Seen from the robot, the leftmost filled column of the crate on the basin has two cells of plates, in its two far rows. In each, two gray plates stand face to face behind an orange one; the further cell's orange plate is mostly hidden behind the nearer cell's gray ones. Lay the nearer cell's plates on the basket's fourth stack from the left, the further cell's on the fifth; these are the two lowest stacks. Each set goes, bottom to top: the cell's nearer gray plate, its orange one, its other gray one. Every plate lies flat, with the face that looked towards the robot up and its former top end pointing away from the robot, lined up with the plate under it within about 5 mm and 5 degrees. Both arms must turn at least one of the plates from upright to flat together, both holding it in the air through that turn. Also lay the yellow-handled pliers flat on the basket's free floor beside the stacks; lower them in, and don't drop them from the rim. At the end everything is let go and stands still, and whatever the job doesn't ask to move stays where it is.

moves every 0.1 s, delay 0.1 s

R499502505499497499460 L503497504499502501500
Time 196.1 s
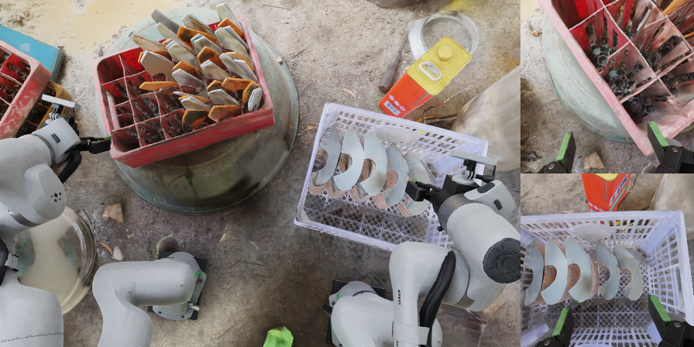C579 R591723288507587549599502484088e554683143 L377728322510589545598498482087e404672178

R498505511497493498460 L506495509498504502500
R496509522494488498460 L511490517496508503500
R495511529493484497469 L513488521494510503500
R495512532492482496478 L515485523494510503460
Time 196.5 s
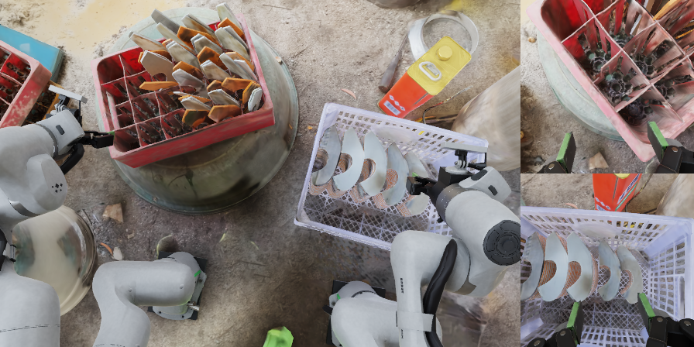C579 R590727295502590543600497501058e559676150 L381725328511591539596501472087e402668184

R495512531493483496486 L515485524494511504460
R495511530493483496495 L515486523494511504460
R495511530492483496500 L515486523494511503460
R495512530492483496500 L515485524494511503460
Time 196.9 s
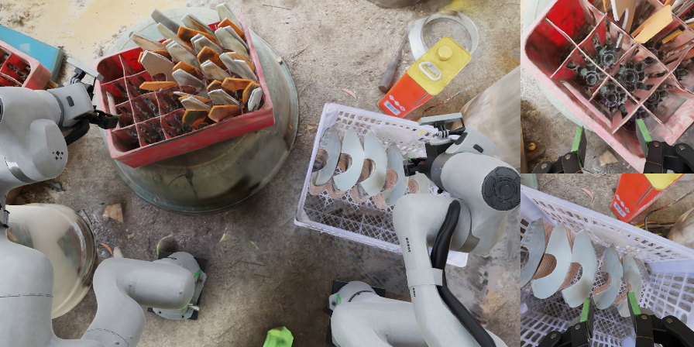C579 R587732306498594534597493524044e567666165 L387720336511594531591503459059e400663196

R496511530492482496500 L515485523494511503460
R496511530492482497500 L515486524494511504460
R495511529492483497500 L516487524494511503467
R494511530492483497500 L516487524494511503478
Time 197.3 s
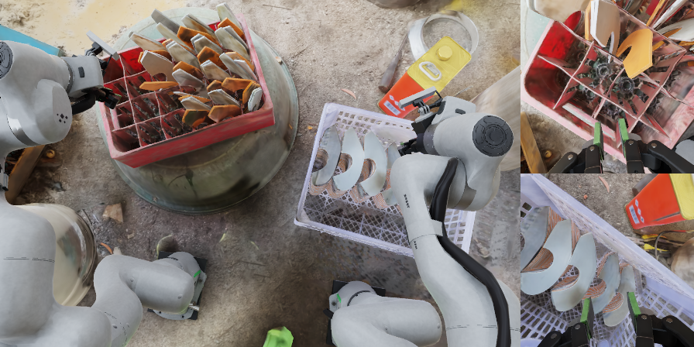C579 R586737318497597522587492549044e570659185 L394715346510597522583504444018e401658212

R494512530492483496500 L515487525494511503488
R494511530492483496500 L515489525495511504500
R495511530492483497500 L516490525495511503500
R494511530492483497500 L517491525495510503500
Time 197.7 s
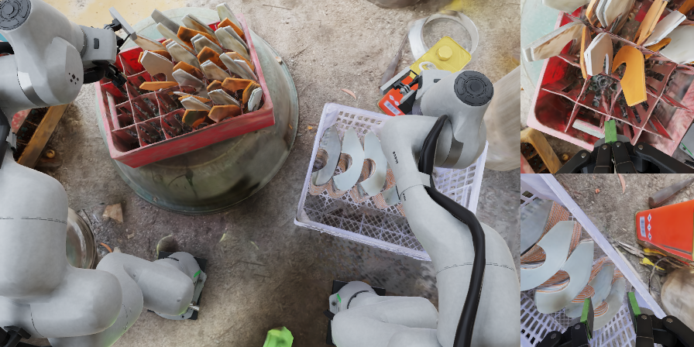C579 R583743330499599510571494570044e569657205 L401711356507599513572504430000e405657228

R495511529492483497500 L516492524494510503500
R496506518495490498500 L509495515496506502500
R497505515496492499500 L507496512497505502500
R498503513496490498500 L507496511498506501500
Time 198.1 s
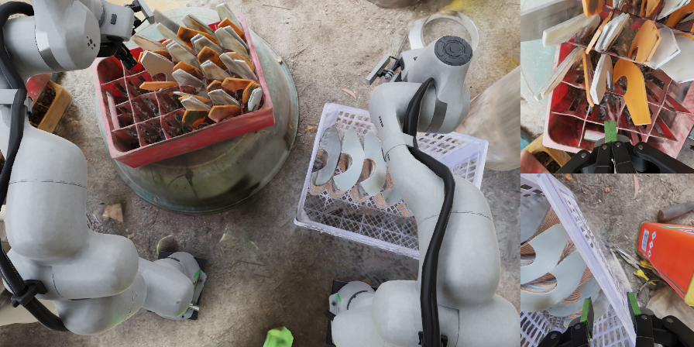C579 R582747340502600501555498583044e565660222 L407709364504600506563502422000e410658242

R496507517495491498500 L511497514497506502500
R497507515497494498500 L508499512498504501500
R498503509498495499500 L505497507499503501500
R499501506498494500500 L503497505499503500500
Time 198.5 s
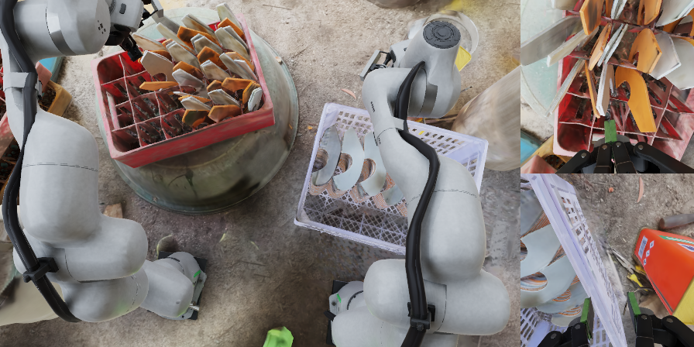C579 R581749345504600496546501589044e563662230 L411708369502600503557502418000e412660249

R498503508497495499500 L504499506498503501500
R498504508498496499500 L505500508498503501500
R498502507498496499500 L504498506
R499501506498496499500 L504497505499502500500
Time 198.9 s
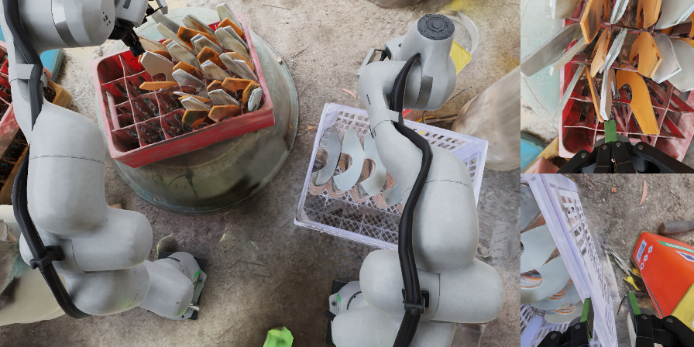C579 R580751348506600494539503592044e562664234 L413708372500600501553501416000e414661253

R499502506498497499500 L503499504499503501500
R499502504 L502500503
hold
hold
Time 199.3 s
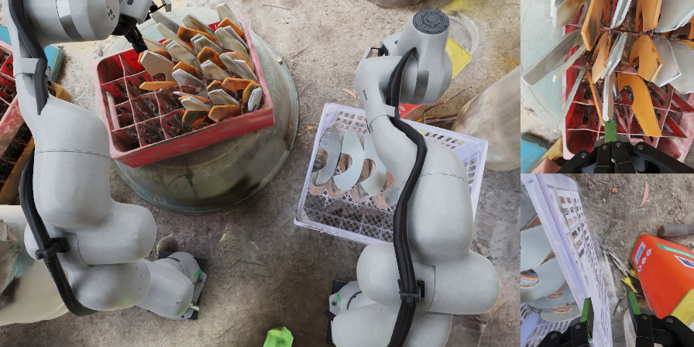C579 R580751350507599493537504593044e561665237 L414708373499600500551501414000e415662255

hold
hold
hold
hold
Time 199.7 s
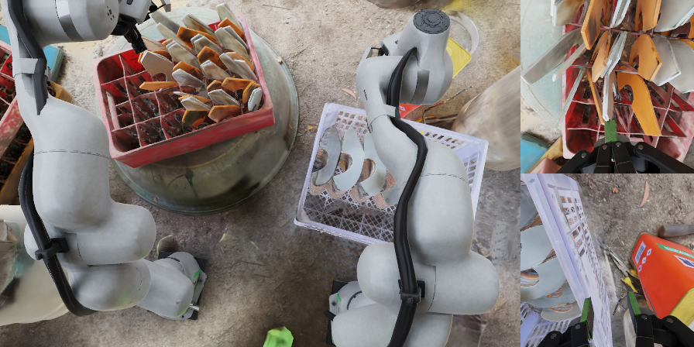C579 R580751350507599492536505593044e561665238 L414708373499600500551501414000e415662255

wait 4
R501506503499498500500
R501512505498497500500
R502524511496496500500
R501530514495495500500
R502533516494495500500
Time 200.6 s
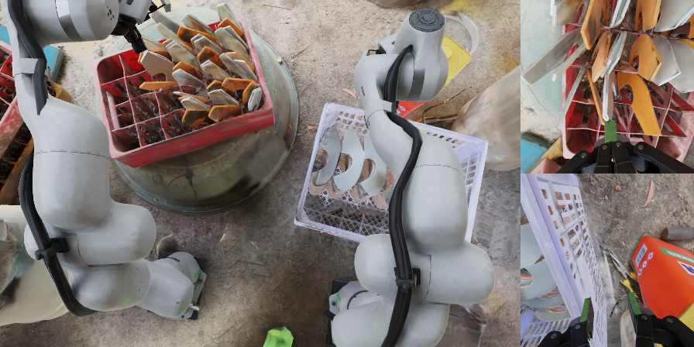C579 R581758352508599489531508595044e561668242 L414708373499600500551501414000e415662255

R501532514494494500500
R500531511494494500500
R500532509495494500500
R500533506495494500500
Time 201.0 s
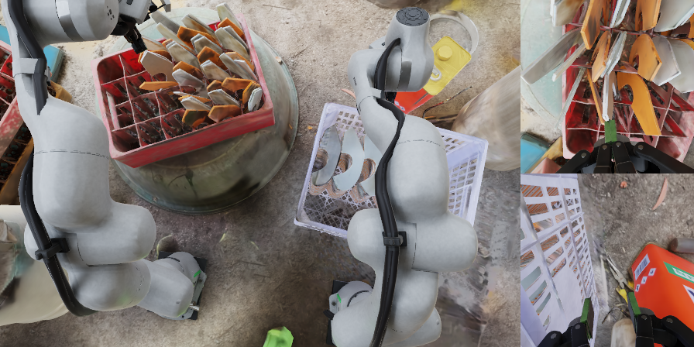C579 R582772357510598480523517596044e560676254 L414708373499600500551501414000e415662255

R500534505496494500500
R499534504496494499500
R499534503496494499500
R499534502495494499500
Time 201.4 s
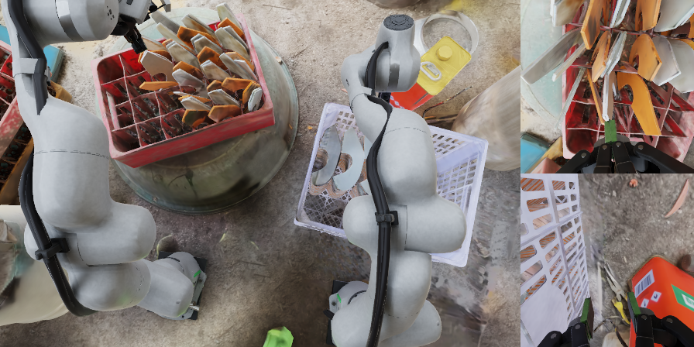C579 R581786358513596475514524596044e559683262 L414708373499600500551501414000e415662255

R500533502495494499500
R500520502497496500500
R499516502498497500500
R499515501498496500500
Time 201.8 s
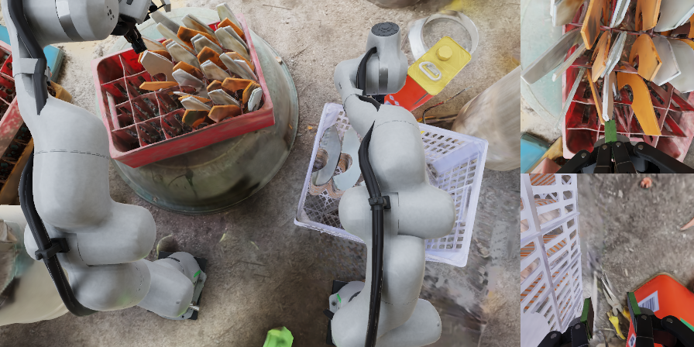C579 R581798358515594470508529595044e558690267 L414708373499600500551501414000e415662255

R499521500497496499500
R499517501
R500509502499498500500
R500507501
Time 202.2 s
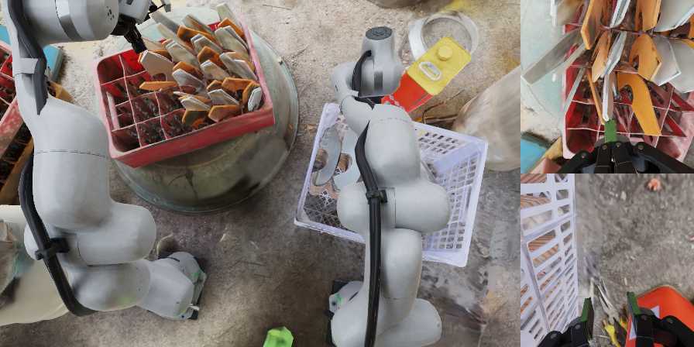C579 R581804358517593467503533594044e558694270 L414708373499600500551501414000e415662255

R500509501499499500500
R500509501499499499500
R500507501499498499500
R499507501
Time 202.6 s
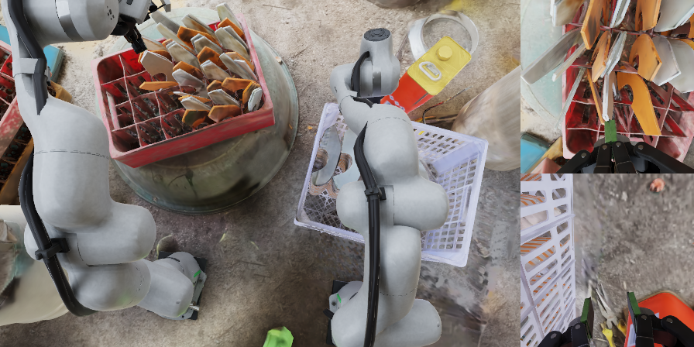C579 R581807358518592466502534594044e558696271 L414708373499600500551501414000e415662255

R500508501499499500500
R500505501
R500502501
hold
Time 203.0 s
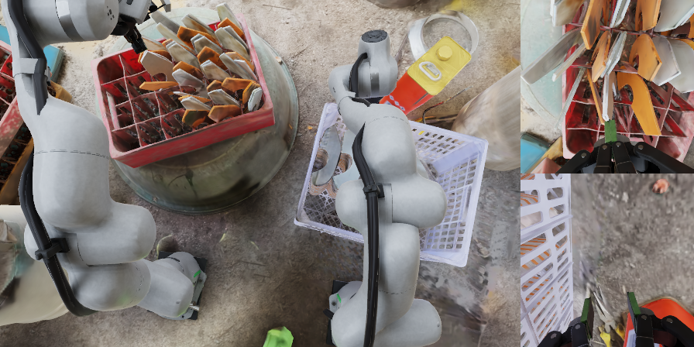C579 R581810358519592465501535594044e558698272 L414708373499600500551501414000e415662255

hold
hold
hold
R502505496498498502470
R505508491497496503470
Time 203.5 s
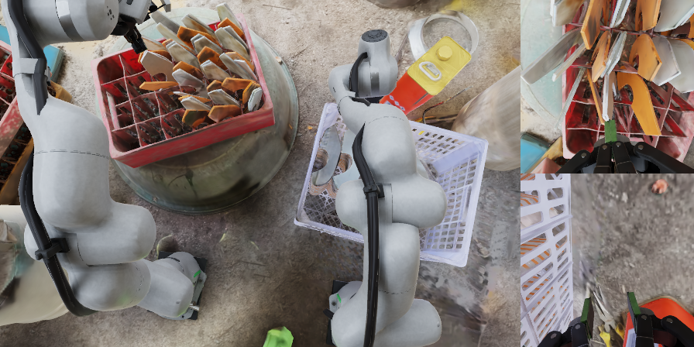C579 R581810358518592465500536593043e558698272 L414708373499600500551501414000e415662255

R509514486495495505474
R511517484494493506483
R512517485493494507492
R512516487493495507500
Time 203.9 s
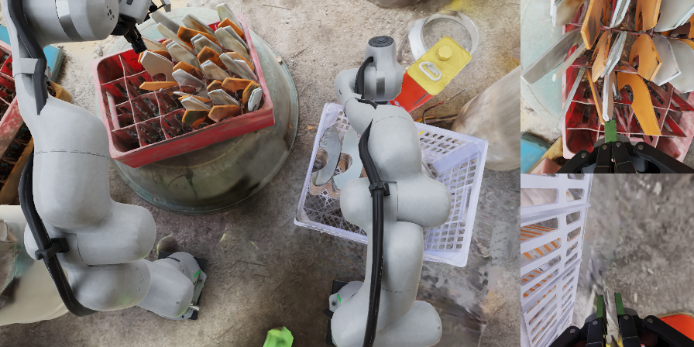C579 R585815352515590459489543590015e561699273 L414708373499600500551501414000e415662255

R506508494496497504500
R504506496497497503500
R504507494496496504500
R506507494496498503500
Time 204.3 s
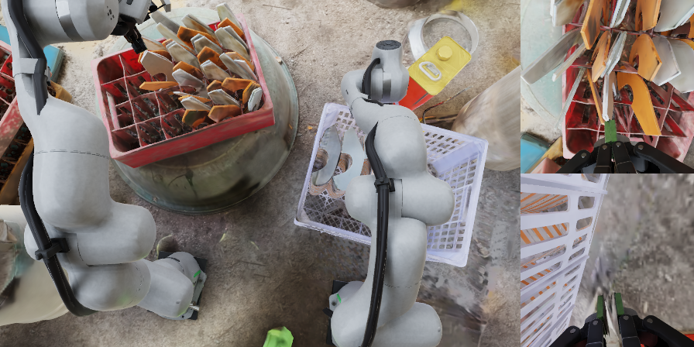C579 R588820347511588453480548585014e564702275 L414708373499600500551501414000e415662255

R506507497498499503500
R502503497498498503500
R502503496498498502500
R504505496498498502500
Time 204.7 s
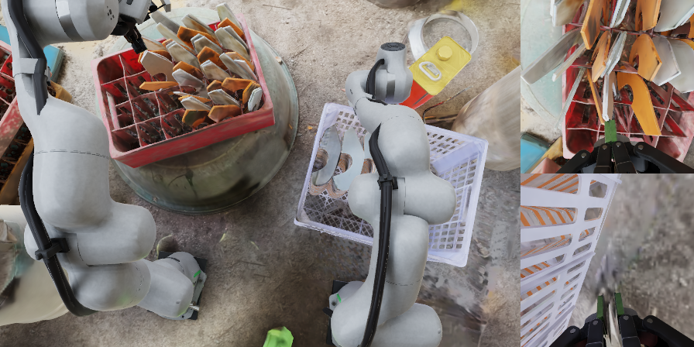C579 R589822346509586450476550583014e566704276 L414708373499600500551501414000e415662255

R506506496498498502500
R507505497
R509504499
R510503500
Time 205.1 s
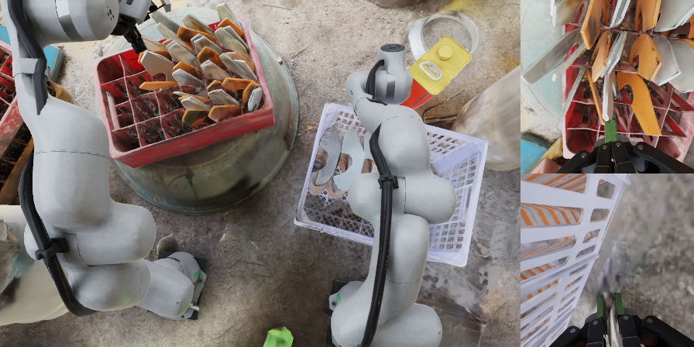C579 R589823344508586449473551582014e566705276 L414708373499600500551501414000e415662255

R510504500
R509504500
R508504500
R508504500
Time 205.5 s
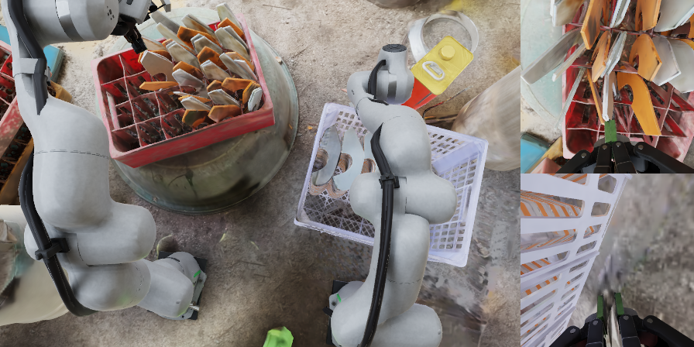C579 R590823344508586449473551582014e567705276 L414708373499600500551501414000e415662255

R508504500
R508504500
R508504500
R508504500
R508504500
R508504500
R508504500
R509504500
R509505500500500500486
R510505500500500500486
R509505500500500500489
R500500500
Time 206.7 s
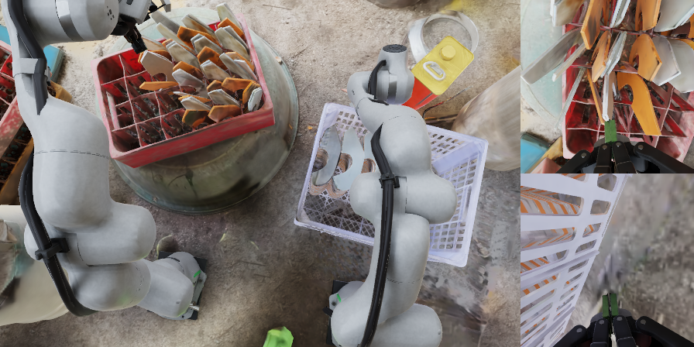C579 R591824344508586449473551581003e567706276 L414708373499600500551501414000e415662255

hold
hold
hold
R503500500
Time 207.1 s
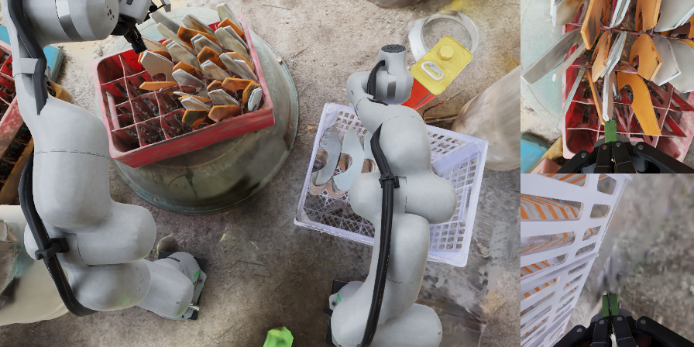C579 R590824344508585449473551581003e567706276 L414708373499600500551501414000e415662255

R503500500
R503500500
R503500500
R503500500
R503500500
R503500500
R503500500
R503500500
R503500500
R503500500
R503500500
R503500500
R503500500
R503500500
R503500500
R503500500
R503500500
R503500500
R503500500
R503500500
R503500500
R503500500
R503500500
R503500500
R503500500
R503500500
R502499500
R502498500
R498498501501503499498
R495497503501505498498
R491497504502506498498
R489497505502507497498
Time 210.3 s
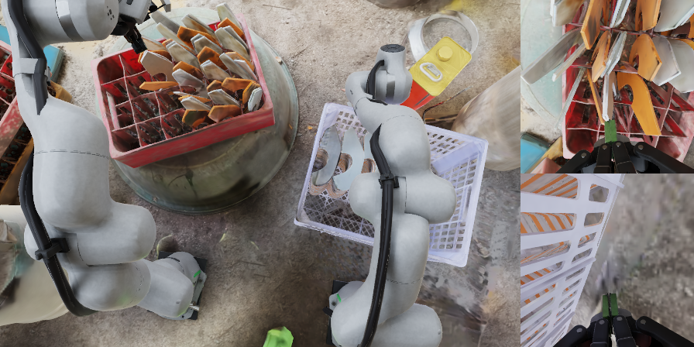C579 R588823345507586449477551583003e567705276 L414708373499600500551501414000e415662255

R485498505502508497498
R484498506502509497498
R483498507502509497498
R482498508502510497498
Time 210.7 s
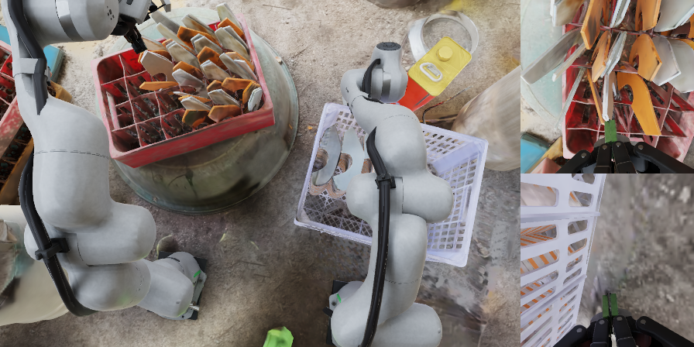C579 R582823347504587451489549586003e565705276 L414708373499600500551501414000e415662255

R479499510502510497498 L500502501501500500500
R478499512503511498498 L500505502502500501500
R477499514502512498498 L500508502503500502500
R475500515502512498498 L501509501504500502500
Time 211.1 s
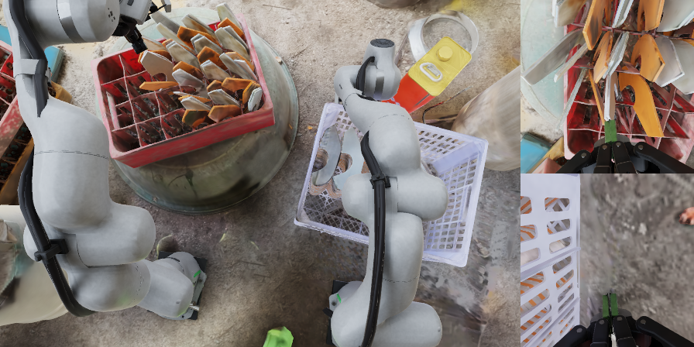C579 R573823352500589454504546589003e563707277 L414709374499600502551502414000e415661254

R473500517502510498498 L501509501504500502500
R472500518503510498498 L500510501504500502500
R474498520503509498498 L501509501
R475499521503507499498 L501507501
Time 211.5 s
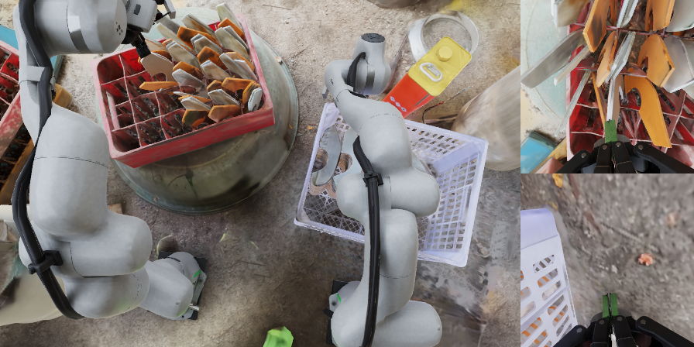C579 R562823359495591458519542589003e560711278 L414712374496600507551508414000e414660250

R475500521503506499498 L500506500
R475499522503505498498 L500507500
R476497522503504498498 L500508499
R476497523504503499498 L501509499
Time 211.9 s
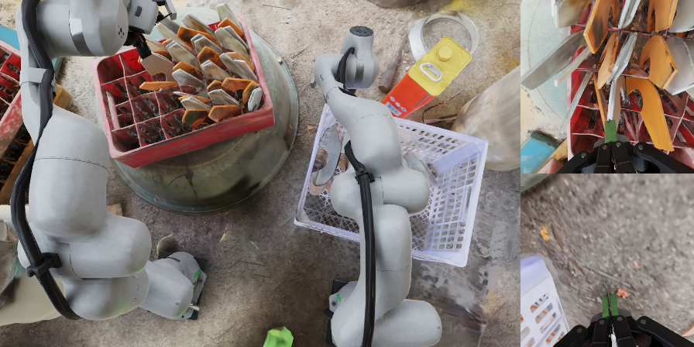C579 R552823368493593463527537589003e557718280 L414713374496600508551509414000e414660249

R478497523505503499498 L502509497
R479497522505502499498 L502509495
R480498520505501499498 L504509492
R482500518506501499498 L505509489
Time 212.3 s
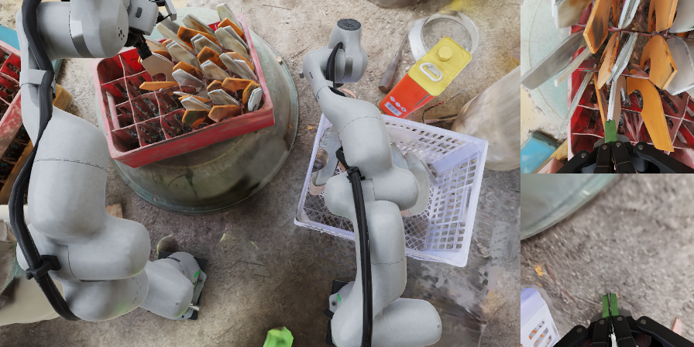C579 R542822378493595471530530591003e554726282 L414712374496600509551510414000e413659248

R484502515506501499498 L506509488
R484503514506501499498 L506509489
R488504510505501499498 L506509489
R492504509504501499498 L505509489
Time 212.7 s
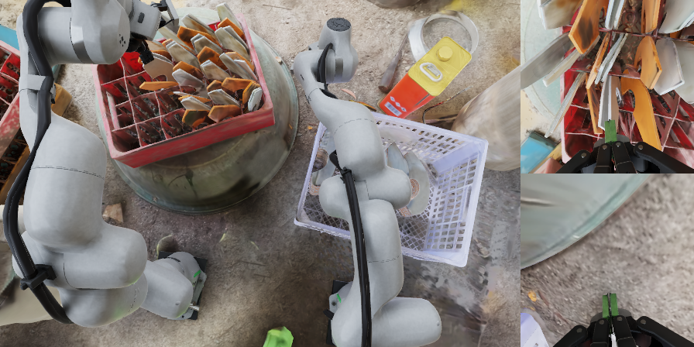C579 R536823384494597478531523592003e552729282 L416712371496600509551510414000e412659245

R497498503502501499526 L505509488
R500493500501500499526 L505510488
R507488496500500500523 L506509489
R513486492499501500514 L505509490
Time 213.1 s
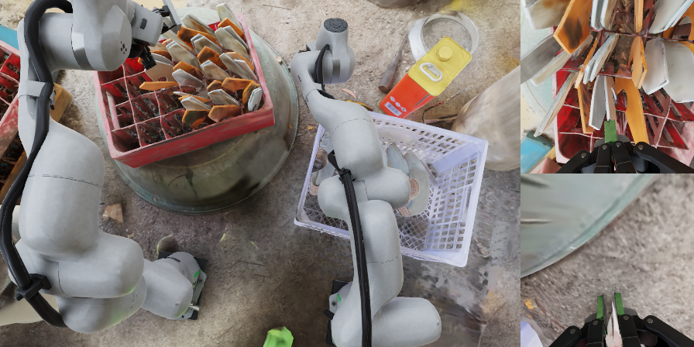C579 R535822385494598481532520593019e552727282 L417712367496600509551510414000e411658242

R523489489498502501506 L506509490
R527494487498502501500 L506508490
R530499486498503501500 L504505493
R529499486498504501500 L503501495
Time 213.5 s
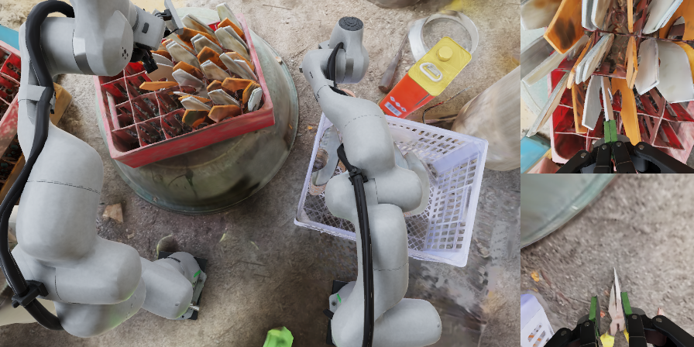C579 R545818380492597478535523591029e555718280 L418712365496600509551510414001e411657240

R529497485497503502500 L502498496499499501500
R530497486497503502500 L501495498499498501500
R530497486497504501500 L500493500498496502515
R526497487498503501500 L499494500497494503515
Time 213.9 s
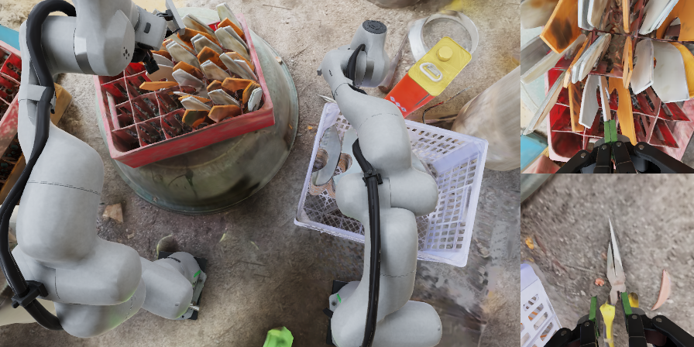C579 R558817374489596474539528588029e561711278 L419711364495600507552509415002e411657240

R515498491 L500497502498496503512
R513499493499501501500 L500498501499497502500
R512500494499502500500 L499498499499496502500
R514499493 L499498500499496502500
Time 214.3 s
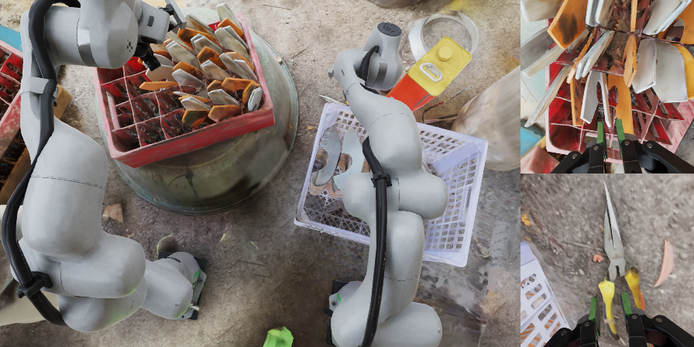C579 R565816371487595473541530586029e564708277 L419709364491599504557509419016e413658243

R511498494499501501500 L500499501499497502500
R507499496
R504500498
R504500498500501500500 L500499500498498501500
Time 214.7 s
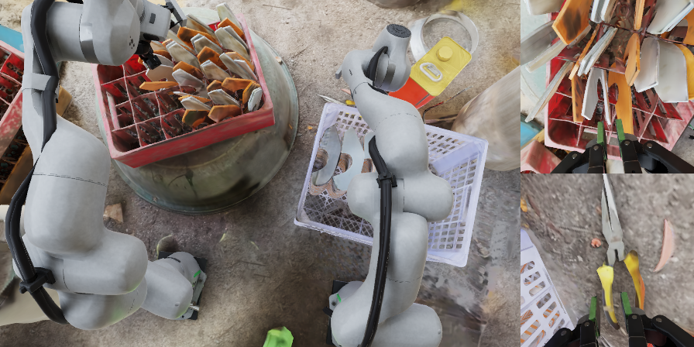C579 R570815368486595472542532585029e566707277 L418709364489599503560509421016e413658244

R505500497 L500499500498496502500
R507500497499501500500 L499498501498496502500
R507499497 L499499500498496502500
R504500498 L499499499499497501500
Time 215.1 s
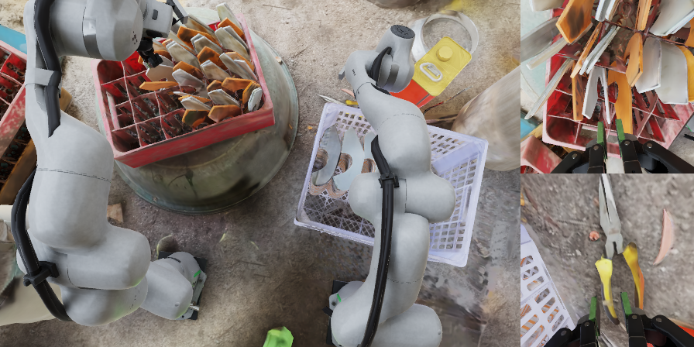C579 R572815367485595471543532584029e567706276 L418708364487599500563509423016e414659246

hold
hold
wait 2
R498504499 L499502500
R497508499 L499505500
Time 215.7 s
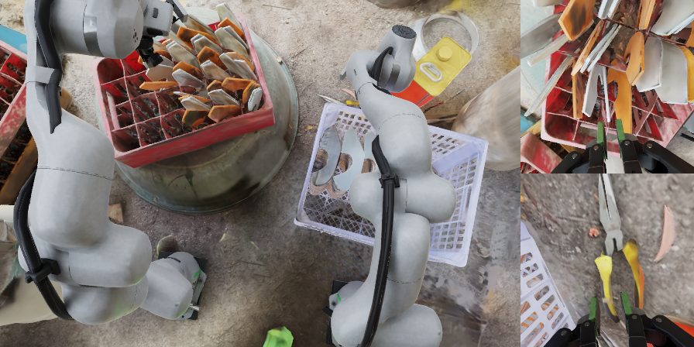C579 R573816367485594471543533584029e567706276 L418708364486599499565509424016e415659247

R496512498500499500500 L499508500
R496514498 L498509500
R496514497 L498510500500501500500
R497514497 L497512500
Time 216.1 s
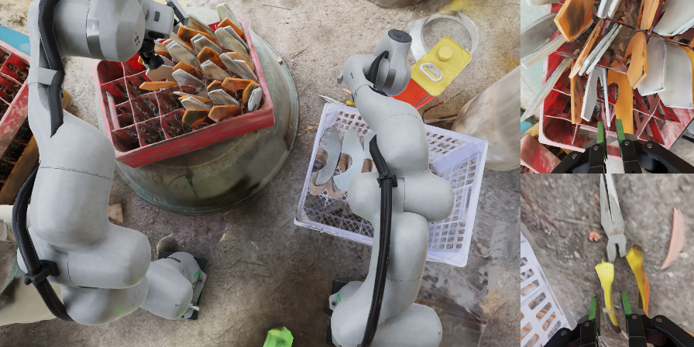C579 R571820366486594470542533585029e566707277 L418711364486599499565509424016e414659246

R498511497 L497513500500502499500
R498509498 L497513500
R498505500500500501472 L498511500
R499503501500500501472 L499510500499501499500
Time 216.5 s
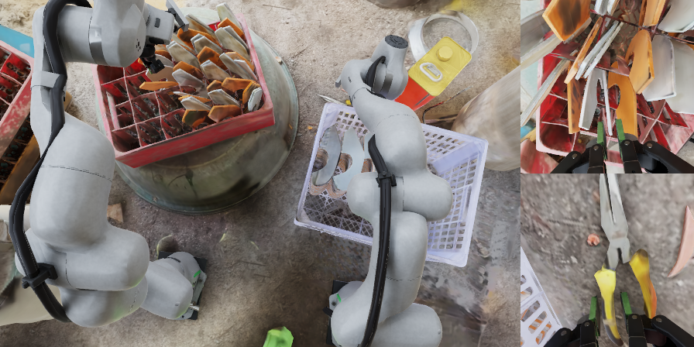C579 R570824364486594470542533585026e566708277 L417717364487599500563508423016e414659245

R500502501500500500475 L499508501
R500500501501500500484 L498507501
R501493502501500500486 L499504501500501500485
R500486502501500500486 L500502500500501500485
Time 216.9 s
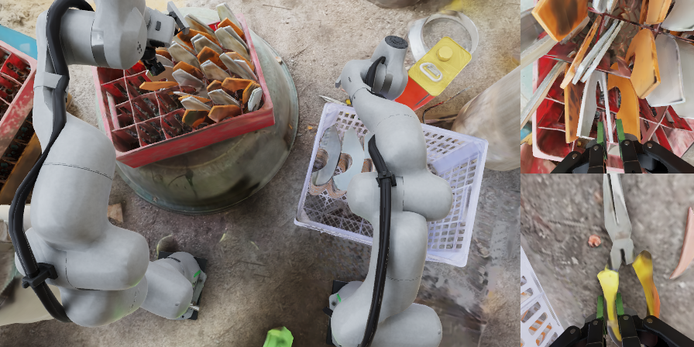C579 R570824365485595471542533585014e566707277 L416720364487599499562507422013e414659245

R500479500500500500486 L500499500501500500488
R500479499
R500483499
R500487499
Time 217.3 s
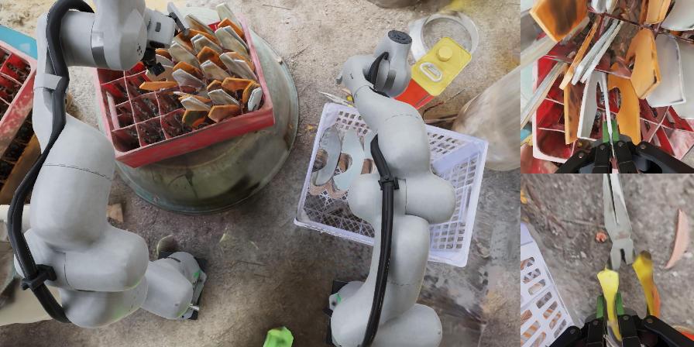C579 R570816365485595471542532585014e566704275 L416720364487599499562508422004e413658245

R501490499
R501491499
R501492500
R500491500
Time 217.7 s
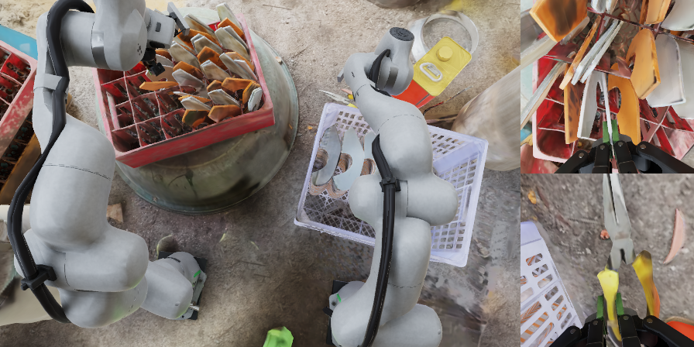C579 R570813365485595471542532585014e566702274 L416720364487599499562508422004e413658245

R500491500
R500491500
R500494500
R500496500
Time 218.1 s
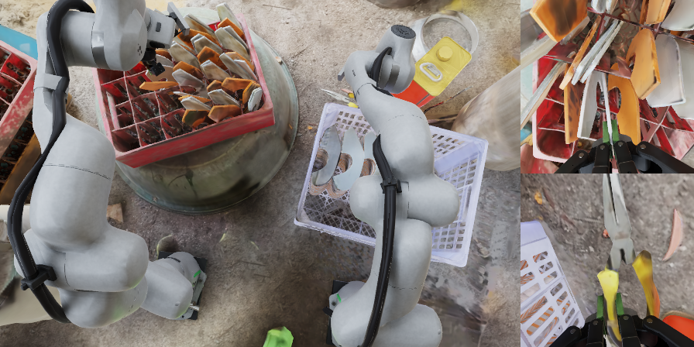C579 R570810365485595471542532585014e566701274 L416720364487599499562508422004e413658245

hold
hold
hold
hold
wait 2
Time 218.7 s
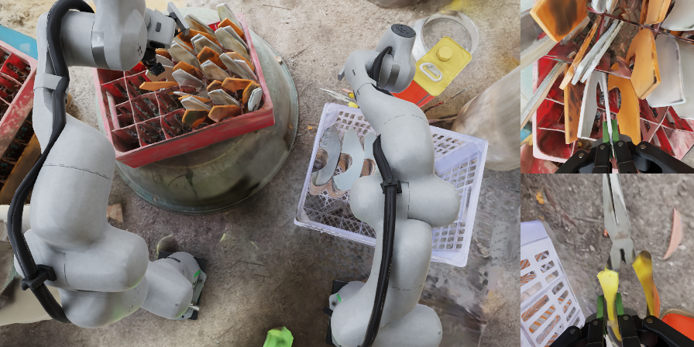C579 R570810365485595471542532585014e566700274 L416720364487599500562508422004e413658245

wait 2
R501492498
R503484496
R506465493500498500490
R508453490
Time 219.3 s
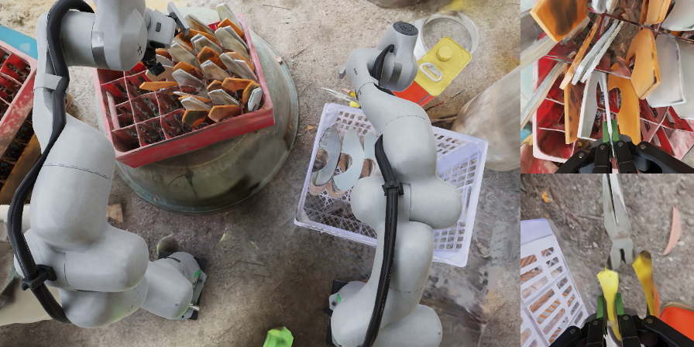C579 R571805364486595471542532585014e566697272 L416720364487599500562508422004e413658245

R509446488500498500490
R511447487500498500490
R513450487499497500490
R514450488499497500490
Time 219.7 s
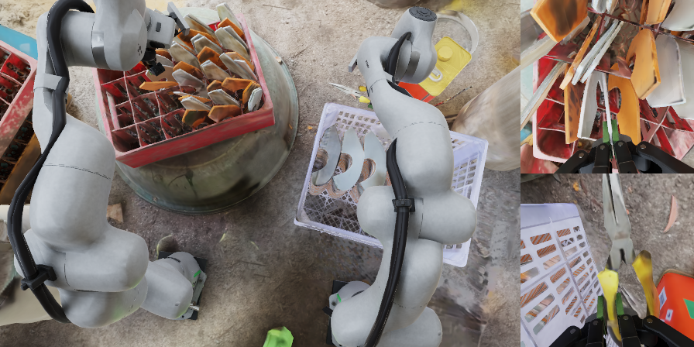C579 R576780359487595470539532586014e568686264 L416720364487599500562508422004e413658245

R515450486500497500490
R515450483500496500490
R515455475500496500490
R516459471500496500490
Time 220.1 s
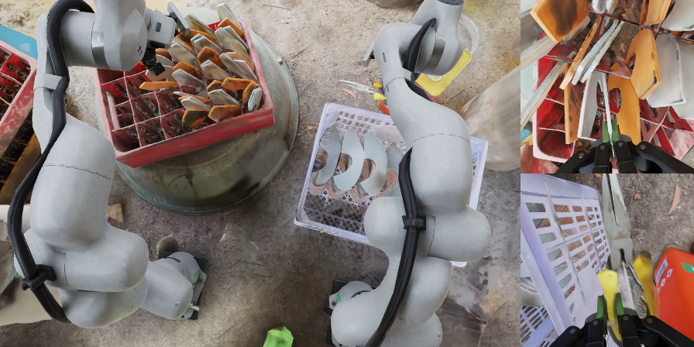C579 R582758351489595469535533588014e569678255 L416720364487599500562508422004e413658245

R513474468500496500490
R510484468500496500490
R508492471500496500490
R508496470500496500490
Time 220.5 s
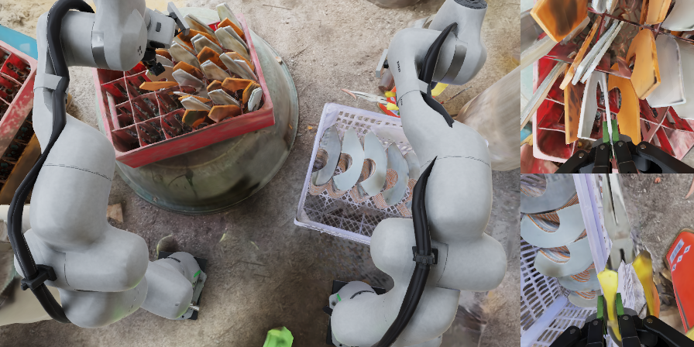C579 R586750340490594468530533589014e569670245 L416720364487599500562508422004e413658245

R508498467500497500490
R507502467501497500490
R507505467501496500490
R507507466501496500490
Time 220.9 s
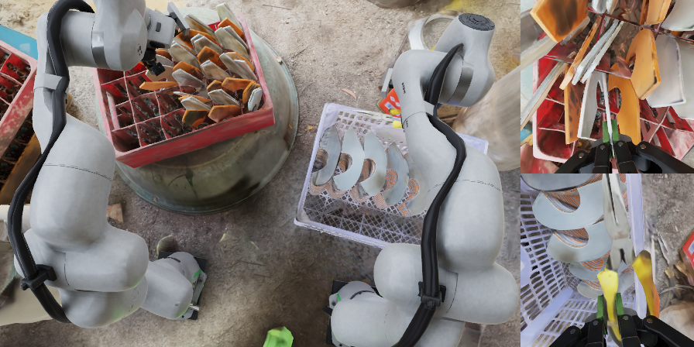C579 R589748326492594468526533591014e568664233 L416720364487599500562508422004e413658245

R506509467501497500490
R506510468501497500490
R506511468500497500490
R506513469500497500490
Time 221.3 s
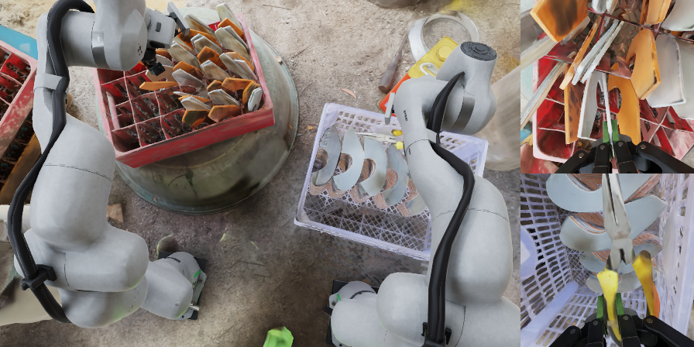C579 R592752310494594467522534592014e567659220 L416720364487599500562508422004e413658245

R505514469501497500490
R505515469501497500490
R505515469501497500490
R505516470501497500490
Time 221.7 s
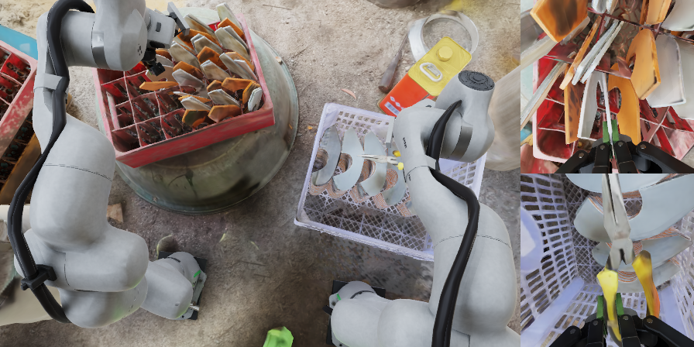C579 R593757299496594467519534592014e567657211 L416720364487599500562508422004e413658245

R505517470501497500490
R505517470
R505518471500498501490
R505519472500497501490
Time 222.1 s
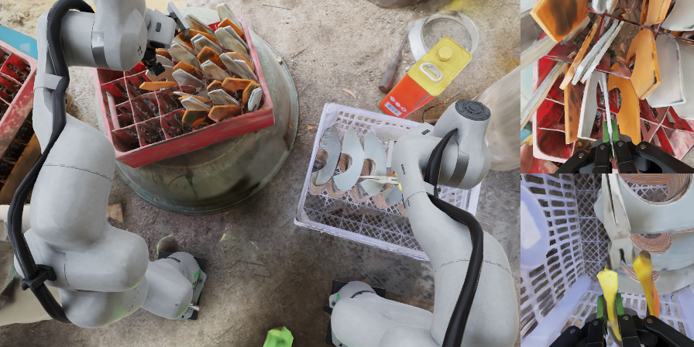C579 R595763286498594466516534593014e566657201 L416720364487599500562508422004e413658245

R504519472501497500490
R504521473501497500490
R503521472
R504522474500498501490
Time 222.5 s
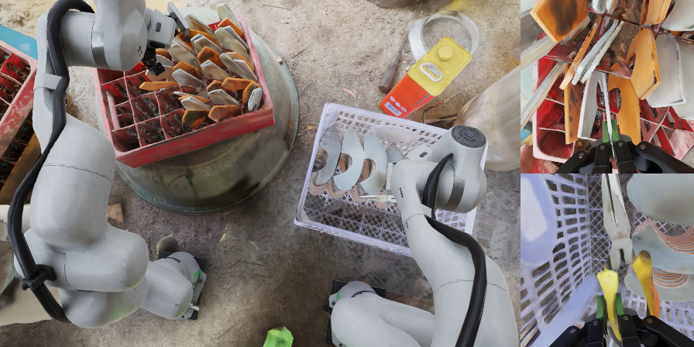C579 R597771274499594466512534593014e565657193 L416720364487599500562508422004e413658245

R503524476500498502490
R502525476500498502490
R502526477499498501490
R501528480499498501490
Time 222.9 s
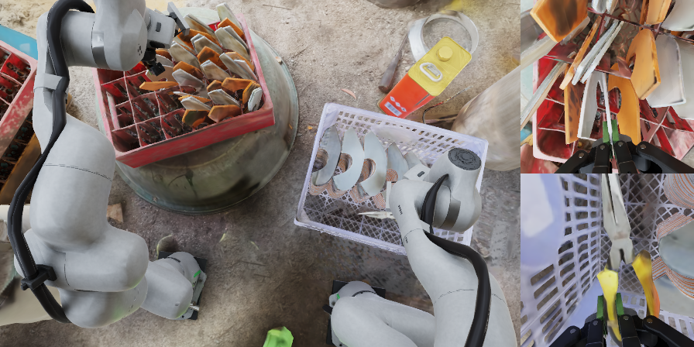C579 R598781264498593464509536593014e565658190 L416720364487599500562508422004e413658245

R500530483499498502490
R500530485
R499532488500498501490
R498534492
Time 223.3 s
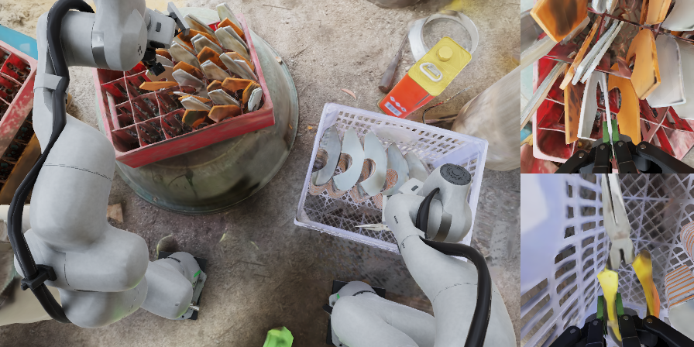C579 R598793256498593463507537592014e566657192 L416720364487599500562508422004e413658245

R498532494500499501490
R498532498
R497528501501499500490
R497522501
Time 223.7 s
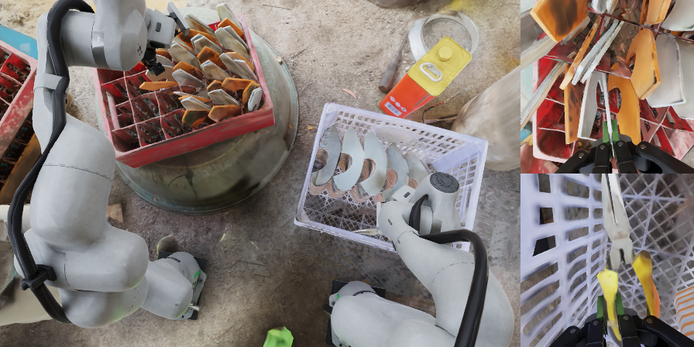C579 R597806254498593462505538593014e568657202 L416720364487599500562508422004e413658245

R497518501502500499490
R498515501
R497516500502499499490
R498514501
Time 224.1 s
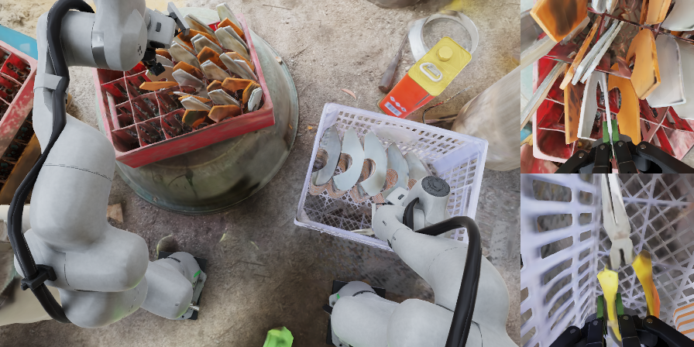C579 R596813254500593464504536593014e570657209 L416720364487599500562508422004e413658245

R499510502502500499490
R499509501
R499508501
R499506500501500499514
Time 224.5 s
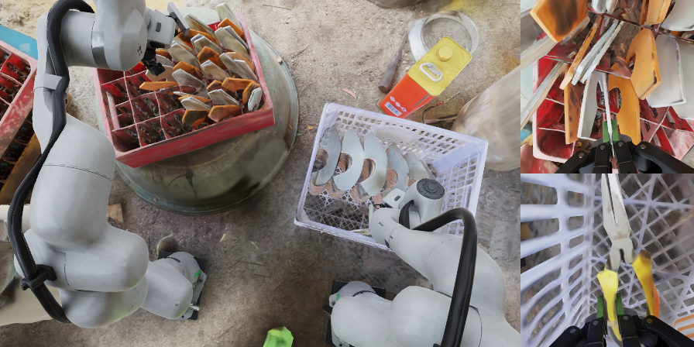C579 R595817255501594466504534594014e570658214 L416720364487599500562508422004e413658245

R499505501501500499508
R499502500501500500508
R498501498
R498500498
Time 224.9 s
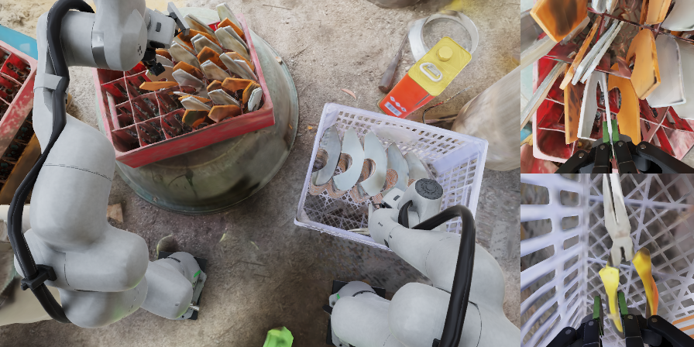C579 R595818256502594467505533594022e571658215 L416720364487599500562508422004e413658245

R498499498
R498499498
R499500498
hold
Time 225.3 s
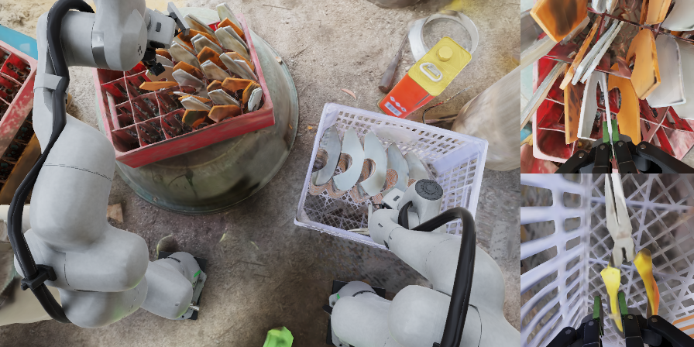C579 R595817255501594467504533594022e570658214 L416720364487599500562508422004e413658245

hold
hold
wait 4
R499497500 L499497499501500498497
R499494500 L498494498502500497497
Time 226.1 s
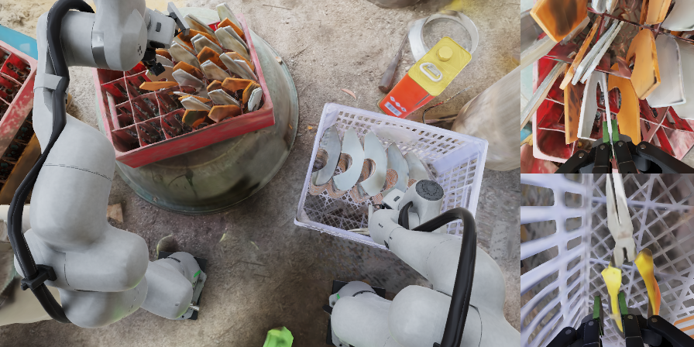C579 R595817255501594467504533594022e570658213 L416720364487599500562508422004e413658244

R501488500 L495486496505501494497
R504484500498500500500 L494482493507501491497
R506478500498499501500 L491479491510501488497
R508474502498499501500 L490479490510501488497
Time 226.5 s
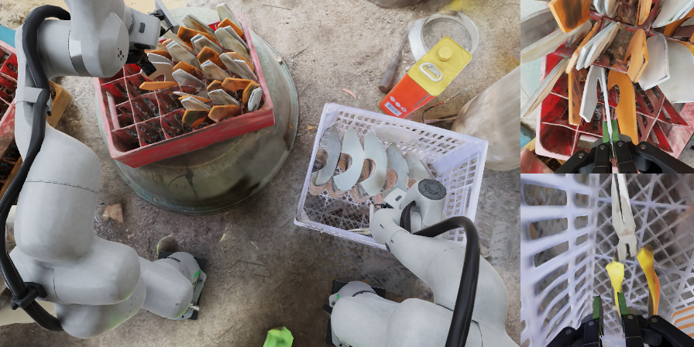C579 R595813255501594466504534594022e569657208 L414713362498600507563507422004e410657238

R507469503498500501500 L493477491509501490497
R506466503498499501500 L495475493507501492497
R499461507499500500500 L498470495503501496497
R493458509500501499500 L498466495
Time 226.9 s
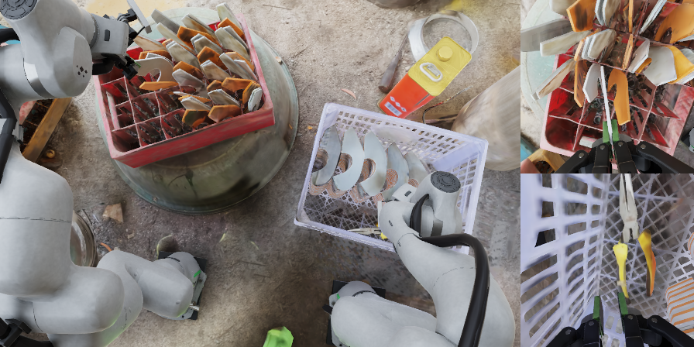C579 R598798257500594465502535594022e567657195 L411700358513597519563507422004e405656228

R484459511501502499500 L498460494
R480462512502503500500 L497458494
R476464512502503503500 L494454491501500501497
R475463512502503504500 L492449490
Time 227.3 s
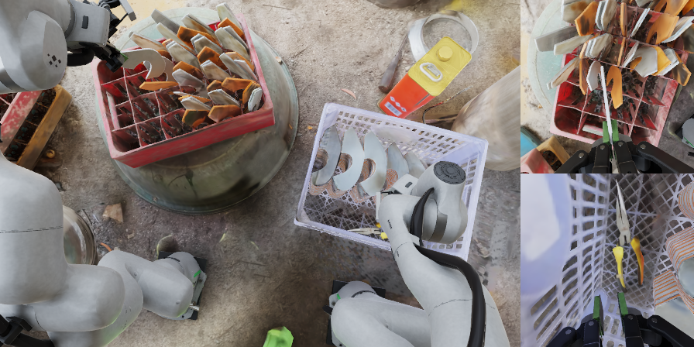C579 R591784261499595467505533594022e565659184 L410685355512597519562508422004e405656229

R474464513502504507500 L494449482500498502497
R473466513502504508500 L496453477498496502497
R473468513503504511500 L502464473498495502497
R473469513504504512500 L505473472497495502497
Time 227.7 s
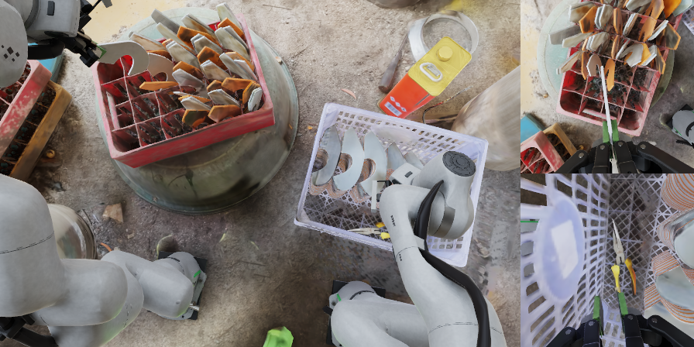C579 R580770267487595472506529595022e565661177 L408665347510598519565509424004e406656230

R474471511505504514500 L509485471497495502497
R475473511504503514500 L511489470496495502497
R486484506502502508500 L507496482498497501497
R486484507502502508534 L508498483498496501497
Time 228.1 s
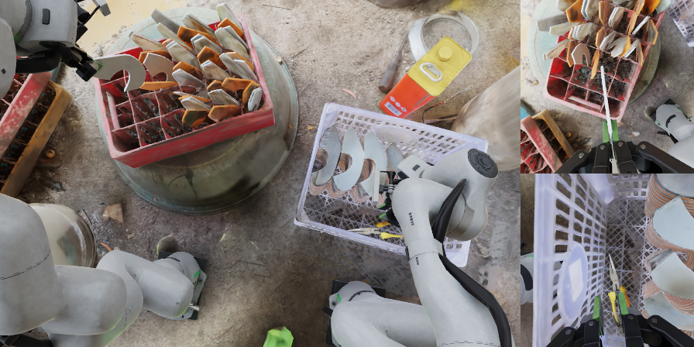C579 R570759272468593480506523597022e567662173 L412658335507599515569507428004e406656227

R480480509504503511535 L511499478497495501497
R475473511505504515531 L518498468496495502497
R477474509504504514523 L517499469496494502497
R476476510504503514515 L519504473496494502497
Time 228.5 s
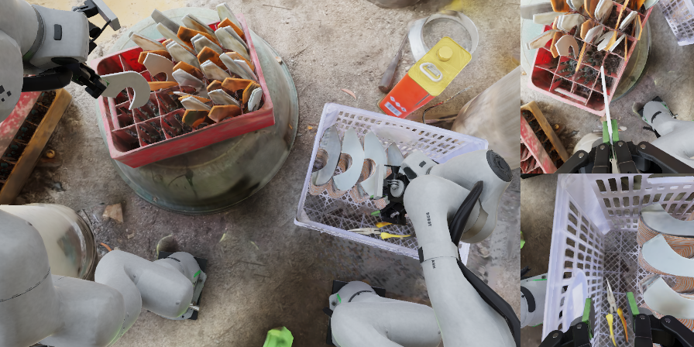C579 R562751276452587487507518598046e569663171 L417657324504599511574504433004e405656222

R476475511504503514506 L520504474497494502497
R476474511504503514500 L522504474497494502497
R477475511505504514500 L523505475497494501497
R476475511505504514500 L526506480497494501497
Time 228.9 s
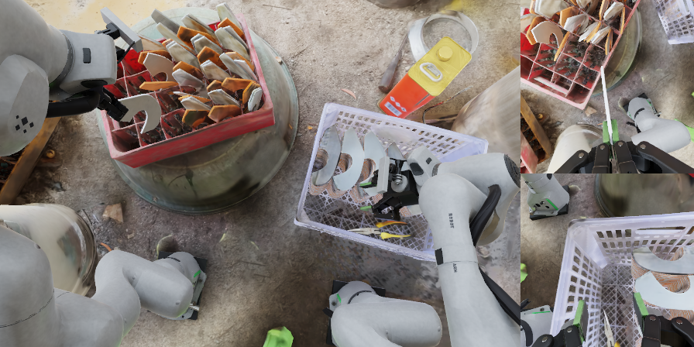C579 R552741281434575496509513599057e571664169 L426658313501600506580503439004e405657216

R476475510505504514500 L528506482498494501497
R476476510504503514500 L529506483498494501497
R476476511504503514500 L530507485499494500497
R476476512504504514500 L531507489499494500497
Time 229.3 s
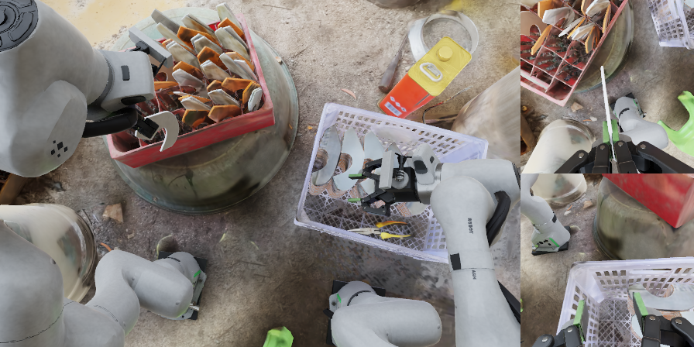C579 R542730285420560505512508599057e574666166 L437661305500600503584502446004e406657213

R475475511505504514500 L533507492499494500497
R475475510505504514500 L534506495499494500497
R476475511505504514500 L534506497500494500497
R476476512505504514500 L534506498500495500497
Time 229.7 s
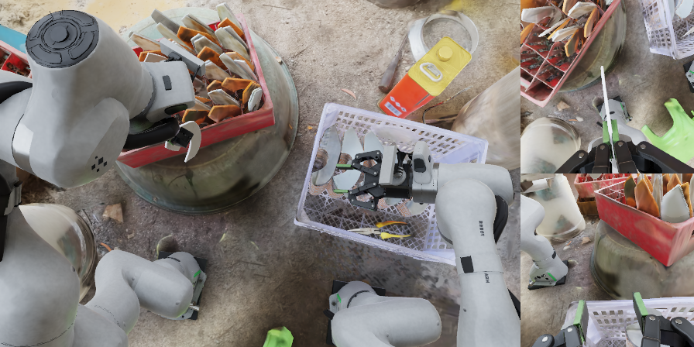C579 R532720290410541514517504598057e578667165 L451663301499600501589501454004e408657212

R475475512504503514500 L534506498500495500497
R484484507502502508500 L521504501500497500497
R484484508503502507500 L519503502500497500497
R480478509503503510500 L523503501500496500497
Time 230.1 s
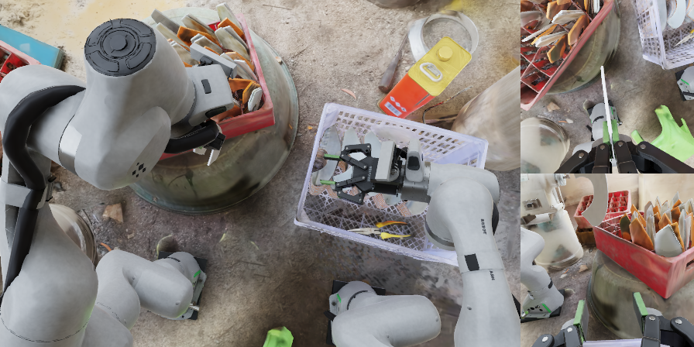C579 R523711295405524520521502598057e581668165 L462666299499600501591501460004e411657215

R480481508503503509500 L524503501500497500497
R481483509503503506500 L523504503500497500497
R480477510503503508500 L523502503500496499497
R479479508502502507500 L524503501500497500497
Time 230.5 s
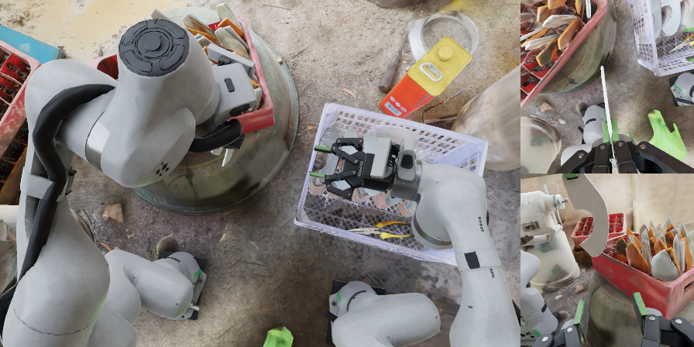C579 R516703298404512524525501597057e583668165 L471667299499600500593501463004e413657217

R482484508502502505500 L522503502500497500497
R486484508502502504500 L517502503501497500497
R486485507501502503500 L518502502501497500497
R488489506501501502500 L515503502
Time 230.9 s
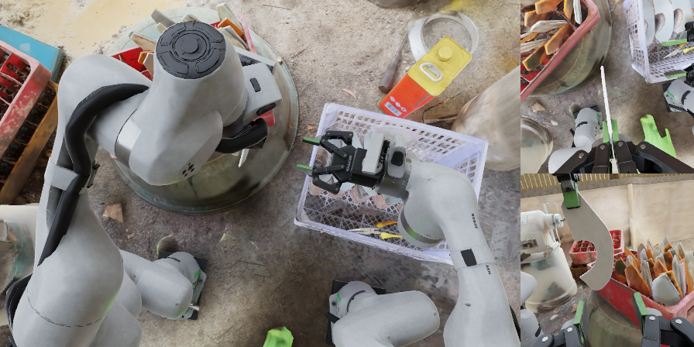C579 R509697301404504528528500596057e584668167 L480668299499600500594501467004e415656220

R493493504 L508501503
R495494503501500501500 L507500503500499500497
R494494503500500501500 L507500502
R493493503501501501500 L509501502500498500497
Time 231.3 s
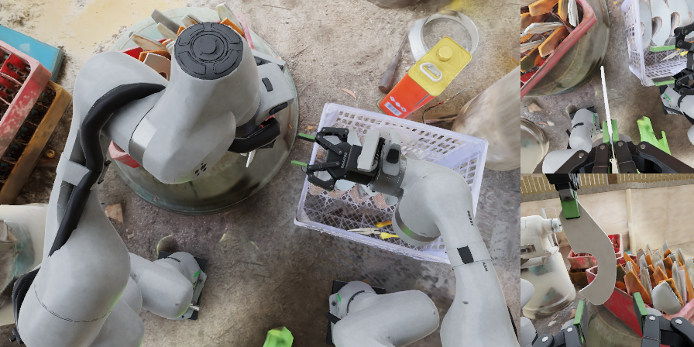C579 R507694303404502528528500596057e584667168 L483669299499600500595501469004e417656222

R494494503 L508502502
R495494502500500501500 L508501502
R494494502500500501500 L508501502500499500497
R495496502 L506500502
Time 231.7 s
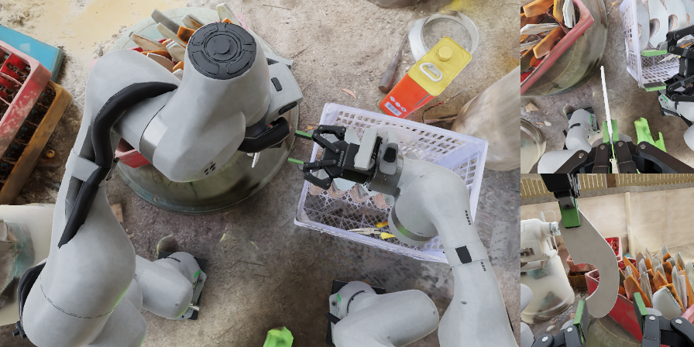C579 R505692304404500529529500596057e584667168 L486670299499600500595501470004e418656223

R497497502 L503500502
R499497501
R499498501
hold
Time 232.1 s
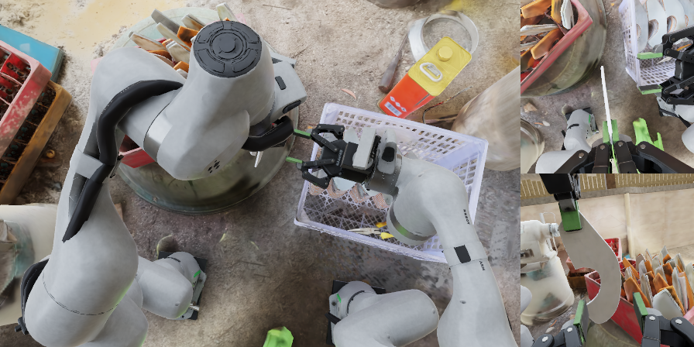C579 R504692304405500530530500595057e584667169 L488670300499600500596501471004e418656224

hold
hold
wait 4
R494500502
R488500504
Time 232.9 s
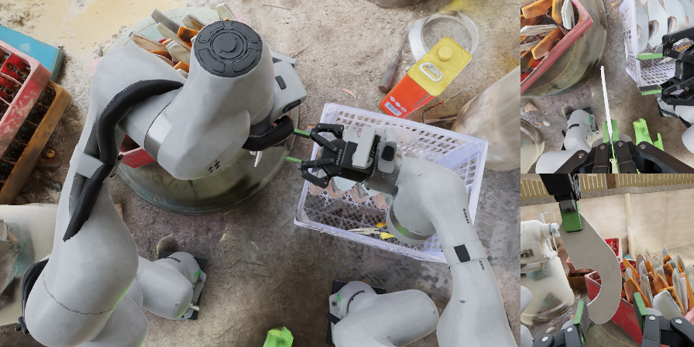C579 R504691304404500529529500596057e583666170 L488670300499600500596501471004e418656224

R480501508
R478501510500501501500
R480501509
R490500505
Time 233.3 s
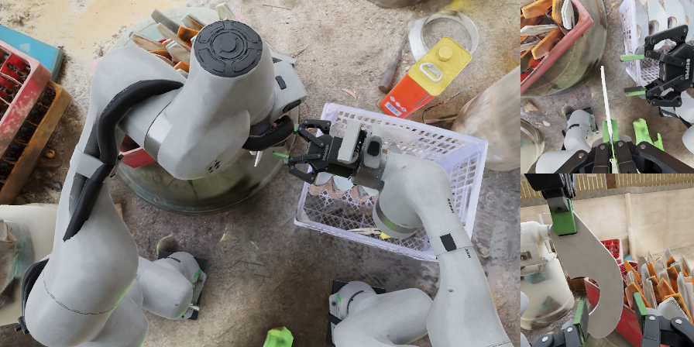C579 R496692307404500529529501596057e582664174 L488670300499600500596501471004e418656224

R493499503
R493499503
R490501503
R491501504
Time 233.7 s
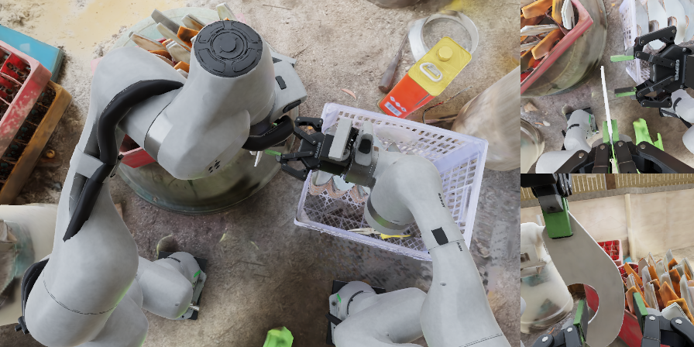C579 R493692308404499530530501596057e581663176 L488670300499600500596501471004e418656224

R495500502
R495500502
R494500502
R492500503
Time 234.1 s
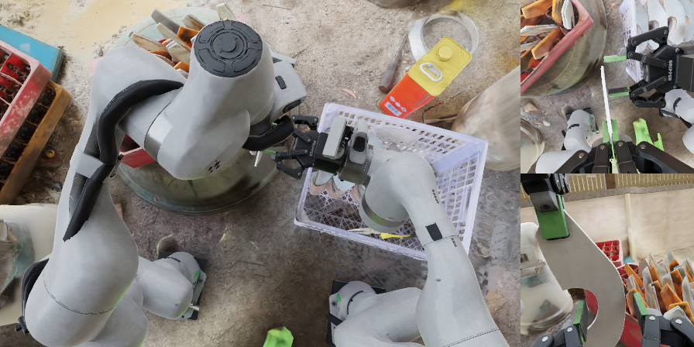C579 R490691309404499530530501596057e580662178 L488670300499600500596501471004e418656224

R495500502
R498500501501500500460
R500500500501500500460
R500500500500500500460
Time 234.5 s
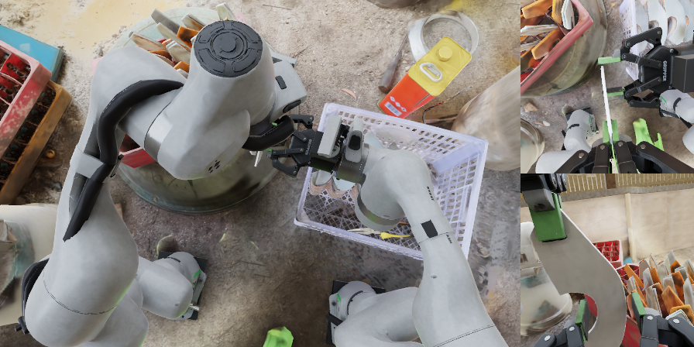C579 R488692310404499530530500596049e579662179 L488670300499600500596501471004e418656224

R500500500500500500460
R500500499500500500465
R500500499500500500466
R500500499500500500466
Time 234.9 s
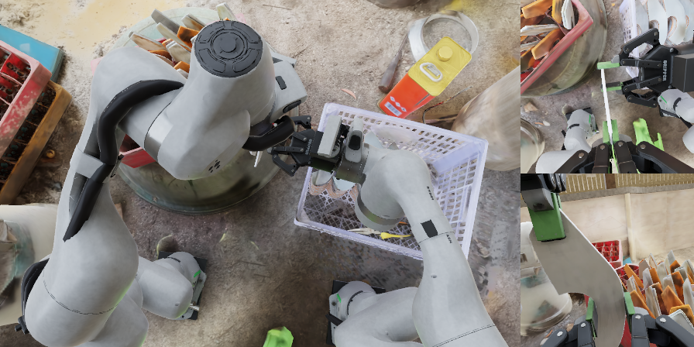C579 R488692310405499530530500595035e579662179 L488670300499600500596501471004e418656224

hold
R500499499499500496490 L497499501499500496497
R500499499498500492490 L494498502498500492497
R500498499496500485490 L489498503496500485497
R499499499495500482490 L486499503495500482497
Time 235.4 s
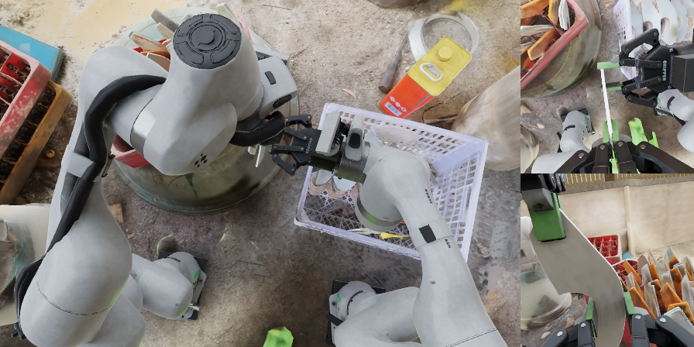C579 R488691310405507530530501595035e579662178 L486669300507600497595493471004e416656222

R500500499495500480490 L485501504495500480497
R500500499495499481490 L485502504495500481497
R502500499494499480490 L487503504495500481497
R502500500494499480490 L487504505495500481497
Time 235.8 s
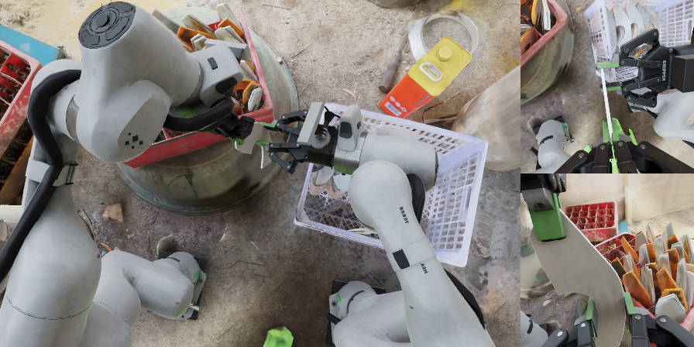C579 R488690310410534528530500595035e576662176 L480669302534594489590465473004e409657214

R502499499494500480490 L487505505495500481497
R501499499494500480490 L487506504495499481497
R502499499494500480490 L488506504495499481497
R502498500494499481490 L488507504496499481497
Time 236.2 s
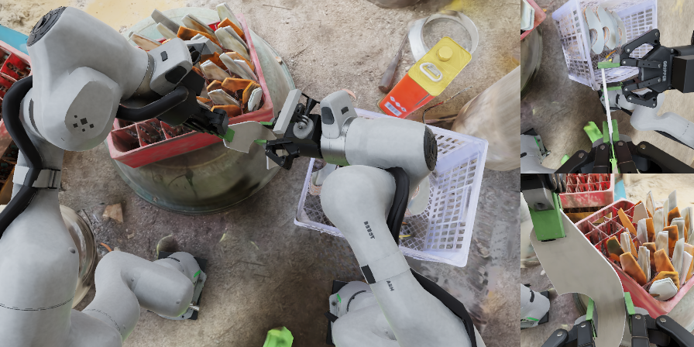C579 R489689310424560525530500595035e570660178 L475671303557580481577440478004e404658209

R503498499494499481490 L490508504496500481497
R503498499494500480490 L490508504496500481497
R503498499494500480490 L491509504495500481497
R503498499493500480490 L491509503495499481497
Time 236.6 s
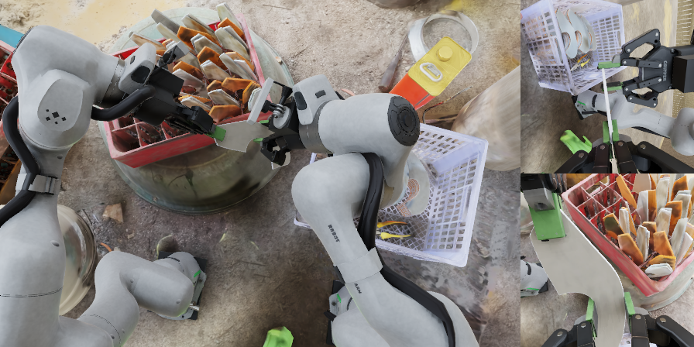C579 R489689310442580519530499595035e565659185 L471674304577560476557420483004e400659206

R503497499493499480490 L493510503495499481497
R503496499494500480490 L493509503496499481497
R504496499494500481490 L495510503496499481497
R504497499494500482490 L496509502496499482497
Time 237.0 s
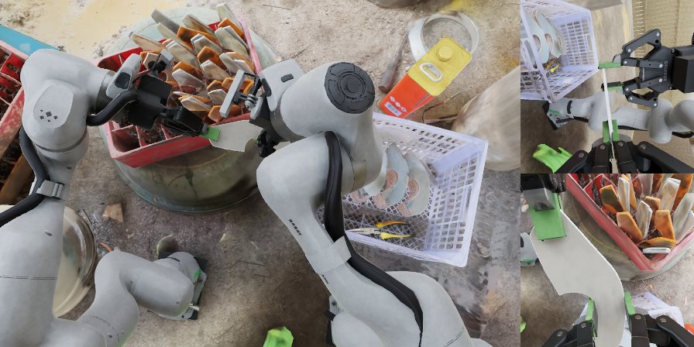C579 R490687309469595510530499595035e559657198 L468678305591531472530405492004e397660206

R503497499495500488490 L497506502497499488497
R503497499496501491490 L498504502498500491497
R503497499497501491490 L499504501498500491497
R503497499497500488490 L498506501498500489497
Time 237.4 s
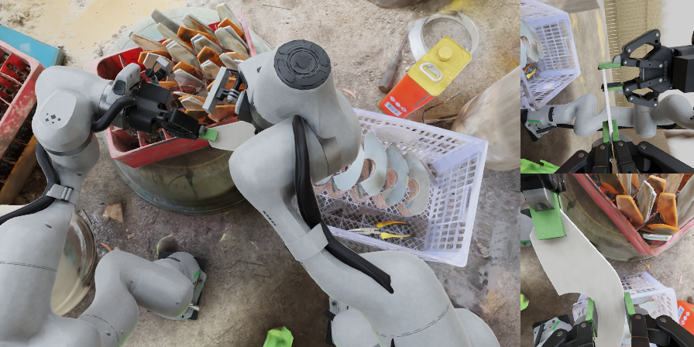C579 R491687309485599505530500595035e556657207 L468681305594515471515401497004e395660206

R501498500497500490490 L497505501498499491497
R503497499497500491490 L499504501498500492497
R504497499497500491490 L500504501498500491497
R503498500498500494490 L499503501499500493497
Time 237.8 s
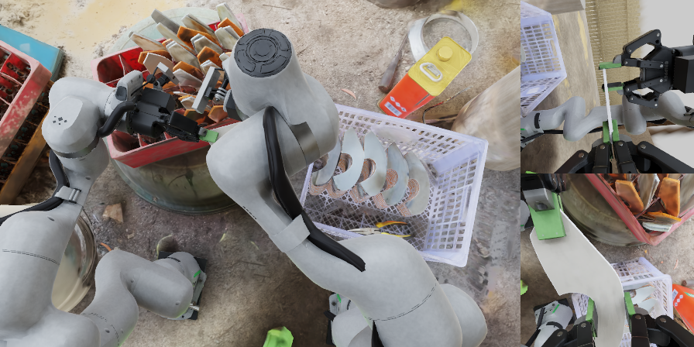C579 R491686309496600502530500595035e553658214 L468683306596504471504400500004e395660208

R502499499 L498500501
R503499499
R503500498
R502501499
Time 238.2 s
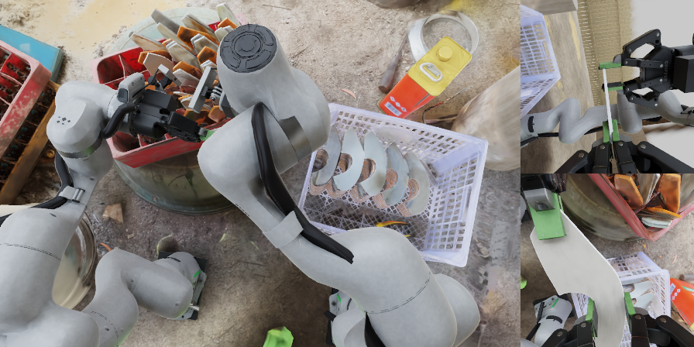C579 R491686309499600501530499595035e552659217 L468683306596500471500400501004e394660209

R502500499
R502500499
R502500499
R502500499
R502500499 L499500501500499500519
R502500499 L499500501500499500519
L499500500500500500516
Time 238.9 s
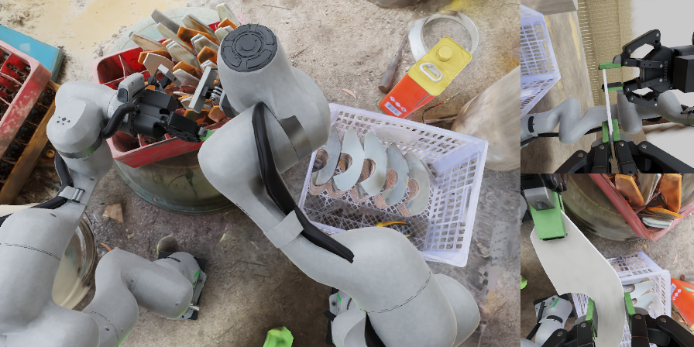C579 R491686309500600500529500596035e552659217 L467683306596500471500400501010e394660209

R499500502 L502499497500501500507
hold
hold
hold
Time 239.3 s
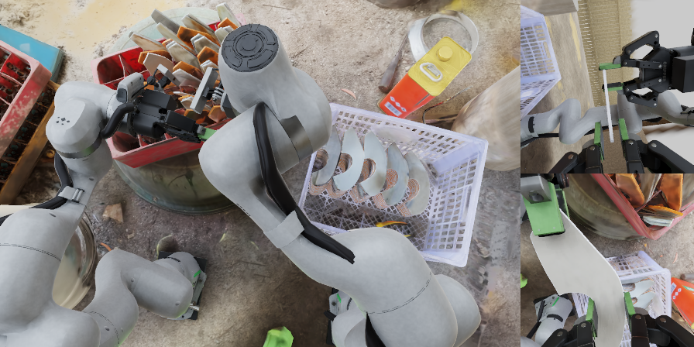C579 R491686309500600500529500596035e552659216 L467683306596500471500400500022e395660209

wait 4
L497500500
L495500501
L489500503
L484500504
R506505499500503500490 L478501506
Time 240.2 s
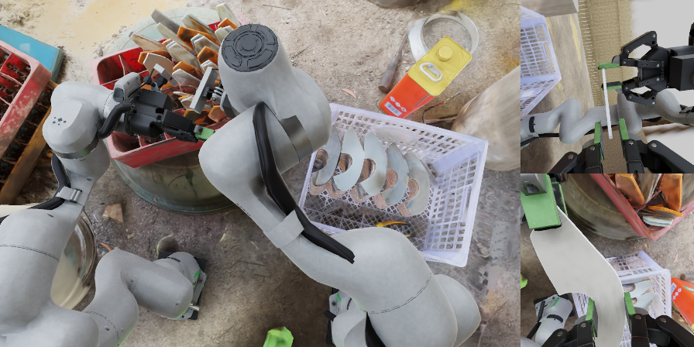C579 R491686309499600500530500596035e552659216 L465683307596500472500400501022e394660209

R512510499500506500490 L476501507501502501500
R521518497500509500490 L477502508504503503500
R525521496500511500490 L479503509506503505500
R527524495500512500490 L483504510508504507500
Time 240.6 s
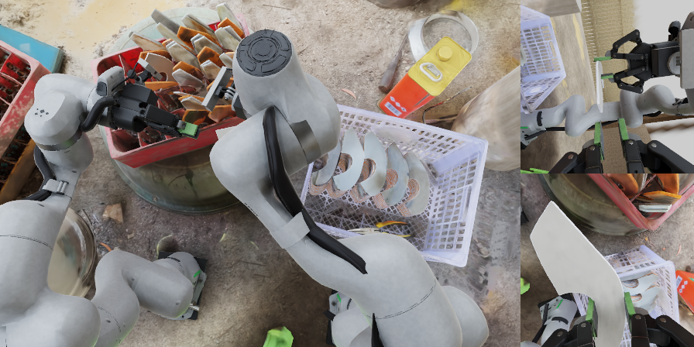C579 R497690309500600500540500592035e554658212 L456684310595504470503400497022e395659214

R525523496500512500490 L485505510510505509500
R525523496500512501490 L487506511511506511493
R526523496501512501490 L487506511511506510493
R527523495501512500490 L486506510510506510494
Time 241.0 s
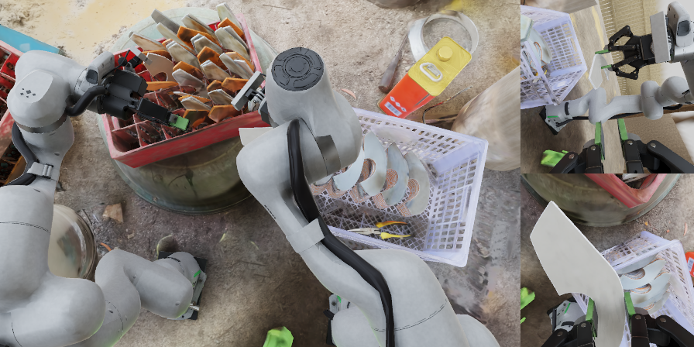C579 R508700307500600500556500583035e557657202 L450686314592521466515403481018e397658221

R526523495500512500490 L485506511510505510500
R525523496500512500490 L486505511511505510500
R526523497501511501490 L486506510511506510500
R525523495501511500490 L486507510511506511500
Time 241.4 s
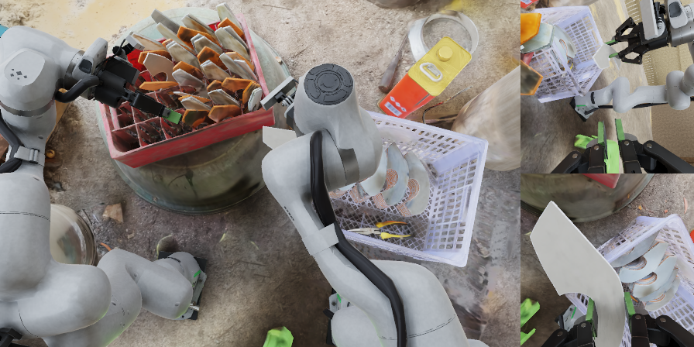C579 R519709306500600500570500571035e559657195 L445688319585539465527410465015e399657226

R526522495500512500490 L486506511511506511500
R526523496500512500490 L486505511511505510500
R526523497501511501490 L487506511510505510500
R526523495501511501490 L487507512510505510500
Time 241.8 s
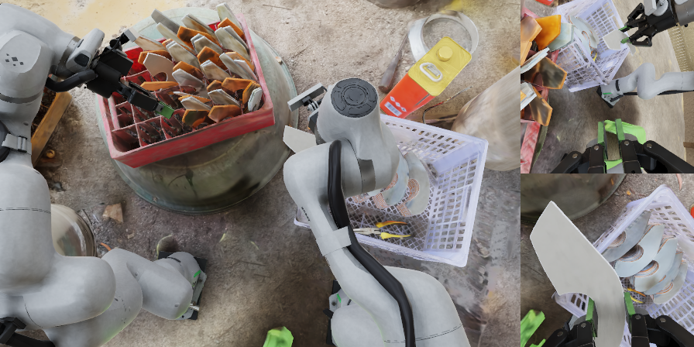C579 R529718304500600500582500558035e559658189 L439690323576557467536422448015e401657230

R526522495500511500490 L487507512511505511500
R526522496500511500490 L486507512511505511500
R526522497501511500490 L487506510511505510500
R527522496501511500490 L487507511511505510500
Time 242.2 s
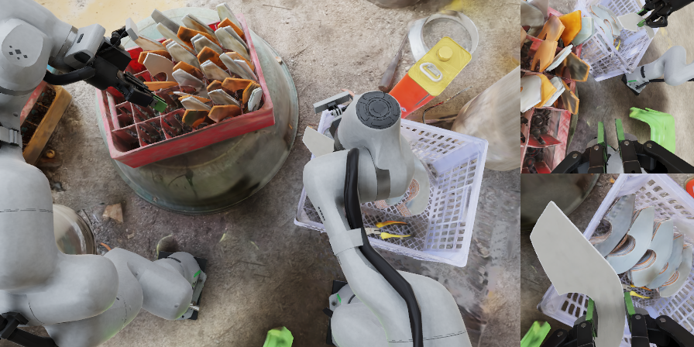C579 R540728303500600500590501543035e560659184 L434692328564572473542438434015e402657231

R526523496500510500490 L487507511511505511500
R526523497500510500490 L487507510510506511500
R527523497501510499490 L487506511510505510500
R527522496501510499490 L486507511511505510500
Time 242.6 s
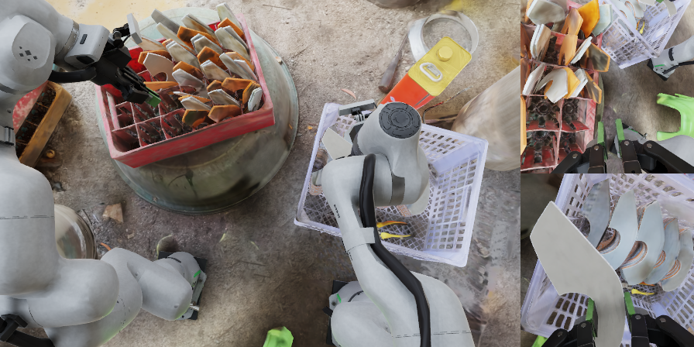C579 R551737301499600500596501527035e559659182 L429695333551584481544456422015e402657229

R526522495501510500490 L487507511511505510500
R527522497500510500490 L488508510511505511500
R527522497500510500490 L487509511511505510500
R525522497500510500490 L487509511511505510500
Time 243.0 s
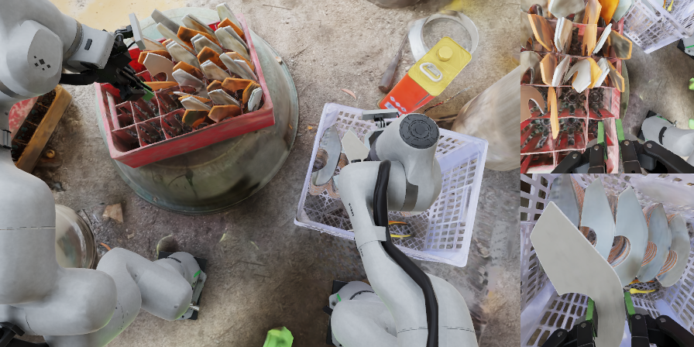C579 R562746300500600500599500512035e559659181 L424697338537593493543476413015e401657226

R526523498500509500490 L486509511510505510500
R527523498500509499490 L488510512510505511500
R526523499500509499490 L489511511511506510500
R526522499500509500490 L488513511511506510500
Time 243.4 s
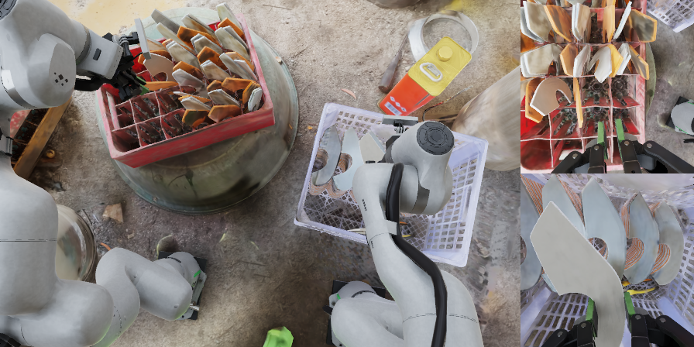C579 R574756299500600500600500495035e558659184 L418700344522597508537500407015e400657221

R524520500500508500490 L488513509509505509500
R517513500501505500490 L493509507506503506500
R512511500501504500490 L496507506505502504500
R511510499500504500490 L495507504504502504500
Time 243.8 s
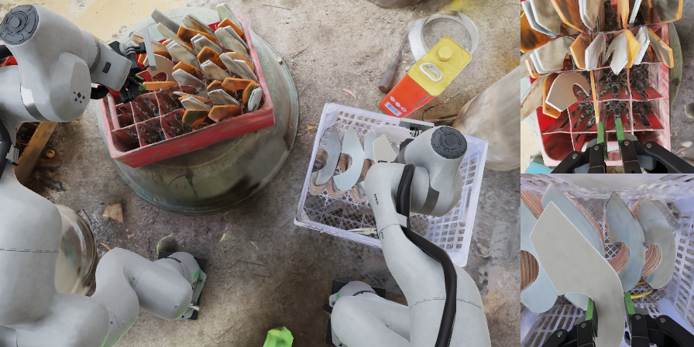C579 R581763299499600501599501486035e559658187 L415704347513597518532513406015e399658216

R513510500500503500490 L495508504504502504500
R510508501500503499490 L496506504503502504500
R508506500 L496504503503502503500
R504504499 L498503501
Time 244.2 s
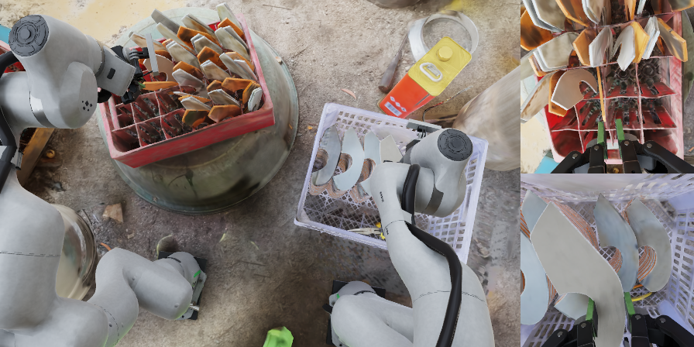C579 R585766299500600501598500481035e559658189 L414706349510597522529519406015e398658215

R505504500500501500490 L498504501501501502500
R506505500500502500490 L497504502501501502500
R507506500 L498505503502501502500
R506506500500502500490 L497505503502501502500
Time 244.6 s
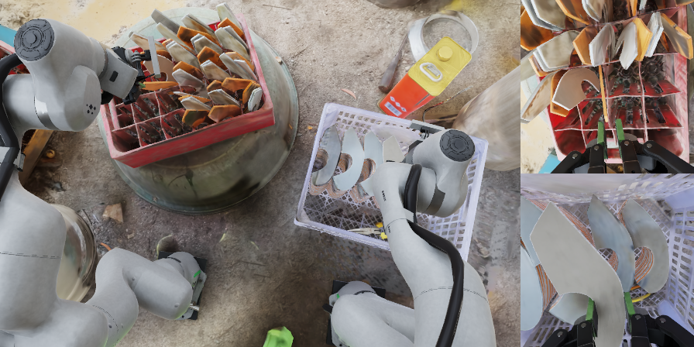C579 R588768299500600501598500478035e560658190 L413707350508597525527522406015e398658214

R504503499 L498504501502501502500
R502502499 L498502500
hold
hold
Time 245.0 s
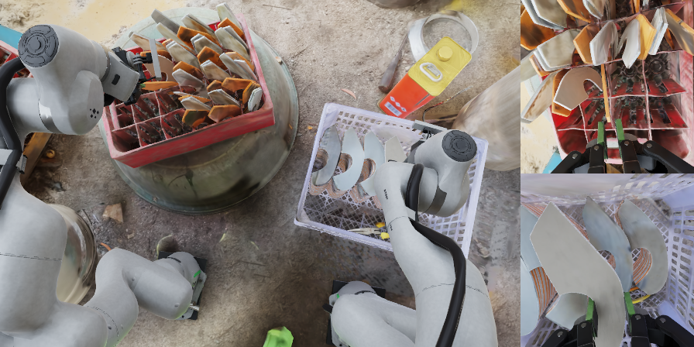C579 R589768299500600501597500477035e560657191 L413708350507596527526524407015e398658213

hold
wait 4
R505504501 L500502502
R510508502500499500490 L500505503499499501500
R518518503 L500509504
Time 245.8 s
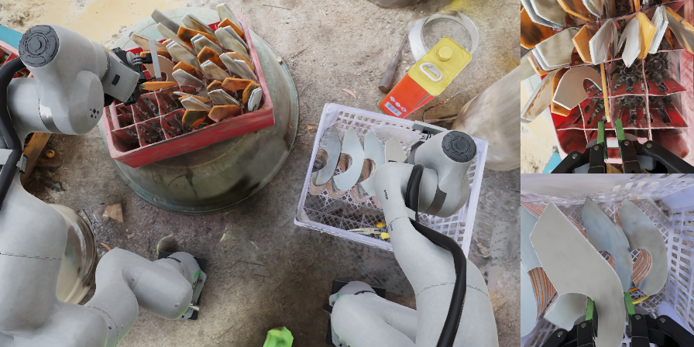C579 R590769299500600501597500478035e560657192 L413709350506596526526524406015e398658213

R521524504500498500490 L500511505
R518529503 L501512505
R512528502 L500513504
R506518501 L501508503
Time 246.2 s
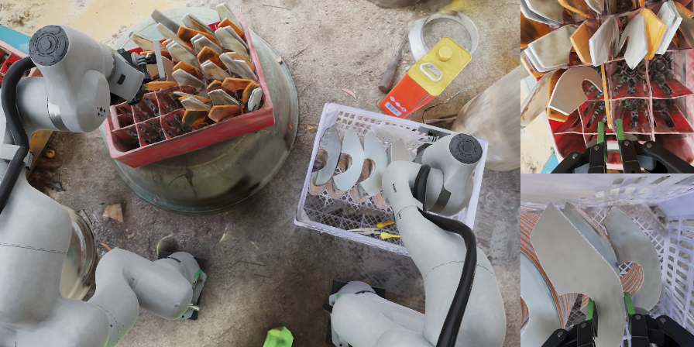C579 R597780300500600501598500479035e563657200 L413714352505597526526523406015e399658215

R503514500 L501507503
R501513500 L501507503
R500517500 L501509503
R500512501 L500506502
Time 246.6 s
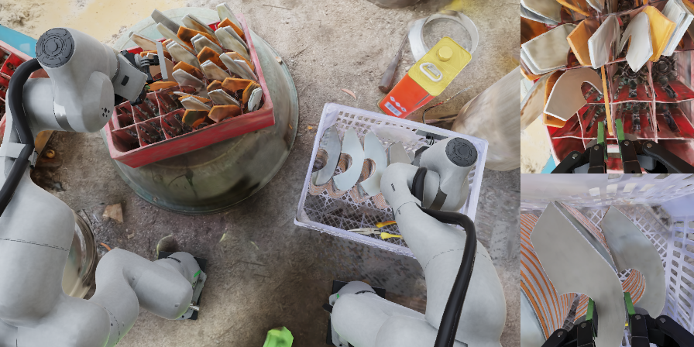C579 R598787300500600501598500480035e565657205 L413717353505597526526523406015e399658216

R500508501 L500504501
R500506500 L501503501
R500508500 L501504502
R500508500500501500490 L501503502
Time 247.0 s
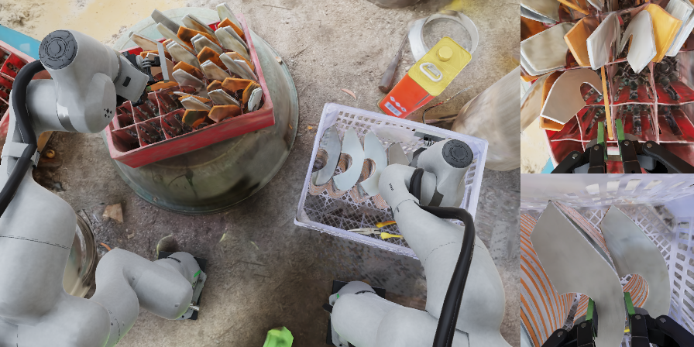C579 R598790300500600501598500480035e566657208 L413719353505597526526524406015e399658216

R500504501 L501502502
R499505500 L501502501
R499506500 L501503501
R499505500500500500514 L501502501500499500485
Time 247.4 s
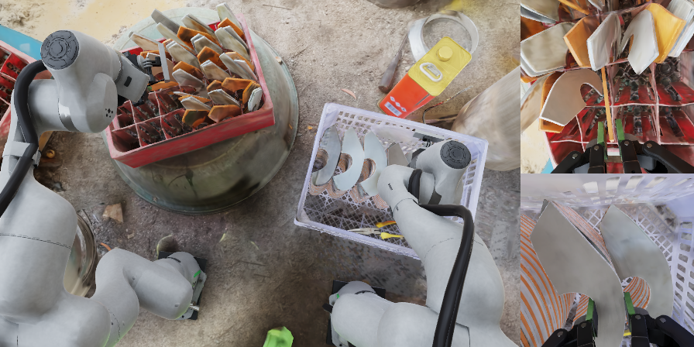C579 R598793300500600500598500479035e566657209 L413720353505597526526524406015e399658216

R500502501500501500510 L500501501500499500485
R500501501500501500510 L500500501500500500488
L500500500500500500495
hold
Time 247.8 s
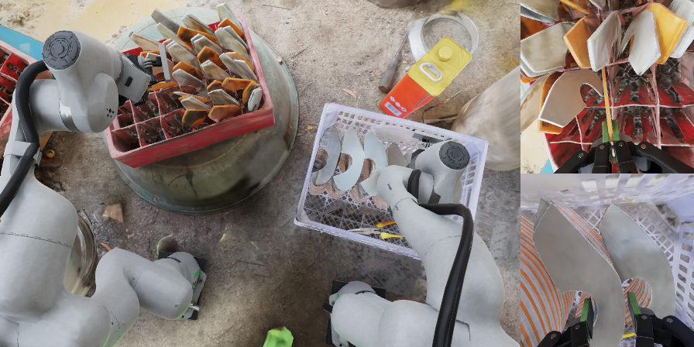C579 R598793300500600501598500479045e566657210 L413720354504597526527523407005e399658216

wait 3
R499497500 L500499500501500500496
R499494500 L500498500
R499488499 L498496500503500498496
R499483498 L495493500504501496496
R499478497 L488490498505502491496
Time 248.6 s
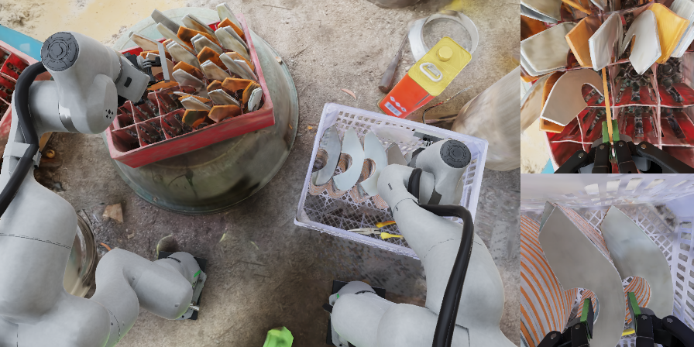C579 R598790300500600501598500478045e566657208 L413719354506596528527525407005e399658215

R499476497 L484490496504504487496
R496473497500499500500 L481489496504505483496
R492471497500498500500 L481489496504505482496
R487470497500496501500 L480490497505506481496
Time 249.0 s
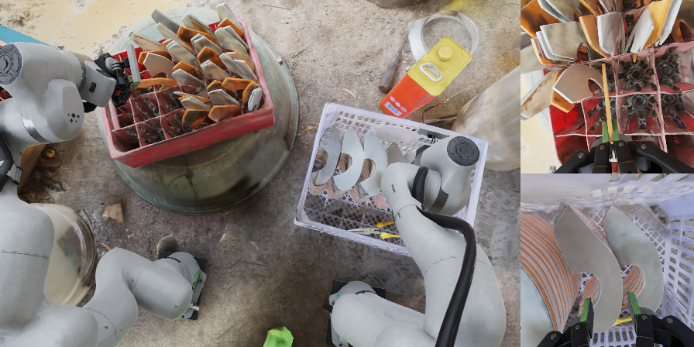C579 R596778300500600501598500480045e563657199 L404714352529590533528525407005e392660211

R485471497501495501500 L480490497505506481496
R480474498502494502500 L485487498504505484496
R475475497502493502500 L489483499503504488496
R483486497501495502500 L497487501501502494496
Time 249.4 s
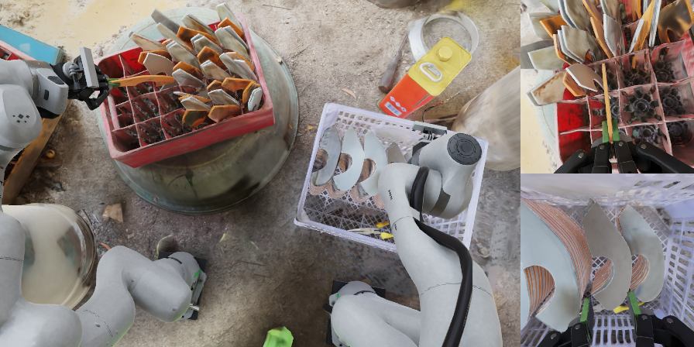C579 R588767299498600503599502488045e561658190 L397708352550579535528524407005e386662210

R483485498502495502512 L496482499
R479482499504493503512 L497472498
R470473498505491504510 L495466488497499499496
R471473495505490504500 L495473479494499499496
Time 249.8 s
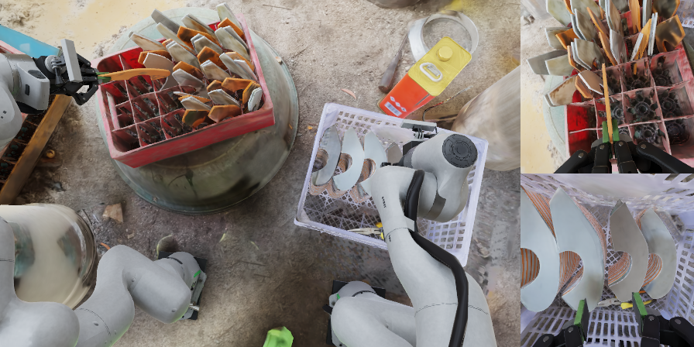C579 R581760300495600507600505497056e560659183 L395700351552578535528523407005e385662210

R473477497505490504500 L498481473492498499496
R473478499506490504500 L499482470491497499496
R483486498504494503500 L500490481495498500496
R484486497504494503500 L501491480494498499496
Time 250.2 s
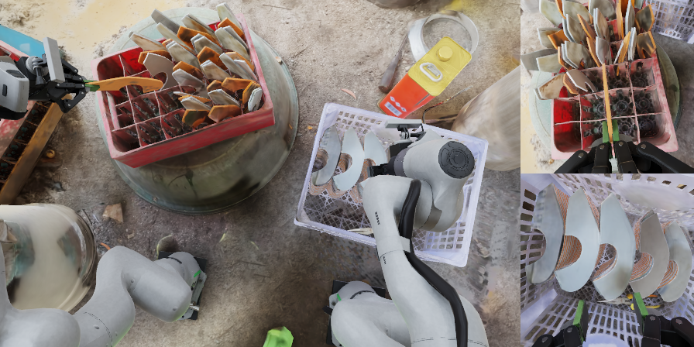C579 R570750299489598514599509511057e561662174 L393692341552581528532513406005e386663207

R479483498505491504500 L505491474491497499496
R482484499504494503500 L503490479494499500496
R484485497503494503500 L505490479494498500496
R481483499505491503500 L510495475490496498496
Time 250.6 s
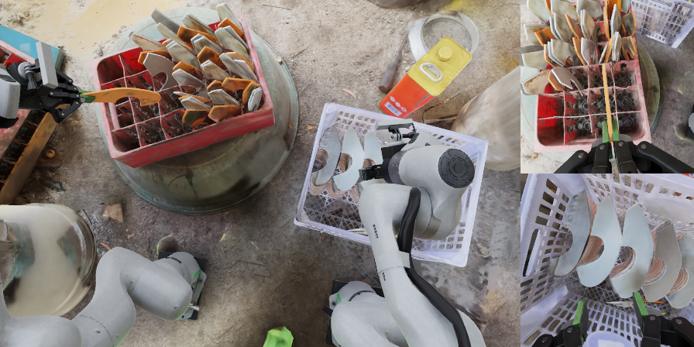C579 R562744299484597518597512521057e562664168 L394688332551583522535503406005e386663205

R471475499507489505500 L515491466487496498496
R473475496506490505500 L513490466487496499496
R475478497505490504500 L515494468486496500496
R475478499506489504500 L517494470485495500496
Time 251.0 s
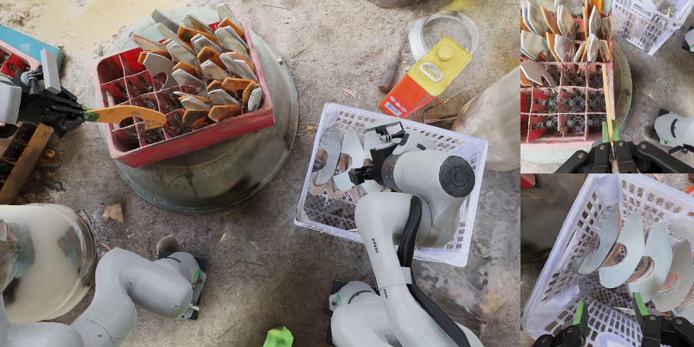C579 R552735299476594524592514536057e566666163 L399686319552585509541485410005e388663202

R473477498506489504500 L520494471485494500496
R475477497506489504500 L522494473486494499496
R475477498506489504500 L528496479487493499496
R475477498505489505500 L531497483488493498496
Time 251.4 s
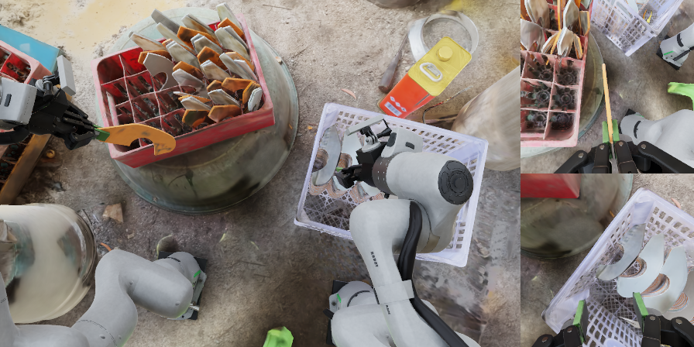C579 R541725299468591528584514552057e570668161 L408684308551586495549466419005e390663201

R475478498505489504500 L534497488490493498496
R475477499506489504500 L534497491490493498496
R474477498506489504500 L535497492491492497496
R476478498506489504500 L536498493491493497496
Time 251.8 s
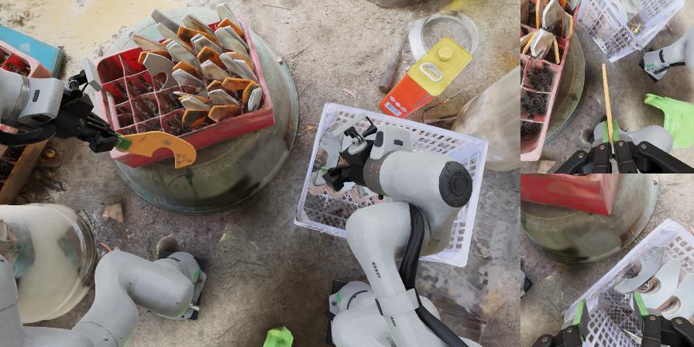C579 R530716299459586529574513566057e574669161 L421683303554583487556453431005e393662200

R476478498506489504500 L535498495492493498496
R475477499506489504500 L536498496492493498496
R475477500505489504500 L536497497492492498496
R475478500505489504500 L535498497492492498496
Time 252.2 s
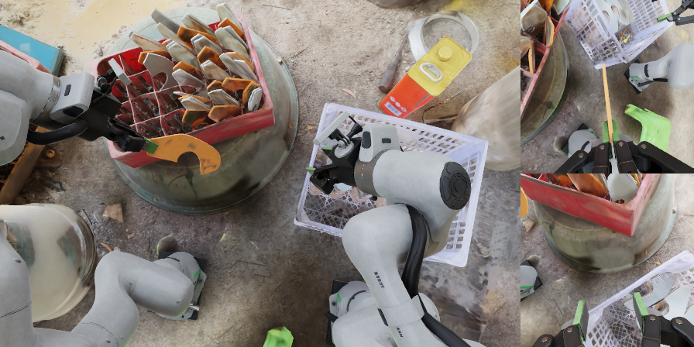C579 R519706298450581529562510578057e578668162 L436682301558580483561444445005e395662200

R476478500505489504500 L535498498493493498496
R476477499506489504500 L535498498493493497496
R475477499506489504500 L536499498492493498496
R476479500505490504500 L534498498493494498496
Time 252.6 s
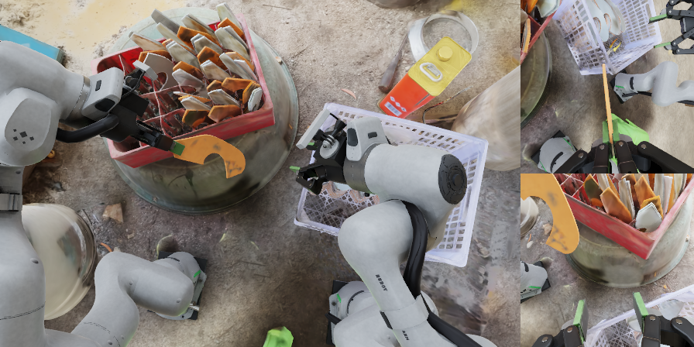C579 R509696298441576527548506587057e581667166 L450682299562576480565437458005e397662200

R486488501503494503500 L522498499496496499496
R492491501502495502500 L516499500497496499496
R493492500503495502500 L517499499496496499496
R490490499502496502500 L521499498496497498496
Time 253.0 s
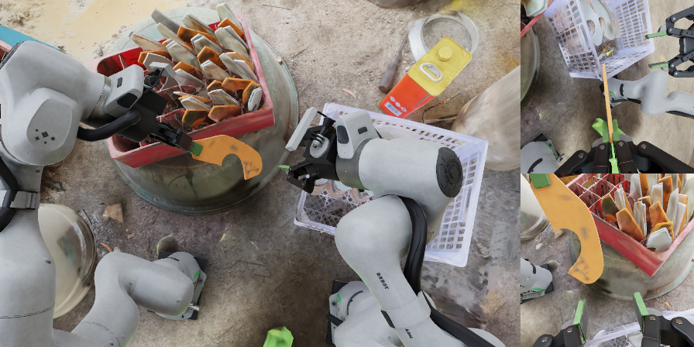C579 R503691298436573525540503592057e583666170 L459681299564574479567433468005e399661200

R492493500502497501500 L516499499497497499496
R496497501 L507499500
R497497501501498501500 L507499500499499499496
R497497500 L508498499498499499496
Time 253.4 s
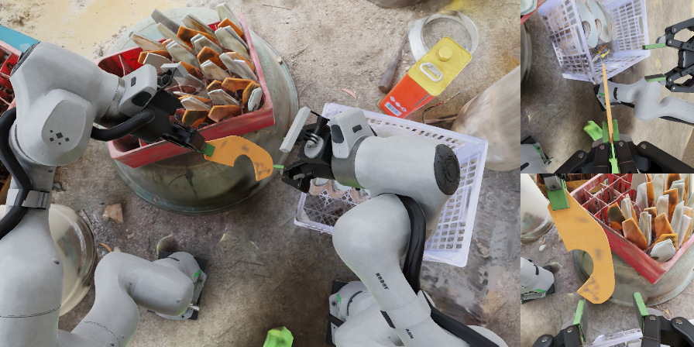C579 R500689298435572524536501593057e583665171 L465681298565573478567431473005e399661200

R497496500501498501500 L509499500498498499496
R497497500 L509499500
R497497500501498501500 L508499500499498499496
R496496500 L509499499498498499496
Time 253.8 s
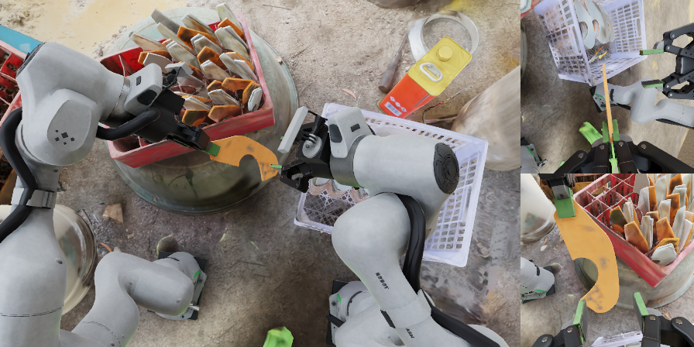C579 R498688298434571524534500594057e584665172 L468681298566572478568431475005e400661200

R498497500 L507499499
L503500499
hold
hold
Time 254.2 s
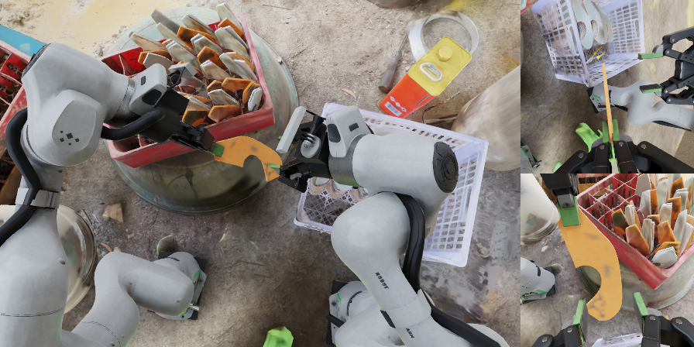C579 R498687298433571524533500594057e584665173 L470681298566571477567430477005e400661200

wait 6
R495504502
R491509504500499501500
R485515508
R485516510
R486513508
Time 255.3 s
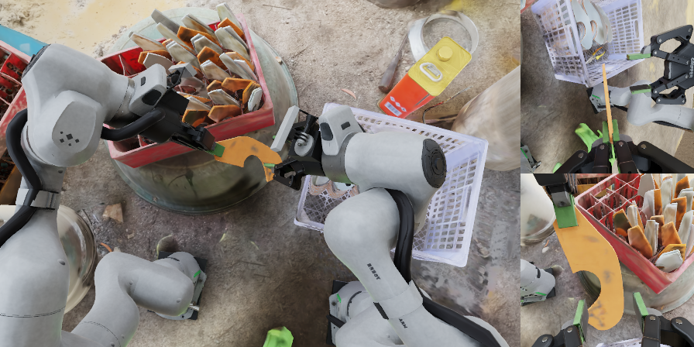C579 R494691300432570523532501595057e583664175 L470681298567571478567430477005e400661200

R492505504
R494504503
R494506503
R492508504
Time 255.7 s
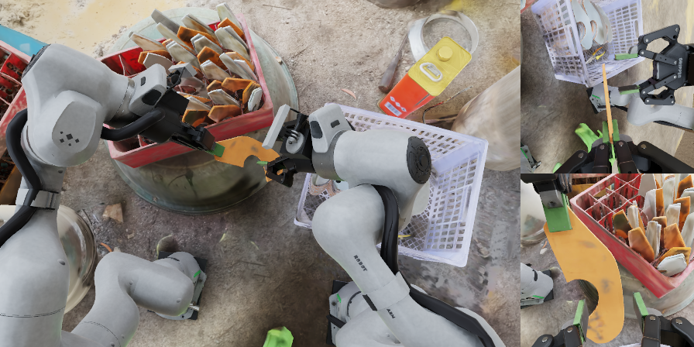C579 R491694301432570523532501595057e582663177 L470681298567571478567430477005e400661200

R493507504
R496502502
R496503501
R495504502
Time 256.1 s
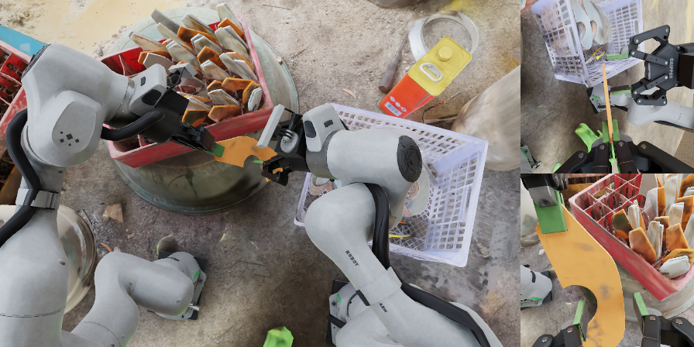C579 R488697302432570523532501595057e581662179 L470681298567571478567430477005e400661200

R494506503
R495504503
R497501501501500500460
R499500501501500500460
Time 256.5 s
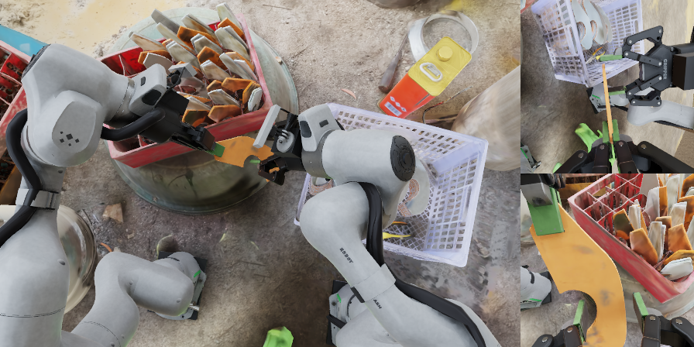C579 R487698303432570523532500595054e581662179 L470681298567571478567430477005e400661200

R500500500500500500460
R500500500500500500460
R500500500500500500465
R500500500500500500468
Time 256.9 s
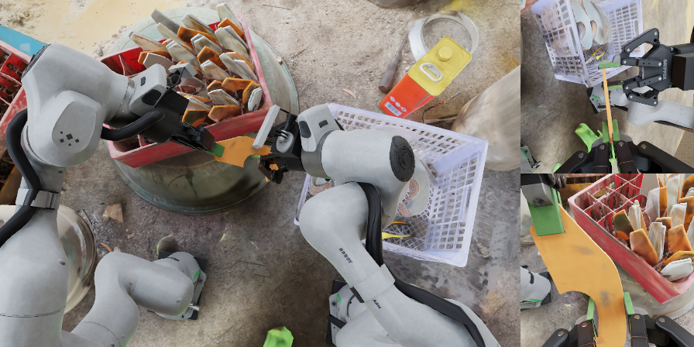C579 R487698303432570523532500595033e581662179 L470681298567571478567430477005e400661200

R500500500500500500468
R500500500500500500468
L500500500500500500518
L500500500500500500518
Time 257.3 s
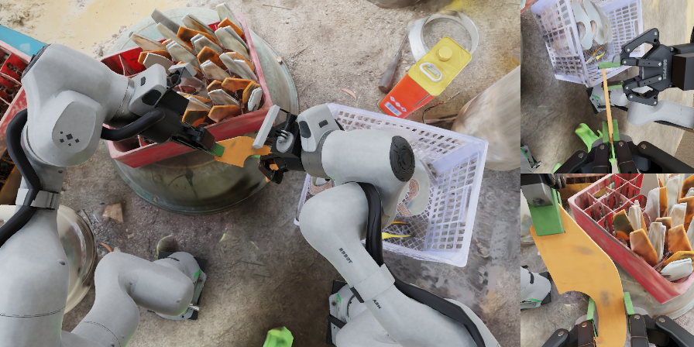C579 R487698303432570523532500595033e581662179 L470681298567571478567430477005e400661200

L500500500500500500516
L500500500500500500506
hold
hold
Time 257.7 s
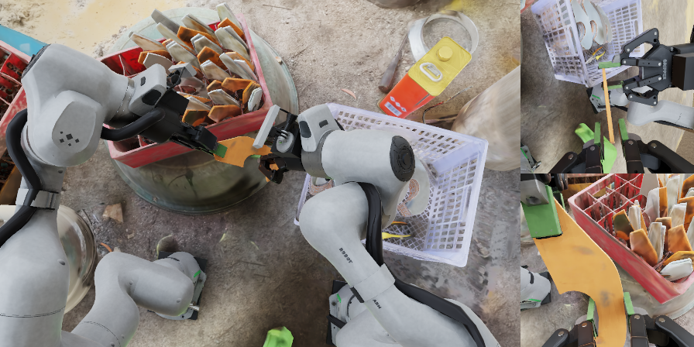C579 R487698303432570523532500595033e581662179 L470681298567571478567430477022e400661200

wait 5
L498498501
L496496502
L492491503
L489489503
R507504500498503499490 L484487506
R513509500497506498490 L482486508500501502500
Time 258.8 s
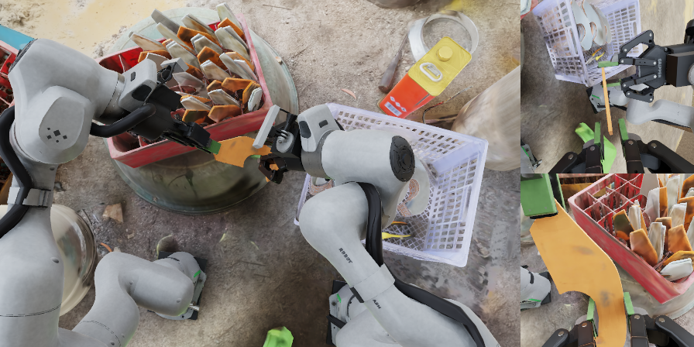C579 R487699303432570523533501594033e580662179 L466677299567571478567429477022e400661202

R523515499495509496490 L481489511501503503500
R527518497493512495490 L482493513501504504500
R530520498493512494490 L482502517501505505500
R529519498493512494490 L482508520502505506500
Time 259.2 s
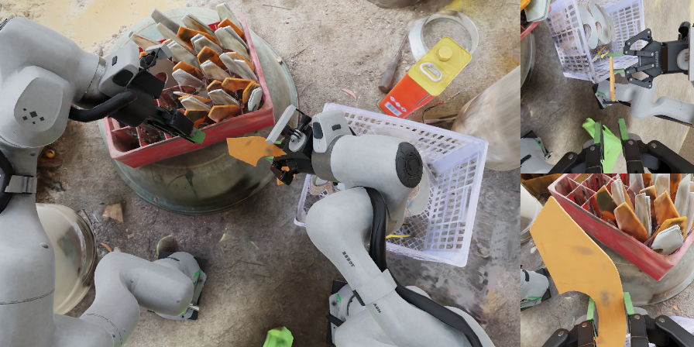C579 R496705303439575526546507589033e579663175 L459674304564573477569432474022e401659208

R528519498493512495490 L483510521503505506493
R529519499493512495490 L483509520503506506493
R529519498493512495490 L482508519503506506495
R529519498493512494490 L482508521503506506500
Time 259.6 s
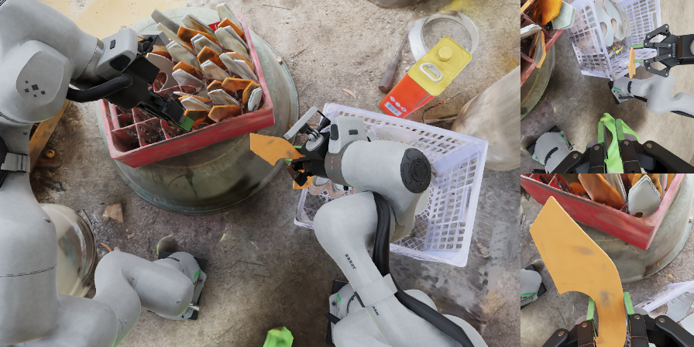C579 R508713302449582527561512578033e577664170 L452678313556579476571439465015e403657217

R528518498493512494490 L482509521503506506500
R528519499493512494490 L482509520503506506500
R529519499493512494490 L483508520503505506500
R529519499493511494490 L483508520502505506500
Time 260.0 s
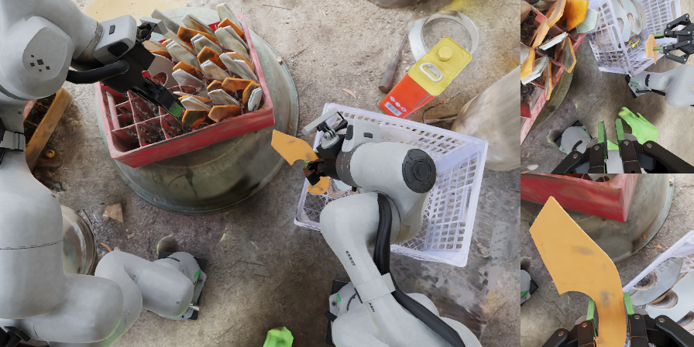C579 R520722302460588525575515564033e573665168 L445682322548585476573447456015e405656226

R529518499493511494490 L482509520502506507500
R529519499493512494490 L482509521503506507500
R528519499494511494490 L483509521503505506500
R528519499494511494490 L483508520503505505500
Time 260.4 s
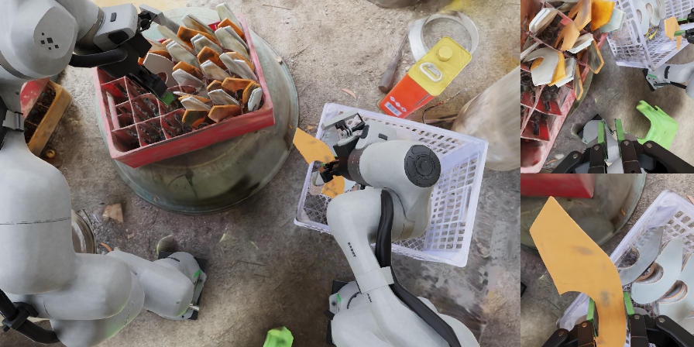C579 R534731301473594521587515547033e568664168 L437686331537590477573456448015e408657235

R529518500494511494490 L483510522503506506500
R529519500493511494490 L483509522503506506500
R528519500494511495490 L483509522503505506500
R528519499494510495490 L482509521503505506500
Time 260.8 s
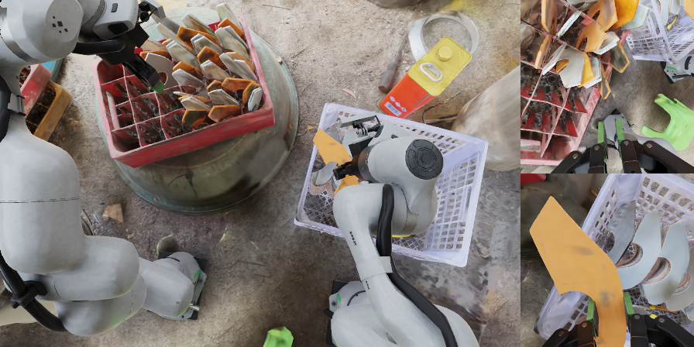C579 R546739300482597514594512531033e565663171 L430690340529593479572464440015e410658242

R529518499495510494490 L484510522503505506500
R528518500495510494490 L485510522503505506500
R528518501495510495490 L484510523503505506500
R529519501495510496490 L484510522502506506500
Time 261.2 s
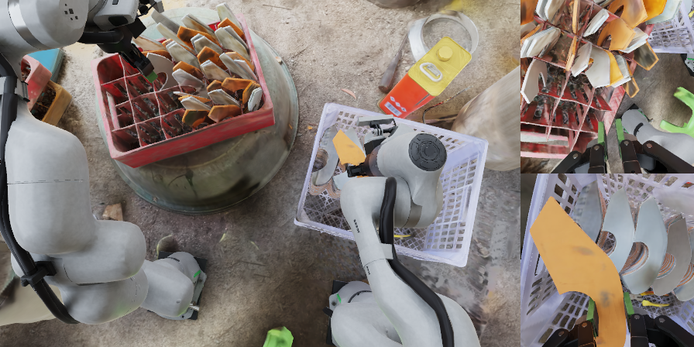C579 R556746299490599509598508518033e562662174 L425694348521596481570472434015e412659248

R529519501496510496490 L486510522502506505500
R529519500497510496490 L486511523503505505500
R529519500498509497490 L487511523503505506500
R529519501498509497490 L487512522503505506500
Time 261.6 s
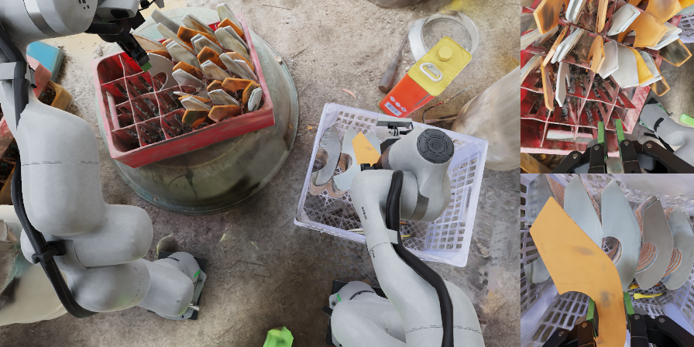C579 R568754298495600504600504502033e560660179 L419698357512598484566480427015e414662255

R529518502498509498490 L490513524502505505500
R525516502499508498490 L491512522502504504500
R517510501500505498490 L494507514501503503500
R513509501500504498490 L496504510502502503500
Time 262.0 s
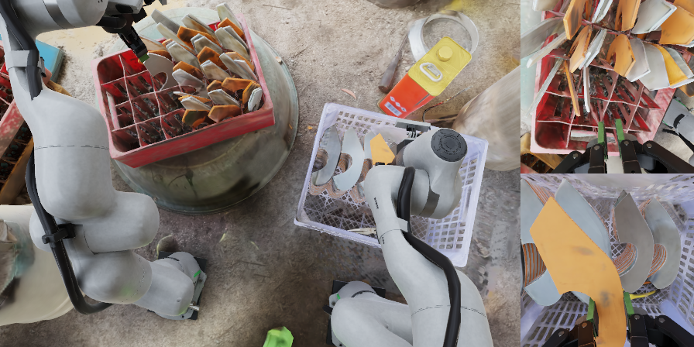C579 R579761298498600502599502490033e560659185 L416704366505599486562486423015e415664260

R513508501499504499490 L497504509502502503500
R515509502499504499490 L498506510501502502500
R512507502500503499490 L499506508500502502500
R508504502 L498503507
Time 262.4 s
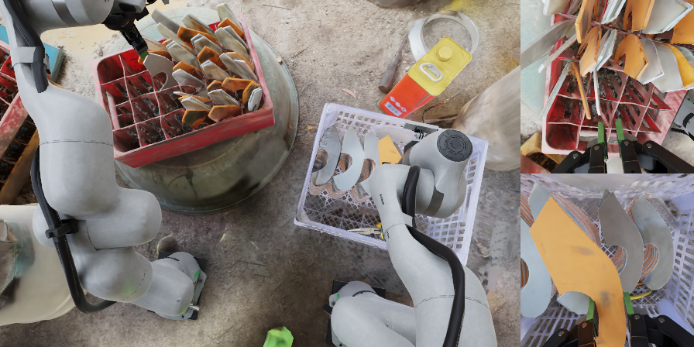C579 R584765298499600500599501484033e560658187 L415706369502599488560489421015e416665262

R505502500500501499490 L498501504
R506503501500502499490 L499502504500501501500
R506503502 L499503505
R508504502500502499490 L499503506501501502500
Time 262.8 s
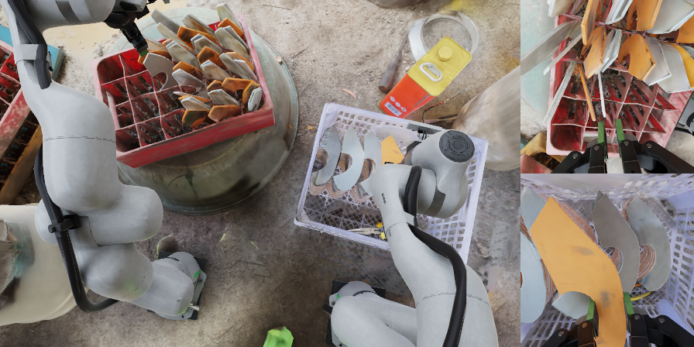C579 R586766298499600500598501482033e561658188 L414707371501599489559490420015e416666264

R507504501 L499503506
R505502501 L499503504
R503501502 L500502502
hold
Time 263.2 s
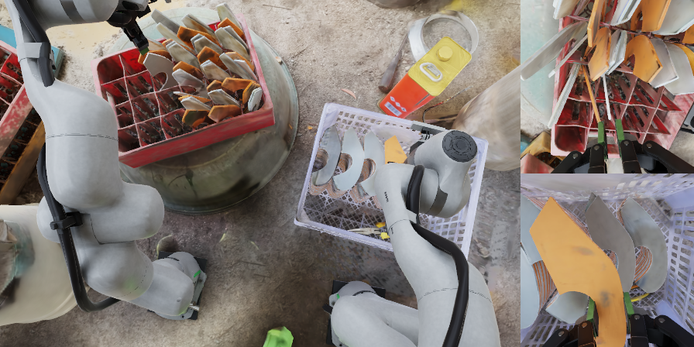C579 R588767298499600500598501480033e561658190 L414708373500599489559492420015e417666265

hold
hold
hold
hold
hold
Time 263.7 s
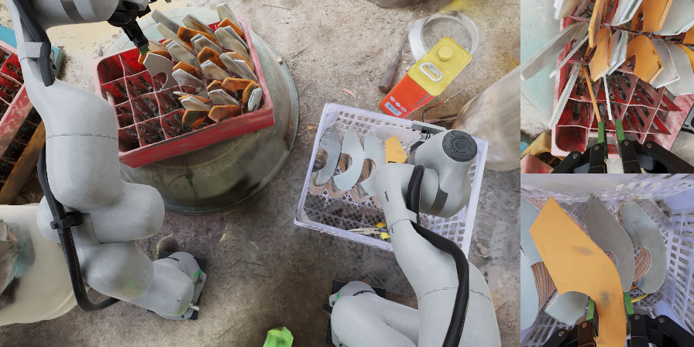C579 R588767299500600500598500481033e561658190 L414708373499599489559492420015e417666265

hold
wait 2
L501503499500501501500
L503507498499501502500
L503508498
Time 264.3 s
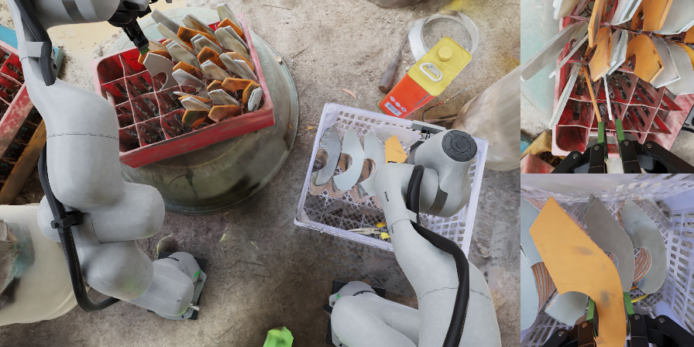C579 R588767299500600500598500481033e561658190 L414709373498599488558492419015e417666265

L502508499
L500508499
L501506498
L501506499
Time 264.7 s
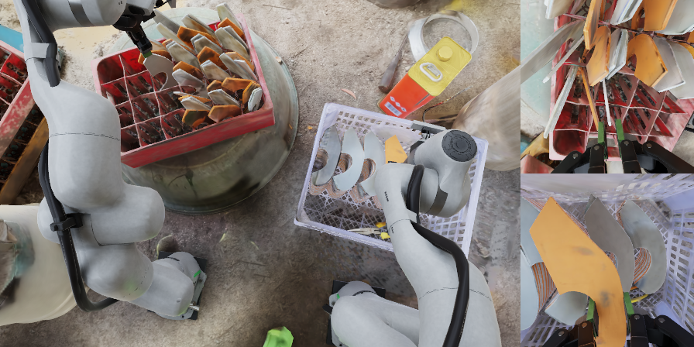C579 R588767299500600500598500481033e561658190 L415712372498599488558492419015e417666264

L501506499
L501509498501500501500
L502509497502500502500
L502507496503500502500
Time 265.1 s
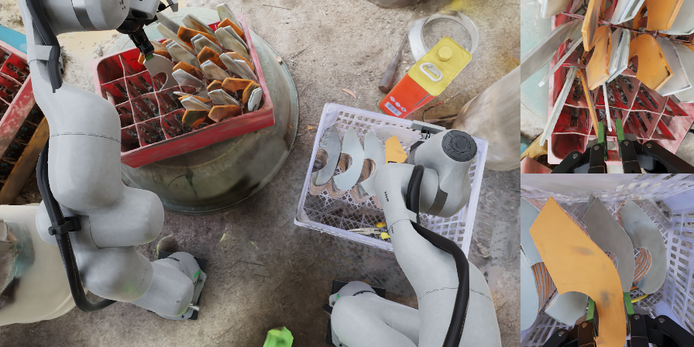C579 R588767299500600500598500481033e561658190 L415714372496599489558493419015e417665262

L501507496503500502500
L501506497
L502506498502500501500
L501506498
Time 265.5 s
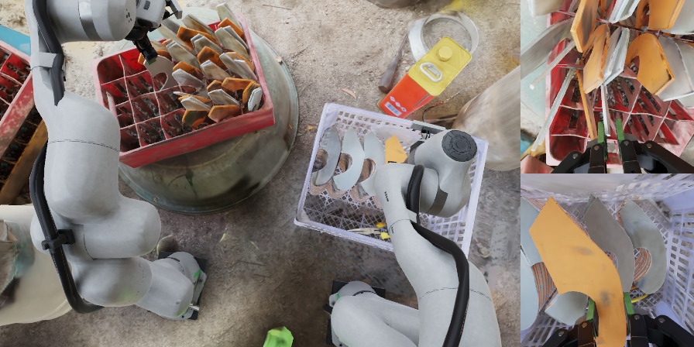C579 R588767299500600500598500481033e561658190 L415717371494599492558497418015e416663258

L501506497
L501504498501499500485
L501502500501499501485
L501501499501500501488
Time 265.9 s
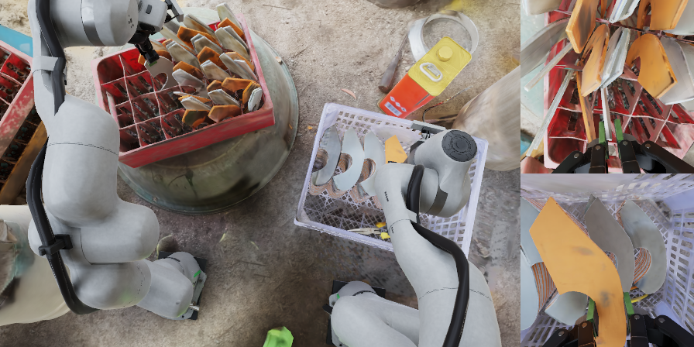C579 R588767299500600500598500481033e561658190 L415718370494600493558498419008e416662256

hold
hold
hold
hold
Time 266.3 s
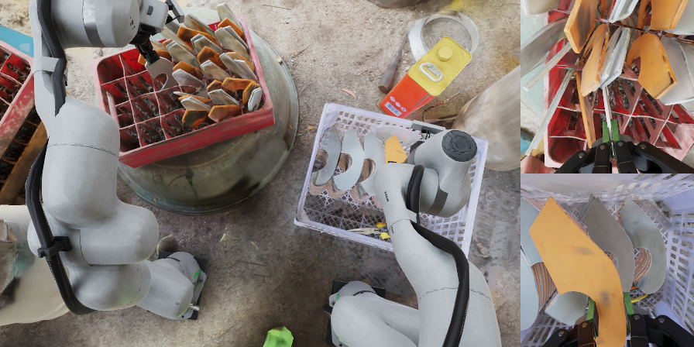C579 R588767299500600500598500481033e561658190 L415718370493600493558499419004e416662255

hold
L500498499501500499497
L499495498502500498497
L496488494505500495497
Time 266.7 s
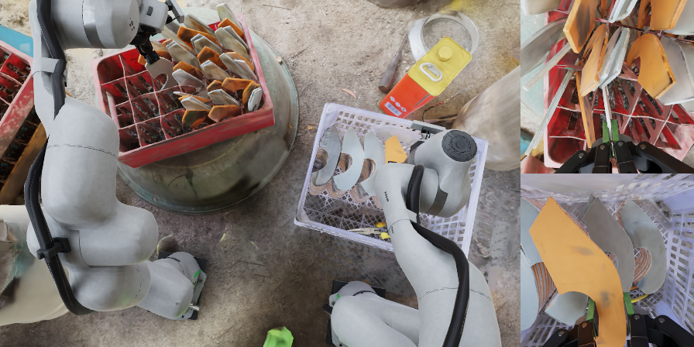C579 R588767299500600500598500481033e561658190 L415718370494600495558499419004e415661252

L493483490508500492497
L490480486510500490497
L490481485511501490497
L492480487511501491497
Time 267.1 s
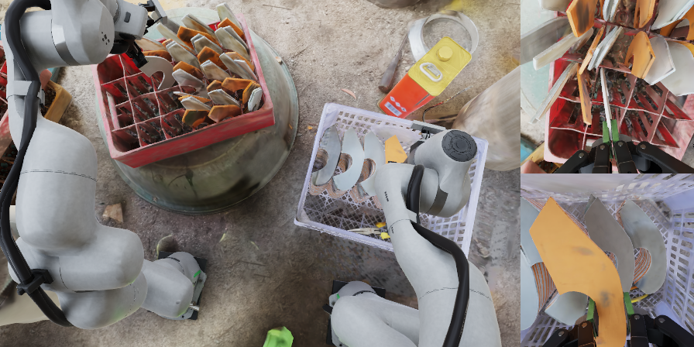C579 R588767299500600500598500481033e561658190 L412710365507599508558502419004e410658241

L492478488510501492497
L494473491506501495497
L497468495502500498497
L498465495
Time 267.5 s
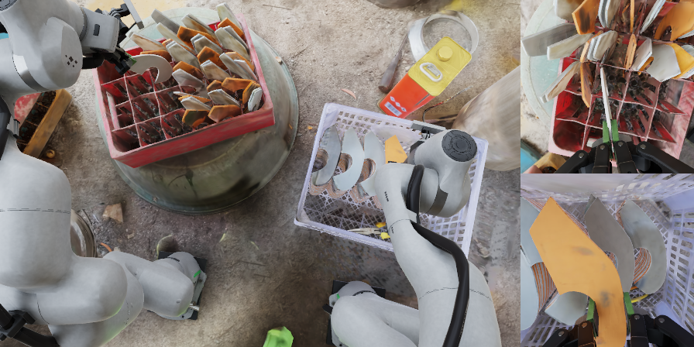C579 R588767299500600500598500481033e561658190 L409699361515597518558506419004e406657231

L496464492
L496479494
L496486486497499499497
L496487479496498498497
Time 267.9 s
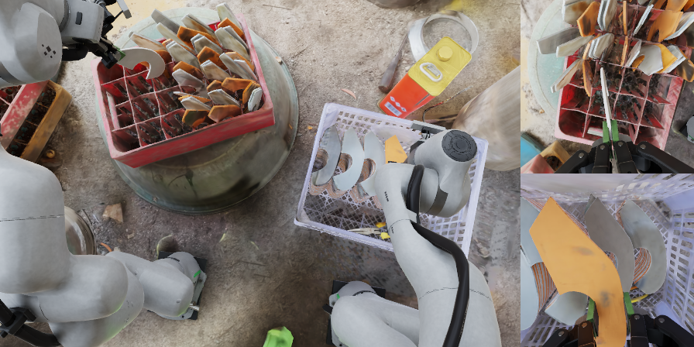C579 R588767299500600500598500481033e561658190 L408689358515597517559505419004e406657231

L494481469495497497497
L495482466495497497497
L497488467494497497497
L499488469494497496497
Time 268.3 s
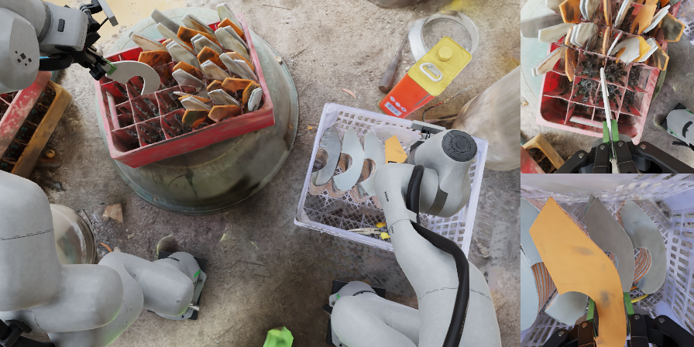C579 R588767299500600500598500481033e561658190 L406683345518598509563496422004e404657227

R502503500 L500488467494497496497
R505506500 L501489466494497496497
R508509501 L504491466493497496497
R509511501 L505492466493497495497
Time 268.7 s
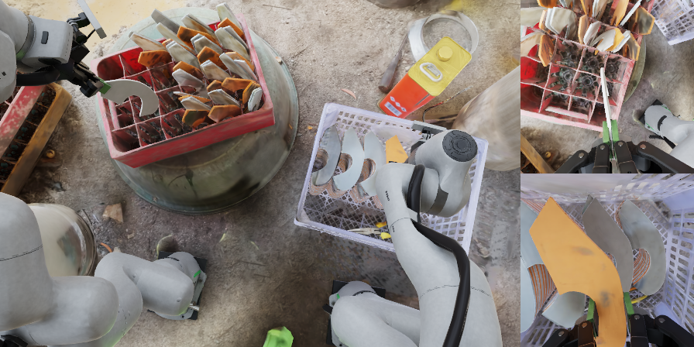C579 R590769299500600500598500480033e562657192 L406679331524597501566485426004e402657222

R511513501 L507493467492497495497
R512516500 L509493466492497495497
R512518500 L513494468492496495497
R510518501 L516495470492495495497
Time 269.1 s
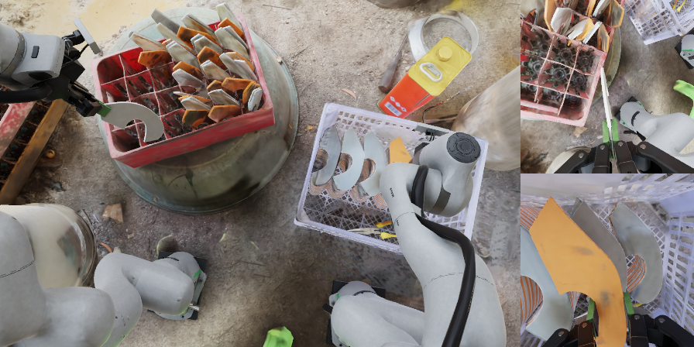C579 R594774299500600500598500480033e563657196 L409677319530595492567473431004e401657217

R508518501 L522498473492495495497
R508518500 L525499477492495494497
R505518499 L530500482493495494497
R503518500 L531500485494494493497
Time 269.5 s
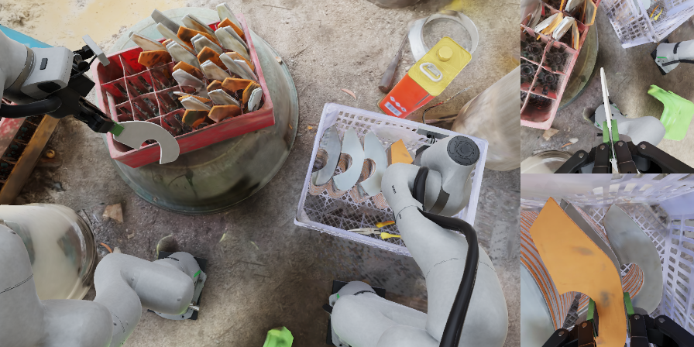C579 R597782299500600500598500480033e565657201 L418676308538591484570460440004e400658213

R500516500 L533501488494494494497
R500514500 L533502490495494494497
R500511500 L533503493495494495497
R500510500 L534502494496494495497
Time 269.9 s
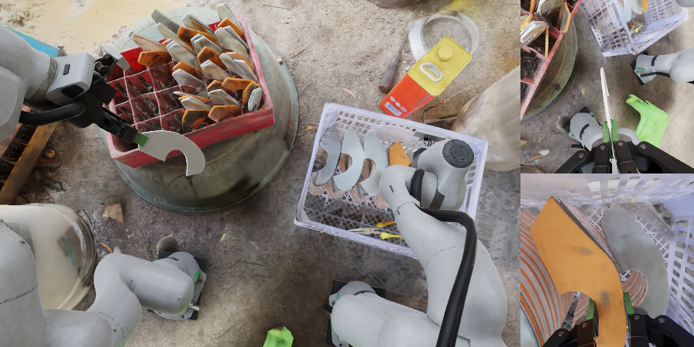C579 R598788299500600500598500480033e566657206 L432677303547586479571449451004e400659208

R500508500 L534502495496494495497
R500506500 L534502495496494495497
R499503500 L534503496496495495497
R499503500 L534503496496495495497
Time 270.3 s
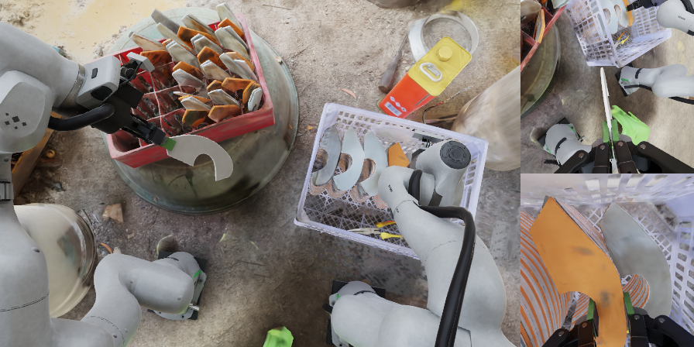C579 R598791299500600500598500480033e566657208 L448679301556580478570440461004e401660204

R499502500500500501514 L534503497496494495497
R499501500500500501512 L530503497496495496497
R499500500500500501512 L519501498498497497497
R499501499500500500505 L516500499498497498497
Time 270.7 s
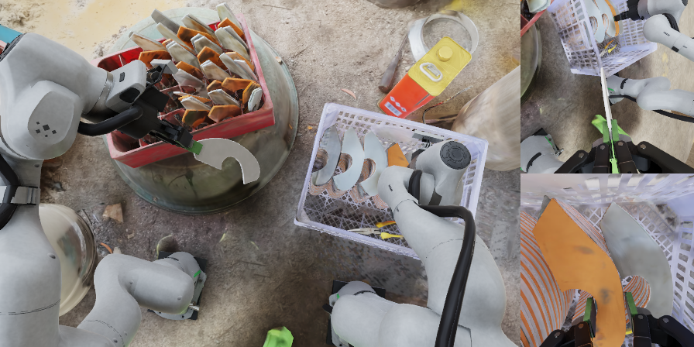C579 R598792299500600500598500480042e567657209 L459680299561576477569435469004e402660202

L515499498498497498497
L516501498498498498497
L512501499499498498497
L509500499
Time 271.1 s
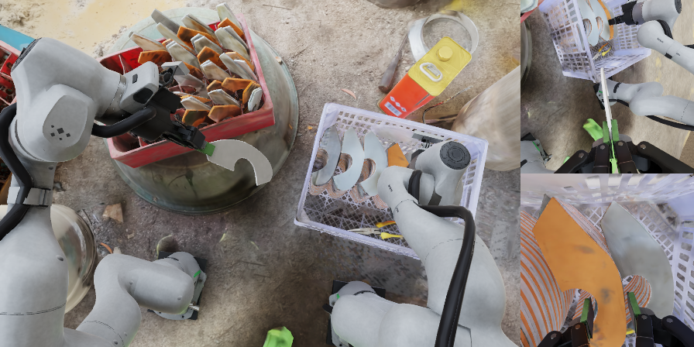C579 R598792299500600500598500480045e567657209 L465681299564573477569432474004e402660201

L506499499500499499497
L506498500
L506499500499499499497
L508500499499499499497
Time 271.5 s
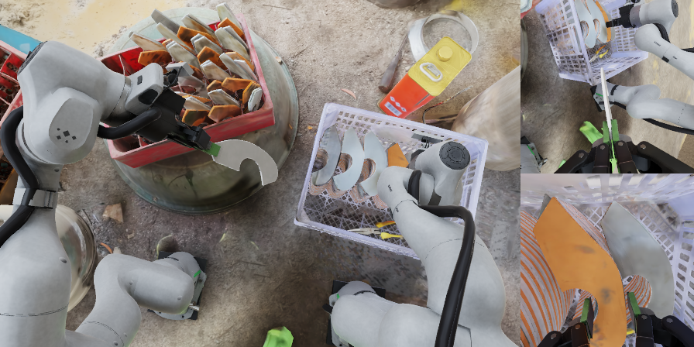C579 R598792299500600500598500480045e567657209 L468681298565572477568431475004e402661200

L508500500499499498497
L505499500
L502498499
L501498499
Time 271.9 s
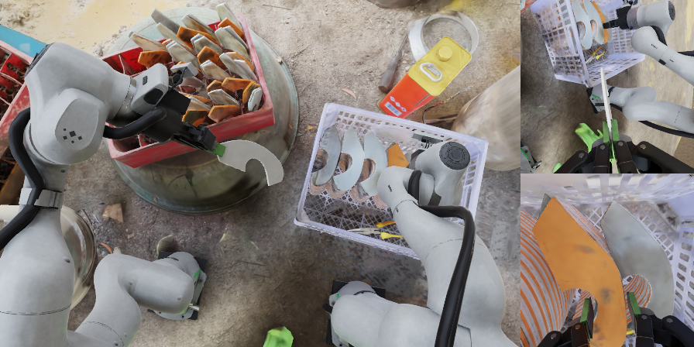C579 R598792299500600500598500480045e567657209 L470682298567571477567429477004e402661200

hold
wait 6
R500495500
R500490500
R498475498
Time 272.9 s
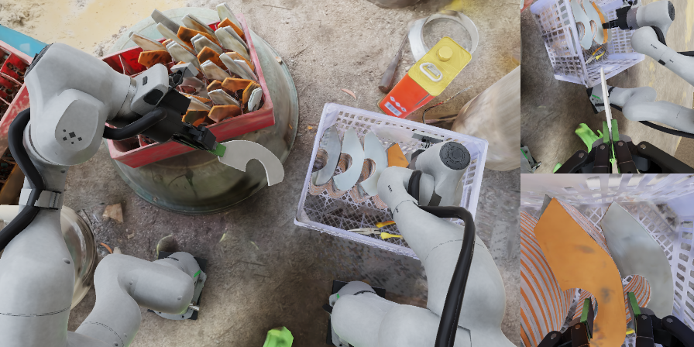C579 R598790299500600501598500480045e566657206 L470681298567571477567429477004e402661200

R498465497
R491457497500498501500
R486457497500496501500
R471460498502492502500
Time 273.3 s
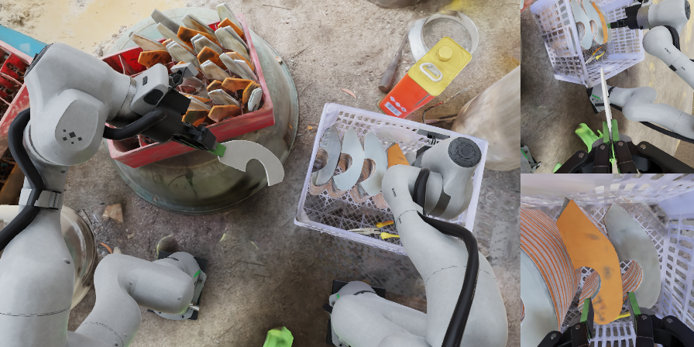C579 R596776298500600501598500482045e563657196 L470681298567571477567429477004e402661200

R461461499503489503500
R456463498505487505512
R457463498506487506512
R458463499508486507510
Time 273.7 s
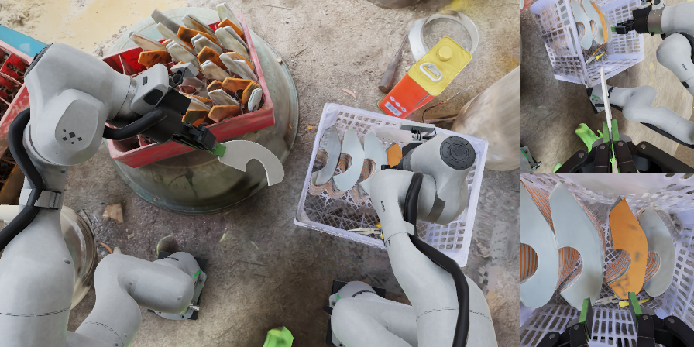C579 R580760299496600507600504499051e561659181 L470681298567571477567429477004e402661200

R457464498509485507500
R457465498509484507500
R458465498509484507500
R458465499509484507500
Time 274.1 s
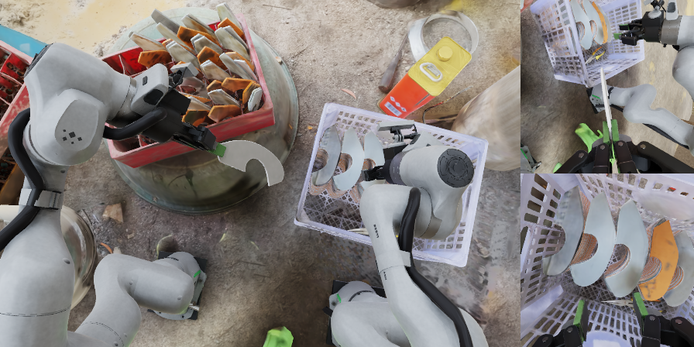C579 R563744299485597518597511522057e563664168 L470681298567571477567429477004e402661200

R459464499509484507500
R460465498508484507500
R460465499508483507500
R460465499508483507500
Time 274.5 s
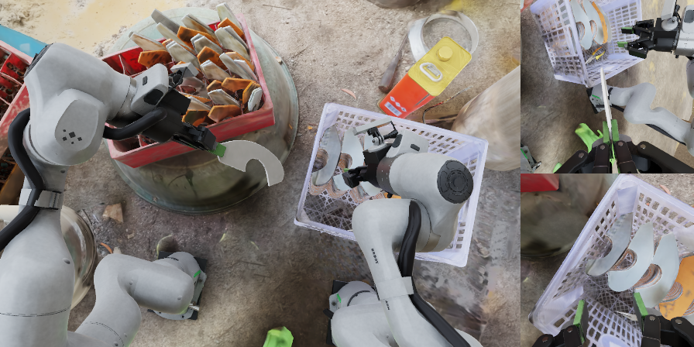C579 R546729299472592526588513546057e569668161 L470681298567571477567429477004e402661200

R460465499508483507500
R461465498508483507500
R461465499508484507500
R461466499508484506500
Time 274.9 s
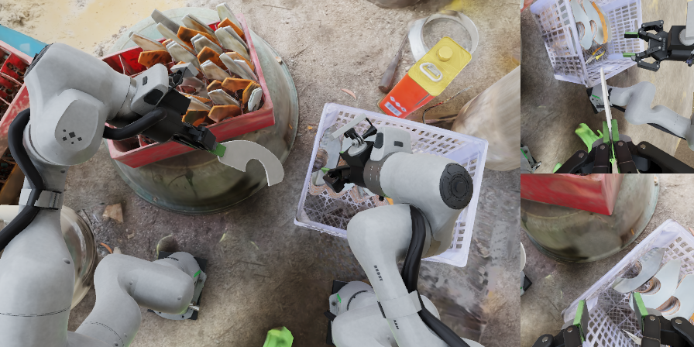C579 R527713298456585530571512570057e577669161 L470681298567571477567429477004e402661200

R460466499508483506500
R460466500508483506500
R461465502508483507500
R461465501508483506500
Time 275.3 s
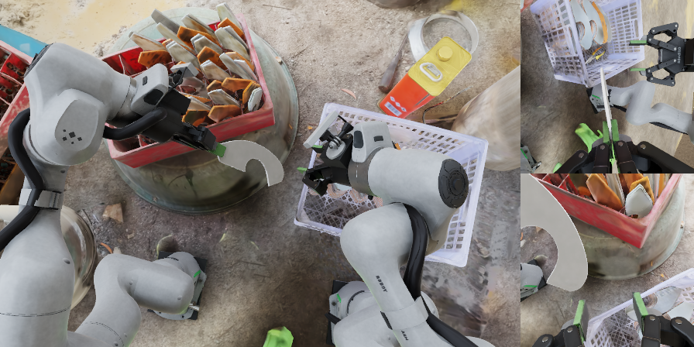C579 R511698298443577528551506586057e582668166 L470681298567571477567429477004e402661200

R462466500508483506500
R471473501506487505500
R479481501504491504500
R491492501502496502500
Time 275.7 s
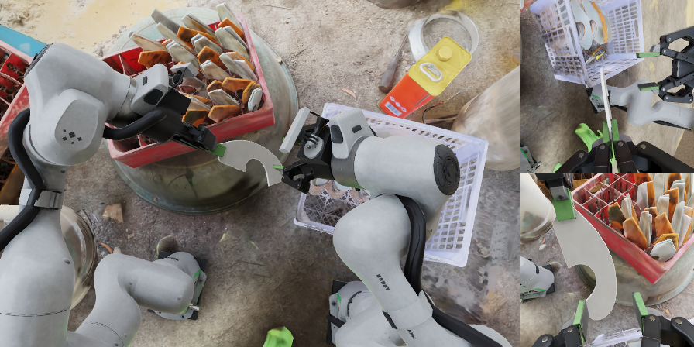C579 R499688298435572524535501594057e585666172 L470681298567571477567429477004e402661200

R496497500
hold
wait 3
R496504502
R492510503
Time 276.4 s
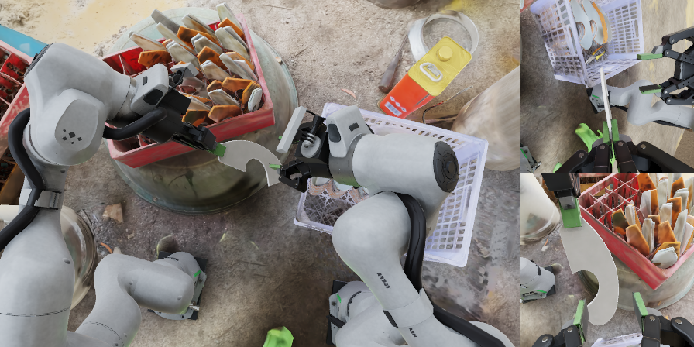C579 R498687298433571523533500594057e585665173 L470681298567571477567429477004e402661200

R487517505499501500500
R486518505
R488515504499501499500
R493508502
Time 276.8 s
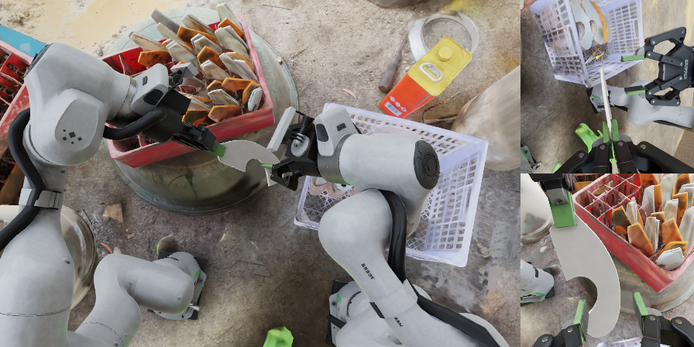C579 R493694300434571523534501594057e584664175 L470681298567571477567429477004e402661200

R494505501
R494505501
R493508502
R494507503
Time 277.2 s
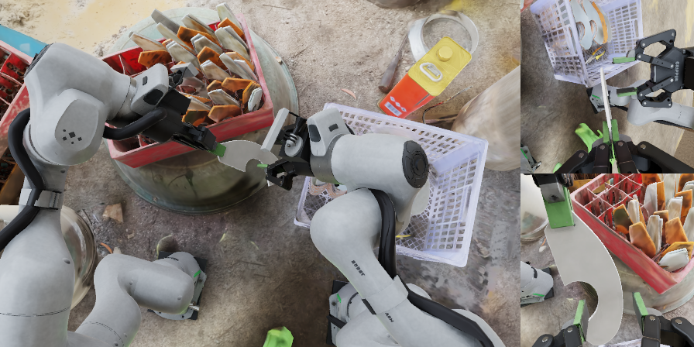C579 R491697300434572523534501594057e583663177 L470681298567571477567429477004e402661200

R495504502
R495504501
R495505501
R495505502
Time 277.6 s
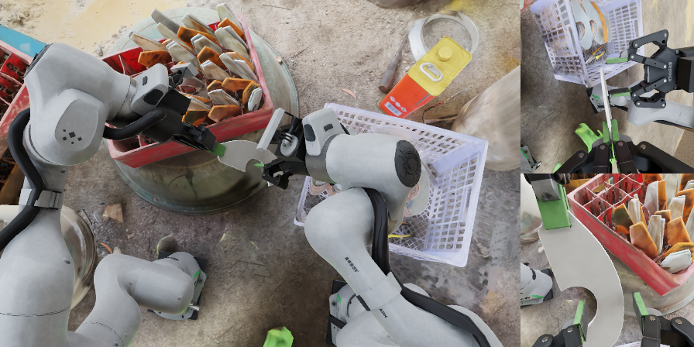C579 R489698301434572523534501594057e583663178 L470681298567571477567429477004e402661200

R497503502500500500460
R498501501500500500460
R499500500500500500460
R499500500500500500460
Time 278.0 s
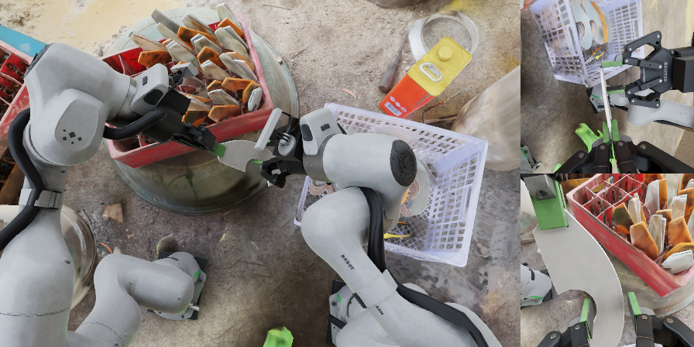C579 R488699301434572523534501594040e582663178 L470681298567571477567429477004e402661200

R499500500500500500465
R499500500500500500468
R499500500500500500468
R499500500500500500468
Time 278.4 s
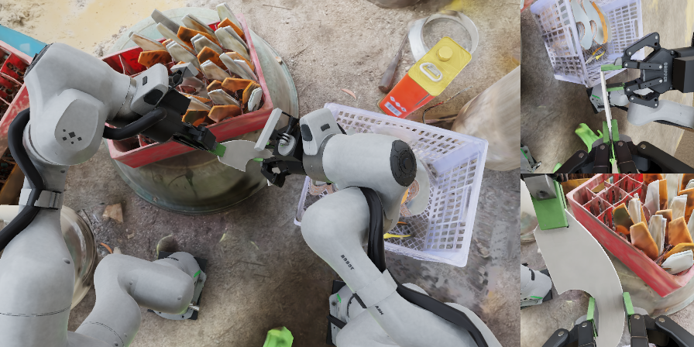C579 R488699301434572523534501594033e582663178 L470681298567571477567429477004e402661200

L500500500500500500519
L500500500500500500519
L500500500500500500517
L500500500500500500507
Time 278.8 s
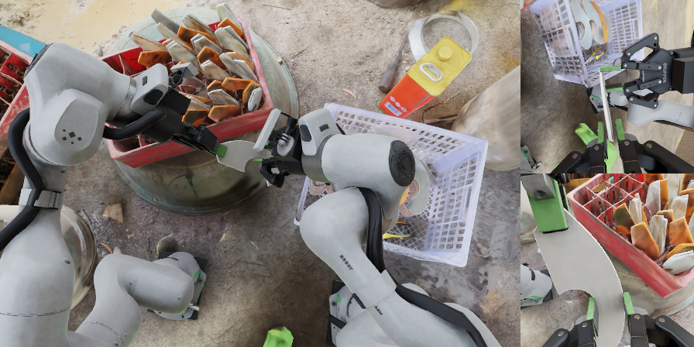C579 R488699301434572523534501594033e582663178 L470681298567571477567429477019e403661200

hold
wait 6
L497497501
L494495502
R501500500 L487487504
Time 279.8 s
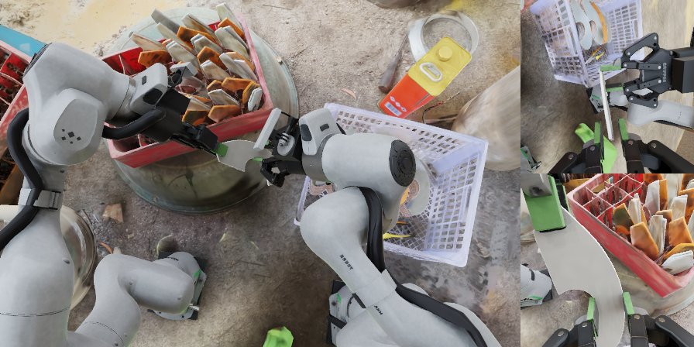C579 R488699301434572523534501594033e582663178 L470680298567571477567429477022e402661201

L482482506
R508505500498503499490 L478483511501502502500
R515510499496507498490 L479489514502504503500
R526517499494510495490 L481499520503507503500
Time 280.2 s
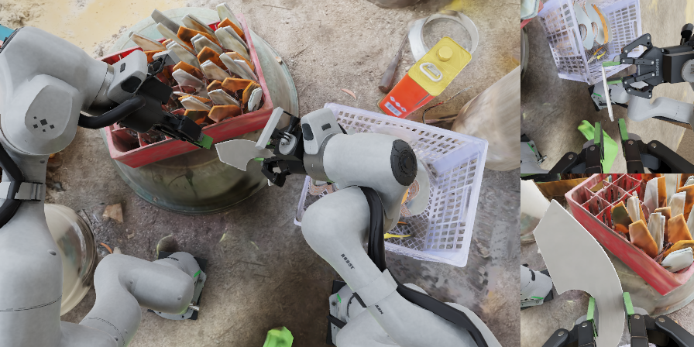C579 R490700302435572523537503593033e582663177 L462674302566572477567430475022e403659205

R529520498493512494490 L481504524504509504500
R530521499493513494490 L481508526505510504516
R529520500493512494490 L482507526506510505516
R529520499493512494490 L481507525506510505513
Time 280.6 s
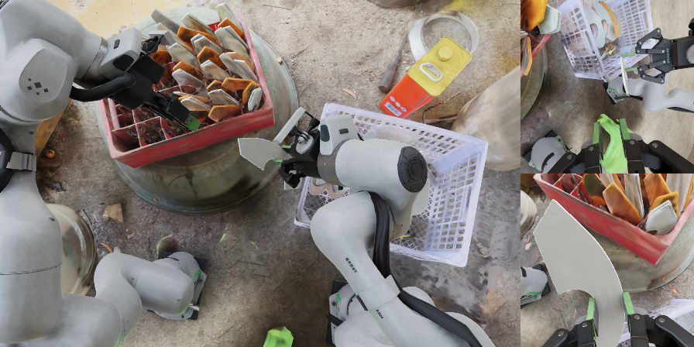C579 R502708301444579525552510585033e580664172 L455676312559577474567436462030e404657218

R530520499493512494490 L481507526506510504500
R530520499493513494490 L481508527505510504500
R530520498493513494490 L481509527505510505500
R530519499493512494490 L481508526506510505500
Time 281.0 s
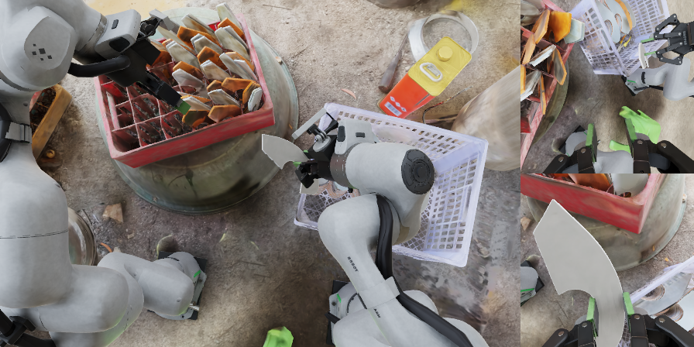C579 R516717301457587525569514571033e576665169 L447681325549583473563445445039e407657231

R529520499493512494490 L481507526506510504500
R529520499494512494490 L480508525505510504500
R529520500494512494490 L481508526505510505500
R530521499493511494490 L481508527506510505500
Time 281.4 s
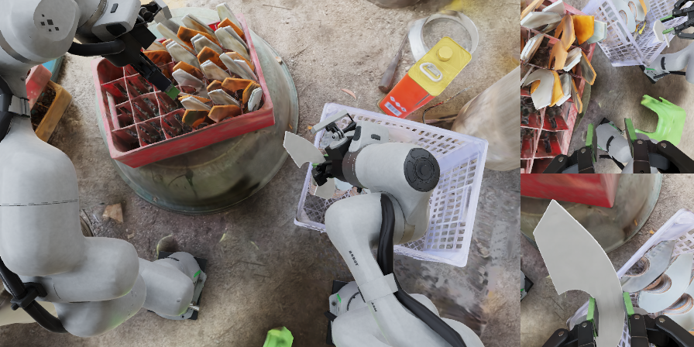C579 R526725300466591523580515558033e573665167 L441684335541587474558453433039e410658241

R530520500493511493490 L480507526506510504500
R530520501493511493490 L480507526505510504500
R529520500494512494490 L481508526505510505500
R530520500494511494490 L481508527505510505500
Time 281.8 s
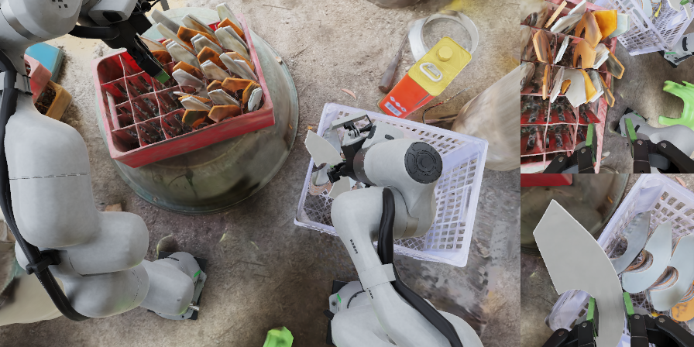C579 R539733299477596517590514542033e569664169 L434688346532592476549462422039e412661252

R530520500494511494490 L480508526505510504500
R529520500494511494490 L479508526505510504500
R529520500494511494490 L481508526505510504500
R529519500495510495490 L481507526505510505500
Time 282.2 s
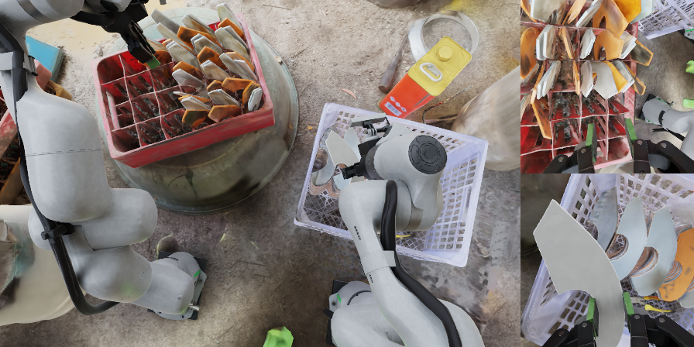C579 R551742299487598511596510526033e565662172 L427692357523595479539471412039e414665263

R529519500495510495490 L480508527505510504500
R530520501496510496490 L480509526505510504500
R530521501496510496490 L481509526505510504500
R530520501497510496490 L481509526505510504500
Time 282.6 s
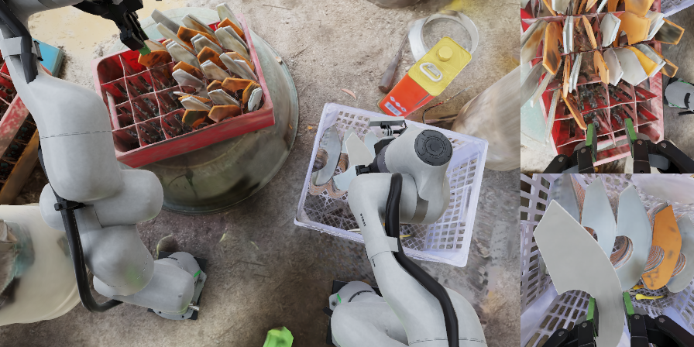C579 R565751298494600505599506508033e562661177 L419696370514598484524481405039e414672274

R530520501498509496490 L481510526505510504500
R529519501499509497490 L479511526505510504500
R529520501498509498490 L481510524505509504500
R518512502499505499490 L488505514503505502500
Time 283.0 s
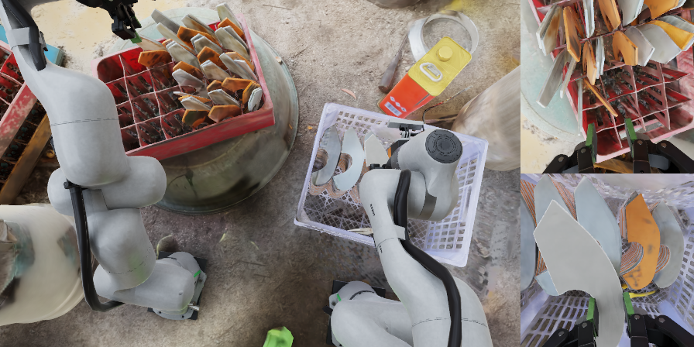C579 R576758298498600502600502496033e561659181 L412700379507599489513488402039e413677280

R514510502500504499490 L490506512504505502500
R514508501500505499490 L489506511504506502500
R518512500499505499490 L489509512504506502500
R514510502499504499490 L492507509502504501500
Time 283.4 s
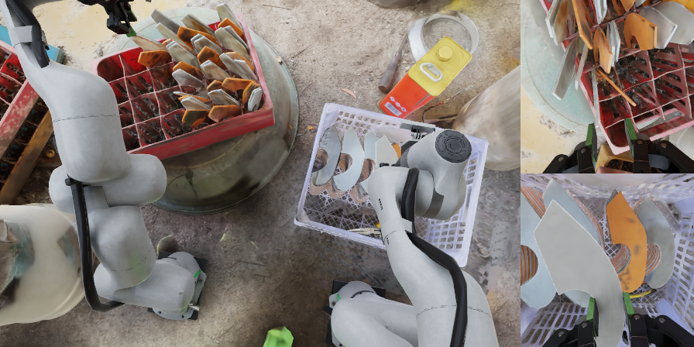C579 R582762298498600501599502489033e561659185 L408703385504600494505494400038e413678281

R508506502 L492505507503503501500
R507503501500502499490 L493504505502503501500
R506503501 L494505504502503501500
R506504501500502499490 L495504504502503501500
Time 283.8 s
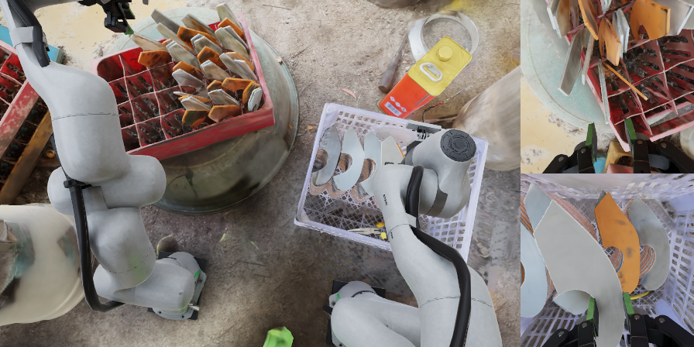C579 R586764298499600500599501485033e562658187 L406706388502600497500497400039e413677280

R506504501 L495503504503502501500
R506504501 L494503503502502501500
R505504501500501499490 L495504503502502501500
R503503501 L497503502
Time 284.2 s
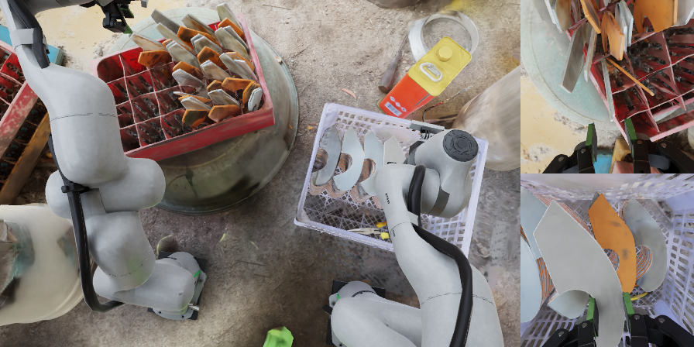C579 R588765298499600500599501483033e562658188 L404707390501600500496500400039e413675278

R502501500
L499498498
hold
hold
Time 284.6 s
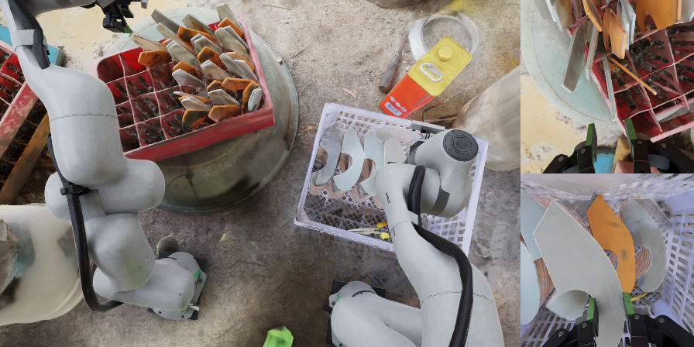C579 R588766298500600500599500483033e562658189 L404707390500600501496501400038e414675277

hold
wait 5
R503504501 L501504502
R506507501 L501507504
R509511502 L502511507
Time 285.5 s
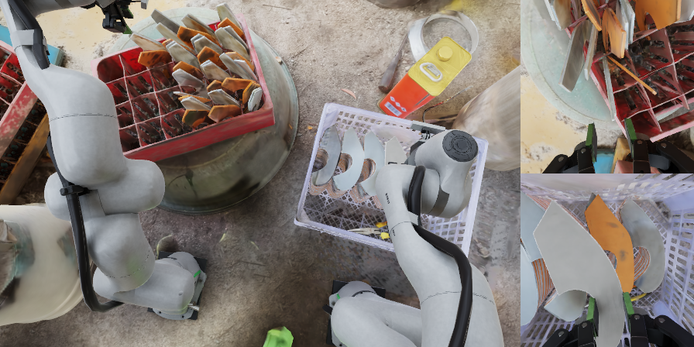C579 R589767298500600500598500483033e562658189 L404708390501600500496500400038e414675277

R511513502 L502512508
R513516502 L502511506
R514518502 L501508504
R512520502 L500505502
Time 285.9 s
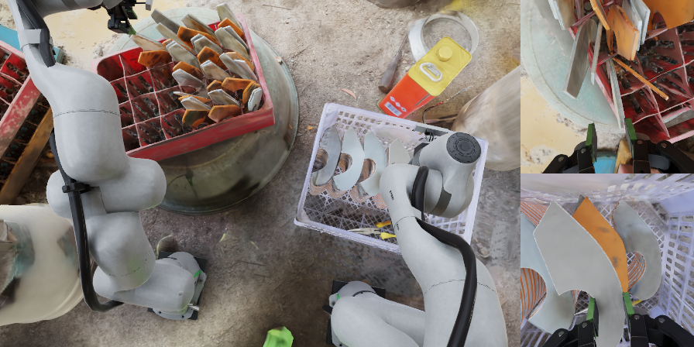C579 R594773298500600500598500483033e563657194 L404713393500600500495500400039e414675278

R510520502 L500504502
R507520502 L501506502
R506520502 L501508502
R504520501 L502508499
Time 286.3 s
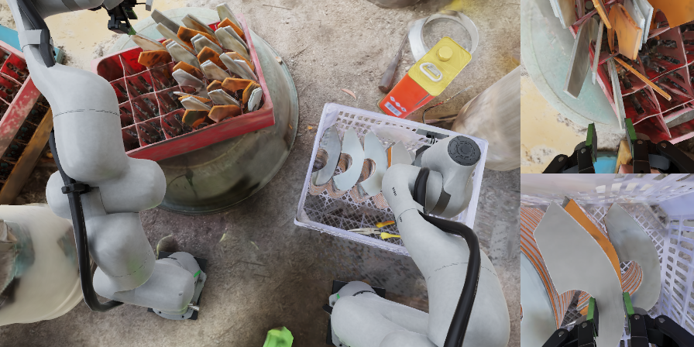C579 R597780299500600500598500483033e565657199 L404713393500600501496501400039e414675277

R502520501 L503508496
R500516501 L503508493
R500512502 L503508491
R500508501 L503508491
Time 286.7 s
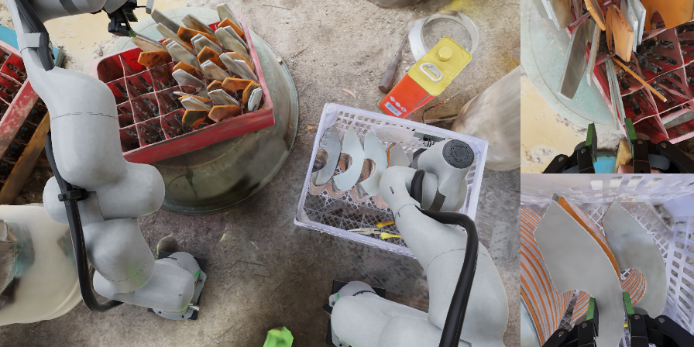C579 R598788299501600500598499483033e566657205 L404713391500600501495502400038e414672274

R499508501 L504509491
R499507501 L503508492
R500507501 L503508494
R500504501500499501514 L502502498
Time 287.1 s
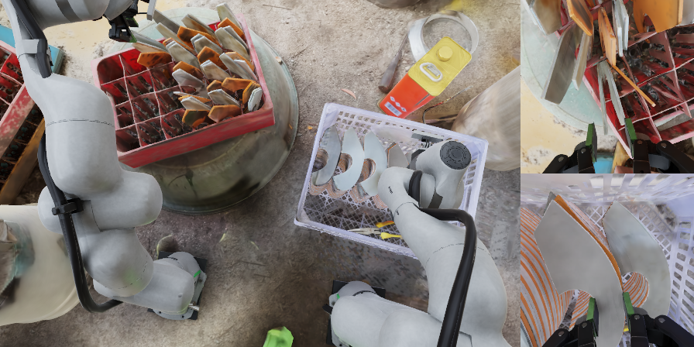C579 R598790299501600500598499483033e567657207 L405713387500600501495501400038e414669270

R500502501500499501512 L502496500
R500502501500500501512 L501492497501499499477
R500502501500500501505 L499489495504498498477
L498490493505498498480
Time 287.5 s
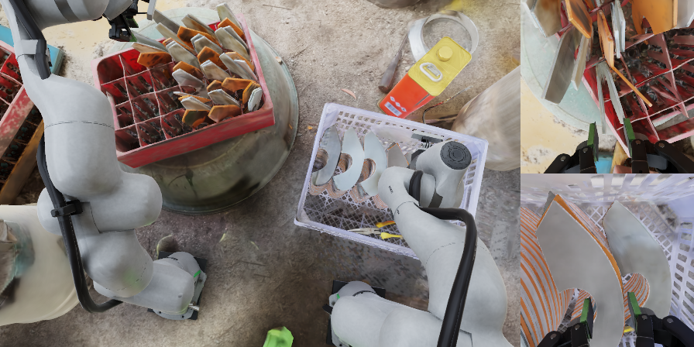C579 R598791299500600500599500483045e567657207 L405710385501600503497503400025e414668268

L499496496503498499491
L500500498502498499500
L499501497503498498500
L498499494505498497500
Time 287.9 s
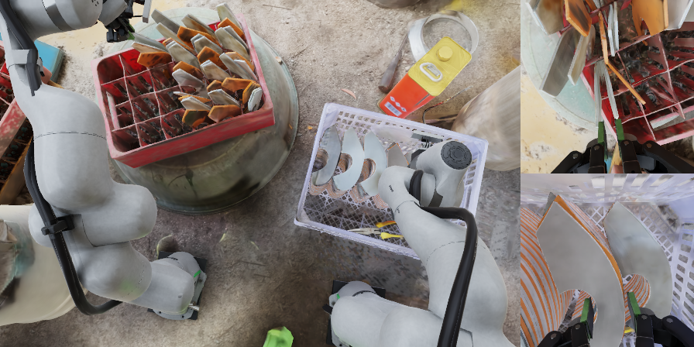C579 R598791299500600500599500483045e567657208 L404709384503600508499508400015e413665261

L498498492505498497500
L499499494505497498500
L500500498503498499500
hold
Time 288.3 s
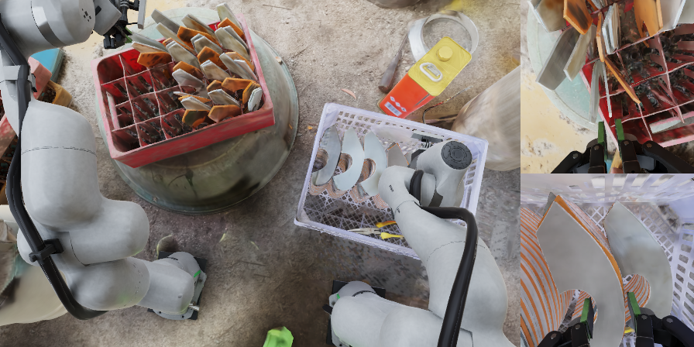C579 R598791299499600500599501483045e567657208 L403708381506599513502513401015e412662255

hold
hold
hold
hold
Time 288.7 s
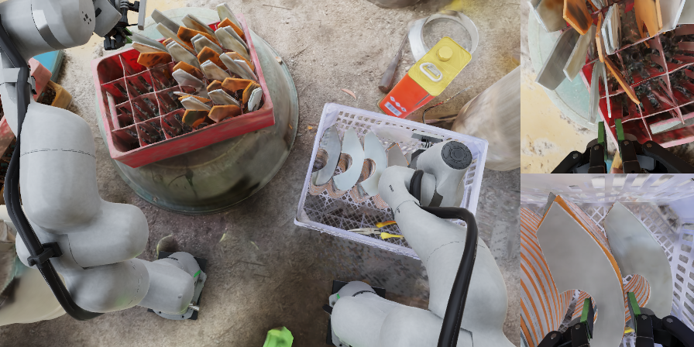C579 R598791299499600500599501483045e567657208 L403708381506599514502514401015e412661254

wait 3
L502504500
L504507500500500501500
R500497500 L504514501
R500494500 L503517501501500502500
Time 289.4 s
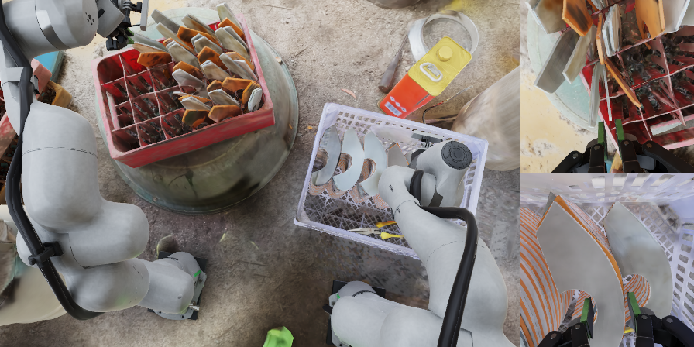C579 R598791299499600500599501483045e567657207 L404710382505599514502513401015e412661254

R499489499 L501520501
R498486498 L501519501
R498481497 L501515501
R499480498 L500510501
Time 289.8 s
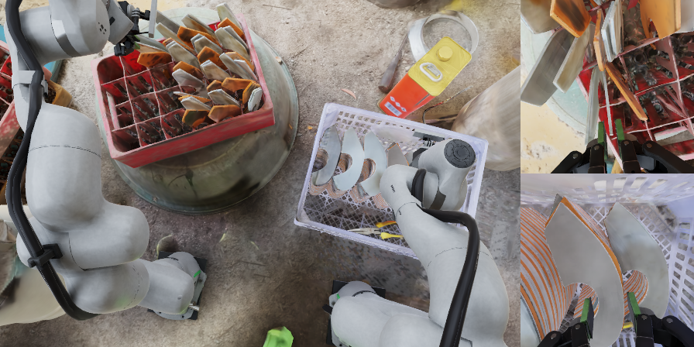C579 R597786299499600500599501484045e566657204 L405719382504599514502514401015e412661253

R500485498 L501505500
R500489498 L500502500500501500485
R500490498 L500500500500501500485
R499488498 L500500500500500500488
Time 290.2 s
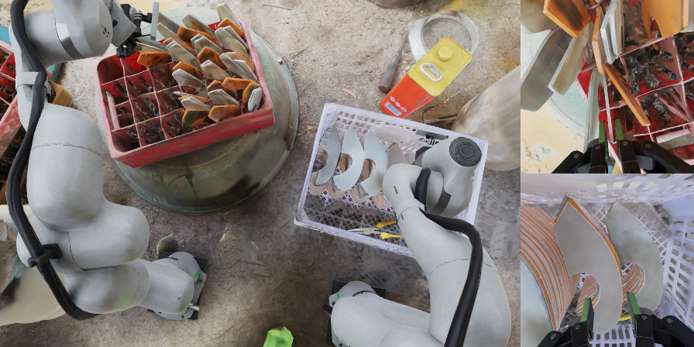C579 R597781299499600500599501484045e565657200 L405720382504599514502514401008e412661253

R500491498
R500494499
R501494499
R500492499
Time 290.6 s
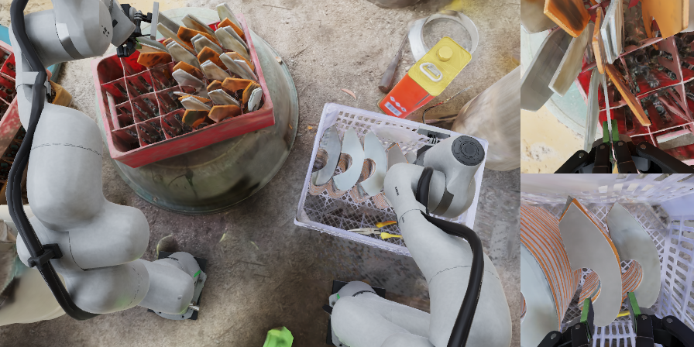C579 R597778299499600500599501484045e565657197 L405720382504599514502514401004e412661253

R500492498
R500494498
R501497498
R501499499
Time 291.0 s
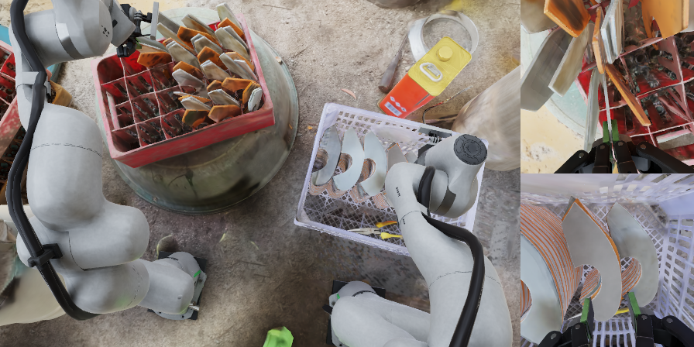C579 R596775298499600500599501484045e564657196 L405720382504599514502514401004e412661253

hold
hold
hold
hold
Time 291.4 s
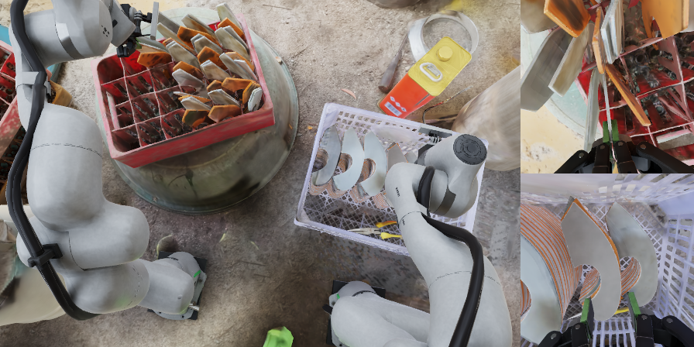C579 R596775298499600500599501484045e564657195 L405720382504599514502514401004e412661253

hold
R499495499 L500498500
R498491499 L499496499500500499497
R495485498500499500500 L496489499500501495497
R493483498501498500500 L492484499501501492497
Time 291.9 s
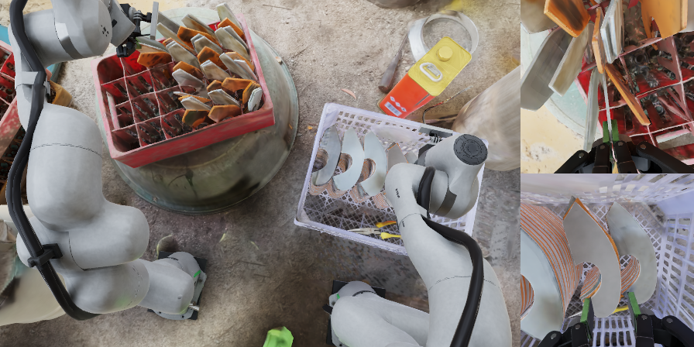C579 R596772298499600500599501484045e563657192 L405719382506599514502514401004e411661254

R488479498501497500500 L486480499501502488497
R484476498501496501500 L485480500500502486497
R477475498501494502500 L484477501500503485497
R473476500503492503500 L485475501501503485497
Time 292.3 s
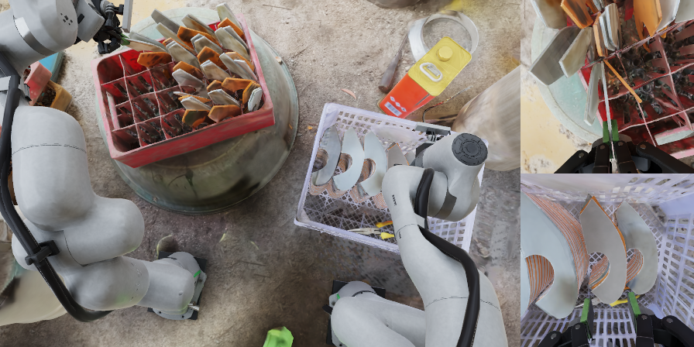C579 R590762297499600502599501490045e562659185 L398710381525596514502514401004e408662256

R471477500504491503500 L491471500501502490497
R471477499504491503500 L493468498500501495497
R470477499504491504512 L496462497
R470477500505490505512 L492460495500499499497
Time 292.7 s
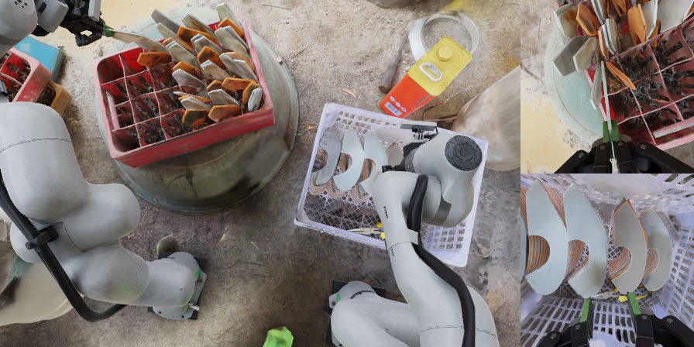C579 R577752297495600508600505503047e562661176 L395697380535593514502514401004e405665261

R475480500505491504510 L485464492500497500497
R479483499504493504500 L484468489500495500497
R480486500504493504500 L484472489500495500497
R480486500504493504500 L484474485499495500497
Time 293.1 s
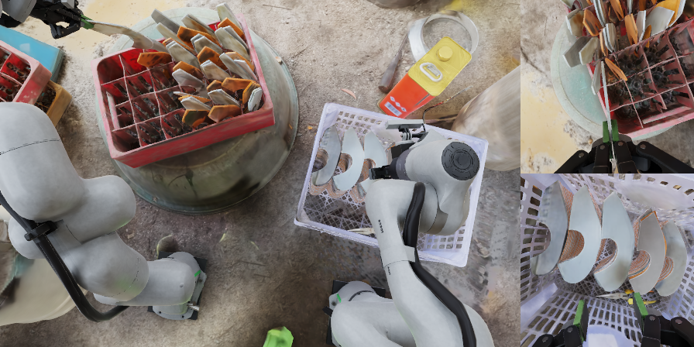C579 R569745298490599513599508514057e563663170 L389685377534593515507514401004e403666264

R481485500504493504500 L484476482496495501497
R481484499504493504500 L483476481495495500497
R480483500504493504500 L490485475493495499497
R479483500504492504500 L497495468492495499497
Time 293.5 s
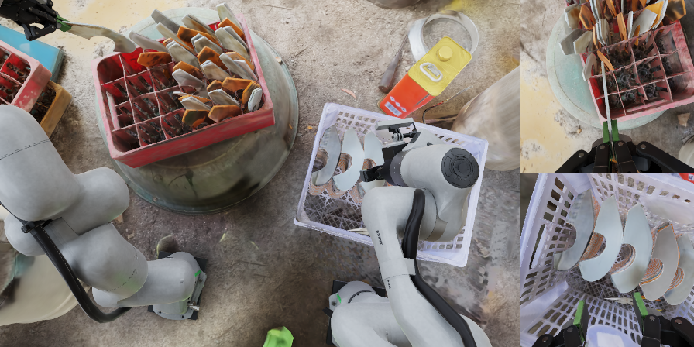C579 R560738298483597519596511526057e565665166 L381676367533594511516506401004e400667265

R482486500504493503500 L503499470493496499497
R483487500504493503500 L508503470494496499497
R482486500504493504500 L510511471493497498497
R481485500504493504500 L514515471493498499497
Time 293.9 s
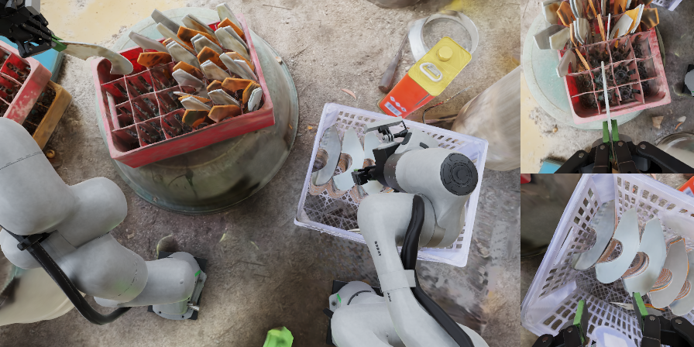C579 R554733298479595522593512535057e567667163 L383677356534594503521496402004e400664259

R482485500504492504500 L514513472494497499497
R481485500504492504500 L516513472495497499497
R482485500504493504500 L517513472495497499497
R482485500504493503500 L517511471494497499497
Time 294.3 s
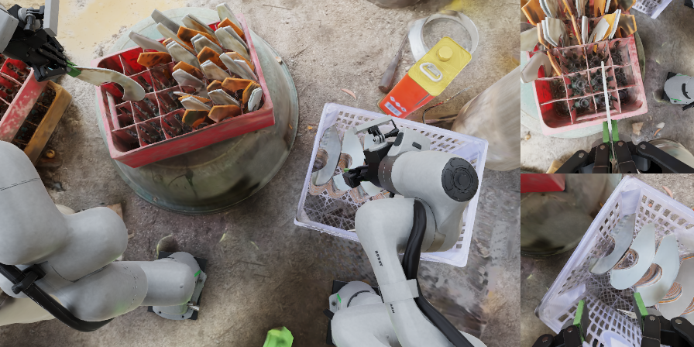C579 R546727298472593525588514545057e570668161 L389682343535593495524486404004e404659246

R482485500504492503500 L518510472494497498497
R482485500504492503500 L519509473494497498497
R482486501503493504500 L520506471494496498497
R482486500503493504500 L521503471493496499497
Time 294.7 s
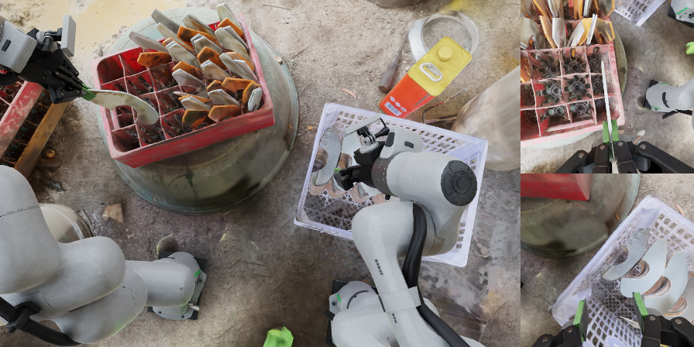C579 R539721298467590527582514555057e573669160 L396686331538592488528476407004e405657234

R482485500504492503500 L521502472493496499497
R482485500504492503500 L521501474493496498497
R482485500504493504500 L523500474493495498497
R482486501504493504500 L524499474493495498497
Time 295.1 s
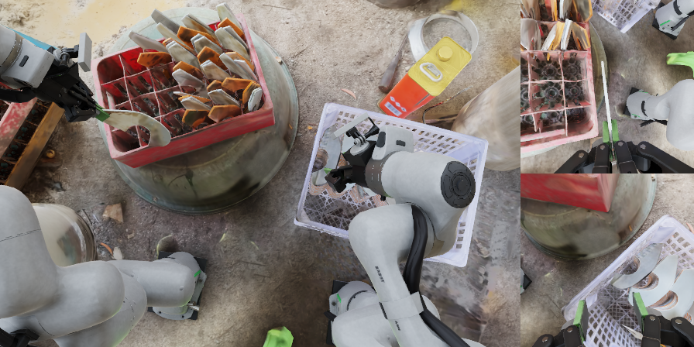C579 R532715298461587528575513564057e576669161 L405687319540589480533465412004e405656225

R482485501504492504500 L528499477494493498497
R482485500504492503500 L530499479493492498497
R483485501504493503500 L530498481494492498497
R482486501504493503500 L531497485494491498497
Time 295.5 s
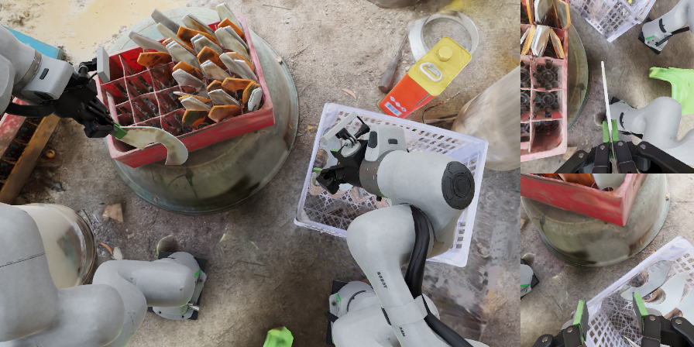C579 R525709298454584529568511573057e579669162 L416687309544586475541456420004e406657217

R482485501504492504500 L533497487494490497497
R482485502503492504500 L533498489494490497497
R483485502503493503500 L534498492494490498497
R482486502504493503500 L535496493494489498497
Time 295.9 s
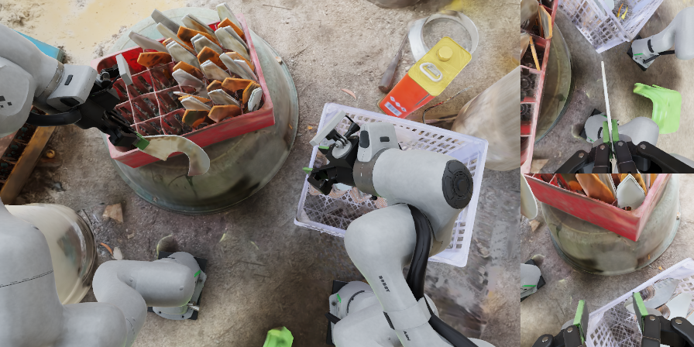C579 R518703298448581529559510580057e582669164 L429686303550582473550447432004e407658210

R482485501504492503500 L535496494494489498497
R482486501504492503500 L535497494494489497497
R482485502503492503500 L535497495494489497497
R482485501503493504500 L536496496494489498497
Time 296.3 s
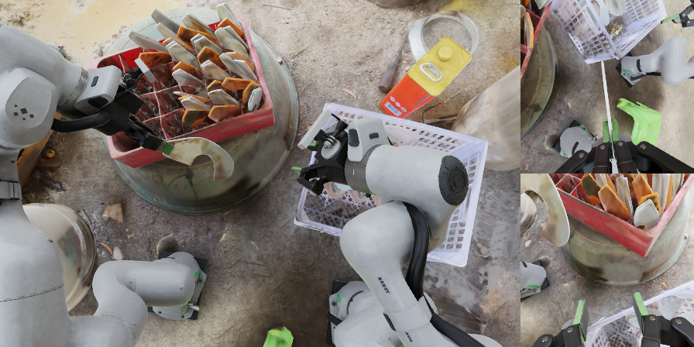C579 R510697298443577528550506586057e584668167 L444684300556579473559440446004e408659206

R483486501503493504500 L535495496494489498497
R485488501504493503500 L533495497494489498497
R487489502503494502500 L529497497494490498497
R490492502502496502500 L521498498496493498497
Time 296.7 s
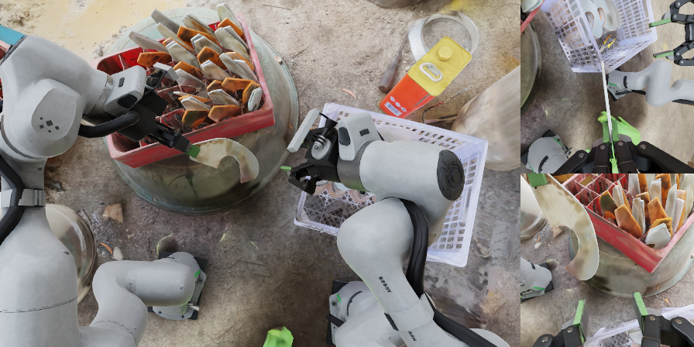C579 R503691298437574526540503591057e585667170 L459683298561575475566434464004e410660201

R491493502501496502500 L517497499497495498497
R492494501501496502500 L514497500498495498497
R493493502501497502500 L514497499498496498497
R494495501501498501500 L511498499499496499497
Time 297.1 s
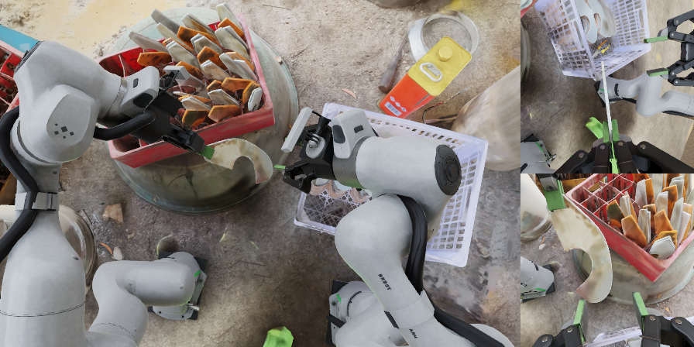C579 R500689298435572524537502593057e586666172 L465683297564573475567432470004e411660200

R495496501501498501500 L509498500499497499497
R495496501 L508497500499497499497
R495496502501498501500 L507498500499497499497
R495496501501498501500 L507498500499497499497
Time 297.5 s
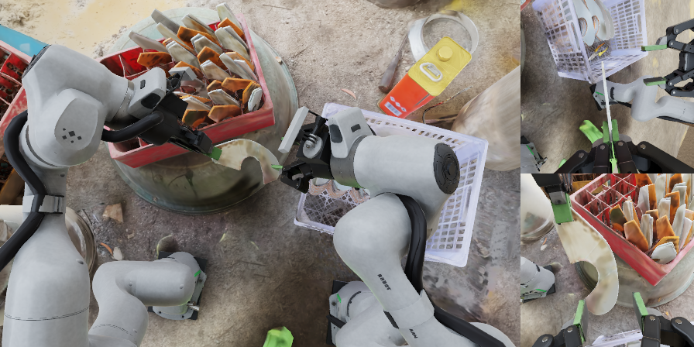C579 R499688298434572524535501594057e586666173 L468682297565572476568431475004e412661198

R495497501501498502500 L508498500
R497498502 L505498501
R499499502 L502498501
L500498501
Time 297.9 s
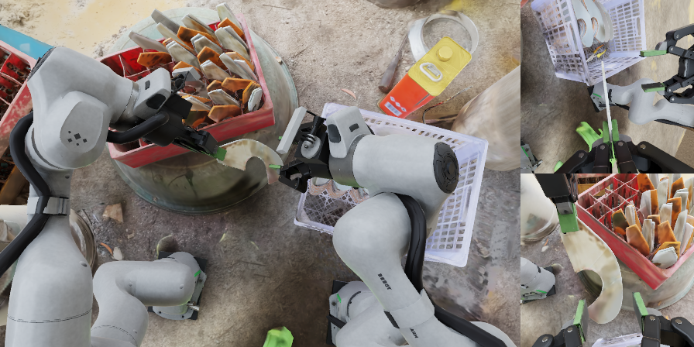C579 R498687298433571524533500594057e586666173 L470682296566572477568430477004e412661198

L500498501
L500498501
L500498501
hold
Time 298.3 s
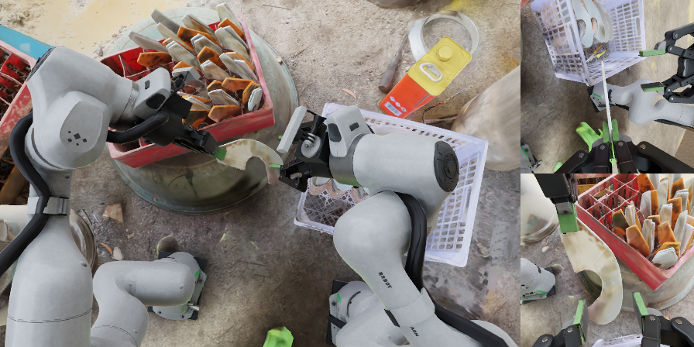C579 R498687298433570523533500594057e586665174 L470682297566572477568430477004e412661198

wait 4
R496505502
R493510504
R488518507501499500500
R488519507
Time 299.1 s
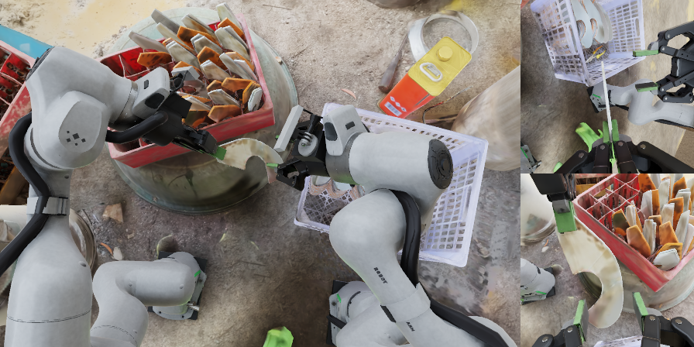C579 R496689299433570523532500595057e586665175 L470682297566571477568430477004e412661198

R489516506
R495507503
R495505502501500500500
R494507502
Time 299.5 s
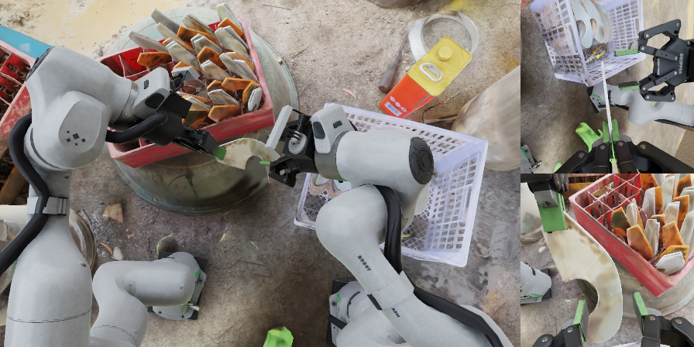C579 R492695302432570523532499595057e585663178 L470682297566571477567430477004e412661198

R492509502
R494507502
R497503501
R497504501
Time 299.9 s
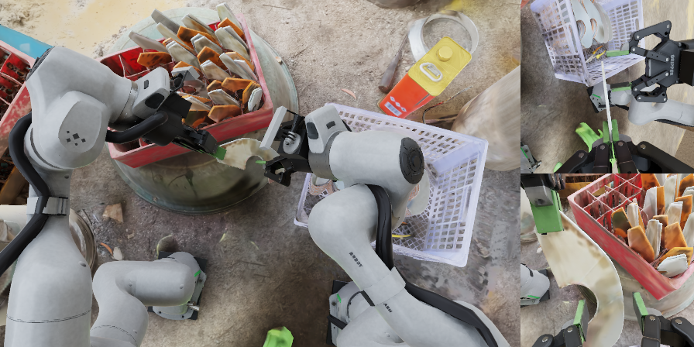C579 R490698303432570523532499595057e584663179 L470682297566571477567430477004e412661198

R495505502
R494506502
R496504501
R499502500501500500460
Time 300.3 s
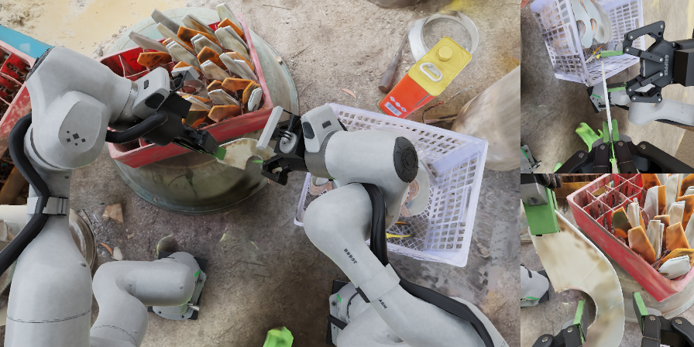C579 R488699303433570523532499595057e583662180 L470682297566571477567430477004e412661198

R500500499501500500460
R500501499500500500460
R500500499500500500460
R500500499500500500465
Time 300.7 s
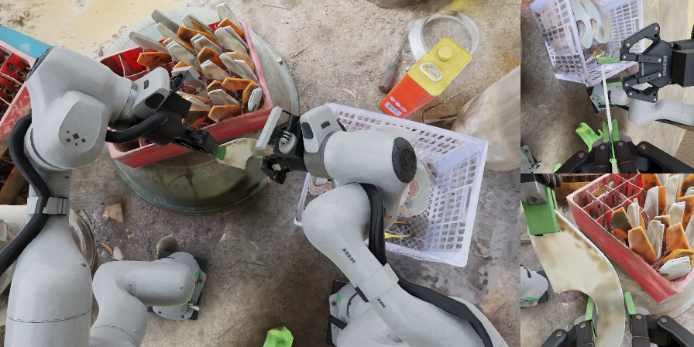C579 R488700304432570524531498595035e583662180 L470682297566571477567430477004e412661198

R500500499500500500468
R500500499500500500468
R500500499500500500468
L500500499500499500519
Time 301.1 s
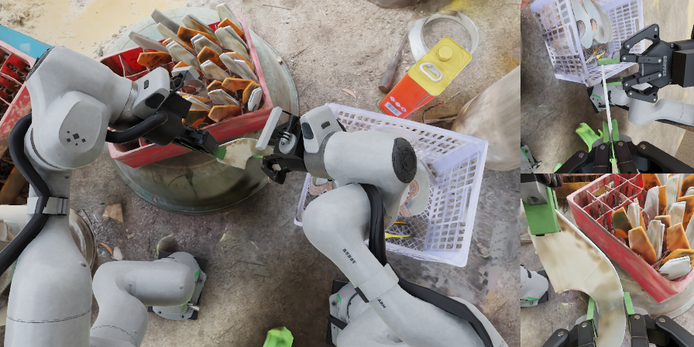C579 R488700303432570524531498595033e583662180 L470682297566571477567430477004e412661198

L500500500500499500519
L500500500500500500517
L500500501500500500507
hold
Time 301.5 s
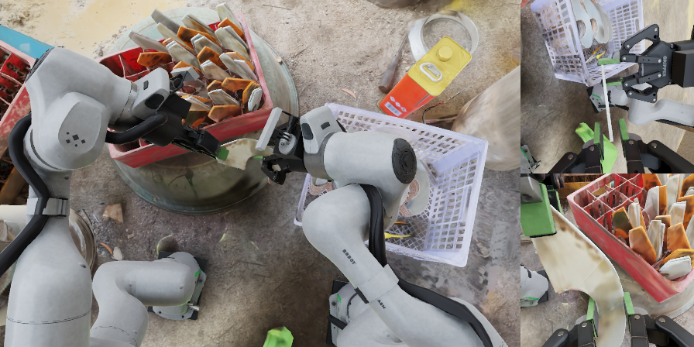C579 R488700303432570524531498595033e583662180 L470682297566571477568430477023e412661197

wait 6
L499499500
L497497501
R500500500 L494494502
R501501500 L491492502
R509506500499503499490 L487487503
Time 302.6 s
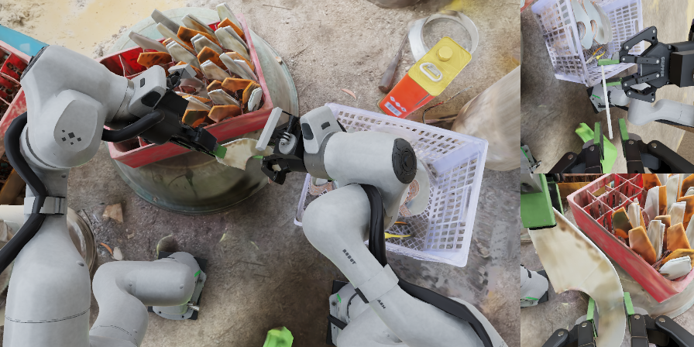C579 R488700303432570524531498595033e583663179 L469680297567571478567430477023e412661199

R516510500497506498490 L484484504
R525516500495509496490 L482487508501501501500
R528518499495510495490 L482494511502502503500
R531520499495510494490 L483500514503504504500
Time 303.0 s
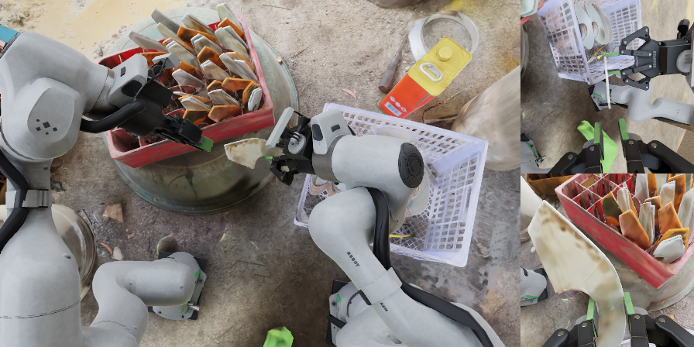C579 R497705304438574526542503591033e583664176 L462675301565573478568431475023e411659204

R531519498494510494490 L483502515503505505500
R530519498494511495490 L483506517504505505500
R530519500494511495490 L484508518505505506500
R530520499495510494490 L484508518505505506492
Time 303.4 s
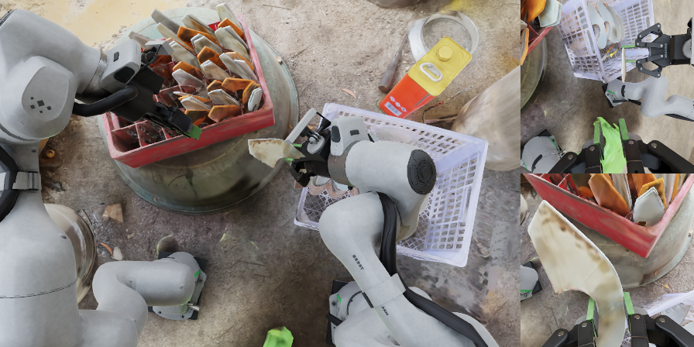C579 R508712303446579528554507584033e581665171 L456677307559577478571437468023e411658210

R530519499494510494490 L484508519505505506492
R530519499494510495490 L483508520505505506495
R530519498495510495490 L484509520506505506500
R531519499495510494490 L484508519506505506500
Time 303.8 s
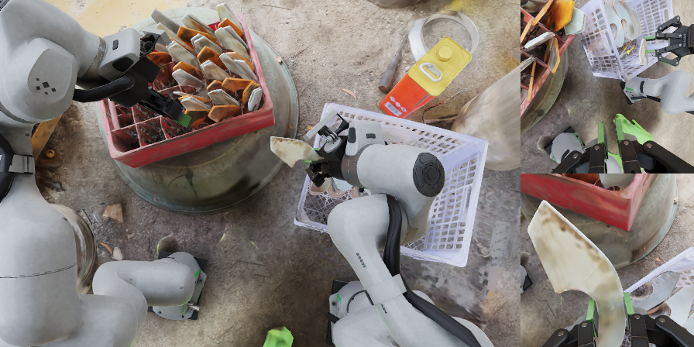C579 R521720303456585528566510574033e578666168 L450680316551584481573446458015e411657216

R531519498494510494490 L484509519505504506500
R530519499494510494490 L484508519505504506500
R530519500495510494490 L484508519505505506500
R530519500495510494490 L484508519505505506500
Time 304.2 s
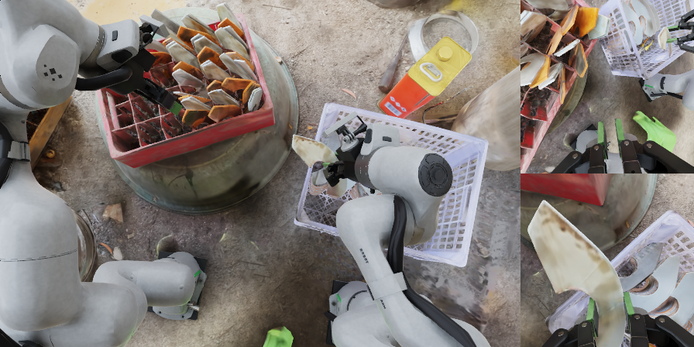C579 R533728302466590526577510563033e574666166 L444683324543589485574456450015e411656221

R530519500494510495490 L484509520505505506500
R530519500494510495490 L484509520505505506500
R530519500495510494490 L484509519505505506500
R531519500495510494490 L484508519505505506500
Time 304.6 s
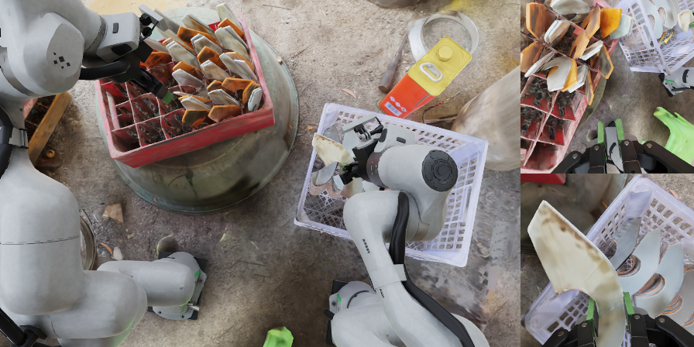C579 R546736301476594523586510550033e570665167 L437687332535593489573466441015e411656226

R530519500495510494490 L485509519505505506500
R530520500494509494490 L485509519505505506500
R530519500495509494490 L485509519505505506500
R530518500495510495490 L484509519505504506500
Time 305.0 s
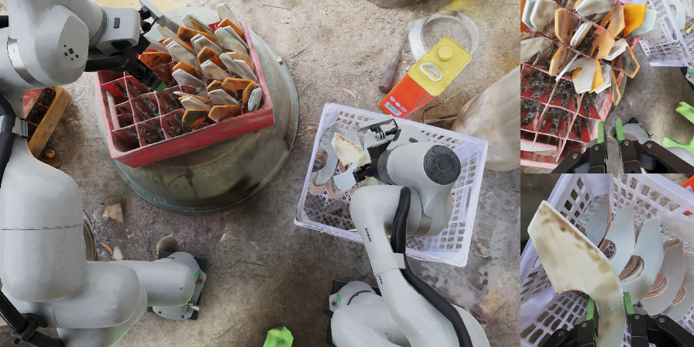C579 R558744301486597518593506537033e566663170 L431691340526596494571476434015e411656230

R531518500495510495490 L484509520505504505500
R530520500495509495490 L485509520505505505500
R530519500496509495490 L485510519505505506500
R530519500496508495490 L485510519505505506500
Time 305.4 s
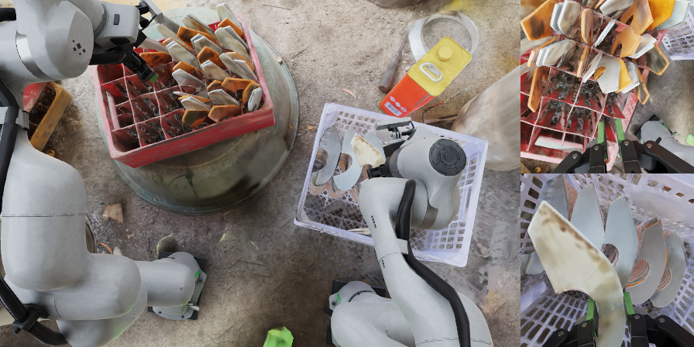C579 R571752300494599512597503523033e563661175 L425695349519598499568487428015e411656233

R530519499496508495490 L485510519505505505500
R530520499497509496490 L485511519504505505500
R530519499497508496490 L485511519504504506500
R530519497497508497490 L486511519505504506500
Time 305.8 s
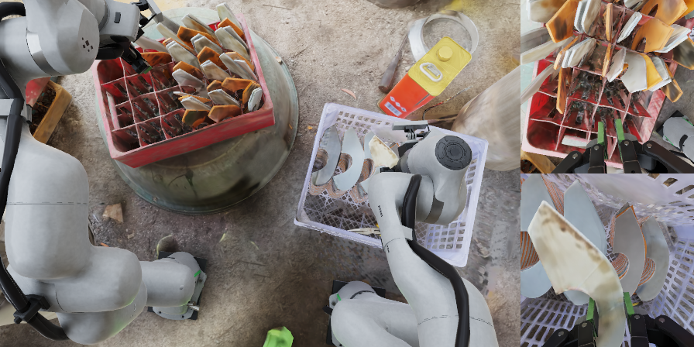C579 R583760299501600506599498510033e562659182 L419699357511599505564496423015e411657236

R530519497497508497490 L487512519505505505500
R530520495498507497490 L487513518504505504500
R526519493499506498490 L487513517504504504500
R516512496500504499490 L492508511503503503500
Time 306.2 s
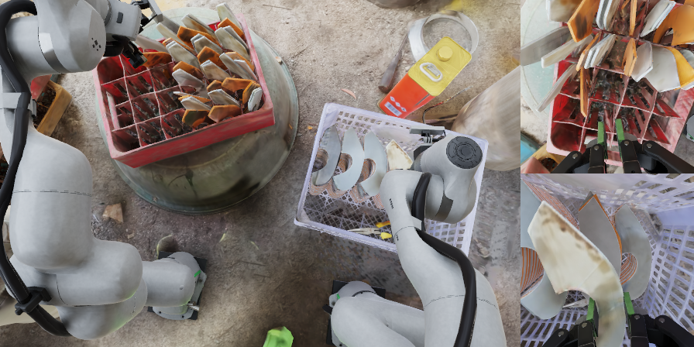C579 R595768296504600502600496499033e562658188 L414704365505599511559506419015e411657239

R513509497500503499490 L494506507502502503500
R513509497499503498490 L494505506502502502500
R515512495499503498490 L495506508502502502500
R512510497 L496506507
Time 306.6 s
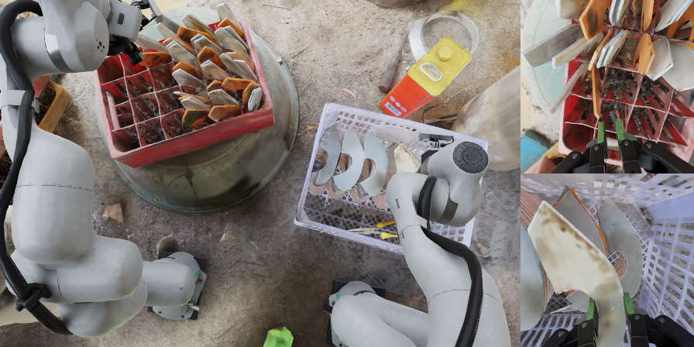C579 R601772294506600501600494494033e563658190 L412706368503599514556510418015e411657240

R507505498500501499490 L496503504501501502500
R507504499500502499490 L496503504
R506505499 L497503504501502502500
R507506499499501500490 L497505505
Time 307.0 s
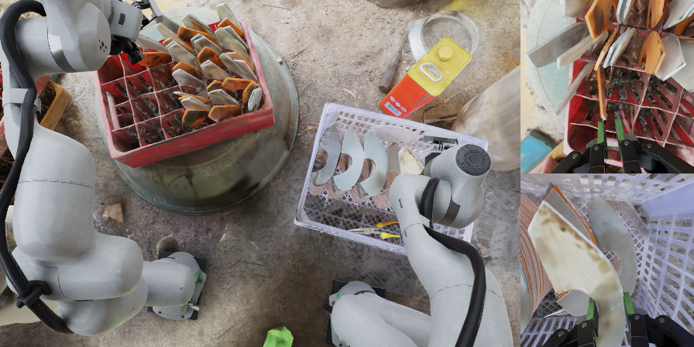C579 R604775293506600501599494492033e563657191 L410708370501599515555512417015e411658241

R507506500499501500490 L496505505501501501500
R508505500 L496504504501501501500
R505504500500501499490 L497502503
R503502500 L499501501
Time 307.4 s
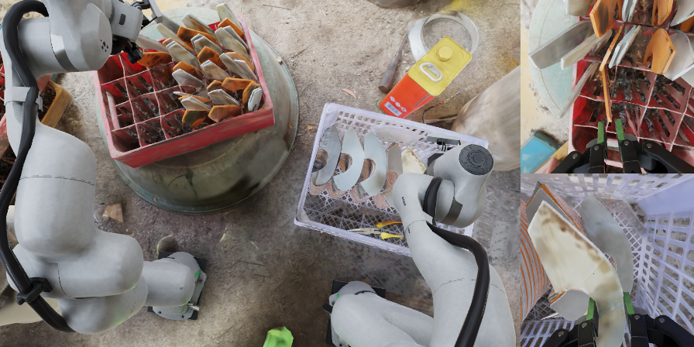C579 R606777293506600500599494490033e564657193 L409710372500599516553513417015e411658242

hold
hold
hold
R507501501500502498490 L499503501
R512501502500503498490 L500505501
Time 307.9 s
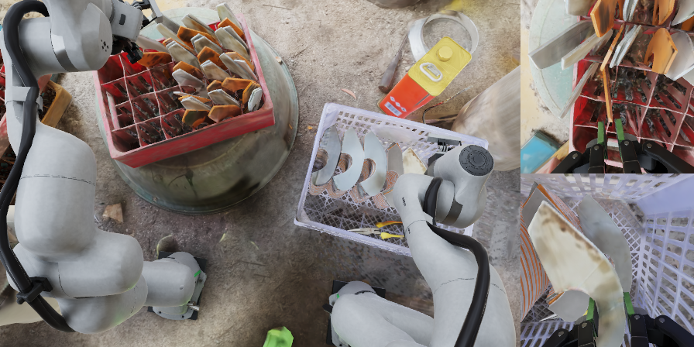C579 R607777293507600500599493489033e564657195 L409710372500599516553514416015e411658242

R520510503500503496490 L500509502
R523517504500504495490 L500511502
R520528502499502496490 L500513502500501501500
R513528501499499498490 L500513502
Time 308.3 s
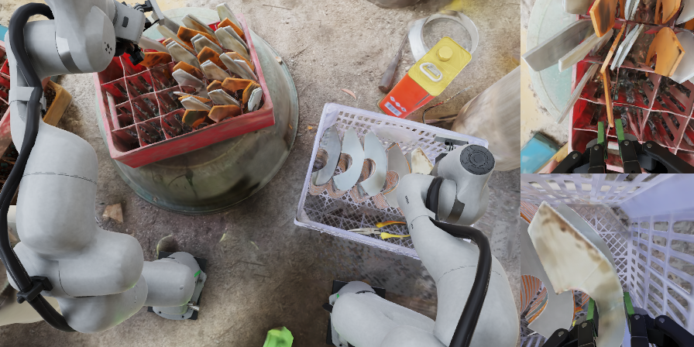C579 R614782293512599499598488484033e565657200 L409714373500599516553514416015e411658242

R507518500 L500509501
R504514500501498501490 L499508501
R502513500500498502490 L499507501
R502517501500498503490 L500508501
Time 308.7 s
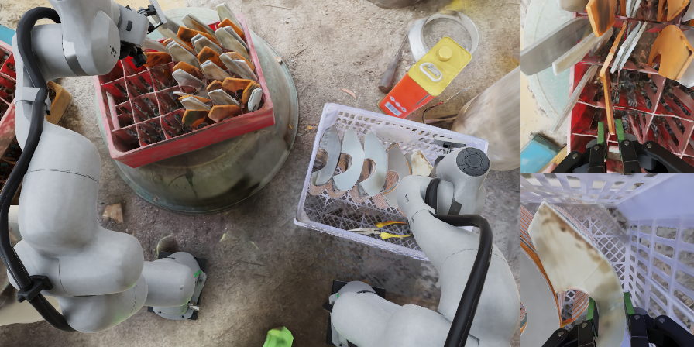C579 R617790293512599499598488487033e568657207 L409717374499599516552514416015e411658242

R501512502500498503490 L500506501
R500507502 L500505501
R498506501501499502490 L500504501
R497508501 L500504501
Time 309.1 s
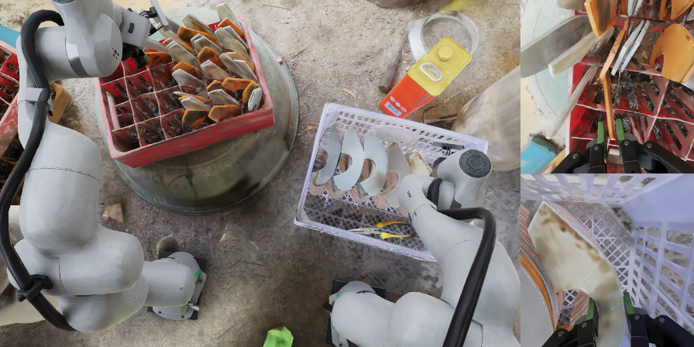C579 R617795294509600499599491489033e570658211 L409720374499599516552514416015e411658243

R498509501501499503490 L500504500
R499507501 L500503500
R499507501 L500503500
R499504501500500500514 L500502500500500500485
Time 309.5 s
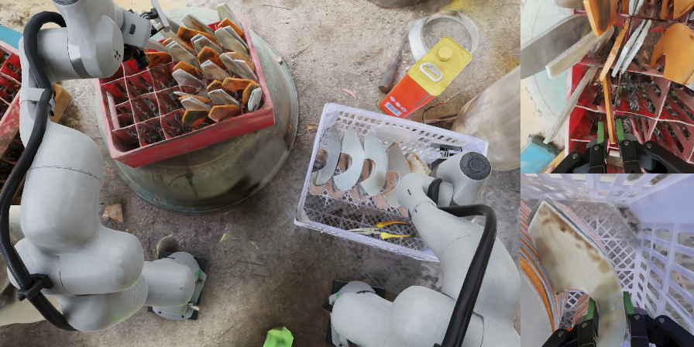C579 R617798294507600500599493489033e571658213 L409721374499599516552514416015e411658243

R500501500500500500512 L500501500500500500485
R500500500500500500512 L500500500500500500488
R500501500500500500505 L500500501500500500494
L500500501500500500495
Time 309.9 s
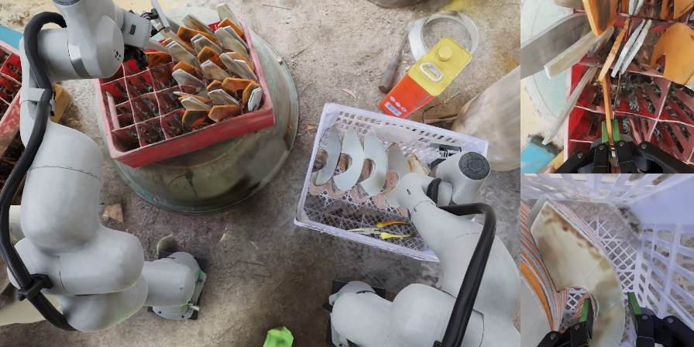C579 R617798294507600500599493490045e571658213 L409721374499599516553514416006e411658243

L500500501500500500495
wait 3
R499496500 L500498501
R499491500 L500497500
R499481499 L498492499502501499495
R499475498 L496487498503501497495
R498468497 L491481495506502492495
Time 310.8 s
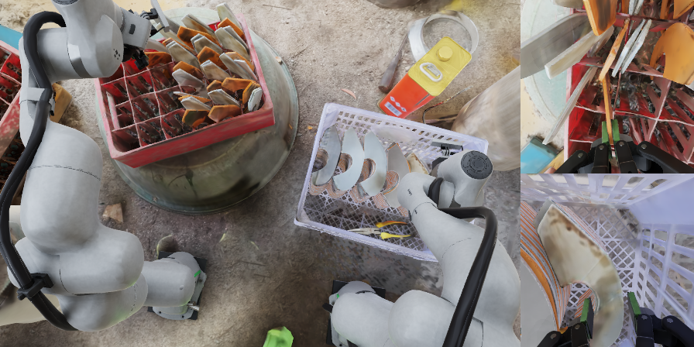C579 R616792294507600500599494489045e569657209 L409721374501599516552513416005e411658241

R498465497 L488475492509502489495
R494464497499499500500 L486483485508502486496
R490465497500498500500 L486488488509503485496
R491478498 L491492492506502490496
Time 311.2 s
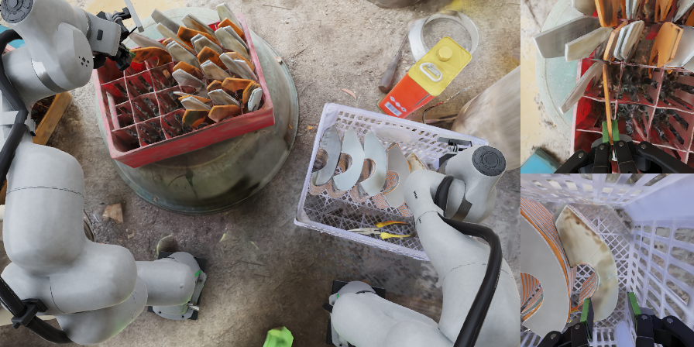C579 R614778294506600500599494491045e566657198 L402712371520594528552515416005e409657234

R487480498500497501500 L493490492505501492496
R481479499500495501500 L497487494505502491496
R481477500501496501500 L493488493505502492496
R476475498502495502500 L495481491502501495496
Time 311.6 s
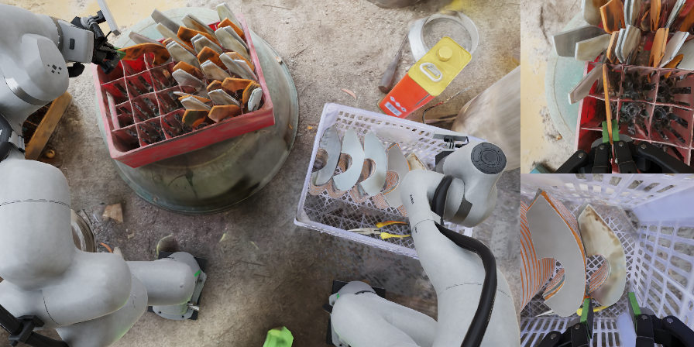C579 R608769294506600502600494496045e563658190 L398707369531589535552515416005e407656230

R468476499503492503500 L502472494
R458471500504490504512 L499464488498500498496
R459469498505490505512 L495466480497499499496
R466475498505491505509 L496476472495498498496
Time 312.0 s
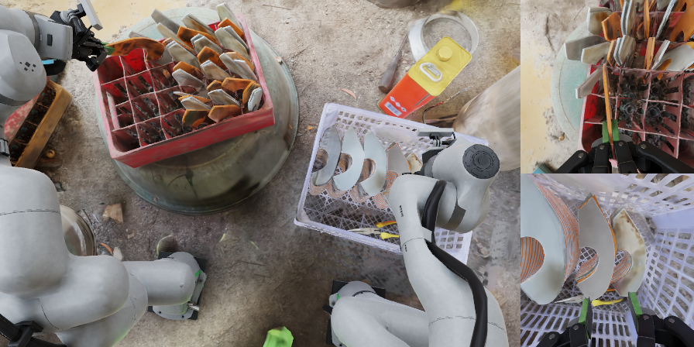C579 R595759295501600508600498507051e562660180 L397696367532588535553514416005e407656228

R470479500505491505500 L499482466494498498496
R475483499504492504500 L499488467494499498496
R475481499504493504500 L501487467494498498496
R474480498504492504500 L502488465493498498496
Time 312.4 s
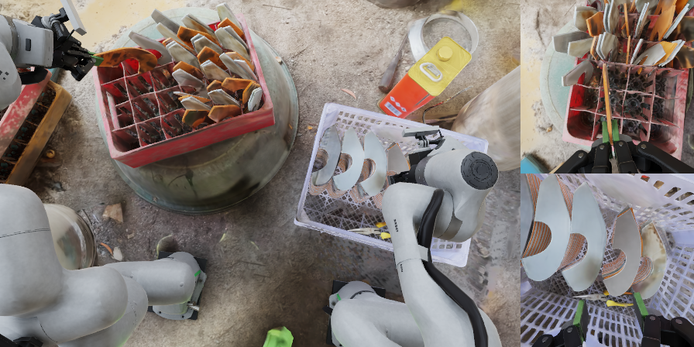C579 R583751295494599514598503520057e562663170 L396688355534589529555506417005e407656223

R473480499504492504500 L503488464493498498496
R474480499504492504500 L504488465492498497496
R474480500504492504500 L506490464492499497496
R474480499504492504500 L506490465492499497496
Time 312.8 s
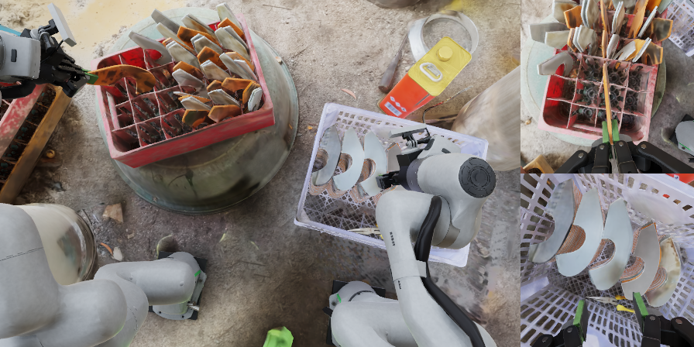C579 R572743296487597520595507531057e564666164 L397683341536591521557496418005e407657218

R474480499504492504500 L508491464492498497496
R474480499504491504500 L510491464491498497496
R474480499504491504500 L511492465491498498496
R474480499504492504500 L513492466491498498496
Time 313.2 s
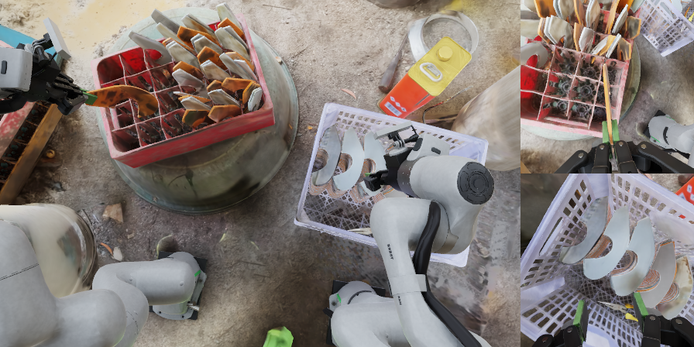C579 R561734296479595524590509543057e568668160 L400680327539591511559484421005e407657213

R474480499505491504500 L515493465490498497496
R474480499504491504500 L516493467490498497496
R474480498504491504500 L521494470490497497496
R474479499504491504500 L526495472490496497496
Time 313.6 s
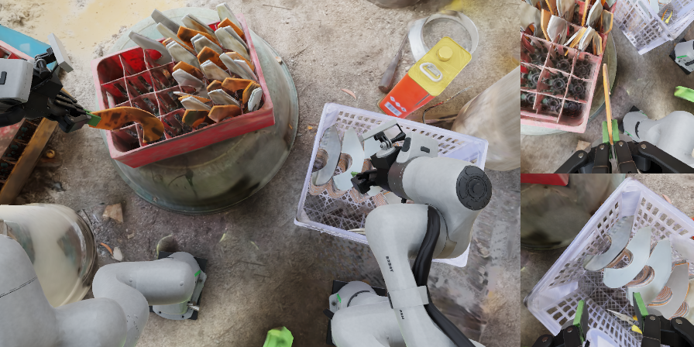C579 R550726297471592527583510555057e572670158 L405677314542591500561472426005e407658210

R475480499504492504500 L527497474490496496496
R475480499504491504500 L529499479491495496496
R474480499505490504500 L533501483492495496496
R474480499504491504500 L535501485492495496496
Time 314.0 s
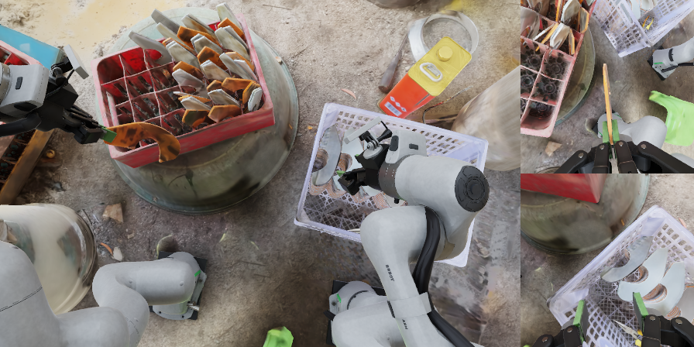C579 R538717297461587529573510567057e576670159 L418676305547588490564458436005e408658207

R475480499504492504500 L534502487492495496496
R474480500505491504500 L535503490493494496496
R474480501505491503500 L537504492493494496496
R474481501504491503500 L536503493493494496496
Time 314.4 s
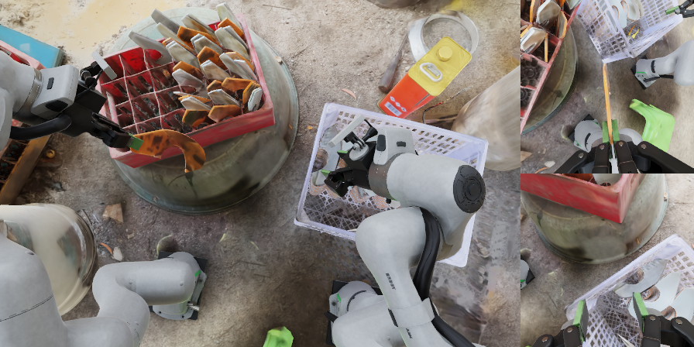C579 R527709297453583530564509576057e580670161 L432677301553583485566448446005e410659204

R474480501504491504500 L535504493493494496496
R474480500504491504500 L536504495493494497496
R475481500505491504500 L537505494494494497496
R473480500505491504500 L536504495493494497496
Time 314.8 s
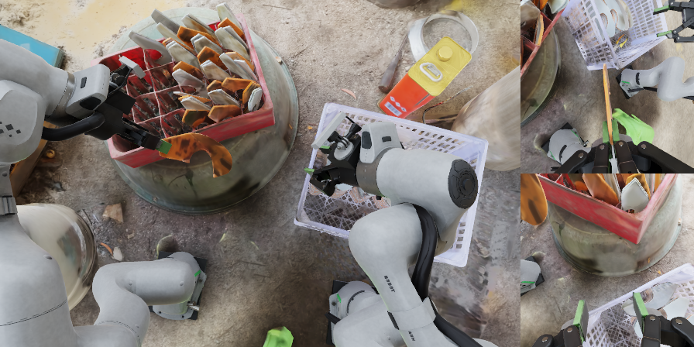C579 R518702297446579528554507584057e582669164 L444678299557580481568441456005e411660201

R474480501504491504500 L535505496493494497496
R476481501504492503500 L534504497494495497496
R480483501503493503500 L530504497495495497496
R484487499503494502500 L525503496495496498496
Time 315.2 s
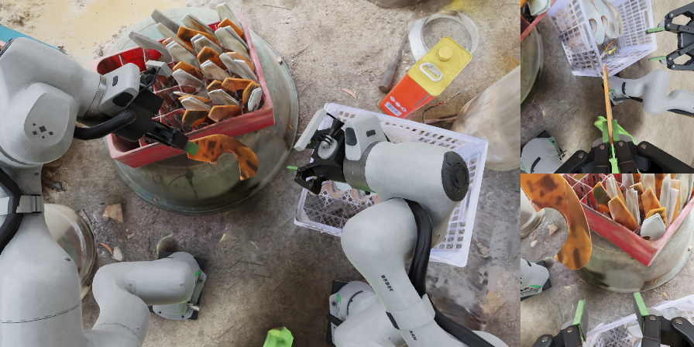C579 R507694298439575526544504590057e584667168 L458680299562575479568435467005e413660200

R487490499502495502500 L520503496496497498496
R490492500502496502500 L515502497497498498496
R491493500502496501500 L512502497498498499496
R492493500501497501500 L509502496498498499496
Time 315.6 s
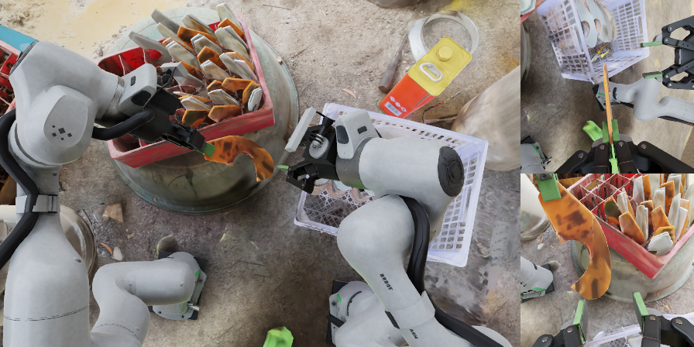C579 R502690298436573525538502593057e585666171 L465681298565573478567431473005e413660199

R492493500501497501500 L509501496
R494494500 L508502497498499499496
R494495499501498501500 L508501498
R494494499501497501500 L508501498498499500496
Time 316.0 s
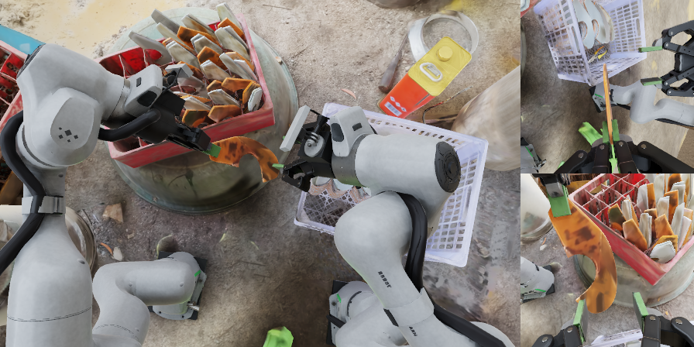C579 R499688298434572524535501594057e585665173 L468681298566572478567430475005e414661199

R494495499501497501500 L507501498
R496497500 L505501498
R498499499 L503501498
L501501498
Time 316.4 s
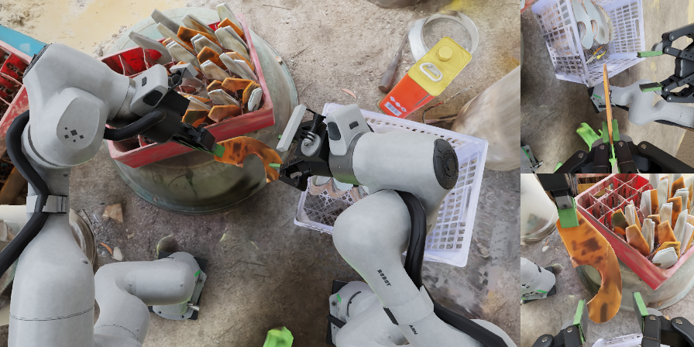C579 R498687298433571523533501594057e585665174 L470681298566572477568430476005e414661199

L501501498
L501500498
L501500498
hold
hold
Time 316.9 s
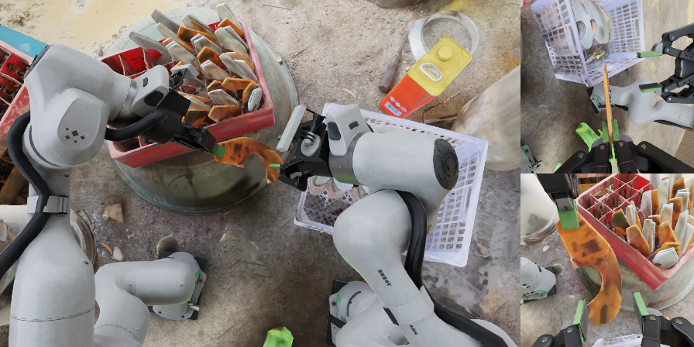C579 R498687298433571523533500595057e585665174 L470681297566571477568430477005e414661198

hold
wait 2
R496504502
R492509504
R487515507
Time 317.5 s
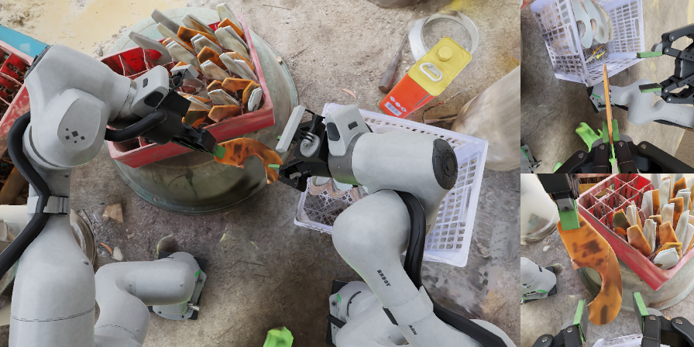C579 R497688298433571522532501595057e585665174 L470681297566571477568430477005e414661198

R485516508500501500500
R487514507
R493507504
R494506503
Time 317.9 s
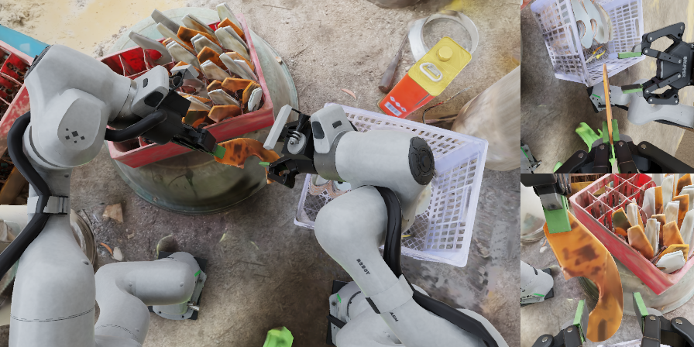C579 R492693301433571523533501594057e583663177 L470681297566571477568430477005e414661198

R493506502
R492508503
R494506504
R496503503
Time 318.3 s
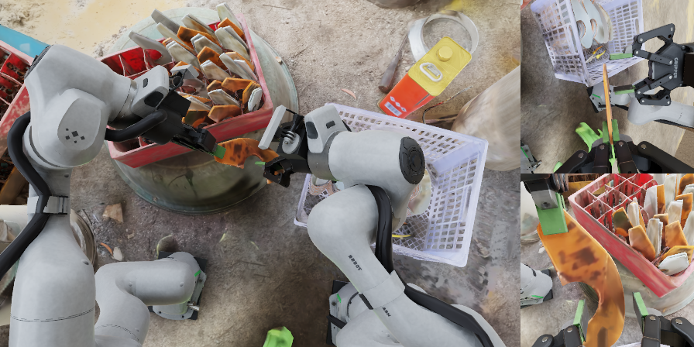C579 R490696302433571523533501594057e582663178 L470681297566571477568430477005e414661198

R495504502
R494506502
R495506503
R497503502500501500460
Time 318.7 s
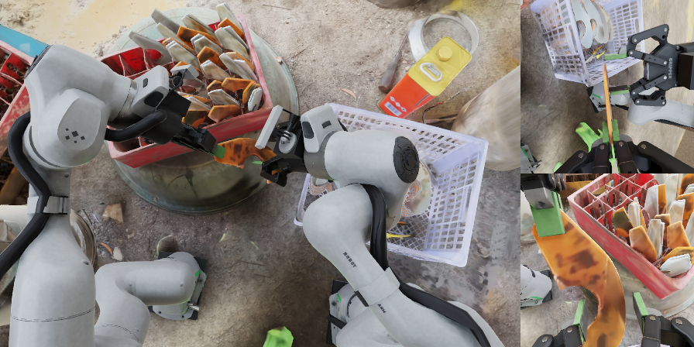C579 R488698302433571523533501594057e582662179 L470681297566571477568430477005e414661198

R498500501500501500460
R499500500500501500460
R500500501500500500460
R500500501500500500465
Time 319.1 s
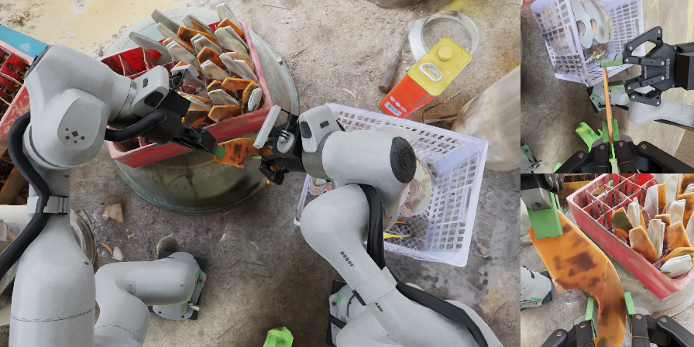C579 R487698303433571523534501594035e582662179 L470681297566571477568430477005e414661198

R500500500500500500468
R500500500500500500468
R500500500500500500468
L500500500500499500518
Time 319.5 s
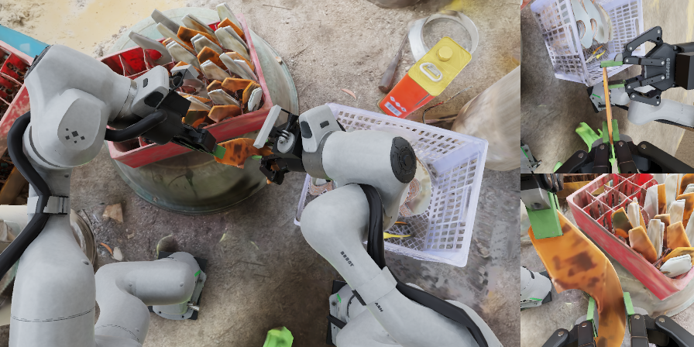C579 R487698303433571523534501594033e582662179 L470681297566571477568430477005e414661198

L500500500500499500518
L500500500500500500516
L500501500500500500506
hold
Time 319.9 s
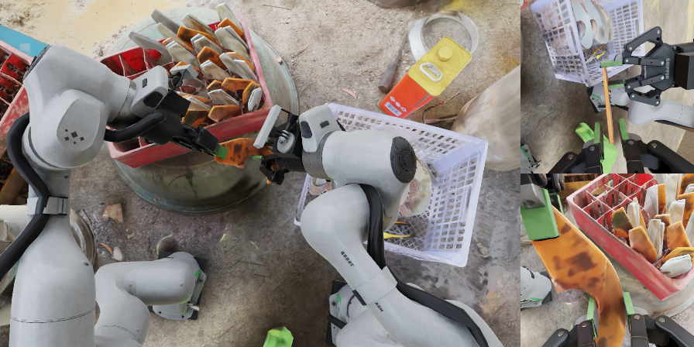C579 R487698303433571523534501594033e582662179 L470681297566571477568430477023e414661198

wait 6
L498498500
L496496501
R500501500 L491491503
L488487504
R508505500499503499490 L483485507
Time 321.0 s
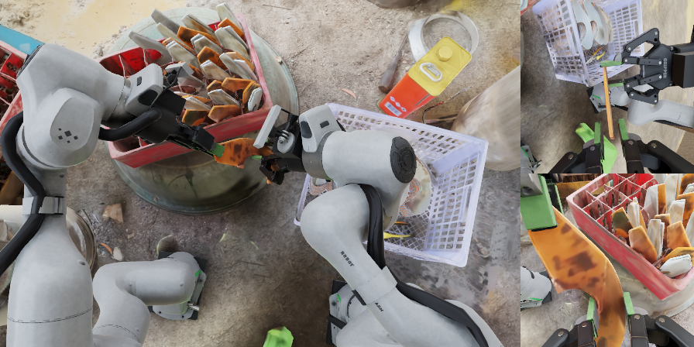C579 R487698303433571523534501594033e582662179 L468679298567571478567430477022e414660199

R516509499497505497490 L481485508500502501500
R525516498496508496490 L480490512502505502500
R528518496495509495490 L481494516503506502500
R530520497495510495490 L483501520504507503500
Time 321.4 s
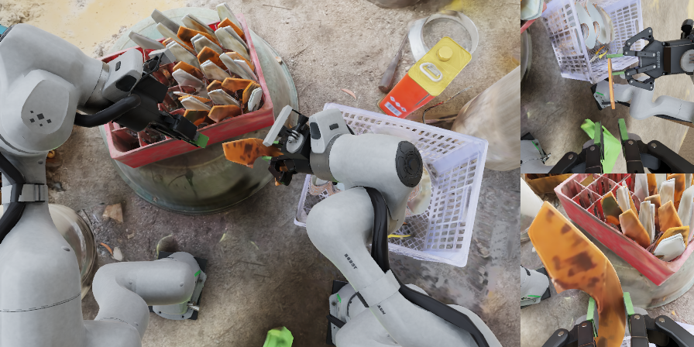C579 R496704302439575526544504590033e582664175 L460674304565573477567432472022e412658207

R530519497494510495490 L482505521505509503500
R530519497494510495490 L482506522506509504493
R529520497494509494490 L482505523505509504493
R529519497495509494490 L482505522505509504495
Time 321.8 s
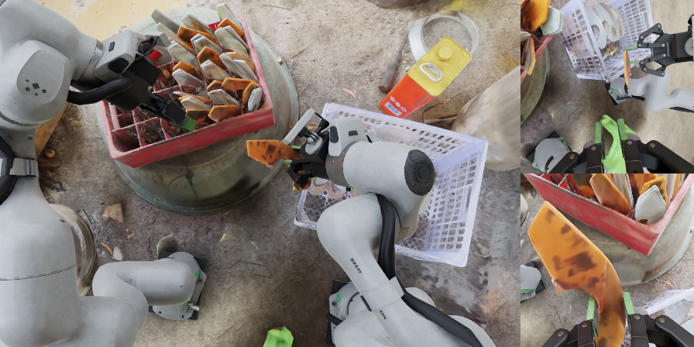C579 R507711302447581527555508583033e580665170 L454676312559577476566437460018e411657216

R530519497495510495490 L483505522505509504500
R530519496494510495490 L482506523506509504500
R530520496494509494490 L482506522506509504500
R529519498494509494490 L482506522505509504500
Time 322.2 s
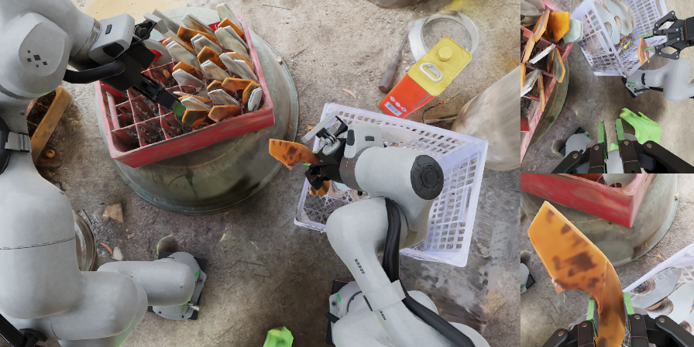C579 R520719300457586527567511573033e577666166 L447679322552582476563444447015e411656226

R529519498495510495490 L481506522505509503500
R530519497495510495490 L482505522505509503500
R530519496495509494490 L482505522505508504500
R530519496494509494490 L482505522505509504500
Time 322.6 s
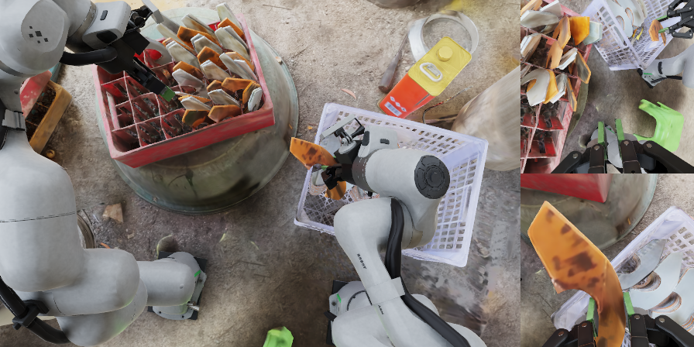C579 R532727299468591525578511562033e574667164 L440682331545586477558452435015e410657236

R529518497494509495490 L482506523506509504500
R529519498495509495490 L481506523505509504500
R529519498495509494490 L482506522506508504500
R529520498495509494490 L482506523505508504500
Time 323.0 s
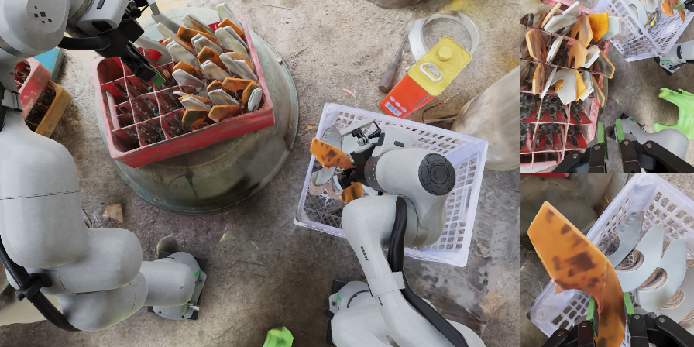C579 R545735298477595521586509550033e570666164 L434684341538590479552461424015e410658244

R530519498495509495490 L482507523506509503500
R530519498495509495490 L482506523505509503500
R530519498495509495490 L481507523505508504500
R529519498495509495490 L481506523506508504500
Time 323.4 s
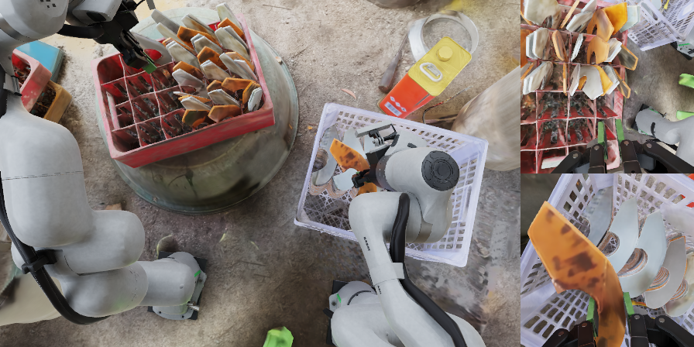C579 R557743297487598516593506537033e566665166 L427687351531593483543470415015e410661252

R530520499495508495490 L482507523506509504500
R530519499495508495490 L482507522505509503500
R529519499496509495490 L482508523505509503500
R529519498496508496490 L482508524506508503500
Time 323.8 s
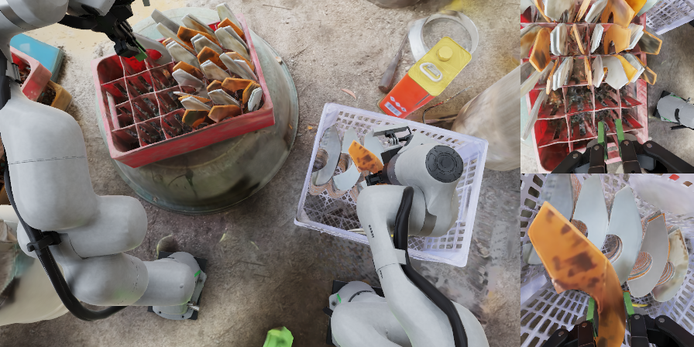C579 R570751296495599510597502525033e563663171 L420690360525596487533479408015e410663259

R529520497497508496490 L482508523506508504500
R530520498497508497490 L483509522505508504500
R530519499497508497490 L483510522505508504500
R530519499497508498490 L483511523505509503500
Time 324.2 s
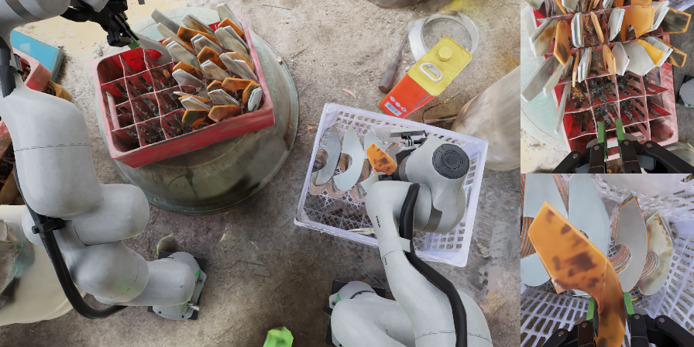C579 R583760294502600505599498511033e561660177 L413695371518598494521490403015e409666265

R530519499498508498490 L482511521505509503500
R530520499498507498490 L483513521504508503500
R528519498498507498490 L485513520504508503500
R517512500499504499490 L491508512503505502500
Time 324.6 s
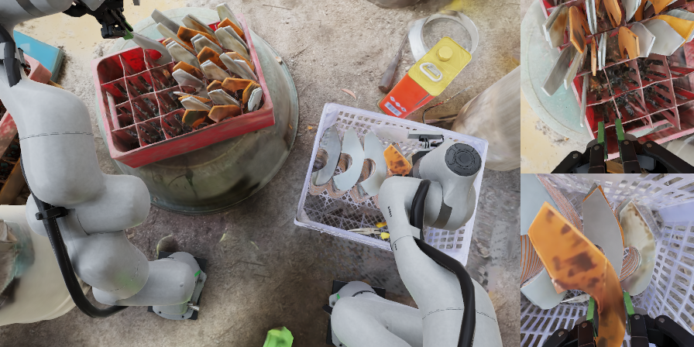C579 R594767293505600502600495502033e561659183 L408699379514599498511496401015e409669269

R514509500500503499490 L492507509502503501500
R514509499500504499490 L492507509502504501500
R517512498499504499490 L491510510502504501500
R514510500499503500490 L493508509502504501500
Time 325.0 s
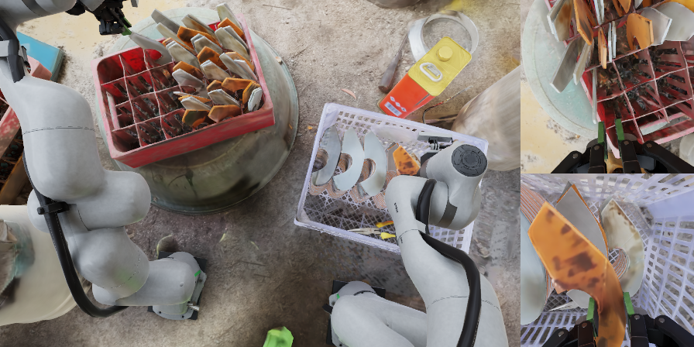C579 R601772293506600501600494495033e562658188 L405703384512599501504501400015e409670270

R507504500 L496503503
R506503500499502500490 L496503503501501501500
R506504499 L496505504501502501500
R508505499499502500490 L496507504
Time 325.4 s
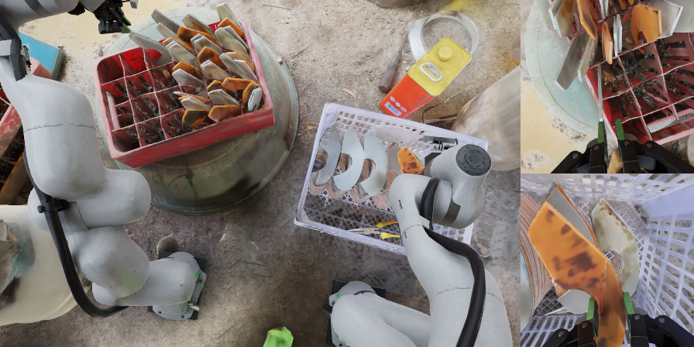C579 R603774293506600500600494493033e563658190 L404704386511599502501502400015e408670271

R508505500 L496506504501502501500
R507505500500502500490 L495505504
R507505500 L496506504501502501500
R506503499 L497504503
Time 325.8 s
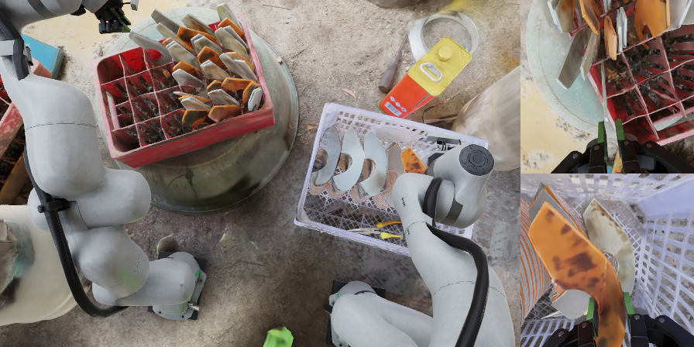C579 R606776293506600500599494490033e563657193 L403707388510599504498504400015e408670271

R503501499 L497502502
hold
hold
hold
hold
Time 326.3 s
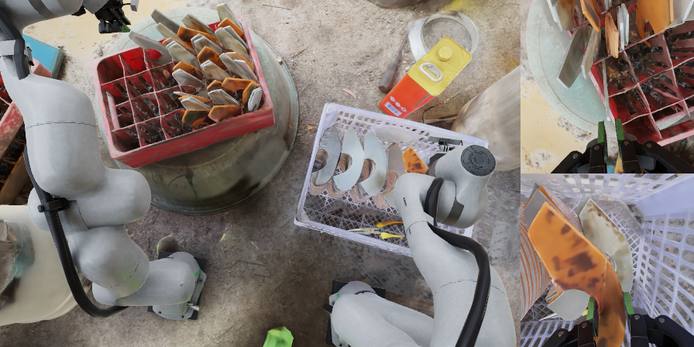C579 R607776293506600500599494490033e564657193 L402707388510599504498504400015e408670271

hold
hold
hold
R505503501500501499490 L500503500
R510506501500502498490 L501505500
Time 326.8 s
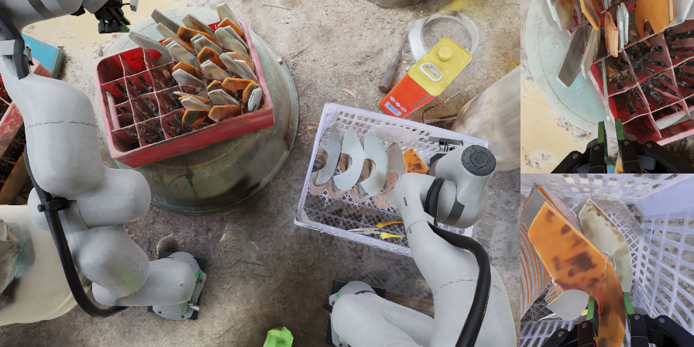C579 R607776293507600500599494490033e564657194 L402707388510599504498504400015e408670271

R518514502499503496490 L501509500500501499500
R522520502499503494490 L501511501
R518526502499502495490 L501513500500501498500
R511526502500500497490 L502512501
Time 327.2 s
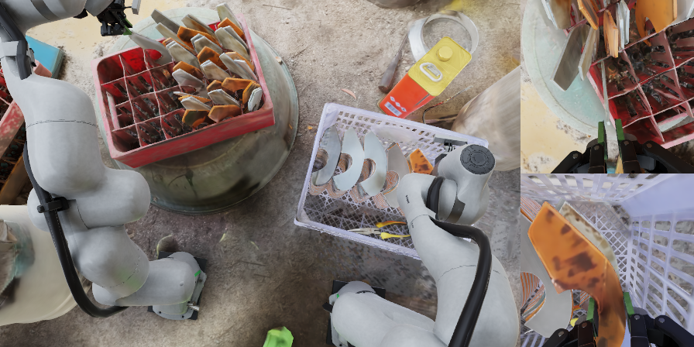C579 R615782293512599498598488487033e565657200 L402711388511599503497503400015e408670271

R505518501 L501508500
R504513501501499501490 L502507500500500499500
R502512500501498503490 L502508500
R501513501501498504490 L501509501
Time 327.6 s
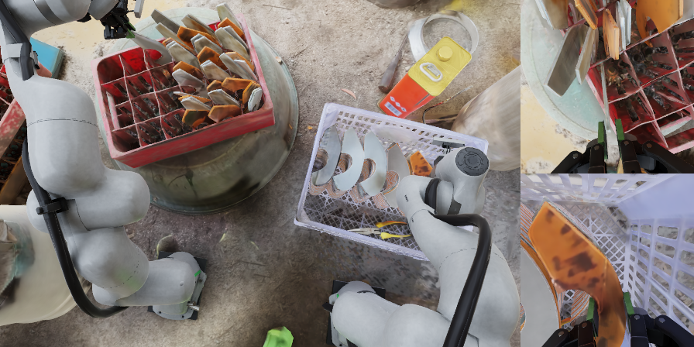C579 R617790293512599498599488488033e568657207 L403715388512599502496503400015e408670270

R500510501501499503490 L501506501
R499507501 L501504500500500499500
R498506501501499502490 L501503500
R497508501 L501504500
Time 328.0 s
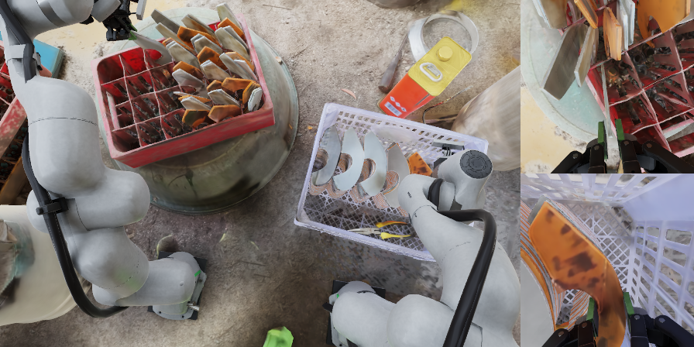C579 R617794293509600499599491490033e569657210 L403717388512599502496503400015e408670270

R498507501501499502490 L501504501
R499506501 L501503501
R498505501 L501503500500501499500
R499503501500501500514 L501502500500501499485
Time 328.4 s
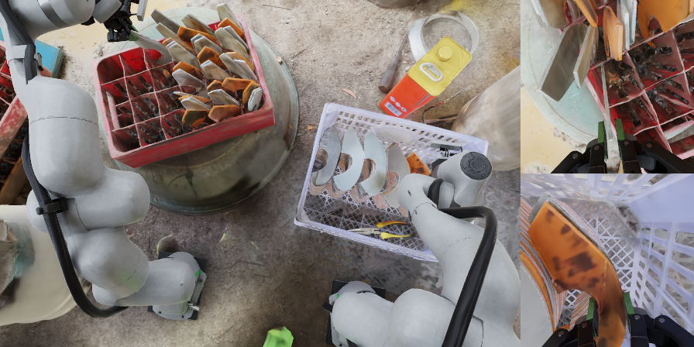C579 R617796293507600499599493491033e570658212 L403719389513599502496502400015e408670270

R499501501500501500512 L500501500500500499485
R500500500501500500512 L500500500500500499488
R499500500500500500505
hold
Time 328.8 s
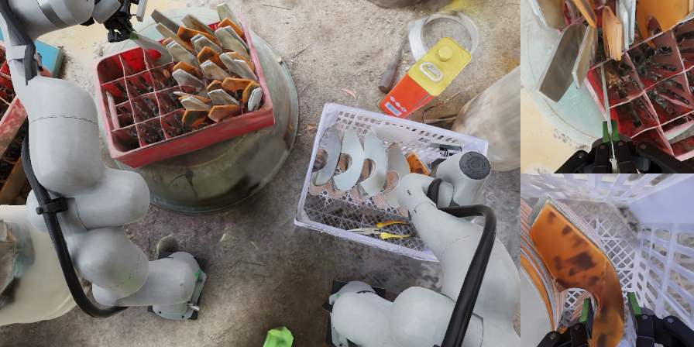C579 R617797294507600499599493491045e570658213 L403719389514599501495502400004e408670270

hold
hold
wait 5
R500496500 L500498500
R500492499 L499496499501500499497
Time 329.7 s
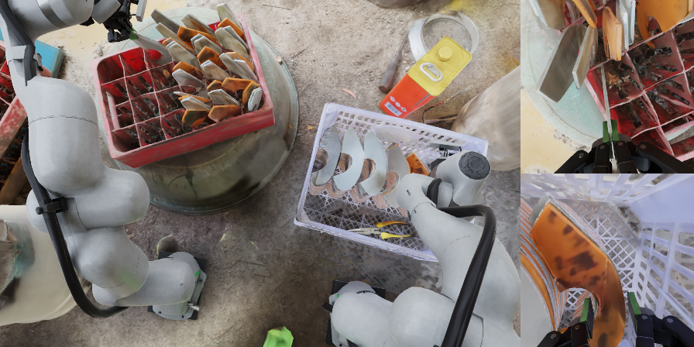C579 R616797294507600499599493490045e570658212 L403719389514599502495502400004e408670270

R499483499 L494491497502500495497
R499476498 L489487494504500491497
R498469498 L483483491505500487497
R497466498 L483484489506501486497
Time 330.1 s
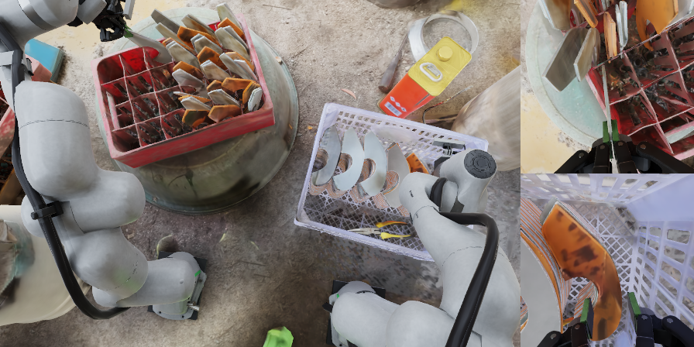C579 R616789293507600500599493490045e568657206 L400714388524597505496507400004e406669268

R492465499500498500500 L483483490506502486497
R488464499501497501500 L484482491506502486497
R478466499501495501500 L489475493503501491497
R472469499502493502500 L493470496501500497497
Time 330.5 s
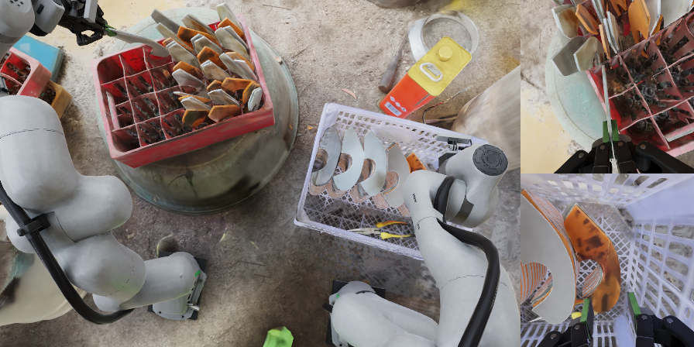C579 R612774293507600501600494493045e564657194 L393706384543589512496516401004e401667265

R464472501503492503500 L496466493498500501497
R463473500504491504500 L494468489497499500497
R466475500504491504512 L492477477495497500497
R469478500504492504512 L496483470494496500497
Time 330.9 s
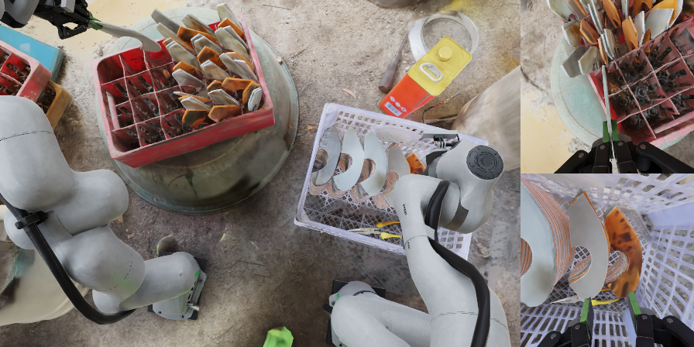C579 R596760294501600507600498507047e561660180 L391691379544589510498513401004e398668266

R475483500503494503509 L499488469494497500497
R475484500504493503500 L500490469493496500497
R474482501504492504500 L500492468492496500497
R474482500504493504500 L502491466493496501497
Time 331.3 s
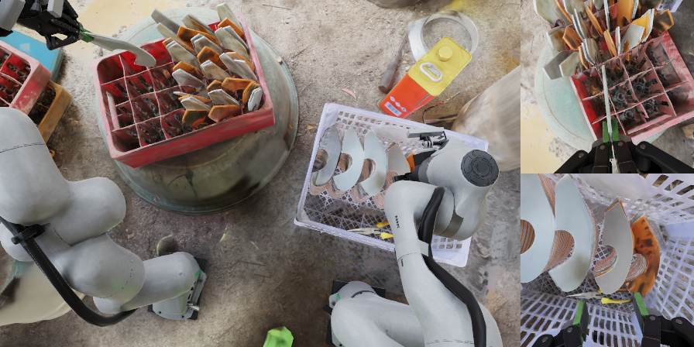C579 R585752294496599513598502518057e562662172 L391686366545589503502503400004e399665260

R475481501504493504500 L502491465493495501497
R474481501505492504500 L504494465493495500497
R474481500505492504500 L505495467493496500497
R474481500504492504500 L507495467492495500497
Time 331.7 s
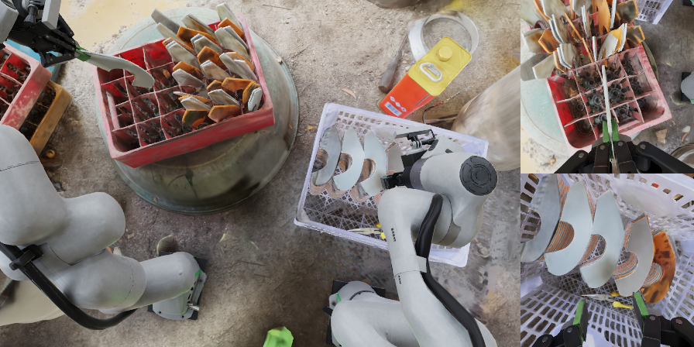C579 R575744295489598518596506529057e563665165 L393682352545589497508493401004e401661252

R474482501504492504500 L508495465492495501497
R474481502504492504500 L508496466492495500497
R475481501505492504500 L509497466492495501497
R474481500505491504500 L511497467491495501497
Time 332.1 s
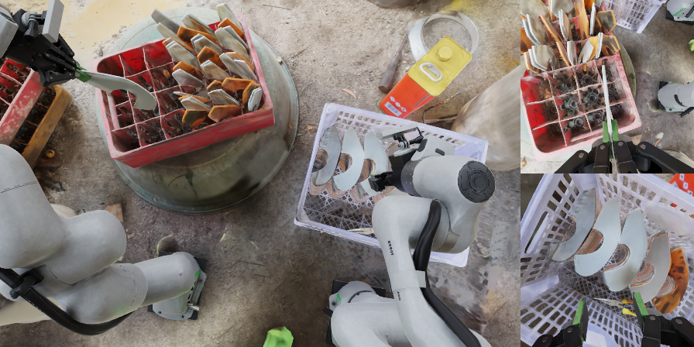C579 R564736295481596523591508540057e566668161 L397679337545589490515481403004e404659244

R475481501504491504500 L513497468492495501497
R474481501504492504500 L515498469492494500497
R474480502504492504500 L516499469491493501497
R474481500505491504500 L518499470491493501497
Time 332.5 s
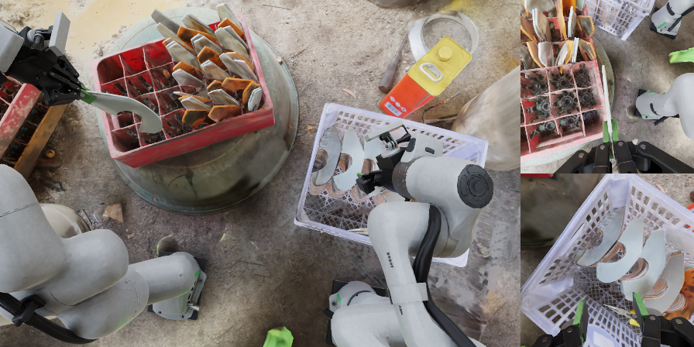C579 R554729296474593526586510551057e570669159 L402677326546587484522471407004e406657236

R474481501505491504500 L522500474491492501497
R474481501505491504500 L525501476492490500497
R475481502504492504500 L527502479492491500497
R475481502504492504500 L529502482493490500497
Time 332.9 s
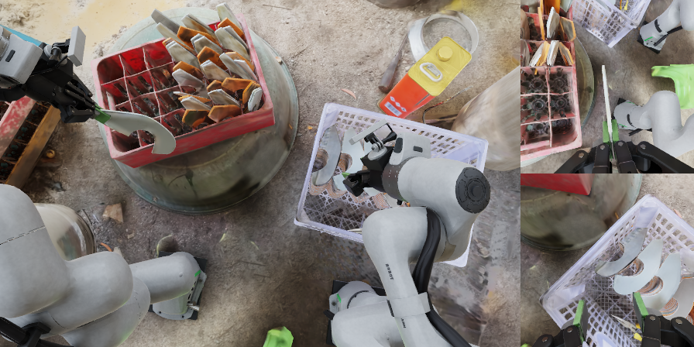C579 R543721296466590528578510562057e574670158 L411676315548585478533459415004e409656228

R474481501505491504500 L531503486492489500497
R474482501505491504500 L533505487493489499497
R475481502505492504500 L532505489493490499497
R475481502504492504500 L533505490493489500497
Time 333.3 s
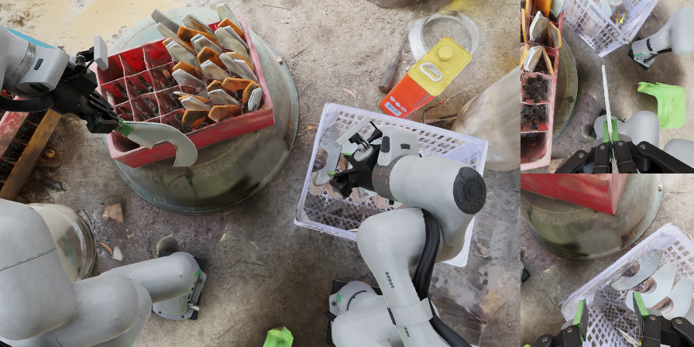C579 R531712296456585529568510573057e578670159 L426677308553581476545449427004e412656218

R474481502504491504500 L534505491493489500497
R474481503504491504500 L535506492493489500497
R474481503505491504500 L534506492492489499497
R474481503505492503500 L533506493493489499497
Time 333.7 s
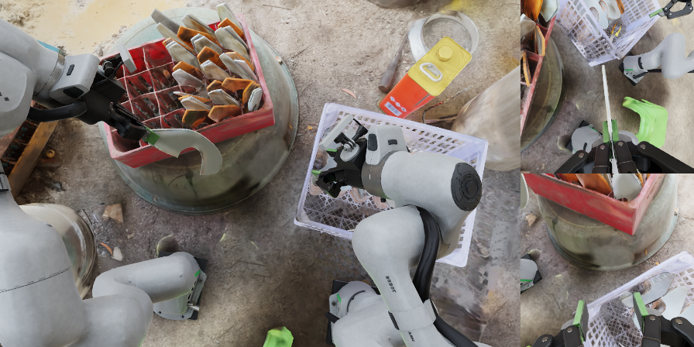C579 R522705297449581528558508581057e581670162 L438678304556579475554442439004e415657212

R474481503505492503500 L534506494493489500497
R473480503505491504500 L534506493493489500497
R473481503504491504500 L535505493492489500497
R477484503504492503500 L531506495493489499497
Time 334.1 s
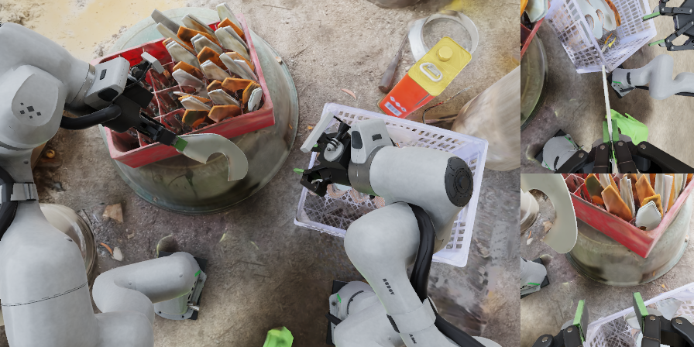C579 R511696297441576527547505588057e584668166 L452679301561575475561436454004e418659206

R481486503503494503500 L527506495494491499497
R485488502503495503500 L522505496495493500497
R488491502503496502500 L517505497496494500497
R490493503502497501500 L513504499497495500497
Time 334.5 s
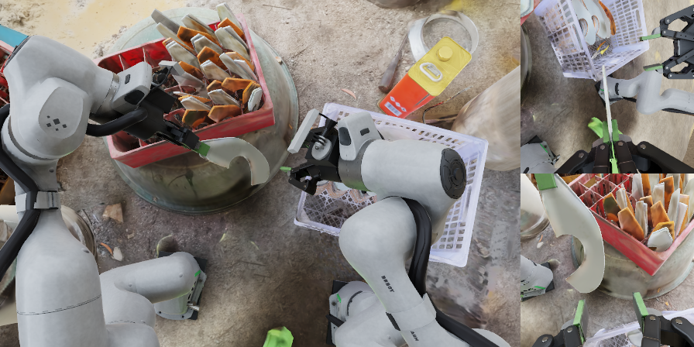C579 R504691297436573525539502592057e585667170 L463680299564572476565431467004e420660202

R493496502 L507504499498496500497
R494496502501498501500 L506504499499497501497
R494496501 L507503499499497501497
R493495502501498501500 L508504499498497501497
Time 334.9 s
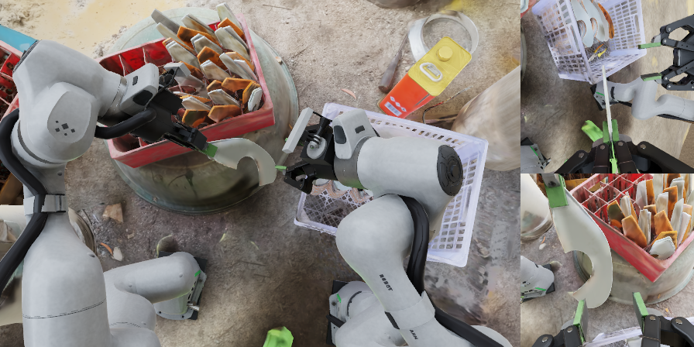C579 R501689297435572524536501593057e585666171 L466681298566572476566430472004e421661200

R493496503501498501500 L507504500498497500497
R493496502501498501500 L506504500498497500497
R494496502501498501500 L507504499498497501497
R496497502 L505504499
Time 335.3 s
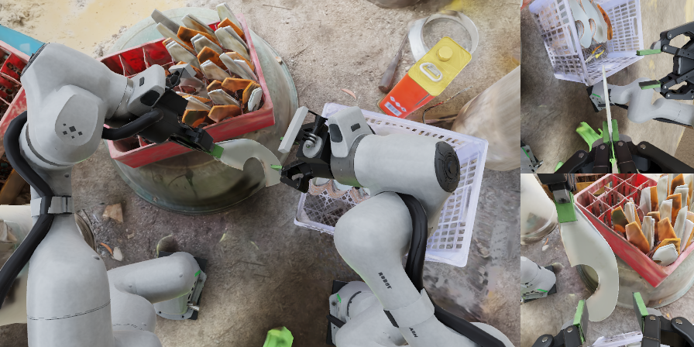C579 R498687298434571523534501594057e585665173 L469681297567571476567429476004e422661199

R498499502 L502503500
L499503501
L499503501
L499503501
L500502500
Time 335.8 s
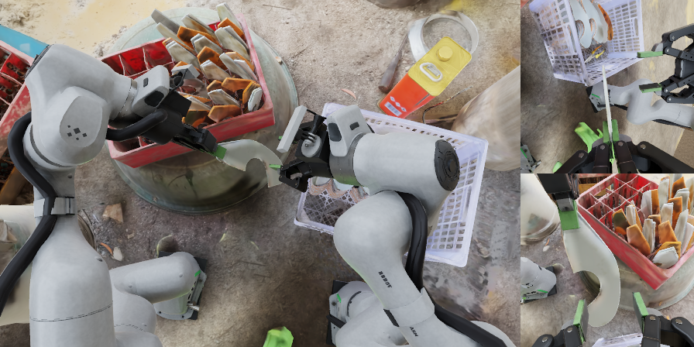C579 R498687298433571523533501594057e585665173 L470681297566571477567430477004e422661199

hold
hold
hold
hold
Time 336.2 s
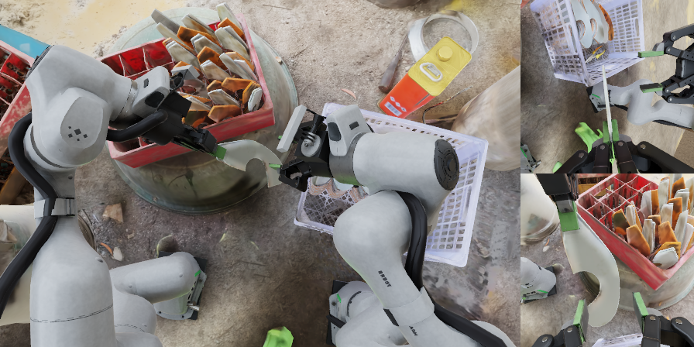C579 R498687298433571523533501594057e585665174 L470682297566571477568430477004e422661198

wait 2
R496506501
R493511503499501500500
R488518505
R488517505498502500500
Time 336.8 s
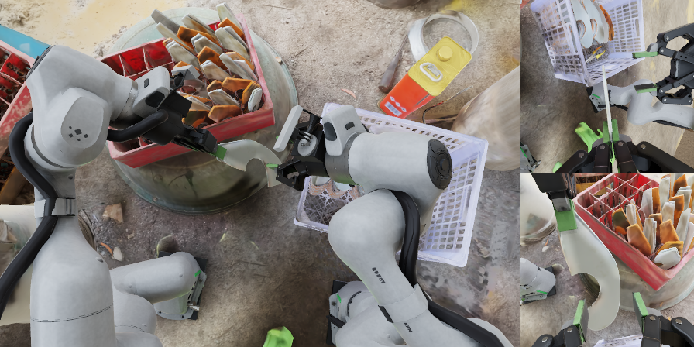C579 R496690299433571523533501594057e584665174 L470682297566571477568430477004e422661198

R489515504
R494508502
R495506501
R494506501
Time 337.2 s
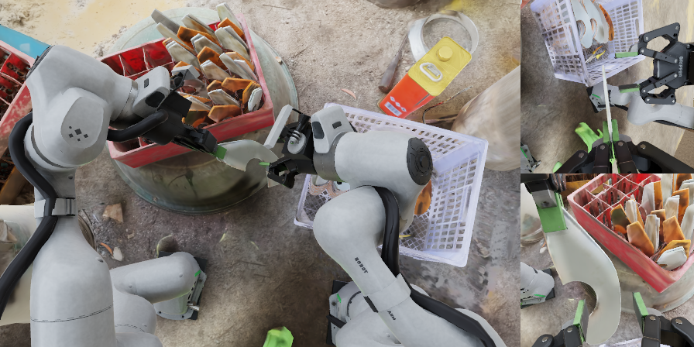C579 R492695301434571523535503594057e583663176 L470682297566571477568430477004e422661198

R493507501
R494506502
R497504500
R496504500
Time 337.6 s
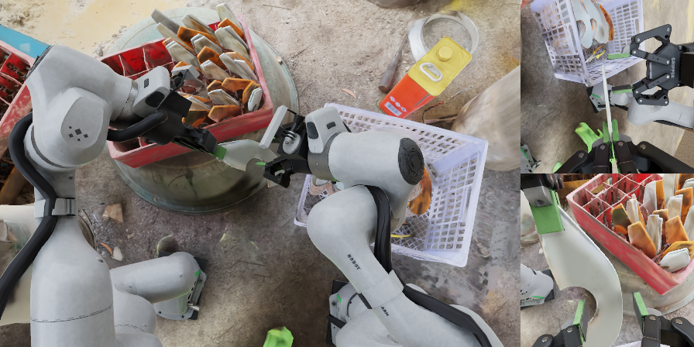C579 R490697301434571523535503594057e582663178 L470682297566571477568430477004e422661198

R495505501
R494505502
R497503501499500500460
R499501499500500500460
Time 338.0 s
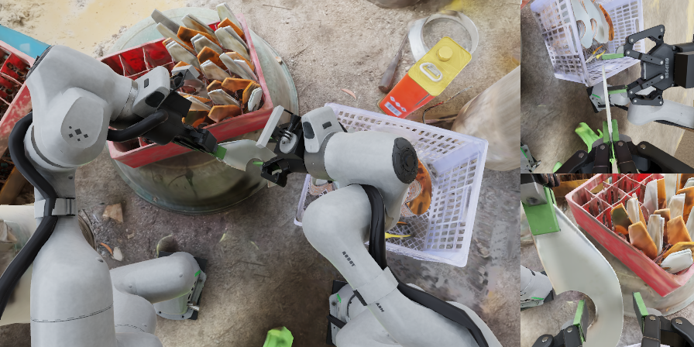C579 R488699302434571523535503594055e582662178 L470682297566571477568430477004e422661199

R500499499500500500460
R500499499500500500460
R500500499500500500465
R501500499500500500468
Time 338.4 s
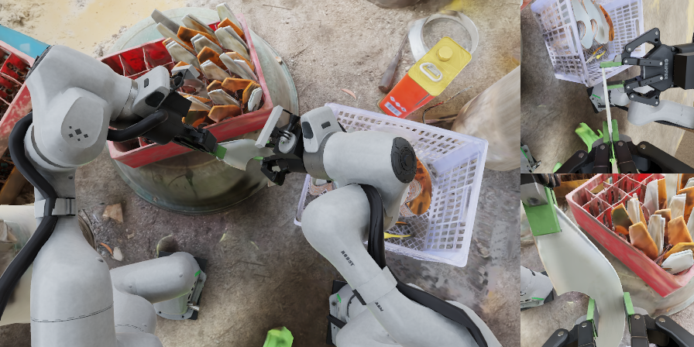C579 R488699302434571522535503594033e581662179 L470682297566571477568430477004e422661199

R501500499500500500468
R500500499500500500468
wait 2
L499500500500500499519
L499500500500500499519
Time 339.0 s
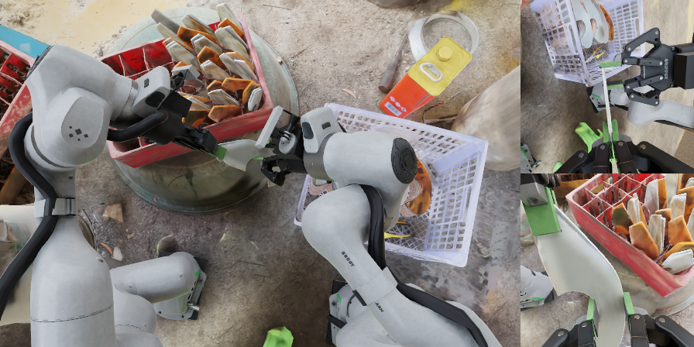C579 R488699302434571522535503594033e582662179 L470682297566571477568430477004e422661199

L500500501500500500517
L501500501501500500507
hold
hold
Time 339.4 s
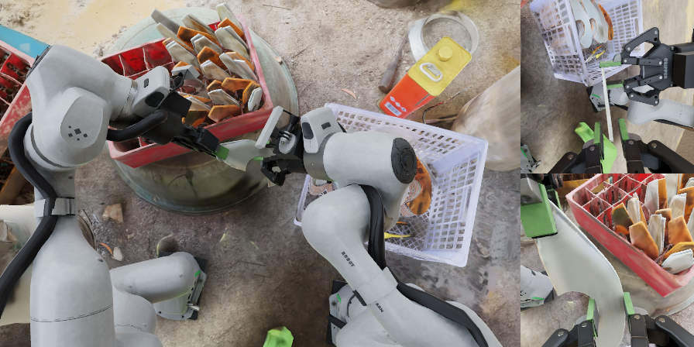C579 R488699302434571522535503594033e582662179 L470682297566571477567430477023e422661199

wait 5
L499500500
L499499500
R501500500 L498498500
L497496501
R508505500498503498490 L493492502
R515510500497505497490 L490490503
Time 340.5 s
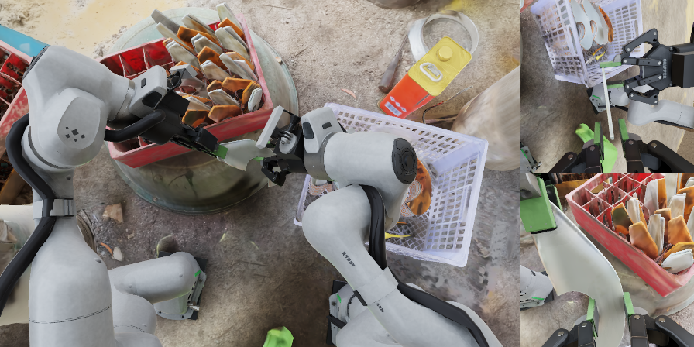C579 R489700302434572523536504593033e582663178 L469680298567571478567430477023e422661199

R525516500496508495490 L487487504
R529517499495509495490 L486486504
R531519499495510494490 L484484505
R530519500495510494490 L483482505
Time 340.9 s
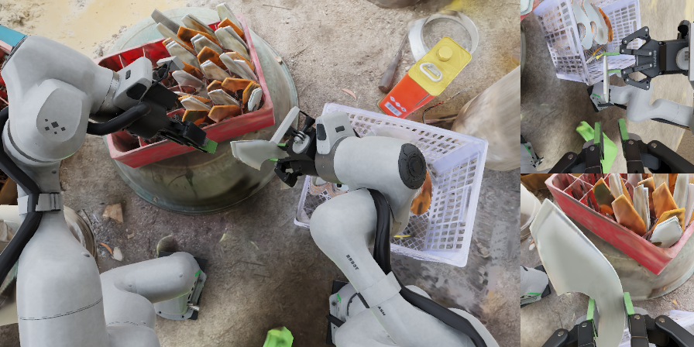C579 R499706302441577525546507588033e581664174 L465675299567571478567430477023e420660202

R530519500495510494490 L481481506
R530519500494509495490 L481480506
R531518500494509495490 L480479506
R531519499495510494490 L479478506
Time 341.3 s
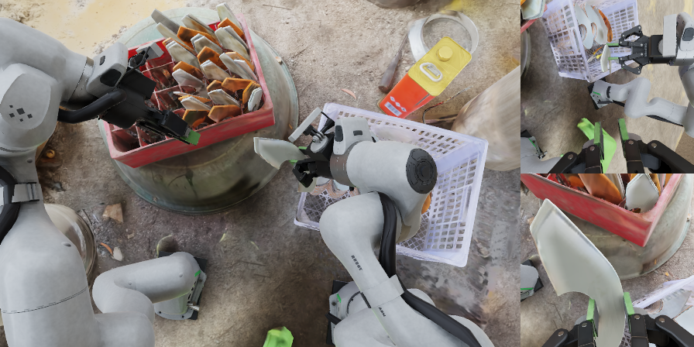C579 R511714302450583526559511580033e579665170 L457668302567571478567430477023e418658207

R531519499495510494490 L481481505
R530519499495509494490 L485485505
R530519500494509494490 L489489504
R530518500494510494490 L489489503
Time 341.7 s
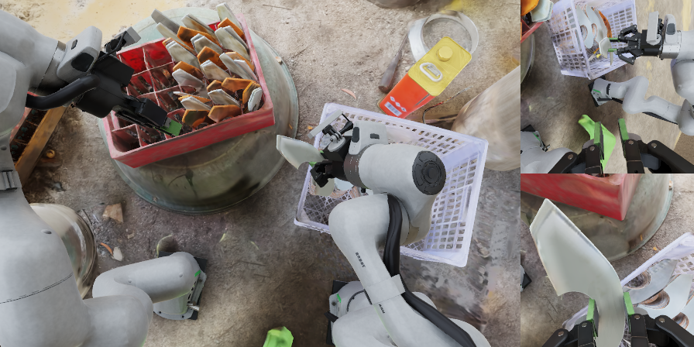C579 R524722302460588526571512570033e576666167 L451661304567571478567430477023e415657213

R530519500495509494490 L493493501
R531519501495509494490 L497497500
R530519501495509494490
R530518501495509494490
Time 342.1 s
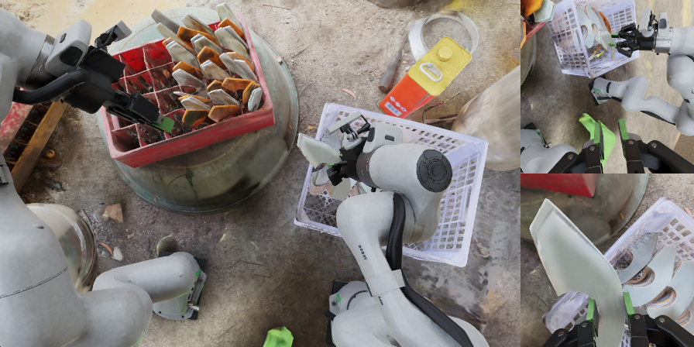C579 R537730301470593523580511558033e572665166 L449659305567571478567430477023e414657216

R530518500495509495490
R531519499494509494490
R531519500494509494490
R530519501495509494490
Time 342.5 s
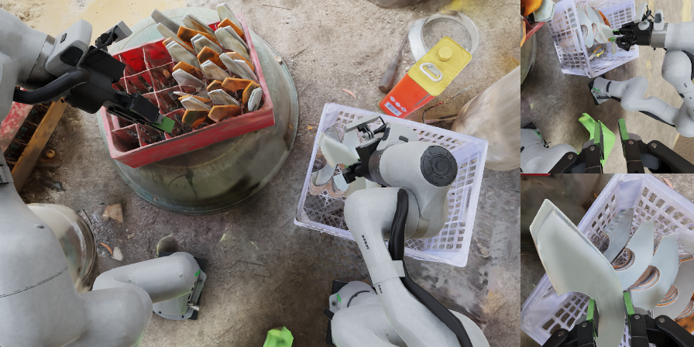C579 R549738301480596519588509546033e568664168 L449659305567571477567430477023e414657216

R530518501495509495490
R531519500495509494490
R531519500495509494490
R530519500496509495490
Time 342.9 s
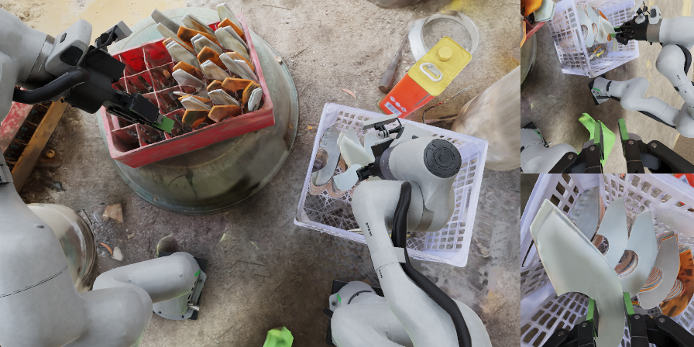C579 R562745300490598514594505533033e565662172 L448659305567571477567430477023e414657216

R530518500496508495490
R531518500496508495490
R530519500496508496490
R530519499497508496490
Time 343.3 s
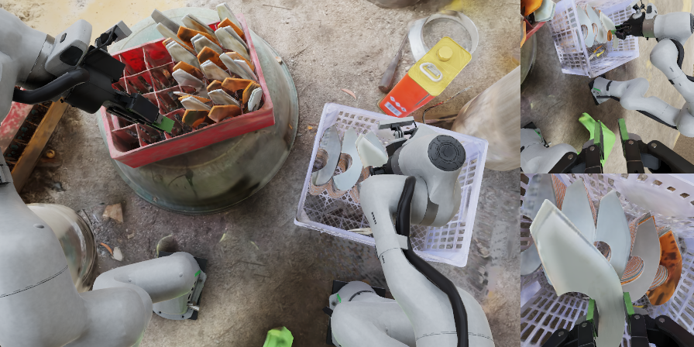C579 R574753300497600509598501521033e563660177 L448659305567571477567430477023e414657216

R531519498497508496490
R531519497497508497490
R530519497497507498490
R531519496498507497490
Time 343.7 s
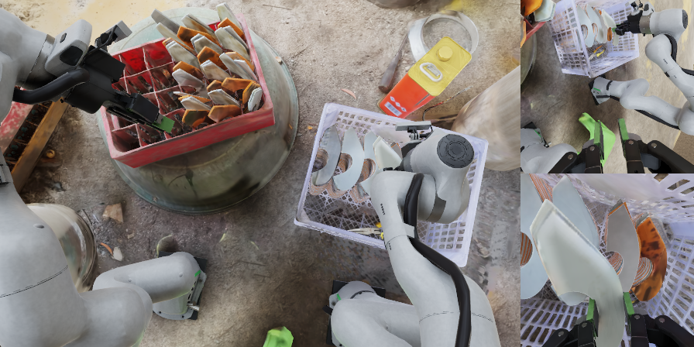C579 R586761298502600504600498509033e562659183 L448659305567571477567430477023e414657216

R530519494498507497490
R527518492498506498490
R517511495499503499490
R514508497500503499490
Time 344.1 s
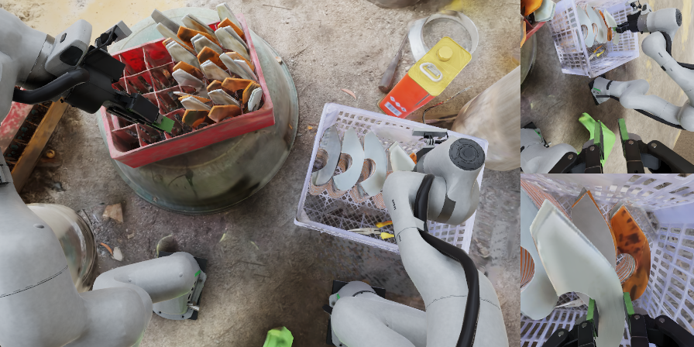C579 R597769295505600502600495500033e562658188 L448659305567571477567430477023e414657216

R514508495500503499490
R517510494499503499490
R513509496
R508505499499501500490
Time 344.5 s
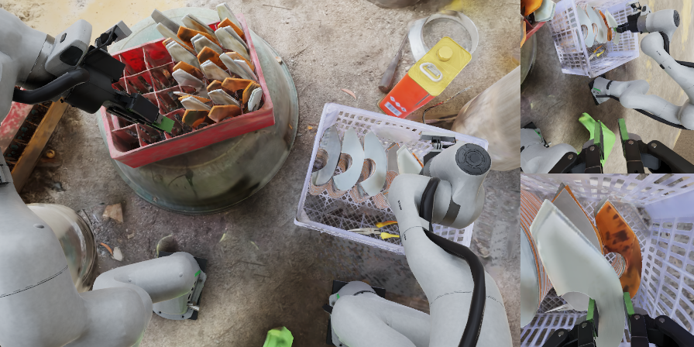C579 R602772293506600501600494496033e563658189 L448659305567571477567430477023e414657216

R508504499500502500490
R508504499
R508504499499501499490
R508505498
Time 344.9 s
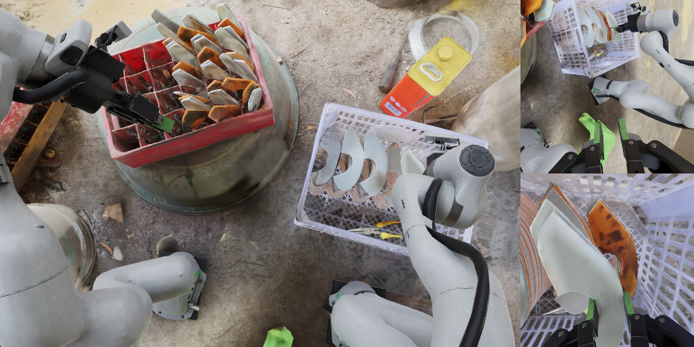C579 R605773293506600501600494494033e563658190 L448659305567571477567430477023e414657216

R508504499499502499490
R506503499
R504502500
R502501500
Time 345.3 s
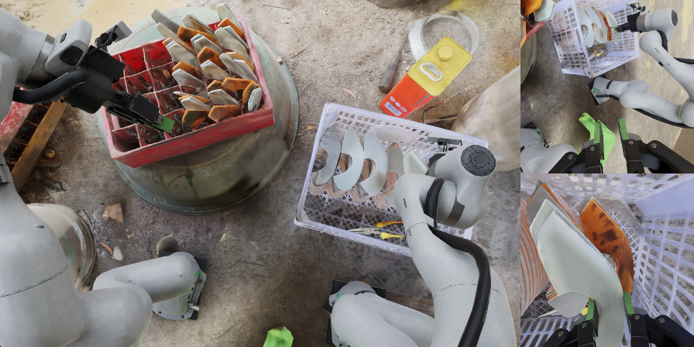C579 R607775292507600500600493493033e564657192 L448659305567571477567430477023e414657216

hold
hold
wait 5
R504503501
R509507501
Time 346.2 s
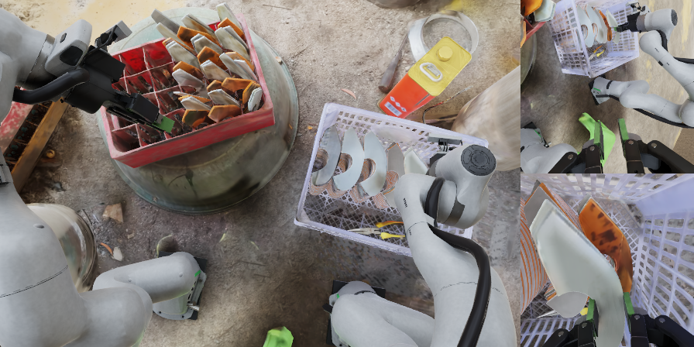C579 R607775292507600500599493493033e564657193 L448659305567571477567430477023e414657216

R516516503500501498490
R520522503500502496490
R517526503500501496490
R512524502500500497490
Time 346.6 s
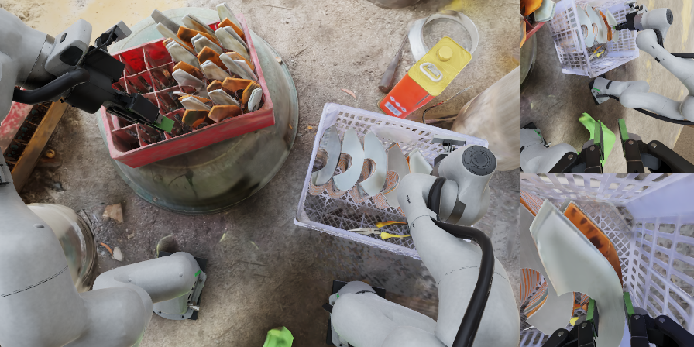C579 R614782293510599499599490491033e566657199 L448659305567571477567430477023e414657216

R508516501
R505513500500499501490
R503512500500498503490
R501513501501498503490
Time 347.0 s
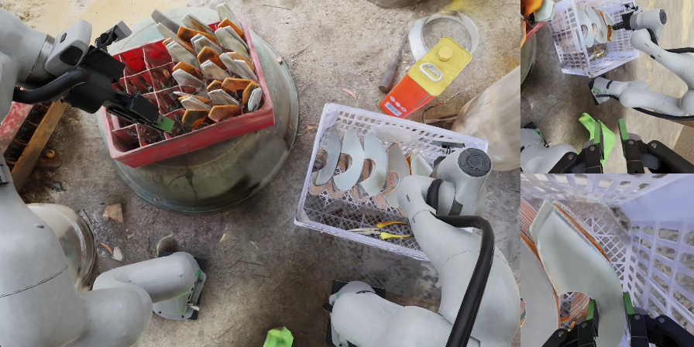C579 R617789293511599499599489492033e568657206 L448659305567571477567430477023e414657216

R500509502
R499506501501499502490
R498506500
R498508501500500503490
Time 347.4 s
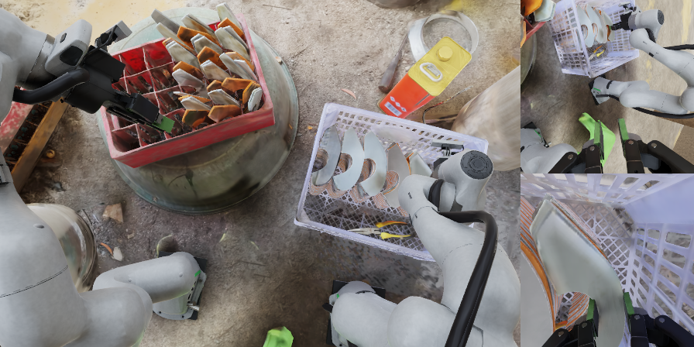C579 R618793293509600500599491493033e570657209 L448659305567571477567430477023e414657216

R497507501
R498505501
R499504501
R498503500501499500514
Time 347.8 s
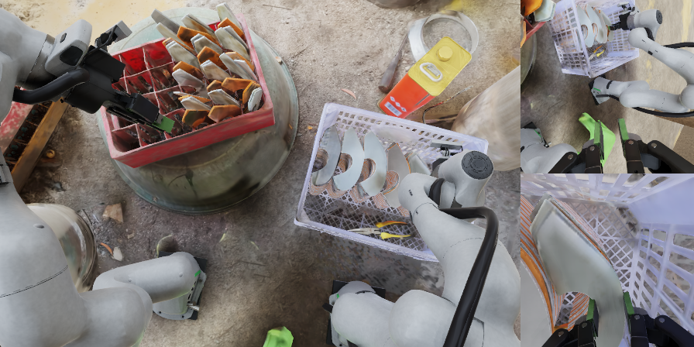C579 R617795294507600499600493493033e570658211 L448659305567571477567430477023e414657216

R499501501501500500512
R499500500501500500512
R499500500500500501505
hold
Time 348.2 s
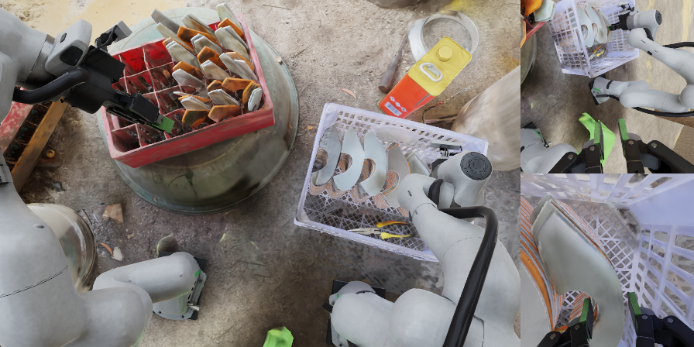C579 R617796294507600500600493493045e570658212 L448659305567571477567430477023e414657216

hold
hold
hold
hold
hold
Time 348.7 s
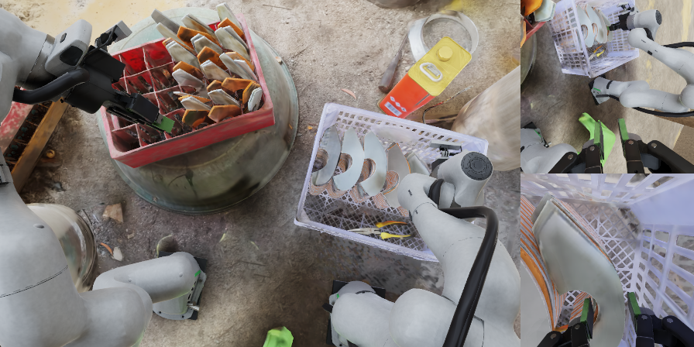C579 R617796294507600500600493493045e570658212 L448659305567571477567430477023e414657216

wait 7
R500495499
R499490499
R499477498
R498467498
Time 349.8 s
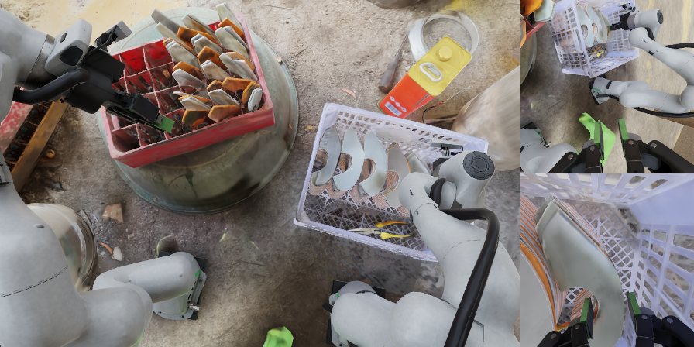C579 R617793294506600500600494493045e570658209 L448659305567571477567430477023e414657216

R498457497
R496454496
R491451496
R487450496
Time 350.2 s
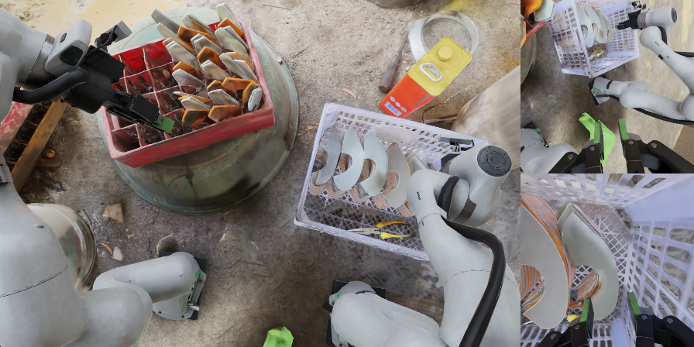C579 R615776293506600500600494494045e566657196 L448659305567571477567430477023e414657216

R483448496
R482448495
R484457496
R488467497
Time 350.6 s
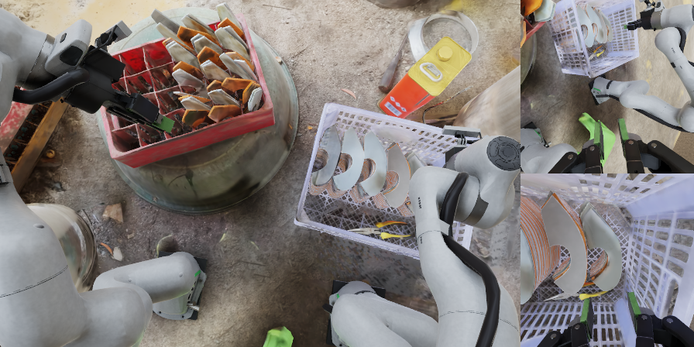C579 R607752292506600500600494494045e561659184 L448659305567571477567430477023e414657216

R496486499
R499497500
R500502500
hold
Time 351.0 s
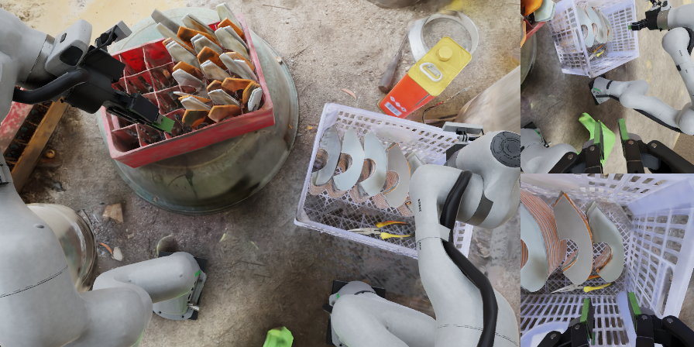C579 R606748291506600500600494494045e560659181 L448659305567571477567430477023e414657216

hold
hold
hold
hold
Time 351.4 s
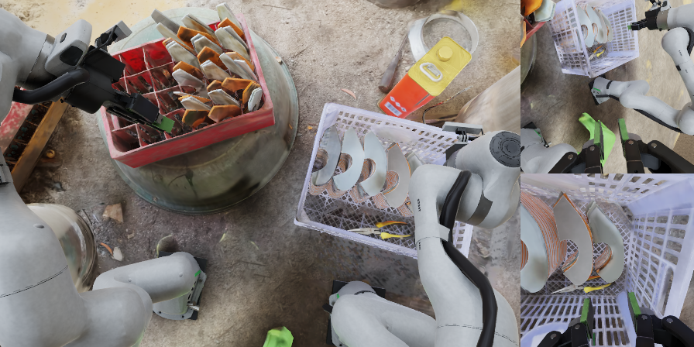C579 R606748292506600500600494494045e560659181 L448659305567571477567430477023e414657216

hold
hold
hold
hold
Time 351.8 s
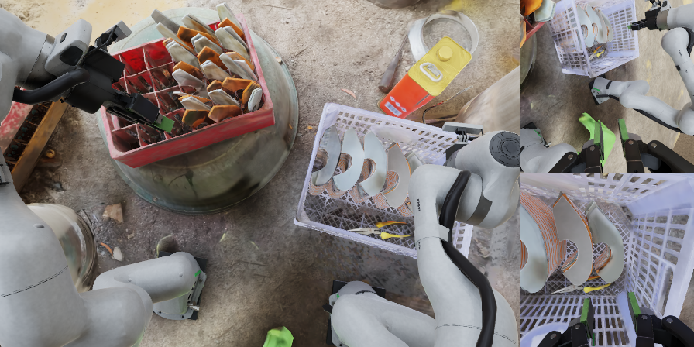C579 R606748292506600500600494494045e560659181 L448659305567571477567430477023e414657216

hold
hold
hold
hold
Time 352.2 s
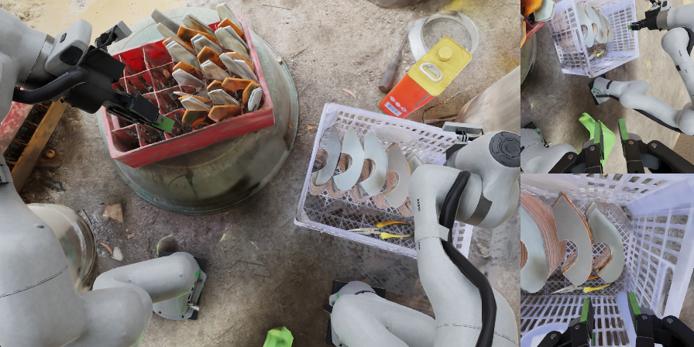C579 R606748292506600500600494494045e560659181 L448659305567571477567430477023e414657216

hold
hold
hold
hold
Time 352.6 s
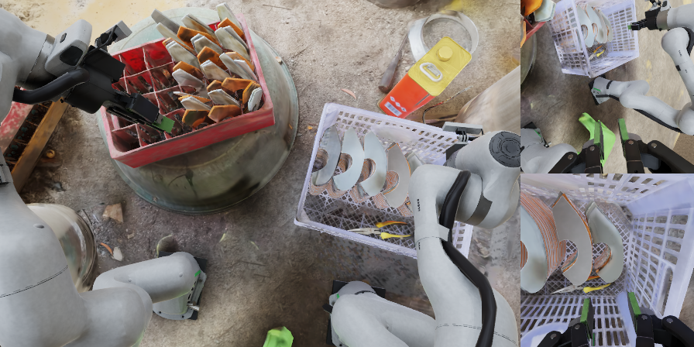C579 R606748292506600500600494494045e560659181 L448659305567571477567430477023e414657216

done
